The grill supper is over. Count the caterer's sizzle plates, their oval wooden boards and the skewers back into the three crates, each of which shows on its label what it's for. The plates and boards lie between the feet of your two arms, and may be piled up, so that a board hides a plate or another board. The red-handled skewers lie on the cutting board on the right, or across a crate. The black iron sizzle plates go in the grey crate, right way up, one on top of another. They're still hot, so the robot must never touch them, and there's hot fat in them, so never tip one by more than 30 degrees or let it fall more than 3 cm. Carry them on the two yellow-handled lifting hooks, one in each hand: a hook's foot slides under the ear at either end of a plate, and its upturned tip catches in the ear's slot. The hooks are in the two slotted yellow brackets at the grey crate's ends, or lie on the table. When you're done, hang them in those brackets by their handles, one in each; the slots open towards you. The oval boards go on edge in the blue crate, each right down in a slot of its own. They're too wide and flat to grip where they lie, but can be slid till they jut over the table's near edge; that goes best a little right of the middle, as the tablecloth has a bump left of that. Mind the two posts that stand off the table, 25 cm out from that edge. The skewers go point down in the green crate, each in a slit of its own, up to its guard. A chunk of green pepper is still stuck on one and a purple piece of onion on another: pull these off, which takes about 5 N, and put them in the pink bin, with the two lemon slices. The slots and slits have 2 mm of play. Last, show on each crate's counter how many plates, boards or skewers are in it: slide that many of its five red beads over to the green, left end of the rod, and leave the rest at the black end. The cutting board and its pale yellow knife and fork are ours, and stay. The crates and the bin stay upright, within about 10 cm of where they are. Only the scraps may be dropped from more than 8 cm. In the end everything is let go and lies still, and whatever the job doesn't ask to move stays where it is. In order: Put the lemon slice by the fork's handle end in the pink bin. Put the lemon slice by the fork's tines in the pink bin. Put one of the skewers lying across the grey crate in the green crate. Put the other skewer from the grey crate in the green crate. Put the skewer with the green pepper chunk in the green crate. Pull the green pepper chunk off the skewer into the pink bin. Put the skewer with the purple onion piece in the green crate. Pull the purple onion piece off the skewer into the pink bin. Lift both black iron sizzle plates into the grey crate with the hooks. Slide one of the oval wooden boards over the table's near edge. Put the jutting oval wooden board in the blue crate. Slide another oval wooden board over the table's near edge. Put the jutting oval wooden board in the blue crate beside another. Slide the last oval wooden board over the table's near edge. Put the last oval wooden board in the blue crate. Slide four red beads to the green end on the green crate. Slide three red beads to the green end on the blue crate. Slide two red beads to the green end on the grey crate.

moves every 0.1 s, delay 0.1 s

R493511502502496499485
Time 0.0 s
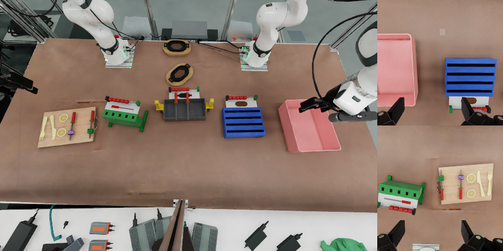C572 R357620321495599510400496495088e365571430 L629646316500600507400500498088e628569431

R485522504503492498485
R477533506505489497486
R472540507505487497500
R471542507505486496500
R472542508504485496500
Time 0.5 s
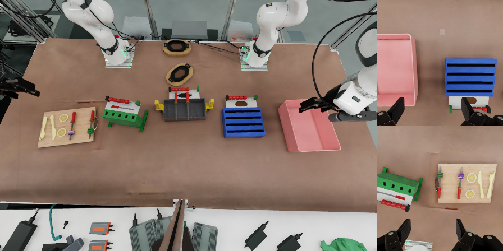C572 R351629323496599515401498485074e364571430 L629646316500600507400500498088e628569431

R473540509503484496500
R474540509503484495500
R475539510502484495500
R475539510502484495500
R475540509501484495500
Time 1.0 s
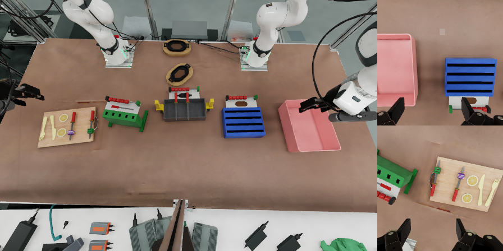C572 R341645325498598519406504466074e362571429 L629646316500600507400500498088e628569431

R475540509501484495500
R476540509500483495500
R476540509500483495500
R476541510499483496500
R476540510499483496500
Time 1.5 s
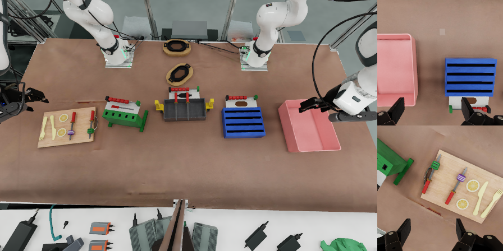C572 R331660328499598520415510448074e360572428 L629646316500600507400500498088e628569431

R475540510499482496500
R475540511498482496500
R475540510498481496500
R475541510497481496500
R475540510497481496500
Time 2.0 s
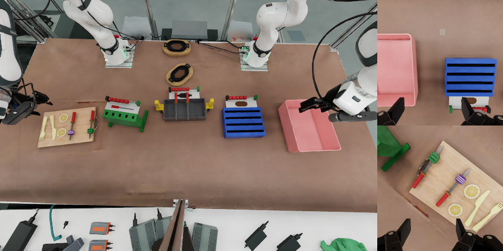C572 R322676331500598518429513431074e357572427 L629646316500600507400500498088e628569431

R476540510497481496500
R476540511496480496500
R477540510496480496500
R477540510495480496500
R478540510495480496500
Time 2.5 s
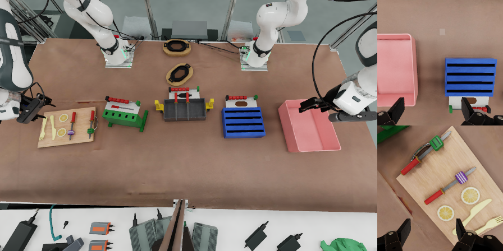C572 R313692334499599515449512415074e354574425 L629646316500600507400500498088e628569431

R478540510494479496500
R479541510493479496500
R479541510493478497500
R480539510493479497500
R487527507495485498500
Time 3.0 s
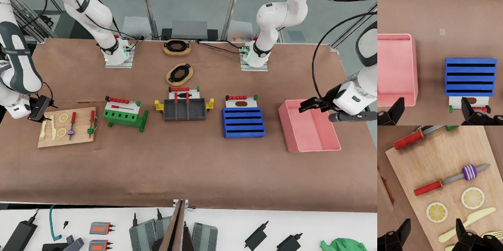C572 R303708337499600507474507404074e350576423 L629646316500600507400500498088e628569431

R491524505495487498500
R494522502495489498500
R496521502495490498500
R496519502496492498500
R498517502498495498500
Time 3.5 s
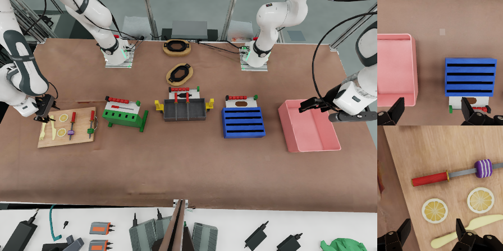C572 R299718339499600502490502401074e346579420 L629646316500600507400500498088e628569431

R500514500498497498500
R501511499498498499500
R502510498
R502510499
R501510500
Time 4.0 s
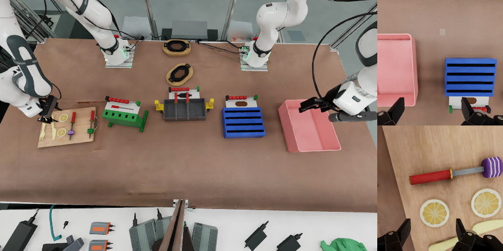C572 R298723340499600501493501400074e345581418 L629646316500600507400500498088e628569431

R501510501
R501507500
R501504500
hold
hold
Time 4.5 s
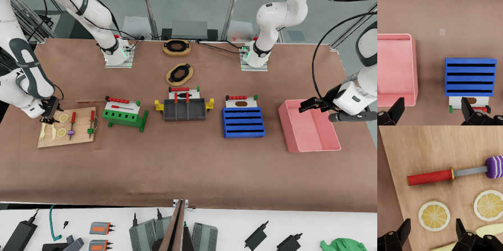C572 R298726340499600502493501400074e344582416 L629646316500600507400500498088e628569431

hold
hold
R501504501
R502508501
R502511501
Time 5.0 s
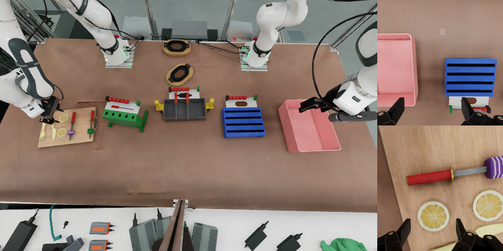C572 R298726339500600500494500400074e343582416 L629646316500600507400500498088e628569431

R502511500
R501511500
R500511500
R500510499
R500509499
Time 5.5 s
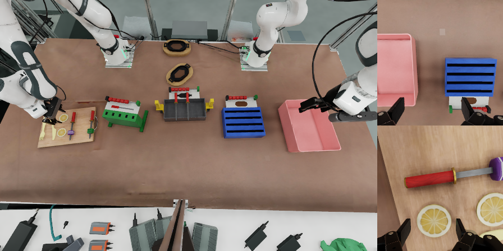C572 R298729340500600500494500400074e343583415 L629646316500600507400500498088e628569431

R500508499
R500505499
R499503498
R499501498
R499501498
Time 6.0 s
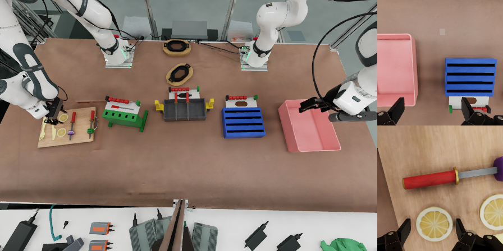C572 R299731340500600500494500400074e342584414 L629646316500600507400500498088e628569431

R500500498
R500500498
R500500498
R499500498
R499500498
R499500498
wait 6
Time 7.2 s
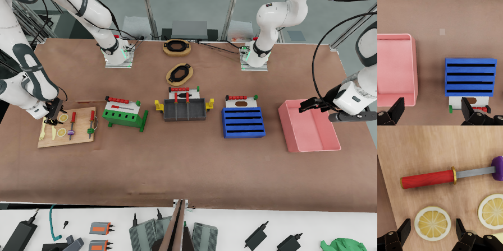C572 R298731339500600500494500400074e342584414 L629646316500600507400500498088e628569431

hold
hold
R500500501500499499460 L491501500500500503460
R500500501500499499460 L482502500501500505460
R500500501500500500460 L473503500501500508460
R501503500500500500460 L468504500501500509465
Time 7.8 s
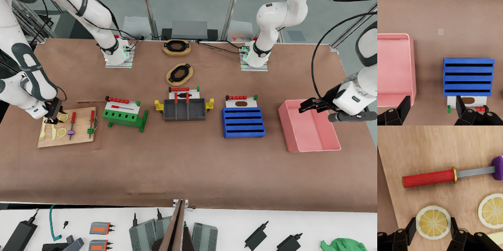C572 R298731340501600500494500400057e342584414 L627646316497600507400498498066e628569431

R502504500500500500460 L465505500501500509480
R501503500500500500460 L465504500501500509490
R507489499 L463505499501500510500
R512475498500500499490 L461505499501500511500
R514467499 L465505499501500510500
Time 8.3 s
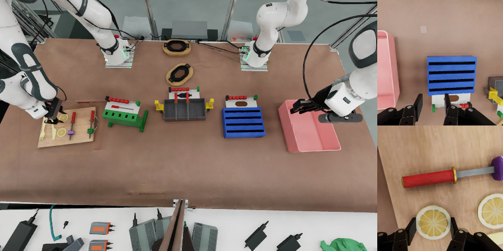C572 R299731339501600500495500400057e342584415 L615648316486599509401486498038e627570429

R524461499501501497490 L466505498500500509500
R534459500501502496490 L466505498500500509500
R540462501501502496490 L466504498499500509500
R545467502501503496490 L465505498499500509500
R547471504501504496490 L465505498499500509500
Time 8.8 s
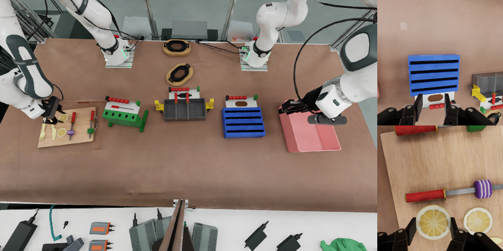C572 R307721336506600500497501400057e345580418 L603649317475596510403475497038e626570428

R549474506501504496490 L465505498500500509500
R550474506501504496490 L465505498500500509500
R550475507502504496490 L465506498499500509500
R549474507502504496490 L465506497499499509500
R548475507502504496490 L465506498499499509500
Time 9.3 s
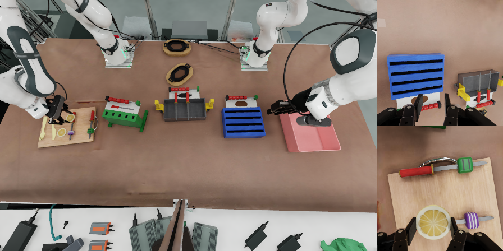C572 R325714333513599501496501400057e350576422 L591651316465593511406466497038e626571427

R548476506501504496490 L465506498499500508500
R548477506501504496490 L465506498499500508500
R548477507501504496490 L464505498499500508500
R547478507502504496490 L464505498499500508500
R547478507502504497490 L465506499499500508500
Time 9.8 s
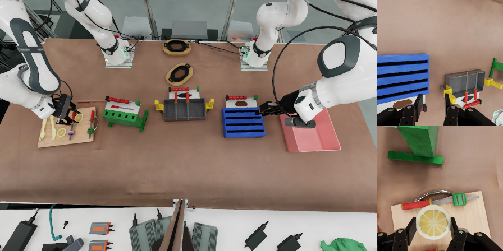C572 R343708331521598501496502400057e355574425 L578653316457590511410457496038e624571426

R547479507501504497490 L465506498498500508500
R547479506501504497490 L466506498498500508500
R547480507501504496490 L466506499498500508500
R546481507502504496490 L466505499498500508500
R545482507502504496490 L465505499498500508500
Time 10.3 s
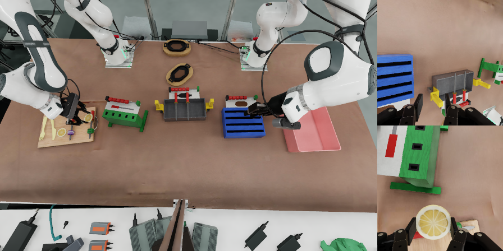C572 R361703329528596501495503400057e359572427 L566655316449585510414449495038e623572424

R545482506502504497490 L465506499498500507500
R545482505501504497490 L465506498498500507500
R546482504501504497490 L465506498498500507500
R546483503501504496490 L465506498498500507500
R545483502501503496490 L466506498498500507500
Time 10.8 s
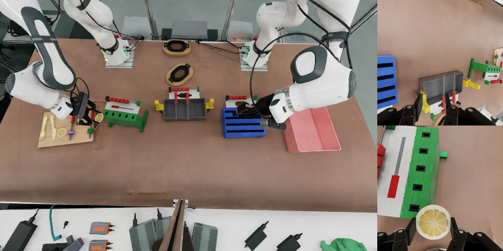C572 R379699328535594501495503400057e362571428 L554657317443581509418443495038e621573423

R545484501501503496490 L466506498498500507500
R545484500501503497490 L466505498498499507500
R545485499501504497490 L466505498498499506500
R546485498501504496490 L466505499498500506500
R545487497501504496490 L465505499498500506500
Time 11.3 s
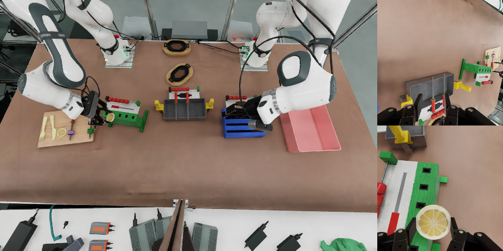C572 R397695327541591501495503400057e365571428 L542659316437577508422437495038e619574421

R545488496501503496490 L465505498497500506500
R545490494501503496490 L465505498497500506500
R546492493501503496490 L465505498497500506500
R546495491501503496490 L465505498497500505500
R547496490500504496490 L465505497497500505500
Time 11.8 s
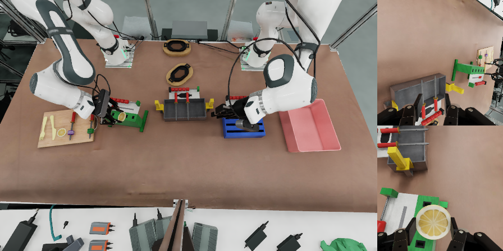C572 R414691326548588501496504400057e368572428 L531662317433574507426433496038e617576419

R547497490500504496490 L464504496497499505500
R547497490500503496490 L464503495497499505500
R547497491501503496490 L464503495497500505500
R547497490501503496490 L463502495497500505500
R548497489500503496490 L463502494497500505500
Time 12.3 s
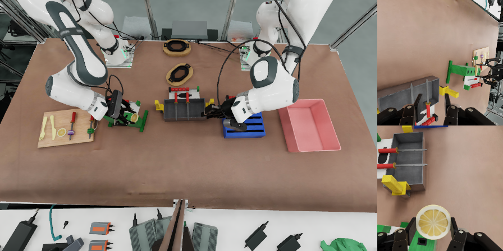C572 R432689324554584501497503400057e370574424 L519664318430572506428430497038e614578416

R548497489500503496490 L462502493497500505500
R549497489500503496490 L462502493497500505500
R549497490500503496490 L462502493497500505500
R549497489500502495490 L463504494497500505500
R549498489500502495490 L463505494497500504500
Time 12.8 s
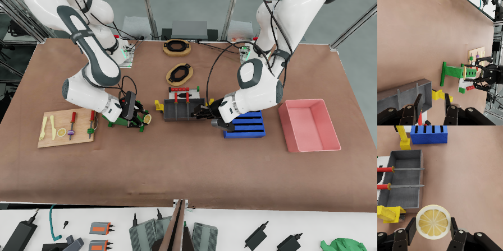C572 R450688322559581500498501400057e373577419 L508666318428569504430428499038e610581413

R549498489501502495490 L464508494497500504500
R549498489501502496490 L465510494497499503500
R550498489500502496490 L466513494498499503500
R549497488500502496490 L468514494499499503500
R536498491500503497490 L475510493
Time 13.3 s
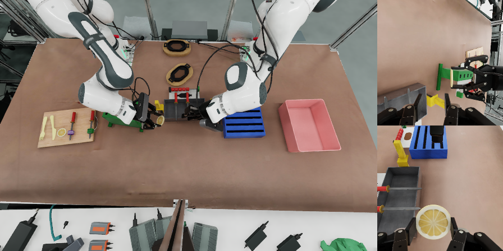C572 R468687319565576500500500400057e376581413 L497671319427569503431427501038e606585410

R531495492501503498490 L479508493
R526492493501503499490 L481506493
R525489494501503499490 L482505494
R522489495 L483504494
R519490496 L484503495
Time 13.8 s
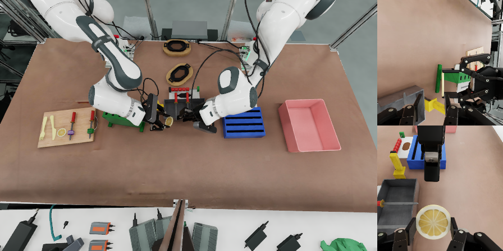C572 R479685317568573500500500400057e379585410 L491676318427568503432427501038e603588407

R515492497 L486503495
R512493497501502502490 L487502495
R510494498501502502490 L488502495
R509495498501502503490 L488501495
R509495498501502503490 L488501495
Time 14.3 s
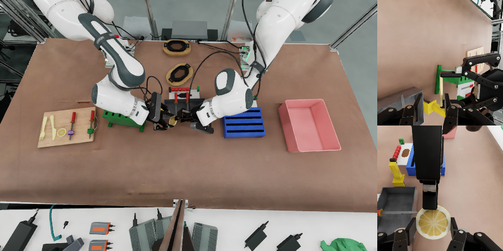C572 R483681317569572499500500400057e381585409 L489678318426568503432426501038e602590406

R508496499501502503490 L488501495
R506498499501502503490 L490500495
R503500499501501504490 L491499495
R501502499501501504490 L493498495
R501502499501501504490 L493497495
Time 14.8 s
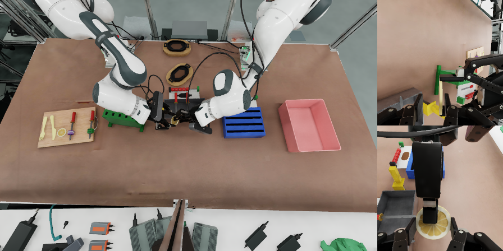C572 R486679317570572499499500400057e381585410 L487679318426568503432426501038e601591405

R500502499501502504490 L493497495
R500502499501502504490 L494497496
R501501499501502503490 L494498496
L496500498
L498500499
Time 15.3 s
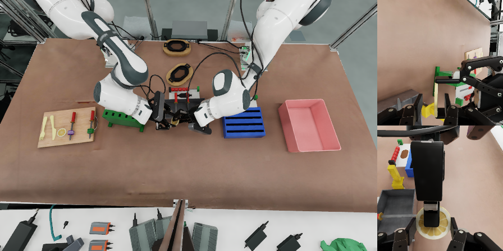C572 R486680317568574499498500400057e382585410 L486678317426567502433426501038e601592405

hold
R498501499
hold
hold
hold
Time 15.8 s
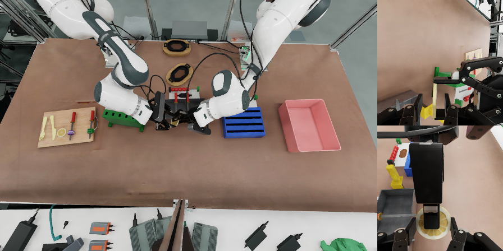C572 R486680316567574499498501400057e383585410 L485678317425567502433425500038e600592404

hold
L501500500500500500462
L501500500500500500462
L501500500500500500463
L501500500500500500477
L501500500500500500492
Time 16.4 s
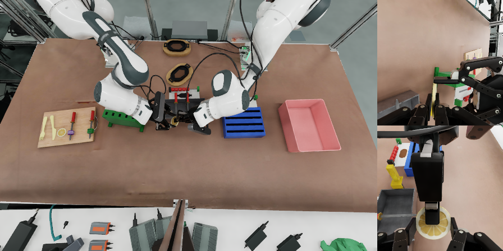C572 R486680316567574499498501400057e383585410 L485678317425567502433425500006e600592404

L502501500
L502501500
L502501500
L502501500
L502501500
L502501500
L502501500
L502501500
L502501500
L502501500
L502501500
R500499501500500500517
R499499501500499500517
R499499501500499500517
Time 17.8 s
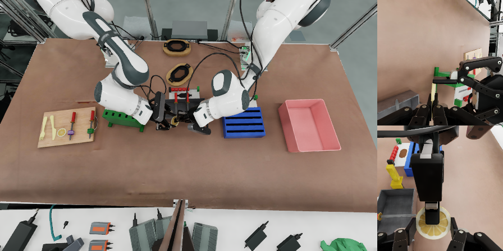C572 R486680316567574499498501400058e383585410 L485678317425567502433425500004e600592404

R499499501500499500513
L499498501
L496497502
L496497502
L496497502
L496497502
L496497502
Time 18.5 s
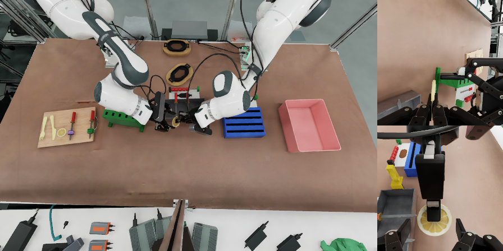C572 R486680316567574499498501400073e382585410 L487679317426567502433426500004e601592404

L497497501
R488493500 L511489500
R476486500500500501500 L525481498499501499496
R469481500 L534477498
R461485503501500504500 L547482501
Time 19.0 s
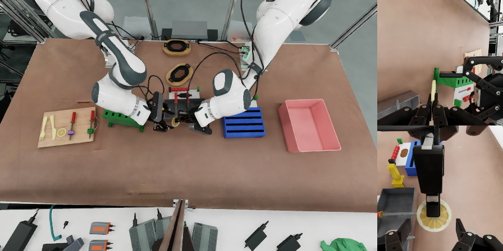C572 R483679316567574500498501400073e381585410 L487676316425566501434425501004e601591405

R456492506502500506500 L555490505502502497496
R454499508502500508500 L557497508503502497496
R453506507502501509500 L558502509503502496496
R452509507503501509500 L557505509503502496496
R453510507503502509500 L556507509503502496496
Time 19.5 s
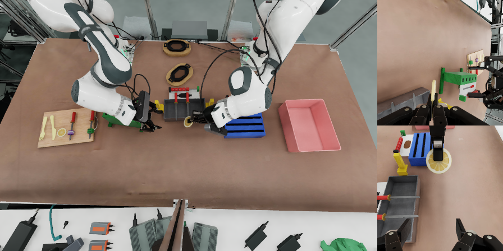C572 R468676315562578502500503400073e377581414 L504672314427569501431427501004e608585409

R452510506503502509500 L556507509503502496496
R452509506503502509500 L556507509503502496496
R453509506503502509500 L555507509503502496496
R453508506503502509500 L556507510503502496496
R454508506503502509500 L556507510502503496496
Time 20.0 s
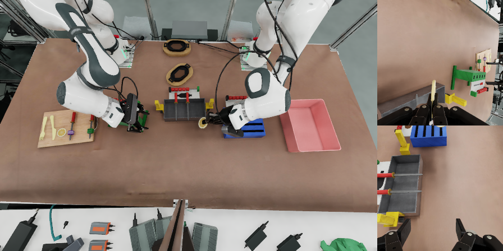C572 R451680316554584505501506400073e374579416 L522675314430571503429430500004e614581411

R455508506503502508500 L556507510502503495496
R455508505503502508500 L557507510502503495496
R454509505502502508500 L558508510502503494496
R454509505502502508500 L558508510502503494496
R455508505502501508500 L557508511502503494496
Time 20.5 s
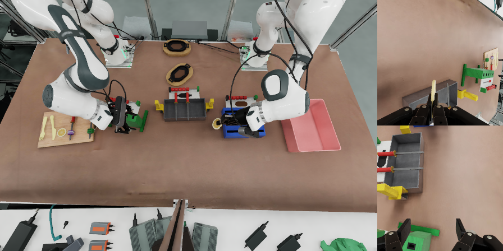C572 R434684316546589508500509400073e371578417 L540677313432573504426432500004e619579414

R455508506502501508500 L557508511502503495496
R456508505501500507500 L557508511502502495496
R456508505501500507500 L557508511502502495496
R456508505501500507500 L557508511502503494496
R456508505501499507500 L556507512502503494496
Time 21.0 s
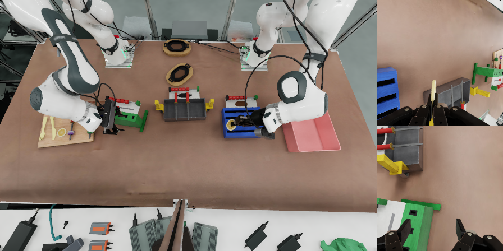C572 R417688316537592511499512401073e369578417 L558680313435576505424435500004e623577415

R456508505500499506500 L556507512502503494496
R456508504500498506500 L556507512502502495496
R456509504500498506500 L556507512502502495496
R456509504500498506500 L556507512502502495496
R457509504500498506500 L556507513502503495496
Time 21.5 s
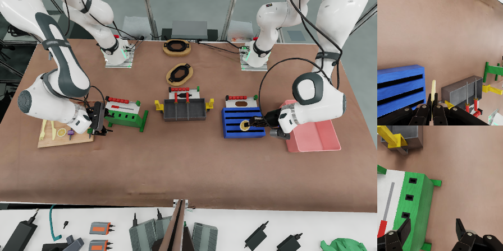C572 R400692316529595512500513401073e366578417 L577683313439579505421439500004e626576416

R458510503500498505500 L555507513502503495496
R458511503500498505500 L555506513502503495496
R458511502500498505500 L554506513502502494496
R458512501500498505500 L554506513502502494496
R459513500499498505500 L554506513502502495496
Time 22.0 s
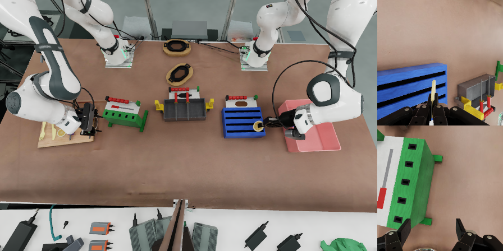C572 R383696317522597513500514401073e363578417 L595686313443582506418443501004e630576417

R459515499499498504500 L554506514502502495496
R459516499499497504500 L555506514502502495496
R458516497499497504500 L554507514502502495496
R458517496498497505500 L554507514502502495496
R459516494498498504500 L553507513502502495496
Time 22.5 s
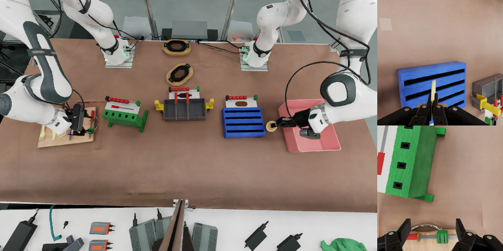C572 R366700318516598515502515401073e360579416 L614689314447585505415447501004e634576417

R459516493497498504500 L553507513502502496496
R459516493497498504500 L553508512502502496496
R458516492496497504500 L553509512502502496496
R458516492496497504500 L554509511502502495496
R458516492496497504500 L553510510502501495496
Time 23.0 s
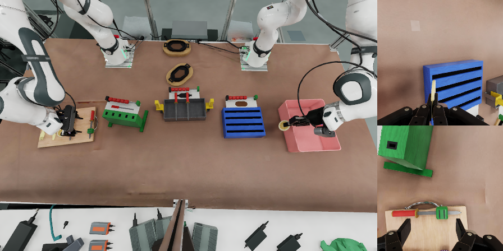C572 R350704318511598514504513401073e357580414 L632690316451587503413451502004e637576418

R458516493496497504500 L553510509502501496496
R458516492496497504500 L554511507502501496496
R458516492496497503500 L555511506502502496496
R458515492496497503500 L555511505502502495496
R457515491496497503500 L555511505502502495496
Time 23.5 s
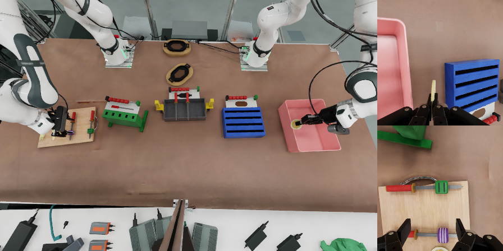C572 R333709318506599511506510401073e353582413 L650692318456590501410456502004e641577418

R456515489495497503500 L555511506502501496496
R456515488495497503500 L555511506502501496496
R456515488495497503500 L555512506502501496496
R456516488495497503500 L549522506502501496496
R457516488495497503500 L541531505502501497496
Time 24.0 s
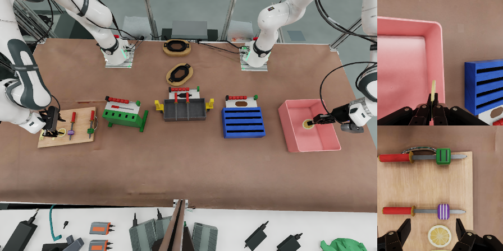C572 R317713318503600507508507401073e348584411 L668695320460592499408460501004e645579416

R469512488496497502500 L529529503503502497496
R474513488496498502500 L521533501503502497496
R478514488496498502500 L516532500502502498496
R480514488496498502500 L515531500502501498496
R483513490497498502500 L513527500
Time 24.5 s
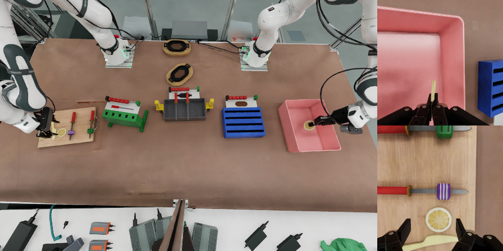C572 R306717317502600503510503401073e344587410 L675704321461592500408461501004e648582412

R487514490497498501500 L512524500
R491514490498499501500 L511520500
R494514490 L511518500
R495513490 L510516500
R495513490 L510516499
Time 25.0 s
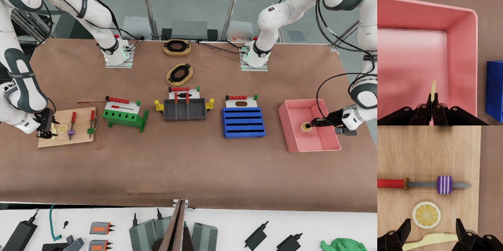C572 R303721317502600503511502401073e342590408 L676710321462592500408462501004e650585409

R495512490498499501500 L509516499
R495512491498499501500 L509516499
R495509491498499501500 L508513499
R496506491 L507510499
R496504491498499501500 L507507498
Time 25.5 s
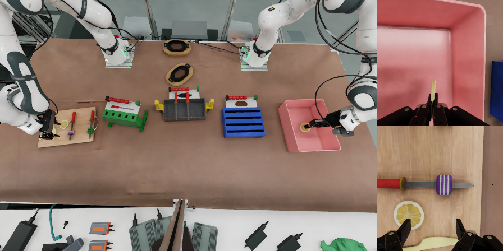C572 R303725317502600503511502401073e341591407 L677714321462593501407462501004e650586408

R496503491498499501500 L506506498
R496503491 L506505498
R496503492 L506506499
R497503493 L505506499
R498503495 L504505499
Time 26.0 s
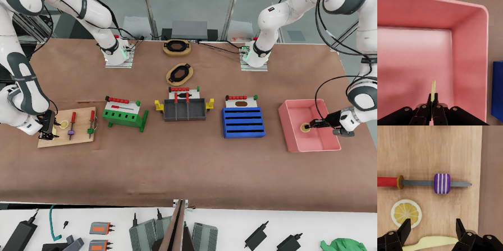C572 R302725315501600501512501401073e341592406 L678714321462593501407462501004e651587408

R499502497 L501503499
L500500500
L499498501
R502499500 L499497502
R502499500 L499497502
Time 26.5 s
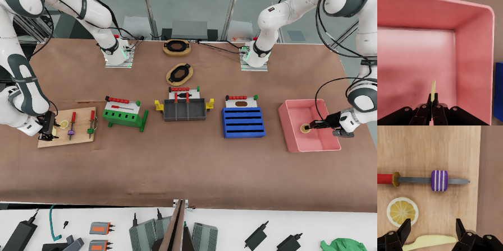C572 R302726314501600501512501401073e341593405 L679716320462593501407462501004e652588407

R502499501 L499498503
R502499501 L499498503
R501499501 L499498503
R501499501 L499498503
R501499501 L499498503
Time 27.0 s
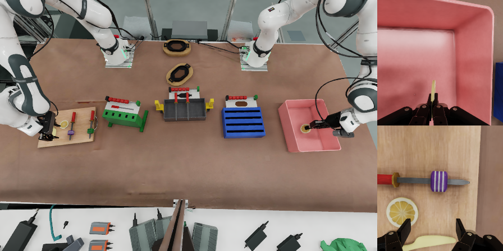C572 R302726314501600501512501401073e341593405 L679716320462592501408462501004e652588407

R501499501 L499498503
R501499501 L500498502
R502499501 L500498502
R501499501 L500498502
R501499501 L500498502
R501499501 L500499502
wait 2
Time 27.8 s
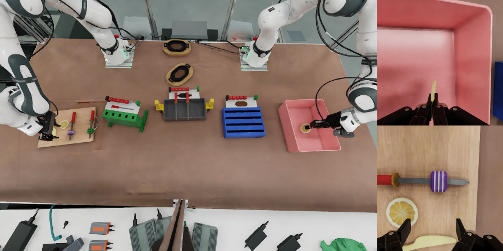C572 R302726314501600501512501401073e341593405 L679715320462592501408462502004e652588407

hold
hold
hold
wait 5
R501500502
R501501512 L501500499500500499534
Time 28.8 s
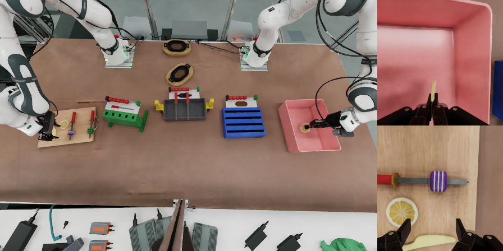C572 R302725314501600501512501401073e341592406 L678715321462592501408462501004e651588407

R501501521 L501500499500500499534
R500501530 L501491499500500499534
R499501535 L501481499500500500523
R498500532 L502471499500500500510
R498500526 L501467500
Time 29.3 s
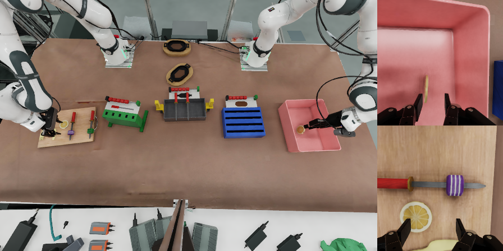C572 R303727322501600502511502401073e342590408 L679713321462593501407462502038e651587408

R498500518 L502468501
R498500512 L503473501
R498501507 L503480501
R498504504 L503489500
R497507502 L502495500
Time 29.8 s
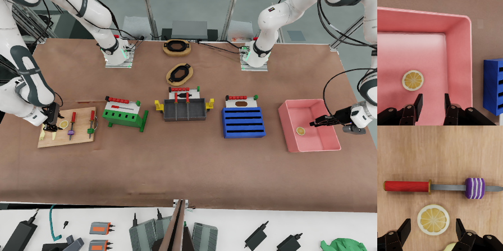C572 R303727328501600502511502401073e342586411 L679702321463593500407463503038e650583412

R497508501 L502499499
R496509499
R496511498 L502500499
R495511497 L502500499
R495512496 L502500498
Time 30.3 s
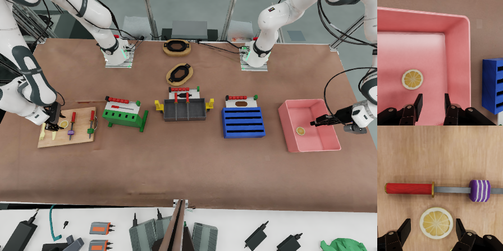C572 R303728330501600502511502401073e342586411 L679702321462593501407462502038e650582413

R495512495 L502500497
R495511495 L502501497
R495510495 L501503497
R495508495 L501504497
R495507495 L500505498
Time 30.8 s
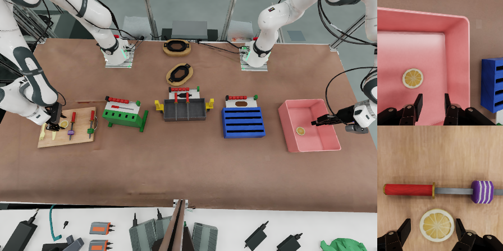C572 R303730330501600502511502401073e342587411 L680701321462593501408462502038e650583412

R494507495 L500503498
R495507495 L499502499
R497505495
R499503495
R500500494
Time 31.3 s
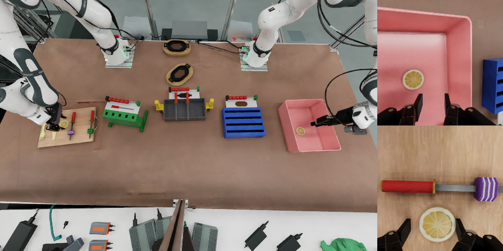C572 R302732330501600501512501401073e341588410 L680702321462592502408462502038e650584411

R500499495
R500499498
hold
hold
hold
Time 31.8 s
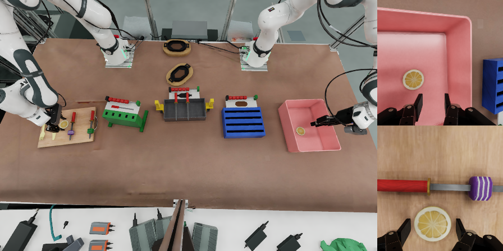C572 R302732328501600500512500401073e341589410 L680702321462593502407462502038e650584411

hold
hold
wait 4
R500499500500500501460 L488496500
R500499500500500501460 L475494499501500502500
R500499500500500501460 L463492499
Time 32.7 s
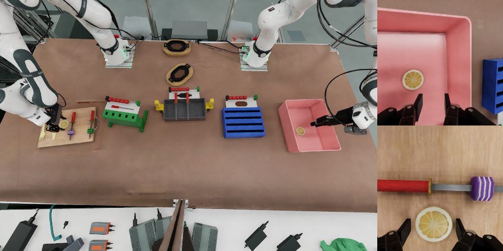C572 R302731329501600501512500401065e341589410 L679702320462593502407462502038e649583411

R501503502500500500460 L455491501502500504500
R501503502500500500460 L451490502501500504500
R501503502500500500460 L450489503501500505500
R503490502 L450488503501499506500
R504476501 L450488503501499506500
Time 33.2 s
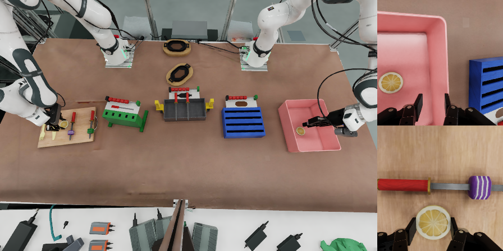C572 R302731328501600500512500401057e341588410 L664699319461592505408461502038e645581412

R515467500501500499490 L451489502501499506500
R525458499501501498490 L451489502501499506500
R536458498501502496490 L450489502501499506500
R543462499501503495490 L450489502500499506500
R548468500501504495490 L450489502500499506500
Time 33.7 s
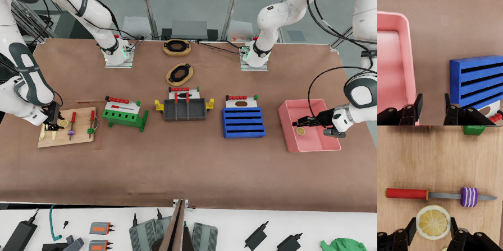C572 R308723327504600502514502401057e343585413 L648696318457590508410457501038e641579414

R550472501502505495490 L451488503500498506500
R551474501502505495490 L451488502500498506500
R551474501502505495490 L452488502500498506500
R550474501501505494490 L452489502500498505500
R549474501501505494490 L452489502500498505500
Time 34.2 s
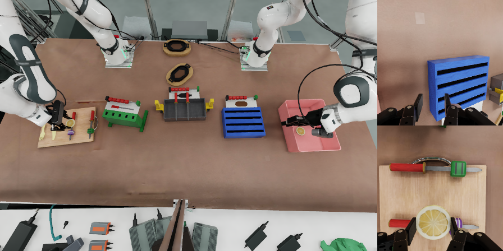C572 R326716325510599505512504401057e348581416 L631693318453588509412452500038e637577416

R548474502501506494490 L452489501500498505500
R548474502501506495490 L452489500500498505500
R549475501501505495490 L453489500500498505500
R550475501501505495490 L453489500499498505500
R550476501502505495490 L453490500499498505500
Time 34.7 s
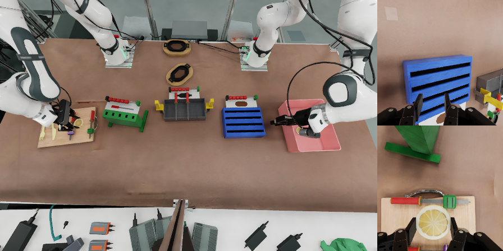C572 R343709323518598506510504401057e352578418 L613690318449585511414449499038e634576417

R550476501502505495490 L454490499499498505500
R549477501501505494490 L454490499499498505500
R549477499501505494490 L454490498498497505500
R549477499501506494490 L454490497498497505500
R549477499501506494490 L454490497498497505500
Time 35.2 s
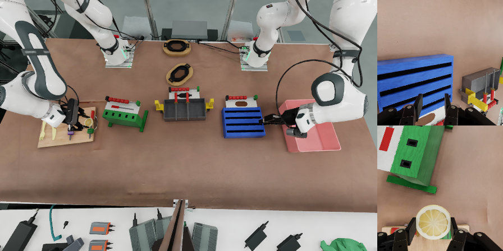C572 R361704323525597508508506401057e356576420 L597686318445583512417445499038e630576417

R549477498501505494490 L455490498498497505500
R549477498501505495490 L455490497498497504500
R549478497501505495490 L455489497498497504500
R550478496501505494490 L455489497498497504500
R550478495501505494490 L454488496498497505500
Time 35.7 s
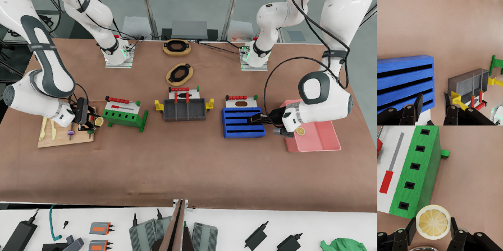C572 R379700322532594508506507400057e360575421 L580683318442581512419442499038e627576417

R549479495501505494490 L455488496498497505500
R549479495501505494490 L455488495498497505500
R550480495501505494490 L455488494498497505500
R550481495501505494490 L454487493498497505500
R550482494501505494490 L453488492498497505500
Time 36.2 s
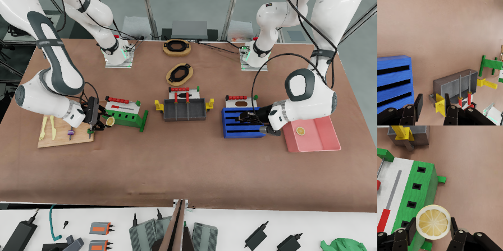C572 R397695321539592508505507400057e363575421 L564680319439578511421439499038e624575418

R551483493501505493490 L453488492498497506500
R551484492501505493490 L453489491498497506500
R551486491500505493490 L453490490498497506500
R551488490500505493490 L452491489498497506500
R552490488500505493490 L451492488498497506500
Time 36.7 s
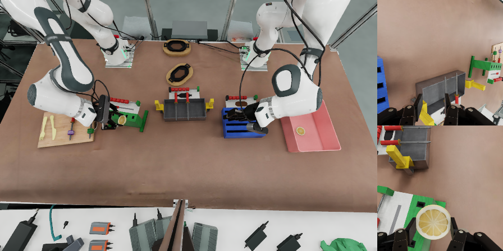C572 R415691321545589509504508400057e366575421 L548676320436576510423436499038e620576418

R553491488500505493490 L451493488498497506500
R553492487500505493490 L450494488499497506500
R553493487499505493490 L450494487499497506500
R553493487499505493490 L450493487499497506500
R554493488499505493490 L450493487498497507500
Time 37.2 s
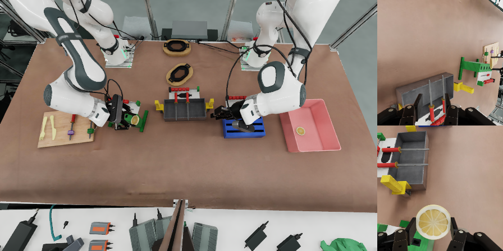C572 R433689320552585507503507400057e369577418 L531672320433574508426433500038e617577417

R554493488499505493490 L450492487498497507500
R554493488499505493490 L450493487498496507500
R554493488499505493490 L450492487498496506500
R554494489499505493490 L450492488498497506500
R554494489499505492490 L450494488498497506500
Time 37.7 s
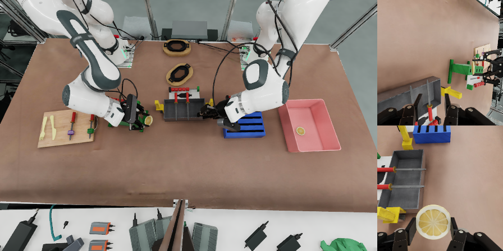C572 R452688320558581505502505400057e372579415 L515669320430572505428430501038e612579415

R554495489498505492490 L450496488499497507500
R554495489498504492490 L451504487499497506500
R553495490498504493490 L453510487499497506500
R540495490499504494490 L464510487500497505500
R535491490499504495490 L469514487500497504500
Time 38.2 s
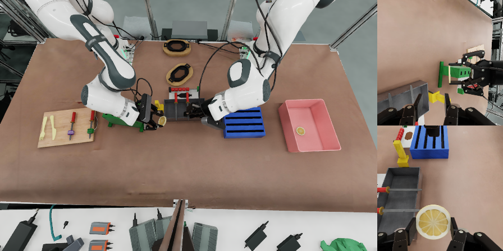C572 R470688319564577502501502400057e376583411 L499669320428570504431428503038e607583412

R531488490499504496490 L474514487500497504500
R529485490500504496490 L476514487500497504500
R526485491500504497490 L479512488500497503500
R522486492500504498490 L481511488500497503500
R519487492500504498490 L483509488500497503500
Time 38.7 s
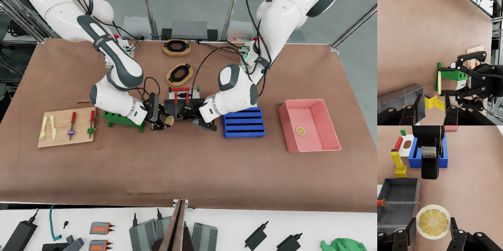C572 R479685319566575501501500400057e378585409 L492674320427569503431427503038e604587408

R516488492500503499490 L486508488500497503500
R514489492500503499490 L487507489500498503500
R513490492501503499490 L487507489500498503500
R512490492501503499490 L487507489500498502500
R512491492501503500490 L487507489500497502500
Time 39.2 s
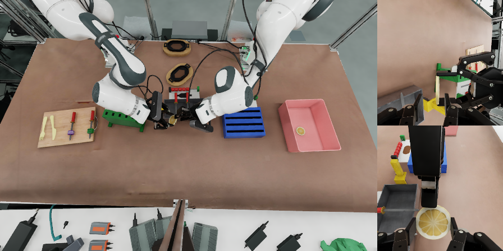C572 R483682318567574500500500400057e380585409 L488676320427568504432427503038e602589407

R510493493 L489506489500497502500
R508495494 L492505489500497502500
R505497494 L494504489500498502500
R503498494 L495503489500498502500
R503498494 L496502489499498502500
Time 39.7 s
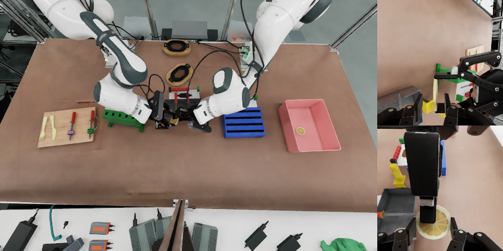C572 R485680318567574500499500400057e380585409 L486677320427568504432427502038e601590406

R502499496 L496502489
R501499498 L496502491
L497502494
L499501496
hold
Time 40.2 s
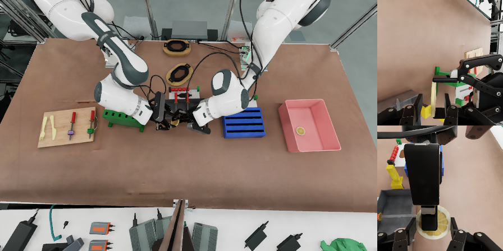C572 R486680316567574499498501400057e381586409 L485678317426567502433426501038e600592405

L502498500
L502498501
L501499502
L501500502
L501500502
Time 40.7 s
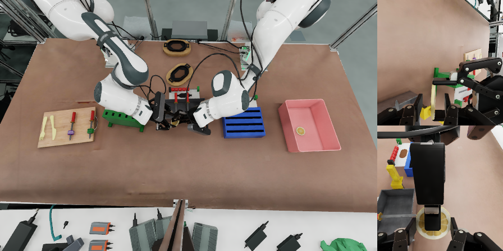C572 R486680316567574499498501400057e381586409 L485678316425566502434425501038e601592404

L502500502
L502500502
L502500502
L502500502
L502500502
L502500502
L502500502
L502500502
L502500502
L502500502
L501500502501500499462
L501499501501500499462
L501499501501500500463
L501499501501499500477
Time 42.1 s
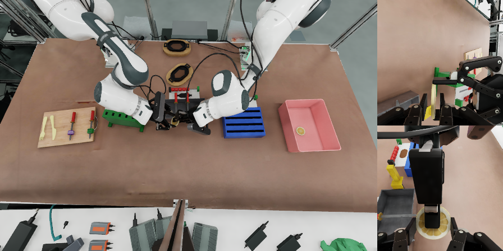C572 R486680316567574499498501400057e381586409 L485678317426567502433426502016e601592404

L501500501501499500492
hold
hold
hold
hold
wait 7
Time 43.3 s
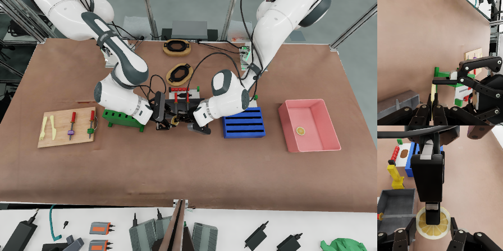C572 R486680317567574499498501400057e381586409 L485678317426567502433426501004e601592404

R499500499499500500517
R499500499499500500517
R499500499499500500517
R499500499500500500514
R501501502 L497497500
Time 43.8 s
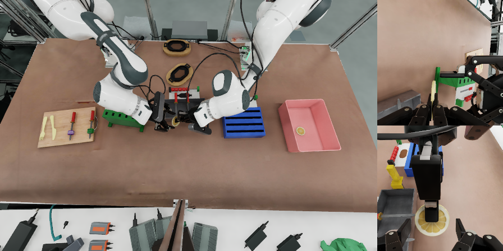C572 R485679316567574499498501400073e381586409 L486679317426567502433426500004e601592404

R503503503 L495495500
R503503504 L495495500
R504502504 L495497501
R504501503 L495498501
R503501501 L496500500
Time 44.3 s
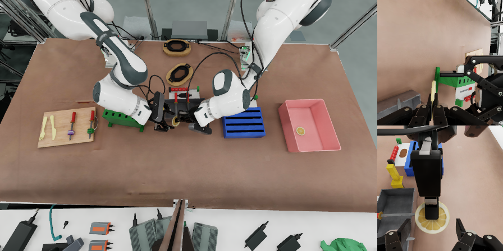C572 R485680316567574499498501400073e381585409 L486678317426567501433426500004e601592405

R502501500 L497500499
R493492501500501500500 L509491498
R484483502501502501500 L519483497
R481481509504507505468 L533479498
R478481516507513509468 L546479500500501499496
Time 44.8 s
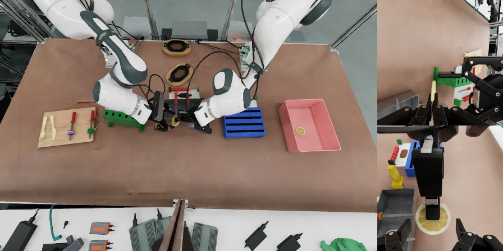C572 R485678317567574499497501400073e381584410 L487676316425567501433425500004e602590405

R481489523509518513469 L554488504501502497496
R487496528510520515485 L558497507501503497496
R492501527509519515500 L558504509501503496496
R495503523507518513500 L557509509500503496496
R495504518506516511500 L556509509500503496496
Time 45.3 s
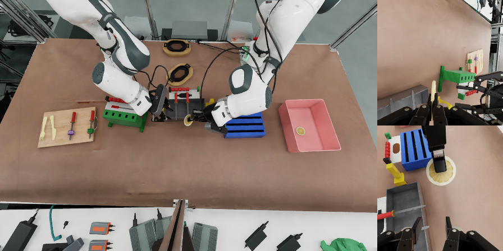C572 R481675324554584496477509403042e382578419 L504672316427568502432427500004e609584409

R494504516505516510500 L555508509500502497496
R494505515504516510500 L555507508500502497496
R494504515504516510500 L555507508500502497496
R495504517503516510500 L555507508500503496496
R496504518503517510500 L555506509500503496496
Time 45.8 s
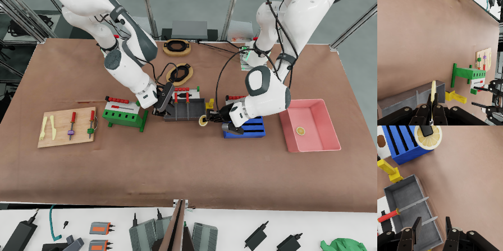C572 R480678331541591492459511409042e386576424 L523675317430571504429430500004e615580413

R496504519503516510500 L554506509500503496496
R495505520502516510500 L555507509500503496496
R495505520502517510500 L556507509500503496496
R495506520501517510500 L556508509500503495496
R495507521501517509500 L556508509500503495496
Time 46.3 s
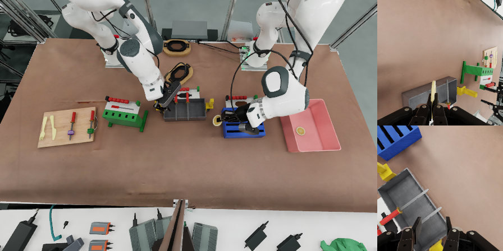C572 R480681337527596488441506419042e388575428 L540677317431573505427431499004e619577416

R496507522500517508500 L556508509500503494496
R495508522499517508500 L556508509500503494496
R495509522498517508500 L557508510499504494496
R496509523497517507500 L557508510499504494496
R496510523497517507500 L557508510500504494496
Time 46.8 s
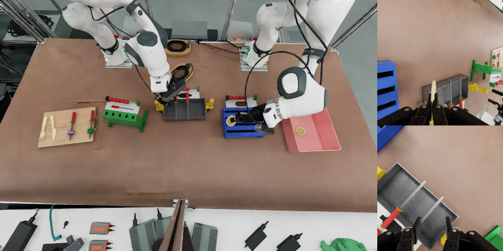C572 R480685345513598483426498433042e391574431 L559680318434575505425434499004e623575419

R496510524496517506500 L557508511500503494496
R496511523495518505500 L556508510500503494496
R497511523493518503500 L556508511499504494496
R497512523493517502500 L556508511500504494496
R497512523492517500500 L556507511500504494496
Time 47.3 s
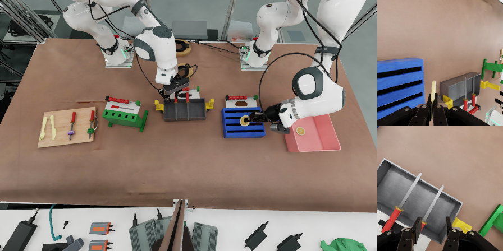C572 R480690354502597476414489450042e393574434 L577683319437578506422437499004e627574421

R498512522491516499500 L556507511500503495496
R499513521490516497500 L556507511499503495496
R500513521490515495500 L556507512499503494496
R501513521490515493500 L555507512500504494496
R500512520490514492500 L555506513500504494496
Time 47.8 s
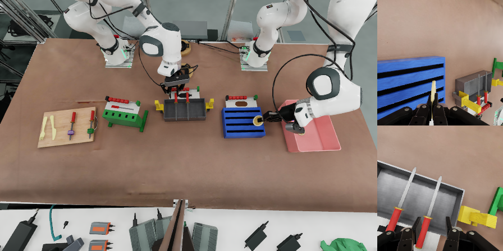C572 R481697362497593464406486470042e395574437 L596686321441580505420441500004e630573422

R500511519490514492500 L555506512500503494496
R500511519490513491500 L555507512500503494496
R501512518491512490500 L555507512500503494496
R501514517491511490500 L554506513500503495496
R500517514493509491500 L554506513500503495496
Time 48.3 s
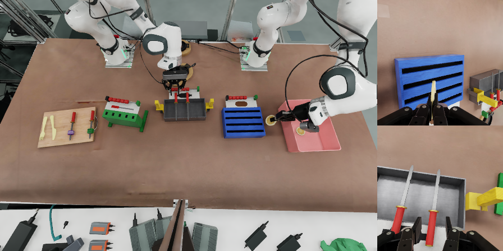C572 R481703369499588453401492487042e397574439 L614688322444583505417444500004e634573423

R501519511494508492500 L555507513500503495496
R502522507497506494500 L555507512500503494496
R503525504498504496500 L555508512500503494496
R504520501499502497500 L554508512500503494496
R505514500 L554508511500503495496
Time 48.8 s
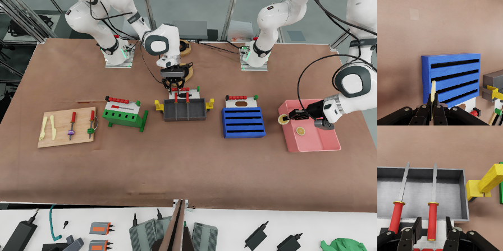C572 R480709373502585447400499495042e399574439 L633690325448586503414448500004e637573423

R505508499 L554509511500503495496
R506503498 L555509511501503495496
R506502498 L555510510501503495496
R506502498 L555510509501503495496
R506502498 L556511507501503495496
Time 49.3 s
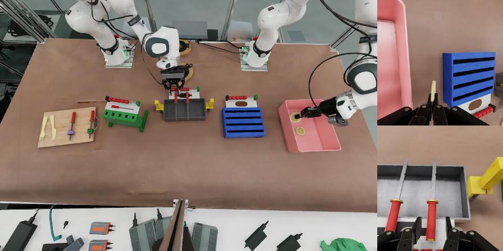C572 R480711373502585447400499495042e400575439 L650691328452588500412452500004e641573424

R505502499 L556512506501503495496
R504502498 L550523504501503495496
R503502498 L543533503501503496496
R501502499 L531531501501503496496
R500501499 L524535499501503496496
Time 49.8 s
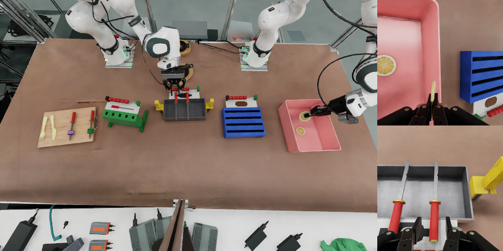C572 R482711373503584446400500496042e401576438 L665695331455589499411455499004e644575423

L519534497501503497496
L518532496501503497496
L517528496501503497496
L516525496500503498496
L515522496500503498496
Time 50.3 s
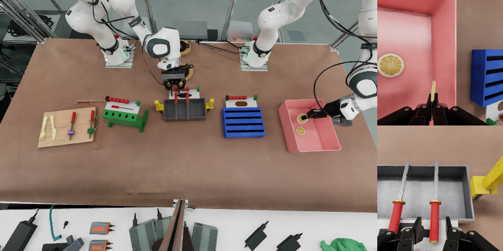C572 R482712372503584446400500496042e402576438 L668705331456590500410456499004e647578418

L514519496500503498496
L513518496500503498496
L513517495499502498496
L512517495499502498496
L512517496
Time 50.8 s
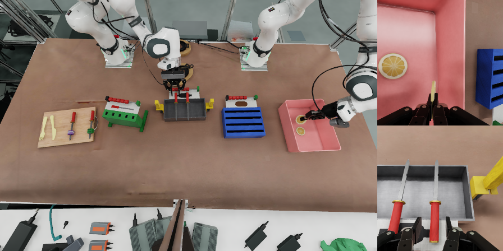C572 R482712372503584446400500496042e402576438 L670709332456590501410456500004e648580416

L511514496
L510512496
L509509495
L509508495
L509508495
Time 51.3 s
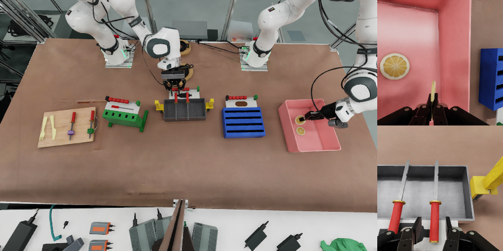C572 R482712372503584446400500496042e402576438 L670711332457590501410457500004e648581415

L509508495
L508507496
L505506497
L503503498
hold
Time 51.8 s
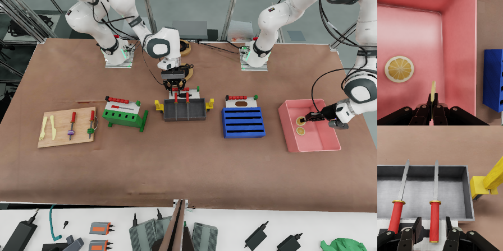C572 R482712372503584446400500496042e402576438 L673713331457590501410457501004e649582413

hold
L499498501
L499498502
L500499503
L500499503
L500499503
L500499503
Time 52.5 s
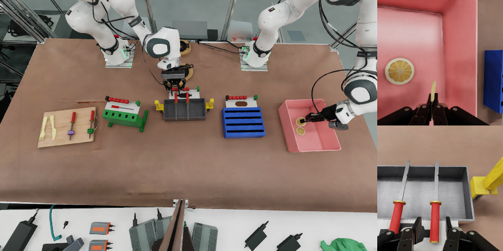C572 R482711372503584446400501496042e402576438 L673714330457590501410457502004e650582413

L500498503
L499498502
L499498502
L499498502
L499498502
L499498502
L499498502
L499499502
L499499502
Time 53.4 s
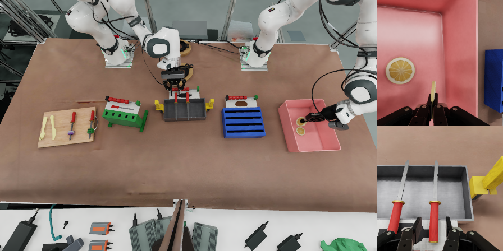C572 R481711372503584446400500496042e402576438 L673714330458591501409458502004e650582413

hold
hold
hold
hold
hold
R501506501 L500500499500500500534
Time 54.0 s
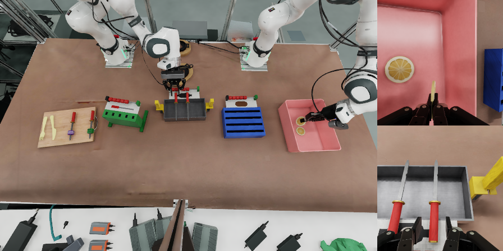C572 R481711372503584446400500496042e401576438 L673713331458591501409458502004e649582413

R501512501 L500500499500500500534
R501515501 L501491499500500500534
R502518500 L502481499500500500523
R503517499 L502474500500500500511
R504516498 L501472501
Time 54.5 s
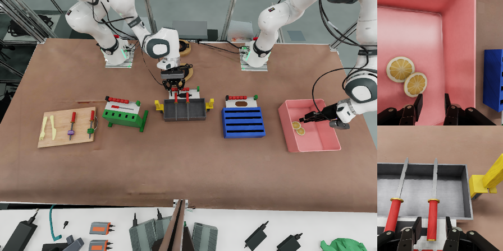C572 R481713373503584446400500494042e402576438 L673711330458591501409458502038e649581414

R504514498 L501474501
R505512497 L500479502
R505510496 L500484502
R505510496 L500488501
R506510496 L501489501
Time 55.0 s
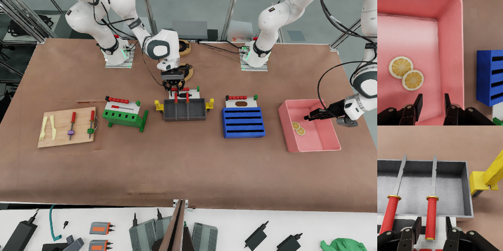C572 R480715374503584446400500494042e403577438 L673703330459591500409459502038e648578418

R506510496 L501489501
R506510496 L501491500
R506511496 L501493500
R506512496 L501495499
R506511495 L501497499
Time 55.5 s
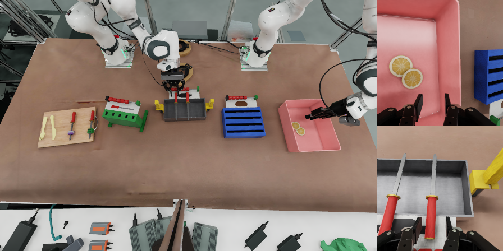C572 R480716374503584447400500495042e403577437 L673700331459591500409459502038e647577419

R507509495 L501498499
R507506494 L501498499
R507505494 L501498499
R507504495 L502499498
R506504495 L502501498
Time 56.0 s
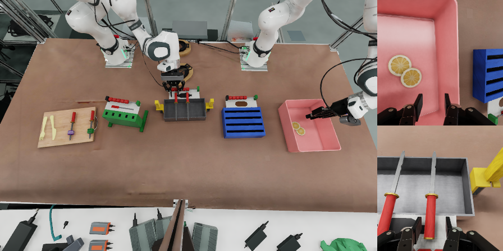C572 R480717374503585447400500495042e404578437 L673699331458591501409458502038e647577419

R506505496 L501503498
R504504497 L500504498
R503503499 L500504498
L500504498
L500503498
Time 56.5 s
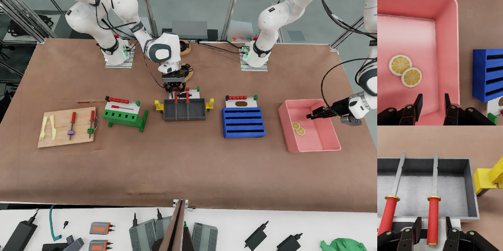C572 R482719372503585447400500496042e405579436 L674699331458591501409458501038e647577419

R500499502 L499502499
R499499502 L499500499
R499499502
R499499501
R498499501
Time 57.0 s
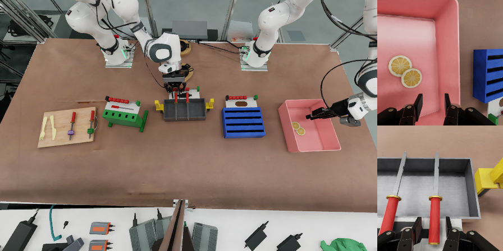C572 R482719373503584447400501495042e406579436 L674700330458591501409458502038e648578418

R498499500
R498499500
R498499500
R498499501
R498499501
R498499501
R498499501
R498499501
R498499501
R499499501500500500460
R499499501500500500460
R499499501500500500460
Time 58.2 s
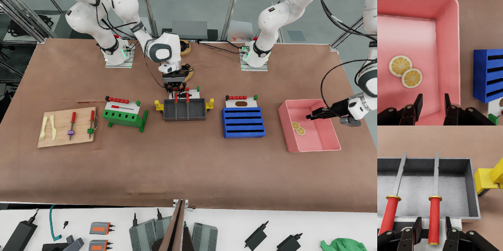C572 R482718372503584446400501496033e406579436 L674700330458591501409458501038e648578418

R499500501501500501475
R499500501501500500484
R499500501501500500484
R499500501501500500484
hold
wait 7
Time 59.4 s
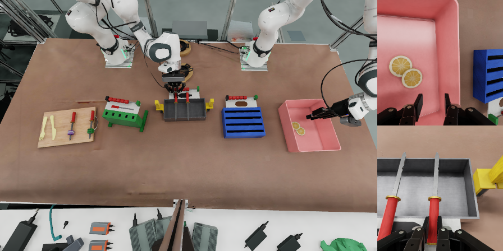C572 R482718373503584447400501496016e405579436 L674700330458591501409458502038e648578419

R500488500
R499475499501501500490
R495463495503504497490
R491454491505507495490
R484451485507511492490
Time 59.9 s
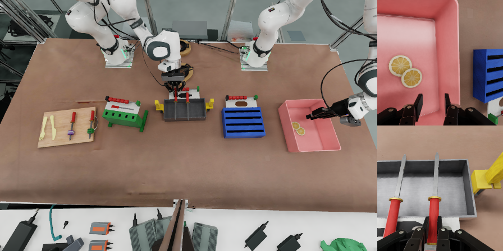C572 R482713373502587450400502499016e402577437 L674700331458591501409458501038e647578419

R479453483509514490490
R477456481511516488490
R476460482511516487490
R477462482511517487490
R478463483511517487490
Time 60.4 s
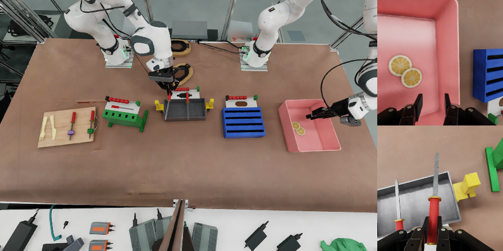C572 R474697366506593463403515521016e389570442 L674700331458591501409458501038e647578419

R479464484511517487490
R479465484511517487490
R478466484511517488490
R476467484511518488490
R475467484512518488490
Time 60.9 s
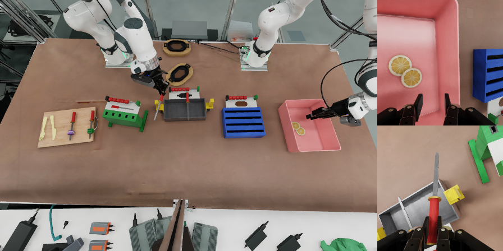C572 R465685359517596476415527546016e380567447 L674700331458591501409458501038e647578419

R475468483512518488490
R475469483512517488490
R476469483512517488490
R477470482512517487490
R478470481512517486490
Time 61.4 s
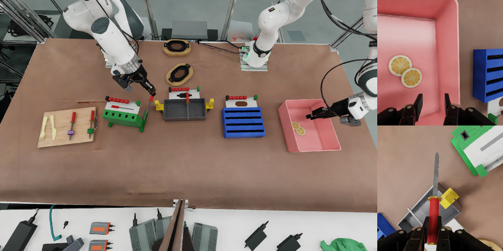C572 R455675353529595485435531570016e373565451 L674700331458591501409458501038e647578419

R478471480512517486490
R478471480512517486490
R477473480512516486490
R477473479512516485490
R476475479512516485490
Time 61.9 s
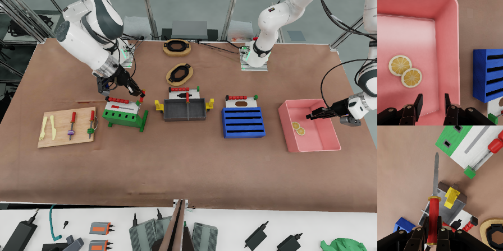C572 R444667347544589490461529587016e368564453 L674700331458591501409458501038e647578419

R475476479512516484490
R473478480512515484490
R472480480511515483490
R471482480511514483490
R470483480511514483490
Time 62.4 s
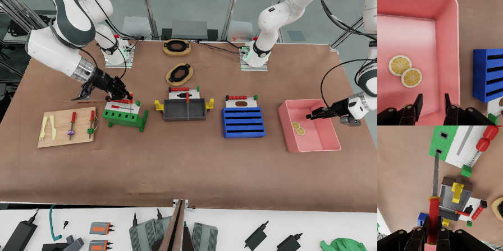C572 R433661341561579490488521597016e365564454 L674700331458591501409458501038e647578419

R467486481511513482490
R467488481511512483490
R476492484508508487490
R480498485507506490490
R484502486506505491490
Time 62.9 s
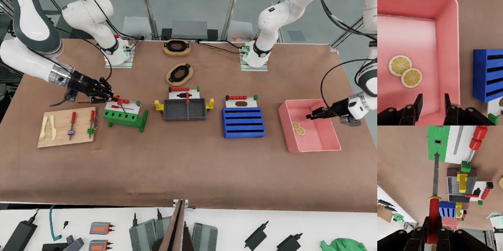C572 R419657336575565487509509599016e362565453 L674700331458591501409458501038e647578419

R486505487506504492490
R486505487506503493490
R490504489504502495490
R494506490503500497490
R498507490
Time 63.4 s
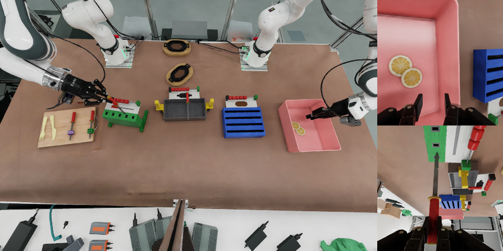C572 R414658334580558485516503599016e361565450 L674700331458591501409458501038e647578419

R499509491
R499510491502499500490
R499511491
R499509492
R499506492
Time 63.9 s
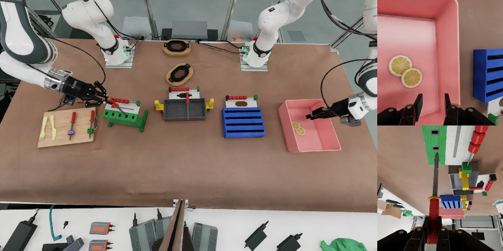C572 R413661334581557485517501598016e362565448 L674700331458591501409458501038e647578419

R499504492
R500502492
R500501493
R500501493
R500501492
R500501492
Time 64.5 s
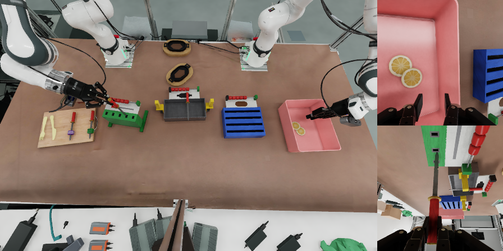C572 R413662334581557486517501599016e363565447 L674700330458591501409458502038e647578419

R500501494
R500501497
hold
R499499502
R499498503
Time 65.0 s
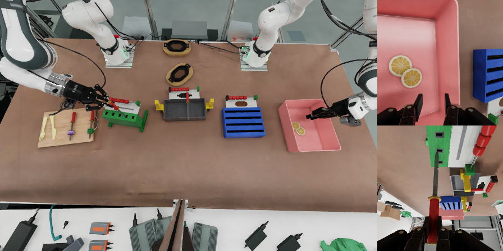C572 R413663331581558487516500599016e364566444 L674700330458591501409458502038e647578419

R499498503
R500498503
R500498503
R500498503
R500498503
R500498503
R500498503
R500498503
R500499503
R500500503
R500502503
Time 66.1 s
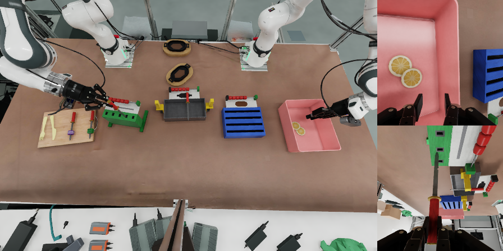C572 R413662331581557486516501599016e364566445 L674700330458591501409458502038e647578419

R500502503
R500502502
hold
hold
hold
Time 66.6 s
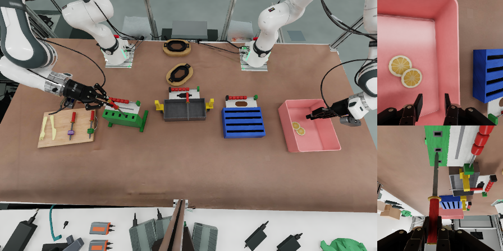C572 R413662332581557487516500599016e364566445 L674700330458591501409458502038e647578419

hold
R500504499
R500508499
R500512499
R499515498
R499517498
R499518497498500500490
R499520496
R500522496
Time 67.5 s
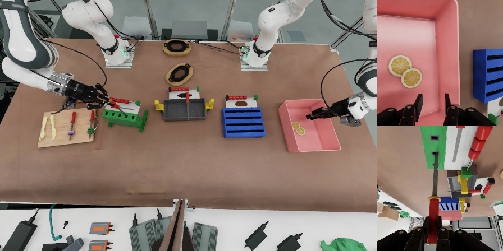C572 R413665334581558488515501599016e364566445 L674700330458591501409458502038e647578419

R500524495
R500525494
R500525494
R500525494
R500521493
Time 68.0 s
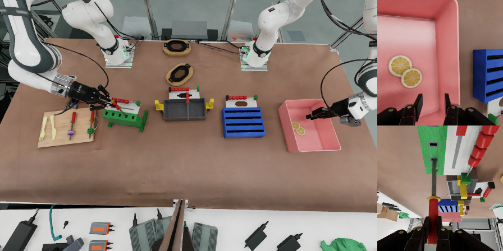C572 R413669335581558488514501599016e364566443 L674700330458591501409458502038e647578419

R500520493
R501520493
R501521493
R501523494
R501524494
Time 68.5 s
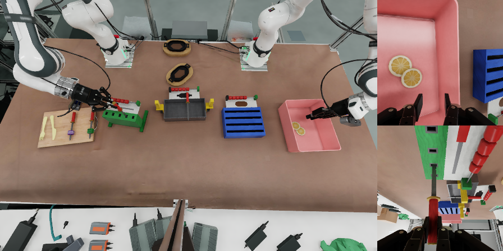C572 R413673335581558488514501599016e366567441 L674700330458591501409458502038e647578419

R501524494
R501524494
R501524494
R501520494
R501521494
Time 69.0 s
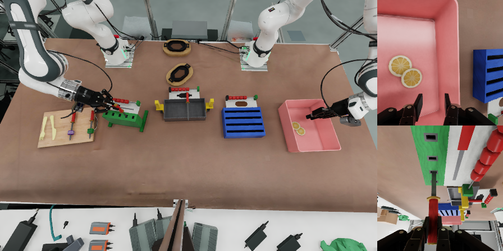C572 R413678335581558487514502599016e367568438 L674700330458591501409458502038e647578419

R501522494
R501525495
R501527495
R501529495
R501530495
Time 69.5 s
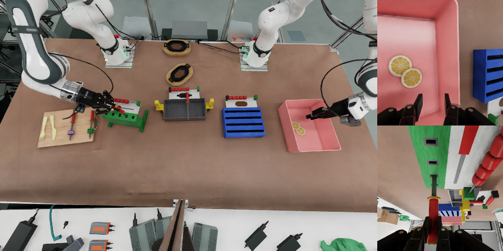C572 R413681334581557487515502599016e368568436 L674700330458591501409458502038e647578419

R501532496
R500533496
R500534496
R500535497
R500536497
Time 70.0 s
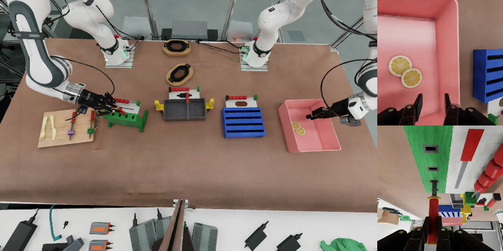C572 R413684334581556486516502599016e369569433 L674700330458591501409458502038e647578419

R500537497
R500538497
R500537497
R500535498
R500535498
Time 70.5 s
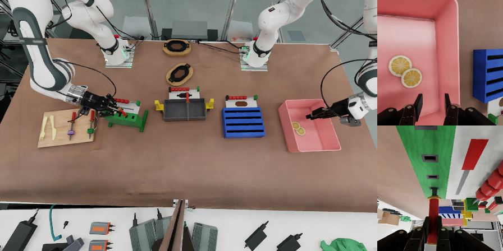C572 R413688334582556485516502599016e370570431 L674700330458591501409458502038e647578419

R500535498
R500535498
R499532498
R499530498
R499527498
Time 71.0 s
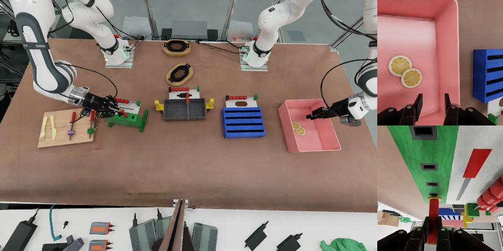C572 R413691334581556486516502599016e371571429 L674700330458591501409458502038e647578419

R499525498
R499524498
R499523498
R499522498
R499522498
R499513498501500500526
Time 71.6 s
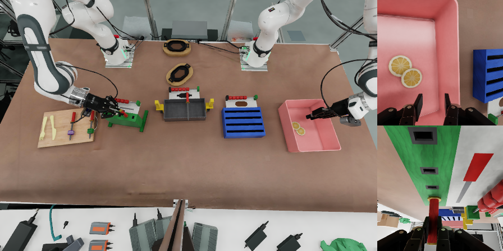C572 R413692334581556486516502599016e371572428 L674700330458591501409458502038e647578419

R499503498501500500526
R499503498501500500526
R499503498501500500517
R494499499
R488495500
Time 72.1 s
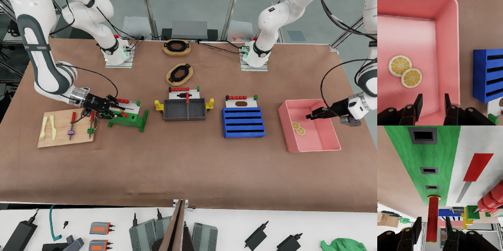C572 R413692334581557486516502599042e371572428 L674700330458591501409458502038e647578419

R478488502
R471480503
R486473507499497503500
R504469511497494506500
R524467515496491509500
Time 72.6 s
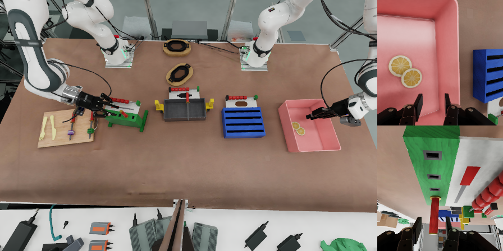C572 R406688335580558488513504599042e368570431 L674700330458591501409458502038e647578419

R535468518495490512500
R539471520494488514500
R540473521493488514500
R539476521493487514500
R538480521493487514500
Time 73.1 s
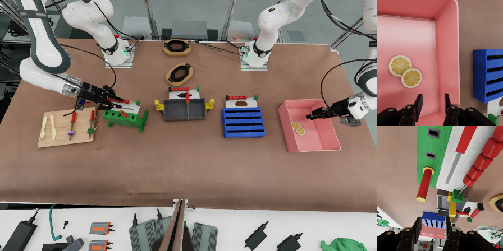C572 R417676341572570496494512599042e366566444 L674700330458591501409458502038e647578419

R539483521492486514500
R541486520491486514500
R542490520491485514500
R543493521491484515500
R544496520490483515500
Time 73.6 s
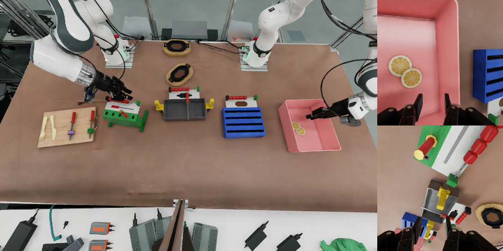C572 R431670349558582501470520593042e366564452 L674700330458591501409458502038e647578419

R545498519490483514500
R546501517489483514500
R547504515489483513500
R547508514489483513500
R548511513489483513500
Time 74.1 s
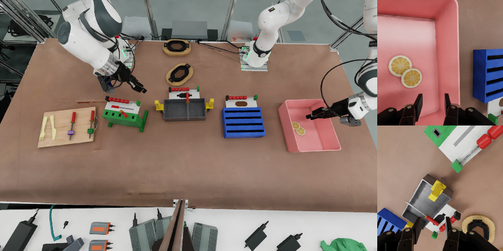C572 R446670358540592500443525579042e368564455 L674700330458591501409458502038e647578419

R548516511489483513500
R549521509489483512500
R550526507489483512500
R550529506489483512500
R550532506489484511500
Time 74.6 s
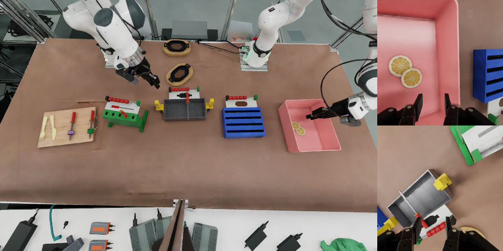C572 R460674365525597491422525557042e373565454 L674700330458591501409458502038e647578419

R550533507489484511500
R550534507489485511500
R550534507489485510500
R550535507489485510500
R549537507488485510500
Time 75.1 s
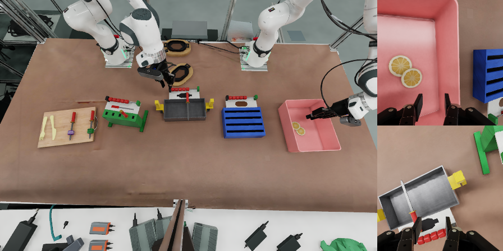C572 R474683369512597478408519534042e382567448 L674700330458591501409458502038e647578419

R549538506488486510500
R550539507487486510500
R550539506486486510500
R548539506486487510500
R537531503490491507500
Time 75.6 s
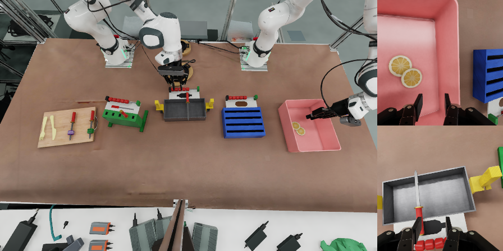C572 R488694372506592461401510510042e393572441 L674700330458591501409458502038e647578419

R531530500491493507500
R526527498491494506500
R524526498491495506500
R522524500493496505500
R517523500496498504500
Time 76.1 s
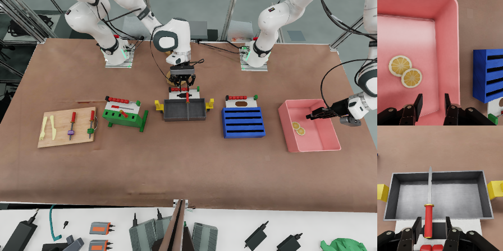C572 R496702374504586450400503497042e403577438 L674700330458591501409458502038e647578419

R513522499497500502500
R510521498
R508521498
R509521499
R509521500
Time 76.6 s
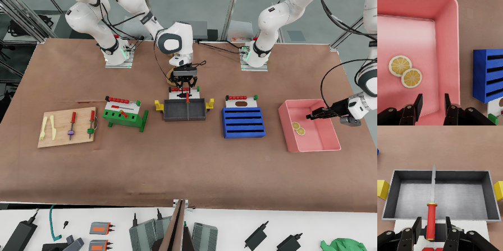C572 R498706373503585447400501495042e407579437 L674700330458591501409458502038e647578419

R510520501
R510518501
R510515501
R509513501
R509512501
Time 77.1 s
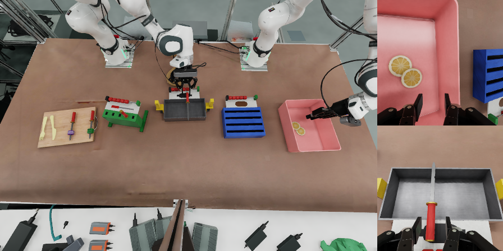C572 R498709373503585447400500496042e409581436 L674700330458591501409458502038e647578419

R509512501
R508511501
R506509501
R504505500
hold
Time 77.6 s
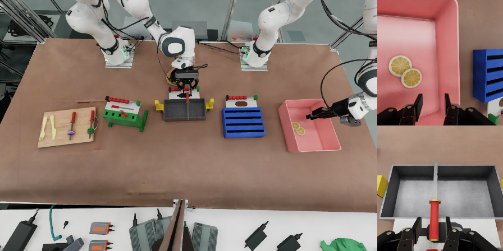C572 R500712374502585447400500497042e411583436 L674700330458591501409458502038e647578419

R499498499
R498496499
R498497500
R498497501
R498497501
R498497501
R498497501
R497497501
R497498501
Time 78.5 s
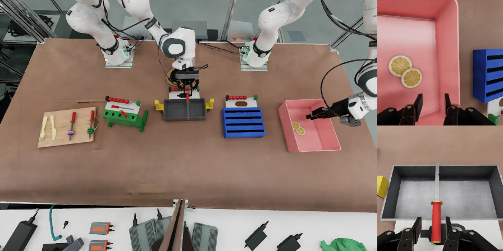C572 R501712373503585447400501497042e412583435 L674700330458591501409458502038e647578419

R497499502
R496500502
R496501502
R497501502
R498500501
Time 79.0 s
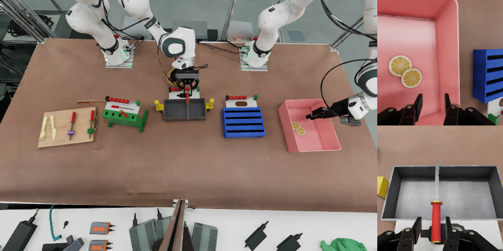C572 R501712373503585447400501497042e411583436 L674700330458591501409458502038e647578419

hold
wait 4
R500506500
R499511500
R499512500500499501500
R501514499
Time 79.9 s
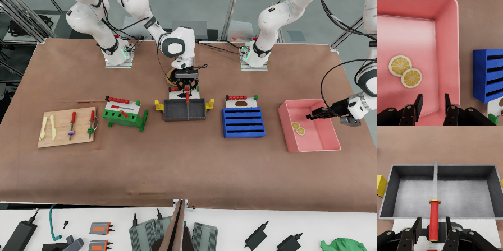C572 R500712374502585447400500496042e411583436 L674700330458591501409458502038e647578419

R503515498
R504514498
R505516498
R505517497
R506515497
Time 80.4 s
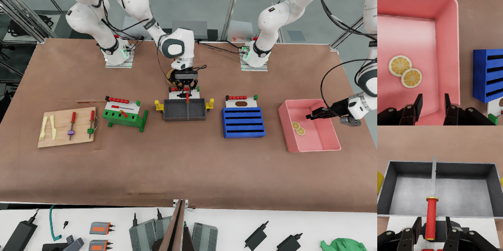C572 R499714374502585447400499495042e412583435 L674700330458591501409458502038e647578419

R506514497
R506513496
R507511495
R507510495
R507509495
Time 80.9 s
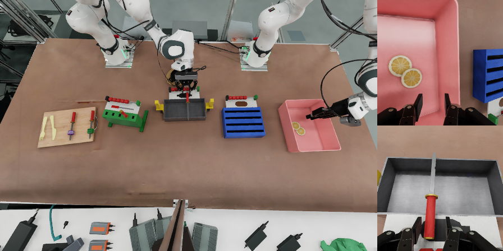C572 R499716375501585447400498495042e412584435 L674700330458591501409458502038e647578419

R507508495
R507508495
R507507495
R507505496
R506503497
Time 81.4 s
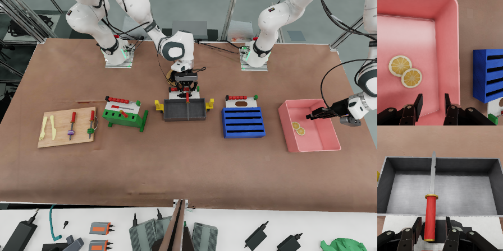C572 R499718374502585447400500496042e413585434 L674700330458591501409458502038e647578419

R504500499
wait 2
R499499502
R499499502
R499499501
R498499501
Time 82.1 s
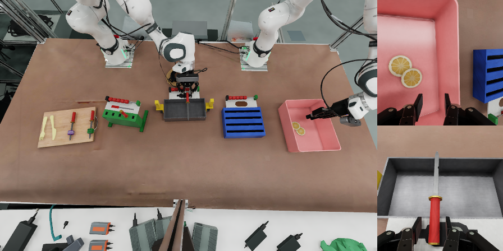C572 R501719373503585447400500496042e414586434 L674700330458591501409458502038e647578419

R498499500
R498499500
R498499500
R498499500
R498499501
R498499501
R498499501
R498499501
R498499501
R498499501
R498499501500500500460
R498499501500500500460
R498499501500500500460
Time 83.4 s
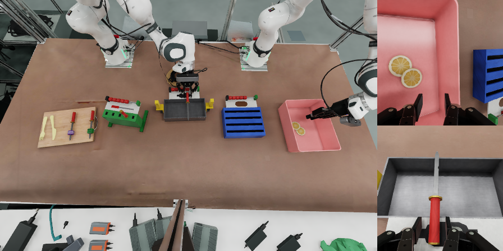C572 R501718373502585447400500496033e414586434 L674700330458591501409458502038e647578419

R498501501500500500475
R498501501500500500484
R498501501500500500484
R498500501500500500484
R499500501
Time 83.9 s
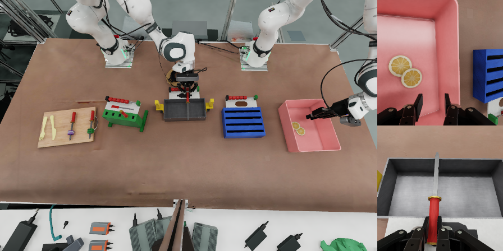C572 R501718373502584447400500496016e414586434 L674700330458591501409458502038e647578419

hold
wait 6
R499488499
R498475498501501499490
R491465493504503497490
R484458487506505496490
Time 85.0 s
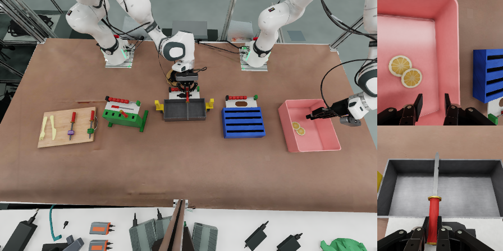C572 R500716373503584446400501497016e413584434 L674700330458591501409458502038e647578419

R474459481509506494490
R469463477512506492490
R467469477513506491490
R467472477513507490490
R469472478513507490490
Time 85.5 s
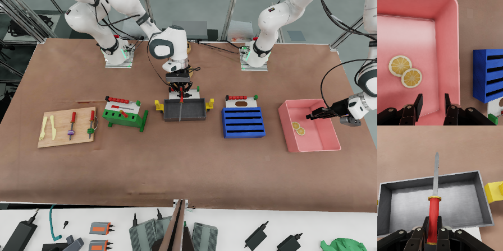C572 R491704366505589455401510508016e402577435 L674700330458591501409458502038e647578419

R471472480513507490490
R472471480513507490490
R472470479512507489490
R472469478511507489490
R472469478511507489490
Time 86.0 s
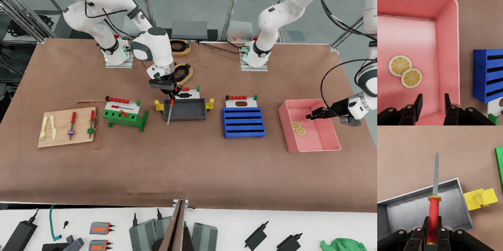C572 R478696357511595469405519524016e391572436 L674700330458591501409458502038e647578419

R472468478511508489490
R471468478511508489490
R471468479511509489490
R471468479511509489490
R471468480512509489490
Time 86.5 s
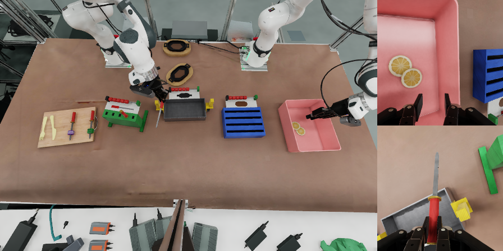C572 R466687349519596481413526542016e383569439 L674700330458591501409458502038e647578419

R472467479512509488490
R473466477512509488490
R474464475511510487490
R474464475511510487490
R475464475511510486490
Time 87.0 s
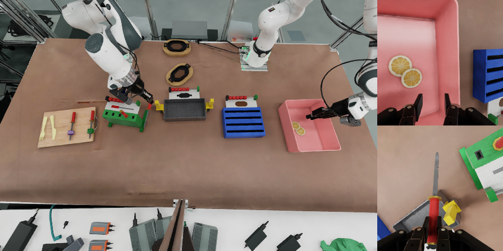C572 R452678343529596492425527560016e378567442 L674700330458591501409458502038e647578419

R474465475511511485490
R474465475511512485490
R473465475511512484490
R473465476511513484490
R472465477511514483490
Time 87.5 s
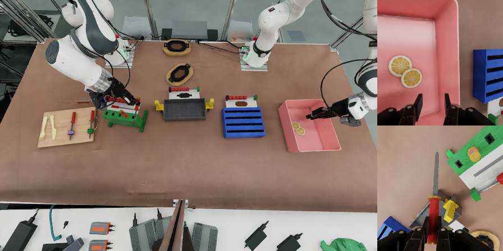C572 R438669337541591501443525579016e374567442 L674700330458591501409458502038e647578419

R471465478510514483490
R470466480510516483490
R470467481510517483490
R471470484510518482490
R472472486510519482490
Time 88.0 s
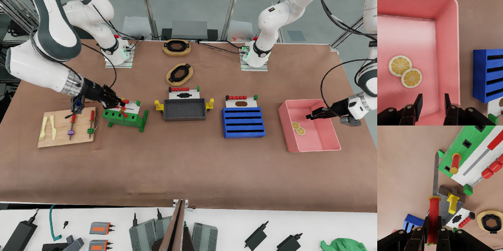C572 R424662333557582504466519592016e370567442 L674700330458591501409458502038e647578419

R472476489510519482490
R472480492509520483490
R472485497508520482490
R473487501507520483490
R482488501504514486490
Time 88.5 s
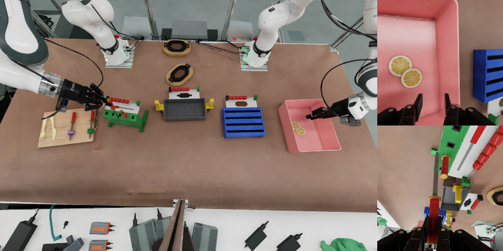C572 R412659331571570499493508599016e366566443 L674700330458591501409458502038e647578419

R485490502503513488490
R489491501502512489490
R490492500501511489490
R490492499500510490490
R492493496499507493490
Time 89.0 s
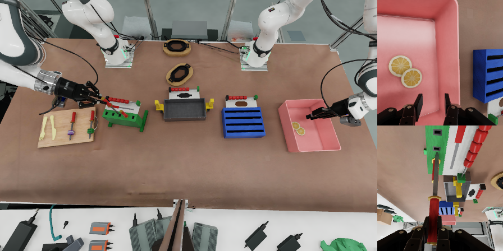C572 R405661335578562493509499600016e364566446 L674700330458591501409458502038e647578419

R495493494497505495490
R498494492496503495490
R499494490496503496490
R498496489495503496490
R497496488495503497490
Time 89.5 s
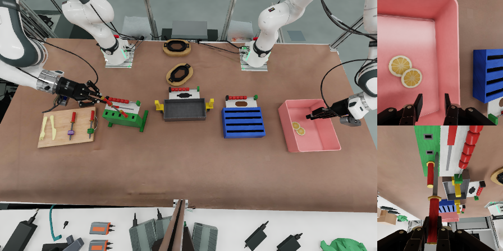C572 R404663337580559492514496599016e364565446 L674700330458591501409458502038e647578419

R497495487494502497490
R497495487494502498490
R497495487494501498490
R497495487494501498490
R498495487494501498490
R498495487494501498490
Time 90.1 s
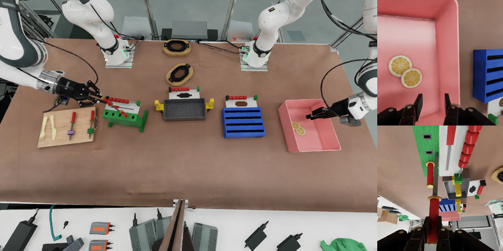C572 R404663337581558491515495599016e363565446 L674700330458591501409458502038e647578419

R498495489494501498490
R499496491496500499490
R500498494
R501499496
R501499496
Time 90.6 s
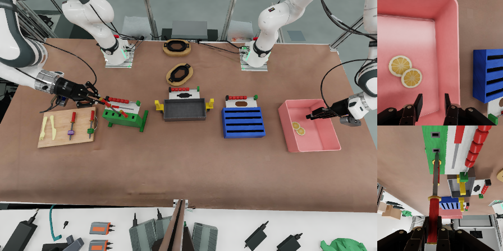C572 R403662335582556487516500599016e363565446 L674700330458591501409458502038e647578419

R501499496
R500500497
R500500497
hold
hold
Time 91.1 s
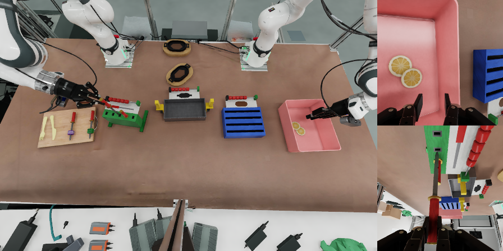C572 R403662334581557487516500599016e363566446 L674700330458591501409458502038e647578419

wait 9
R500503502
R500507502
R500511502
R500515502
R500513502
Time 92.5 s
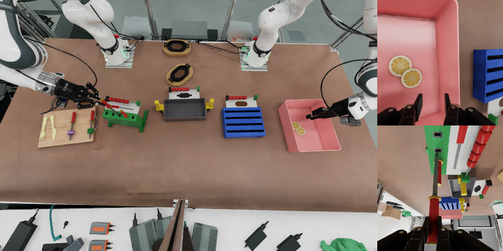C572 R403663334581557487515500599016e364566445 L674700330458591501409458502038e647578419

R500514502
R500516503
R499517503498500500490
R499519503
R499519503
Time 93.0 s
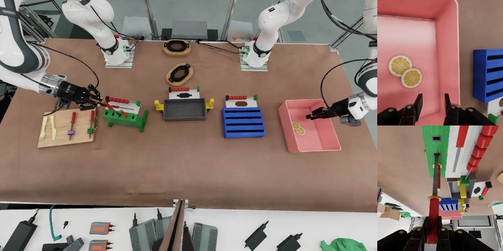C572 R403667334582556488515499599016e364566442 L674700330458591501409458502038e647578419

R499519503
R499515502
R498515502
R498516502
R498517502
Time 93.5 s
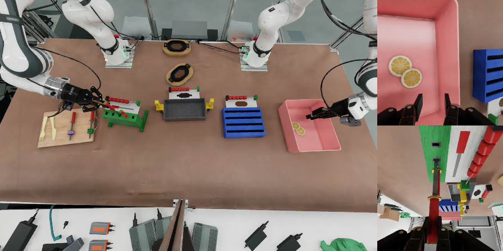C572 R404671334582556488515499599016e364567440 L674700330458591501409458502038e647578419

R498519502
R498520502
R499520502
R499516502
R499515502
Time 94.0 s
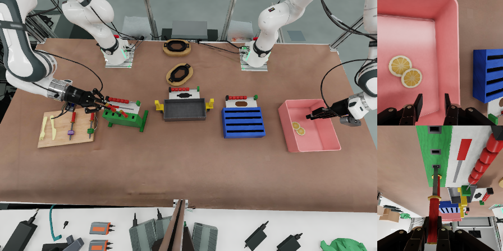C572 R403676334582555488515499599016e364568437 L674700330458591501409458502038e647578419

R499515502
R499517502
R499519503
R499520503
R499520503
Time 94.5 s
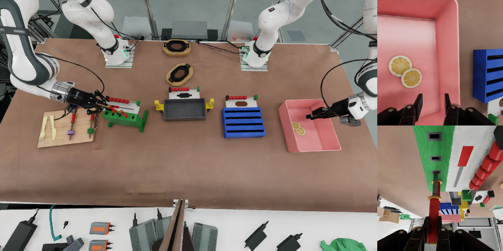C572 R403679334582555488515499599016e364569435 L674700330458591501409458502038e647578419

R499520503
R499520502
R499515502
R499515502
R499515502
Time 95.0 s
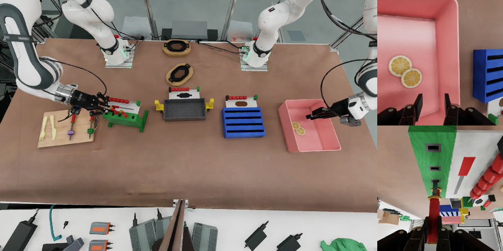C572 R403684334582555488515499599016e364570432 L674700330458591501409458502038e647578419

R499517502
R499519502
R499520502
R499520502
R499520502
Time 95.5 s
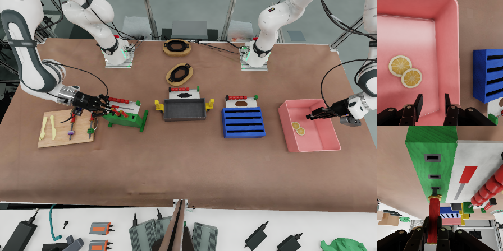C572 R404689334582555488515499599016e364571429 L674700330458591501409458502038e647578419

R498519502
R498515502
R498514501
R498513501
R499513501
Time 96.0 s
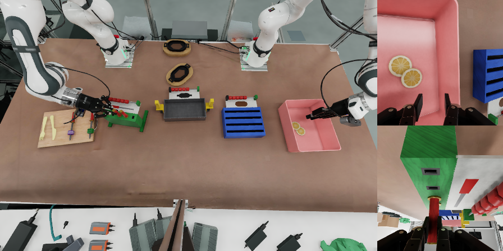C572 R404693335582555488515499599016e365572426 L674700330458591501409458502038e647578419

R499515501
R498518501
R498520501
R498520501
R498520501
R498520501
R498520501
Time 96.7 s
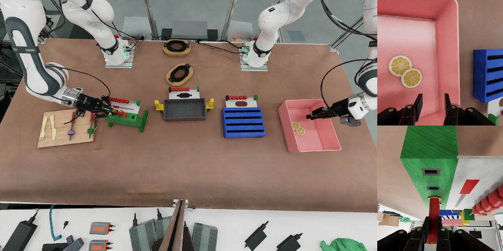C572 R404693334583555487515500599016e364572426 L674700330458591501409458502038e647578419

R498520502
R498520502
R498520502
R498520502
R498514502499500502526 L487498498503498501528
R498507502499500502526 L474496497505496501528
R498505502499500502526 L461494495507494502528
R498503502499500502517 L453492493508493502516
R496501502 L449490493509492502500
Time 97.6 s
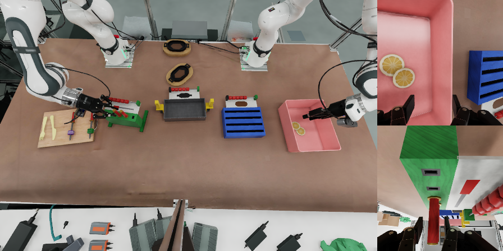C572 R404693334583554487515500599040e364572426 L667699329456590504410456497064e646578418

R494500502 L449489494509492502500
R488497503 L449488495508491502500
R484493504 L450487495508491502500
R477488506 L449486496507490503500
R472483510 L448484496507490503500
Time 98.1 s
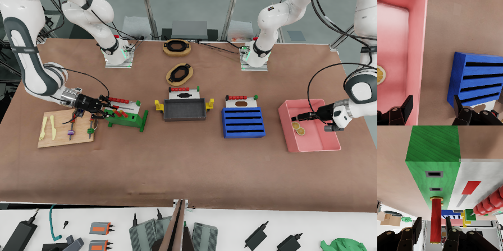C572 R402692334583554486516500599042e364572426 L649698327454588511411456484066e642578417

R471484511495496504500 L448483496507490504500
R472488511491494506500 L447482496507490504500
R474493511486492507500 L447482496507490503500
R476498512484490508500 L447482497507490503500
R476501514483490509500 L447483497507490503500
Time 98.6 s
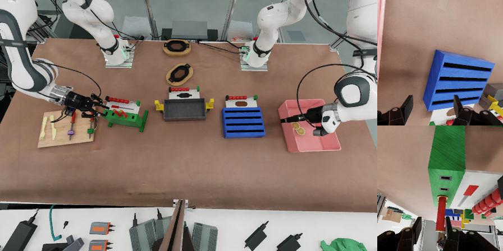C572 R393688333581556484513511599042e362571429 L632695324451586515415456471066e638578415

R475503515483490509500 L447482497508490503500
R474504515482490510500 L448482497508490503500
R474505516482490511500 L448483496508490503500
R474505516482491512500 L448484496507490503500
R475506516482491512500 L448485496507490504500
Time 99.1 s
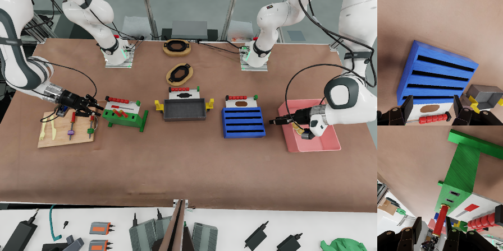C572 R384689333579558479500533594042e361570431 L613690322448583518419459458066e634578415

R475506516482491512500 L448486495507490504500
R476507517483491513500 L449486495508490503500
R476507516483491513500 L449487494508490503500
R476508516483491513500 L448487494508490503500
R477508516483491514500 L447489493508491504500
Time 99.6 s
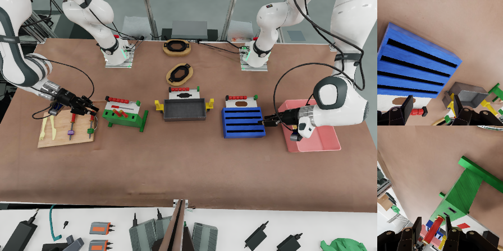C572 R376692334574562473486553584042e360570433 L596686320444581520425461446066e631578414

R477509516483492514500 L447489493508491504500
R478509515483492514500 L448490492508491504500
R478508515483493514500 L448490492508490503500
R479508513483493514500 L448489492508490503500
R480509513483494514500 L447489491508490503500
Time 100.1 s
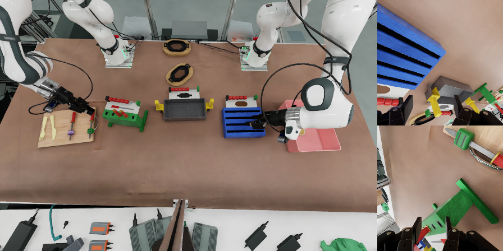C572 R368696335567567467468565569042e359569435 L578682319440577521432465436066e627579412

R481509513483494514500 L447489491508490503500
R481510513484494515500 L447490490507490503500
R481510513485494515500 L448491489507490503500
R481510513485494516500 L448491488507489503500
R482510513485494517500 L447491488507489502500
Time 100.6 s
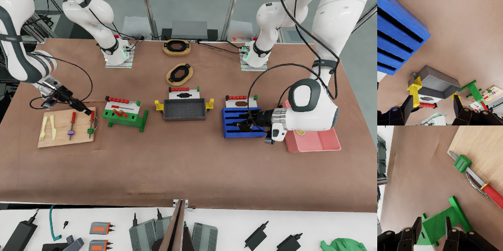C572 R361701336558570459452570552042e359569436 L560677317437574523439471427066e623581410

R483511514486494517500 L447491488506489502500
R485511514487494518500 L446491488506489502500
R487511514488493518500 L446491488506489503500
R489511514489493519500 L446491488506489503500
R490511514490493520500 L446491488506489503500
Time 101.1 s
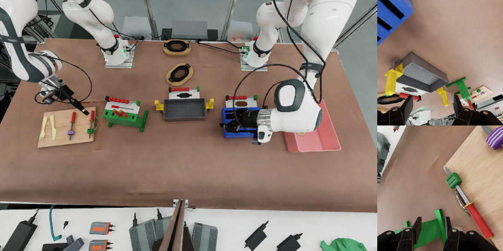C572 R354706337547573450435567536042e360569436 L542674315433571523447476419066e619584407

R491512514491493520500 L446491488507489503500
R492512514492492521500 L446491488507489503500
R493512514493492521500 L446491488506489502500
R493512514494491521500 L445491488506489502500
R493513514496491521500 L444491489506489503500
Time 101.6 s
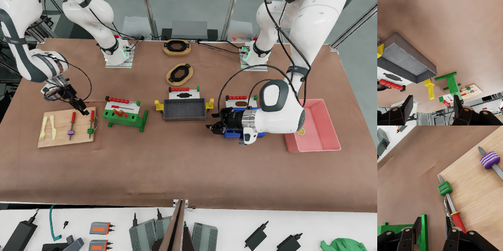C572 R349710338534575443418554522042e361569435 L525670313430568522456483412066e614587404

R493513515497491522500 L444490489506489503500
R494513515499490522500 L445490489506489503500
R496513515500490522500 L445490489507489503500
R497511514501489521500 L445490489507489503500
R497510513502488521500 L444490488506489503500
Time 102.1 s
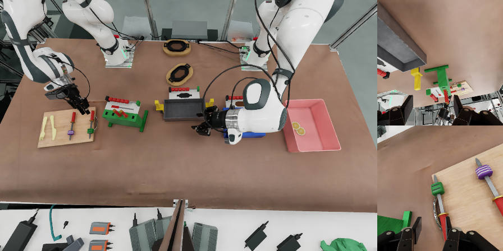C572 R347713340521578441406533510042e362569434 L507666311427566519466489407066e608592402

R497508511503488521500 L443490488506489504500
R497508509503488520500 L444490489506489504500
R498507507503491515500 L457493491505491503500
R498509507503492513500 L461494491504492503500
R497510507503493512500 L465494491503493503500
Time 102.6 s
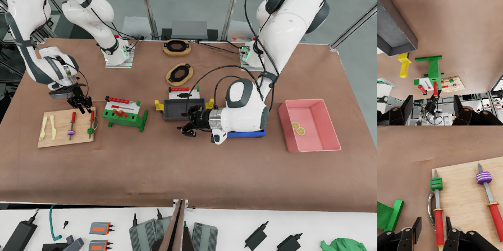C572 R346714342512582443401513498042e364569433 L490663309424563517475495403066e601598399

R496510507504494511500 L467494492503493503500
R496509507504495510500 L470495493503494502500
R497511506504496508500 L472496494503494502500
R497512506503497506500 L475497494502494502500
R497512506503498505500 L478498494501495502500
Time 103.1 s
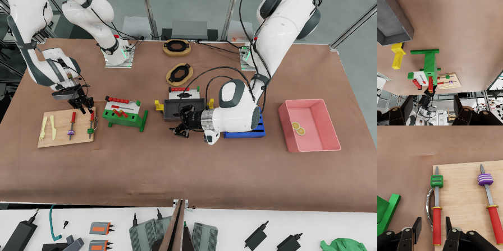C572 R347717343508583445400505492042e365570431 L482661308423561515479498402066e597602398

R495512506503498504500 L480498495501495501500
R495512505502498504500 L480498496501495501500
R496511505502498504500 L481497496501495501500
R497511505502498504500 L481498497501496501500
R498508504502498503500 L484499497501496501500
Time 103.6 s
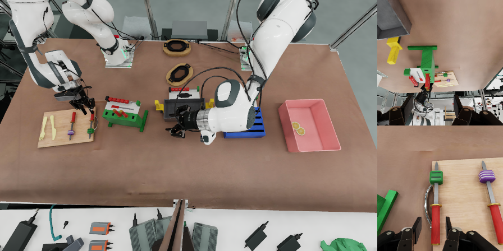C572 R346720343507584446400503492042e365571428 L478660307421560514482500402066e595604397

R498506504501499503500 L487500497500497501500
R498504504501499503500 L489501497
R498503504501499503500 L491501497
R498503505501498503500 L491501498
R498503505501498503500 L491500498
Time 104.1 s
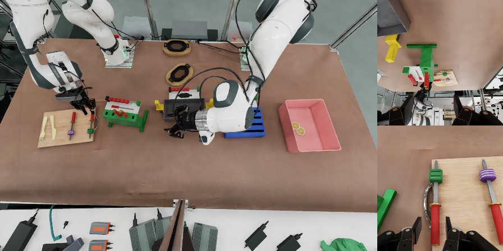C572 R346721343506584446400502492042e365572427 L477660307421560514483500401066e594606397

R498503505 L492500499
R499502504 L494500500
R499501503 L497500499
R500500503
R499500502 L501500498
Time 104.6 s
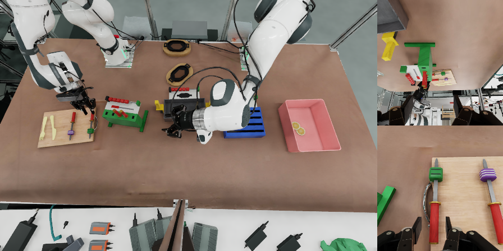C572 R346722344506584446401500490042e366572426 L474660307421560512485500401066e593606397

hold
hold
hold
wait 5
R501505501
R501509501
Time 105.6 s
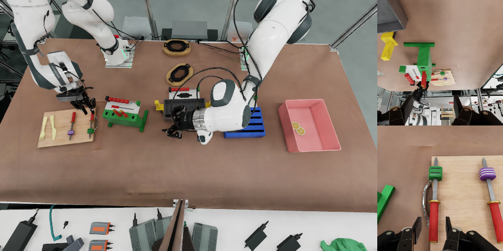C572 R345722344505585447400500490042e366572426 L474660306421560512485500401066e593606397

R501511501
R501513500
R501513498
R501511497
R501510496
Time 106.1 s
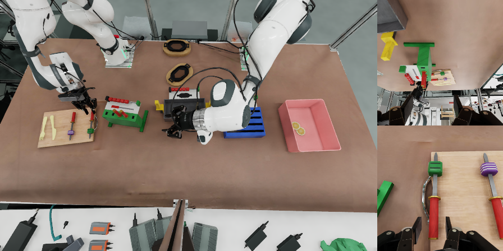C572 R345725346504585447400499491042e366573424 L474660306421560512485500401066e593606397

R501510495
R501508494
R501508494
R501508494
R501506495
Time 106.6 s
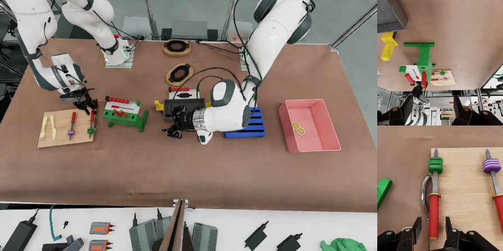C572 R346727346505585448400500491042e366574422 L475660306421560512485500401066e593606397

R500505495
R500503495
R500502495
R501502495
R501502495
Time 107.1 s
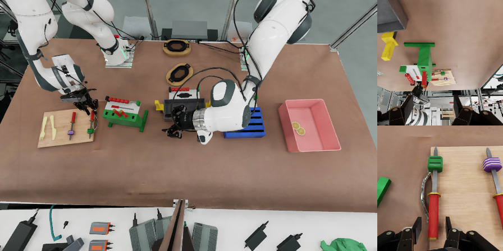C572 R345728346505585448400500491042e367575421 L475660306421560512485500401066e593606397

R501502496
R500502497
R500502498
hold
hold
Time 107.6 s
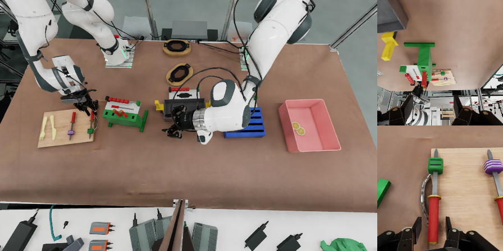C572 R346729345505585447400500490042e367575420 L475660306421560512485500401066e593606397

hold
hold
hold
R500499501500500499460
R500499501500500499460
R500499501500500499460
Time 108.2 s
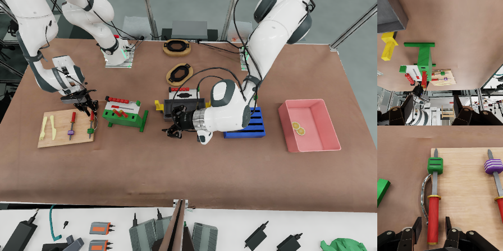C572 R346729344505585447400500490033e367576420 L475660306421560512485500401066e593606397

R500499501500500499475
R500499501500500499484
R500499501500500499484
R500499501500500499484
hold
hold
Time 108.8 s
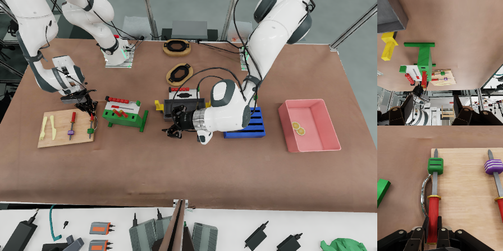C572 R346729344505585447401500490016e367576420 L475660306421560512485500401066e593606397

hold
hold
hold
R501499502
R502499501
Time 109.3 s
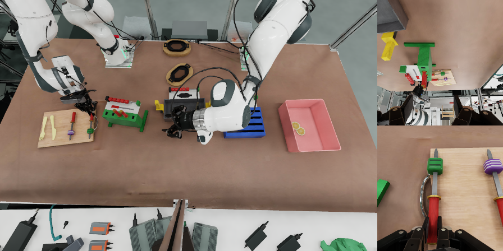C572 R345729344506585447400500490016e367575421 L475660306421560512485500401066e593606397

R502499501
R503486501
R503473500
R508461497498503495490
R512451493496506491490
R518448490495508485490
R521450489494510482490
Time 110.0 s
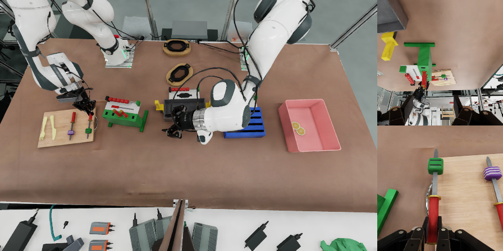C572 R348721342510584446401507493016e366572426 L475660306421560512485500401066e593606397

R525453489495511480490
R528457488496510479490
R530460488498509479490
R532461488500509479490
R533462488501509479490
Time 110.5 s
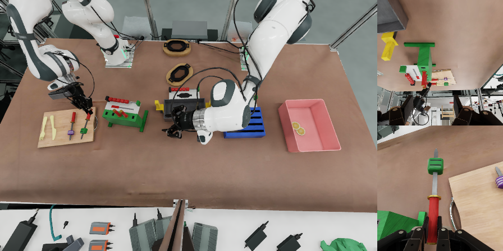C572 R358706337524577441406533505016e365567440 L475660306421560512485500401066e593606397

R534463488502508480490
R535464488504507481490
R535465488505507481490
R537466487507507481490
R539466487507507482490
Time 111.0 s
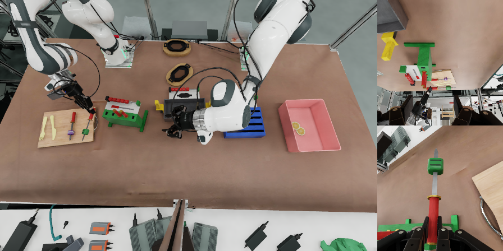C572 R370695334538573443418555516016e365565447 L475660306421560512485500401066e593606397

R540467486508507482490
R541466483509506483490
R541467481510506483490
R541468480511506484490
R542469480512506484490
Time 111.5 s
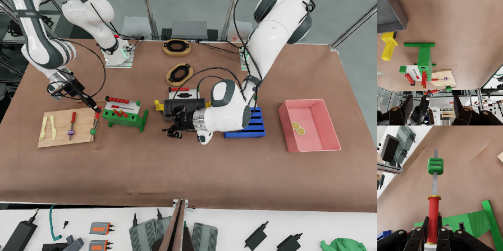C572 R385685332551570451435569531016e365565452 L475660306421560512485500401066e593606397

R543470480512506484490
R544471480513506485490
R544473479514506485490
R545475479515507486490
R546477478516507486490
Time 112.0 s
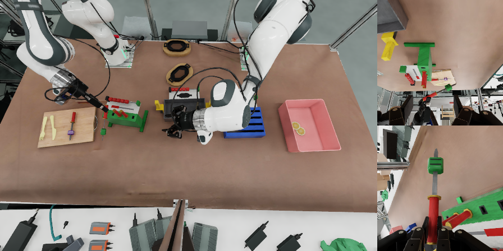C572 R401676330562568460452573550016e366565452 L475660306421560512485500401066e593606397

R546480477517507486490
R547483476517506486490
R547486475518507487490
R548487474518507488490
R549488475519507488490
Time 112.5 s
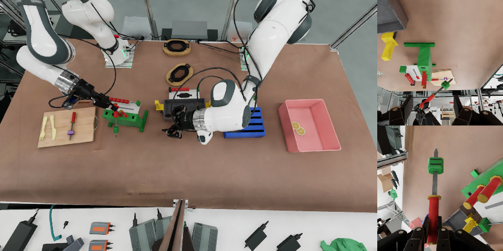C572 R417668328571564470470565570016e368565449 L475660306421560512485500401066e593606397

R551487475519508488490
R551488475520508489490 L501510506
R551488475520509489490 L501520512
R552489476521509489490 L501530518
R552490476521510490490 L502537521
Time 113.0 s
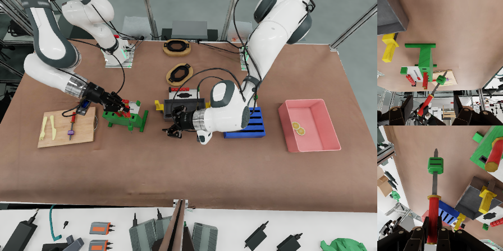C572 R434664326577561480486546587016e370567442 L475663308421559513484500401066e593606397

R553490476521511490490 L501538522
R554491476521511490490 L502536524
R555491477521512490490 L494532521
R553491477520512490490 L488527517500498498500
R542492478514510492490 L489517512499497498500
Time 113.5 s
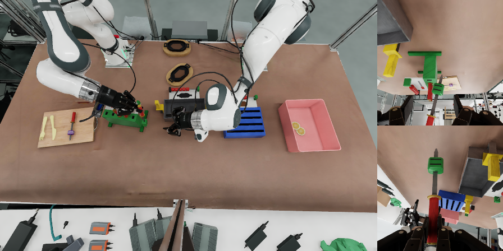C572 R450661324580559487501519598016e373569436 L473677314420559514483501401066e592606397

R537493478511509492490 L484515507499497499500
R532494478509509493490 L482516504499497499500
R530494478508509493490 L481516503499497499500
R527495479507508494490 L482514501499497499500
R522495479504506495490 L483511498498497500500
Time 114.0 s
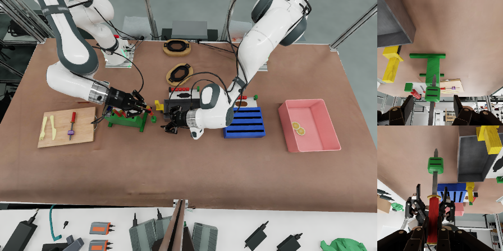C572 R460660323582556490510503599016e376570432 L468683318421559515483501402066e590608398

R517496480501505496490 L484509497498497500500
R514497480499504497490 L486507497499497500500
R513497481499504497490 L486507497499497499500
R513497482499504497490 L486507497499497499500
R513497482499503497490 L486507497499497499500
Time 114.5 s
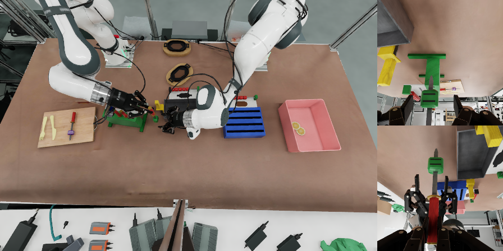C572 R462659322583556490512499599016e376571431 L464686319421559515483501402066e588611397

R511498485499502498490 L489506497499497499500
R507500489 L491505496499497499500
R502500493 L494503496499497498500
R499500497 L495502496499497498500
R497499500 L495501497499497498500
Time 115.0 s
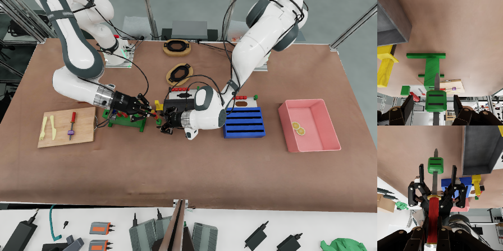C572 R465659318583554488515500599016e378572428 L462687319420558515482501402066e587614397

R498498502 L495502498499497498500
R499498503 L496502498499497498500
R499498504 L498503499
R499498504 L500503499
R499498503 L502502499
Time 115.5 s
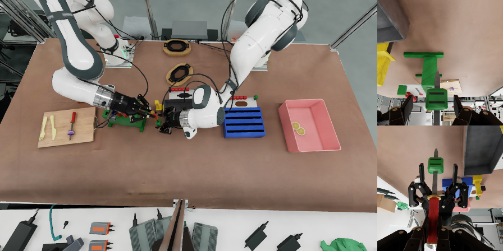C572 R465659317583554488515500599016e378573428 L461687318420559512485500401066e586614397

R499498503 L503501499
R499498503 L503501499
R499498503 L502500499
R499499503
R499500503
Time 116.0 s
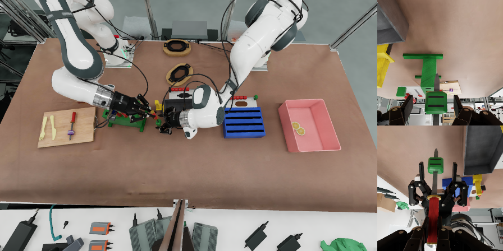C572 R465658317583554487515500599016e378572428 L461688318421560512485500401066e586614397

R499501503
R498502503
R498502503
R498501502
hold
hold
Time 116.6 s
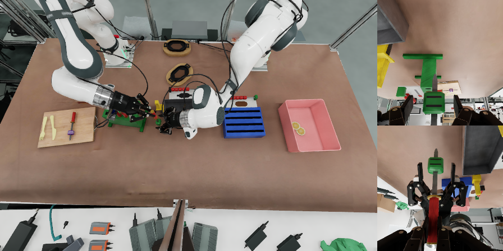C572 R465659318583554488515500599016e378572428 L461688318421560512485500401066e586614397

hold
hold
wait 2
L501500501501500500460
L501500501501500500460
L501500501500500500460
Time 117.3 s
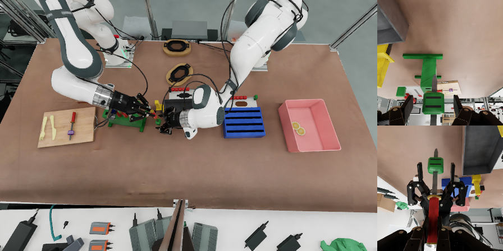C572 R465658318583554488515500599016e378572428 L461688318421560512486500401059e586614397

L501500501500501500460
L501500501500501500464
L501500501500501500468
L500500501500501500468
L501500501500501500468
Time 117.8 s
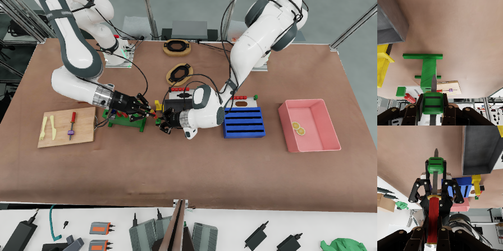C572 R465658318583554488514500599016e378572428 L461688318421560512486500401032e586614397

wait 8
L500505500
L500510500
L499525500
L499540500
L499543500
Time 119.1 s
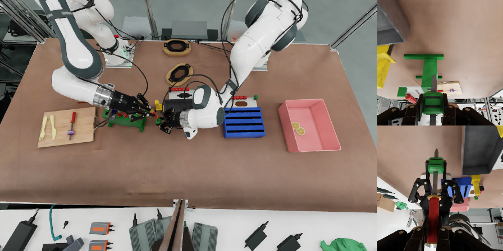C572 R465659319583554488514500599016e378572428 L461689318421560513485501401032e586615397

R500497498 L499552499
R500497498 L497554497
R500497498 L495546497
R501497498 L493538497499498502490
R501498499 L491527495499497503490
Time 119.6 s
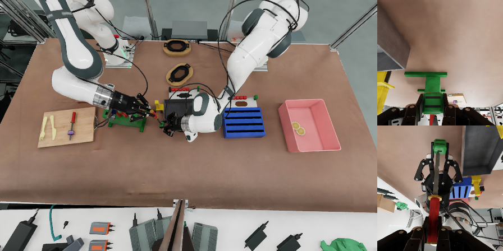C572 R464659318583554488515500599016e378572428 L464706320423562515482502402032e585621395

R502500501 L505512491498496503490
R502502502 L519503489498496503490
R502502502 L529498489498496503490
R502502502 L539495494499496502490
R502502502 L545493500500497501490
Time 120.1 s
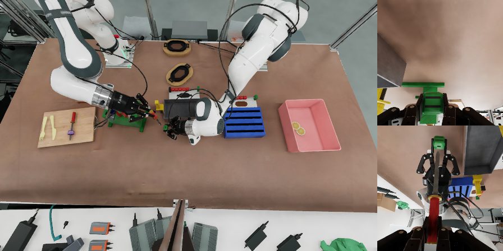C572 R464658317583554487515501599016e378572429 L469713316423562514483501401032e587624393

R502502502 L546490506501497500490
R502502502 L548489510501497499490
R502502502 L549489512501498498490
R501502502 L548490514501498498490
R500502501 L549490514501498497490
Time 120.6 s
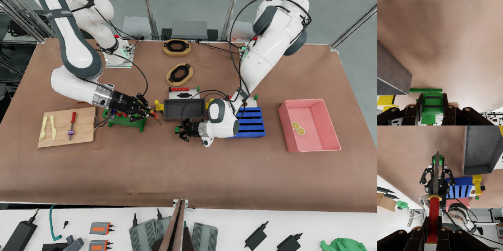C572 R464658318583554487515501599016e378572429 L486712314424563513485502401032e595614392

R500502501 L550491513501498497490
R500502501 L550491513501498497490
L551492512501498497490
L552492511501498497490
L551492511500498497490
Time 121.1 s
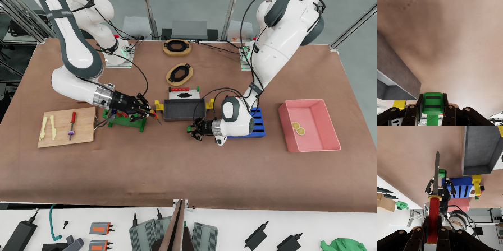C572 R465658318583554488515500599016e378572428 L504710315427567513486504401032e603605393

L551492510500498496490
L551492510500498496490
L550492510500498496490
L551492510499498495490
L552493511499499495490
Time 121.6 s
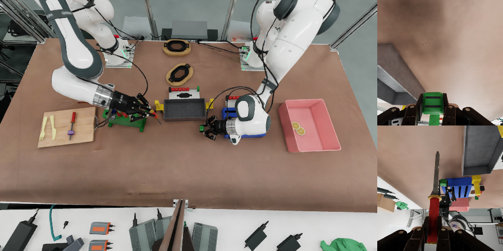C572 R465659318583554488514500599016e378572428 L522709315429570512488506401032e610597397

L552493511499499494490
L552493511499499494490
L552493510499499494490
L551493510499499494490
L551493510499499494490
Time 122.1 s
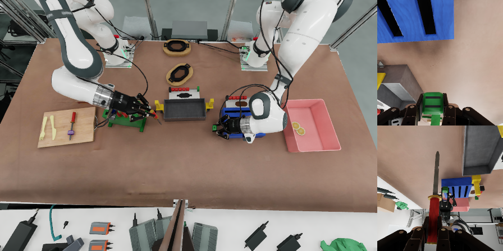C572 R465659318583554488514500599016e378572428 L540708316434574512490507401032e615591400

L551493509499499494490
L550493509498500494490
R494499498499500500490 L550493509498500494490
R489498497498500501490 L550493509498499494490
R484498496496500501490 L549493509498499494490
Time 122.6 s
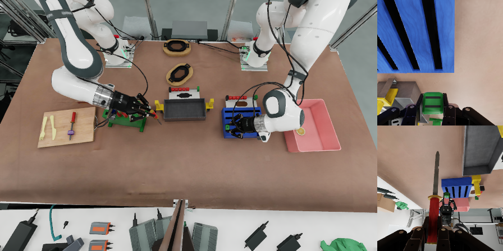C572 R464659318583554488515500599016e378572428 L559707316439579511492508401032e619586404

R477497495495500502490 L549492509498499494490
R471496496494500502490 L549492508498500493490
R467495498494500502490 L548492508498500494490
R465493502494499502490 L548492508498499494490
R464492506494499502490 L548492508498499494490
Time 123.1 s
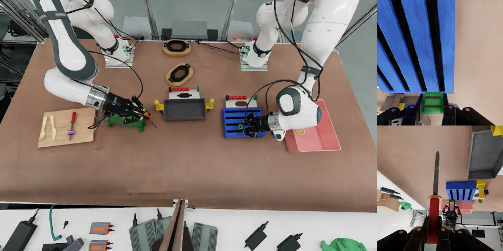C572 R457659315582555484516505599016e376572429 L578706317446584510493508401032e623583407

R465492508495499502490 L547492508498499493490
R465492510495499502490 L547492507498499493490
R465493511496499502490 L547492507498499493490
R465494512496499501490 L546492507498499494490
R465494513497499501490 L546492507498499493490
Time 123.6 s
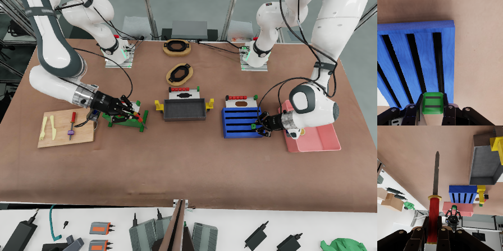C572 R446657315581555482516509598016e373570432 L596706317454588509495508400032e626581410

R465494514 L546492506498499493490
R466494515 L545492506498499493490
R467494515 L545491506498499493490
R467495516 L545491506498499493490
R468495516 L544492506497499493490
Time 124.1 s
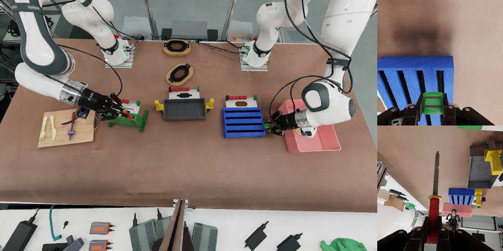C572 R434657317581555482516510598016e370568436 L615705318462592508497508400032e629579412

R468496517499499500490 L544492506497499493490
R467496518 L545492505497499493490
R468496518 L544492504497499493490
R468496518499499500490 L545492504497499492490
R469496519500499499490 L545492503496499492490
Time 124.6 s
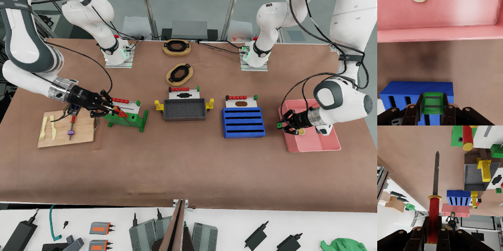C572 R423657320581555482516508598016e368567439 L633704319471595508499508400032e632578414

R469496519 L544492502496499492490
R469497519500499499490 L544493500495499492490
R469497519 L545493498495499491490
R470497519500499500490 L544493497495499491490
R471497520500499499490 L544493497495499491490
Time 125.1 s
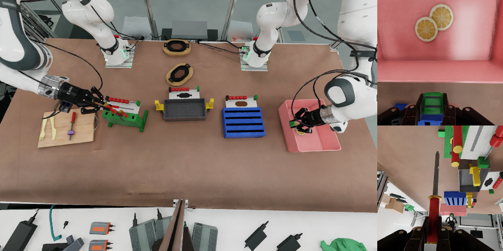C572 R413657325582555484515505599016e365566442 L651703321481598507501507400032e634578415

R471497520500499499490 L544493496494499491490
R471498520500499499490 L545493495494499491490
R471498520501500499490 L545493494494499491490
R472499519 L544498494495499491490
R474500519500499499490 L542503494495499491490
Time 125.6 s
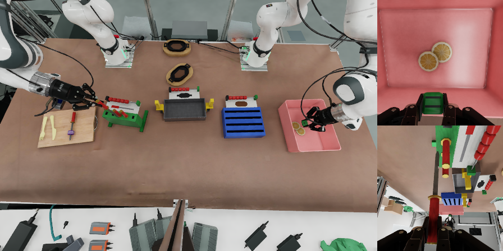C572 R402658330583554486515501599016e363566444 L669703322492600505504505400032e636578415

R482499515 L529504492495500493490
R486500513 L519515491496500495490
R490501511 L510523491496501497490
R491502510499499500490 L507527492496501497490
R492502509 L506525492496501497490
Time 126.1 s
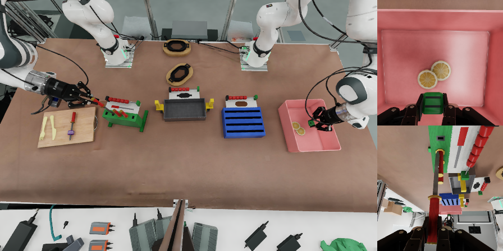C572 R397659333584553487515500599016e362566444 L679705322498600503505503400032e637579414

R493502508 L504521492496501498490
R494503506 L502516492496501499490
R495503505 L500513492496501500490
R495504505 L499512492496501500490
R495504504 L499511491496501500490
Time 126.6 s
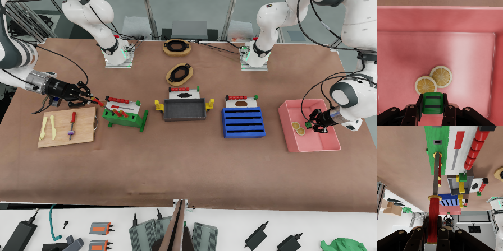C572 R396660335584553488515499599016e362566444 L680712323500600504505504400032e638581410

R494504503 L498512491496501500490
R494505503 L498512491495501500490
R495504502 L498509490495501500490
R495503502 L497506490495501501490
R496502501 L496504491495501501490
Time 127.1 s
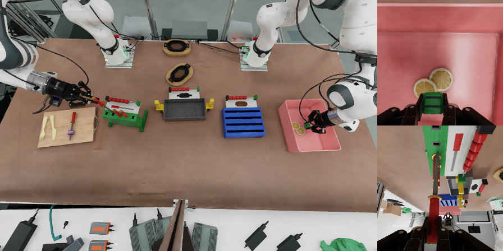C572 R395661335584553488515499599016e362566444 L681715323501600504505504400032e638583409

R496502501 L496502490495501501490
R496502501 L496502490495500501490
R496502501 L496502491495500501490
R496502501 L497502493496500501490
R497501500 L498502497
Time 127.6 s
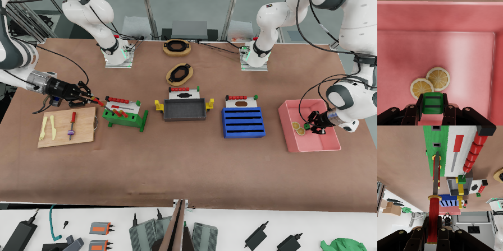C572 R395662336584553488515500599016e362566444 L680716321500600501505501400032e638583408

L499501499
hold
hold
hold
hold
R500501501500500503490 L500499500500500500528
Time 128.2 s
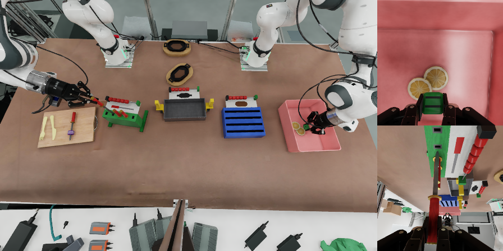C572 R394662336584553487515501599016e362566444 L680716320500600500505500400032e638583408

R499501501499500505490 L500499500500500500528
R500501500499501505490 L500499500500500500528
R501499500499501504490 L500499500500500500522
R501497500 L500491500500500500510
R501496501 L500482500
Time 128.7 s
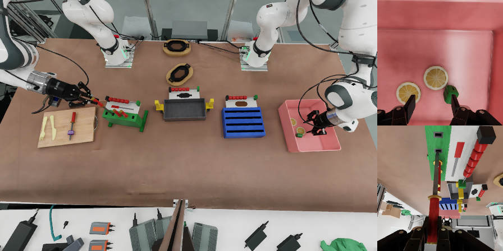C572 R393663336582556488514501599016e362566444 L680716320500600500505500400060e638583409

R501495501 L500482500
R502495501 L500477501
R502496502 L499476503
R502498502 L499476505
R501500502 L500478506
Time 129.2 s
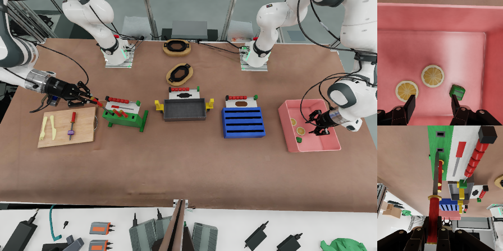C572 R393662335581557487514503599016e362566446 L680712319500600497505497400060e638581410

L501480507503500500500
L502482507503500500500
L502483507504500499500
L502483507504500499500
L503484507504500499500
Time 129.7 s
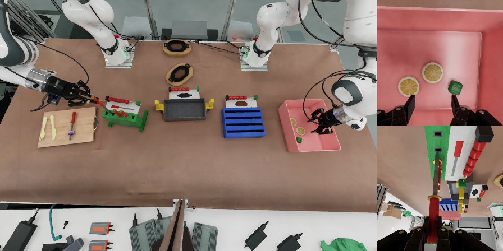C572 R394662336581557487515502599016e362565447 L679707319498600497505497400060e638579413

L503487507503500498500
L504489507503500498500
L504491508504500498500
L504492508504500498500
L504493508504500498500
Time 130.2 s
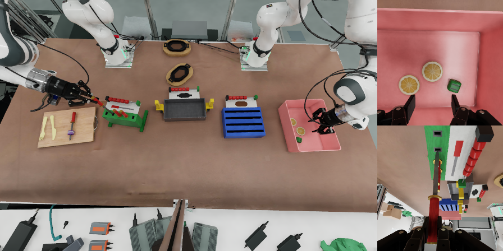C572 R394662336581557487515502599016e362565447 L679706318498600497505497400060e638579414

L504492508504500498500
L503493506503500498500
L501494503
L498497501
L498500500
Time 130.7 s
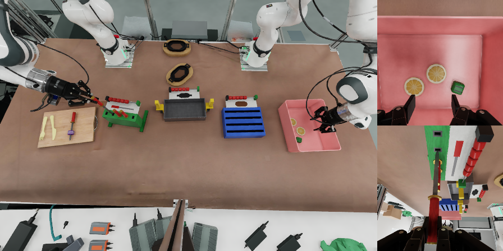C572 R394662336581557487515502599016e362565447 L680703320500600500504500400060e638578414

L498502500
L500502500
L501502500
L501502500
L501502500
L500502500
L500502500
L500502500
L500502500
L500502500
L500502500
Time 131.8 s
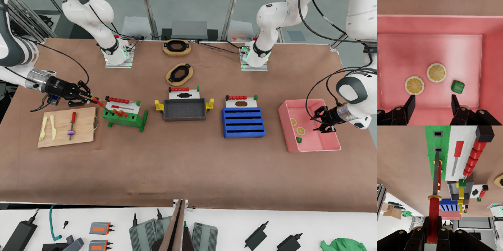C572 R394662336581557487515502599016e362566447 L680703320500600500504500400060e637578414

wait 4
R501503501
R501507501
R501511501
R500514501
R500515501
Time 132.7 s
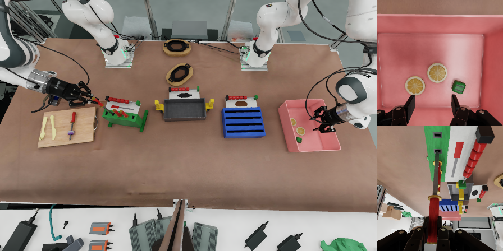C572 R394664336581557487515501599016e362566445 L680704321500600501504501400060e637578414

R500516500
R500515500
R500515500
R501516500
R501517500
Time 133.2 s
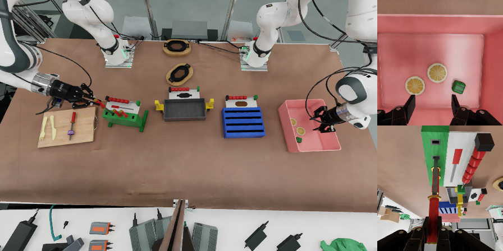C572 R394668336581558489514500599016e362566443 L680704321500600501504501400060e637578414

R501517499497501499490
R501517499497502499490
R501516499497502498490
R501515499497502498490
R502515500497502498490
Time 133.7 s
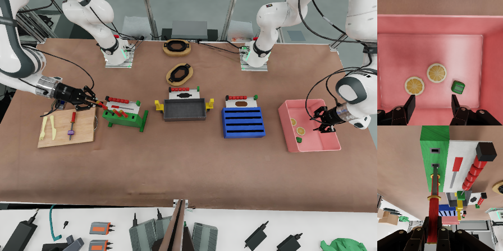C572 R393674336581558490513499599016e362567439 L680704320500600500504500400060e637578414

R502514500497502498490
R502514500497502498490
R502514500496502498490
R502515500496502498490
R502516500497503499490
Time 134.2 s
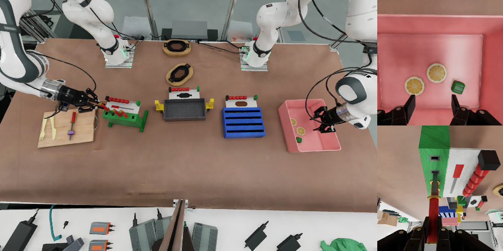C572 R393678336581558490513499599016e362568436 L680704320500600500504500400060e637578414

R501516500497503499490
R501517500497502499490
R501518501497502499490
R501519501497502499490
R501520500497502499490
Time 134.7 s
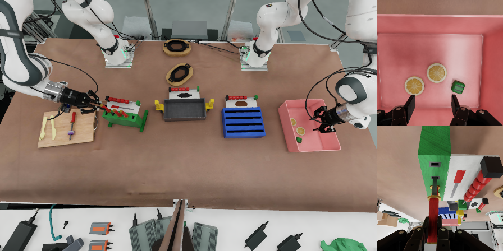C572 R394682336581558490513499599016e362569434 L680704320500600500504500400060e637578414

R501520500497502499490
R500520500497502499490
R500520500497502500490
R500520500497503500490
R500520500497503500490
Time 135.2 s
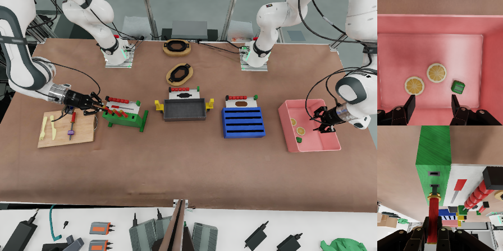C572 R394687336581557490513499599016e362571430 L680704320500600500504500400060e637578414

R500520500497502500490
R500520501497502500490
R500519500497502500490
R500518500497502499490
R499516500497503499490
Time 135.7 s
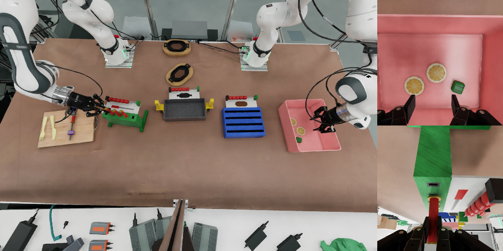C572 R394692336581557490513500599016e362572428 L680704320500600500504500400060e637578414

R499515499497503500490
R499517500497502500490
R499518500497502500490
R499518500497502500490
R499518500497502500490
R499518500497503500490
R499518500498503500490
R499518500498503500490
R499518500498502500490
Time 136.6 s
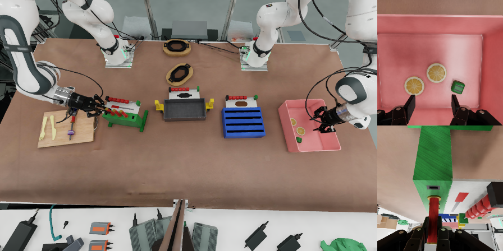C572 R394693336582557489513500599016e362572427 L680704320500600500504500400060e637578414

R499518500498502500490
R499518500498502500490
R499512500498502500526 L487497500500500503506
R499506500498502500526 L474494499500500505506
R499505500498502500526 L461491499500501507506
R499502500498502500517 L452487500500500509500
R498499500497502500500 L447484502501500510500
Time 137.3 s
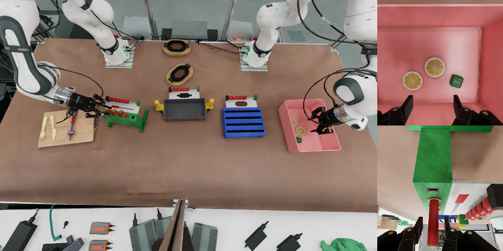C572 R394693336581557489513500599040e362572426 L675704319498600500502500400066e636578414

R496497501497502500500 L445480504501499511500
R492493502497502500500 L444479506501499511500
R487490503497502499500 L444478506501499511500
R480484504497502499500 L444479507501499511500
R474479507 L444480508501499510500
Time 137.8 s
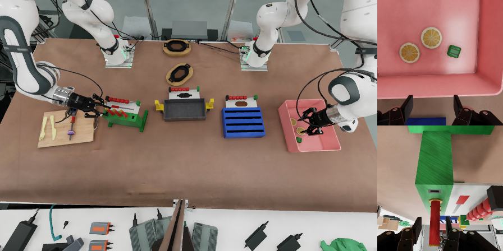C572 R392693336581558488514500599042e362572427 L657700317488599500499500400066e634577416

R472483509494498501500 L445481509501498510500
R472489510491495502500 L445481509502498510500
R474497511487492504500 L444481510502498510500
R475504511485490505500 L445481511502498510500
R475508511483489506500 L445480510502498510500
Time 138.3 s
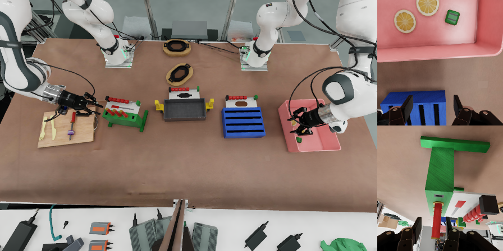C572 R382691337579560487510508599042e360571429 L639696315478598501497501400066e632575418

R474511511483489507500 L445480510502498510500
R473514510482489508500 L445480510502498510500
R473517511483489509500 L446480510502498510500
R473518511483489509500 L446480510502498510500
R473518512483490510500 L447479509502498510500
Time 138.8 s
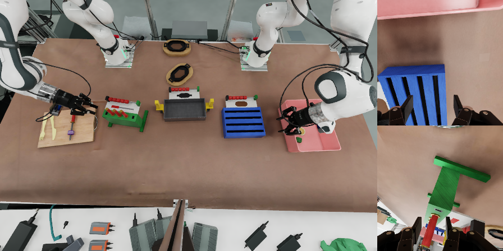C572 R372695338575565486494528596042e358572429 L621692315469595502496501400066e629575419

R474518512483490510500 L447479509502498509500
R474517512484490511500 L447479508502499509500
R474517512484490511500 L446479508503499509500
R474516512484490511500 L446479508503499509500
R474515513484490511500 L447479507503499509500
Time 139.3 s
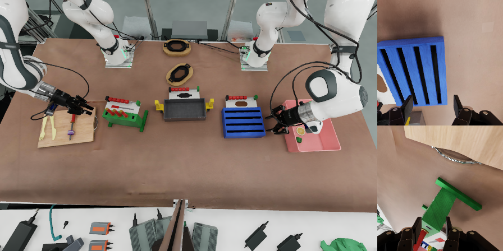C572 R363701339567572482477544587042e358572429 L603688315460592503494500400066e627574420

R474515513484490512500 L448479506503498509500
R475514513485490512500 L448480506503498509500
R476513513485490512500 L448480506503499509500
R477512513485490513500 L448481506503499509500
R477511512485490513500 L448482505503499509500
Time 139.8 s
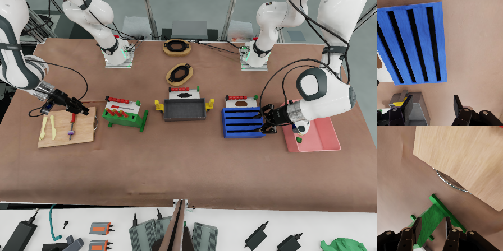C572 R353707340558578477458554574042e357572429 L585683315452588504492500400066e624574420

R477510512485490513500 L448483504503499509500
R478508511485491513500 L448484503503499509500
R479507511485491512500 L448485502503499509500
R479506510485491512500 L448486501504499508500
R480505510486491513500 L447487501504499508500
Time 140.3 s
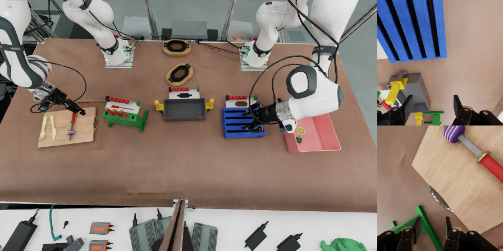C572 R344712341548583471439555557042e357572429 L568678315445583505491499400066e622574420

R480505510486492513500 L447487500504499508500
R481504510486492514500 L447487500503499508500
R482504510487491514500 L447487499503499508500
R483503511488491514500 L448487498503499508500
R484502510488490515500 L448487498503499508500
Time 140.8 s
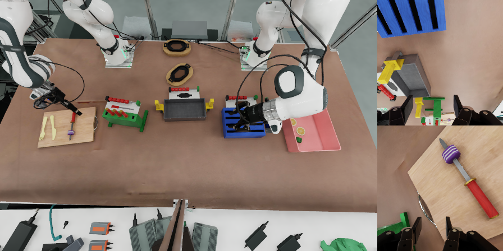C572 R335715341536586464423550540042e357572429 L550674316438578507488500401066e619576418

R484502510488490515500 L447487497503499508500
R484502510489490515500 L447487497503498508500
R483502510490490515500 L447487496503498507500
R483502510491490515500 L447488496503498507500
R483501510491490516500 L446488496502498507500
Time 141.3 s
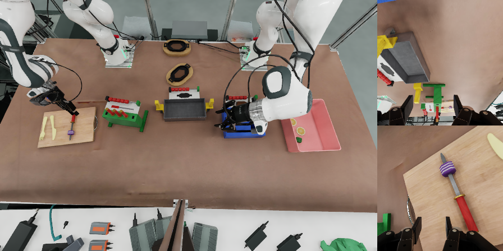C572 R327716340525586457410538523042e357572429 L533670315432573509486500401066e615579414

R483502511492489516500 L446488496502498507500
R484502511493489516500 L446488496503498507500
R484502511494489516500 L446487496503499507500
R483503510494489516500 L446487495503499508500
R484503509495489516500 L447487495503498507500
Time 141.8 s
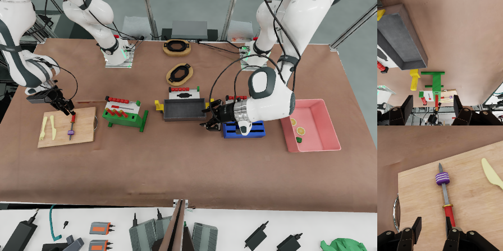C572 R321715340515586451402520505042e357572429 L515666315428568511485499401066e611583410

R488504509497492512500 L460491495503498506500
R489506508498494510500 L463492496502498505500
R490508506498495508500 L467491497502498505500
R490509506498496508500 L468491497503498505500
R491509506499497507500 L470491498503498504500
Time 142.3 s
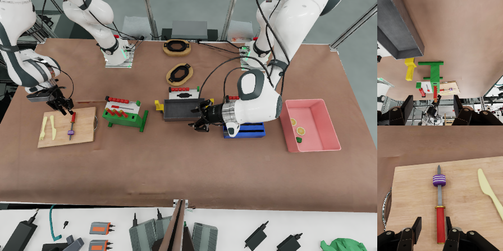C572 R318715340509585448400507493042e357572428 L503663314424564512483498401066e607587407

R492511506499498505500 L473493499503497504500
R494512506500499504500 L476494499503497503500
R495513506 L479494499503497503500
R495513507 L480494500503498503500
R495513507 L481494500502498503500
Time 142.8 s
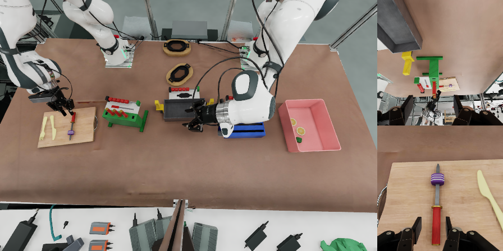C572 R317718340507585447401502490042e357573425 L496662313423562512483499401066e605589405

R496512507 L481494500502498503500
R496511506 L481495500503498503500
R496509506 L484495500503498503500
R497506506 L486496500503497502500
R497505506 L489497501503497502500
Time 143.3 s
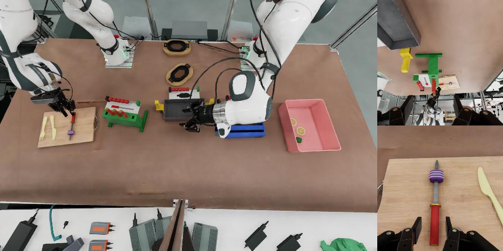C572 R316721340507585448401501490042e357575423 L493661313422561513483498402066e604590404

R498504507 L490497501503497502500
R498503507 L490496502503498502500
R498503507 L490496502502498502500
R498503507 L492497501
R499503506 L494499501
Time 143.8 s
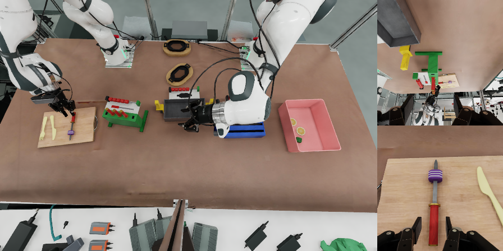C572 R315721340506585447400501491042e356575423 L492660313421560512484499401066e603591404

R500502505 L497500500
R502501504
R502500503
R502499502
R501499502
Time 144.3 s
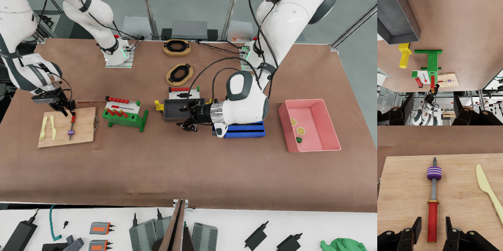C572 R315722341506585447400501491042e356575422 L490660313421559512485500401066e603591404

R501498501
R501498501
R501498500
R501498500
R501498500
R501498500
R501498500
R501498500
R501498500
R501498500
R501498500
R501498500
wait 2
R501506500
R501510500
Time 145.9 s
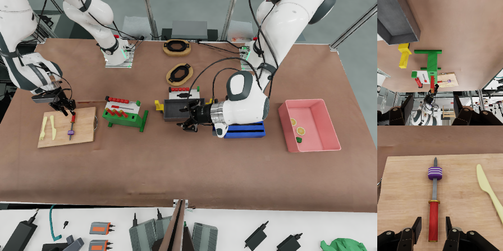C572 R316721342506585447400501491042e356575423 L490660313421560512485500401066e603591404

R501512500
R500515500
R499517499
R498517498
R498518497
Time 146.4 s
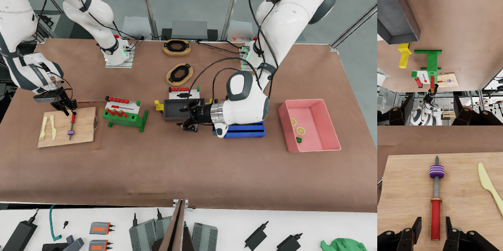C572 R317723342505584447400500491042e356575423 L490660313421560512485500401066e603591404

R497519496
R497518495
R496517494
R495515493
R494512492
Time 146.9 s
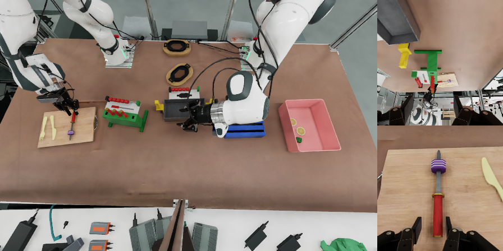C572 R317726344505585447400501491042e356576421 L490660313421560512485500401066e603591404

R494511491
R493510490
R493510491
R494510492
R496508495
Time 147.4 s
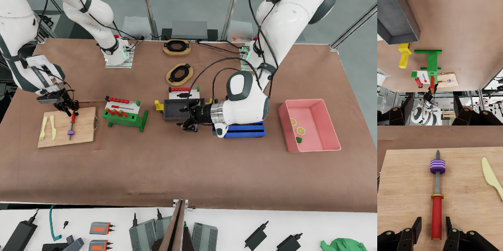C572 R317727343506585447400501491042e355577419 L490660313421560512485500401066e603591404

R498505497
hold
R501498500
R501497501
R501497502
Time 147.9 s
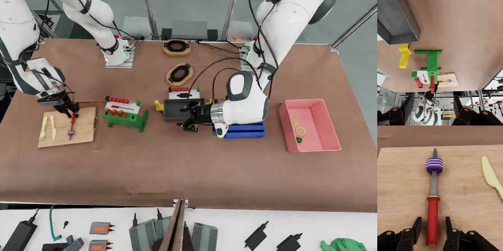C572 R316729341506585448400501491042e355579417 L490660313421560512485500401066e603591404

R501497502
R501497502
R502497502
R502497502
R502498502
R502498502
R502498502
R502498502
R501498502
R501498502
R501498501
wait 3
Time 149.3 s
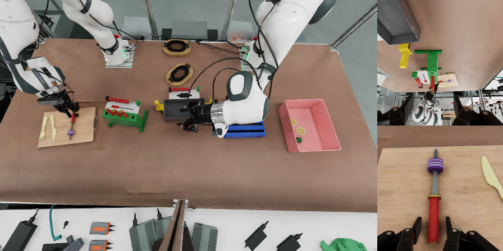C572 R316728342506585447400501491042e355578417 L490660313421560512485500401066e603591404

hold
hold
R500501500500499501460
R500501500500499501460
R500501500500499501460
R499501500500500500474
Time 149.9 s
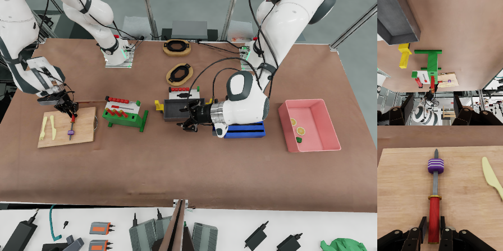C572 R316728342506585447400501490021e355578418 L490660313421560512485500401066e603591404

R499501500500500500484
R499501500500500500484
R499501500500500500484
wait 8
R501488499
R502475499500501499490
R511465496500502495490
R520456494501505492490
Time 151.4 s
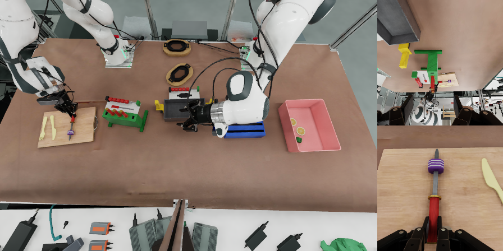C572 R316727341506585447401501490016e356577419 L490660313421560512485500401066e603591404

R532455492501507488490
R540458491501508486490
R544463491502508485490
R545468491503508484490
R544470491504508483490
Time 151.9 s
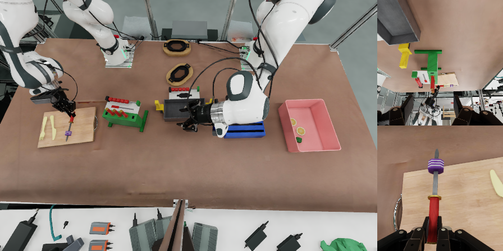C572 R327715337515583447401516498016e358572428 L490660313421560512485500401066e603591404

R543471490504508483490
R542470490504508484490
R542470490505508484490
R543470491505508484490
R543470491506508484490
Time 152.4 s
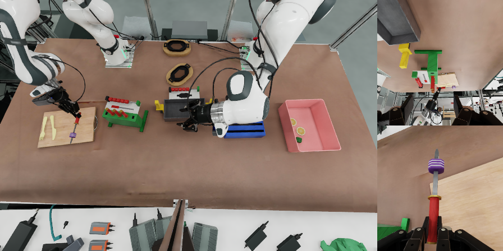C572 R342706332528581449407537508016e361569434 L491660313421560512485500401066e603591404

R543471492506507485490
R542471492507507485490
R542471491508507485490
R542471491508507485490
R542471489509507486490
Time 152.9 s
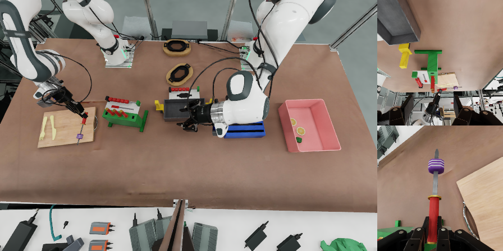C572 R359698329540578452418554519016e362567439 L491660313421560512485500401066e603591404

R541472487509507486490
R541472486510507487490
R541473486511507487490
R541474486511507487490
R541474487512507487490
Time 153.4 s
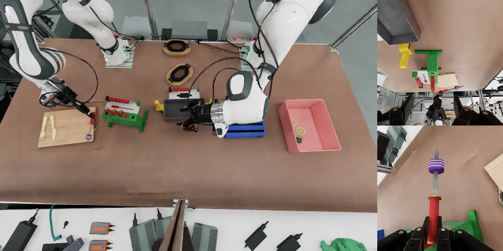C572 R375691326552574456432566531016e364567441 L491660313421560512485500401066e603591404

R541475487512507487490
R541475488513506488490
R542476488514506488490
R542477488515506488490
R542479488516506489490
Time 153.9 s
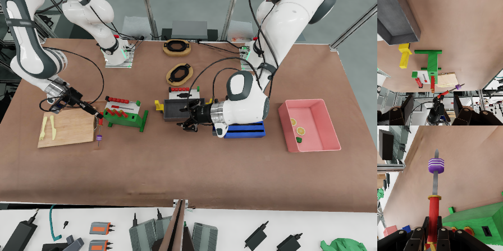C572 R391683323563568462448573545016e365567441 L491660313421560512485500401066e603591404

R542481488516506489490
R542483487517506490490
R542485487518506490490
R543487486519506490490
R543488486519506490490
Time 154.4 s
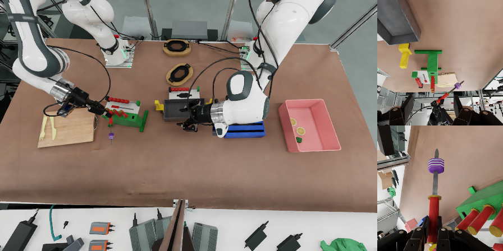C572 R408675322571563470464570561016e367567440 L491660313421560512485500401066e603591404

R544489486520507491490
R544489485520507491490
R546488486521508491490
R546487486521508491490
R547487486522509491490 L492509501
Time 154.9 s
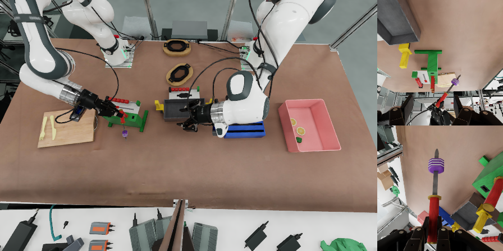C572 R424669321578559478478558578016e369568436 L491660313421560512485500401066e603591404

R547487486522510491490 L483519503
R548487486523511492490 L473529504
R548487487523511492490 L466536501
R549487488524512493490 L462540498
R549487489524513493490 L460541495
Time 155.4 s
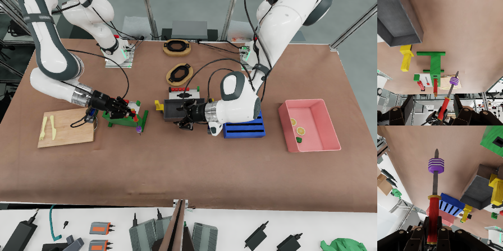C572 R441664320582555485492538592016e372570433 L485667317422561514483501401066e600593404

R549487489524514494490 L458537492
R547488488524515495490 L457533490499498503500
R535492487518512497490 L465523488499498503500
R529494487515511498490 L467519488499498503500
R523495487513510498490 L470516488500498503500
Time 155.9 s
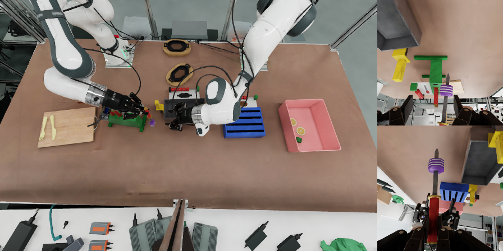C572 R457660321584553488506513599016e375571431 L474679320422561514483501401066e593601401

R521496487512510499490 L471515489500497502500
R519496488510508499490 L474514489500497502500
R515497488507507500490 L476514489500497502500
R510498488505505500490 L479512489500497501500
R507499488504504500490 L481511489500497501500
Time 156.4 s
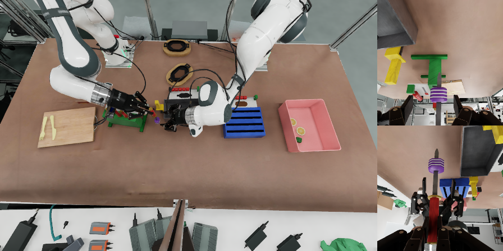C572 R462659321584553488512502599016e376571430 L467683321422561514482500402066e589606399

R506499488503504500490 L483510489500497501500
R505499488503504500490 L484510489501497501500
R505499488503504500490 L484511489501496501500
R505499490502503500490 L485510489501496500500
R504500493 L487509489501496500500
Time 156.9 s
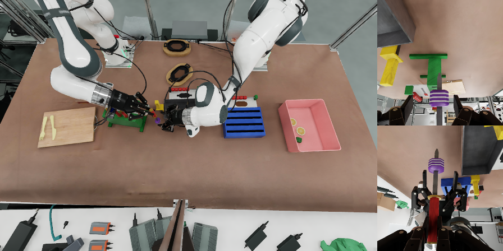C572 R463658319584553487515500599016e377571430 L464686321421560514482500402066e587609399

R502501496 L489507489501497500500
L491506488500497500500
R498500500 L493505488500497500500
R497499501 L494506489500497500500
R497499502 L494506489500497500500
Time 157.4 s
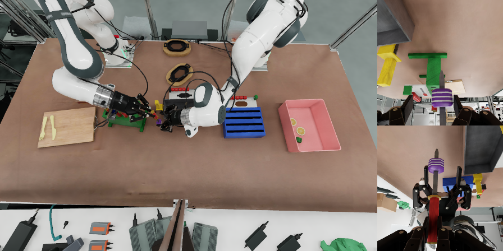C572 R465659318584553486516499599016e377572428 L463686321421560514482500402066e586611398

R497499502 L493505490
R498499502 L493502493
R498499502 L495499496
R499499503 L497498498
R499499503 L500497500
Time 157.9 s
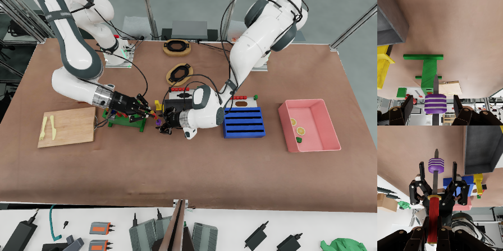C572 R464659317584553486517499599016e377572428 L461688318421560512485500401066e585614397

R499499503 L502497501
R499499503 L502498501
R499499503 L502499502
R499499503 L502499502
R499499503 L502499502
R499500503 L502499502
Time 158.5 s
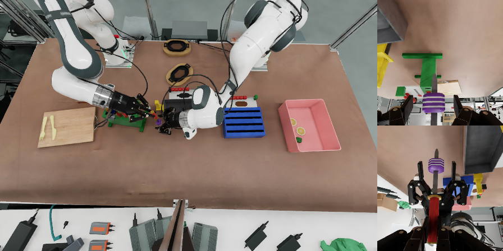C572 R464658317584553486517500599016e377572428 L460688318421560512485500401066e585615397

R499501503 L503499502
R499502503 L503499502
R499502502 L503499502
R499501502 L503499502
L503499502
L503500502
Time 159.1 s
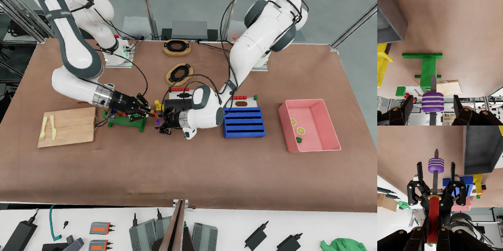C572 R464659318584553486516500599016e377572429 L460688318421560512485500401066e585615397

L502500502
L502500501
hold
hold
hold
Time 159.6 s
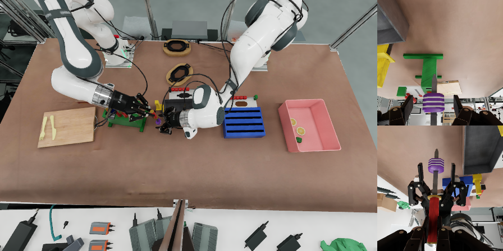C572 R464658318584553486516500599016e377572429 L461688318421560512485500401066e586614397

hold
hold
L499500500500500500460
L499500500500500500460
L499500500500500500460
L499500500500500500460
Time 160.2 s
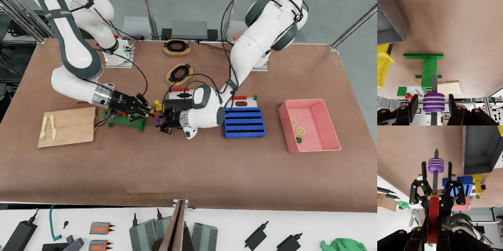C572 R464658318584553486516500599016e377572429 L461687318421560512485500401044e586614397

L499500500500500500464
L499501500500500500468
L499501500500500500468
L499501500500500500468
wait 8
L499506500
L499511500
L499525500
L499540500
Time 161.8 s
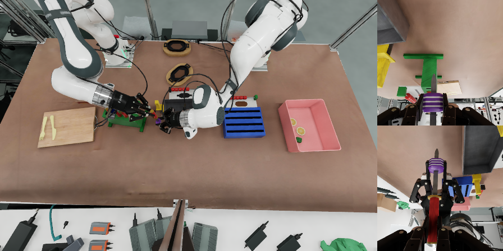C572 R464659318584553487516499599016e377572429 L461688318421560512485500401032e586614397

R500498498 L500543499
R501498497 L500550498
R501498497 L498550498
R501498497 L497543497
R500498497 L495533496499500503490
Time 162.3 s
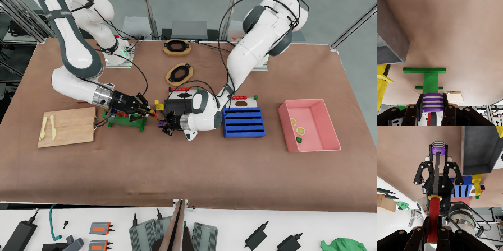C572 R464659318584553487516499599016e377572429 L462703320423562513485502401032e584619396

L494523492499499504490
R500503501 L508510489498499504490
R500503501 L523502487498499503490
R500503501 L533496487498499503490
R500503501 L543494492499499502490
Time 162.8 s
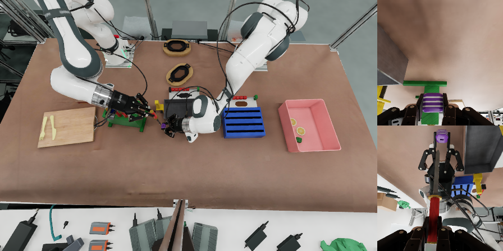C572 R464658318584553486516500599016e377572429 L465713319423562513484501401032e585623394

R500503501 L549491499500499501490
R500503501 L551489505501499500490
R500503501 L553488509501499499490
R500503501 L554487511501499498490
R500502501 L553488512501499498490
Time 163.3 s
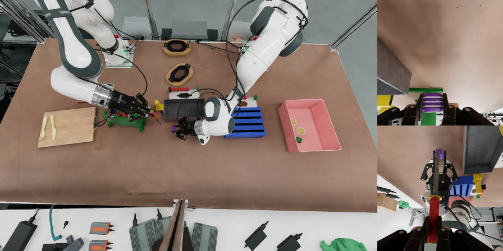C572 R464658318584553486516500599016e377572429 L482713316424564512486502401032e593616392

L553489512500499498490
L554489512500500498490
L554490511500500497490
L555490511501499497490
L556489511501499497490
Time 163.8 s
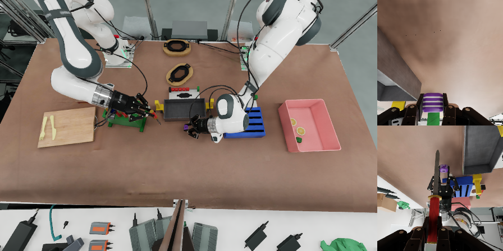C572 R464658318584553487516500599016e377572429 L499712318427568511487503401032e601605394

L555489510501500497490
L555489510500500497490
L556489510500500497490
L555489510500500497490
L555489510500500496490
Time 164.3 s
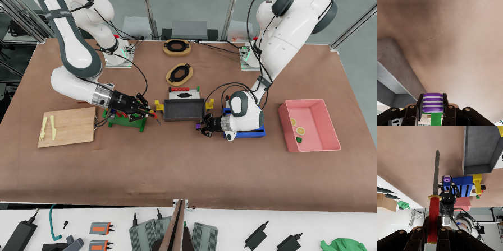C572 R464658318584553487516500599016e377572429 L517711319431571511489505401032e607596398

L556489510500500496490
L555489510500501495490
L555489510499501495490
L556489510499501495490
L555489510499501496490
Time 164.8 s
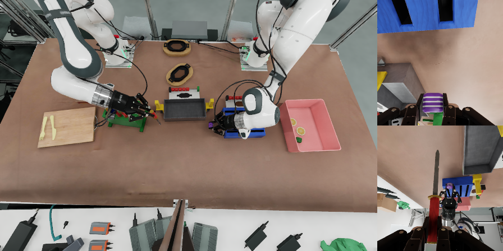C572 R464658318584553487516500599016e377572429 L535710321435576510491506401032e613589402

R498500498 L555489510500501495490
R495500497 L555489510500501495490
R493500496 L554489509499500495490
R485500493499500499490 L554489509499500495490
R478499491498499499490 L554489510499500495490
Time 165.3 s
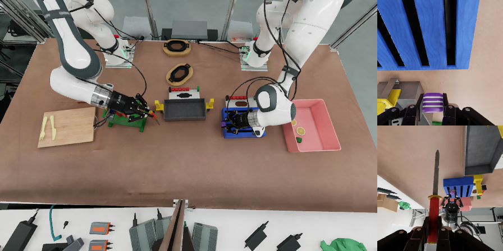C572 R462659317583553486517500599016e377572429 L554709322441580509493506400032e617584407

R474499490497499499490 L553488510500501496490
R470498491497498498490 L553488509500501496490
R468497493497497498490 L553488509499500495490
R468497495497497498490 L552488508499500495490
R467497498497497499490 L552488509499500495490
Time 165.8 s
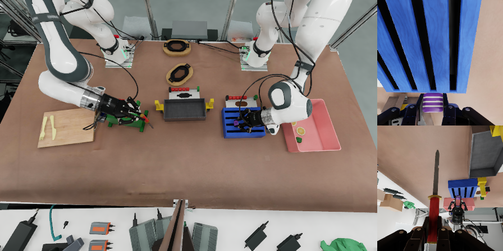C572 R453658313584552483519501598016e375572428 L573709324448585509495507400032e621580411

R467496501497497499490 L552487510499501495490
R468496504497497500490 L551488509499500495490
R467495508498497500490 L551488509499500495490
R466494512498497501490 L552488509499500495490
R465493514498497501490 L551488509499500495490
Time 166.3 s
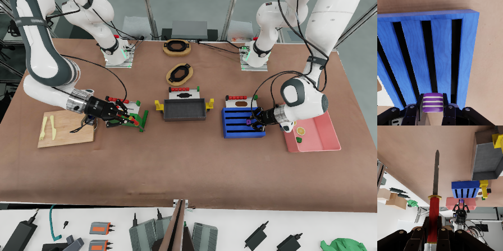C572 R441658310584551482519502598016e372572428 L591708325455589508496507400032e624577415

R465492517498497501490 L551487509499500495490
R465492520498497500490 L551487509499500495490
R466492521498497500490 L550487509499500495490
R466493523498497500490 L550487510499500494490
R466493523498497501490 L550488510499500494490
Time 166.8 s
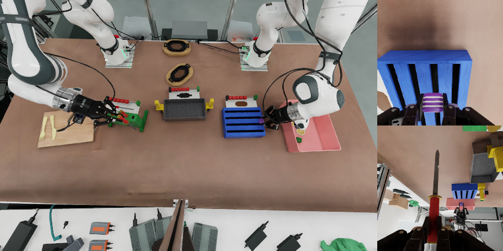C572 R429657311585550482519503598016e369571430 L610707326463593506498506400032e627575418

R467493524499497501490 L549488509499500494490
R467493525499497501490 L550488509499500494490
R467494526499497501490 L550488508499500494490
R468495526499497501490 L549488508499499494490
R469495527499497501490 L550488508498499494490
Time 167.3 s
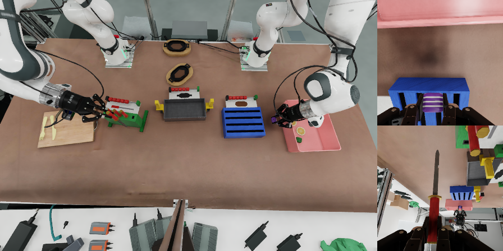C572 R417656316584551482519503598016e366569434 L628706328472596506499506400032e630574420

R469496527499497501490 L550488508498499494490
R470496528499497501490 L550489508498499494490
R470496528499497501490 L550489507498499493490
R470496529499497501490 L551489506497499493490
R471496529499497501490 L550490505497499492490
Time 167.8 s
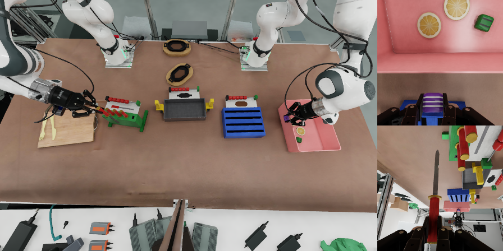C572 R405656321584551483519502598016e364568438 L646705330481598505501505400032e633573422

R471497529499497501490 L550490505497499492490
R471498530499497501490 L550490505497499492490
R472498530499497501490 L550490504496499492490
R472498531 L551490504496498492490
R473499530 L549494504496498492490
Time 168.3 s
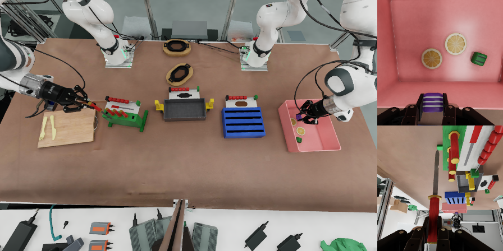C572 R394657327584552484518501598016e362567441 L664704331491600503503504400032e635573423

R474500530500497500490 L547499505497499493490
R482499525 L533500504498499495490
R487500521 L523510502498500496490
R491501518 L516518500498500497490
R493502518499497501490 L513523499
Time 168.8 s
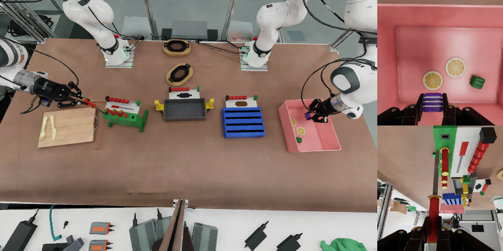C572 R386659332584552485518500598016e360566443 L676704333498600501505501400032e637573423

R494501517499497501490 L513522499
R495501516499497501490 L511519497
R496501514498498501490 L510515496
R496501514498498500490 L509512496
R496502513 L508510496
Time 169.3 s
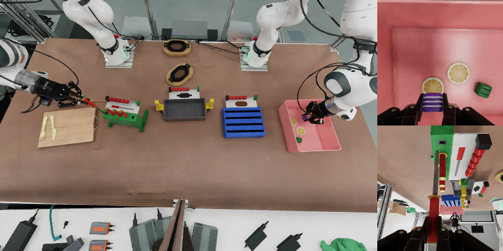C572 R385661334584553485518500598016e360566443 L678712334500600502505502400032e637575419

R497502512 L507510495
R497502511 L506510495
R497501510 L505510495
R498500509 L504507495
R498499508 L504504495
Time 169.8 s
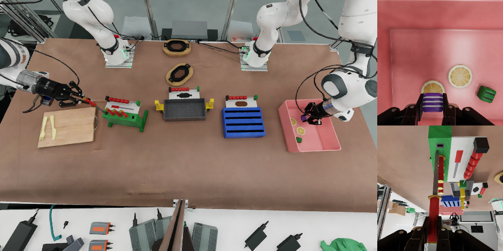C572 R384662335584552485518500598016e360566443 L678715334501600502505502400032e638577417

R498499508 L504502494498500502490
R498499508 L504500494497500502490
R498499508 L504500494497500502490
R498498507 L504500495
R499497506 L503501496
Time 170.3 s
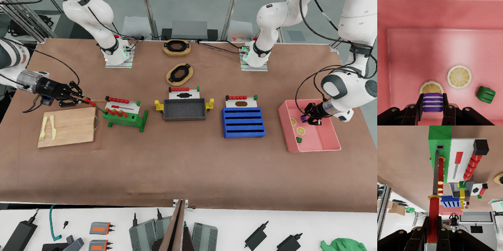C572 R384663336584552485517501599016e360566443 L679716334500600501505501400032e638577417

R501496505 L501501497
R502497504 L500501497
R502498503 L499500498
L500500498
hold
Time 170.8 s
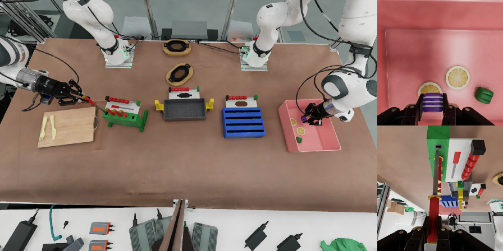C572 R383662337584552485516502599016e360566445 L679716333499600500505500400032e638577416

hold
R499501498
R499501498
R499501498
R500501498
R500501498
R500501498
R500501498
R500501498
R500501498
R500501498
R499501498
R499501498
R498502499 L500500501501500500528
R497502500500499501490 L500500501501500500528
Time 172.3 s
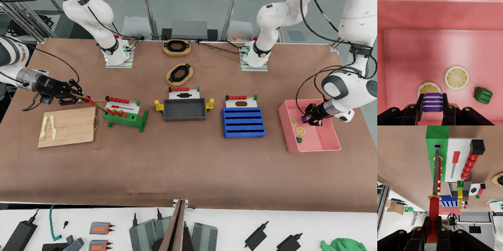C572 R384662338584552486516502599016e360566445 L679716333500600499504499400032e638577416

R497502500 L500500501501500500528
R497501499 L500500501501500500522
R498501499 L500491501501500500510
R498500498 L500483501
R498500498 L500482501
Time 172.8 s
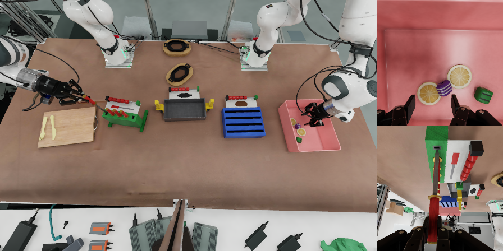C572 R383662338584553486516501599016e360566445 L679716332499600500504500400060e638577416

R498500498 L500478502
L499476504
L498475505
L498476506
L498478507
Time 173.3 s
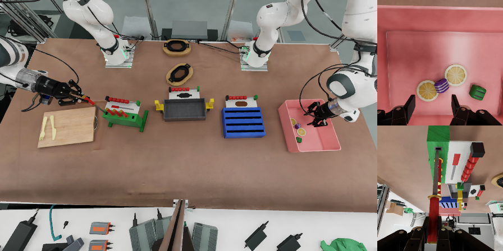C572 R383662337584553486515502599016e360566444 L680711331498600500505500400060e638576418

L498480507
L499482507
L499482507
L499484506
L499486506
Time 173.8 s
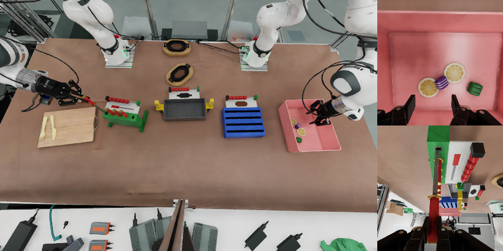C572 R383662337584553486515502599016e360566444 L680707331498600499504499400060e638575420

L498489506
L498490506
L498491506
L499491506
L498492506
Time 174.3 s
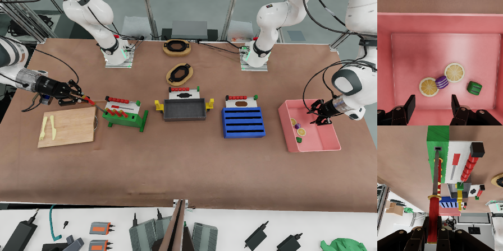C572 R383662337584553486515502599016e360566444 L680705331498600500504500400060e638574421

L498495505
L498498505
L499501504
L499502503
L500502501
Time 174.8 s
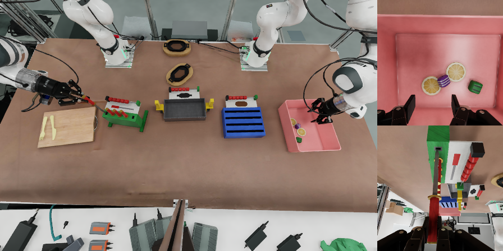C572 R383662337584553486515502599016e360566444 L679703333499600501505501400060e637573423

hold
L501500498
L501500497
L501500497
L501500497
L501500497
L501500498
L501500498
hold
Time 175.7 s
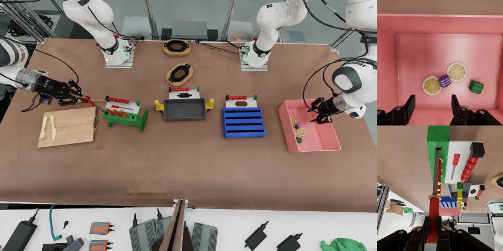C572 R383662337584553486515502599016e360566444 L679704333499600501505501400060e637573423

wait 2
R501504500
R501508500
R501512500
R501515501
R501518501
R501520501
R501520500
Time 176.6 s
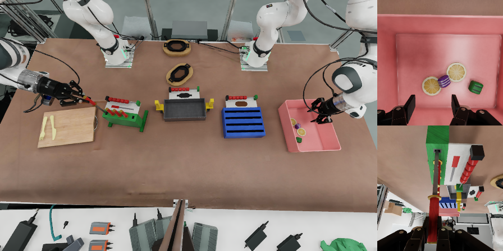C572 R383664338584553487514502599016e360567443 L679703333500600500505500400060e637573423

R500520499
R500520498
R501520498
R501520498500503500490
R501520497499503499490
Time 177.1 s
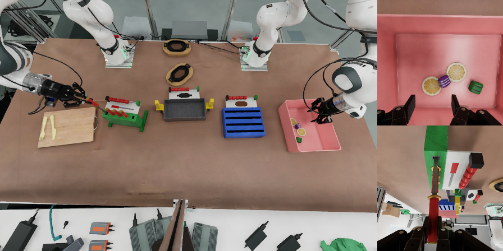C572 R383669339584553489512502599016e359567440 L679703333500600500505500400060e637573423

R501521497499504499490
R502521497499504499490
R502520496500504499490
R501522497500503500490
R501525497500503500490
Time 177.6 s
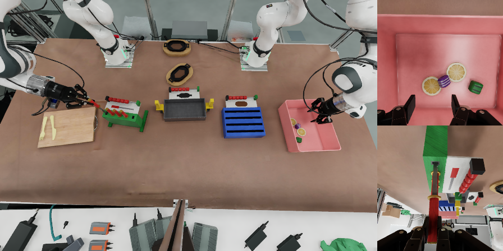C572 R383672339584553488513502599016e359568438 L679703333500600500505500400060e637573423

R501529497500503500490
R501532497500503500490
R501535497500503500490
R501536498
R500536498501503501490
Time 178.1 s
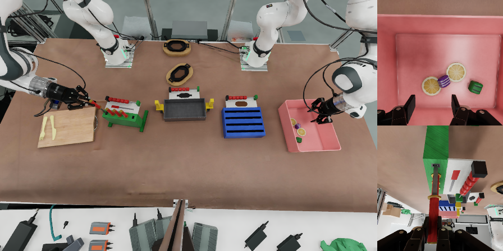C572 R383675338585552487513503599016e359568436 L679703333500600500505500400060e637573423

R500536498501503502490
R499536499501503502490
R499537499501502502490
R499537499501502502490
R500500500500500500490 L500500500
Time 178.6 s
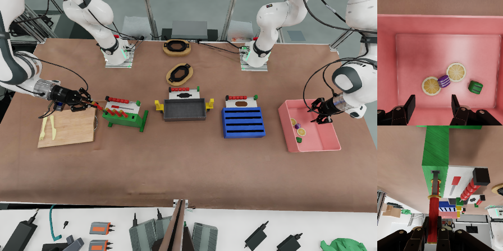C572 R383680338585551487513502599016e358570433 L679703333500600500505500400060e637573423

R500500500
R500498500
R500498500
R499498499500501501490
R498498498501502502490
R497501497501503502490
R497504497501503503490
R497508497501503503490
R497511497501503503490
R497515497501503503490
R497519497501503503490
R497522497501503503490
R497526497501503503490
R497530497501503503490
R497532498501503502490
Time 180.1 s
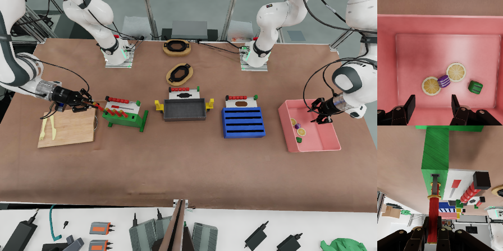C572 R383681338585551488513502599016e358570432 L679703333500600500505500400060e637573423

R497535498501503502490
R497537498501503502490
R497538498500503502490
R497538498500503502490
R497536498500503502490
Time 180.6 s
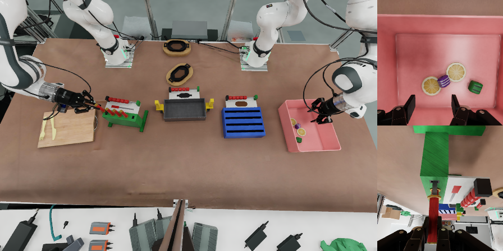C572 R384685338585551488513502599016e358571430 L679703333500600500505500400060e637573423

R497534498501503502490
R497530498501503502490
R497529498501503503490
R497529498500502503490
R497529498500502503490
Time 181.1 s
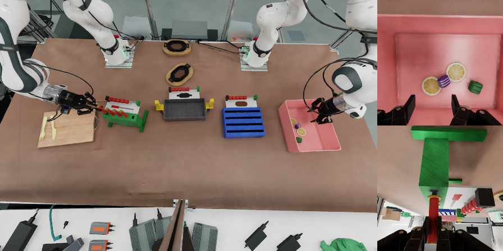C572 R384690338585551487514502599016e358572427 L679703333500600500505500400060e637573423

R497526498500502502490
R497523498500502502490
R497522498500502502490
R497522498500502502490
R497521498500502502490
R497521498501502502490
R497521498501502502490
R497521498501502502490
R497512498501502502526 L490500504496501494500
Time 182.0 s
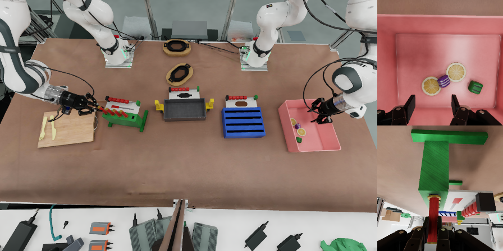C572 R384691338585551487514502599016e357573426 L679703333500600500505500400060e637573423

R497504498501502502526 L479501507492503488500
R497502498501502502526 L465499511488504484500
R497500499501502502517 L449495516486505484500
R494498500 L441488521487507487500
R491496501 L441483523488508490500
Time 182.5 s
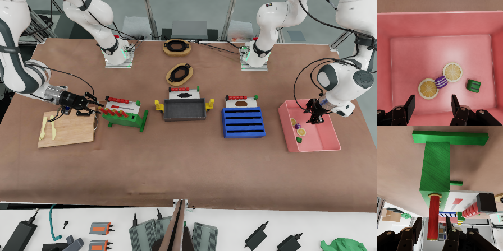C572 R383691338585552487514503599042e357573426 L673706333518598493496494400060e634571427

R484492503 L444481523491509493500
R479488504 L446481521492509494500
R481483505501499501522 L446482519494510496500
R485479505501497501522 L445484518495510496500
R502477502500492503521 L445485518497511497500
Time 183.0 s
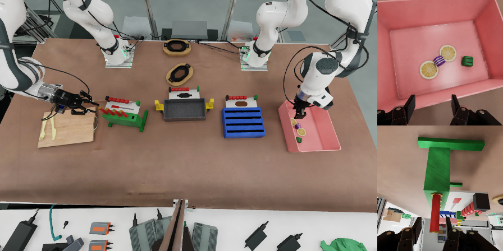C572 R377688339584553487513505599048e357572428 L656701337529594483481488403060e631567438

R517476500500487506509 L446485519499511497500
R529477499499483508500 L448484520501511498500
R537478497499481509500 L449484520501511498500
R540483497498480509500 L450484520502511498500
R540487498497480509500 L450485520503512498500
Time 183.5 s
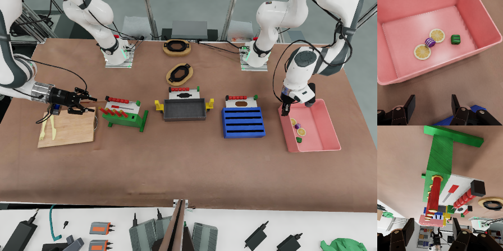C572 R383680339581559501492509599064e359571431 L637698339531593479465491407060e628565445

R538492499496480509500 L450486520503513499500
R537496500496480509500 L450486520504514500500
R537499501495480509500 L449487520505514501500
R537502501494479508500 L449487519506514501500
R537506500493479508500 L449487518506514501500
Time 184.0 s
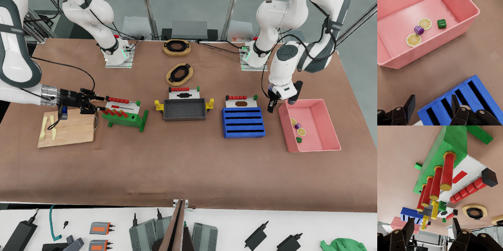C572 R397676339571568517465514593064e363571430 L620694343531593479449498414060e626565448

R536510499492479508500 L449487516507514502500
R536514499491479508500 L448488515507514503500
R537517498490479508500 L449489515507514503500
R537519498489479508500 L449490515507515503500
R538520498489479508500 L448492515508515503500
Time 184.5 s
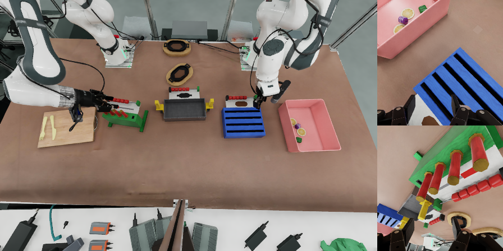C572 R410677341557577527440517578064e368571430 L602691346528594480433504426060e624565450

R538521499489479508500 L448493514508515504500
R538521500489479508500 L447495513509515504500
R538521501488479507500 L447498511509515505500
R538520502488479507500 L446500510509515505500
R538519503488480508500 L446502510509516505500
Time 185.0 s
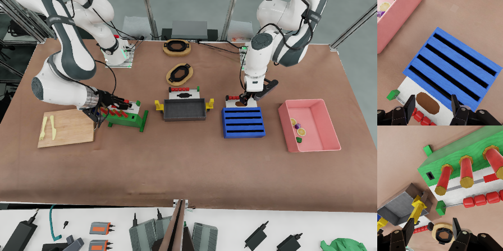C572 R423682343541587529420519556064e373571429 L585688349522596483419508442060e622565449

R538518505487480508500 L446502510509516505500
R539517506487481508500 L445502510509516505500
R539517508487481508500 L445502510509516506500
R538515511487481509500 L445502510509516506500
R537514512487482509500 L445502509509516506500
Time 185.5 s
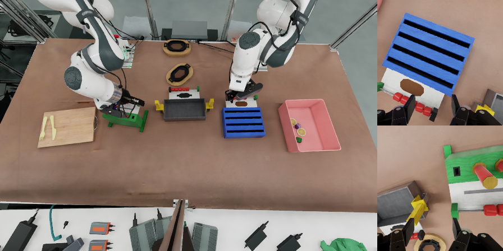C572 R436686345524595522406516531064e378571430 L567687351515598488408509462060e618566445

R537511513486483510500 L446503509509516507500
R537508514486485510500 L445503509509516507500
R535509515487486510500 L445505510509516507500
R533511516488488509500 L445506510509516508500
R527520514490491507500 L452516509508514507500
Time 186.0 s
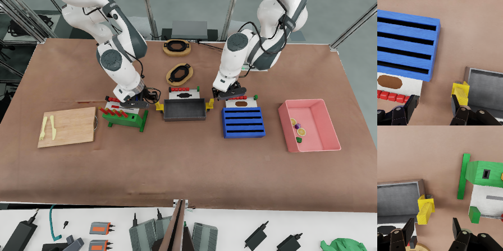C572 R449687349507599508400506505064e383571432 L549687354507600494402506483060e612568439

R521527512492493505500 L460525508506512506500
R514526508495496503500 L472524506505507504500
R509529505497499502500 L480526504503503504500
R507529503 L485525502502501504500
R506528502 L488523502501500504500
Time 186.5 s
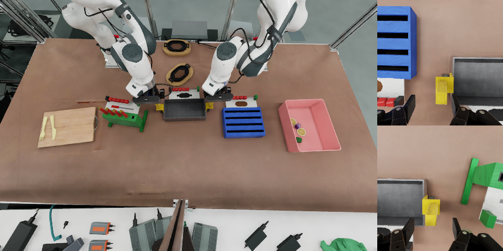C572 R454693352500600500400500495064e385572432 L540695355504600500400504496060e607571433

R506526503 L490520503500500504500
R506523504 L491518503500499504500
R506519504 L492515503500499504500
R505517504 L493513504500499504500
R505516504 L494513504500499503500
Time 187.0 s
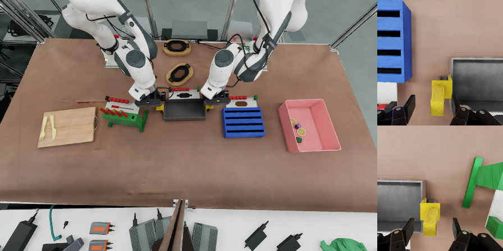C572 R454700351500600500400500495064e387574429 L538701355503600501400503496060e605573429

R505516504 L494512504500499503500
R505517504 L495513504499499503500
R505515504 L495511503499499503500
R505513504 L495508504499499503500
R504510504 L496505504499499503500
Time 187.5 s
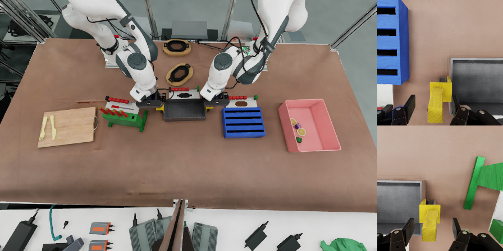C572 R455702351500600500400500495064e388575428 L538705355503600501400503496060e604574428

R504509504 L496503504499499503500
R504507504 L496502504499499503500
R503505503 L496502504
R502502501 L497502505
L499501505
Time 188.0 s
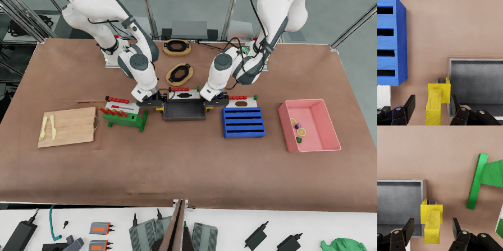C572 R456705353500600500400500496064e388575427 L537706355501600501400501496060e604574427

L500499503
L501498501
L502497500
L502496500
L502496501
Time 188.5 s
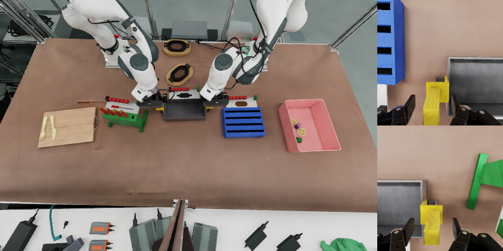C572 R456705352500600500400500497064e389575427 L536707356500600501400500495060e604574428

L501497501
L501498502
hold
hold
hold
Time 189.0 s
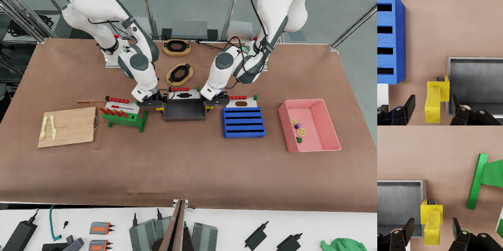C572 R456705352500600500400500497064e389575427 L537706356500600500400500496060e604574428

hold
hold
R500499500500500500460 L500500500500500500460
R500499500500500500460 L500500500500500500460
R500499500500500500460 L500500500500500500460
R500499500500500500460 L500500500500500500460
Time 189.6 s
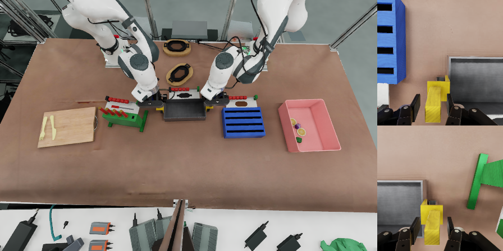C572 R456705352500600499400500497039e389575427 L537706356500600500400500496038e604574428

R499499500500500500469 L500500500500500500470
R499500501500500500476 L500500500500500500479
R499500501500500500479 L500500500500500500480
R499500501500500500479 L500500500500500500480
R499500501500500500479
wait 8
L499496506
L499491512
R499497505 L499490525
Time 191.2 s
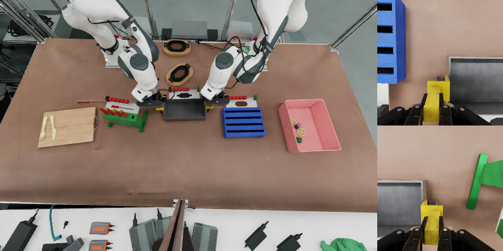C572 R456705352500600499400500497021e389575428 L537706356500600500400500496021e604574429

R499493509 L499489536
R499492516 L500482540
R500490521 L500475538
R499490527 L500468531
R499491531 L502463525
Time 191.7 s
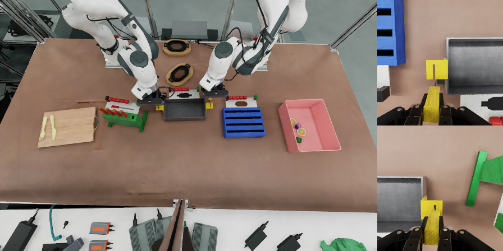C572 R455703355500600499400499496021e388574430 L536701367499600501400499498021e607570436

R499488531 L498475527501494497490
R499484529 L494489532502490495490
R500479526 L488503539504487494490
R501476523 L484511542504486493490
R502475522502501499490 L483513542504485493490
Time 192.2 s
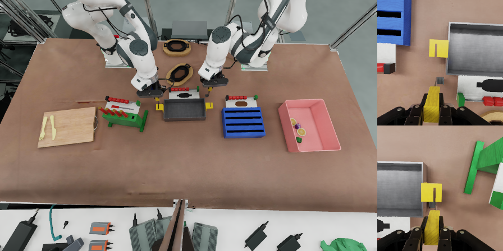C572 R455699364499600498400499495021e385570437 L534695379502600503400503490021e610567443

R502475521501500499490 L482513541504484493490
R501481524499496500490 L481512540504484494490
R499486527497493502490 L480511540504484494490
R498490531496489503490 L479509540503484494490
R497491532495486504490 L479507541503485494490
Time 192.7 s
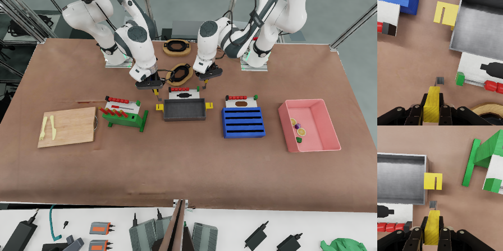C572 R454692370498600495400498491021e381567445 L529698395508599507404510474021e608568445

R498491531495484504490 L478504541502485495490
R499491530495482504490 L478502541502485495490
R501491529496481503490 L478500541501485496490
R503492529498480503490 L479499541500485496490
R506494528499480502490 L479497542500485497490
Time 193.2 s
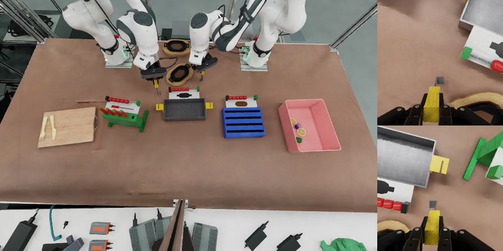C572 R454690382494599490404491473021e378565454 L523699411511599510410515458021e606568447

R508495528501480501490 L479496542499485497490
R511497528502480500490 L480494542498486499490
R513498528504480500490 L481492542498486500490
R516499530506481498490 L481489542497487501490
R518500531507481497490 L481488541495487503490
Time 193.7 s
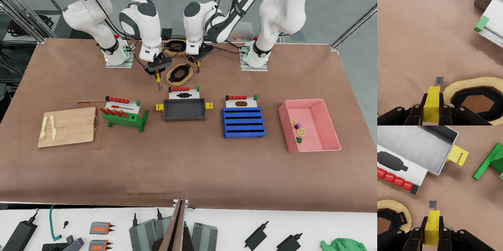C572 R457690392494599489413489452021e376565458 L516698428512599511418516445021e605568450

R519503530508482497490 L482487541494487505490
R518506528507483496490 L483488540493487506490
R515505520506488497490 L489490528494490505490
R514507516505490497490 L491493524494491506490
R513508513505492497490 L492495520494492506490
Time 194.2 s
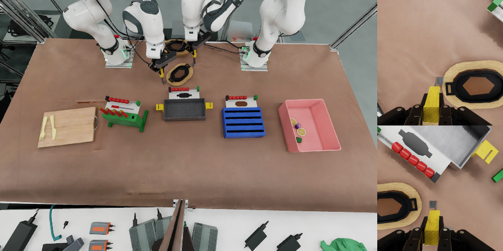C572 R461692401497600494424494436021e376565459 L511695443507600506425510435021e606567455

R514509512505493497490 L492497519494492506490
R514510510505494497490 L493497517495493505490
R514511508505495497490 L494500511495495504490
R513511507504496497490 L495503504496496503490
R512511506504497497490 L495506500496497502490
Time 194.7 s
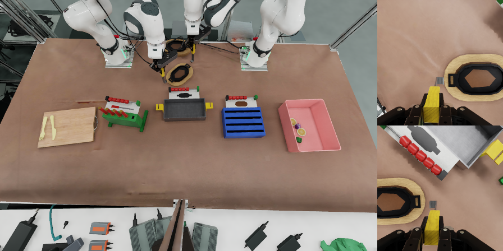C572 R461694403498600496428496431021e377565459 L509696450502600503429504430021e608566458

R512511506504497498490 L495507498496498502490
R512511506504498498490 L494508499497498502490
R512510506504498498490 L493509500497498502490
R512509505503498498490 L492508501497498502490
R512507505503498498490 L491507501497498501490
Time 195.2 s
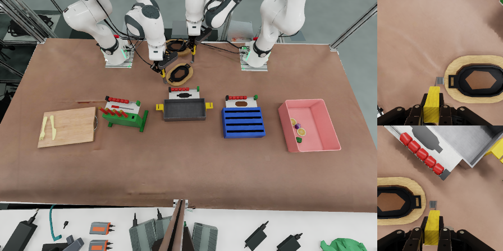C572 R462697403498600497428497430021e378565457 L510698450501600502430502429021e608566458

R511505504503498498490 L491505501
R511504504503498498490 L490504501
R511503504503498498490 L490504501
R511503504503498498490 L490504501
R510503503502498498490 L491503502
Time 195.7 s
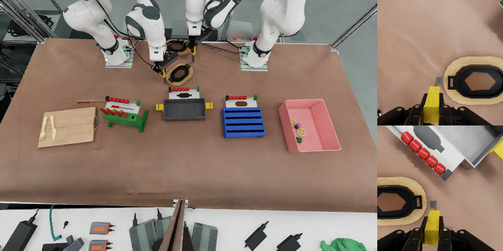C572 R463697404499600498429498430021e379565457 L510699450500600500431500428021e608566458

R508502501 L492502501
R506500499 L494500500
R503499498 L496499499
R502498498 L498499499
R500499498
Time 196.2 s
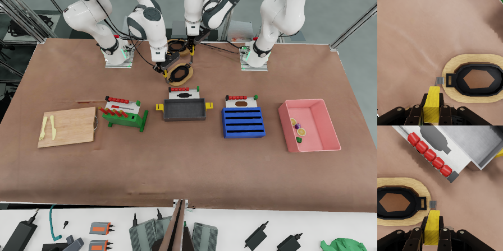C572 R465698405501600499430500429021e380565455 L507699450500600500431500427021e606567457

R498499499 L501499499
R497500499 L502499499
R497500499 L502499499
R497500499 L502499499
R498500500 L502499499
R498500501 L502499499
L502499499
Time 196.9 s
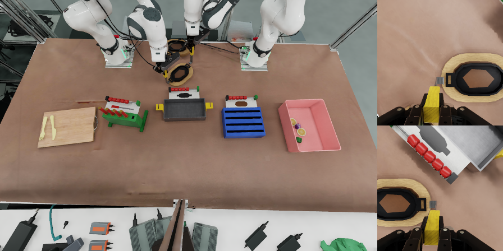C572 R465698404501600499430500429021e380565455 L507699450500600500431500427021e606567457

L502499499
L502499499
L502499499
L502499499
L502499499
L502499499
L502499499
L501499499
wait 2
R499504500 L501503500
R499507501500499500490 L500507500
R499510501 L500510501501500499490
R500510501 L500511502
R501512501 L499513502
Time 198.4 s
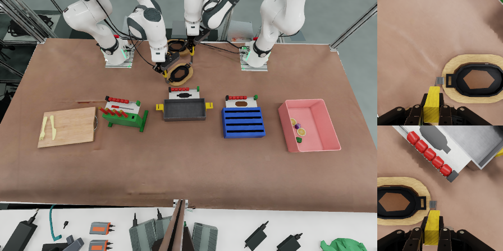C572 R464699405500600500430500429021e380565455 L508700450500600499431500428021e606567457

R503513500500498499490 L498515501
R503511499 L497514501
R504512499 L495515500
R505511500 L493515500
R504510500 L492513500
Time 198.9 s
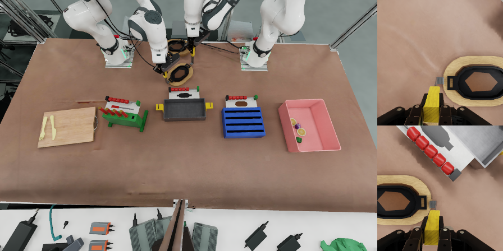C572 R464701406500600501431500428021e381566454 L509702450502600499431501428021e605567456

R503508499 L491511501
R503506498 L491510502
R502505497 L490508502
R502505497 L492508502
R501504498 L494506501
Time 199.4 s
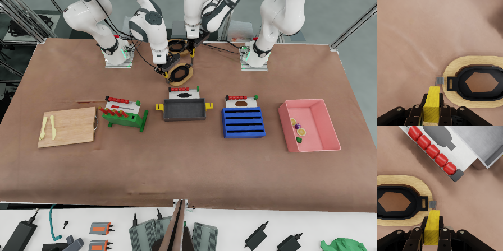C572 R465702406500600501431501428021e382566453 L508704450501600500431501428021e603568455

R500504498 L496503501
R500502499
hold
hold
L502499500
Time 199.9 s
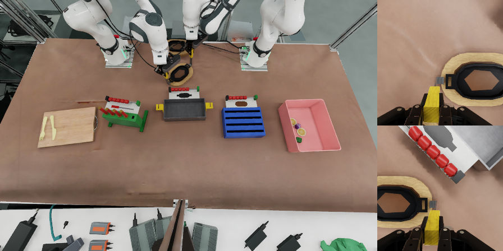C572 R465704406501600500432501427021e383566452 L506705450501600501431501427021e601569453

L502499500
L502499500
L502499500
L502499500
L502499500
L502499500
L502499500
L502499500
L502499500
L502499500
L502499500
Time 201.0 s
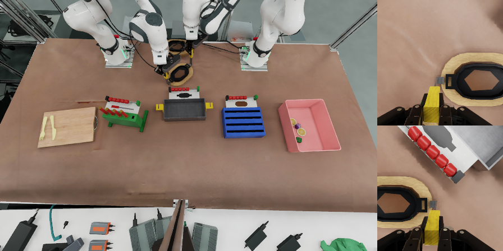C572 R465704406501600500431501427021e383566452 L506705450501600501431501427021e601569453

L502499500
L502499500
L502499500
R500501500 L501501499
R501503501 L501503499
R503503503 L499503497
R505503505 L497504495
R507504508 L494504493
R509504510 L492504491
R510504511 L490504489
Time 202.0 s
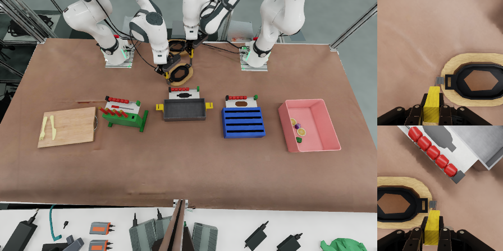C572 R466704406501600499431500428021e383566452 L506705450501600500431501428021e601569453

R511504511 L488504489
R510504509 L488504491
R508504506 L488504495
R507504504 L489505498
R505500502 L490501500
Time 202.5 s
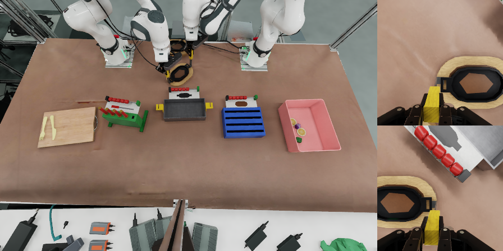C572 R467704409501600499431500428021e383566453 L506705447501600499431500427021e601569453

R505497501 L491498501
R504497502 L492498501
R504498502 L495499501
R502499503 L497500501
R502499503 L497501501
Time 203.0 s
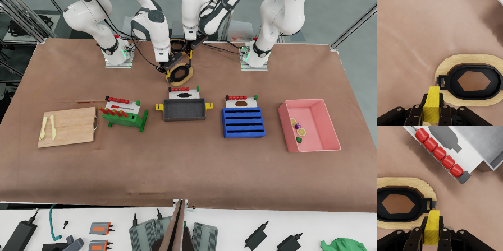C572 R468703408501600499431500428021e383566453 L504704447500600499431499427021e601569452

R502499503 L497501501
R502499503 L497501501
R502499503 L497501501
R502499503 L498501501
R502499502 L498501501
R503500502
R503500501
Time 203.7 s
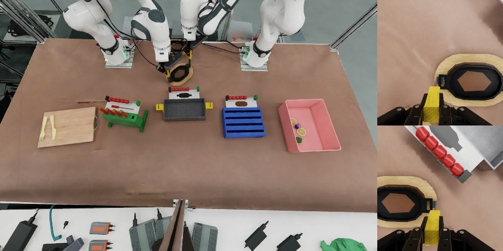C572 R468703409500600499431500427021e383566453 L504704447501600500432501427021e600569452

R502500501
hold
R499502500
R499502500
R499502500
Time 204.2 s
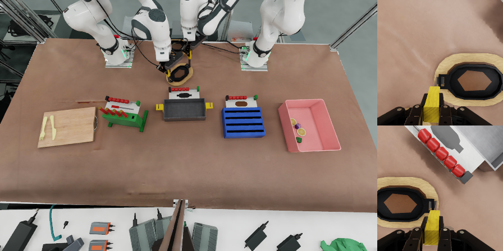C572 R469702409501600500431500428021e383566453 L503704447501600500431501428021e599569451

R499502500
R499502500
R499502501
R500502501
hold
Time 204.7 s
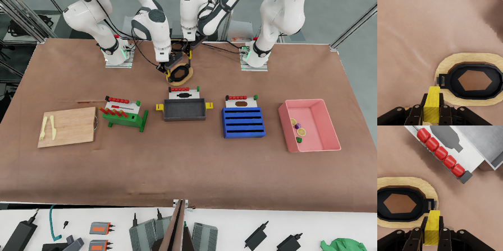C572 R468703409500600500431500428021e383566453 L503704447501600501431501427021e599569451

hold
hold
hold
hold
L501499499
L502499499
L502499499
L502499499
L502499499
L502499499
L502499499
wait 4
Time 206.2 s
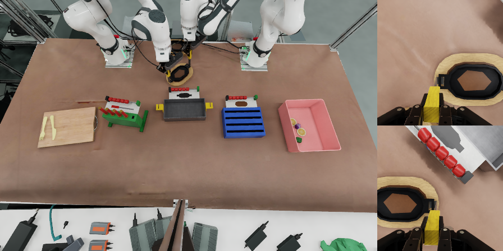C572 R469703409501600500431501427021e384566453 L503704447501600501431501427021e600569451

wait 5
R499501501
R498502502
R498502502
R498501501
hold
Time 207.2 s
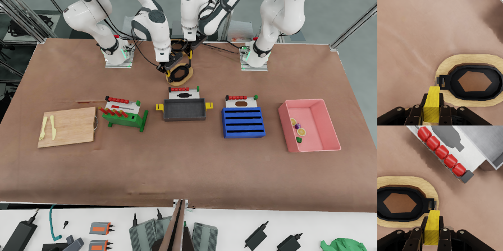C572 R468703409501600500431501427021e384566453 L504704447501600501431501427021e600569452

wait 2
R499499500 L499499501
R499498500
R499497500 L499498501
R499496500 L499497500
R499494500 L499494501
R499491499 L500492501
R498488499 L501490501
R498484498 L502488502
R497485498 L502491501
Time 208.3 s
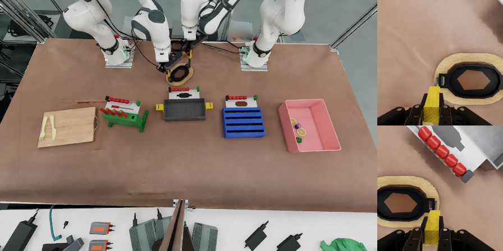C572 R469703410501600501431501427021e383566453 L504702447500600501431501427021e601569452

R497487498 L502493501
R496490499 L501494501
R497491499 L501495501
R497491499 L501495501
R497491498 L501495501
R497491498 L501495501
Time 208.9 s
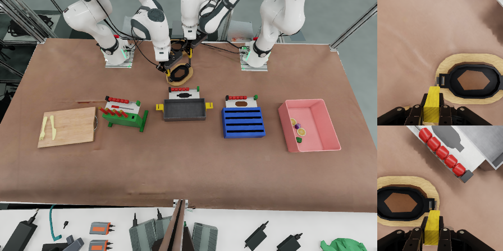C572 R468702410501600501431501427021e383566454 L504702447501600501431501427021e602568453

R498491498 L500495500
R499493498 L500497500
R500497498
hold
R501502499
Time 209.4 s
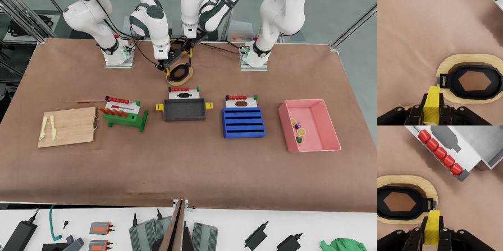C572 R468699409501600500431500427021e381565456 L504700447501600500431501428021e603568454

R501503499
R501503499
R501503499
R501503499
R501503499
R501503499
R501502499
R501502499
R501501499
R502500498
R502500498
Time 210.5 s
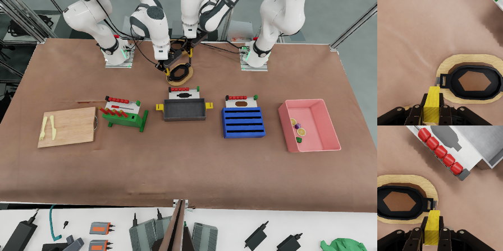C572 R467700410500600500431500427021e381566455 L504700447501600500431501427021e603568454

R501499498
R501500499
hold
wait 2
R500489497499501499490 L500489495
R500477494499502499490 L501478491500502500490
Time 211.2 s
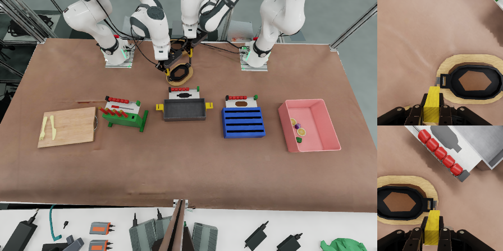C572 R468699409501600500431501427021e381566455 L505700447501600501431501427021e603568454

R499465490499503500490 L502465485500503500490
R496454489500504500490 L504453480499504501490
R494449486499506500490 L508448473498506501490
R493448485499508500490 L511447468497507501490
R493456482499510500490 L514453461497509501490
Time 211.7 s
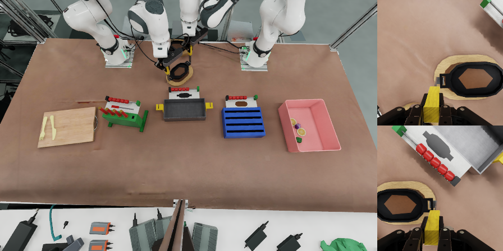C572 R469689404501600500428501430021e379565457 L504691442502600503428503431021e607567456

R493464480499512500490 L516461457498510501490
R494475485500511500490 L513472464498508501490
R495483484500513500490 L513479462499508501490
R496487483500514500490 L513484460499510501490
R497489485500513500490 L512486463499509501490
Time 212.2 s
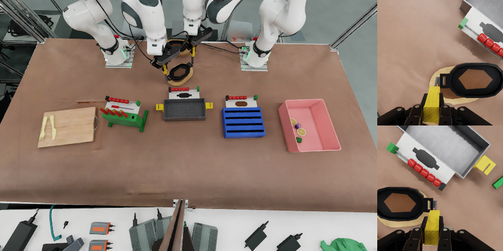C572 R467679396501600499422501438021e376565459 L508680429502600501420502440021e612565458

R498491482500514501490 L512487459499510501490
R499493480501515501490 L512487456499511501490
R500495481501514501490 L511487460499510500490
R501497478500514501490 L511488457499509500490
R502498476500514502490 L510490455499510500490
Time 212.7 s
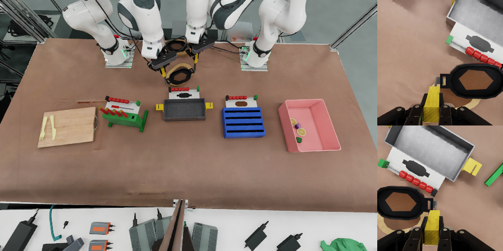C572 R466676388502600499414502449021e377565457 L512679415501600502412502452021e613565456

R502498479500513502490 L509492459498509500490
R502498476500513502490 L508494456498509500490
R502498473499513503490 L507496452498510499490
R502498476499511503490 L505497456498509499490
R502499474499511503490 L505498452498509499490
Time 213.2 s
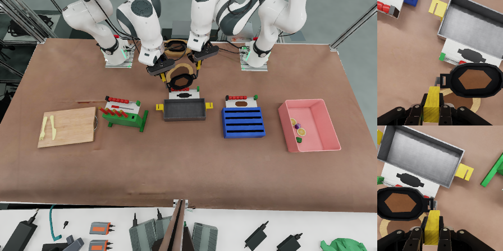C572 R467676380503600500408503461021e379566452 L516677401500600502407500463021e613565454

R502499472499512503490 L505499449498510498490
R502499476499511503490 L504498454498508498490
R503500474499511503490 L505499451498508498490
R503500472499511503490 L505499449497509498490
R503500476498510503490 L504499455497508498490
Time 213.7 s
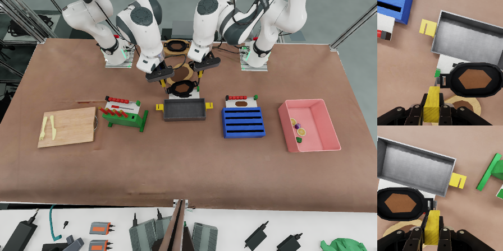C572 R467676371503600501404503471021e382567446 L518677387499600503404500472021e611567448

R504501473499510502490 L505499452497508498490
R505501472499511502490 L505500449498508498490
R504500476499509503490 L504499455497507498490
R505501474499510503490 L505501451497508498490
R506502474499510503490 L505502451497508498490
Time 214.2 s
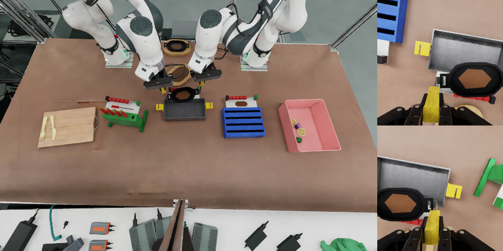C572 R468677361503600500402503480021e385569439 L520678373499600502402500482021e608569441

R506503476499510503490 L504502455498507498490
R505508479499508502490 L503507459498506498490
R505511483499507502490 L502510465497505498490
R504512487498507502490 L502512471497505498490
R505511489498506502490 L502511474497504498490
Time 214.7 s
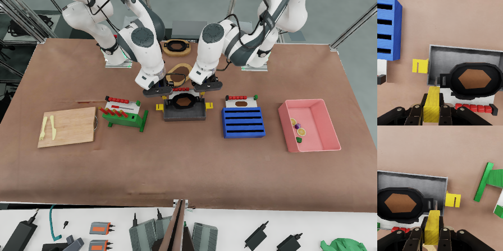C572 R469680354502600501401503487021e388572433 L522681361499600503401500489021e605571435

R504508491497505502490 L501507478496503498490
R503507493497504502490 L501507481496502499490
R503506495497504502490 L501507484496502499490
R503507496497503502490 L501508485495501499490
R503508497497503502490 L501509485495501499490
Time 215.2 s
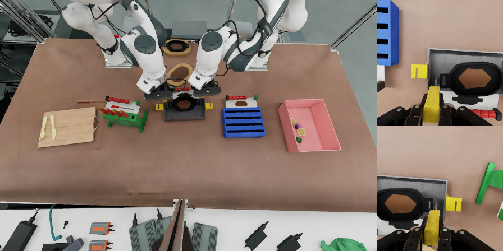C572 R469684352502600501401502490021e389574431 L522684359500600504400500491021e603573431

R503509497497503502490 L501510486495501499490
R503508498497503501490 L501509487495501499490
R503505498497503501490 L502506487495501499490
R502502499497503501490 L502503487495501499490
R502500500497503501490 L502501488495500499490
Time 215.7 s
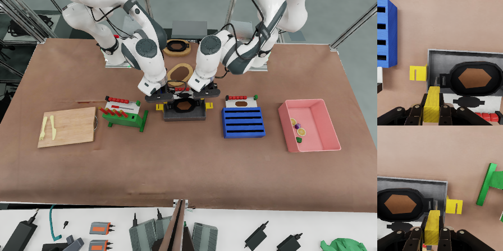C572 R469686351502600501401502490021e390575429 L522687358500600504400501492021e603574430

R502499500497503501490 L502500488495500499490
R502499500497503501490 L502500488495500499490
R502500501498502501490 L501500490496500500490
R502500503 L501501495
R501500504
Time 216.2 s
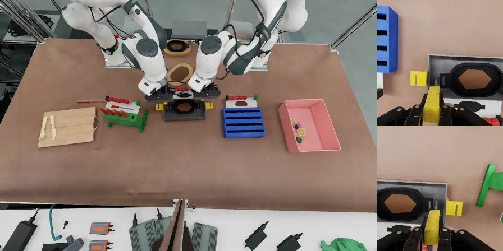C572 R470686350501600499400501492021e390575429 L522687355501600501400501493021e603574430

R501500503 L499501501
R500500503 L498501502
L498500502
hold
hold
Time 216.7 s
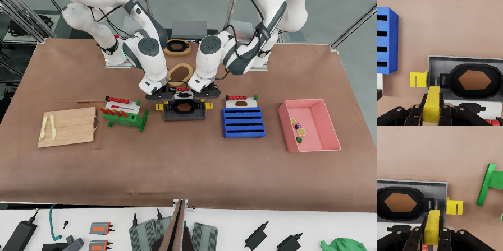C572 R470687351501600499400501492021e390575429 L522687355501600500400501492021e602574430

hold
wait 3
R499509500 L501509500
R500519500 L501519500
R500528499 L501528499
R500533498 L501533499
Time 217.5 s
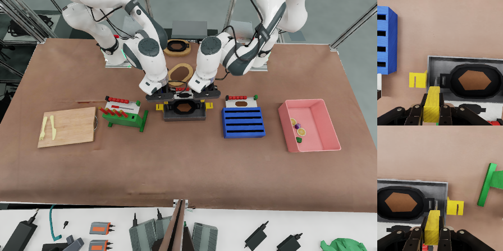C572 R470688352501600499400501492021e391575429 L522689355500600499400500492021e602574429

R501528497 L501527499
R501526496 L501523498
R501523495 L502519498
R501518495 L502512498
R501515495 L501510499
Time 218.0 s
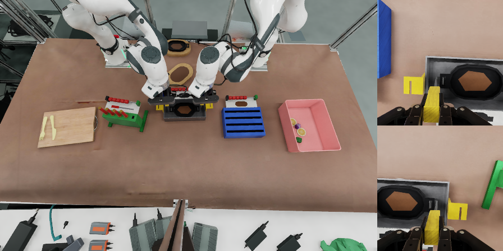C572 R470697352501600499400501492021e392577427 L522699355500600500400500492021e600576426

R500513495 L501509500
R500513496 L501509501
R500514496 L501510501
R500514496 L501511501
R500515496 L501511501
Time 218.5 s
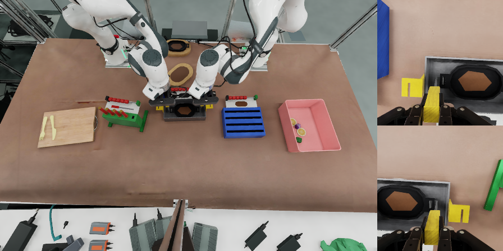C572 R470700352501600499400501492021e393578425 L522702355500600500400500492021e599577425

R500515496 L501511501
R500515497 L501511501
R500512496 L500508501
R500510496 L501505501
R500507496 L502505501
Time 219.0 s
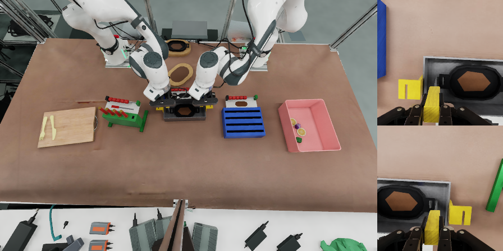C572 R470703353501600499400501492021e394579424 L522704355500600499400500492021e599578424

R500507496 L503505501
R500507496 L504505501
R500507496 L504505501
R500506496 L503505501
R500506497 L503505502
R500505498 L502504502
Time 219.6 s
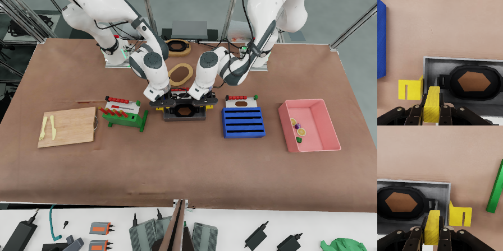C572 R470704352501600499400501492021e394579424 L522705355500600499400500492021e598578424

R501504498 L501502501
R501502498
R501501498
hold
hold
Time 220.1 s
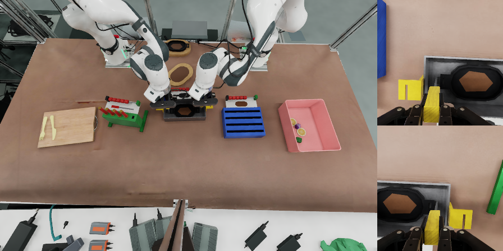C572 R470705352501600499400501492021e394580423 L523706355501600500400500492021e598578424

hold
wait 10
R497499502500501500490 L503500501500501499490
R494499504500503500490 L505501501500503499490
R491499508500504500490 L506501503500503500490
R489499512500504500490 L507501507500504500490
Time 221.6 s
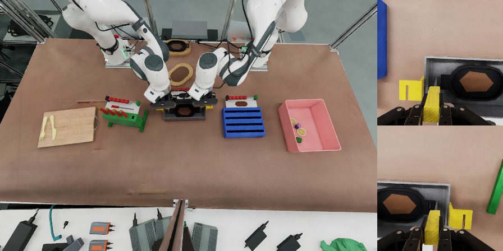C572 R470705352501600499400501493021e394580423 L523706355501600499400501493021e598578424

R488498517 L508501513500503500490
R488497522 L508500518500503501490
R490497520 L507499517500503501490
R491497521 L507499520500503501490
R493497519 L506499519
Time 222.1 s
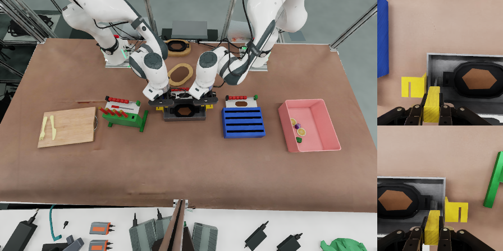C572 R468706355499600500400499495021e394578425 L524706358502600500400502494021e599578425

R494497518 L505499519
R496497515 L504499516
R497497515 L503499515
R497497515 L502498515
R497497516 L502498515499500503490
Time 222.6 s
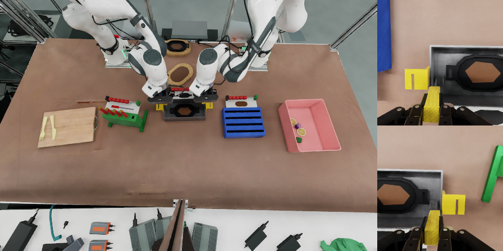C572 R466705359498600500400498495021e392577427 L525706362503600500400504495021e599576427

R497497517 L502498516499500503490
R497497514 L501498513499500503490
R498497512 L501498511499500503490
R499497509 L500498508499500503490
R499497508 L500499507499500503490
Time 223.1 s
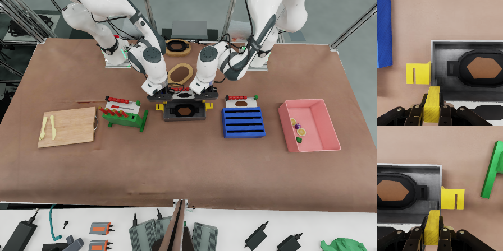C572 R465705361498600499400498495021e392575429 L526706364504600500400504496021e600575428

R499497507 L499499506500499503490
R500497507 L499499506500499503490
R499497507 L500498506500499503490
R499498506 L500498505
R499498504 L501498504
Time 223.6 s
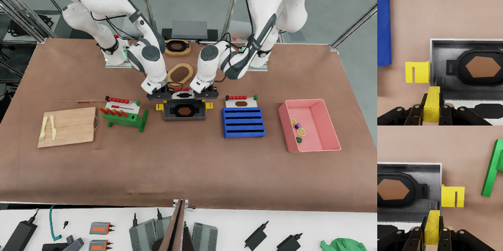C572 R465705363500600499400500495021e391575430 L526706365502600499400502496021e601575429

hold
hold
R501501498 L500501498
R501502498 L499502498
R501502498 L499502498
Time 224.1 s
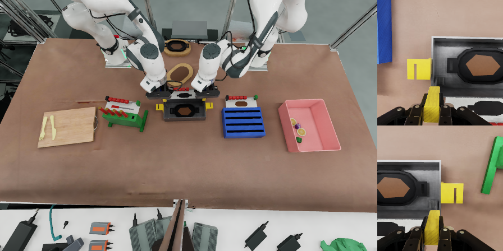C572 R465704364501600499400501496021e390574431 L526705366501600500400501494021e602574430

R501502498 L498502499
R501502498 L498502499
R501502498 L498502499
R502502498 L498502499
R502502498 L498502499
R502502499 L498502499
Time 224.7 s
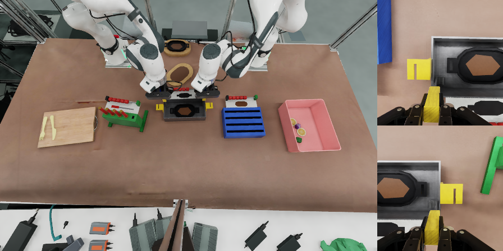C572 R465704364501600499400501497021e390574431 L526705366501600500400501495021e602574430

R502502499 L498502499
R502501498 L498502499
R501501498 L498502499
R501500498 L498501499
R501499498 L498501499
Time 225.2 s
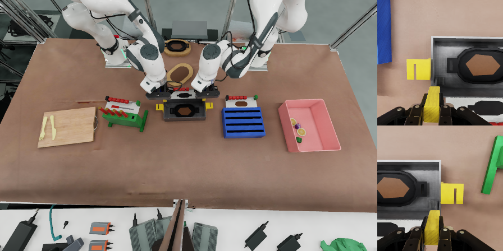C572 R465705364501600499400501496021e390574431 L526706366501600500400501495021e602574430

R501499498 L499500498
L499499499
hold
hold
hold
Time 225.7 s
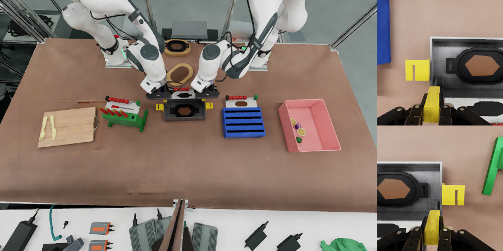C572 R466705363501600499400501496021e390574431 L526706366500600500400500495021e601574430

hold
R498490501 L502491500
R497481501 L502481500
R497469501 L503469501
R496458502 L505459502
R496451504 L507450504
R496448505 L508446505
R495451506 L509449505
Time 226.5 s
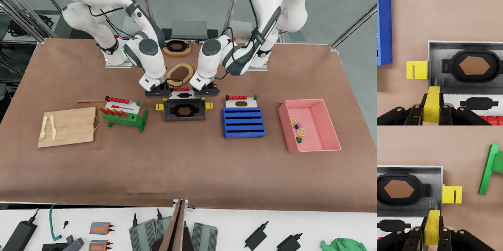C572 R466695362501600499400501496021e389572434 L524697364500600500400500495021e603573432

R495456506 L509454506
R492473518493502500490 L505465518498500496490
R489489529487504499490 L501474529497500493490
R484501541481506499490 L497481541495499490490
R478507549476508499490 L496484546493498488490
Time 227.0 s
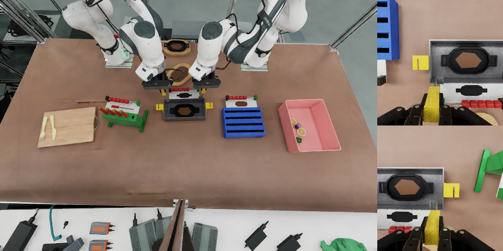C572 R467684364502600494400502497021e384569442 L523684369501600500400501497021e606570438

R475507554474508498490 L496486547492498488490
R473504555474508498490 L498486546491498488490
R473501554476507497490 L501487544491498489490
R474500552478507497490 L502489542491498490490
R475499549480507496490 L503491541492498491490
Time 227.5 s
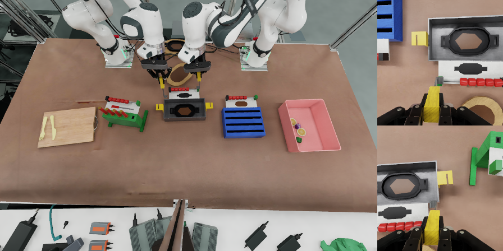C572 R463689382501594466400502504021e378565458 L516682388512599496401512497021e605569443

R476499547480506496490 L504492541492498492490
R477498544481506496490 L505494541492498493490
R477497543482505496490 L505495541492498493490
R477496541484505497490 L507497541492498494490
R477495539485504497490 L507498541493498495490
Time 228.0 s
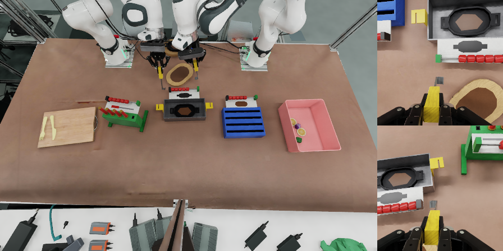C572 R459691401501586449401506509021e372565473 L512682406519598493402519496021e603569447

R478494539486504497490 L508499540493499496490
R479493541487504497490 L508500540493499496490
R480493542490504497490 L509501541494499497490
R481493543492504497490 L509501541494499498490
R482492543494503496490 L509501541495499499490
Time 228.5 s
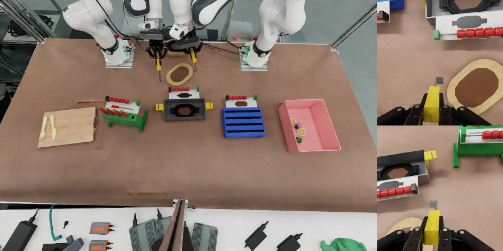C572 R455692418499580440401507511021e366567485 L510684423521597492402521497021e602569450

R483493543495503496490 L509502542495498500490
R483493543497502496490 L508502543496498501490
R483493542498502496490 L508502544497498502490
R484493541500501496490 L507502544498498504490
R485493541502501496490e461507501 L507503544498498505490
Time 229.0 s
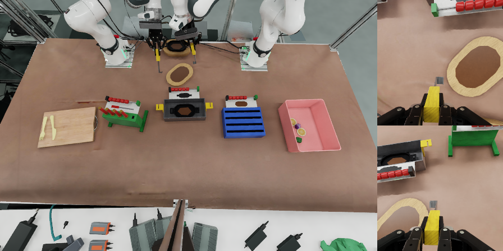C572 R452692436499580441401507511021e358569489 L509687441522597492402522499021e601569453

R486492541504501496490e462506497 L508502543498499505490
R487492541506501496490 L509502543498499506490
R489492541508500497490 L509501543498499506490
R490492541510500497490 L509501542499498507490
R492491541513498498490 L510500542499498507490
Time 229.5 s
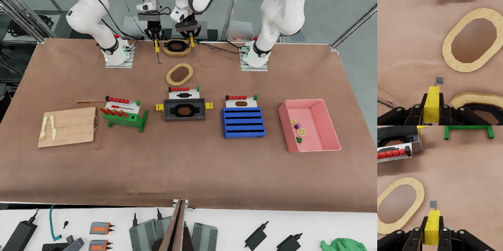C572 R450692454500586448401507511021e350569486 L508689460517598495401517502021e602568457

R493490542514497499490 L510500541499498508490
R494489542516496500490 L510499541499498508490
R494489543518496500490 L510499541499498509490
R495489544520496500490 L511500541499498509490
R495490543520496500490 L511502538500499509490
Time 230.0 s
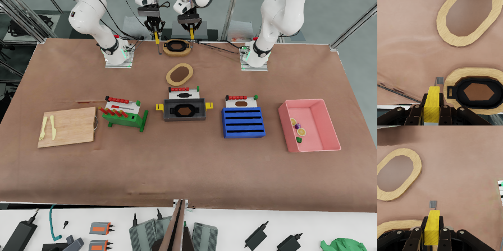C572 R449692472500595468400504509021e345569481 L507691479509600500400509504021e605567461

R495491530515497500490 L511501525499498507490
R495493527514497500490 L510507512498497505490
R495496525514497500490 L509511502497497504490
R495497524514497500490 L508513499497497503490
R496498521512498500490 L507513499497497503490
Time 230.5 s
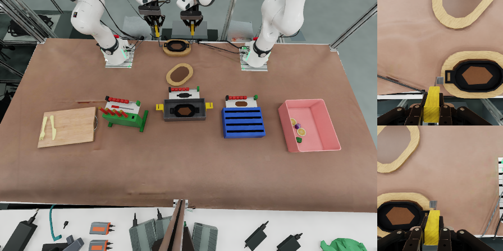C572 R448690484500599487400501505021e344568476 L508693489503600503400503505021e607567463

R497503515509499499490 L506510499497497502490
R497507510506499499490 L505506499497498502490
R497511507504499499490 L504504499497498501490
R497513505504500499490 L503503498497498501490
R496514505504500500490e506498498 L503503498497498501490
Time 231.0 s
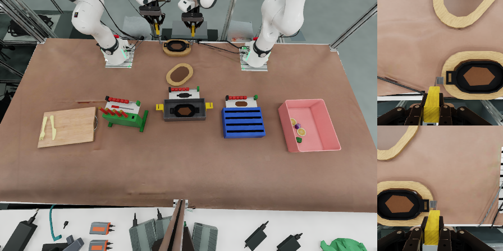C572 R448691488500600495400500503021e344568474 L509695489502600503400502504021e607567463

R496514505504500500490e506498499 L503503498497498501490
R497512503 L503503498497498501490
R498510501 L502502498497499501490
R498507499 L501500497
R498505498 L500499497
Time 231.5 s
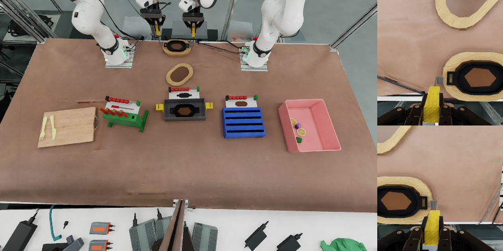C572 R448694490499600498400499502021e347567473 L510696489501600501400501502021e607567464

R498504497 L500498497
R498503497 L500498497
R498503497 L500498497
R498503497 L500498498
R498502497
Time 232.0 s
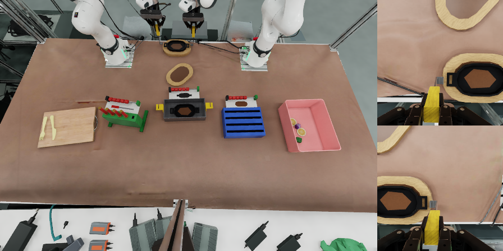C572 R448695490499600499400499503021e347567473 L510697489501600500400501502021e607567464

R499500498
R499498499
R500497499
R500497499
R500497499
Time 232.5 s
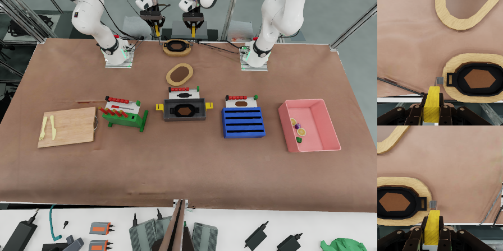C572 R447696490499600499400500503021e347567473 L510696489501600500400501502021e607567464

R500497499
R500498499
R499498499 L502501500
L502501500
R498500500 L502501500
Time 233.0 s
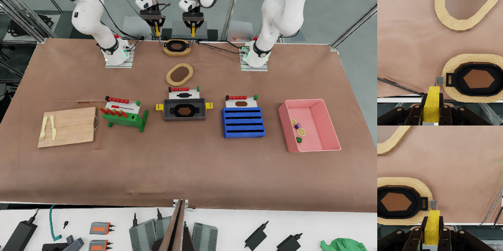C572 R448695490500600499400500503021e347567473 L510696488501600500400501502021e607567464

R498501500
R498501501
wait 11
R500504501 L500505500
R500508501 L500508500
R500511502 L500511501
R500511502 L498510501
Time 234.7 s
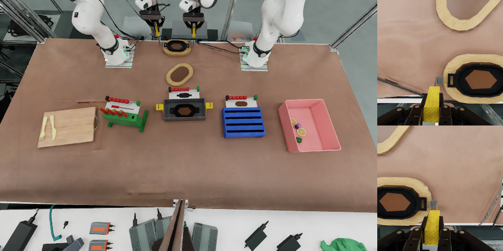C572 R447695490500600499400500503021e346567473 L511697488501600500400501502021e607567464

R502513503 L495511502
R504514504 L493513502
R505513504 L493512503
R506514504 L492513504
R507514504 L491515505
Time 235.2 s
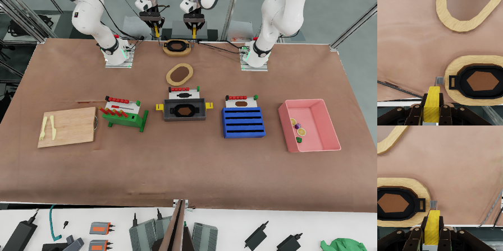C572 R447697489500600499400500503021e347567473 L511698487501600498400501504021e607567464

R507513503 L490514505
R506511503 L491513505
R505509502 L491511505
R505507502 L491509505
R505506501 L491508505
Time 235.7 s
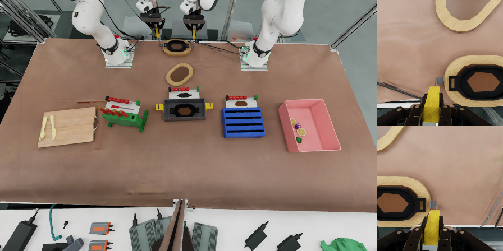C572 R447699490500600499400500502021e350566473 L511700487501600498400501504021e605567463

R505506501 L491508505
R504505500 L492507505
R503503499 L494506505
R503500499 L495503504
R503498499 L497501502
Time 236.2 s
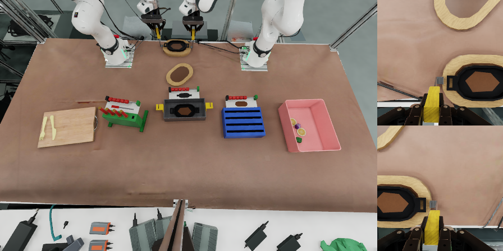C572 R448701491500600499400500502021e352566473 L509702488501600500400501502021e603568461

hold
L502499500
L503499499
L503499499
L503499499
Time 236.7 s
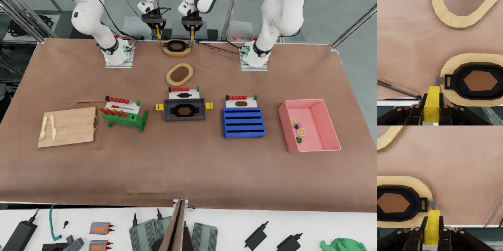C572 R448701491500600499400500503021e353566473 L508702489501600500400501502021e601568461

L503499499
L503499499
L503499499
L503499499
L503499499
L503499499
L503499499
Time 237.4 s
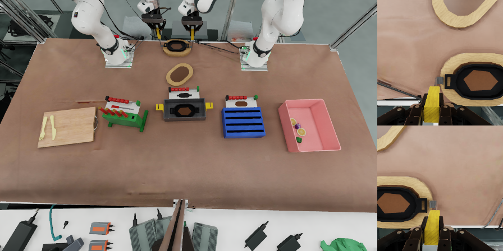C572 R448700490500600499400500503021e353566473 L508702489501600500400501502021e601568461

L503499499
L503499499
L503499499
R500501500 L502501499
R501502500 L501503499
R504502499 L497503499
R507502499 L494504499
R510502500 L491504499
R512503501 L488504499
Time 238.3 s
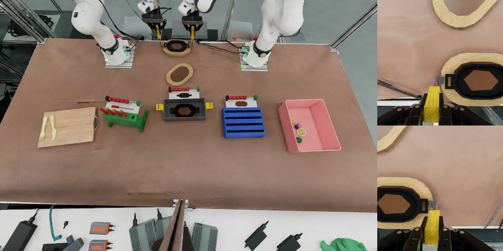C572 R449700490500600498400500503021e353566473 L509702489501600500400501503021e602568461

R512504502 L485504499
R513504502 L482504499
R510504503 L482504501
R508504503 L484504503
R505504503 L486504504
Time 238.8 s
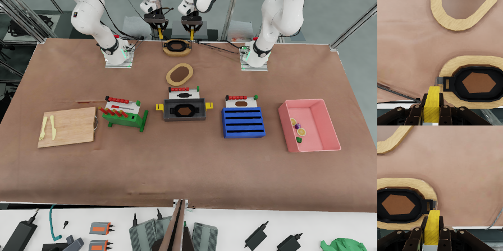C572 R452700489500600498400500503021e357565473 L507702488500600498400500503021e601568461

R502500503 L488500504
R501496502 L490497504
R500496502 L490497504
R500497502 L490498504
R499498501 L490498504
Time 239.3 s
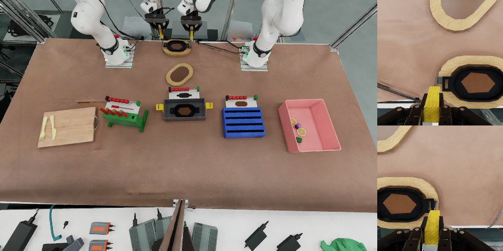C572 R453700490499600499400499503021e358565473 L507701488500600498400500503021e600569460

R498498501 L491499504
R498498501 L491499504
R498498501 L491499504
R498498501 L492499504
R499498501 L493501504
R499498501 L494501503
R498498501 L495501502
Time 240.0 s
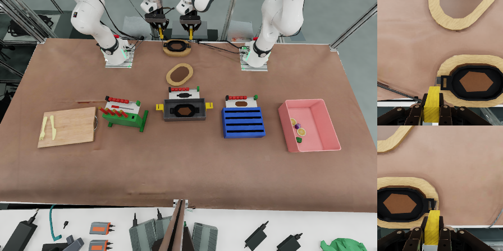C572 R453700490499600499400500503021e358565473 L505701488501600499400501502021e599569460

R498499501
R498499501 L501501499
R498500501 L503501498
R498501501 L503500498
R498502501 L502500498
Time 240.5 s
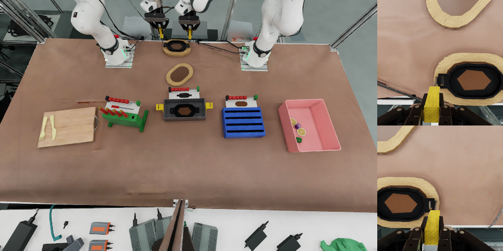C572 R453699490500600498400500503021e357565473 L504701489501600500400501502021e598570459

R498502501 L502500499
R498502501 L502500499
L502500499
L502500499
L502500499
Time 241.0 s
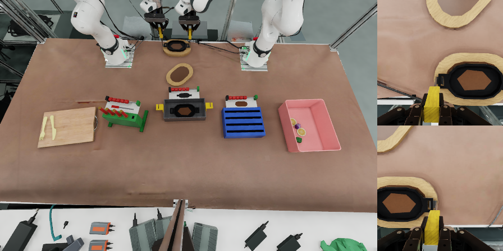C572 R452699490499600499400499503021e357565473 L504701489501600500400501502021e598570459

L502500499
hold
hold
hold
L500498499
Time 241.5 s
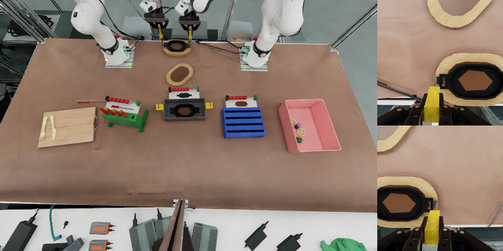C572 R452699490500600499400500503021e357565473 L505702489502600500400502502021e598569459

L500498499
R501499500 L500497499
R501498500 L500497499
R501497500 L500496499
R501497500 L500496499
R500495500 L501494499
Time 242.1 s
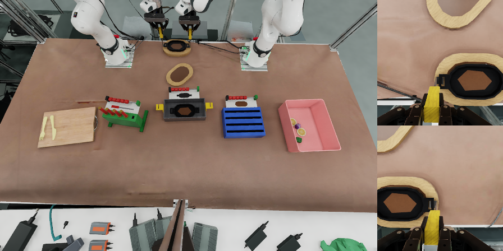C572 R453699490500600499400500503021e356565473 L504701489501600500400501503021e598569459

R499493500 L502493500
R498490500 L503491500
R497488500 L504489501
R497489499 L504490502
R498491499 L504492502
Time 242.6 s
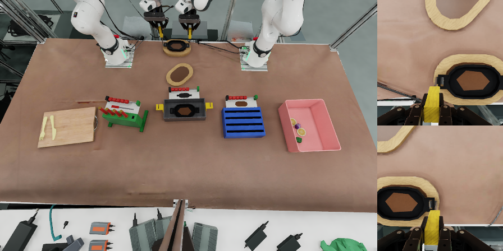C572 R453698490501600499400501503021e355565473 L504699488500600499400500503021e600569460

R498493500 L504494502
R498494500 L504495502
R498495500 L504495502
R498495500 L503495502
R499495500 L502496501
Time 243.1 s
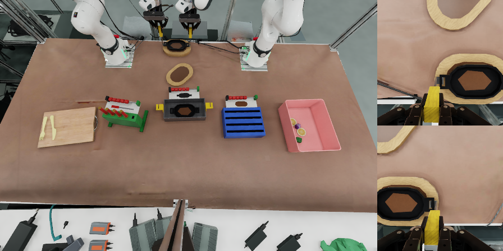C572 R452697490501600498400501503021e353566474 L505698489501600500400501503021e601568460

R500496500 L501498500
R501497500
R501498501
hold
hold
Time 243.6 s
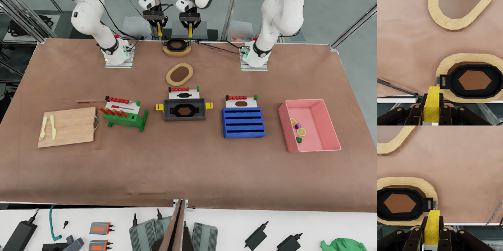C572 R452695490500600499400500503021e352566473 L505697489501600500400501502021e602568461

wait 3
R500502500
R501493493 L500491494
R502483486 L501482487
R503472478 L502471478
R503464471 L503462472
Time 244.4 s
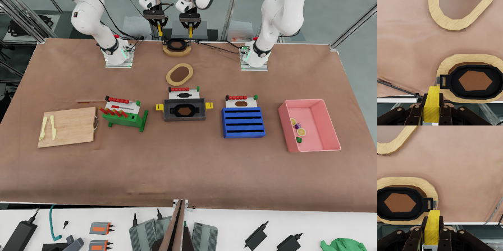C572 R453693489499600500400499503021e351566473 L505696487501600501400501502021e603568461

R503462464 L504459467
R503463459497500498490 L505459464
R503469453496499498490 L505464460498499502490
R503474449496499499490 L505469456
R504482446496499499490 L505478453
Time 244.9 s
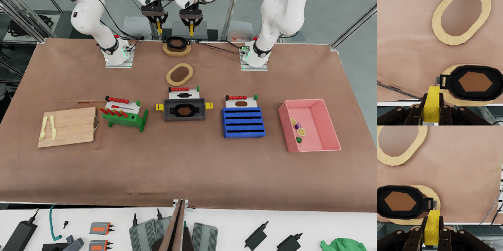C572 R454681479500600502400500502021e344568473 L507683476501600501400501503021e613565466

R506487444496500500490 L506484451
R507492443496500500490 L507490450499498501490
R507494442496500500490e511498506 L507492450
R507496442496499500490e515497505 L507493450
R508497442496499501490 L507493451
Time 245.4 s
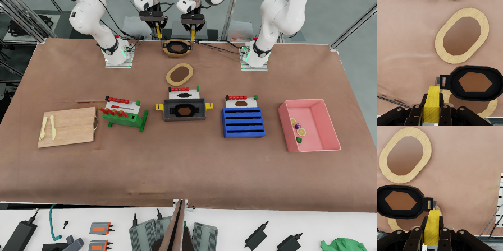C572 R456676462501600503400501501021e343568473 L509679459500600501400500502021e617565467

R508498442496499501490 L507493451499498500490
R509500443496499502490 L507493451
R510501443496499502490 L507493450
R510502443496500502490 L507493449
R511503442497500502490 L508493448
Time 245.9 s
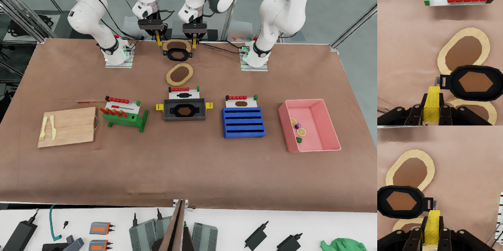C572 R457674444502600502400502500021e347567473 L511678443500600501400500500021e618565465

R511503441497499502490 L508493448499499500490
R511504440497499502490 L508494447
R511505440496499502490 L507494447
R510506440496499502490 L506495446
R510506441496499502490 L505496446498499498490
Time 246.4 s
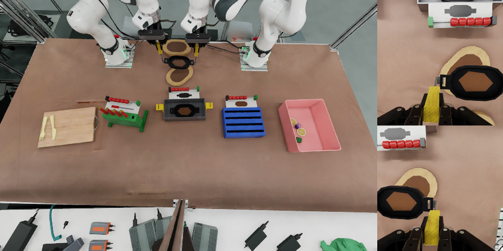C572 R460673426502600502400502500021e355565469 L514677426499600502400499499021e618564463

R510506441496499502490 L504498445498499498490
R510506440496499502490 L504500444498500498490
R509507439496499502490 L503503442498500497490
R509507439496499502490 L502505441498500497490
R509508439496499503490 L501505441498500497490
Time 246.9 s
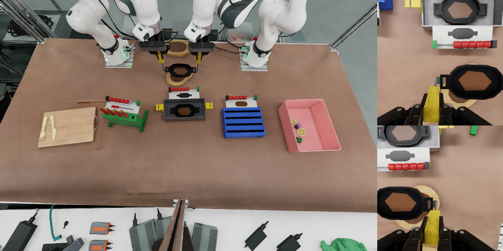C572 R462673409503600502400503499021e363564463 L517676410498600501400498498021e617565459

R508508439496499503490 L501506441499500497490
R509508439496499503490 L501506441499500497490
R509508439496499503490 L501506440
R508508438496499503490 L501506440498500497490
R508508438497499503490 L501506440
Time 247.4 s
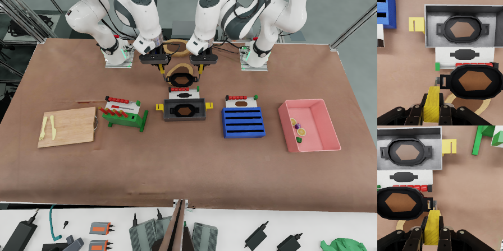C572 R465674391503600502400503499021e372564455 L519676393498600502400498497021e613565452

R508508439497499503490 L501506440
R508507439497499503490 L501506440
R508508440497499503490 L501506439
R508508440497499502490 L501507439
R508509441498499502490 L501508439
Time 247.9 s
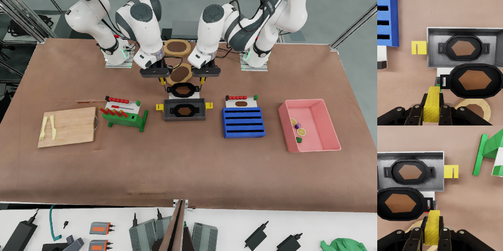C572 R467675373502600501400502498021e381567447 L521676376498600501400498496021e610567444

R508510445 L501510442
R507510456 L501510452499500497490
R507516465 L501516460499500497490
R506520472 L501519466498500497490
R506521476 L501521470498500497490
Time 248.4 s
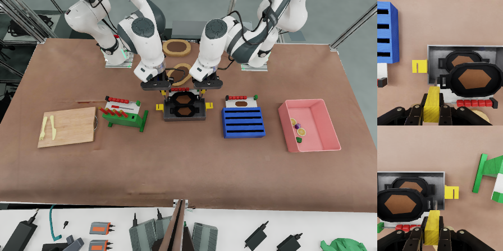C572 R468676359501600500400501497021e389570440 L522678362497600502400498496021e607570436

R505520478 L500520472497500497490
R504516481 L500516474497501497490
R503515483 L499516476496501498490
R502515486 L499516479496501498490
R502516487 L500517480496501498490
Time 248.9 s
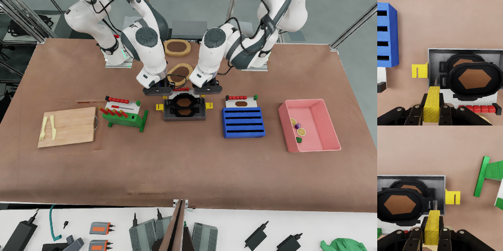C572 R469680355500600501400500496021e392572437 L523682359498600504400499496021e605572433

R502518488 L500519481496501498490
R502519488 L500520481496500498490
R502518489 L500519481496500498490
R502516490 L500516481496500498490
R502513490 L500513482496500498490
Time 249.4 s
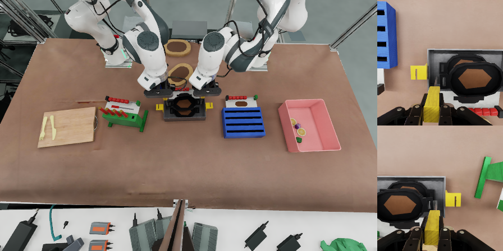C572 R469683355500600501400500496021e393573436 L523685359499600504400499496021e604573432

R501510491 L500511482496500498490
R501509491 L500510482495500498490
R501509491 L500510482495500499490
R501509491 L499509485497500499490
R501508493 L498507491
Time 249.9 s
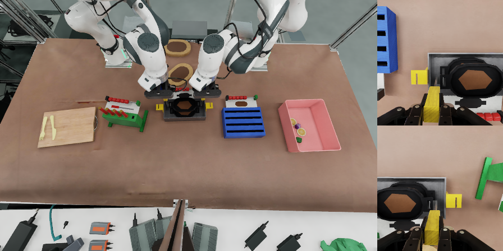C572 R470684354500600500400500497021e394574435 L523686356499600501400499497021e604573430

R500507496 L497503496
R500504499 L497500499
L498498501
R501498501 L499497502
R502497501 L499497502
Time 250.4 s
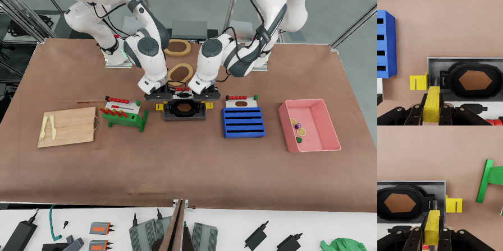C572 R469687352500600500400500497021e395574434 L523688354500600501400500496021e602574429

R502497501 L500497502
R502497501 L500497502
R501497500 L500498502
R500497500 L501498502
R499497500 L501498502
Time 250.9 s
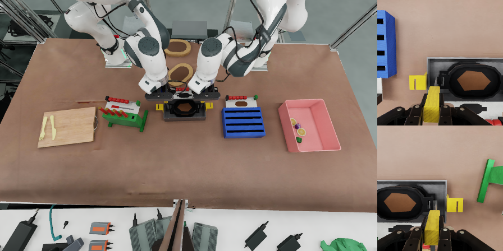C572 R470687352501600500400501497021e395574434 L522688354500600500400500496021e602574429

R499498500 L501498502
R499498500 L501498502
L501498502
R498510500 L501508501
R497519499 L500518501
R497520499 L500519501
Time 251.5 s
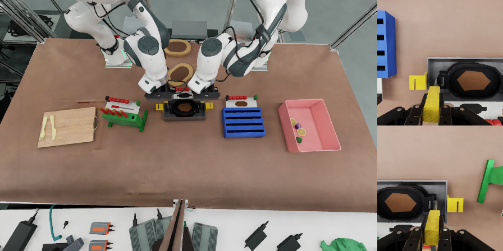C572 R470686352501600499400501497021e394574434 L522688354500600500400500496021e602574429

R497525499 L499525500
R497527499 L499529498
R497524498 L499527497
R497522498 L500524496
R498519499 L500521496
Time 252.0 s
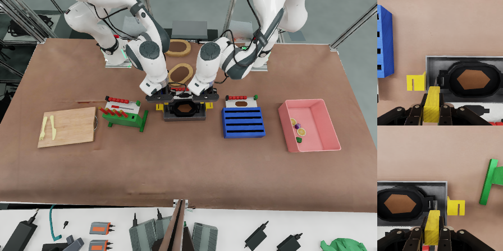C572 R470692352501600499400501497021e396575433 L522693355500600502400500496021e601575427

R498517499 L500519497
R498516500 L500519497
R498517500 L500519498
R498517501 L501520498
R498518501 L501520498
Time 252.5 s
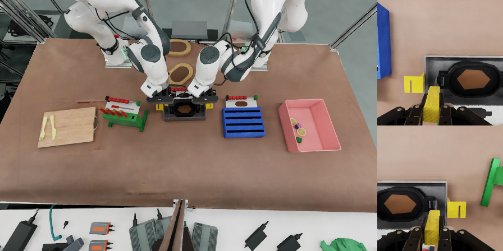C572 R470695352501600499400501497021e397576432 L522697355500600502400500496021e600576426

R498518501 L501520498
R498515501 L501517497
R498513500 L501515497
R498510500 L501512496
R498509500 L501511496
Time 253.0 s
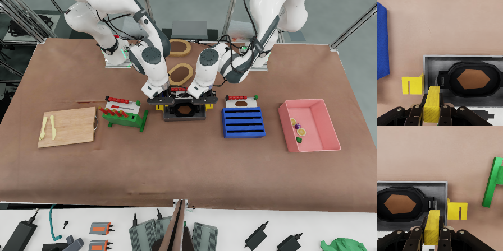C572 R470698353501600498400501497021e398577432 L522699355500600502400500496021e600577425

R498508500 L501510496
R498508500 L501510497
R498508500 L501510498
R499506500 L501508499
R500504500 L501505499
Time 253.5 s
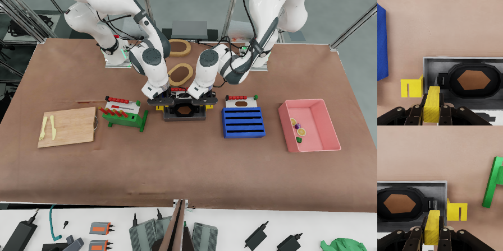C572 R469699352500600499400500497021e398577431 L522701355500600501400500496021e599577425

R500502501 L501504500
R500502501 L501503500
R500502501
R500502501
R500502501
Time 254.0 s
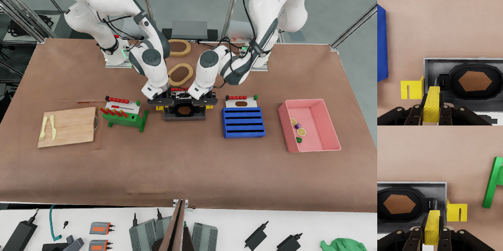C572 R469700352501600499400501497021e398577431 L522702354500600500400500496021e599578424

R500502501
hold
hold
hold
R498500501 L503500501
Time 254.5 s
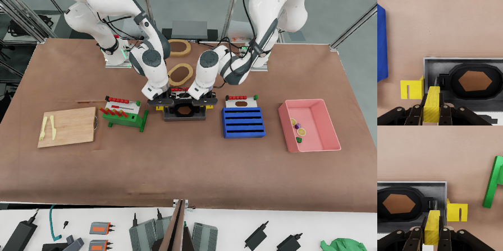C572 R469700352501600499400501497021e398577431 L522702354500600500400500496021e599578424

R496501501500499500490 L506500503
R494502505 L508500507500499500490
R493502509 L509499511
R491502515 L510499516
R492499519 L510499522
R494497517 L510499521
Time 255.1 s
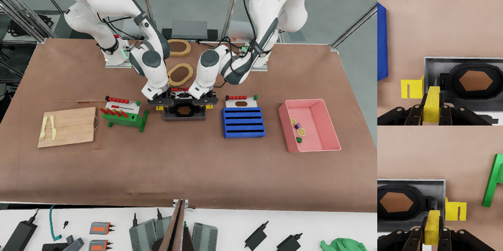C572 R468702354500600500400500496021e398577431 L523702355500600500400500496021e600577425

R493496519 L509498523
R493496519 L509498522
R493496518 L508498521
R494496515 L507498519
R494496515 L507498518
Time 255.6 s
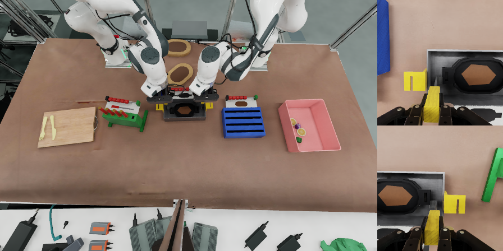C572 R467702358501600501400501495021e396576433 L524702360500600499400500496021e601575428

R495496515 L506498518
R495496516 L506498519
R495496516 L506498519
R496495513 L506498517
R498493509 L505498515
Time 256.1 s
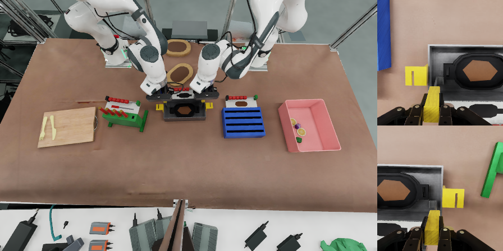C572 R466702361501600501400501494021e395575434 L525702362500600499400500496021e601574429

R498493507498502500490 L505497512
R499493506497502500490 L503496510
R499493506498502500490 L502494508
R499493506498502500490 L501493507
R498493505 L501493506
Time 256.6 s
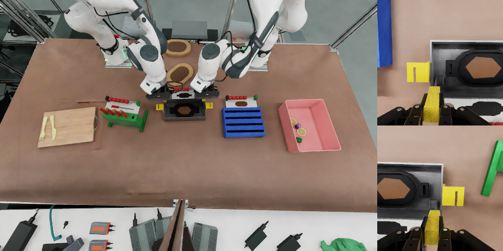C572 R466702362501600501400501494021e394574435 L526703365501600500400501496021e602574430

R497495503 L501494505
R496497500 L502496503
R496500497 L502499501
R498501496
R500502497 L500502498
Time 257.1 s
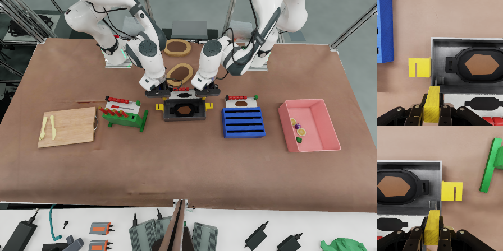C572 R465700364501600500400501496021e393573437 L526701366500600500400500495021e603573432

R501502498 L499502498
R502502499 L499501498
R502502499 L498501499
R502502498 L498501499
R502502498 L498501499
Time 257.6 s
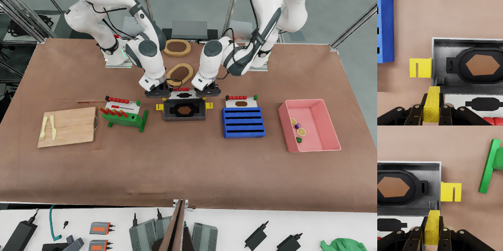C572 R465700364501600499400501496021e393573437 L526701366500600500400500495021e603573432

R502502498 L498501499
R502502498 L499502499
R502502498 L499501499
R502501498 L499501498
R502500498 L499501498
R502499498 L499501499
R501499498 L498501499
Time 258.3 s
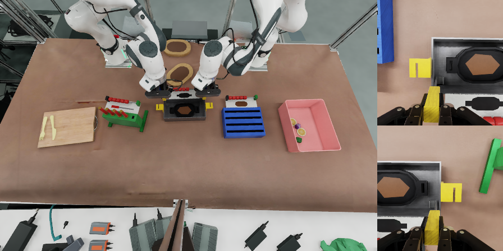C572 R465701363501600499400501496021e393573436 L526701366500600500400500495021e603573432

L498501499
L498501499
L498501499
hold
hold
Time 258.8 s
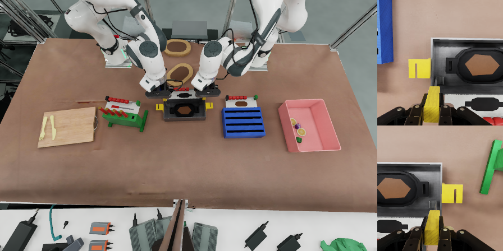C572 R466701363501600499400501496021e393573436 L526702366500600500400500495021e603573431

hold
hold
hold
R499492501 L502492501
R498484501 L502484501
R498474501 L503474501
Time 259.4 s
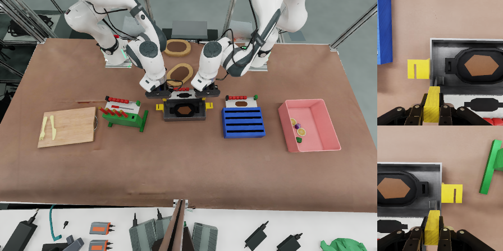C572 R465700363501600499400501496021e393573436 L525702365500600500400500495021e603573431

R497466501 L504466502
R497460503 L506459504
R497456504 L507455505
R496459504 L508457505
R497463505 L508460505
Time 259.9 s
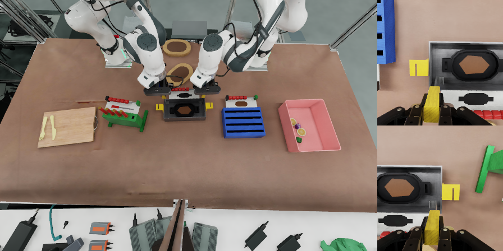C572 R466690362500600500400500496021e390571439 L524692365499600501400499495021e605571434

R483472502 L522469504
R470479499 L536477502
R462491506 L544489509
R458500514 L548499518500498499490
R467517520 L539515521
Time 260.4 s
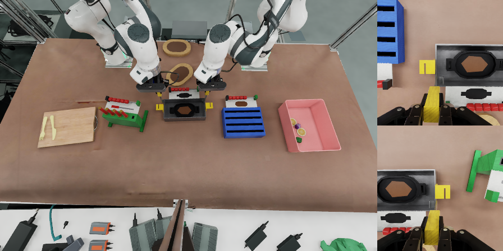C572 R460682361499600500400499498021e386569441 L530684364499600501400499496021e609569439

R478530520500496499490 L528528520
R488537514499496498490 L517535513
R494539509499496498490 L510537507
R498534504499496498490 L506532503
R501528499499496498490 L502527497
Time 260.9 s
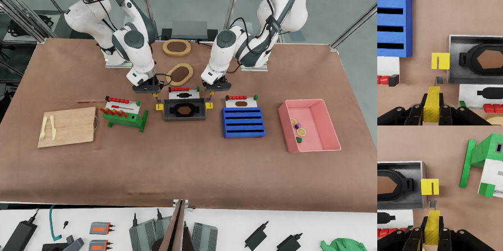C572 R453692365499600500400499499021e384568442 L537694369500600502400500495021e610568441

R502523497499496498490 L501523494
R503518496500497498490 L501519492
R502514496500497498490 L502515491
R503510495500497498490 L503510489
R504507492500497498490 L503507487497500499490
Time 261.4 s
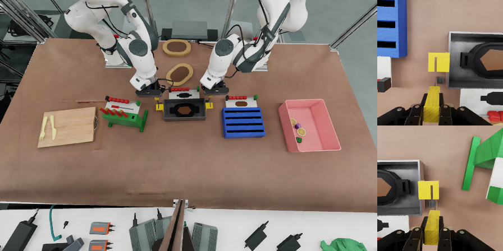C572 R454700364498600500400498498021e388570439 L536701369499600503400499494021e608570436

R504505490500497498490 L503505485497500499490
R505505489500497497490 L502505484497500499490
R505505489500497497490 L502506483497501498490
R504505491500497497490 L503505486497501498490
R504504494501497497490 L504504488497501498490
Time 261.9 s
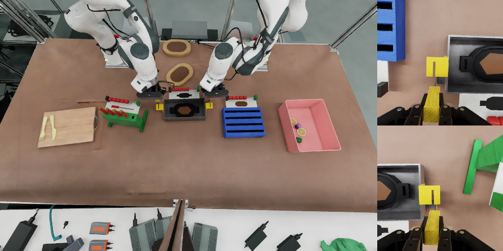C572 R454702362498600499400498498021e390571438 L535703367499600503400499494021e607571434

R503502497501497497490 L504503491497501498490
R503501498501498497490 L505501492497501499490
R503500499501498497490 L505501492497500499490
R503500499501498497490 L505501492497500499490
R503500499501498497490 L505501494
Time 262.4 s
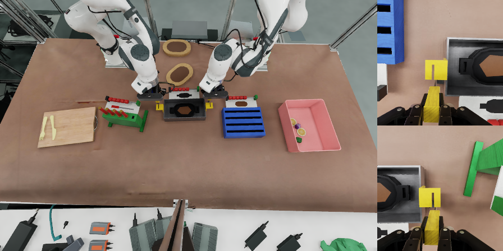C572 R454702361498600499400498497021e390572437 L535704366499600502400499495021e606571433

R503501500 L504501497
R502501501 L502501500
R502501502
R501501502 L501501502
L501501502
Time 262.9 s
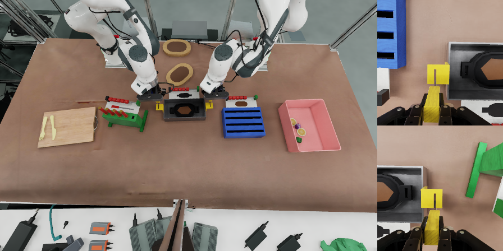C572 R455702360500600500400500495021e390572436 L536704364500600501400500495021e606571433

L500500502
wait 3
R500500498 L500499498
R500500496 L499499495
R500499494499500501490 L499499494
R501499495 L499499494
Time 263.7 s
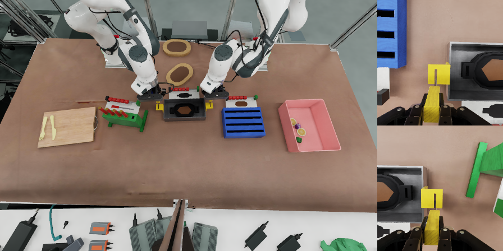C572 R455703360500600500400500496021e390572436 L536704364500600500400500494021e606571433

R501499496 L499499494
R501499496 L499499494
R501500496 L499499495
R501500496 L499499495
R501500497 L499500496
R500500498 L500500498
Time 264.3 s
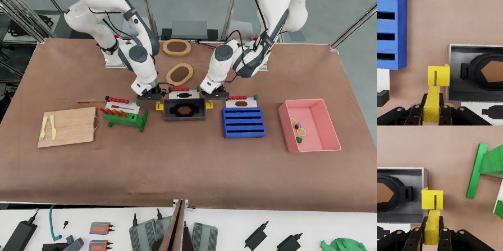C572 R455702359501600500400500496021e390572436 L536704363500600500400500494021e606571433

hold
hold
hold
hold
hold
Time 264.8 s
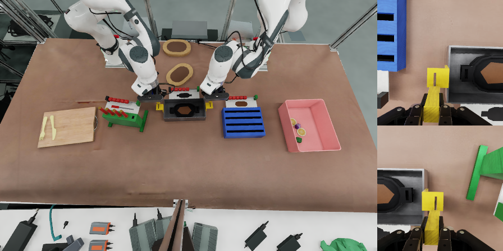C572 R456703359500600499400500495021e391572436 L536704362499600500400499494021e606572432

hold
hold
hold
hold
hold
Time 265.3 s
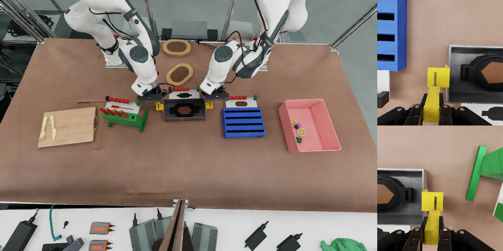C572 R455703359500600499400500495021e391572436 L536704362500600500400500494021e606572432

hold
hold
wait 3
R499499495 L500500497
R499500492 L500500493
R500500488 L500500489
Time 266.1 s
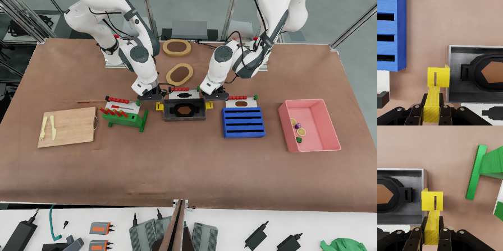C572 R455702359499600499400499496021e391572436 L536704362500600500400500494021e606572432

R501502487 L501501487
R501503489 L500503488
R501505489 L500506489
R501506489 L499508489
R501507489 L499510489
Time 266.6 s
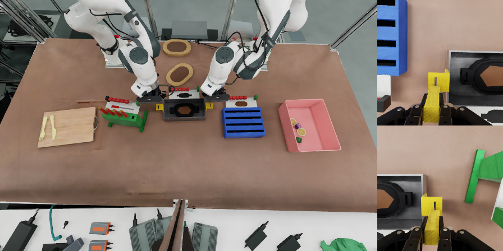C572 R455702356499600498400499497021e392573435 L537703359499600500400499494021e606572431

R501508489 L499510488
R500507491 L500509490
R500506493 L500507492
R500504494 L500506494
R500503495 L499505495
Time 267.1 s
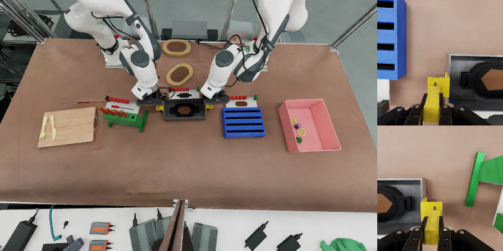C572 R455704354498600498400498498021e393574433 L537704357500600501400500494021e605573429

R500502496 L499504496
R500502496 L499504496
R500502498 L499503497
L499502498
hold
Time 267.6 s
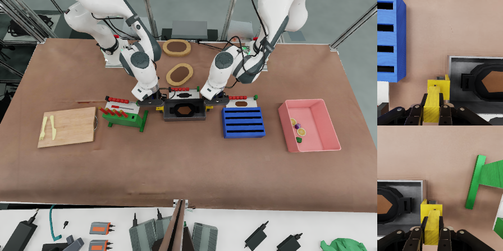C572 R456704352499600498400498495021e393575432 L537705356500600501400500494021e605574428

hold
hold
hold
hold
hold
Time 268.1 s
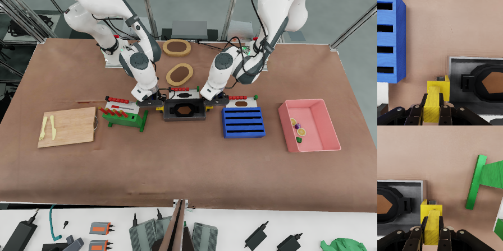C572 R455704352499600499400499495021e393575432 L537706356500600501400500494021e605574428

L500500501500501500536
L500500501500501500536
L500500501500500500536
L500500501500500500527
L500500501500500500515
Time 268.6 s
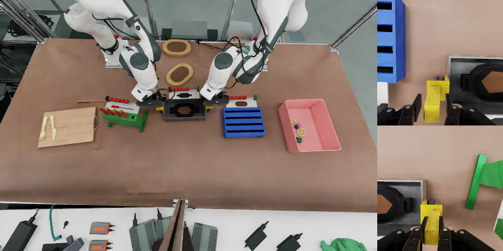C572 R455704352499600499400499495021e394575432 L536706356500600501400500495047e605574428

hold
L501500500
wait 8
L500490501
L500480501
L500465501
L501453503
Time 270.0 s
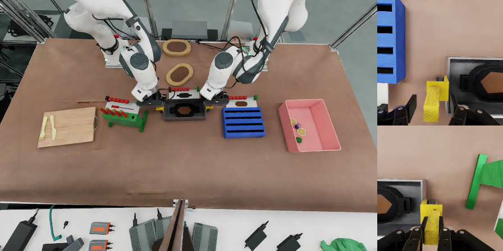C572 R455705353499600499400499495021e394575432 L536704355500600500400500495056e605574428

L502454504
R500499500500500500535 L498466519499503494494
R500499500500500500535 L493481533499506489494
R500499500500500500535 L488493544497509484494
R500499500500500500526 L485498549496510482500
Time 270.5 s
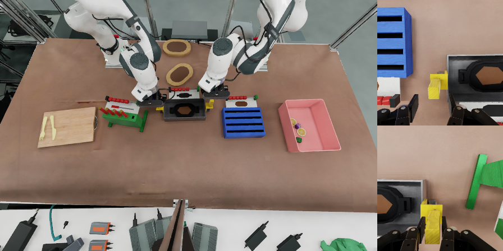C572 R455705353499600499400499495036e393575432 L535692358506600498400506500051e607571434

R500489500500500500513 L485499549495510482500
R500480500 L486499546494510482500
R500466501 L488500541494510484500
R499456502 L488501538494510486500
R498458501 L490502528496507489500
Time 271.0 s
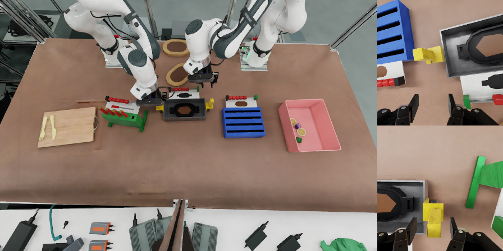C572 R456699353501600498400501496056e392573434 L530692377526596488405527516050e603571439

R500471512500492501533 L489505529495508489500
R502486523500485502533 L488506532495509488500
R503498535500478503532 L486507538494511487500
R502504542500474503519 L483507543493512487500
R501505544500473503506 L482507544493513488500
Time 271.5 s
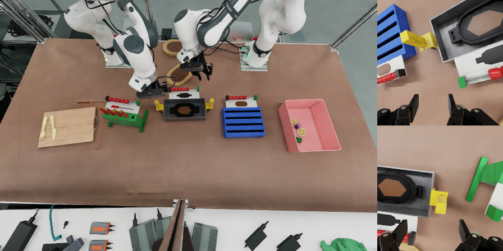C572 R458690359502600500402502482085e386570440 L526693390536590476413541528050e598572442

R500503541498472503500 L483507544493514488500
R500502539498472502500 L484508542493514489500
R500502538497471502500 L484508542493514490500
R500503536497471502500 L484508542493514491500
R500503535497471502500 L483508542492515492500
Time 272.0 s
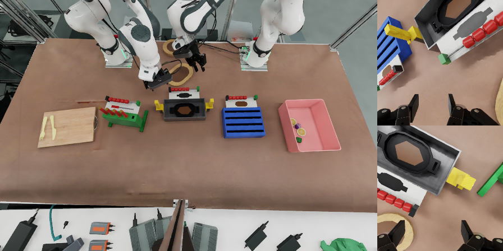C572 R460692376501600502414502449088e383567445 L520696408540583461427555541050e592574445

R501504535497471502500 L483508542492515492500
R502504534497471501500 L484508543492516493500
R502505533497471501500 L484508543492516493500
R502505532497471501500 L484508544492516494500
R503506532497471501500 L484508544492516495500
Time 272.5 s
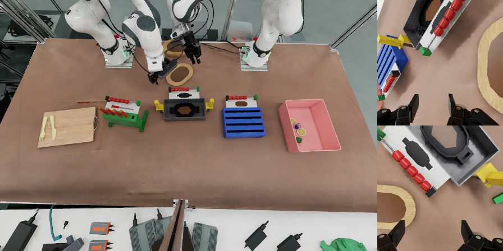C572 R463694390501600502438502422088e381566450 L515699424536575444444565551050e585577449

R503506532497471501500 L483509544492516496500
R504506531497471501500 L483509544491516496500
R504506530497471501500 L484509544491516496500
R504506530497471501500 L484509545491516497500
R504506529497471501500 L484509545491516498500
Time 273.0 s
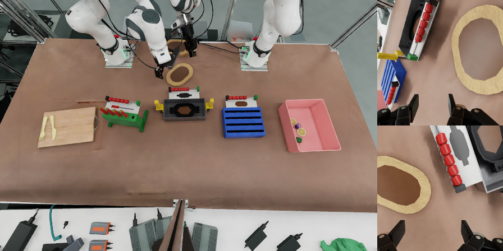C572 R465697403501600502469502405088e379565453 L509701441524567430461573556050e579581455

R505506529498471501500 L484509545491517498500
R505507529498471501500 L484509545490517499500
R505506527498473501500 L485508543491516499500
R505506523497476500500 L487508539491513500500
R504505519497480500500 L489507533493511500500
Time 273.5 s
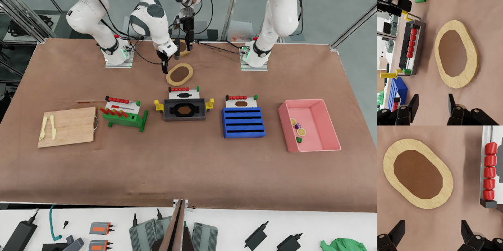C572 R467701415500600502504502400088e380565455 L504704457506558419477580556050e573585463

R502503511497486500500 L492505521495506500500
R501502508498488500500 L494504516496504501500
R501501506498489501500 L494503513496503501500
R502501506498490501500 L494502513496503501500
R502501506498491500500 L496502514496503501500
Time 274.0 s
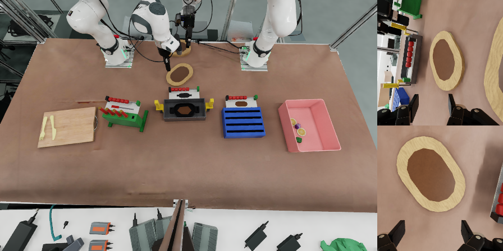C572 R468702421500600502520502402088e380565456 L501706465497553416484583553050e570589467

R502501506498491500500 L496503514497503501500
R502502505498492500500 L497503513497503501500
R502502505498492501500 L497503512497503501500
R503501505498492501500 L497502511497502501500
R502501503498494501500 L498502509
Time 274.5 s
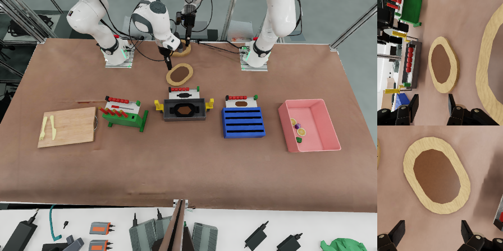C572 R469703423501600502529502404088e380565456 L500706469492551414487585552050e569590470

R502501501498496501500 L499502506
R501501499498497501500 L499501504
R501501498498498500500 L499501502
R501501498498498500500 L500501502
R501501498498498501500 L500501502
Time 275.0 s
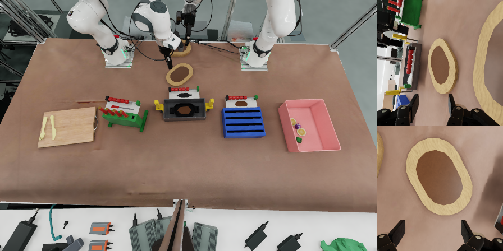C572 R469703424501600502531502405088e380565456 L499706470490550414488585551050e568591470

L500502503
L500502503
L500502501
hold
hold
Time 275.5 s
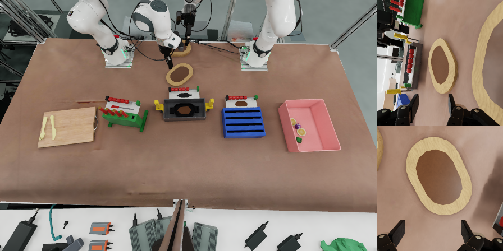C572 R469703424500600500534500406088e380565456 L499707471491549413486586550050e567592471

L500499498
hold
hold
R504504510500492500500 L496501513496507500500
R506507519500484500500 L492503528493513500500
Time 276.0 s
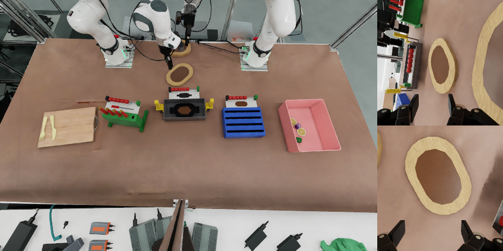C572 R469703424500600500534500406088e380565456 L499707471491549413486586550050e566593471

R508510527500476500500 L490506541489517500500
R509512531501472500500 L490508549487519500500
R509514531501470499500 L489508552486520500500
R508515530501470499500 L487508551485519501500
R508515530501470499500 L485507548484519501500
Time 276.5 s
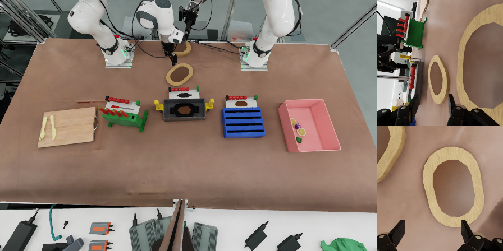C572 R472706434499600500558501418088e383566457 L495708485471538412495591541050e564598479

R507515530501470499500 L484507546483518501500
R507515530500469499500 L483506545482518500500
R507515529500469499500 L483505545481518500500
R507515529501469499500 L484504546481517500500
R507516529501470499500 L484504547480517500500
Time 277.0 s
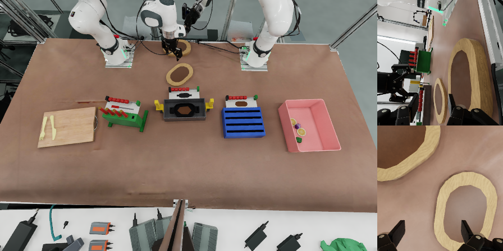C572 R475711445499600500583501444088e388567457 L490711503449521417499597524050e563609492

R508516528501470499500 L485510545480516501500
R509516528501470499500 L486516542480515501500
R509515529501469499500 L489528530484510501500
R510514528501470499500 L492536519488506500500
R510510520501478499500 L493529509492503500500
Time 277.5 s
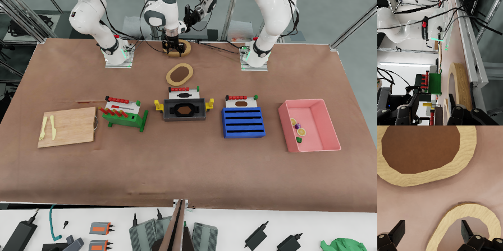C572 R477716456499600500597501476088e393568458 L486717518433504426500600506050e563621504

R510513517501481499500 L493526502494501499500
R509515514501482499500 L494520499496500499500
R509517514501483500500 L495517499496500499500
R508515513502486500500 L495513501496501500500
R507514510502490500500 L496509500497501500500
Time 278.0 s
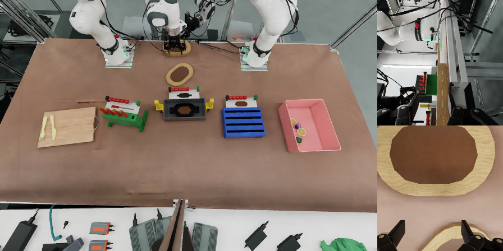C572 R479721462499600499600501498088e398570458 L485727517433502426500600503050e562631507

R506513506502493499500 L496506498497502500500
R505512503501495499500 L497503498497502500500
R505511502501495499500 L497502497497502500500
R505511501501496499500 L497502496498502500500
R505511501501497499500 L497502496
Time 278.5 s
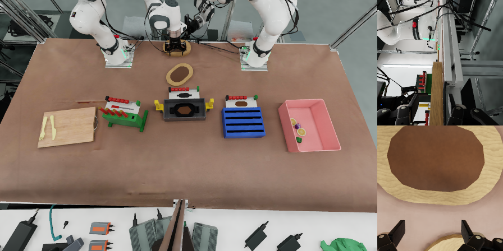C572 R479726464499600500600501504088e402572457 L485730516433501425500600502050e562634507

R505510501 L497503495
R504507501 L498502497
R504504501 L498502498
R504502501 L498502499
R504501501 L498501499
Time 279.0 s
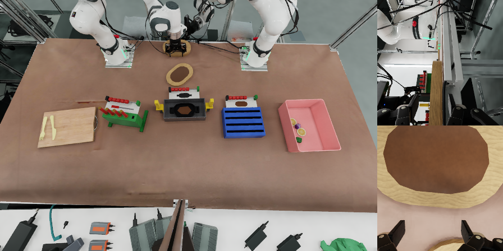C572 R479728464498600500600502505088e405574456 L485730515434501425500600501050e562634507

R504500501 L498501499
R503500500 L499501500
R502501500
L500498502
L500497503
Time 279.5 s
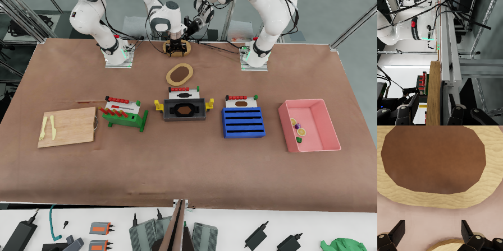C572 R480728465500600500600500505088e405574456 L484731514433500426500600500050e562634507

L500496502
L500496500
L499497499
L499497498
L500498499
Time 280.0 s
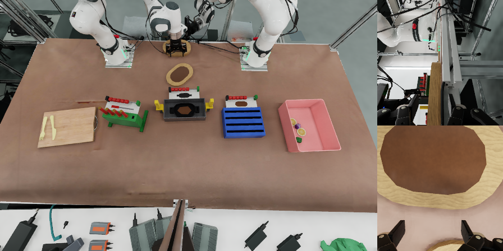C572 R481729465500600500600500506088e406574456 L484731515432500427500600500050e563634507

hold
hold
L501502499
L501502499
L501502499
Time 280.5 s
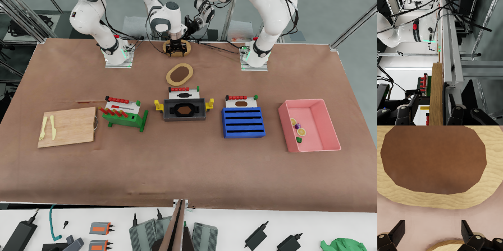C572 R481729464500600500600500506088e406574456 L484730515432500427500600500050e563633507

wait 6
R501502500
R501505500
R502507501
R502509501
R503511502
R504511502
R504511503
R504511503
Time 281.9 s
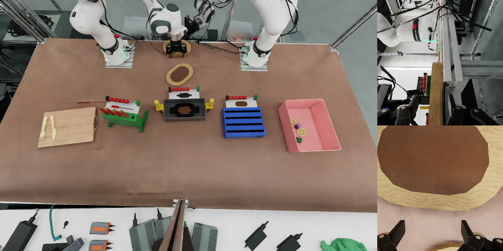C572 R481731464500600501600500507088e408575455 L484730514432500427500600500050e563633507

R504510504500500500500
R504511504
R504511505
R504510504
R503509504
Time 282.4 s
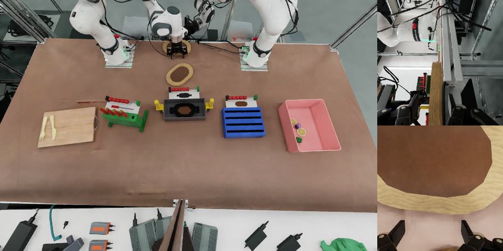C572 R482734464500600501600500508088e411577454 L485731514432500427500600500050e563633507

R503508504
R502508504
R502508504
R501508504
R501509504
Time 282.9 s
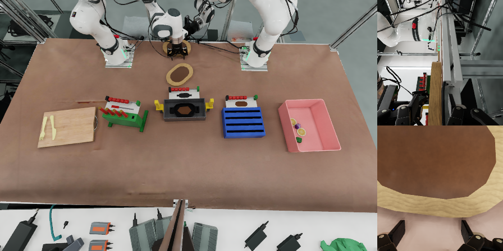C572 R482737464499600502600500509088e413579454 L485731514432501427500600500050e562633507

R501509504
R501509504
R500500500500500500500 L500500500
hold
R500499500
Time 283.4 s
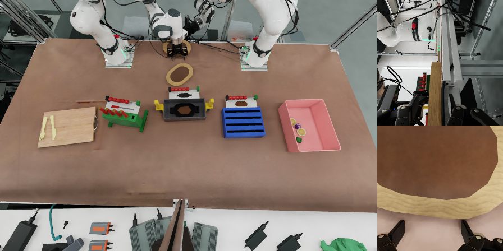C572 R482737464500600501600500509088e413579454 L485731514432501427500600500050e562633507

hold
R500492500
R499486500
R499482501
R497480501
R494482506
R491486511499502501500
R489490518
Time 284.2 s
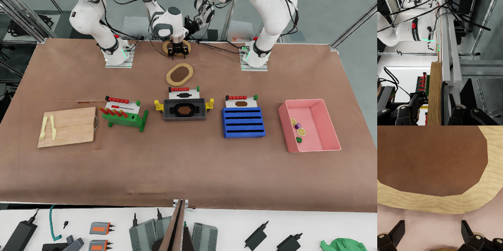C572 R484734464501600501599499510088e411578454 L485731514432501427500600500050e562633507

R486492522499503502500
R485493528499504502500
R486493530499504502500
R487493524499503501500
R487494522499503501500
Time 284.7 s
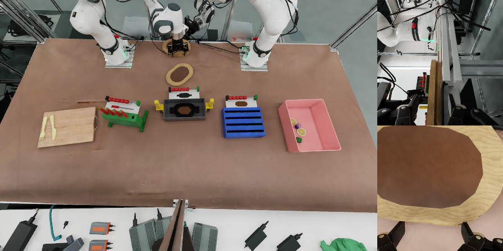C572 R483734471501600501599499510088e411578456 L485731514432501427500600500050e562633507

R487494519499504501500
R487494519499504501500
R487494518499504501500
R488494515499503501500
R488495514499503501500 L500498500
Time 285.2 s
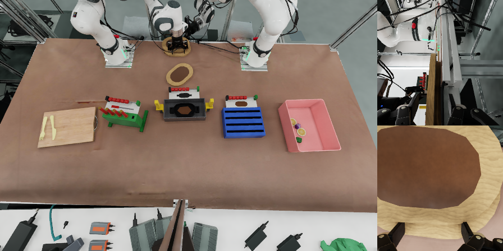C572 R483733477501600502600499510088e411578458 L485731514432501427500600500050e562633507

R488495513499503501500 L500497500
R488496514499504501500 L499497501
R488496515499504501500 L499496501
R488496513499504501500 L499496501
R489496511499503501500 L499497501
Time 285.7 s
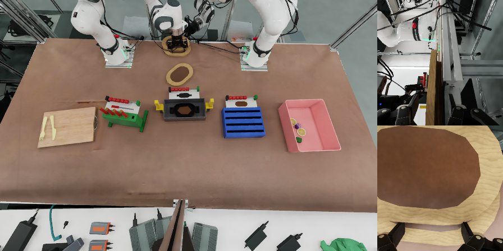C572 R482733479501600502600499509088e411578459 L485731514432500427500600500050e562633507

R489496508498503501500 L499497501
R489496507498503501500 L499497501
R489496506498503501500 L499497500
R490496505498503501500 L500497500
R491496503 L500497500
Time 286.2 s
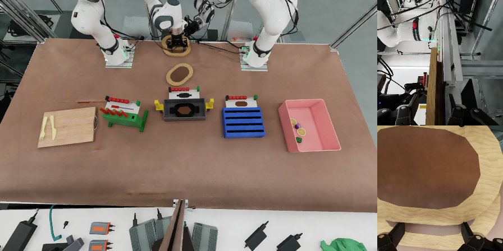C572 R482733481500600502600500508088e411577459 L484730514432500426500600500050e562633507

R493496501 L500498500
R495496499 L500498500
R498497498 L500498500
R500498498 L500498500
R501499498
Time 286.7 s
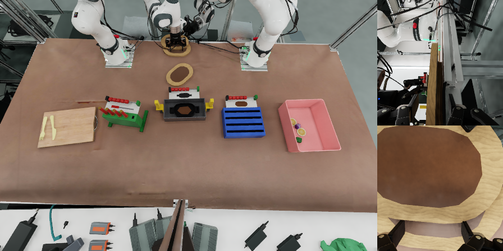C572 R479732482499600500600501506088e410576460 L484730514432500426500600500050e562633507

R502501499
R502501499
R502501499
R502501499
R502501499
R502501499
R502501500
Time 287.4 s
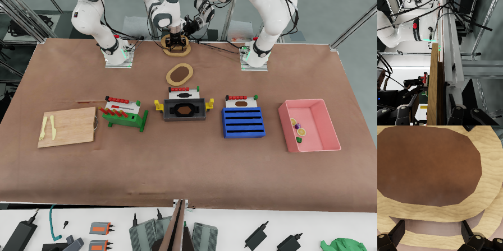C572 R479732482500600500600500506088e409576460 L485730514432500427500600500050e563633507

R502501500
R502501500
R502501500
R502501500
R502501500
R502501500
R502488497 L494501500
R501476493 L489502500
R494467483 L489502500500500500460
R487460476501499501500 L490502501500501500460
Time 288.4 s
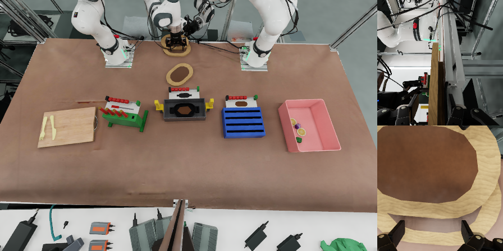C572 R480730481500600500600500505088e408575460 L484729514432500426500600500050e562633507

R480460472 L492502503500501500460
R471466468502499501500 L493502504500501500465
R464472466 L493502505500501501480
R461478466 L493502505500501501487
R460480465502499501500 L493498504500501501487
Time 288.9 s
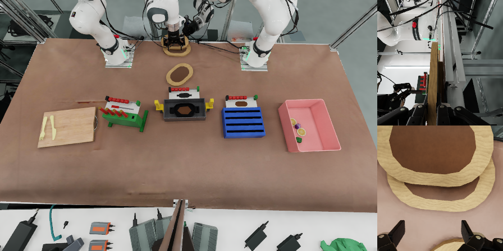C572 R476719469499600500600501505088e395569460 L484729513433500426501600500013e562633506

R460481465 L494493503500501501487
R461481464502500501500 L496489502
R462480464 L497476496500500502490
R463480464 L499464490500498503490
R463480465502501499500 L500454484500496504490
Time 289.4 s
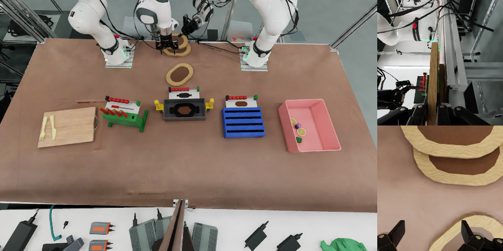C572 R465713455497600501600503504088e382565461 L482728514433501426500600501013e562631506

R463480466 L504453471501493505490
R463480466502501499500 L509455461501490506490
R464480467 L512459455501488508490
R464480468502501499500 L514462452502487510490
R465480468 L515465451502487511490
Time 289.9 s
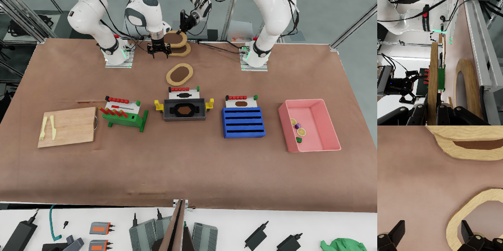C572 R454707440496600501600504501088e370564463 L480715505440500420496600503013e562622501

R465481468502501499500 L515466452502487511490
R465481468 L515466453502487511490
R464481467501501499500 L515465453501487511490
R465481467 L515465454501487511490
R464481466500501498500e468506523 L516465454501486512490
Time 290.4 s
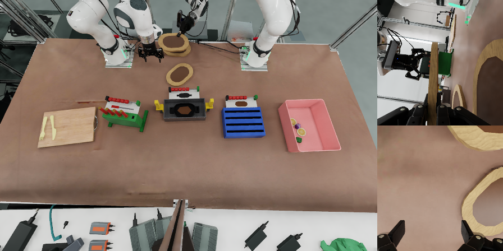C572 R444701427496600503600505497088e359564466 L482707488454499411486599506013e560616495

R465481467e471506523 L517465454501486512490
R465481467500501498500 L517465454501486512490
R465481467499501498500 L518465454501486512490
R465482468499501498500 L520465454500486512490
R466482469500501498500 L521466455500486512490
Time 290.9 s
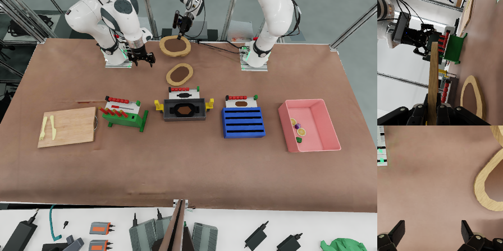C572 R433695412496600503600504493088e352566471 L484698472470498405474596506013e560610488

R466482470500501498500 L522466456500486512490
R467481469500502498500 L523467456499486513490
R468479468500502498500 L523467457499486513490
R469478467499502498500 L525468457499486512490
R470478466499502498500 L526468457499486512490
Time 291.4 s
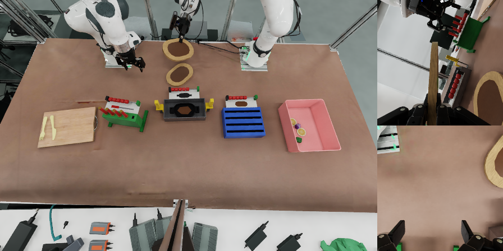C572 R421690400497600502599503487088e348567475 L488689455487499401462593504013e561604481

R470478467499502498500 L527468458499486512490
R471479469500502498500 L528468458498486513490
R472479471500502498500 L529469458498485513490
R474480472500502498500 L529470459498485512490
R482485482 L530471460498485512490
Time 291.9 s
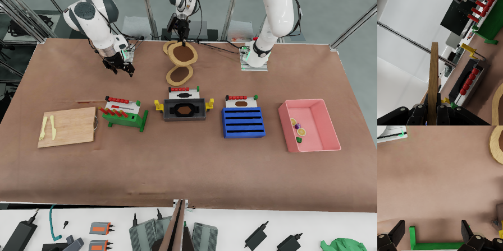C572 R410683387499600501598501480088e347568477 L494682439505500400451587498013e563598474

R490490491 L531472460498485513490
R496495498 L532472461497485513490
R499497501500497500500 L532473461497485513490
R499497501500497500500 L533474462497485512490
R499497501500497500500 L533475463498485512490
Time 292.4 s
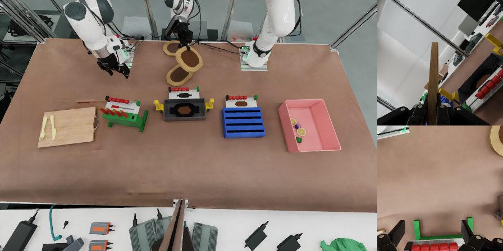C572 R406681383499600501598501478088e346568477 L502675423523502403441580488013e566593467

R499497501 L533476463498485513490
R500497501 L534477463498485513490
R500498501 L533479464498485513490
L534481464498485513490
L534482464498485514490
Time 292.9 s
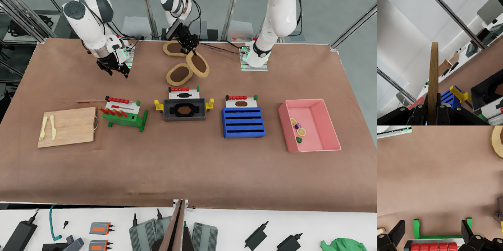C572 R406680383499600501598501481088e346568478 L511668408540506409435572476013e570588460

L534483465498486513490
L534484465498485513490
L534484466497485513490
L534486466497485514490
L534488466497484514490
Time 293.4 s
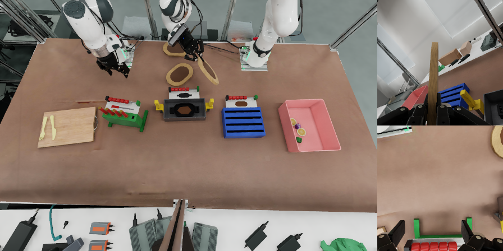C572 R406680383499600500598501481088e346568478 L521663393555512418431562463013e575584454

L534490466497484514490
L533490466497484514490
L532492466497484514490
L531493466496483514490
L529494469496484513490
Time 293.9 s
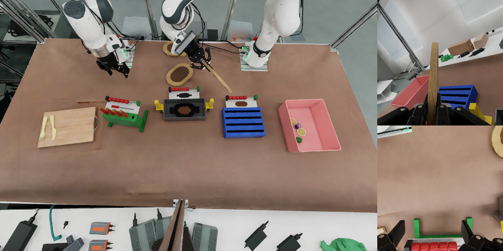C572 R406680383499600500598501481088e346568478 L533660378568521429431550448013e580581448

L524495473496485512490
L519495479497487510490
L511496489497491507490
L508496493497492506490
L507497495497493506490
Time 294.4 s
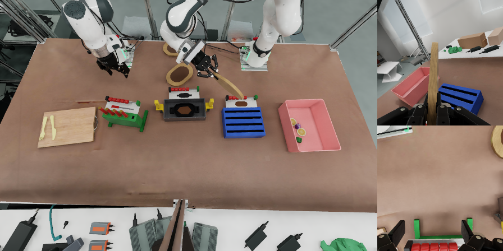C572 R406680384499600501598501481088e346568478 L541660367575528440434542438013e582580444

L507497495497493506490
L507497494497493505490
L508497494497493505490
L507497494497494504490
L506497495497494504490
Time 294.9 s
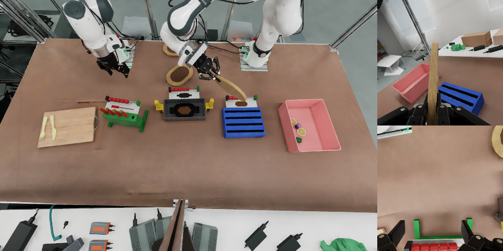C572 R406680384499600501598501481088e346568478 L543660364577530443436538434013e583580442

L506497495497494504490
L504497498498495504490
L502497500498496503490
L501497502498497502490
L501497504498497502490
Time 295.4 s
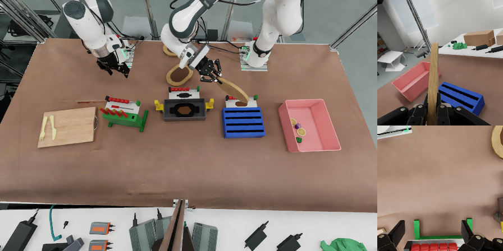C572 R406680384499600501598501481088e346568478 L545660361578532445437536432013e583580441

L501497504498497502490
L501497504498497502490
L501496503498498501490
L501496503
L502496502
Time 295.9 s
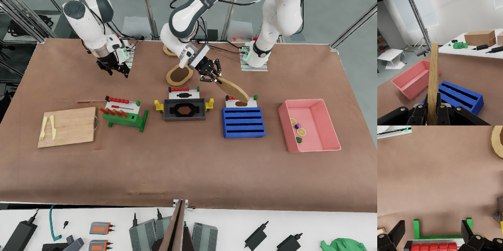C572 R406680384500600501598501481088e346568478 L544660361578533446437534430013e583580441

L502497502
L502497502
L501498502
hold
hold
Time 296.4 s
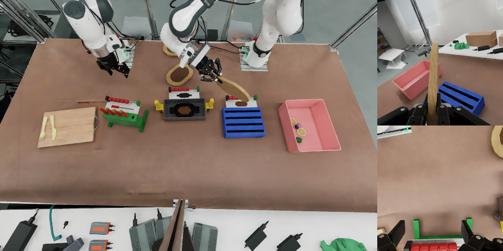C572 R406680383500600501598501481088e346568478 L545659362578532447438534429013e584579441

L507501489499495503490
L514502477499490507490
L521504465498486510490
L525506457498484512490
L525511453498484514490
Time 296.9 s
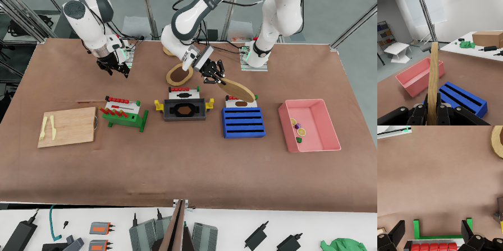C572 R406680384500600501598501481088e346568478 L550658357581535454443529423013e584579439

L523514453498484514490
L520517454498484514490
L518519455497484514490
L517522455497484513490
L517524455496484513490
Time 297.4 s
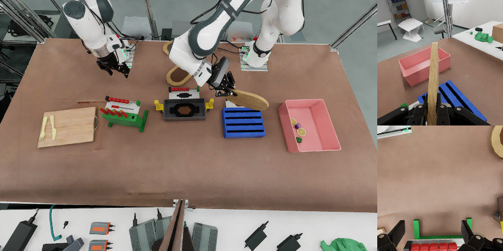C572 R406680384500600501598501481088e346568478 L561660343582549471458519411013e588580432

L518527455496484513490
L519528455496484513490
L519531456496483513490
L520533458495483513490
L519536459495483513490
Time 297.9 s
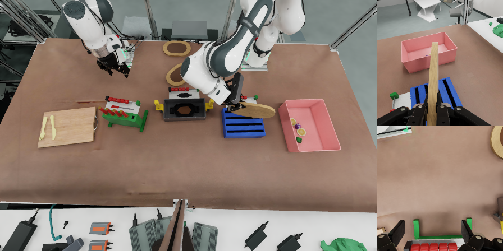C572 R406680384500600501598501481088e346568478 L571666330578561487477509403013e589583423

L519537462495484512490
L512530470496489509490
L510529473496491507490
L506527477496492506490
L505527478497492506490
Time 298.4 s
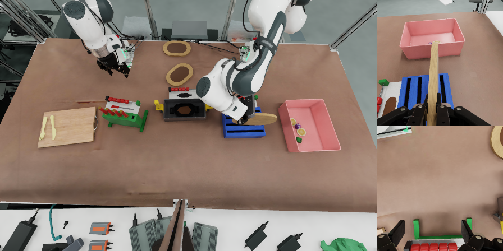C572 R406680384500600501598501481088e346568478 L579675321571570498494503400013e591587416

L506525479497494505490
L505524481498496504490
L503522483498497503490
L501521486498498502490
L500520487
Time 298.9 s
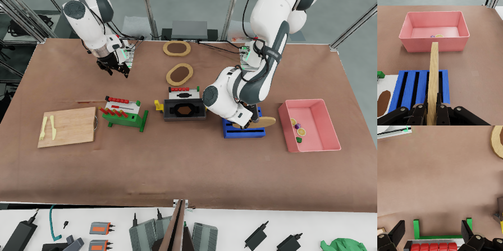C572 R406680384500600501598501481088e346568478 L581681318568574502501502400013e591589413

L500520487
L500520487
L501519487498499502490
L501516488
L501513488
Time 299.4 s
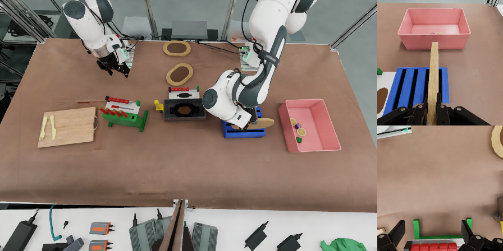C572 R406680384500600501598501481088e346568478 L581685318567574502502501400013e591591412

L501511489
L501510489
L501510489
L501510489
L501509491
L500507493
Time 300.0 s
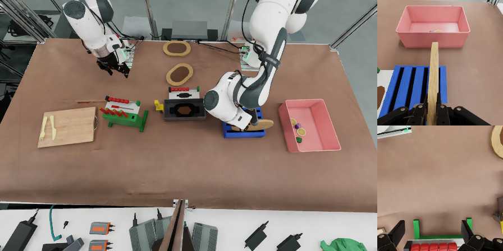C572 R406680384500600501598501481088e346568478 L581686316566575502503500400013e591591411

L499504496
L498501498
L499499500
L499498501
L500498502
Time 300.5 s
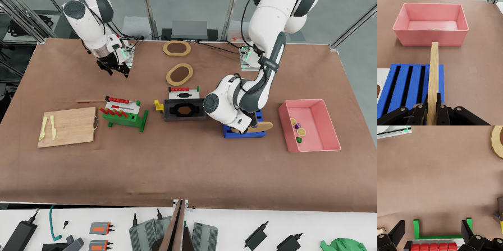C572 R406680384500600501598501481088e346568478 L581688314566575502503499400013e590593410

L500498502
L501499503
L501499503
L501499503
L501499503
L501499503
L501499503
L501499503
L501499503
L501499503
L501498503
L500498502
L500498502
L500498502
L500498502
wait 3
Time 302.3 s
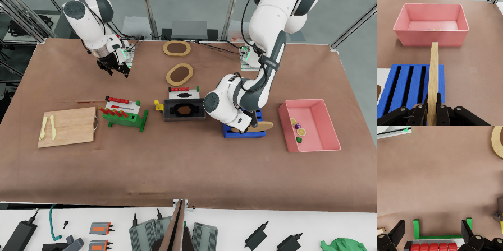C572 R406680384500600501598501481088e346568478 L581688315566575502503500400013e591592410

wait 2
L498501500501500503490
L497502501502500506490
L497501500502500506490
L499501498501501505490
L501501496501502504490
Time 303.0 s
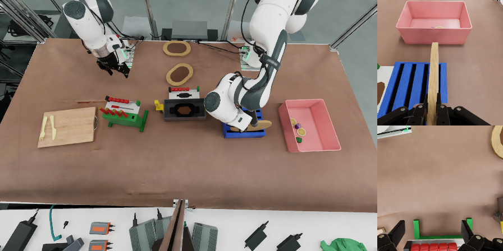C572 R406680384500600501598501481088e346568478 L580687316564577503505501400013e591592411

L501502496501502503490
L501503495501502503490
L500504495501502503490
L500504495500502502490
L500503496
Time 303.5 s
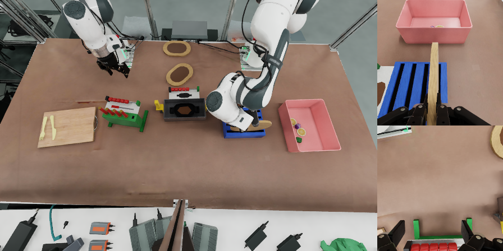C572 R406680384500600501598501481088e346568478 L580687316563578503504501400013e592591411

L499501498
hold
hold
hold
hold
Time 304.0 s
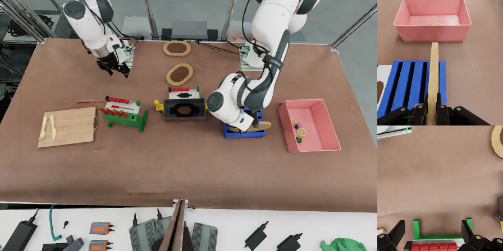C572 R406680384500600501598501481088e346568478 L580688315562579503503501400013e592591410

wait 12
L501503499
L501506499
L501508498
L500510498
L500512497
L499513496
L499515496
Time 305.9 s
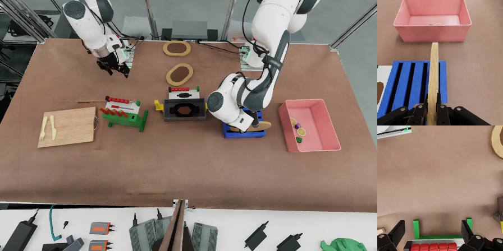C572 R406680384500600501598501481088e346568478 L580689316562578503503502400013e592591410

L498517496
L498518496
L498521497
L498524498499500499490
L497526498
L498529498
L498532498
L498533498
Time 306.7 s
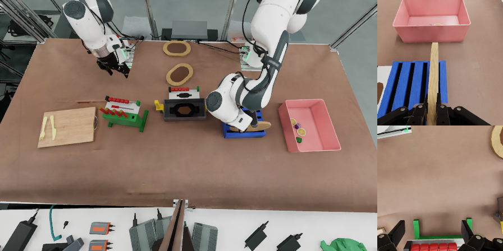C572 R406680384500600501598501481088e346568478 L580689316563578502501502400013e592591411

L500500500500500500490
L500500500
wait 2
L500497500
L499494501499499499490
L499493501
L499495499
L499498497499499498490
L499499497
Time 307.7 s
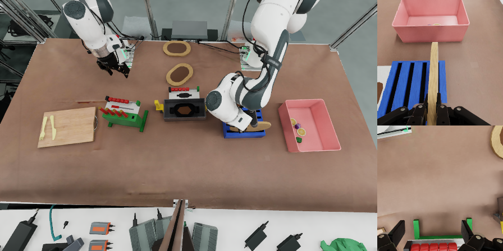C572 R406680384500600501598501481088e346568478 L580689316563578501501501400013e592591411

L499499497
L499499498
L499499498
L499499498
L499500498
L498500498
L498501498
L498502498
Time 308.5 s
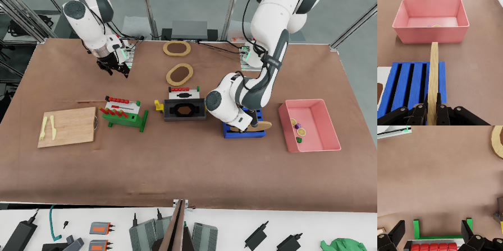C572 R406680384500600501598501481088e346568478 L580688315563577501501501400013e592591411

L499502499
hold
hold
hold
hold
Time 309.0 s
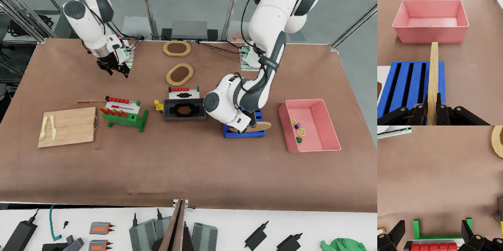C572 R406680384500600501598501481088e346568478 L579689315564577501502500400013e591592410

L500502500
L500505500
L500507500
L500510500
L500512499
L500512499
L499513499
L498513498
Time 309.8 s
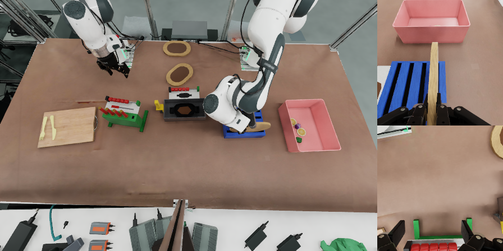C572 R406680384500600501598501481088e346568478 L580691315565576502502501400013e590593409

L498513499
L498514499
L498515499
L498514499499500501490
L498515500
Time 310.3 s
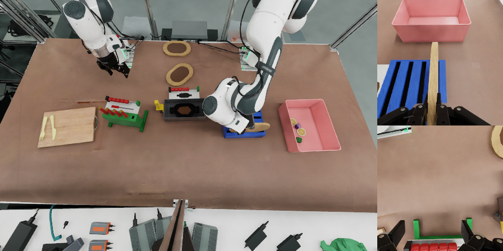C572 R406680384500600501598501481088e346568478 L580694315566576503502501400013e590594409

L498515500
L497514500
L497515499
L497515499
L497514499
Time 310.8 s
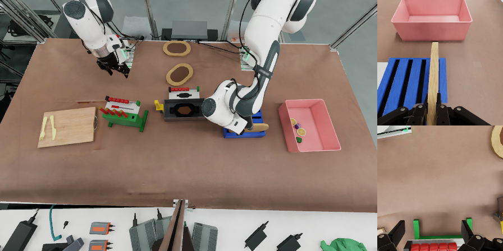C572 R406680383500600501598501481088e346568478 L580697315566575503503501400013e589596408

L498514499
L498515499
L498514499
L498515499
L498515499
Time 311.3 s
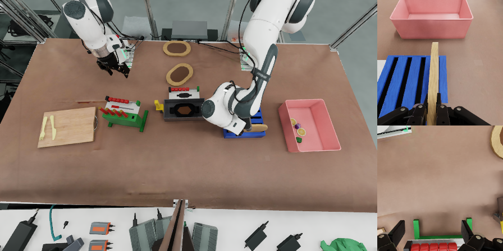C572 R406680383500600501598501481088e346568478 L580700315566575503503501400013e588597407

L498514499
L498515499
L498515499
L498515499
L498512500
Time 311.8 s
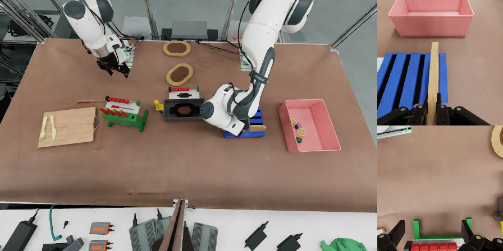C572 R406680383500600501598501481088e346568478 L580703315566575503503501400013e588599406

L498512500
L498512500
L498512500
L498512500
L498512500
L498512500
L498512500
L498508500500501503517
L498503500500501503517
L498503500500501503517
L499503501500500502510
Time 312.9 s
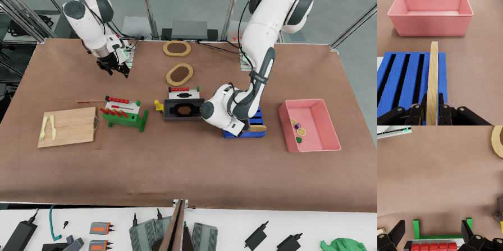C572 R406680383500600501598501481088e346568478 L579704315566575502502500400025e588599406

L499496502
L497489502
L494477502
L491466502
L487465516502503497520
L484469529503507492520
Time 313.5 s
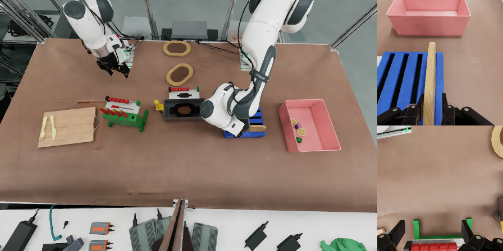C572 R406680383500600501598501481088e346568478 L578700314566575501502499400030e587598407

L482475541505511488520
L481480548505513485508
L482483551506514485500
L485484551505514485500
L487483551505513485500
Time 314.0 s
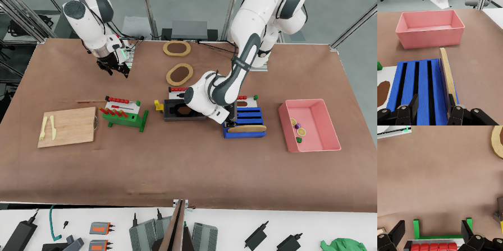C572 R406680383500600501598501481088e346568478 L569694325576564493489503401050e582596414

L488483550505513485500
L488483550505513485500
L488483550505513485500
L488484550505514485500
L488484549505514485500
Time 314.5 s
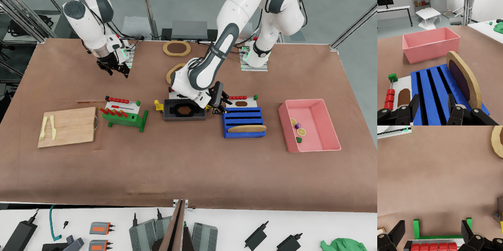C572 R406680383500600501598501481088e346568478 L561691341586548482473511404050e576595423

L488485548505514485500
L489485548505514485500
L489486547506514485500
L489487546506515485500
L488487545507515485500
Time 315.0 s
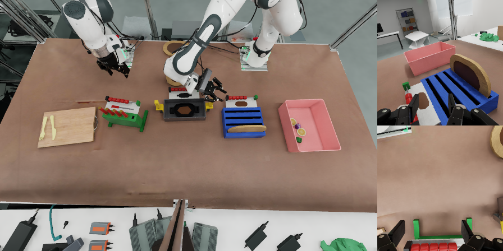C572 R406680383500600501598501481088e346568478 L553688358589533467460520411050e571595431

L488488545507515484500
L488489545507515484500
L487490544507515484500
L487492543507515484500
L486493542506515483500
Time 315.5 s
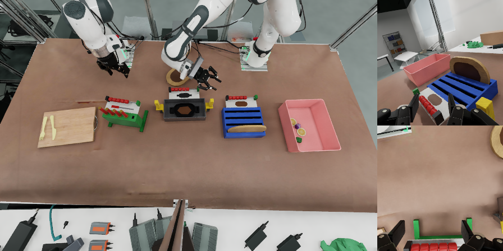C572 R406680383500600501598501481088e346568478 L545687375586520452448531420050e567595440

L486495542506515483500
L485496542506515483500
L485497542506515483500
L484497542506515483500
L484497542506515483500
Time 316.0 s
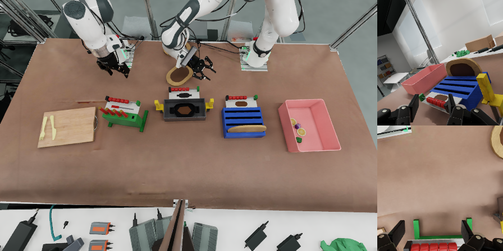C572 R406680383500600501598501481088e346568478 L538687391577508437440544433050e563597449

L484497542505515483500
L484498542505515483500
L485499542505515483500
L485499542505515483500
L485499541504515483500
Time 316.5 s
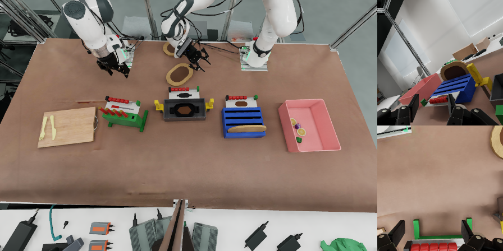C572 R406680383500600501598501481088e346568478 L530688407563500423436557448050e560600458

L484500541504515483500
L484500541504515483500
R509504509501499500500 L484501542503515484500
R517509517502497500500 L485501542503515484500
R526513526503496500500 L485502542503515484500
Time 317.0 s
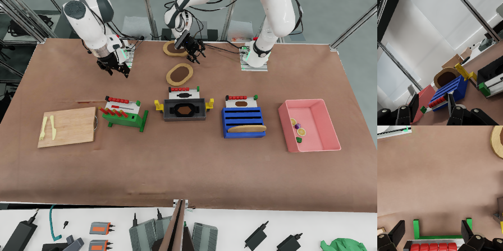C572 R407680384499600500598501481088e347568478 L522690423546494411437568463050e558603467

R533517534504496499500 L484502542502515484500
R536520538504496499500 L484503542502515484500
R537520539504496498500 L484503542502514484500
R534520536503496497500 L485503540501513484500
R526516528503498497500 L490501530501509487500
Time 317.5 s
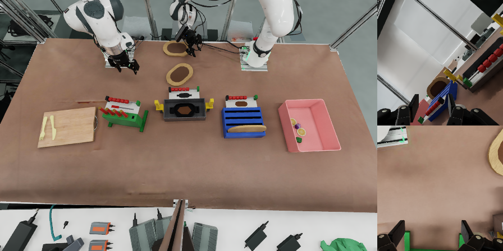C572 R417685394496600504599504487088e349567475 L515693439525491404441578478050e558606476

R522514524502498497500 L491501525500507489500
R519512522502499497500 L492500521500506490500
R519511521502499497500 L492500518500505491500
R517510520502499497500 L493499517500504491500
R515509518502499497500 L494499516500503492500
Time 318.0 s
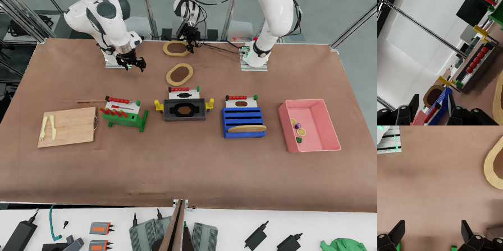C572 R424689400496600505599505490088e350566473 L512695448512490401446583485050e558609481

R513508516502500497500 L495498514500503492500
R512508515502500497500 L496498513500502493500
R511508515501500497500 L497497512500502493500
R511507515501500497500 L497497512500502493500
R511507514501500497500 L497497511500502493500
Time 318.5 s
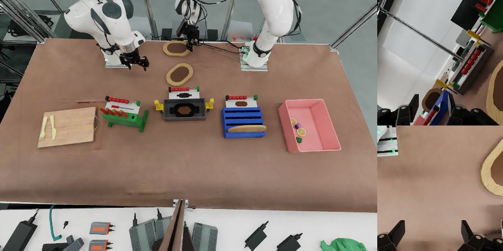C572 R427691403495600506600505492088e352566471 L510696452507490401449585488050e558609483

R509506512502500496500 L498497509500501494500
R507505510502501496500 L499497506499500495500
R505504509501501497500 L500497504499499495500
R504504508501501497500 L500497503499499495500
R504504508501500497500 L501496503499499496500
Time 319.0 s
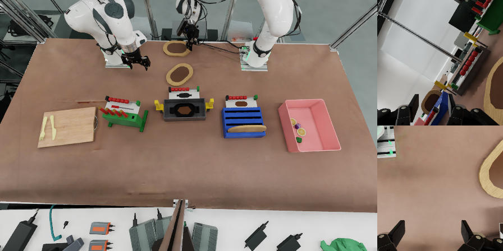C572 R428691405496600506600505492088e352566471 L509697454505490401450586489050e558610484

R504504508501500497500 L501495503500499496500
R503503508501500497500 L500496503500499496500
R501501506 L500498502
R500500503
R499498501
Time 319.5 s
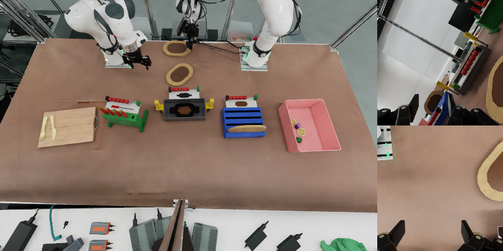C572 R429693407498600507600503491088e352566471 L509695455505489401453588488050e558610484

R499497500 L501501498
R499497500 L501501498
R499497500 L501501498
R499497501
R499498501
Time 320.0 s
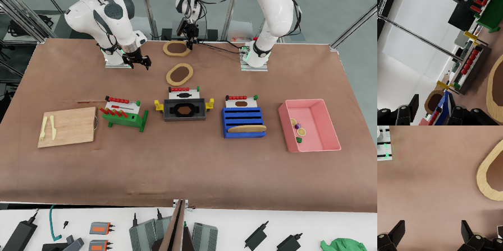C572 R429693406498600507600502491088e352566471 L509695455505489401454588488050e558610483

hold
hold
hold
R509506510501498501500 L494503513500505498500
R518511519 L489507527500510494500
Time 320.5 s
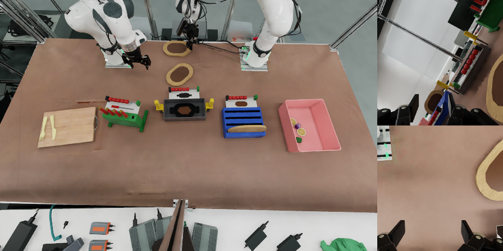C572 R429692407499600506600501491088e351566471 L509696455505490401454588488050e558610484

R526516526501497501500 L485510538500513492500
R531520529501497501500 L484512546500515490500
R533523530500498502500 L482513549500516490500
R533525528500499502500 L482513548500516490500
R534526528500499502500 L481514547500515489500
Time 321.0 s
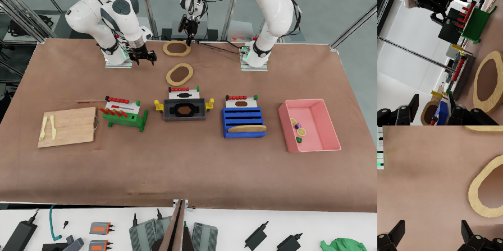C572 R438695418500600508600500498088e353565470 L504699468487490401461592496050e559613488

R534527529 L480515545500515489500
R534527529500500502500 L480516544500515489500
R535526529 L480517544500515490500
R537526530500500502500 L481517545499515490500
R538525530 L482517545499515490500
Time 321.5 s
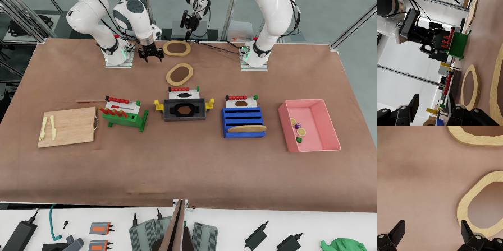C572 R447702429501600507600499501088e361564465 L497703485467492406473596501050e561616495

R539525531500500502500 L482518547499515489500
R540526532500500502500 L482518548499515489500
R539526532 L482517547498515489500
R539526533500500502500 L483517547498515490500
R539527534499500502500 L483517547497515490500
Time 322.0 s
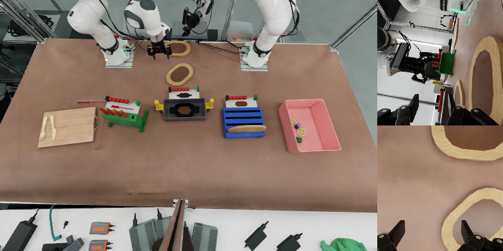C572 R458708440501600506600499504088e372564462 L491708501449495414486599503050e562619501

R539527534 L484517547497514490500
R538527534498500502500 L485523543497513490500
R538528534498499502500 L486529538497512491500
R538528534498499501500 L489538526498508494500
R537528534498500501500 L492544516498505496500
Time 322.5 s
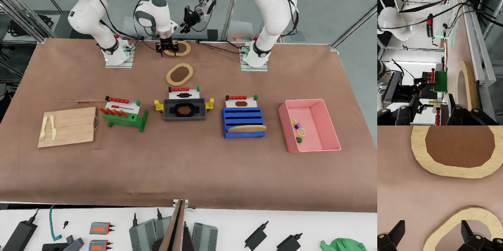C572 R469714453501600504600499506088e384566460 L486715517435499424497600501050e564623505

R530524526 L494537508499503498500
R526525522499501501500 L494534504
R523526519499500501500 L494528502
R521526517 L494524502
R518525516 L495519503
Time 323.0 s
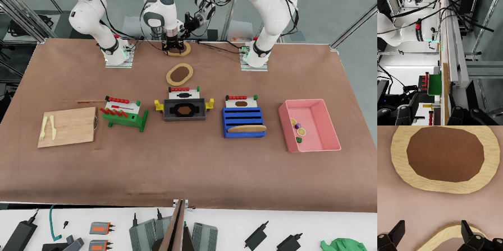C572 R476720461501600502600499508088e394569458 L486727518433500426501600500050e563632507

R515525511 L495514501
R512524507499501501500 L496510500
R510523504 L496508498
R509523504 L496506498
R509522505 L496506497
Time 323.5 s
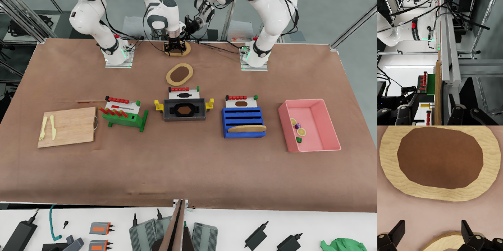C572 R479724463500600501600500508088e400571457 L485731516433500426501600499050e562636507

R508522505 L497506496
R508521505 L497507496
R508518505 L497506497
R508515504 L498505499
R507513504 L498504500
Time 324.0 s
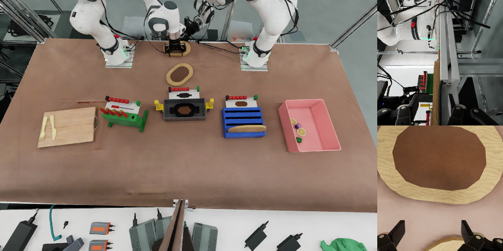C572 R479727463500600501600500508088e403573456 L485732514433500425501600499050e562636507

R507512504 L498504501
R506512504 L498502500
R506512504
R504510503 L501498502
R503506501 L501497502
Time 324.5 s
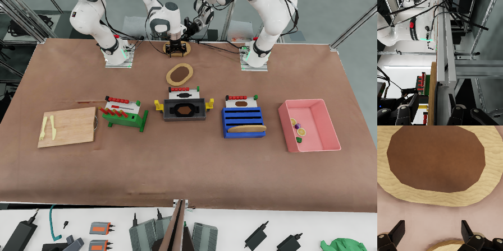C572 R480730464500600501600500508088e406574456 L484734514432500426500600500050e562636507

R501501500 L501497502
R500498499 L500497500
R499496499 L500497499
R498496499 L499497498
R498496499 L500497498
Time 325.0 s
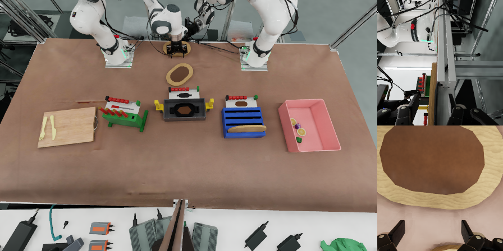C572 R481732465500600501600500507088e408576455 L484734515432500427500600500050e563636508

R498496499 L500498499
R498496499
R498496499
R498496499 L501501499
R497498500 L501502498
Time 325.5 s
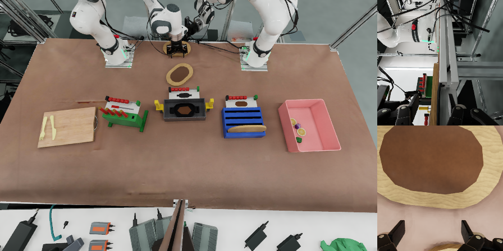C572 R482731465500600501600500507088e408576455 L484733515431500427499600500050e563635508

R496499500 L501501498
R495500500 L501501499
R496500500
R497500500
hold
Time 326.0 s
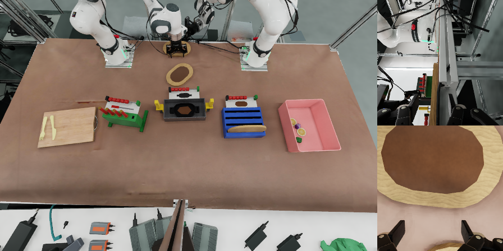C572 R481731464500600501600500507088e407575455 L484733515431500427500600500050e563635508

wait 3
R501503501
R502506501
R503507502
R503510502
R504513503
R505515503
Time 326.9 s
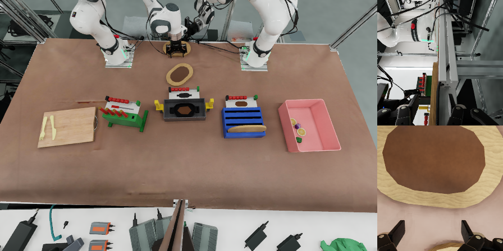C572 R481731464500600500600500507088e407575456 L485733514432500427500600500050e563635508

R506517503
R507519504
R509518503
R510518503
R511518503
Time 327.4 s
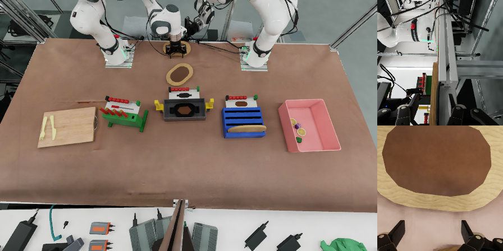C572 R480733465499600500600501507088e409576456 L485733515432500427500600500050e563635508

R512517502
R512517502
R512517502
R512518502
R512518502
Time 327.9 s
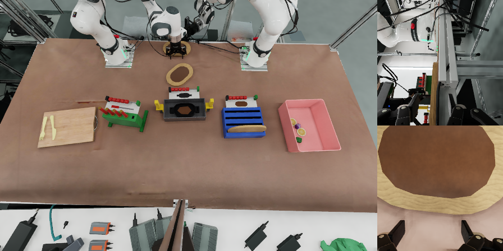C572 R480735465499600500600501507088e411577456 L485733514432500427500600500050e563635508

R511518502
R511518502
R511518502
R511516502
R511516502
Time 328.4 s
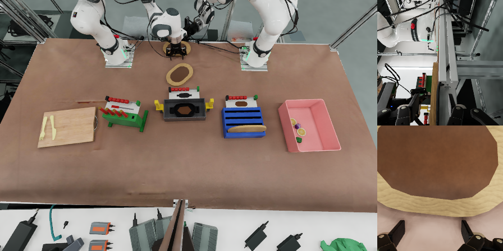C572 R480737465499600500600501507088e412578456 L485733515432500427500600500050e563635508

R500500500500500500500
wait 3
R500497500
R500494500
R501494506
R502495513
R501497522
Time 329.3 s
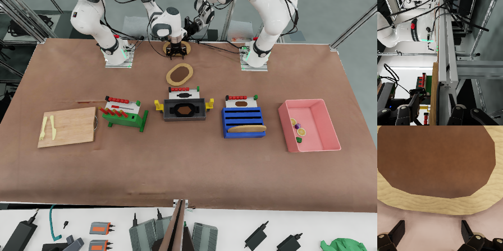C572 R480736465499600499600501508088e412578456 L485733515432500427500600500050e563635508

R500499529501500500500
R500500531
R499501529
R499501524
R499502520
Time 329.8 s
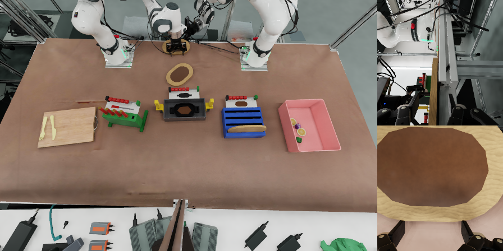C572 R480735474500600499600500508088e411578459 L485733515432500427500600500050e563635508

R500502516
R500502514
R500502514
R500502514501502500500 L500500500
R500503515 L500500499
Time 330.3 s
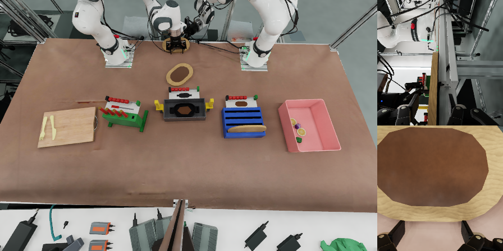C572 R480735478500600499600500508088e411577461 L485733515432500427500600500050e563635508

R500503514 L499500499
R500503511
R501503508
R501503506
R501503505
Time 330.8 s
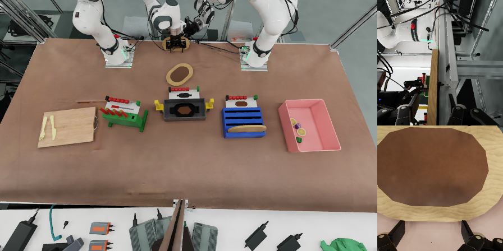C572 R479735480500600499600500507088e411577462 L484733514432500427500600500050e563635508

R501503505
R501503505
R501503505
R501503504
R501503503
R501503502
R502503502
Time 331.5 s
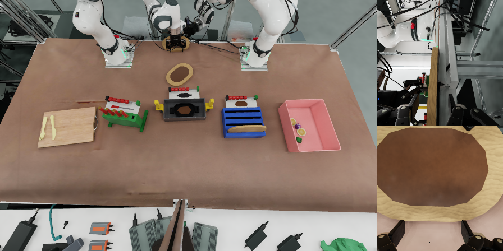C572 R479735481500600500600500507088e411577462 L484733514432500427500600500050e562635508

R502503501
R502502501
R503501501
R503500500
R503499500
R503499500
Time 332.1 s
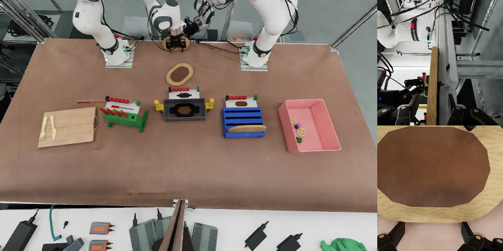C572 R479736482500600500600500506088e412578462 L484733514432500427500600500050e562635508

R502499500
hold
hold
hold
hold
R499486494 L498500501499500500460
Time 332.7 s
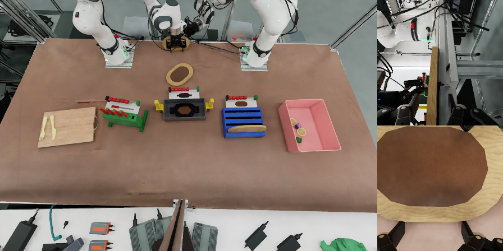C572 R480736482500600500600500506088e412578462 L484733514432500427500600500050e562635508

R497472488 L496500501499500499460
R496464485 L495500501499500500460
R488459473500499501500 L496500501499500500465
R479458463 L497501501500500500480
R472463459500500501500 L498502501500501500488
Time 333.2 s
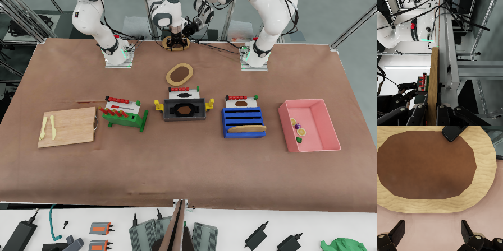C572 R481729480500600502600500505088e407575461 L484733514432500426500600500013e562635508

R464469456 L499497500500501500488
R459473455500500501500 L499492500500500500488
R458476457 L499488500
R458477456500500501500 L499475494500499502490
R458476456 L500461489501497503490
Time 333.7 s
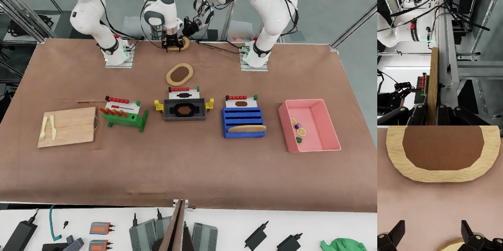C572 R474721467499600505600501504088e394569460 L483732514432500426500600500013e562635507

R459477456500501500500 L500451484501495504490
R459476456 L504447472501491506490
R459476456500501501500 L507447463502489508490
R459476457 L510452457502488510490
R459476458500501501500 L511457453503487511490
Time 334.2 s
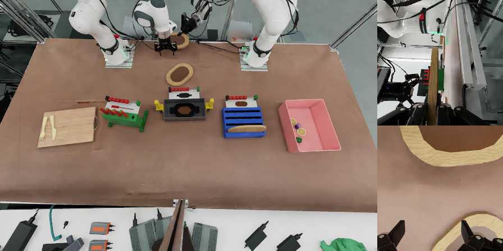C572 R464715453499600507600501502088e382565460 L481721508439498421495600501013e562629505

R459477459 L512459452503486512490
R459477460500502500500 L512461453502486512490
R459477461 L512460454502486513490
R458477461500502500500 L513459454502486513490
R458478462 L513459455502487514490
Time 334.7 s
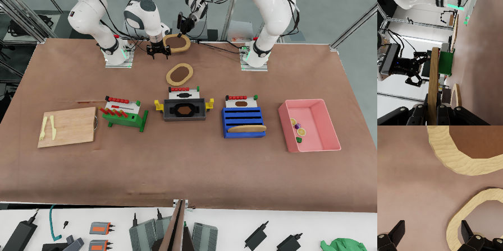C572 R454708439498600508600502500088e370564462 L483711492455494411483599502013e560624499

R458478462499502500500 L513459455502486514490
R457478461 L514459454502486514490
R457479461498501501500 L515460454502486513490
R456479461497501501500e464505525 L516460454501486513490
R456479461497502501500e467506525 L517461454501486513490
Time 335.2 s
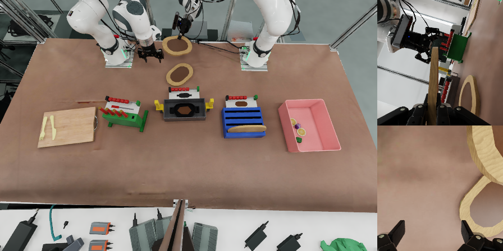C572 R444701426500600510600501496088e359564465 L484702476474492404469595501013e558619493

R456480462497502501500 L518461455500486514490
R455480462496502502500 L520462455500486514490
R455480462496502502500 L522463455500486514490
R456480463496502502500 L522463456500486513490
R456479463496502501500 L524464456500486513490
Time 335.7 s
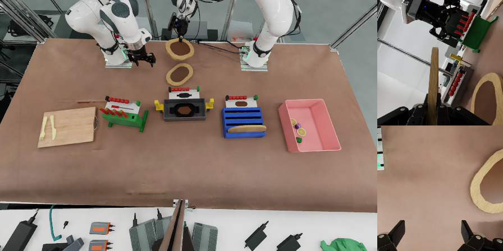C572 R434695413500600509600501492088e352565470 L487693460493492401456590496013e557614486

R457479463496502501500 L525464456500486514490
R457478463496502501500 L526465457499486514490
R457478462496503502500 L528465457499486514490
R457478462496503502500 L529465457499486513490
R457478463496503502500 L530466458499486513490
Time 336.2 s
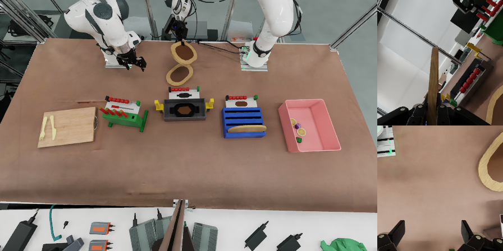C572 R423689400502600506599499487088e348567474 L493685444513494401445583488013e558608478

R457479464496503503500 L531467458498486513490
R457479465496503503500 L532468458498486514490
R458480467496503503500 L532469459498486513490
R464483474497502503500 L533470460498486513490
R469487481497501503500 L534471460498486513490
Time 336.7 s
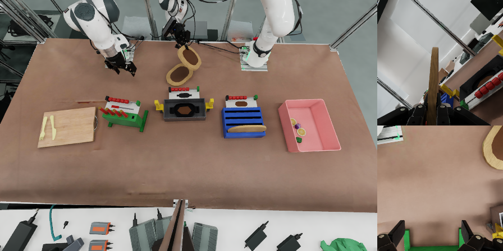C572 R413683388502600503598498481088e347567476 L500677428532498405437574477013e559602470

R474490487497501503500 L534472461498486514490
R478492492498500503500 L535473461498486514490
R480494495498499503500 L536475461498486514490
R482494497498499503500 L535476461499486514490
R482495498498499503500 L536478461499486514490
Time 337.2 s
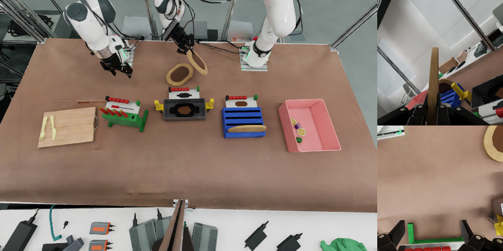C572 R410681384503600502598498480088e347567476 L508670413549502413433564463013e563597463

R482495498498499503500 L536479462499486514490
R482495498498499503500 L536480463498487514490
R485495499 L537481464498486514490
R490496500 L538483464498486514490
R495498501 L538484465498486514490
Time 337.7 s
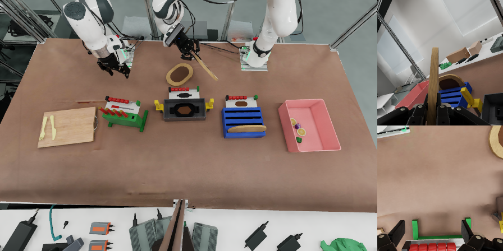C572 R407680383500600501598500480088e346568477 L518665398564509424432554450013e567591455

R499501502 L539486465497486514490
R500503502 L540487465497486514490
R501504502 L539488466497486514490
R501503501 L539489467497485514490
R502502500 L539490467497485515490
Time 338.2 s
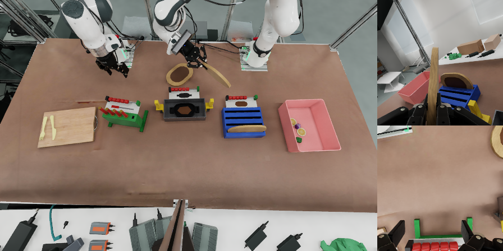C572 R405680384500600501598500481088e345568479 L529662383575518436436543437013e572587448

R502501499 L539492468497485515490
R502500498 L539494468496485514490
R502500498 L539496469496485514490
R502500499 L538498470496485514490
L538499470496484514490
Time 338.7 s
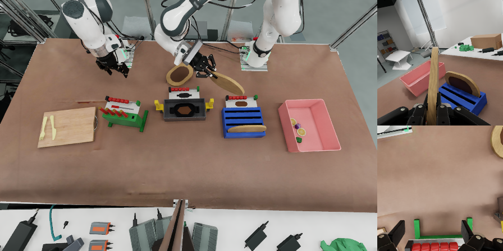C572 R406680384500600500598500481088e345568479 L541661368582529451443532424013e577584441

L538499471496484514490
L537500471495484514490
L535501471495484514490
L534503471495484514490
L532504471495483514490
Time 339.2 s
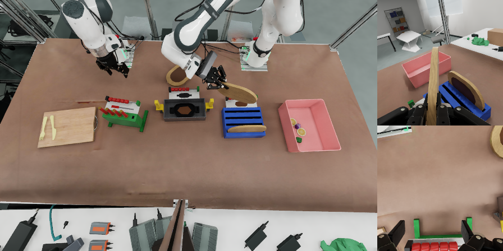C572 R406680383500600500598500481088e345568479 L553663354585539465455522414013e582582435

L532506472495483514490
L531508472495482513490
L530511473495482513490
L528514473495482513490
L526518473494482513490
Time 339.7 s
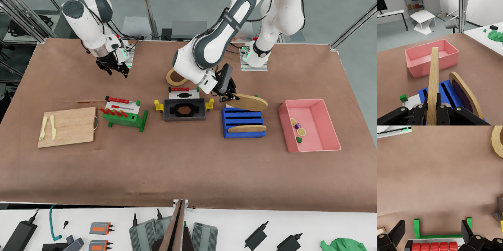C572 R406680383500600500598500481088e345568479 L566667342583552481470513405013e586582429

L525522473494482512490
L524526474494482511490
L522528475495482510490
L515521482496486508490
L511519485496488506490
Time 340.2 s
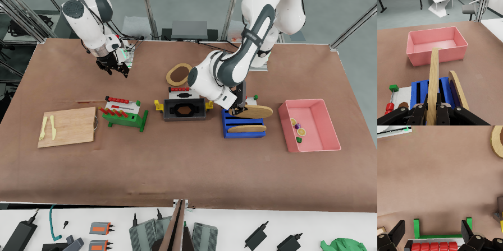C572 R406680383500600500598500481088e345568479 L577676332578563494488505401013e589584422

L508517488496490506490
L506516490496490505490
L506514491496491505490
L505513493497493503490
L502511495497494503490
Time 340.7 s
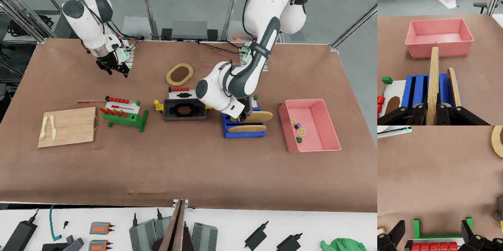C572 R406680383500600500598500481088e345568479 L581683327574567500497503400013e590587418

L500510498497495502490
L499509499497496502490
L500509499498496501490
L501509499498496501490
L502509499498496501490
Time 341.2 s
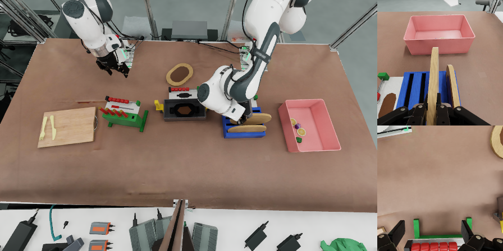C572 R406680383500600500598500481088e345568479 L581687326573568500499502400013e590588416

L501506499498496501490
L501503500498496501490
L500500500498496501490
L500499500498496502490
L500499500498496502490
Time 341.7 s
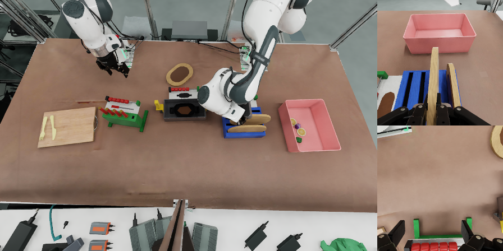C572 R406680383500600500598500481088e345568479 L582689326573568501500502400013e589589415

L500499500498496501490
L501499500498497501490
L500502500
L500505500
L500506500
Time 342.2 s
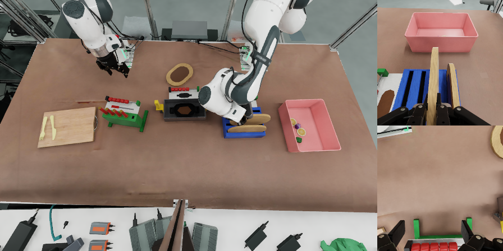C572 R406680384500600500598500481088e345568479 L582689326572569502503500400013e589589415

L500509499
L500511499
L500510500
L500512500
L500515501
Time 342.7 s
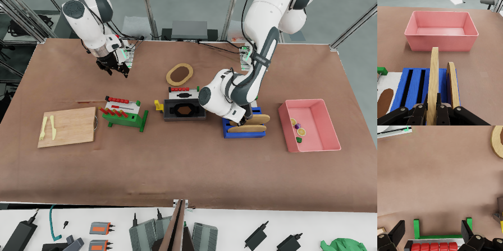C572 R406680384500600500598500481088e345568479 L581690325572569502503499400013e589589415

L500516501
L499519501501501500490
L499522502
L498523502
L500500500500500500490
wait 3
L499497499
L498495499502501500490
L499495499
L499497502
L500500504503501499490
L501500505503501499490
L501500505503501499490
L501500504503501499490
L501499504503501499490
L501499504503501499490
L501499504503501499490
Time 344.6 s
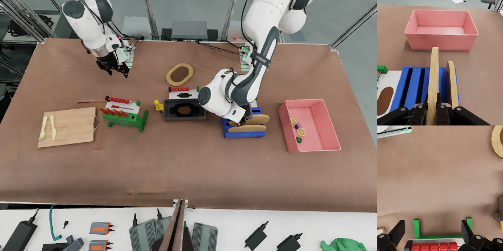C572 R406680384500600500598500481088e345568479 L581690325571570502504499400013e589589415

L501499504502501499490
L501499503
L500499502
L500499502
hold
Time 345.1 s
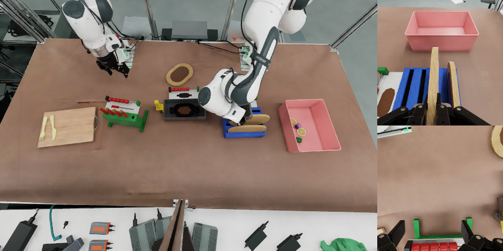C572 R406680383500600500598500481088e345568479 L581689326572570503503501400013e589589415

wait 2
L500502499
L501505499
L501507498
L501509498
L500511498
L500511498
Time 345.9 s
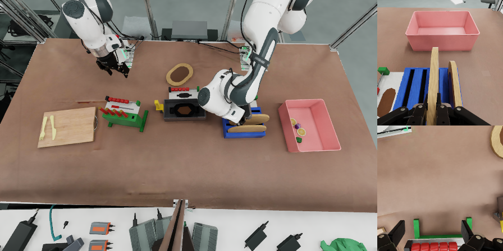C572 R406680383500600500598500481088e345568479 L581691326572569503503502400013e589590414

L499512498
L499514498
L499514498
L499515499
L499515499
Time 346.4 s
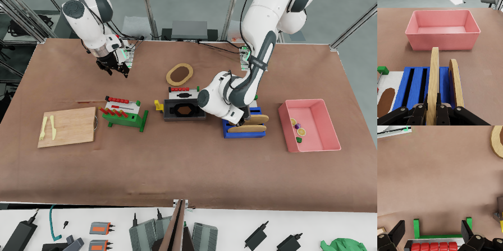C572 R406680383500600500598500481088e345568479 L581693327573569504503503400013e588591414

L499514499
L499515499
L499516500
L499515500
L499516500
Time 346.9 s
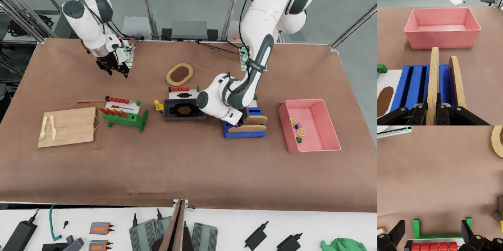C572 R406680383500600500598500481088e345568478 L581696327573568504502503400013e587592413

L499516500
L499515500
L499516500498499502490
L499516500498499502490
L499515500497499502490
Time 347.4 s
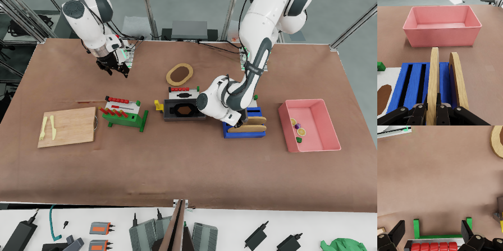C572 R406680383500600500598500481088e345568478 L581699327573568503502503400013e587594412

L499516500497499502490
L499516500497499502490
L500515499497499502490
L500516499497499502490
L500516499497499502490
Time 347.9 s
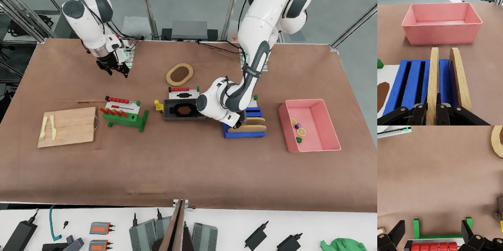C572 R406680383500600500598500480088e345568478 L581703327573568503501503400013e586595411

L500515499497498502490
L500515500497498502490
L500515500497498502490
L500515500497498502490
L500515500497498502490
L500515500497498502490
L500515500497498502490
L500515500497499502490
L500515500497499502490
L500510499497499502517
L500504499497499502517
L500504500497499502517
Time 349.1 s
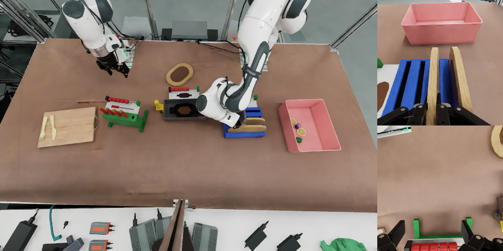C572 R406680383500600500598500480088e345568478 L581703327573568503501503400017e586595411

L500504500497499502510
L498498499497499502500
L496492499497499502500
L493480499497499502500
L490470500498499502500
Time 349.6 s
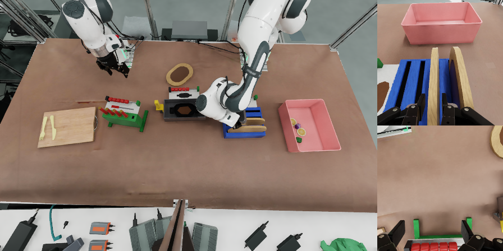C572 R406680383500600500598500480088e345568478 L580702326573568503501503400030e586595412

L484467511501501497520
L479470521504504493520
L474476530506507490520
L472480533506510488508
L472483533506512486500
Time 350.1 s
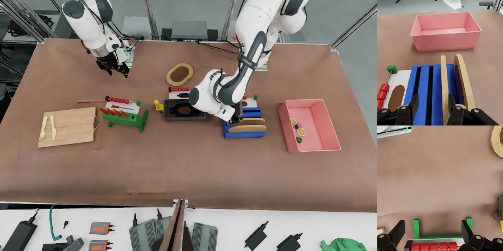C572 R406680383500600500598500480088e345568478 L574692333577564505500508400050e584593415

L474483530506513485500
L475486529506514485500
L475488527506514485500
L475491527506515486500
L474493527506515486500
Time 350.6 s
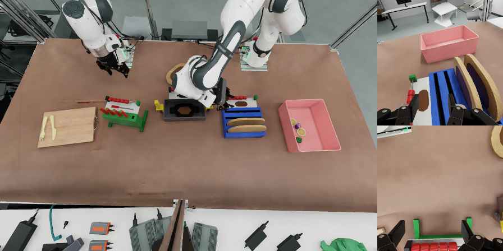C572 R406680383500600500598500480088e345568478 L563685348586550498487519403050e578594421

L474494528506515486500
L473495529506516486500
L473497529505516486500
L473498529505517487500
L473500530504517487500
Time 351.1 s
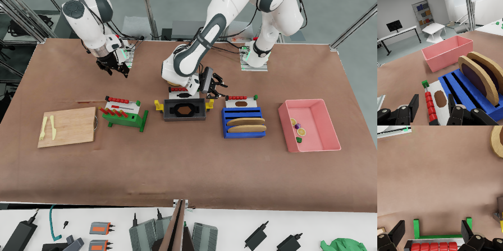C572 R406680383500600500598500480088e345568478 L553682363592537487475532409050e571596428

L474501530504518488500
L475502531504518488500
L476503532504518488500
L477503532504519488500
L478504532504519488500
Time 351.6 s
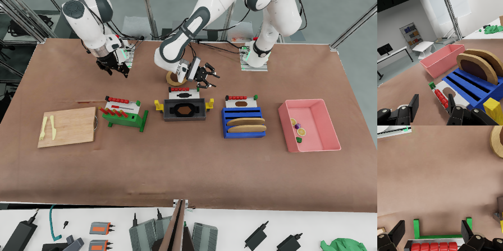C572 R406680383500600500598500480088e345568478 L543681377592526471463543418050e565599436

L478505533503519488500
L478506533503519488500
L477507533502520489500
L477508533502520489500
L477509533502520489500
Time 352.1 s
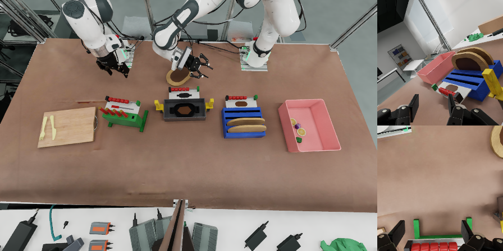C572 R406680383500600500598500480088e345568478 L534683393587516454453554430050e561601445

L477509534502520489500
L477510534502520490500
L477511534502520490500
L477511534502521490500
L477511534501521490500
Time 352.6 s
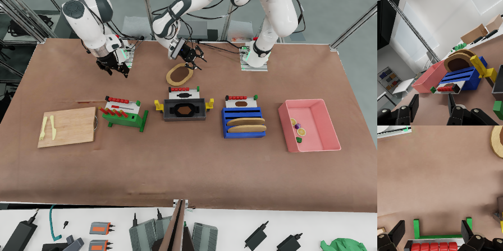C572 R406680383500600500598500480088e345568478 L525685408576509436446563444050e558604454

L477512534501521490500
L476512535501520490500
L476513535500520490500
L476513536500520490500
L475514536500521490500
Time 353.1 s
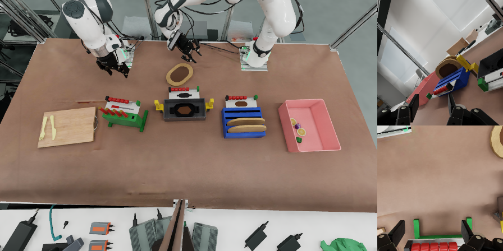C572 R406680383500600500598500480088e345568478 L517688423560503420443571459050e556608464

L474514537500521490500
R512505504500496500500 L474514538500520491500
R523511507500492501500 L474514539500520491500
R535516510500488501500 L474515539499520491500
R542520509499486501500 L473515540499520491500
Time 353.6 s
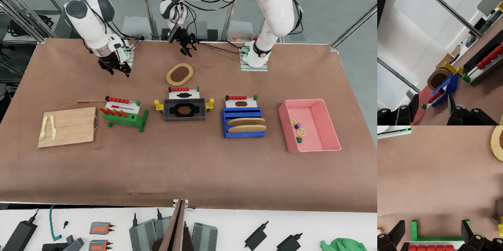C572 R409681385500600501599500484088e346568477 L509692439540499408444579474050e555612474

R545522509499485501500 L473516541499520491500
R545522508499484501500 L473517541499520491500
R545521507499484501500 L473517542499519490500
R545521507499485500500 L473517542499519490500
R532515503499489500500 L480514530499514493500
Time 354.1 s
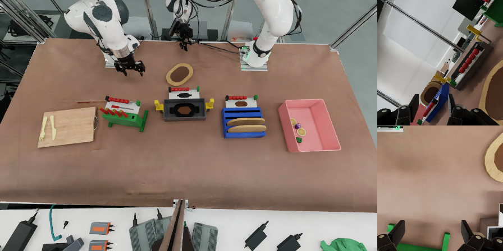C572 R425688390498600500600502502088e353565468 L501696454518495402449585487050e555616483

R529514503499490500500 L481514528499514494500
R526512502499490500500 L482514524499513495500
R526511503499491499500 L481514524500513494500
R520508503500493499500 L485513518500510496500
R517508502500494499500 L485513517500509496500
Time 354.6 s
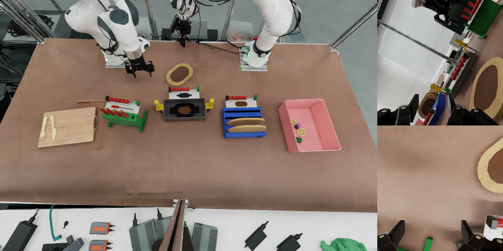C572 R436693393497600500599503513088e361564462 L496698464503493400455589492050e556619489

R515507501500494499500 L486513516501509497500
R515506501499494498500 L485513515501509497500
R514506502499495498500 L486513514501509497500
R513506502499495499500 L487514514501508497500
R512505502499495499500 L487514513501508497500
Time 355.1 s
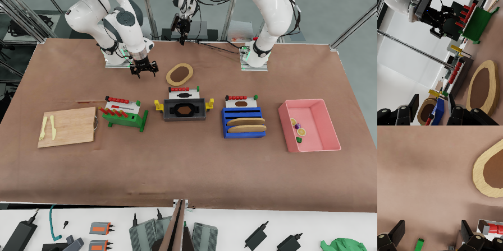C572 R440695394497600500598503518088e365564459 L494699469497492400457590494050e557620491

R512505501499495499500 L487514513501508497500
R512505501499496498500 L487514513501508497500
R509504500499497498500 L489513510501507498500
R506503500500497499500 L490512508501506499500
R504502499 L491512505502505499500
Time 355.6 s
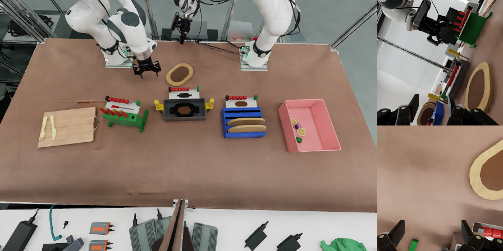C572 R444696394497600500598503521088e367564457 L492700472493492401460591495050e557621493

R503501499 L491512504502505499500
R502501500 L491511504502504499500
L492511504502504499500
L494509503501503500500
L496507502
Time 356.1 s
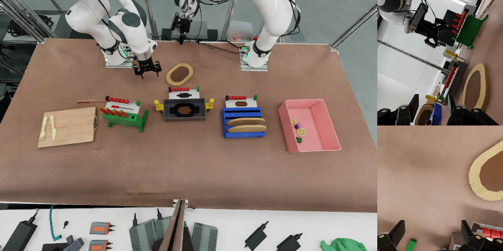C572 R444697395497600500597503523088e368564457 L491701473490493401460592497050e557622493

L498504502
R499501499
R498501499
R498501499
R498501499 L500498499
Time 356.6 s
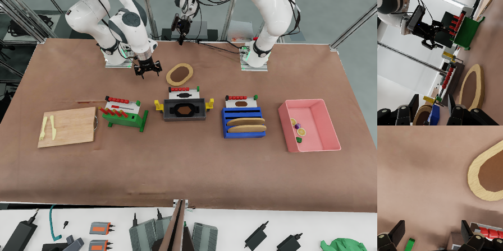C572 R445697394497600500597503523088e368564457 L490703474489493401460592498050e557623494

R498501500 L501498499
L501499499
L501499499
L501499499
L501499499
L501499499
L501499499
L501499499
L501499499
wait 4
R513505503500497499500 L495502513499506497500
R526510507500493500500 L489505526499511494500
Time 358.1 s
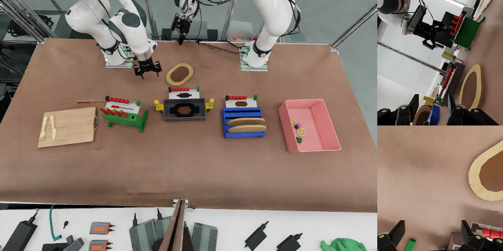C572 R445697394498600500597502523088e369564457 L490703474489493401460592498050e557623494

R537516510500490500500 L484509539498516491500
R545521512500488501500 L481513546498518489500
R550524511501488501500 L480515548497519488500
R552525509501488502500 L479516547497518487500
R553525507501489502500 L478516545497518487500
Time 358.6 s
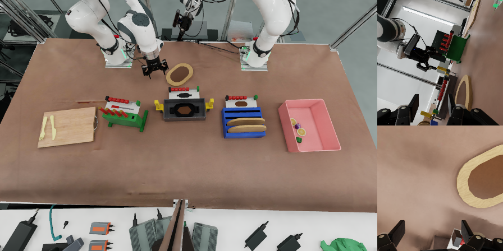C572 R456702399499600498594501535088e376565454 L484705487470492405469595502050e560624499

R553524507501489502500 L477516543497517487500
R553524507501489501500 L477516543497517487500
R552524508501489501500 L478515544497517487500
R552524508501489501500 L478515545496517486500
R552524509501490501500 L479515546496517486500
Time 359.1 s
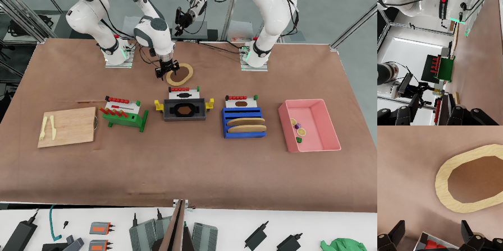C572 R472709403499600499588501548088e390569448 L477709504449495414484599504050e562626504

R552524509501490501500 L480521543496516487500
R552524509501490501500 L481527540496515488500
R552525509501490501500 L486537528497510491500
R551525508501491501500 L489544518497507494500
R539520505500493501500e530522485 L491537510498503497500
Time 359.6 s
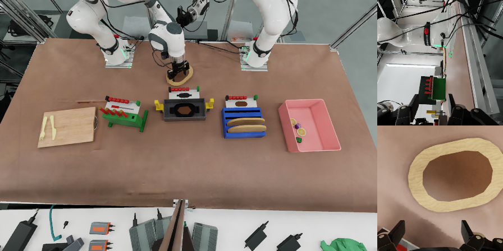C572 R489716407500600500582500558088e403575443 L472717518433500425498600502050e564628507

R533521504500494501500e527521485 L492536504498502498500
R527521502499495501500 L492531502
R523520498499495501500 L492528501
R520518496498496501500 L492522501
R515518495498497501500 L493517499
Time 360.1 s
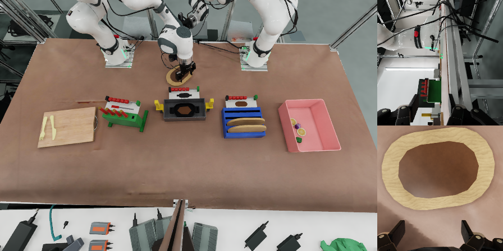C572 R499722411501600502578498563088e411581439 L471728518432500427500600499050e563637509

R511517495498497501500 L494512498
R508517495498498502500 L494509498
R506516495498498502500 L494508497
R506515495498498501500e509512489 L494508496
R506515495498498501500e509512489 L495509495
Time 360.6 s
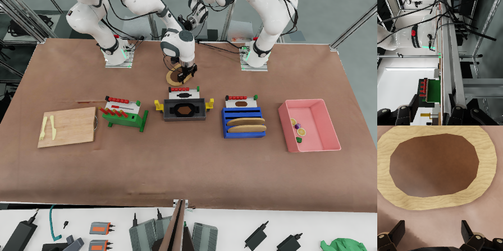C572 R501727411501600502577498564088e414584438 L471731516432499426500600499050e563640509

R506515495 L496510495
R505512495 L496509496
R506509495 L497508497
R505507496 L497507498
R505505496 L497507499
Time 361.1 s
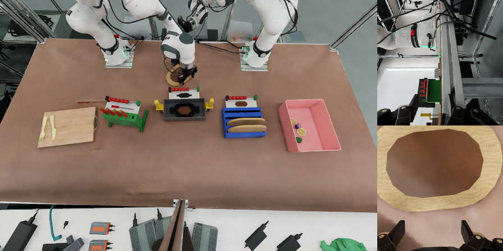C572 R501729411501600503576498565088e415586436 L470731515432499426500600498050e563640508

R505505496 L497507499
R504505496 L497507499
R504505497 L497506498
R502504499 L498504498
R501503499 L499503498
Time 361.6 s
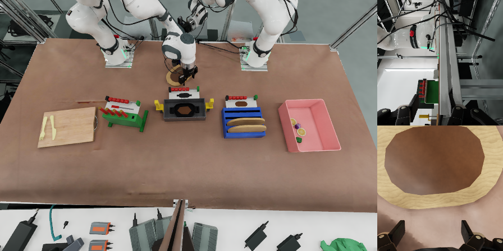C572 R502730410500600501576499565088e416587435 L470733515432499427500600499050e562640508

hold
hold
R498498500 L501500502
R498498501 L501500502
R498498501
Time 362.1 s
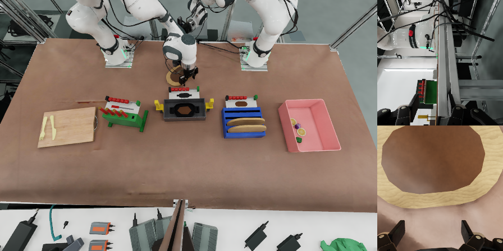C572 R503731410500600501576500565088e417588435 L469733514432500427500600500050e562641508

R498498501
R498498501
R499498500
R499498500
R499498500
R499498500
R499498500
R499498500
R499498500
R499499500
R498499501
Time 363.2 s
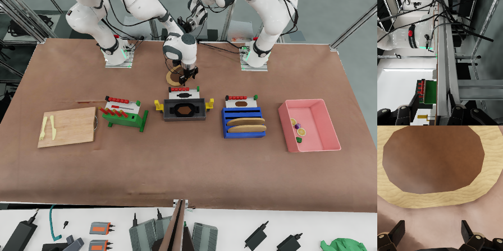C572 R503731410500600501576500565088e417587435 L469733515432500427500600500050e562641508

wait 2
R498500501
R499503501
R499506501
R500508501
R501510500
R503513500
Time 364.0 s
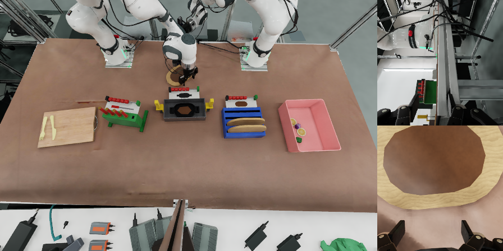C572 R502731410499600501576500565088e417587435 L469733515432500427500600500050e562641508

R504514500
R505516499
R507518499
R508517498
R509516498
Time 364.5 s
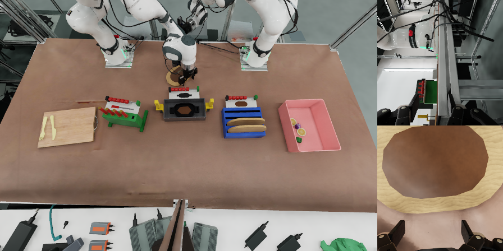C572 R501733410498600501576501565088e417588435 L469733515432500427500600500050e562641508

R509516497
R509515497
R510515496
R510516496
R510516496
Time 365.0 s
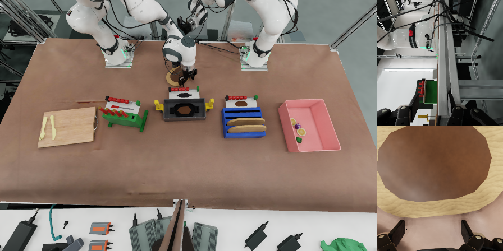C572 R501735411498600501576500565088e418589434 L469733515432500427500600500050e562641508

R510516495
R510516495
R510516494
R511516494
R511515494
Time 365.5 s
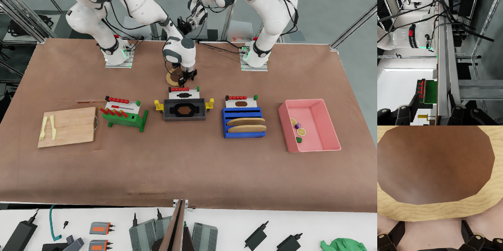C572 R501737411498600502576500565088e419590433 L469733515432500427500600500050e562641508

R510515494
R510515495
R510515495
R510515495e509513493
R510515495e509513493
R509515496
R500500500
R500500500
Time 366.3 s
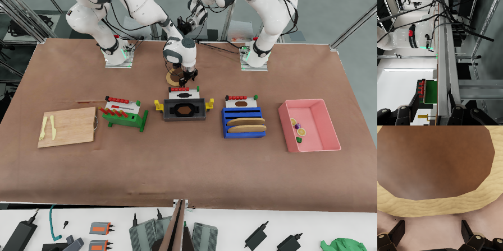C572 R502737410499600500576500565088e419590433 L469733515432500427500600500050e562641508

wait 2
R500495500
R500490500
R496490505
R491490510
R484490516500503500500
R476489522500506500500
R467489529500509500500
R460488534500511500500
R457488538500513500500
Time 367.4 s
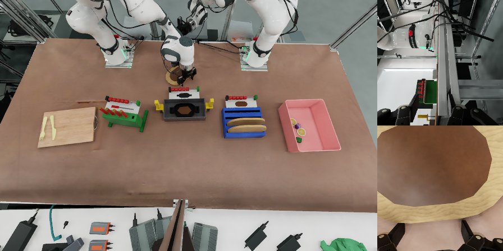C572 R499737414500600500580500560088e418588435 L469733515432500427500600500050e562641508

R455488540500514500500
R457488540500514500500
R457489540500515500500
R459488539500515500500
R461487539500515500500
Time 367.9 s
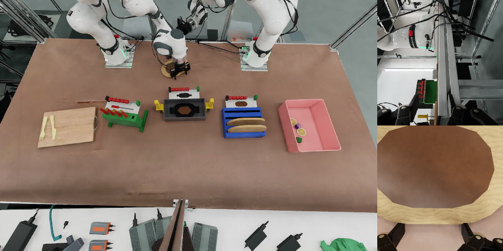C572 R487737427500600501589500545088e413582441 L469733515432500427500600500050e562641508

R462488541500515500500
R465488542500515500500
R467488543500515500500
R469488543500515499500
R471488543500515499500
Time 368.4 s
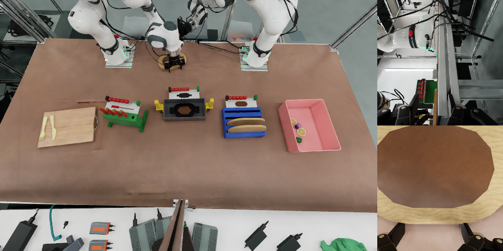C572 R477737441499600501596501528088e410578448 L469733515432500427500600500050e562641508

R473488543500515499500
R475488543500514499500
R477488544500513499500
R479488544500513499500
R480489544500513499500
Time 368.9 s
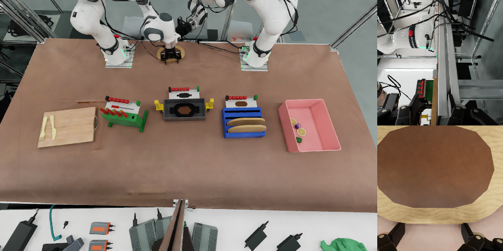C572 R470737457499600501599501511088e407575455 L469733515432500427500600500050e562641508

R482489544500512499500
R484489541500511499500
R487489530500508499500
R489490525500507498500e486492508
R491491520500507498500e487493506
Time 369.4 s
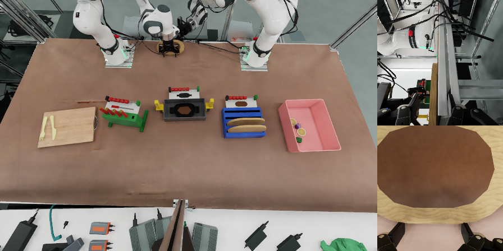C572 R466737472498600501600502499088e406574461 L469733515432500427500600500050e562641508

R492491518500506498500
R492492517500504499500
R493492514
R493493513499502499500 L501500500
R493494512 L502500500
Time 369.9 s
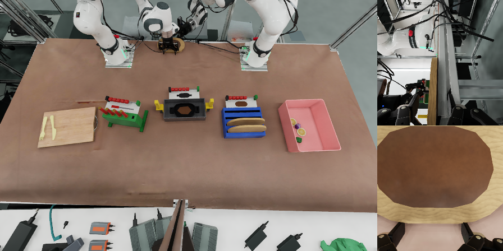C572 R465737478499600501600501492088e406574463 L469733515432500427500600500050e562641508

R493495512 L503500500
R494496511500501499500 L504499500
R494497510500502499500 L504499500
R495497507 L504499499
R495497505 L503499499
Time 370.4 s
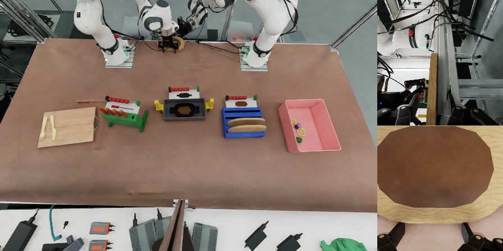C572 R465737481499600501599501489088e406574464 L470733515432500427500600500050e562641508

R495497504 L503500499
R495497503 L503500499
R495497503 L503500499
R495497502 L503499499
R496497501 L502499498
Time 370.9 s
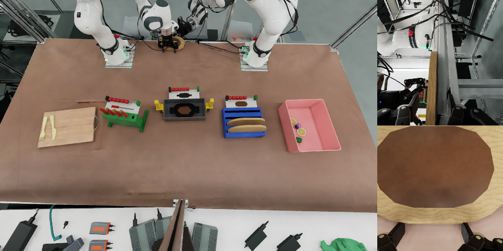C572 R464737482500600501599501489088e406574465 L470733515432500427500600499050e562641508

R497496499 L502499498
R499496499 L501499499
R500495498 L501498499
R500496498 L500498499
R500497498 L500498499
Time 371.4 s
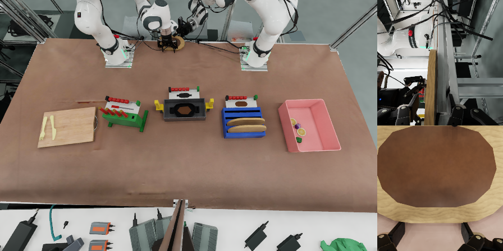C572 R463736483500600501599500489088e406574465 L471734515432500427501600499050e562641508

R499499499 L500498499
L500498499
L500498499
L500498499
hold
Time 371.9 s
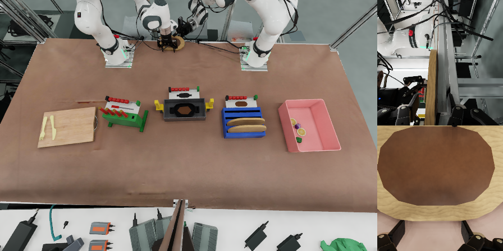C572 R463736483500600501599500489088e405573465 L471733515432500427500600499050e562641508

hold
hold
hold
hold
hold
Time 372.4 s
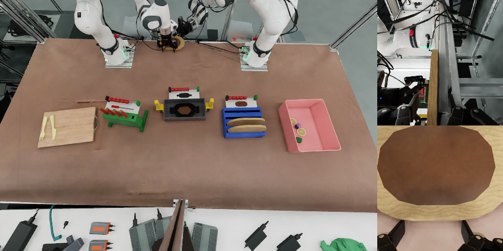C572 R463736482500600501599500488088e405573465 L471733515432500427500600499050e562640508

hold
hold
hold
R500487495 L502501501501500500460
R498473489 L504501500501500500460
R497463485 L506501501501500500460
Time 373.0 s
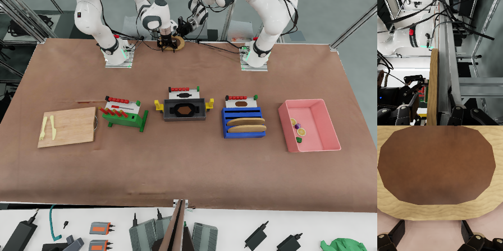C572 R463735482499600501599501488088e403573465 L471733514432500427500600500043e562640508

R491459474501498500500 L505501501501500499465
R484461465502498500500 L503500502501500499480
R479466460503498500500 L502501502501500499487
R475472457503499500500 L502496502501500499487
R473476456502499501500 L502492501501500500487
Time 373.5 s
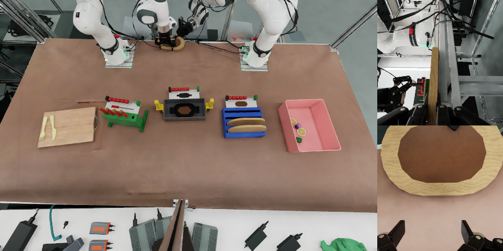C572 R460724474497600504599503488088e389567463 L472733514432500427500600500013e562639508

R473478455502499501500 L502488501
R474479454 L502475496501499501490
R475479454502499500500 L503464491501497502490
R474479454502500500500 L503455486501496503490
R474478454 L506454475502492505490
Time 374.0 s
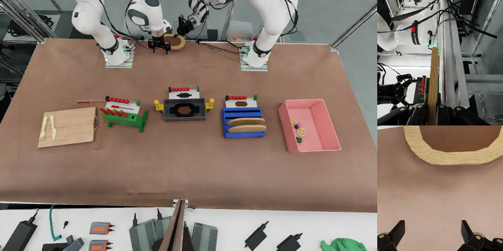C572 R451717459494600507599507488088e375564461 L473728513433501426499600502013e562635507

R474478454502500499500 L509456465502490507490
R474478455 L511461460503488508490
R474478454 L512466457503488508490
R473478453499499499500 L513468457503488508490
R472478451 L513469459503488508490
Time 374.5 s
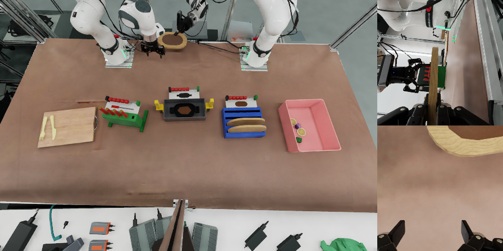C572 R443710445493599512599508487088e363564461 L476715501444499417490599505013e562624503

R472478451e464504517 L513468460503487509490
R472478450497500499500e467505519 L513467461503487509490
R471478450496500499500 L513467461503487509490
R471478450496500499500 L513468461503487509490
R471478450495500499500 L513468460503487509490
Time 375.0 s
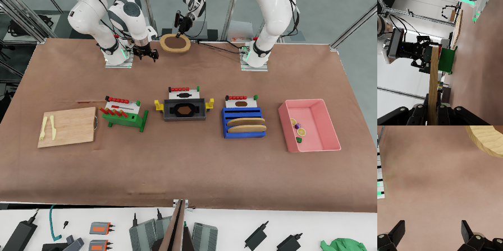C572 R435703431494599513599508486088e352565464 L481706485459498409478597507013e561616497

R471477450495500499500 L513468461502487509490
R471477449495500499500 L513468461502487509490
R471476449495500499500 L514469461502487509490
R471475448495500499500 L514469461502487510490
R471474447494500500500 L514470460502487510490
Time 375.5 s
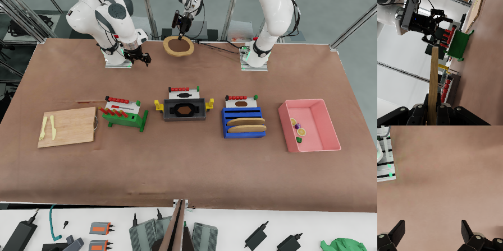C572 R426697417496599512599506484088e345567469 L486697469476498403466594507013e561609490

R471474447494500500500 L514470460502487510490
R470475447494500500500 L514470460502487510490
R469475447493500500500 L514470459501487510490
R468475447493501500500 L514470459501487510490
R467475448493501500500 L515470459501487510490
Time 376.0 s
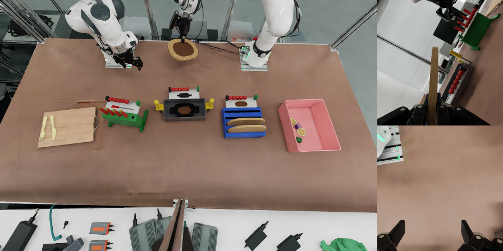C572 R418689402498600509598503483088e341568472 L492688454493500400453588503013e562602482

R468475449493501500500 L515471460501486511490
R468476451493501500500 L516472460501486511490
R469476453493501500500 L515472460500486511490
R474482464494500501500 L516473460500486510490
R480487474495500502500 L516474460500486510490
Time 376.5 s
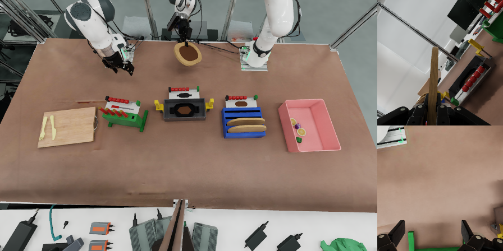C572 R410683389502600505598499480088e340569474 L498680438512503401441581495013e565596475

R485491482495499503500 L517475461500486511490
R487493486496499503500 L518475461500486511490
R487494487496499503500 L518476461500486511490
R487494487496499503500 L518477461501486512490
R489494489497499503500 L519478461501486512490
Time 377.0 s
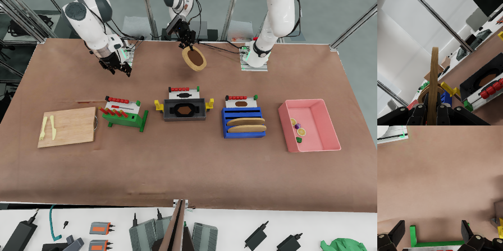C572 R408681386502600503598499480088e340569474 L507673422531506405433572483013e568590467

R493495492 L519479461501486512490
R497497496 L519481461501486512490
L519482461501486513490
L519483461501487513490
L519483461500487513490
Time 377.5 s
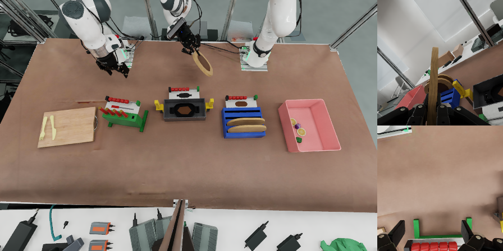C572 R406680383500600501598500481088e340569475 L516667407548513413428561469013e573585461

L520483462500486513490
L521484462500486513490
L522486462500486513490
L523487462500486513490
L515490474500490510490
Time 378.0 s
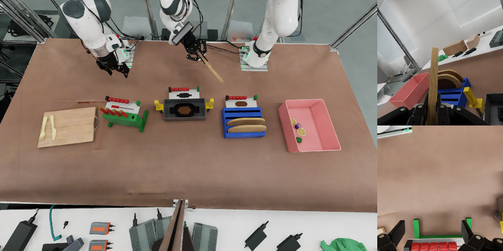C572 R406680383500600501598500481088e340569475 L527663393563521425427549453013e578581454

L513491476500491509490
L511492479499492508490
L510493480499492508490
L506494484499495506490
L505494485500496506490
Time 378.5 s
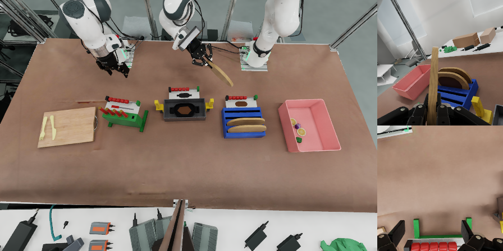C572 R406680383500600501598500481088e340569475 L535661385570528435430541442013e582579451

L503494487500497505490
L503494488500497505490
L502494488499497504490
L502494488499497504490
Re496501498 L501495489499498504490
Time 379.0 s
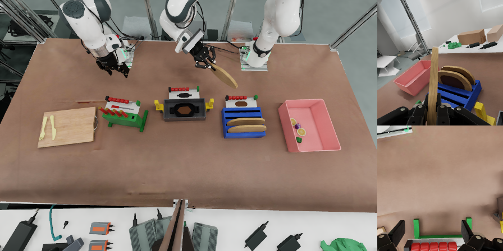C572 R406680383500600501598500481088e340569475 L538661381573532439432538437013e584577449

Re496501498 L500495489500498504490
L500494489500498504490
L499494491500499503490
L497494493
R502500501 L495494494
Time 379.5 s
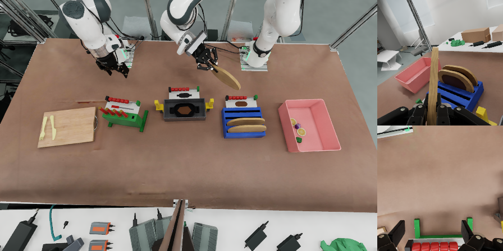C572 R405680383499600501598501481088e340569475 L541661378574534443433535434013e585577448

R502500501 L494495496
R502500501 L493495496
L494495496
L494495496
L495496496
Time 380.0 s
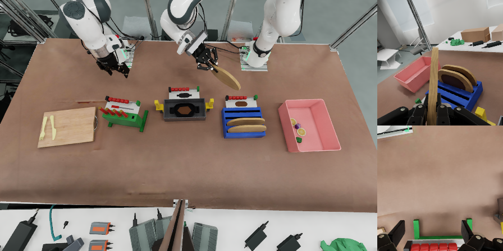C572 R406680384500600501598501481088e339569474 L540660378574535443433534434013e586577448

L496497496
L496498497
L497499497
L497499498
L498500498
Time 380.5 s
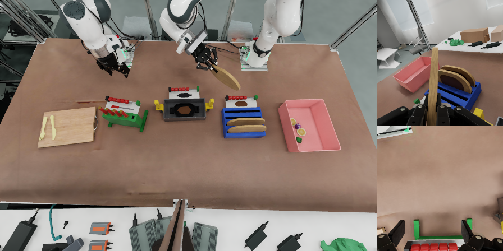C572 R406680384500600501598501481088e339569474 L540659378573536442432533435013e586576448

hold
hold
L510501489500495503490
L521502480499489507490
L531504472499484511490
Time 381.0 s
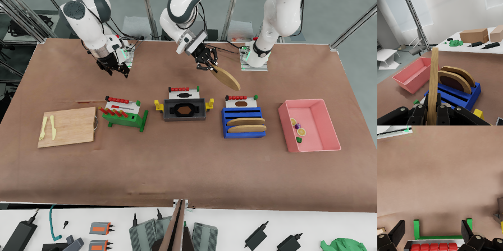C572 R406680384500600501598501481088e339569474 L540659376574535442432534434013e586576447

L538505469498481514490
L541507473498479516490
L542508478498479518490
L540509481498479518490
L540511483498479518490
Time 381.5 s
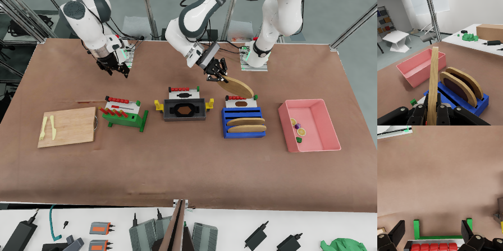C572 R406680384500600501598501481088e339569474 L553660362579544457444524421013e590575441

L540514484498478518490
L539517484497478518490
L538520484497477518490
L536523485497477518490
L533526485496477518490
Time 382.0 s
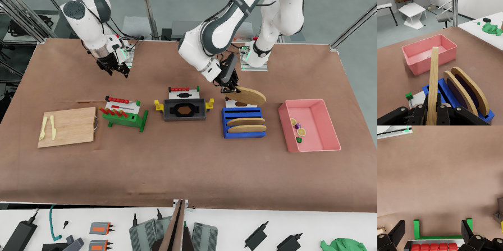C572 R406680384500600501598501481088e339569474 L567665350578558475462513409013e595574436

L531528485496477517490
L528531486496477517490
L525532486496477516490
L515526493497482512490
L511526494497484510490
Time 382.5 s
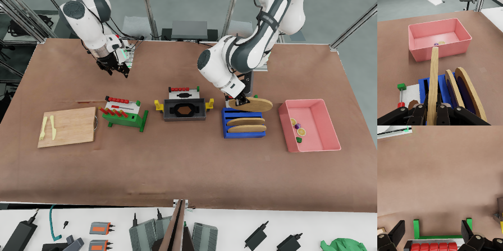C572 R406680383500600501598500481088e339569474 L580673341570571491483505402013e599574431

L506526496497485509490
L504526496497486509490
L504523497498487508490
L502521499498489506490
L500519501498491505490
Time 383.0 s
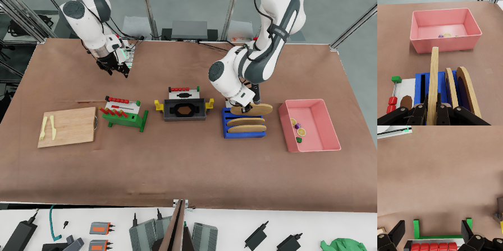C572 R406680383500600501598500481088e339569474 L585680337565576498495502400013e600576428

L497518503498493504490
L496517504498493504490
L497517505499493504490
L498517505499493504490
L499516504499493504490
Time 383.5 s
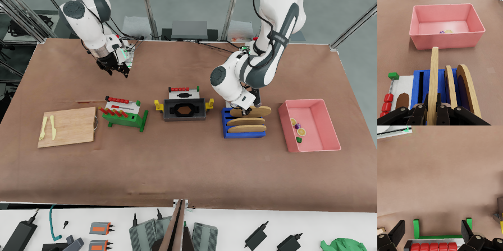C572 R406680383500600501598500481088e339569474 L585685336563577499497501400013e599577426

L498513504498493503490
L498510505498494503490
L497508506498494503490
L497506506499494503490
L497506506499494503490
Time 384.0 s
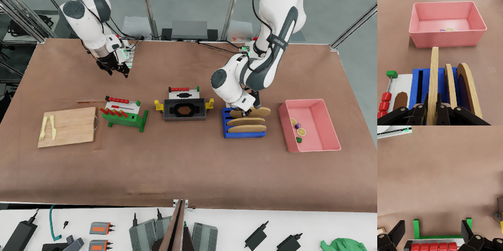C572 R406680383500600501598500481088e339569474 L585687336563578500498501400013e599577425

L497506506499494503490
L498505505499496502490
L499503503499497501490
L499502503
L498500502
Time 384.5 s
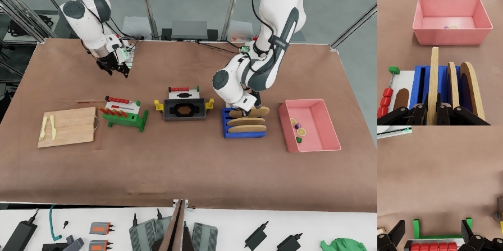C572 R406680383500600501598500481088e339569474 L585688337561579502503500400013e599577425

L498499501
hold
hold
hold
hold
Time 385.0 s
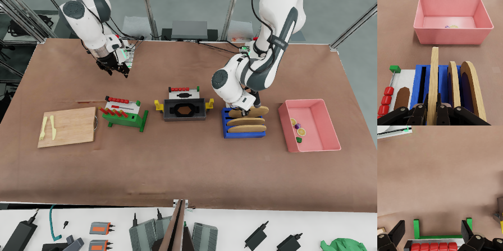C572 R406680383500600501598500481088e339569474 L585688337561579502503500400013e599577425

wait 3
L499501500499500500490
L498503500
L498503500
L498503500
L499503500
L499503500
L499502500
hold
hold
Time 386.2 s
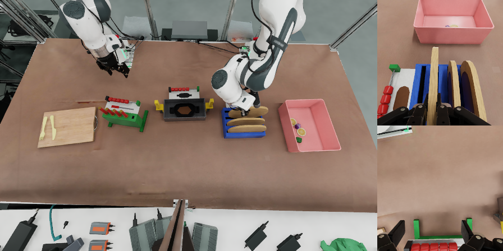C572 R406680383500600501598500481088e339569474 L584689337561579502504499400013e598577425

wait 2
L500502499
L501505498
L501507498
L501509498
L501510498
L502510498
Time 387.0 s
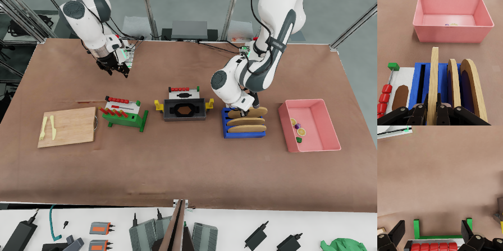C572 R406680383500600501598501481088e339569474 L584691337561579501504499400013e598578425

L502510499
L502510499
L502508500
L502508500
L502508500
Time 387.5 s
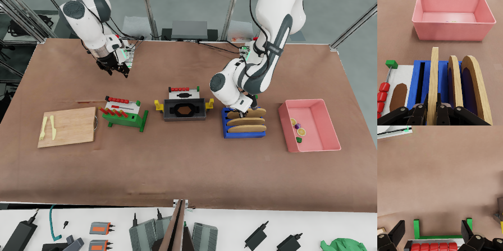C572 R406680383500600501598501481088e339569474 L584694337561579501503499400013e597579424

L502508501
L502509501
L502510501
L502509501
L502510500
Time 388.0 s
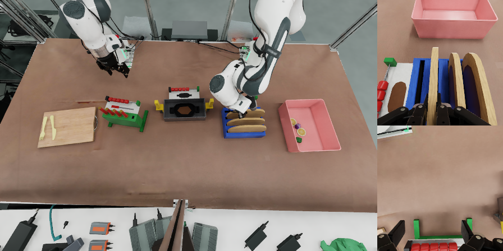C572 R406680383500600501598501481088e339569474 L584697337561579501503499400013e596580423

L502510500
L502509500
L503509500
L503510500
L503509500
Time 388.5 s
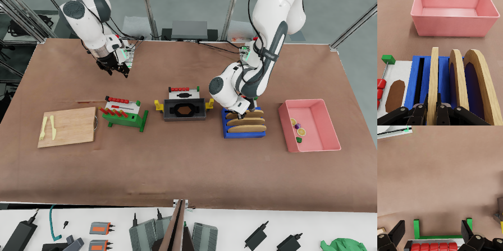C572 R406680383500600501598501481088e339569474 L583701337561579501503499400013e595581422

L503509500
L503510499
L503509499
L503510499
L503513499
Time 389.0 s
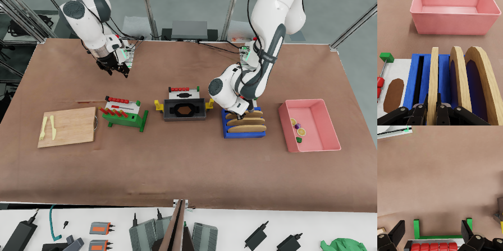C572 R406680383500600501598501481088e339569474 L583703337561579501503499400013e594582421

L503515499
L503515499
L503515499
L503515499
L503515499
L503515499
L503515499
L503515499
L503515499
R498501495499508499460 L503509499500500500517
R496502491499515499460 L503503499500500500517
R495503487498522499461 L503503500500500500517
R496505484498526499477 L503503499500500500510
R498507482498528499493 L502497499
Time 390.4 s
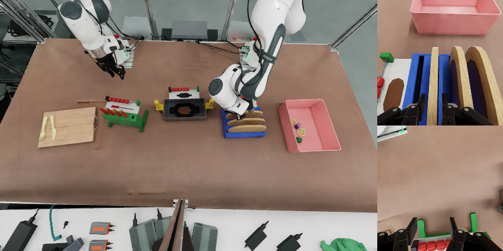C572 R404680382500600500595500468052e340569475 L583703338561579501503499400030e594582421

R498509481499529499500 L500490499
R499511480500529499500 L497478499
R500511480500529499500 L494466500
R501511479501530498500 L496461513502500504518
R502510478501530498500 L499460526504501508518
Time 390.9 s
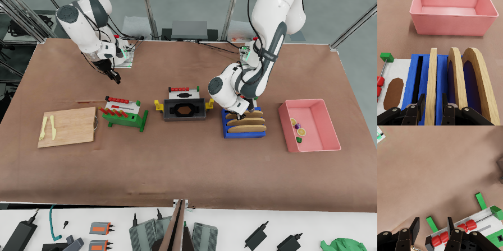C572 R400682377500600497579498439048e344568475 L582699336560580500504497400030e596580423

R501509476501530498500 L503468540505501515517
R501509475501530498500 L507475552507502520506
R501509475502530499500 L509489558506502524500
R502509475502530499500 L510501558504502527500
R502510474502530499500 L510514556502501528500
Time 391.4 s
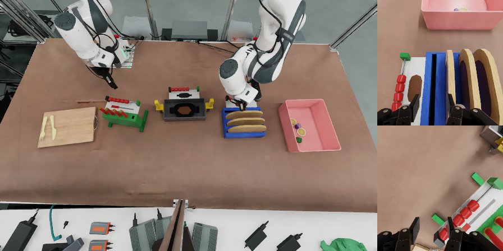C572 R397684371501600497553497415048e349566471 L581691347546589503504501400048e606572433

R502510473502530499500 L509522553501501528500
R502511474502530499500 L507528549499501527500
R501511474502530499500 L507530545498501525500
R502512473502530499500 L506533538497501523500
R502512473502530499500 L506535533497500520500
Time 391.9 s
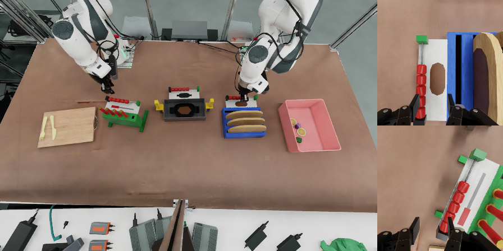C572 R395686365500600498520498402048e355565466 L582702363515599502504502400048e620566444

R502517474502529499500 L505535523498500514500
R502520475502526499500 L505532514499501509500
R503520479501520500500 L503523506499501505500
R505522483501513500500 L502518499
R507523487501509499500 L501515496
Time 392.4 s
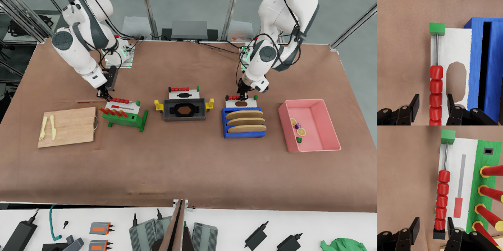C572 R393691360500600500491500400048e360564459 L583714371500600500505500400048e622565445

R507522489501506499500 L501513496
R507520490500505499500 L501511497
R506518491500504499500 L500509497
R506514492500504499500 L500506498
R506513493500504499500 L499504498
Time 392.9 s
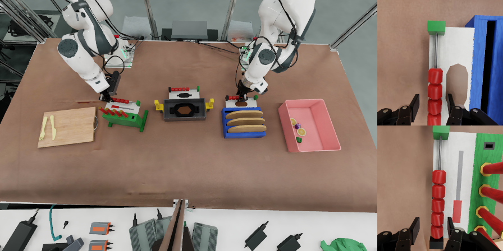C572 R393696359499600500488500401048e363564454 L583717371500600500505500400048e620566442

R506513494500504498500 L499503498
R506514494500504498500 L499502498
R505515494500504498500 L499502498
R505514495500503499500 L499502498
R505512495500503499500 L499502498
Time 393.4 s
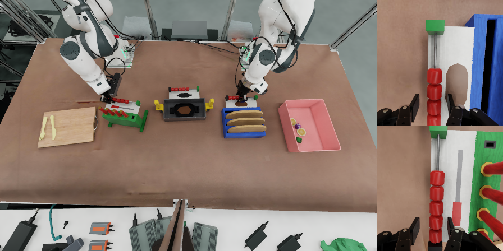C572 R393699358499600500487500401048e364565452 L583718371499600500504500400048e619566442

R505509496500503499500 L500502499
R505508496500503498500
R505507496500503498500
R505507496500503498500
R504506496 L499499499
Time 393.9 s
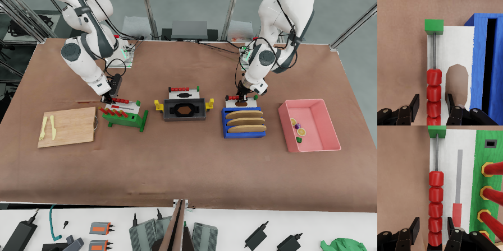C572 R394700358500600500486500401048e365565451 L583718371499600500503500400048e619566441

R503505497
R502503498
R502500498
R502498498
R502497498
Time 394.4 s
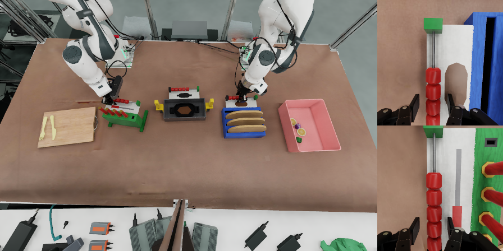C572 R394702357501600500484500401048e366565449 L583718371499600500503500400048e619566441

R501497498
R501498500
hold
hold
hold
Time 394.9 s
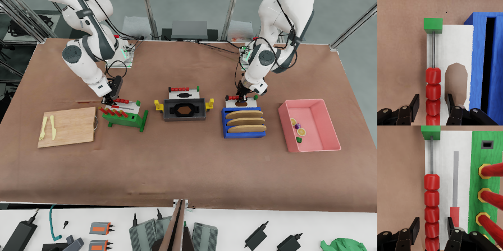C572 R395701356501600499484500401048e366565449 L583718371499600500503500400048e619566441

hold
hold
hold
hold
hold
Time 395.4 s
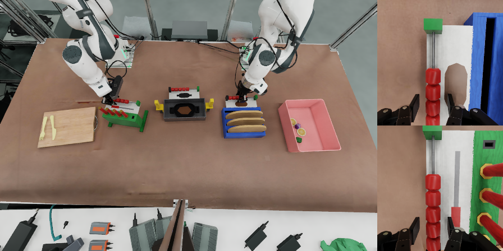C572 R395702357501600500484500401048e366565449 L583718371499600500504500400048e619566441

R500499500500500500460 L500500500500500499460
R500499500500500500460 L500500500500500499460
R500500500500500500460 L500500500500500499460
R500500500500500500469 L501500500500500499467
R500500500500500500477 L501500500500500499478
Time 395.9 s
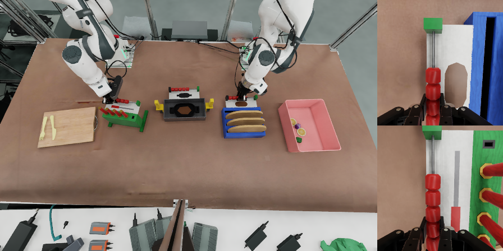C572 R395701357501600500484500401022e366565449 L583718371499600500503500400022e618567441

R500500500500500500477 L501500500500500499478
R500500500500500500477 L501500500500500499478
hold
hold
hold
hold
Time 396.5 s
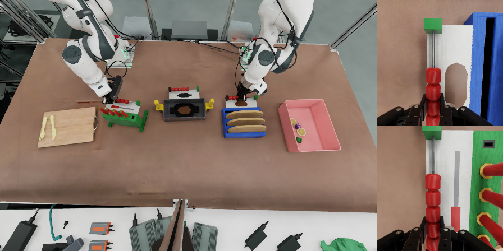C572 R395701357501600500484500401022e366565449 L583718371500600500503500400022e618567441

hold
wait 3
R509500499 L510500500
R519499497 L518500500
R519499497 L519500500
R523499496 L523500500
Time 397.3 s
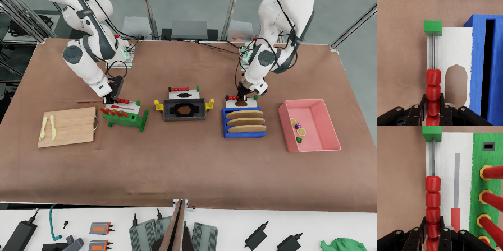C572 R396701357501600500484500401022e367565448 L584718371501600500503500400022e619566441

R523499496 L525500500
R523499496 L527500500
R520499497 L524500500
R518499497 L522500500
R516499497 L519500500
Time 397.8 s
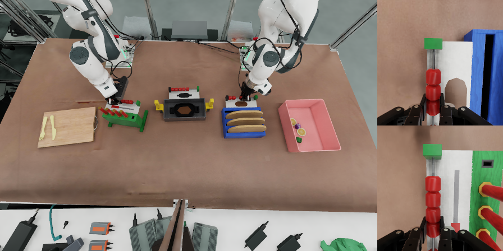C572 R402701356501600500485500401023e369565447 L589718371501600501504501400022e621566442

R515499497 L518500500
R515499497 L518500500
R515499497 L519500500
R514498497 L517500500
R511498498 L514500500
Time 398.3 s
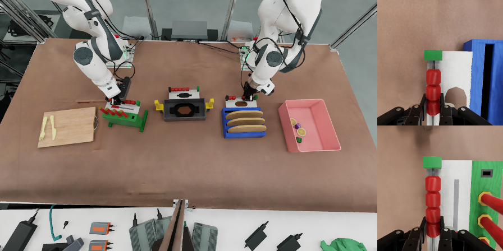C572 R406702355501600500485500401023e370566445 L593718371502600501504501400022e622566442

R509498498 L511500500
R507498499 L509500500
R506498499 L508500499
R505498499 L508500499
R505498499 L508500499
R505498499 L508500499
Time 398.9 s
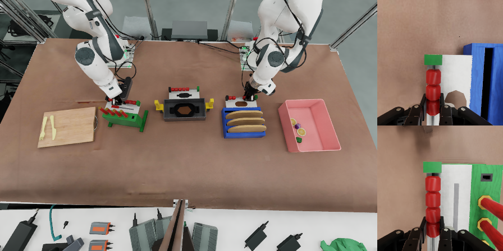C572 R407702355501600500485500401023e371566445 L594718371502600501504501400022e622566443

R503498499 L508500499
R503499499 L508500500
R502499498 L508500499
R501499498 L508500499
R501499498499499500525 L511500500
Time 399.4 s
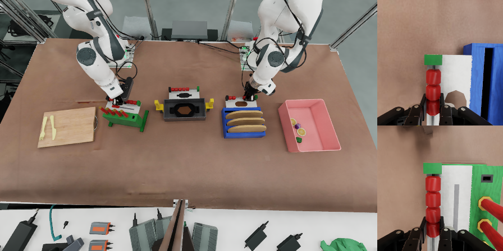C572 R408702355500600501484501401022e372566445 L594718371502600501504501400022e622566443

R500499498499499500525 L513500500
R500499498499499500525 L513500500
R498500499499500500517 L512500500
R493494502500501500505 L510500500
R491488503 L508500500498501502490
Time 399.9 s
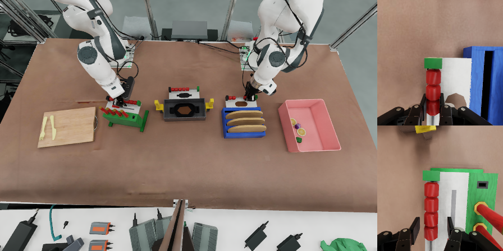C572 R411700354501600499485500401047e372566445 L596718371502600501504501400022e623566443

R492487504 L508500500498501502490
R493482504 L508500500498501502490
R493481505 L508500500498501502490
R493482505 L508500500498501502490
R492484504 L508499500498501502490
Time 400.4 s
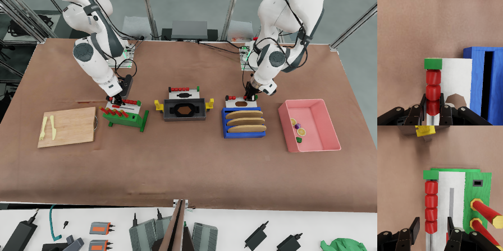C572 R410695354502600500485500401048e370565447 L596718371502600501504501400022e623566443

R492487504 L508500500498501502490
R492489504 L508500500498501502490
R492490503 L508500500498501502490
R492490503 L508500500498501502490
R492491503 L508499500498501502490
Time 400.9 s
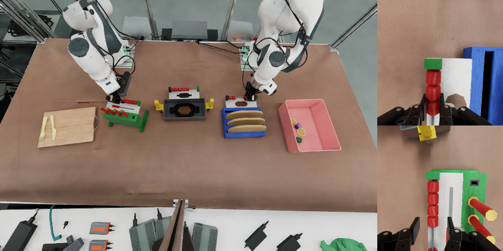C572 R410690354503600500485500401048e368565450 L596718371502600501504501400022e623566443

R491494503 L508500500498501502490
R491497503 L508499500498501502490
R491499503 L508500500498501502490
R491500503 L508500500498501502490
R491500503 L508500500498501502490
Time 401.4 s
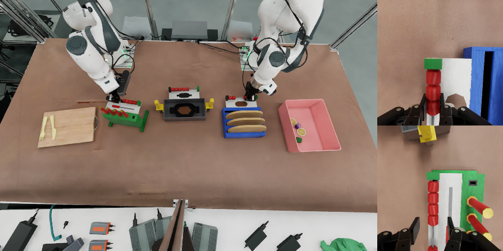C572 R410689354503600500485500401048e367565451 L596718371502600501504501400022e623566443

R492500503 L508499500498501502490
R494499503 L508500500498501502490
R497500503 L508499500498501502490
R498500503 L508499500498501502490
R499501503 L508500500498501502490
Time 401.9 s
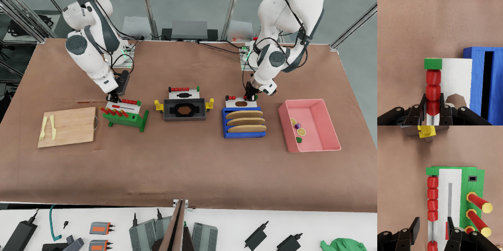C572 R409688354501600500484500401048e367565451 L596718371502600501504501400022e623566443

R499502502 L508500500498501502490
L508499500498501502490
L508500500498501502490
L508500500498501502490
R502500499 L508499500498501502490
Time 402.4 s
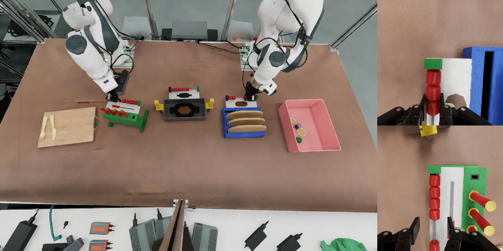C572 R408689355500600500484500401048e366565452 L596718371502600501504501400022e623566443

R502500499 L508500500498501502490
R502500499 L508500500498501502490
R502500499 L508499500498501502490
L508499499498501502490
L508500500498501502490
L508499500498501502490
L508500500498501502490
R514501504500497501500 L508500500498501502526
R527502509500495501500 L508499499498501502526
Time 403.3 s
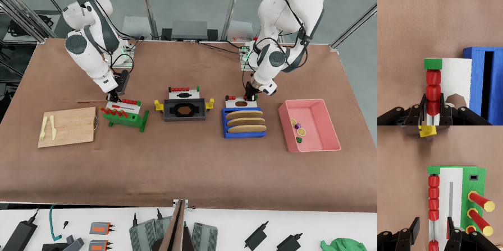C572 R408689355501600500484500401048e367565452 L596718371502600501504501400022e623566443

R539503513500494502500 L508499499498501502526
R545504515500494502500 L507499500498502502519
R547506514500494503500 L503491501498502502507
R546508512500494503500 L498481503
R545510510501495503500 L496465503
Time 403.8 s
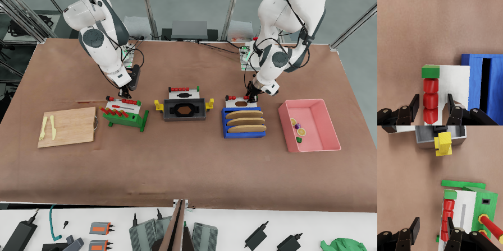C572 R422688361500600499492499400048e368565452 L599718370501600501504500400048e624566444

R545511507501495502500 L496452504
R534510501501497502500 L496455505
R537510501501497502500 L491457515
R540511502501497502500 L486462524
R547512505501497502500 L482465533
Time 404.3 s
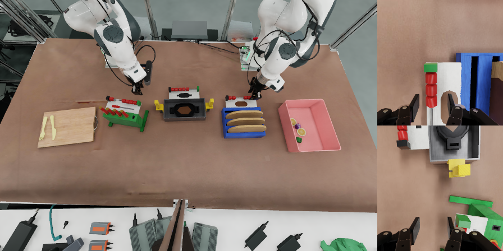C572 R435690367498600498499498400048e373565451 L598707370500600499502499400048e631564453

R551514507501497502500 L481466538
R553515508502497501500 L482465540
R552516508502498501500 L484465540
R552517508 L486467537
R553518509502499501500 L487469535
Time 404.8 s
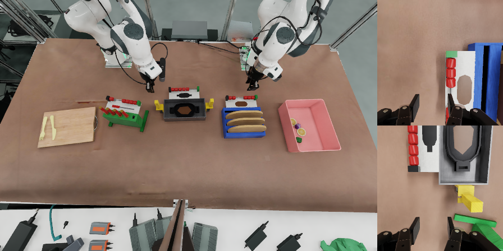C572 R451692372498600498504498400048e380566447 L592697381500600500502500400048e639565467

R554519509 L491477526
R554519510502499500500 L493484518
R554520510 L495490512
R553521510 L495494510
R553522510503501499500 L495495509
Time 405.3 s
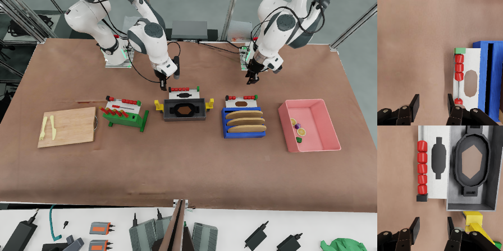C572 R468696378498600497506497400048e389569443 L590692386500600499502499400048e644567477

R553522510503501499500 L495494508
R554523511503502499500 L495494507
R554524512503502499500 L495494505
R551527512503502499500 L496495504
R546529511504502499500 L497498502
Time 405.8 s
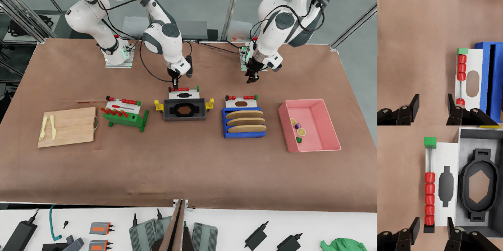C572 R485701384499600497506497400048e398574440 L590691388501600499503499400048e645568478

R537528507504502499500e528522480 L497500502
R526529503503502499500e524520480 L498502501
R518529499503502500500 L499502501
R511528496502502500500
R508525494
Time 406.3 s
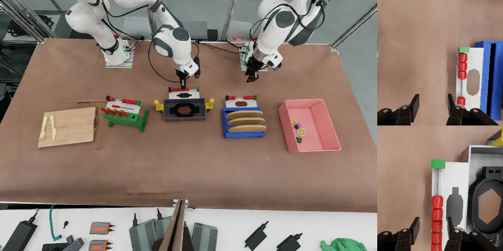C572 R494708388501600498505498400048e405578437 L589690389500600499503499400048e646568479

R507522495
R507518495
R507517496
R506517495
R506518495
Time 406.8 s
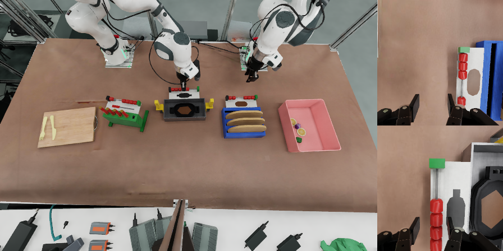C572 R494713387501600498505498400048e407580436 L589690389500600499503499400048e646568479

R506519496
R506517496
R506515496
R506512495
R506511495
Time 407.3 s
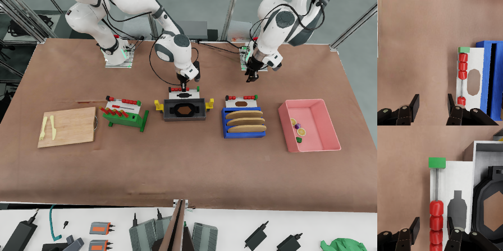C572 R495715387501600498505498400048e408581435 L589690389500600499503499400048e646568479

R505509496
R504507497
R502504499
hold
R499498501
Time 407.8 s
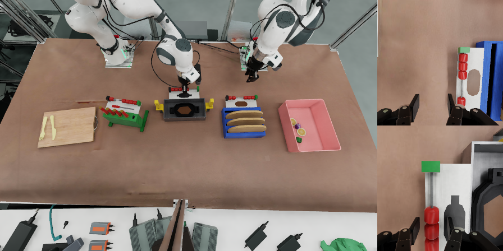C572 R496719386501600500504500400048e410584432 L589690389500600500504500400048e646568479

R498497502
R497497502
R496497502
R497497501
R497497501
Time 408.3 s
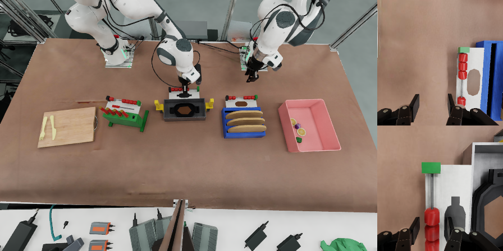C572 R497719386501600500504500400048e410584432 L589690389500600500503500400048e646568479

R498497501
R498497501
R498498501
R498499501
R498500501
R498501501
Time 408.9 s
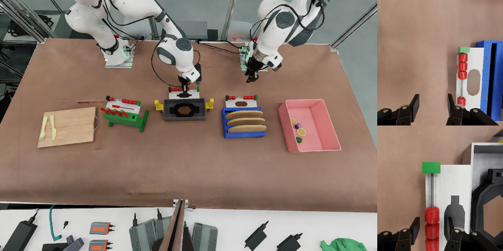C572 R496718386500600500504500400048e410583432 L589691389500600500503500400048e645568478

R498501501
R498501501
hold
hold
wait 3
R501500499500500500460
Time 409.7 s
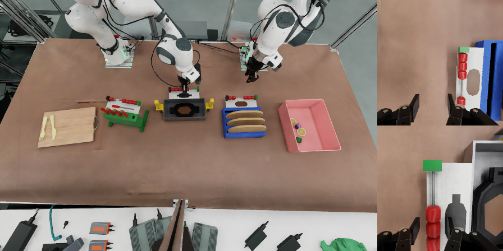C572 R496718386500600500504500400048e410583432 L589691388500600499503499400048e645568478

R501500499500500500460
R501500499500500500460
R501500499500500500469
R501500500500500500477
R501500500500500500477
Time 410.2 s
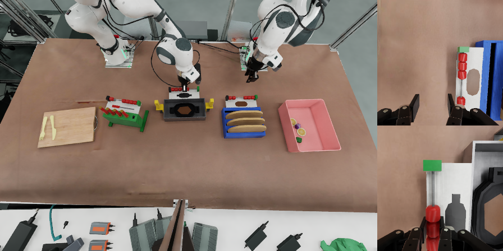C572 R496718386500600500504500400023e410583432 L589690388500600499503499400048e645568478

R501500500500500500477
R501500500
R501500500
R501500500
R501500500
R501500500
R501500500
R501500500
R501500500
R510500500
R519500500
R519500500
R525500500
R527500500
R527500500
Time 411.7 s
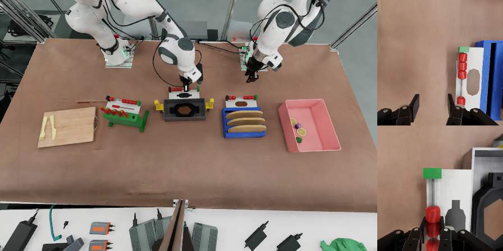C572 R499718386500600500504500400023e411585432 L589690388500600499503499400048e645568478

R523500500
R521500500
R519500500
R518499500
R518499500
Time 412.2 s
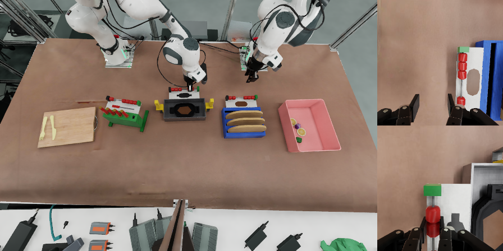C572 R504718387500600500504500400023e414587432 L589690388500600499503499400048e645568478

R518499500
R516499500
R513499500
R510499500
R508499500
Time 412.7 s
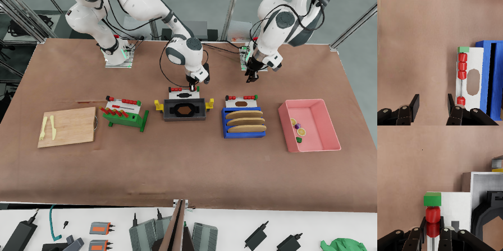C572 R508718387500600500504500400023e416589431 L589690388500600499503499400048e645568478

R507499500
R506499500
R505499500
R504499500
R504499500
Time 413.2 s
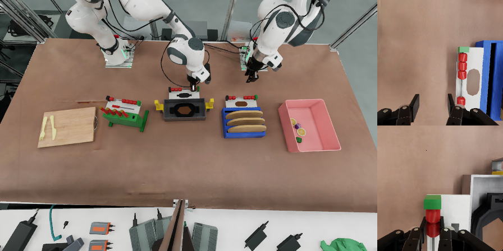C572 R509718387499600500504500400023e417590431 L589690388500600499503499400048e645568478

R504499499500500499525
R503499499500500499525
R503499500500500499525
R501501500500500499517
R495505500501500500505
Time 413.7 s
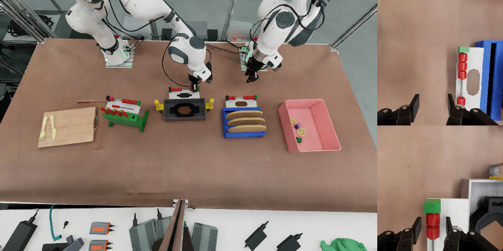C572 R511716387501600499504499400045e417590431 L589690388500600499503499400048e645568478

R492508500
R492507500
R492506500
R494503500
R497501500
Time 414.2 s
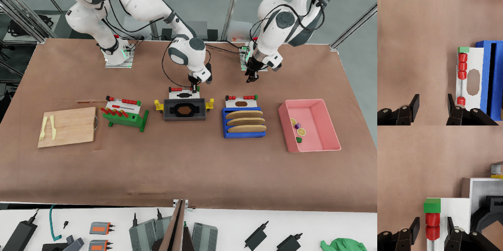C572 R510718387500600500504500400048e417590431 L589690388500600500503500400048e645568478

hold
R500498501
R500497501
R500497502
R499489502
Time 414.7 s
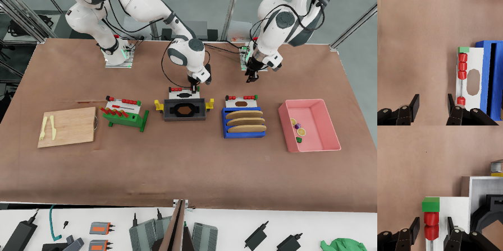C572 R510718386500600500503500400048e417590431 L589690388500600500503500400048e645568478

R499480502
R499466502
R497455502
R496460503
R492464513
R488471523
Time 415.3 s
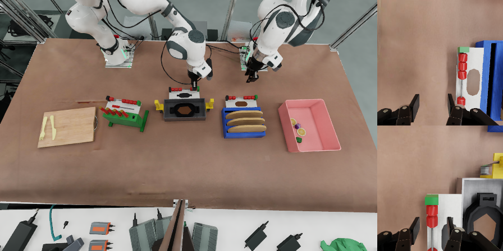C572 R510707386501600498504498400048e414586433 L589690388500600500503500400048e645568478

R484474531
R481475535
R483479527
R484480525
R486482523501502502500
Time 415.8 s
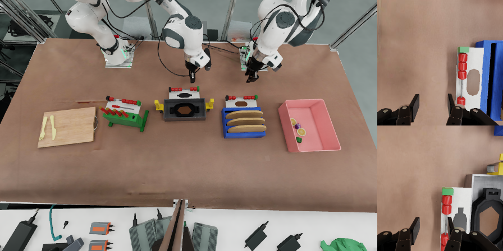C572 R507698394502600499506499400048e407579438 L589690388500600500503500400048e645568478

R487484522501503502500
R490486521501503501500
R491487519501503501500
R492488516501503501500
R493489515501503501500
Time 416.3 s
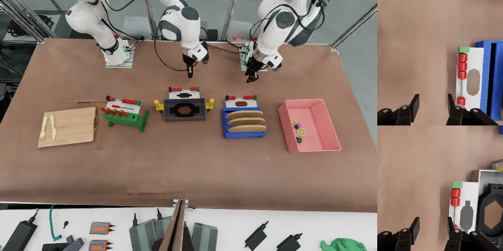C572 R504694399501600499507499400048e403576441 L589690388500600500503500400048e645568478

R494490514501504501500
R495490514501504501500
R495490514501504501500
R496491513501503501500
R496493510501503501500
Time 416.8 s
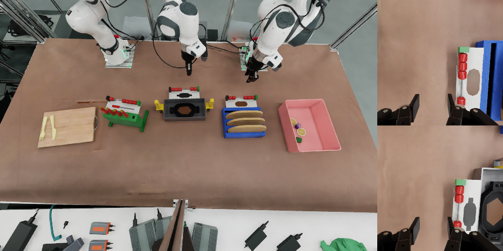C572 R502692402501600499507499400048e401574443 L589690388500600500503500400048e645568478

R497495509501503501500
R498496507502503501500
R498496507502503501500
R499496506501503501500
R499496505
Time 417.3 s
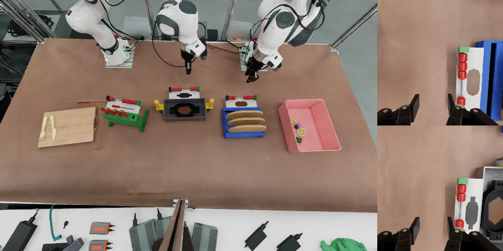C572 R501691403501600500506500400048e400573444 L589690388500600500503500400048e645568478

R500496503
R500498501
hold
R500501498
R500501498
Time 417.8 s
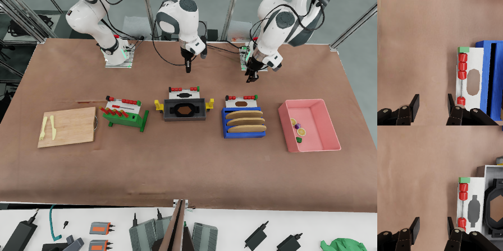C572 R501690405500600500504500400048e399573445 L589690388500600500503500400048e645568478

hold
hold
hold
hold
hold
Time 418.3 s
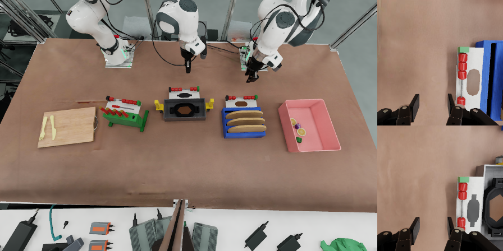C572 R501690404500600500504500400048e399573445 L589690388500600500503500400048e645568478

hold
hold
hold
hold
hold
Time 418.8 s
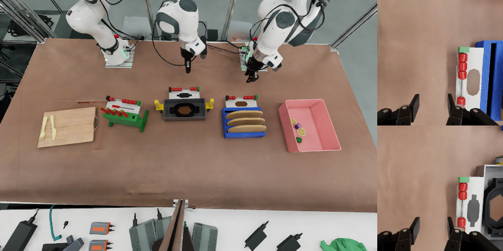C572 R501690404500600500504500400048e399573445 L589690388500600500503500400048e645568478

hold
hold
hold
hold
hold
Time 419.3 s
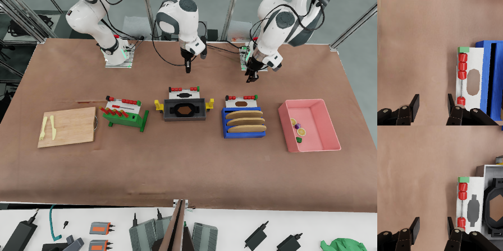C572 R501690404500600500504500400048e399573445 L589690388500600500503500400048e645568478

done
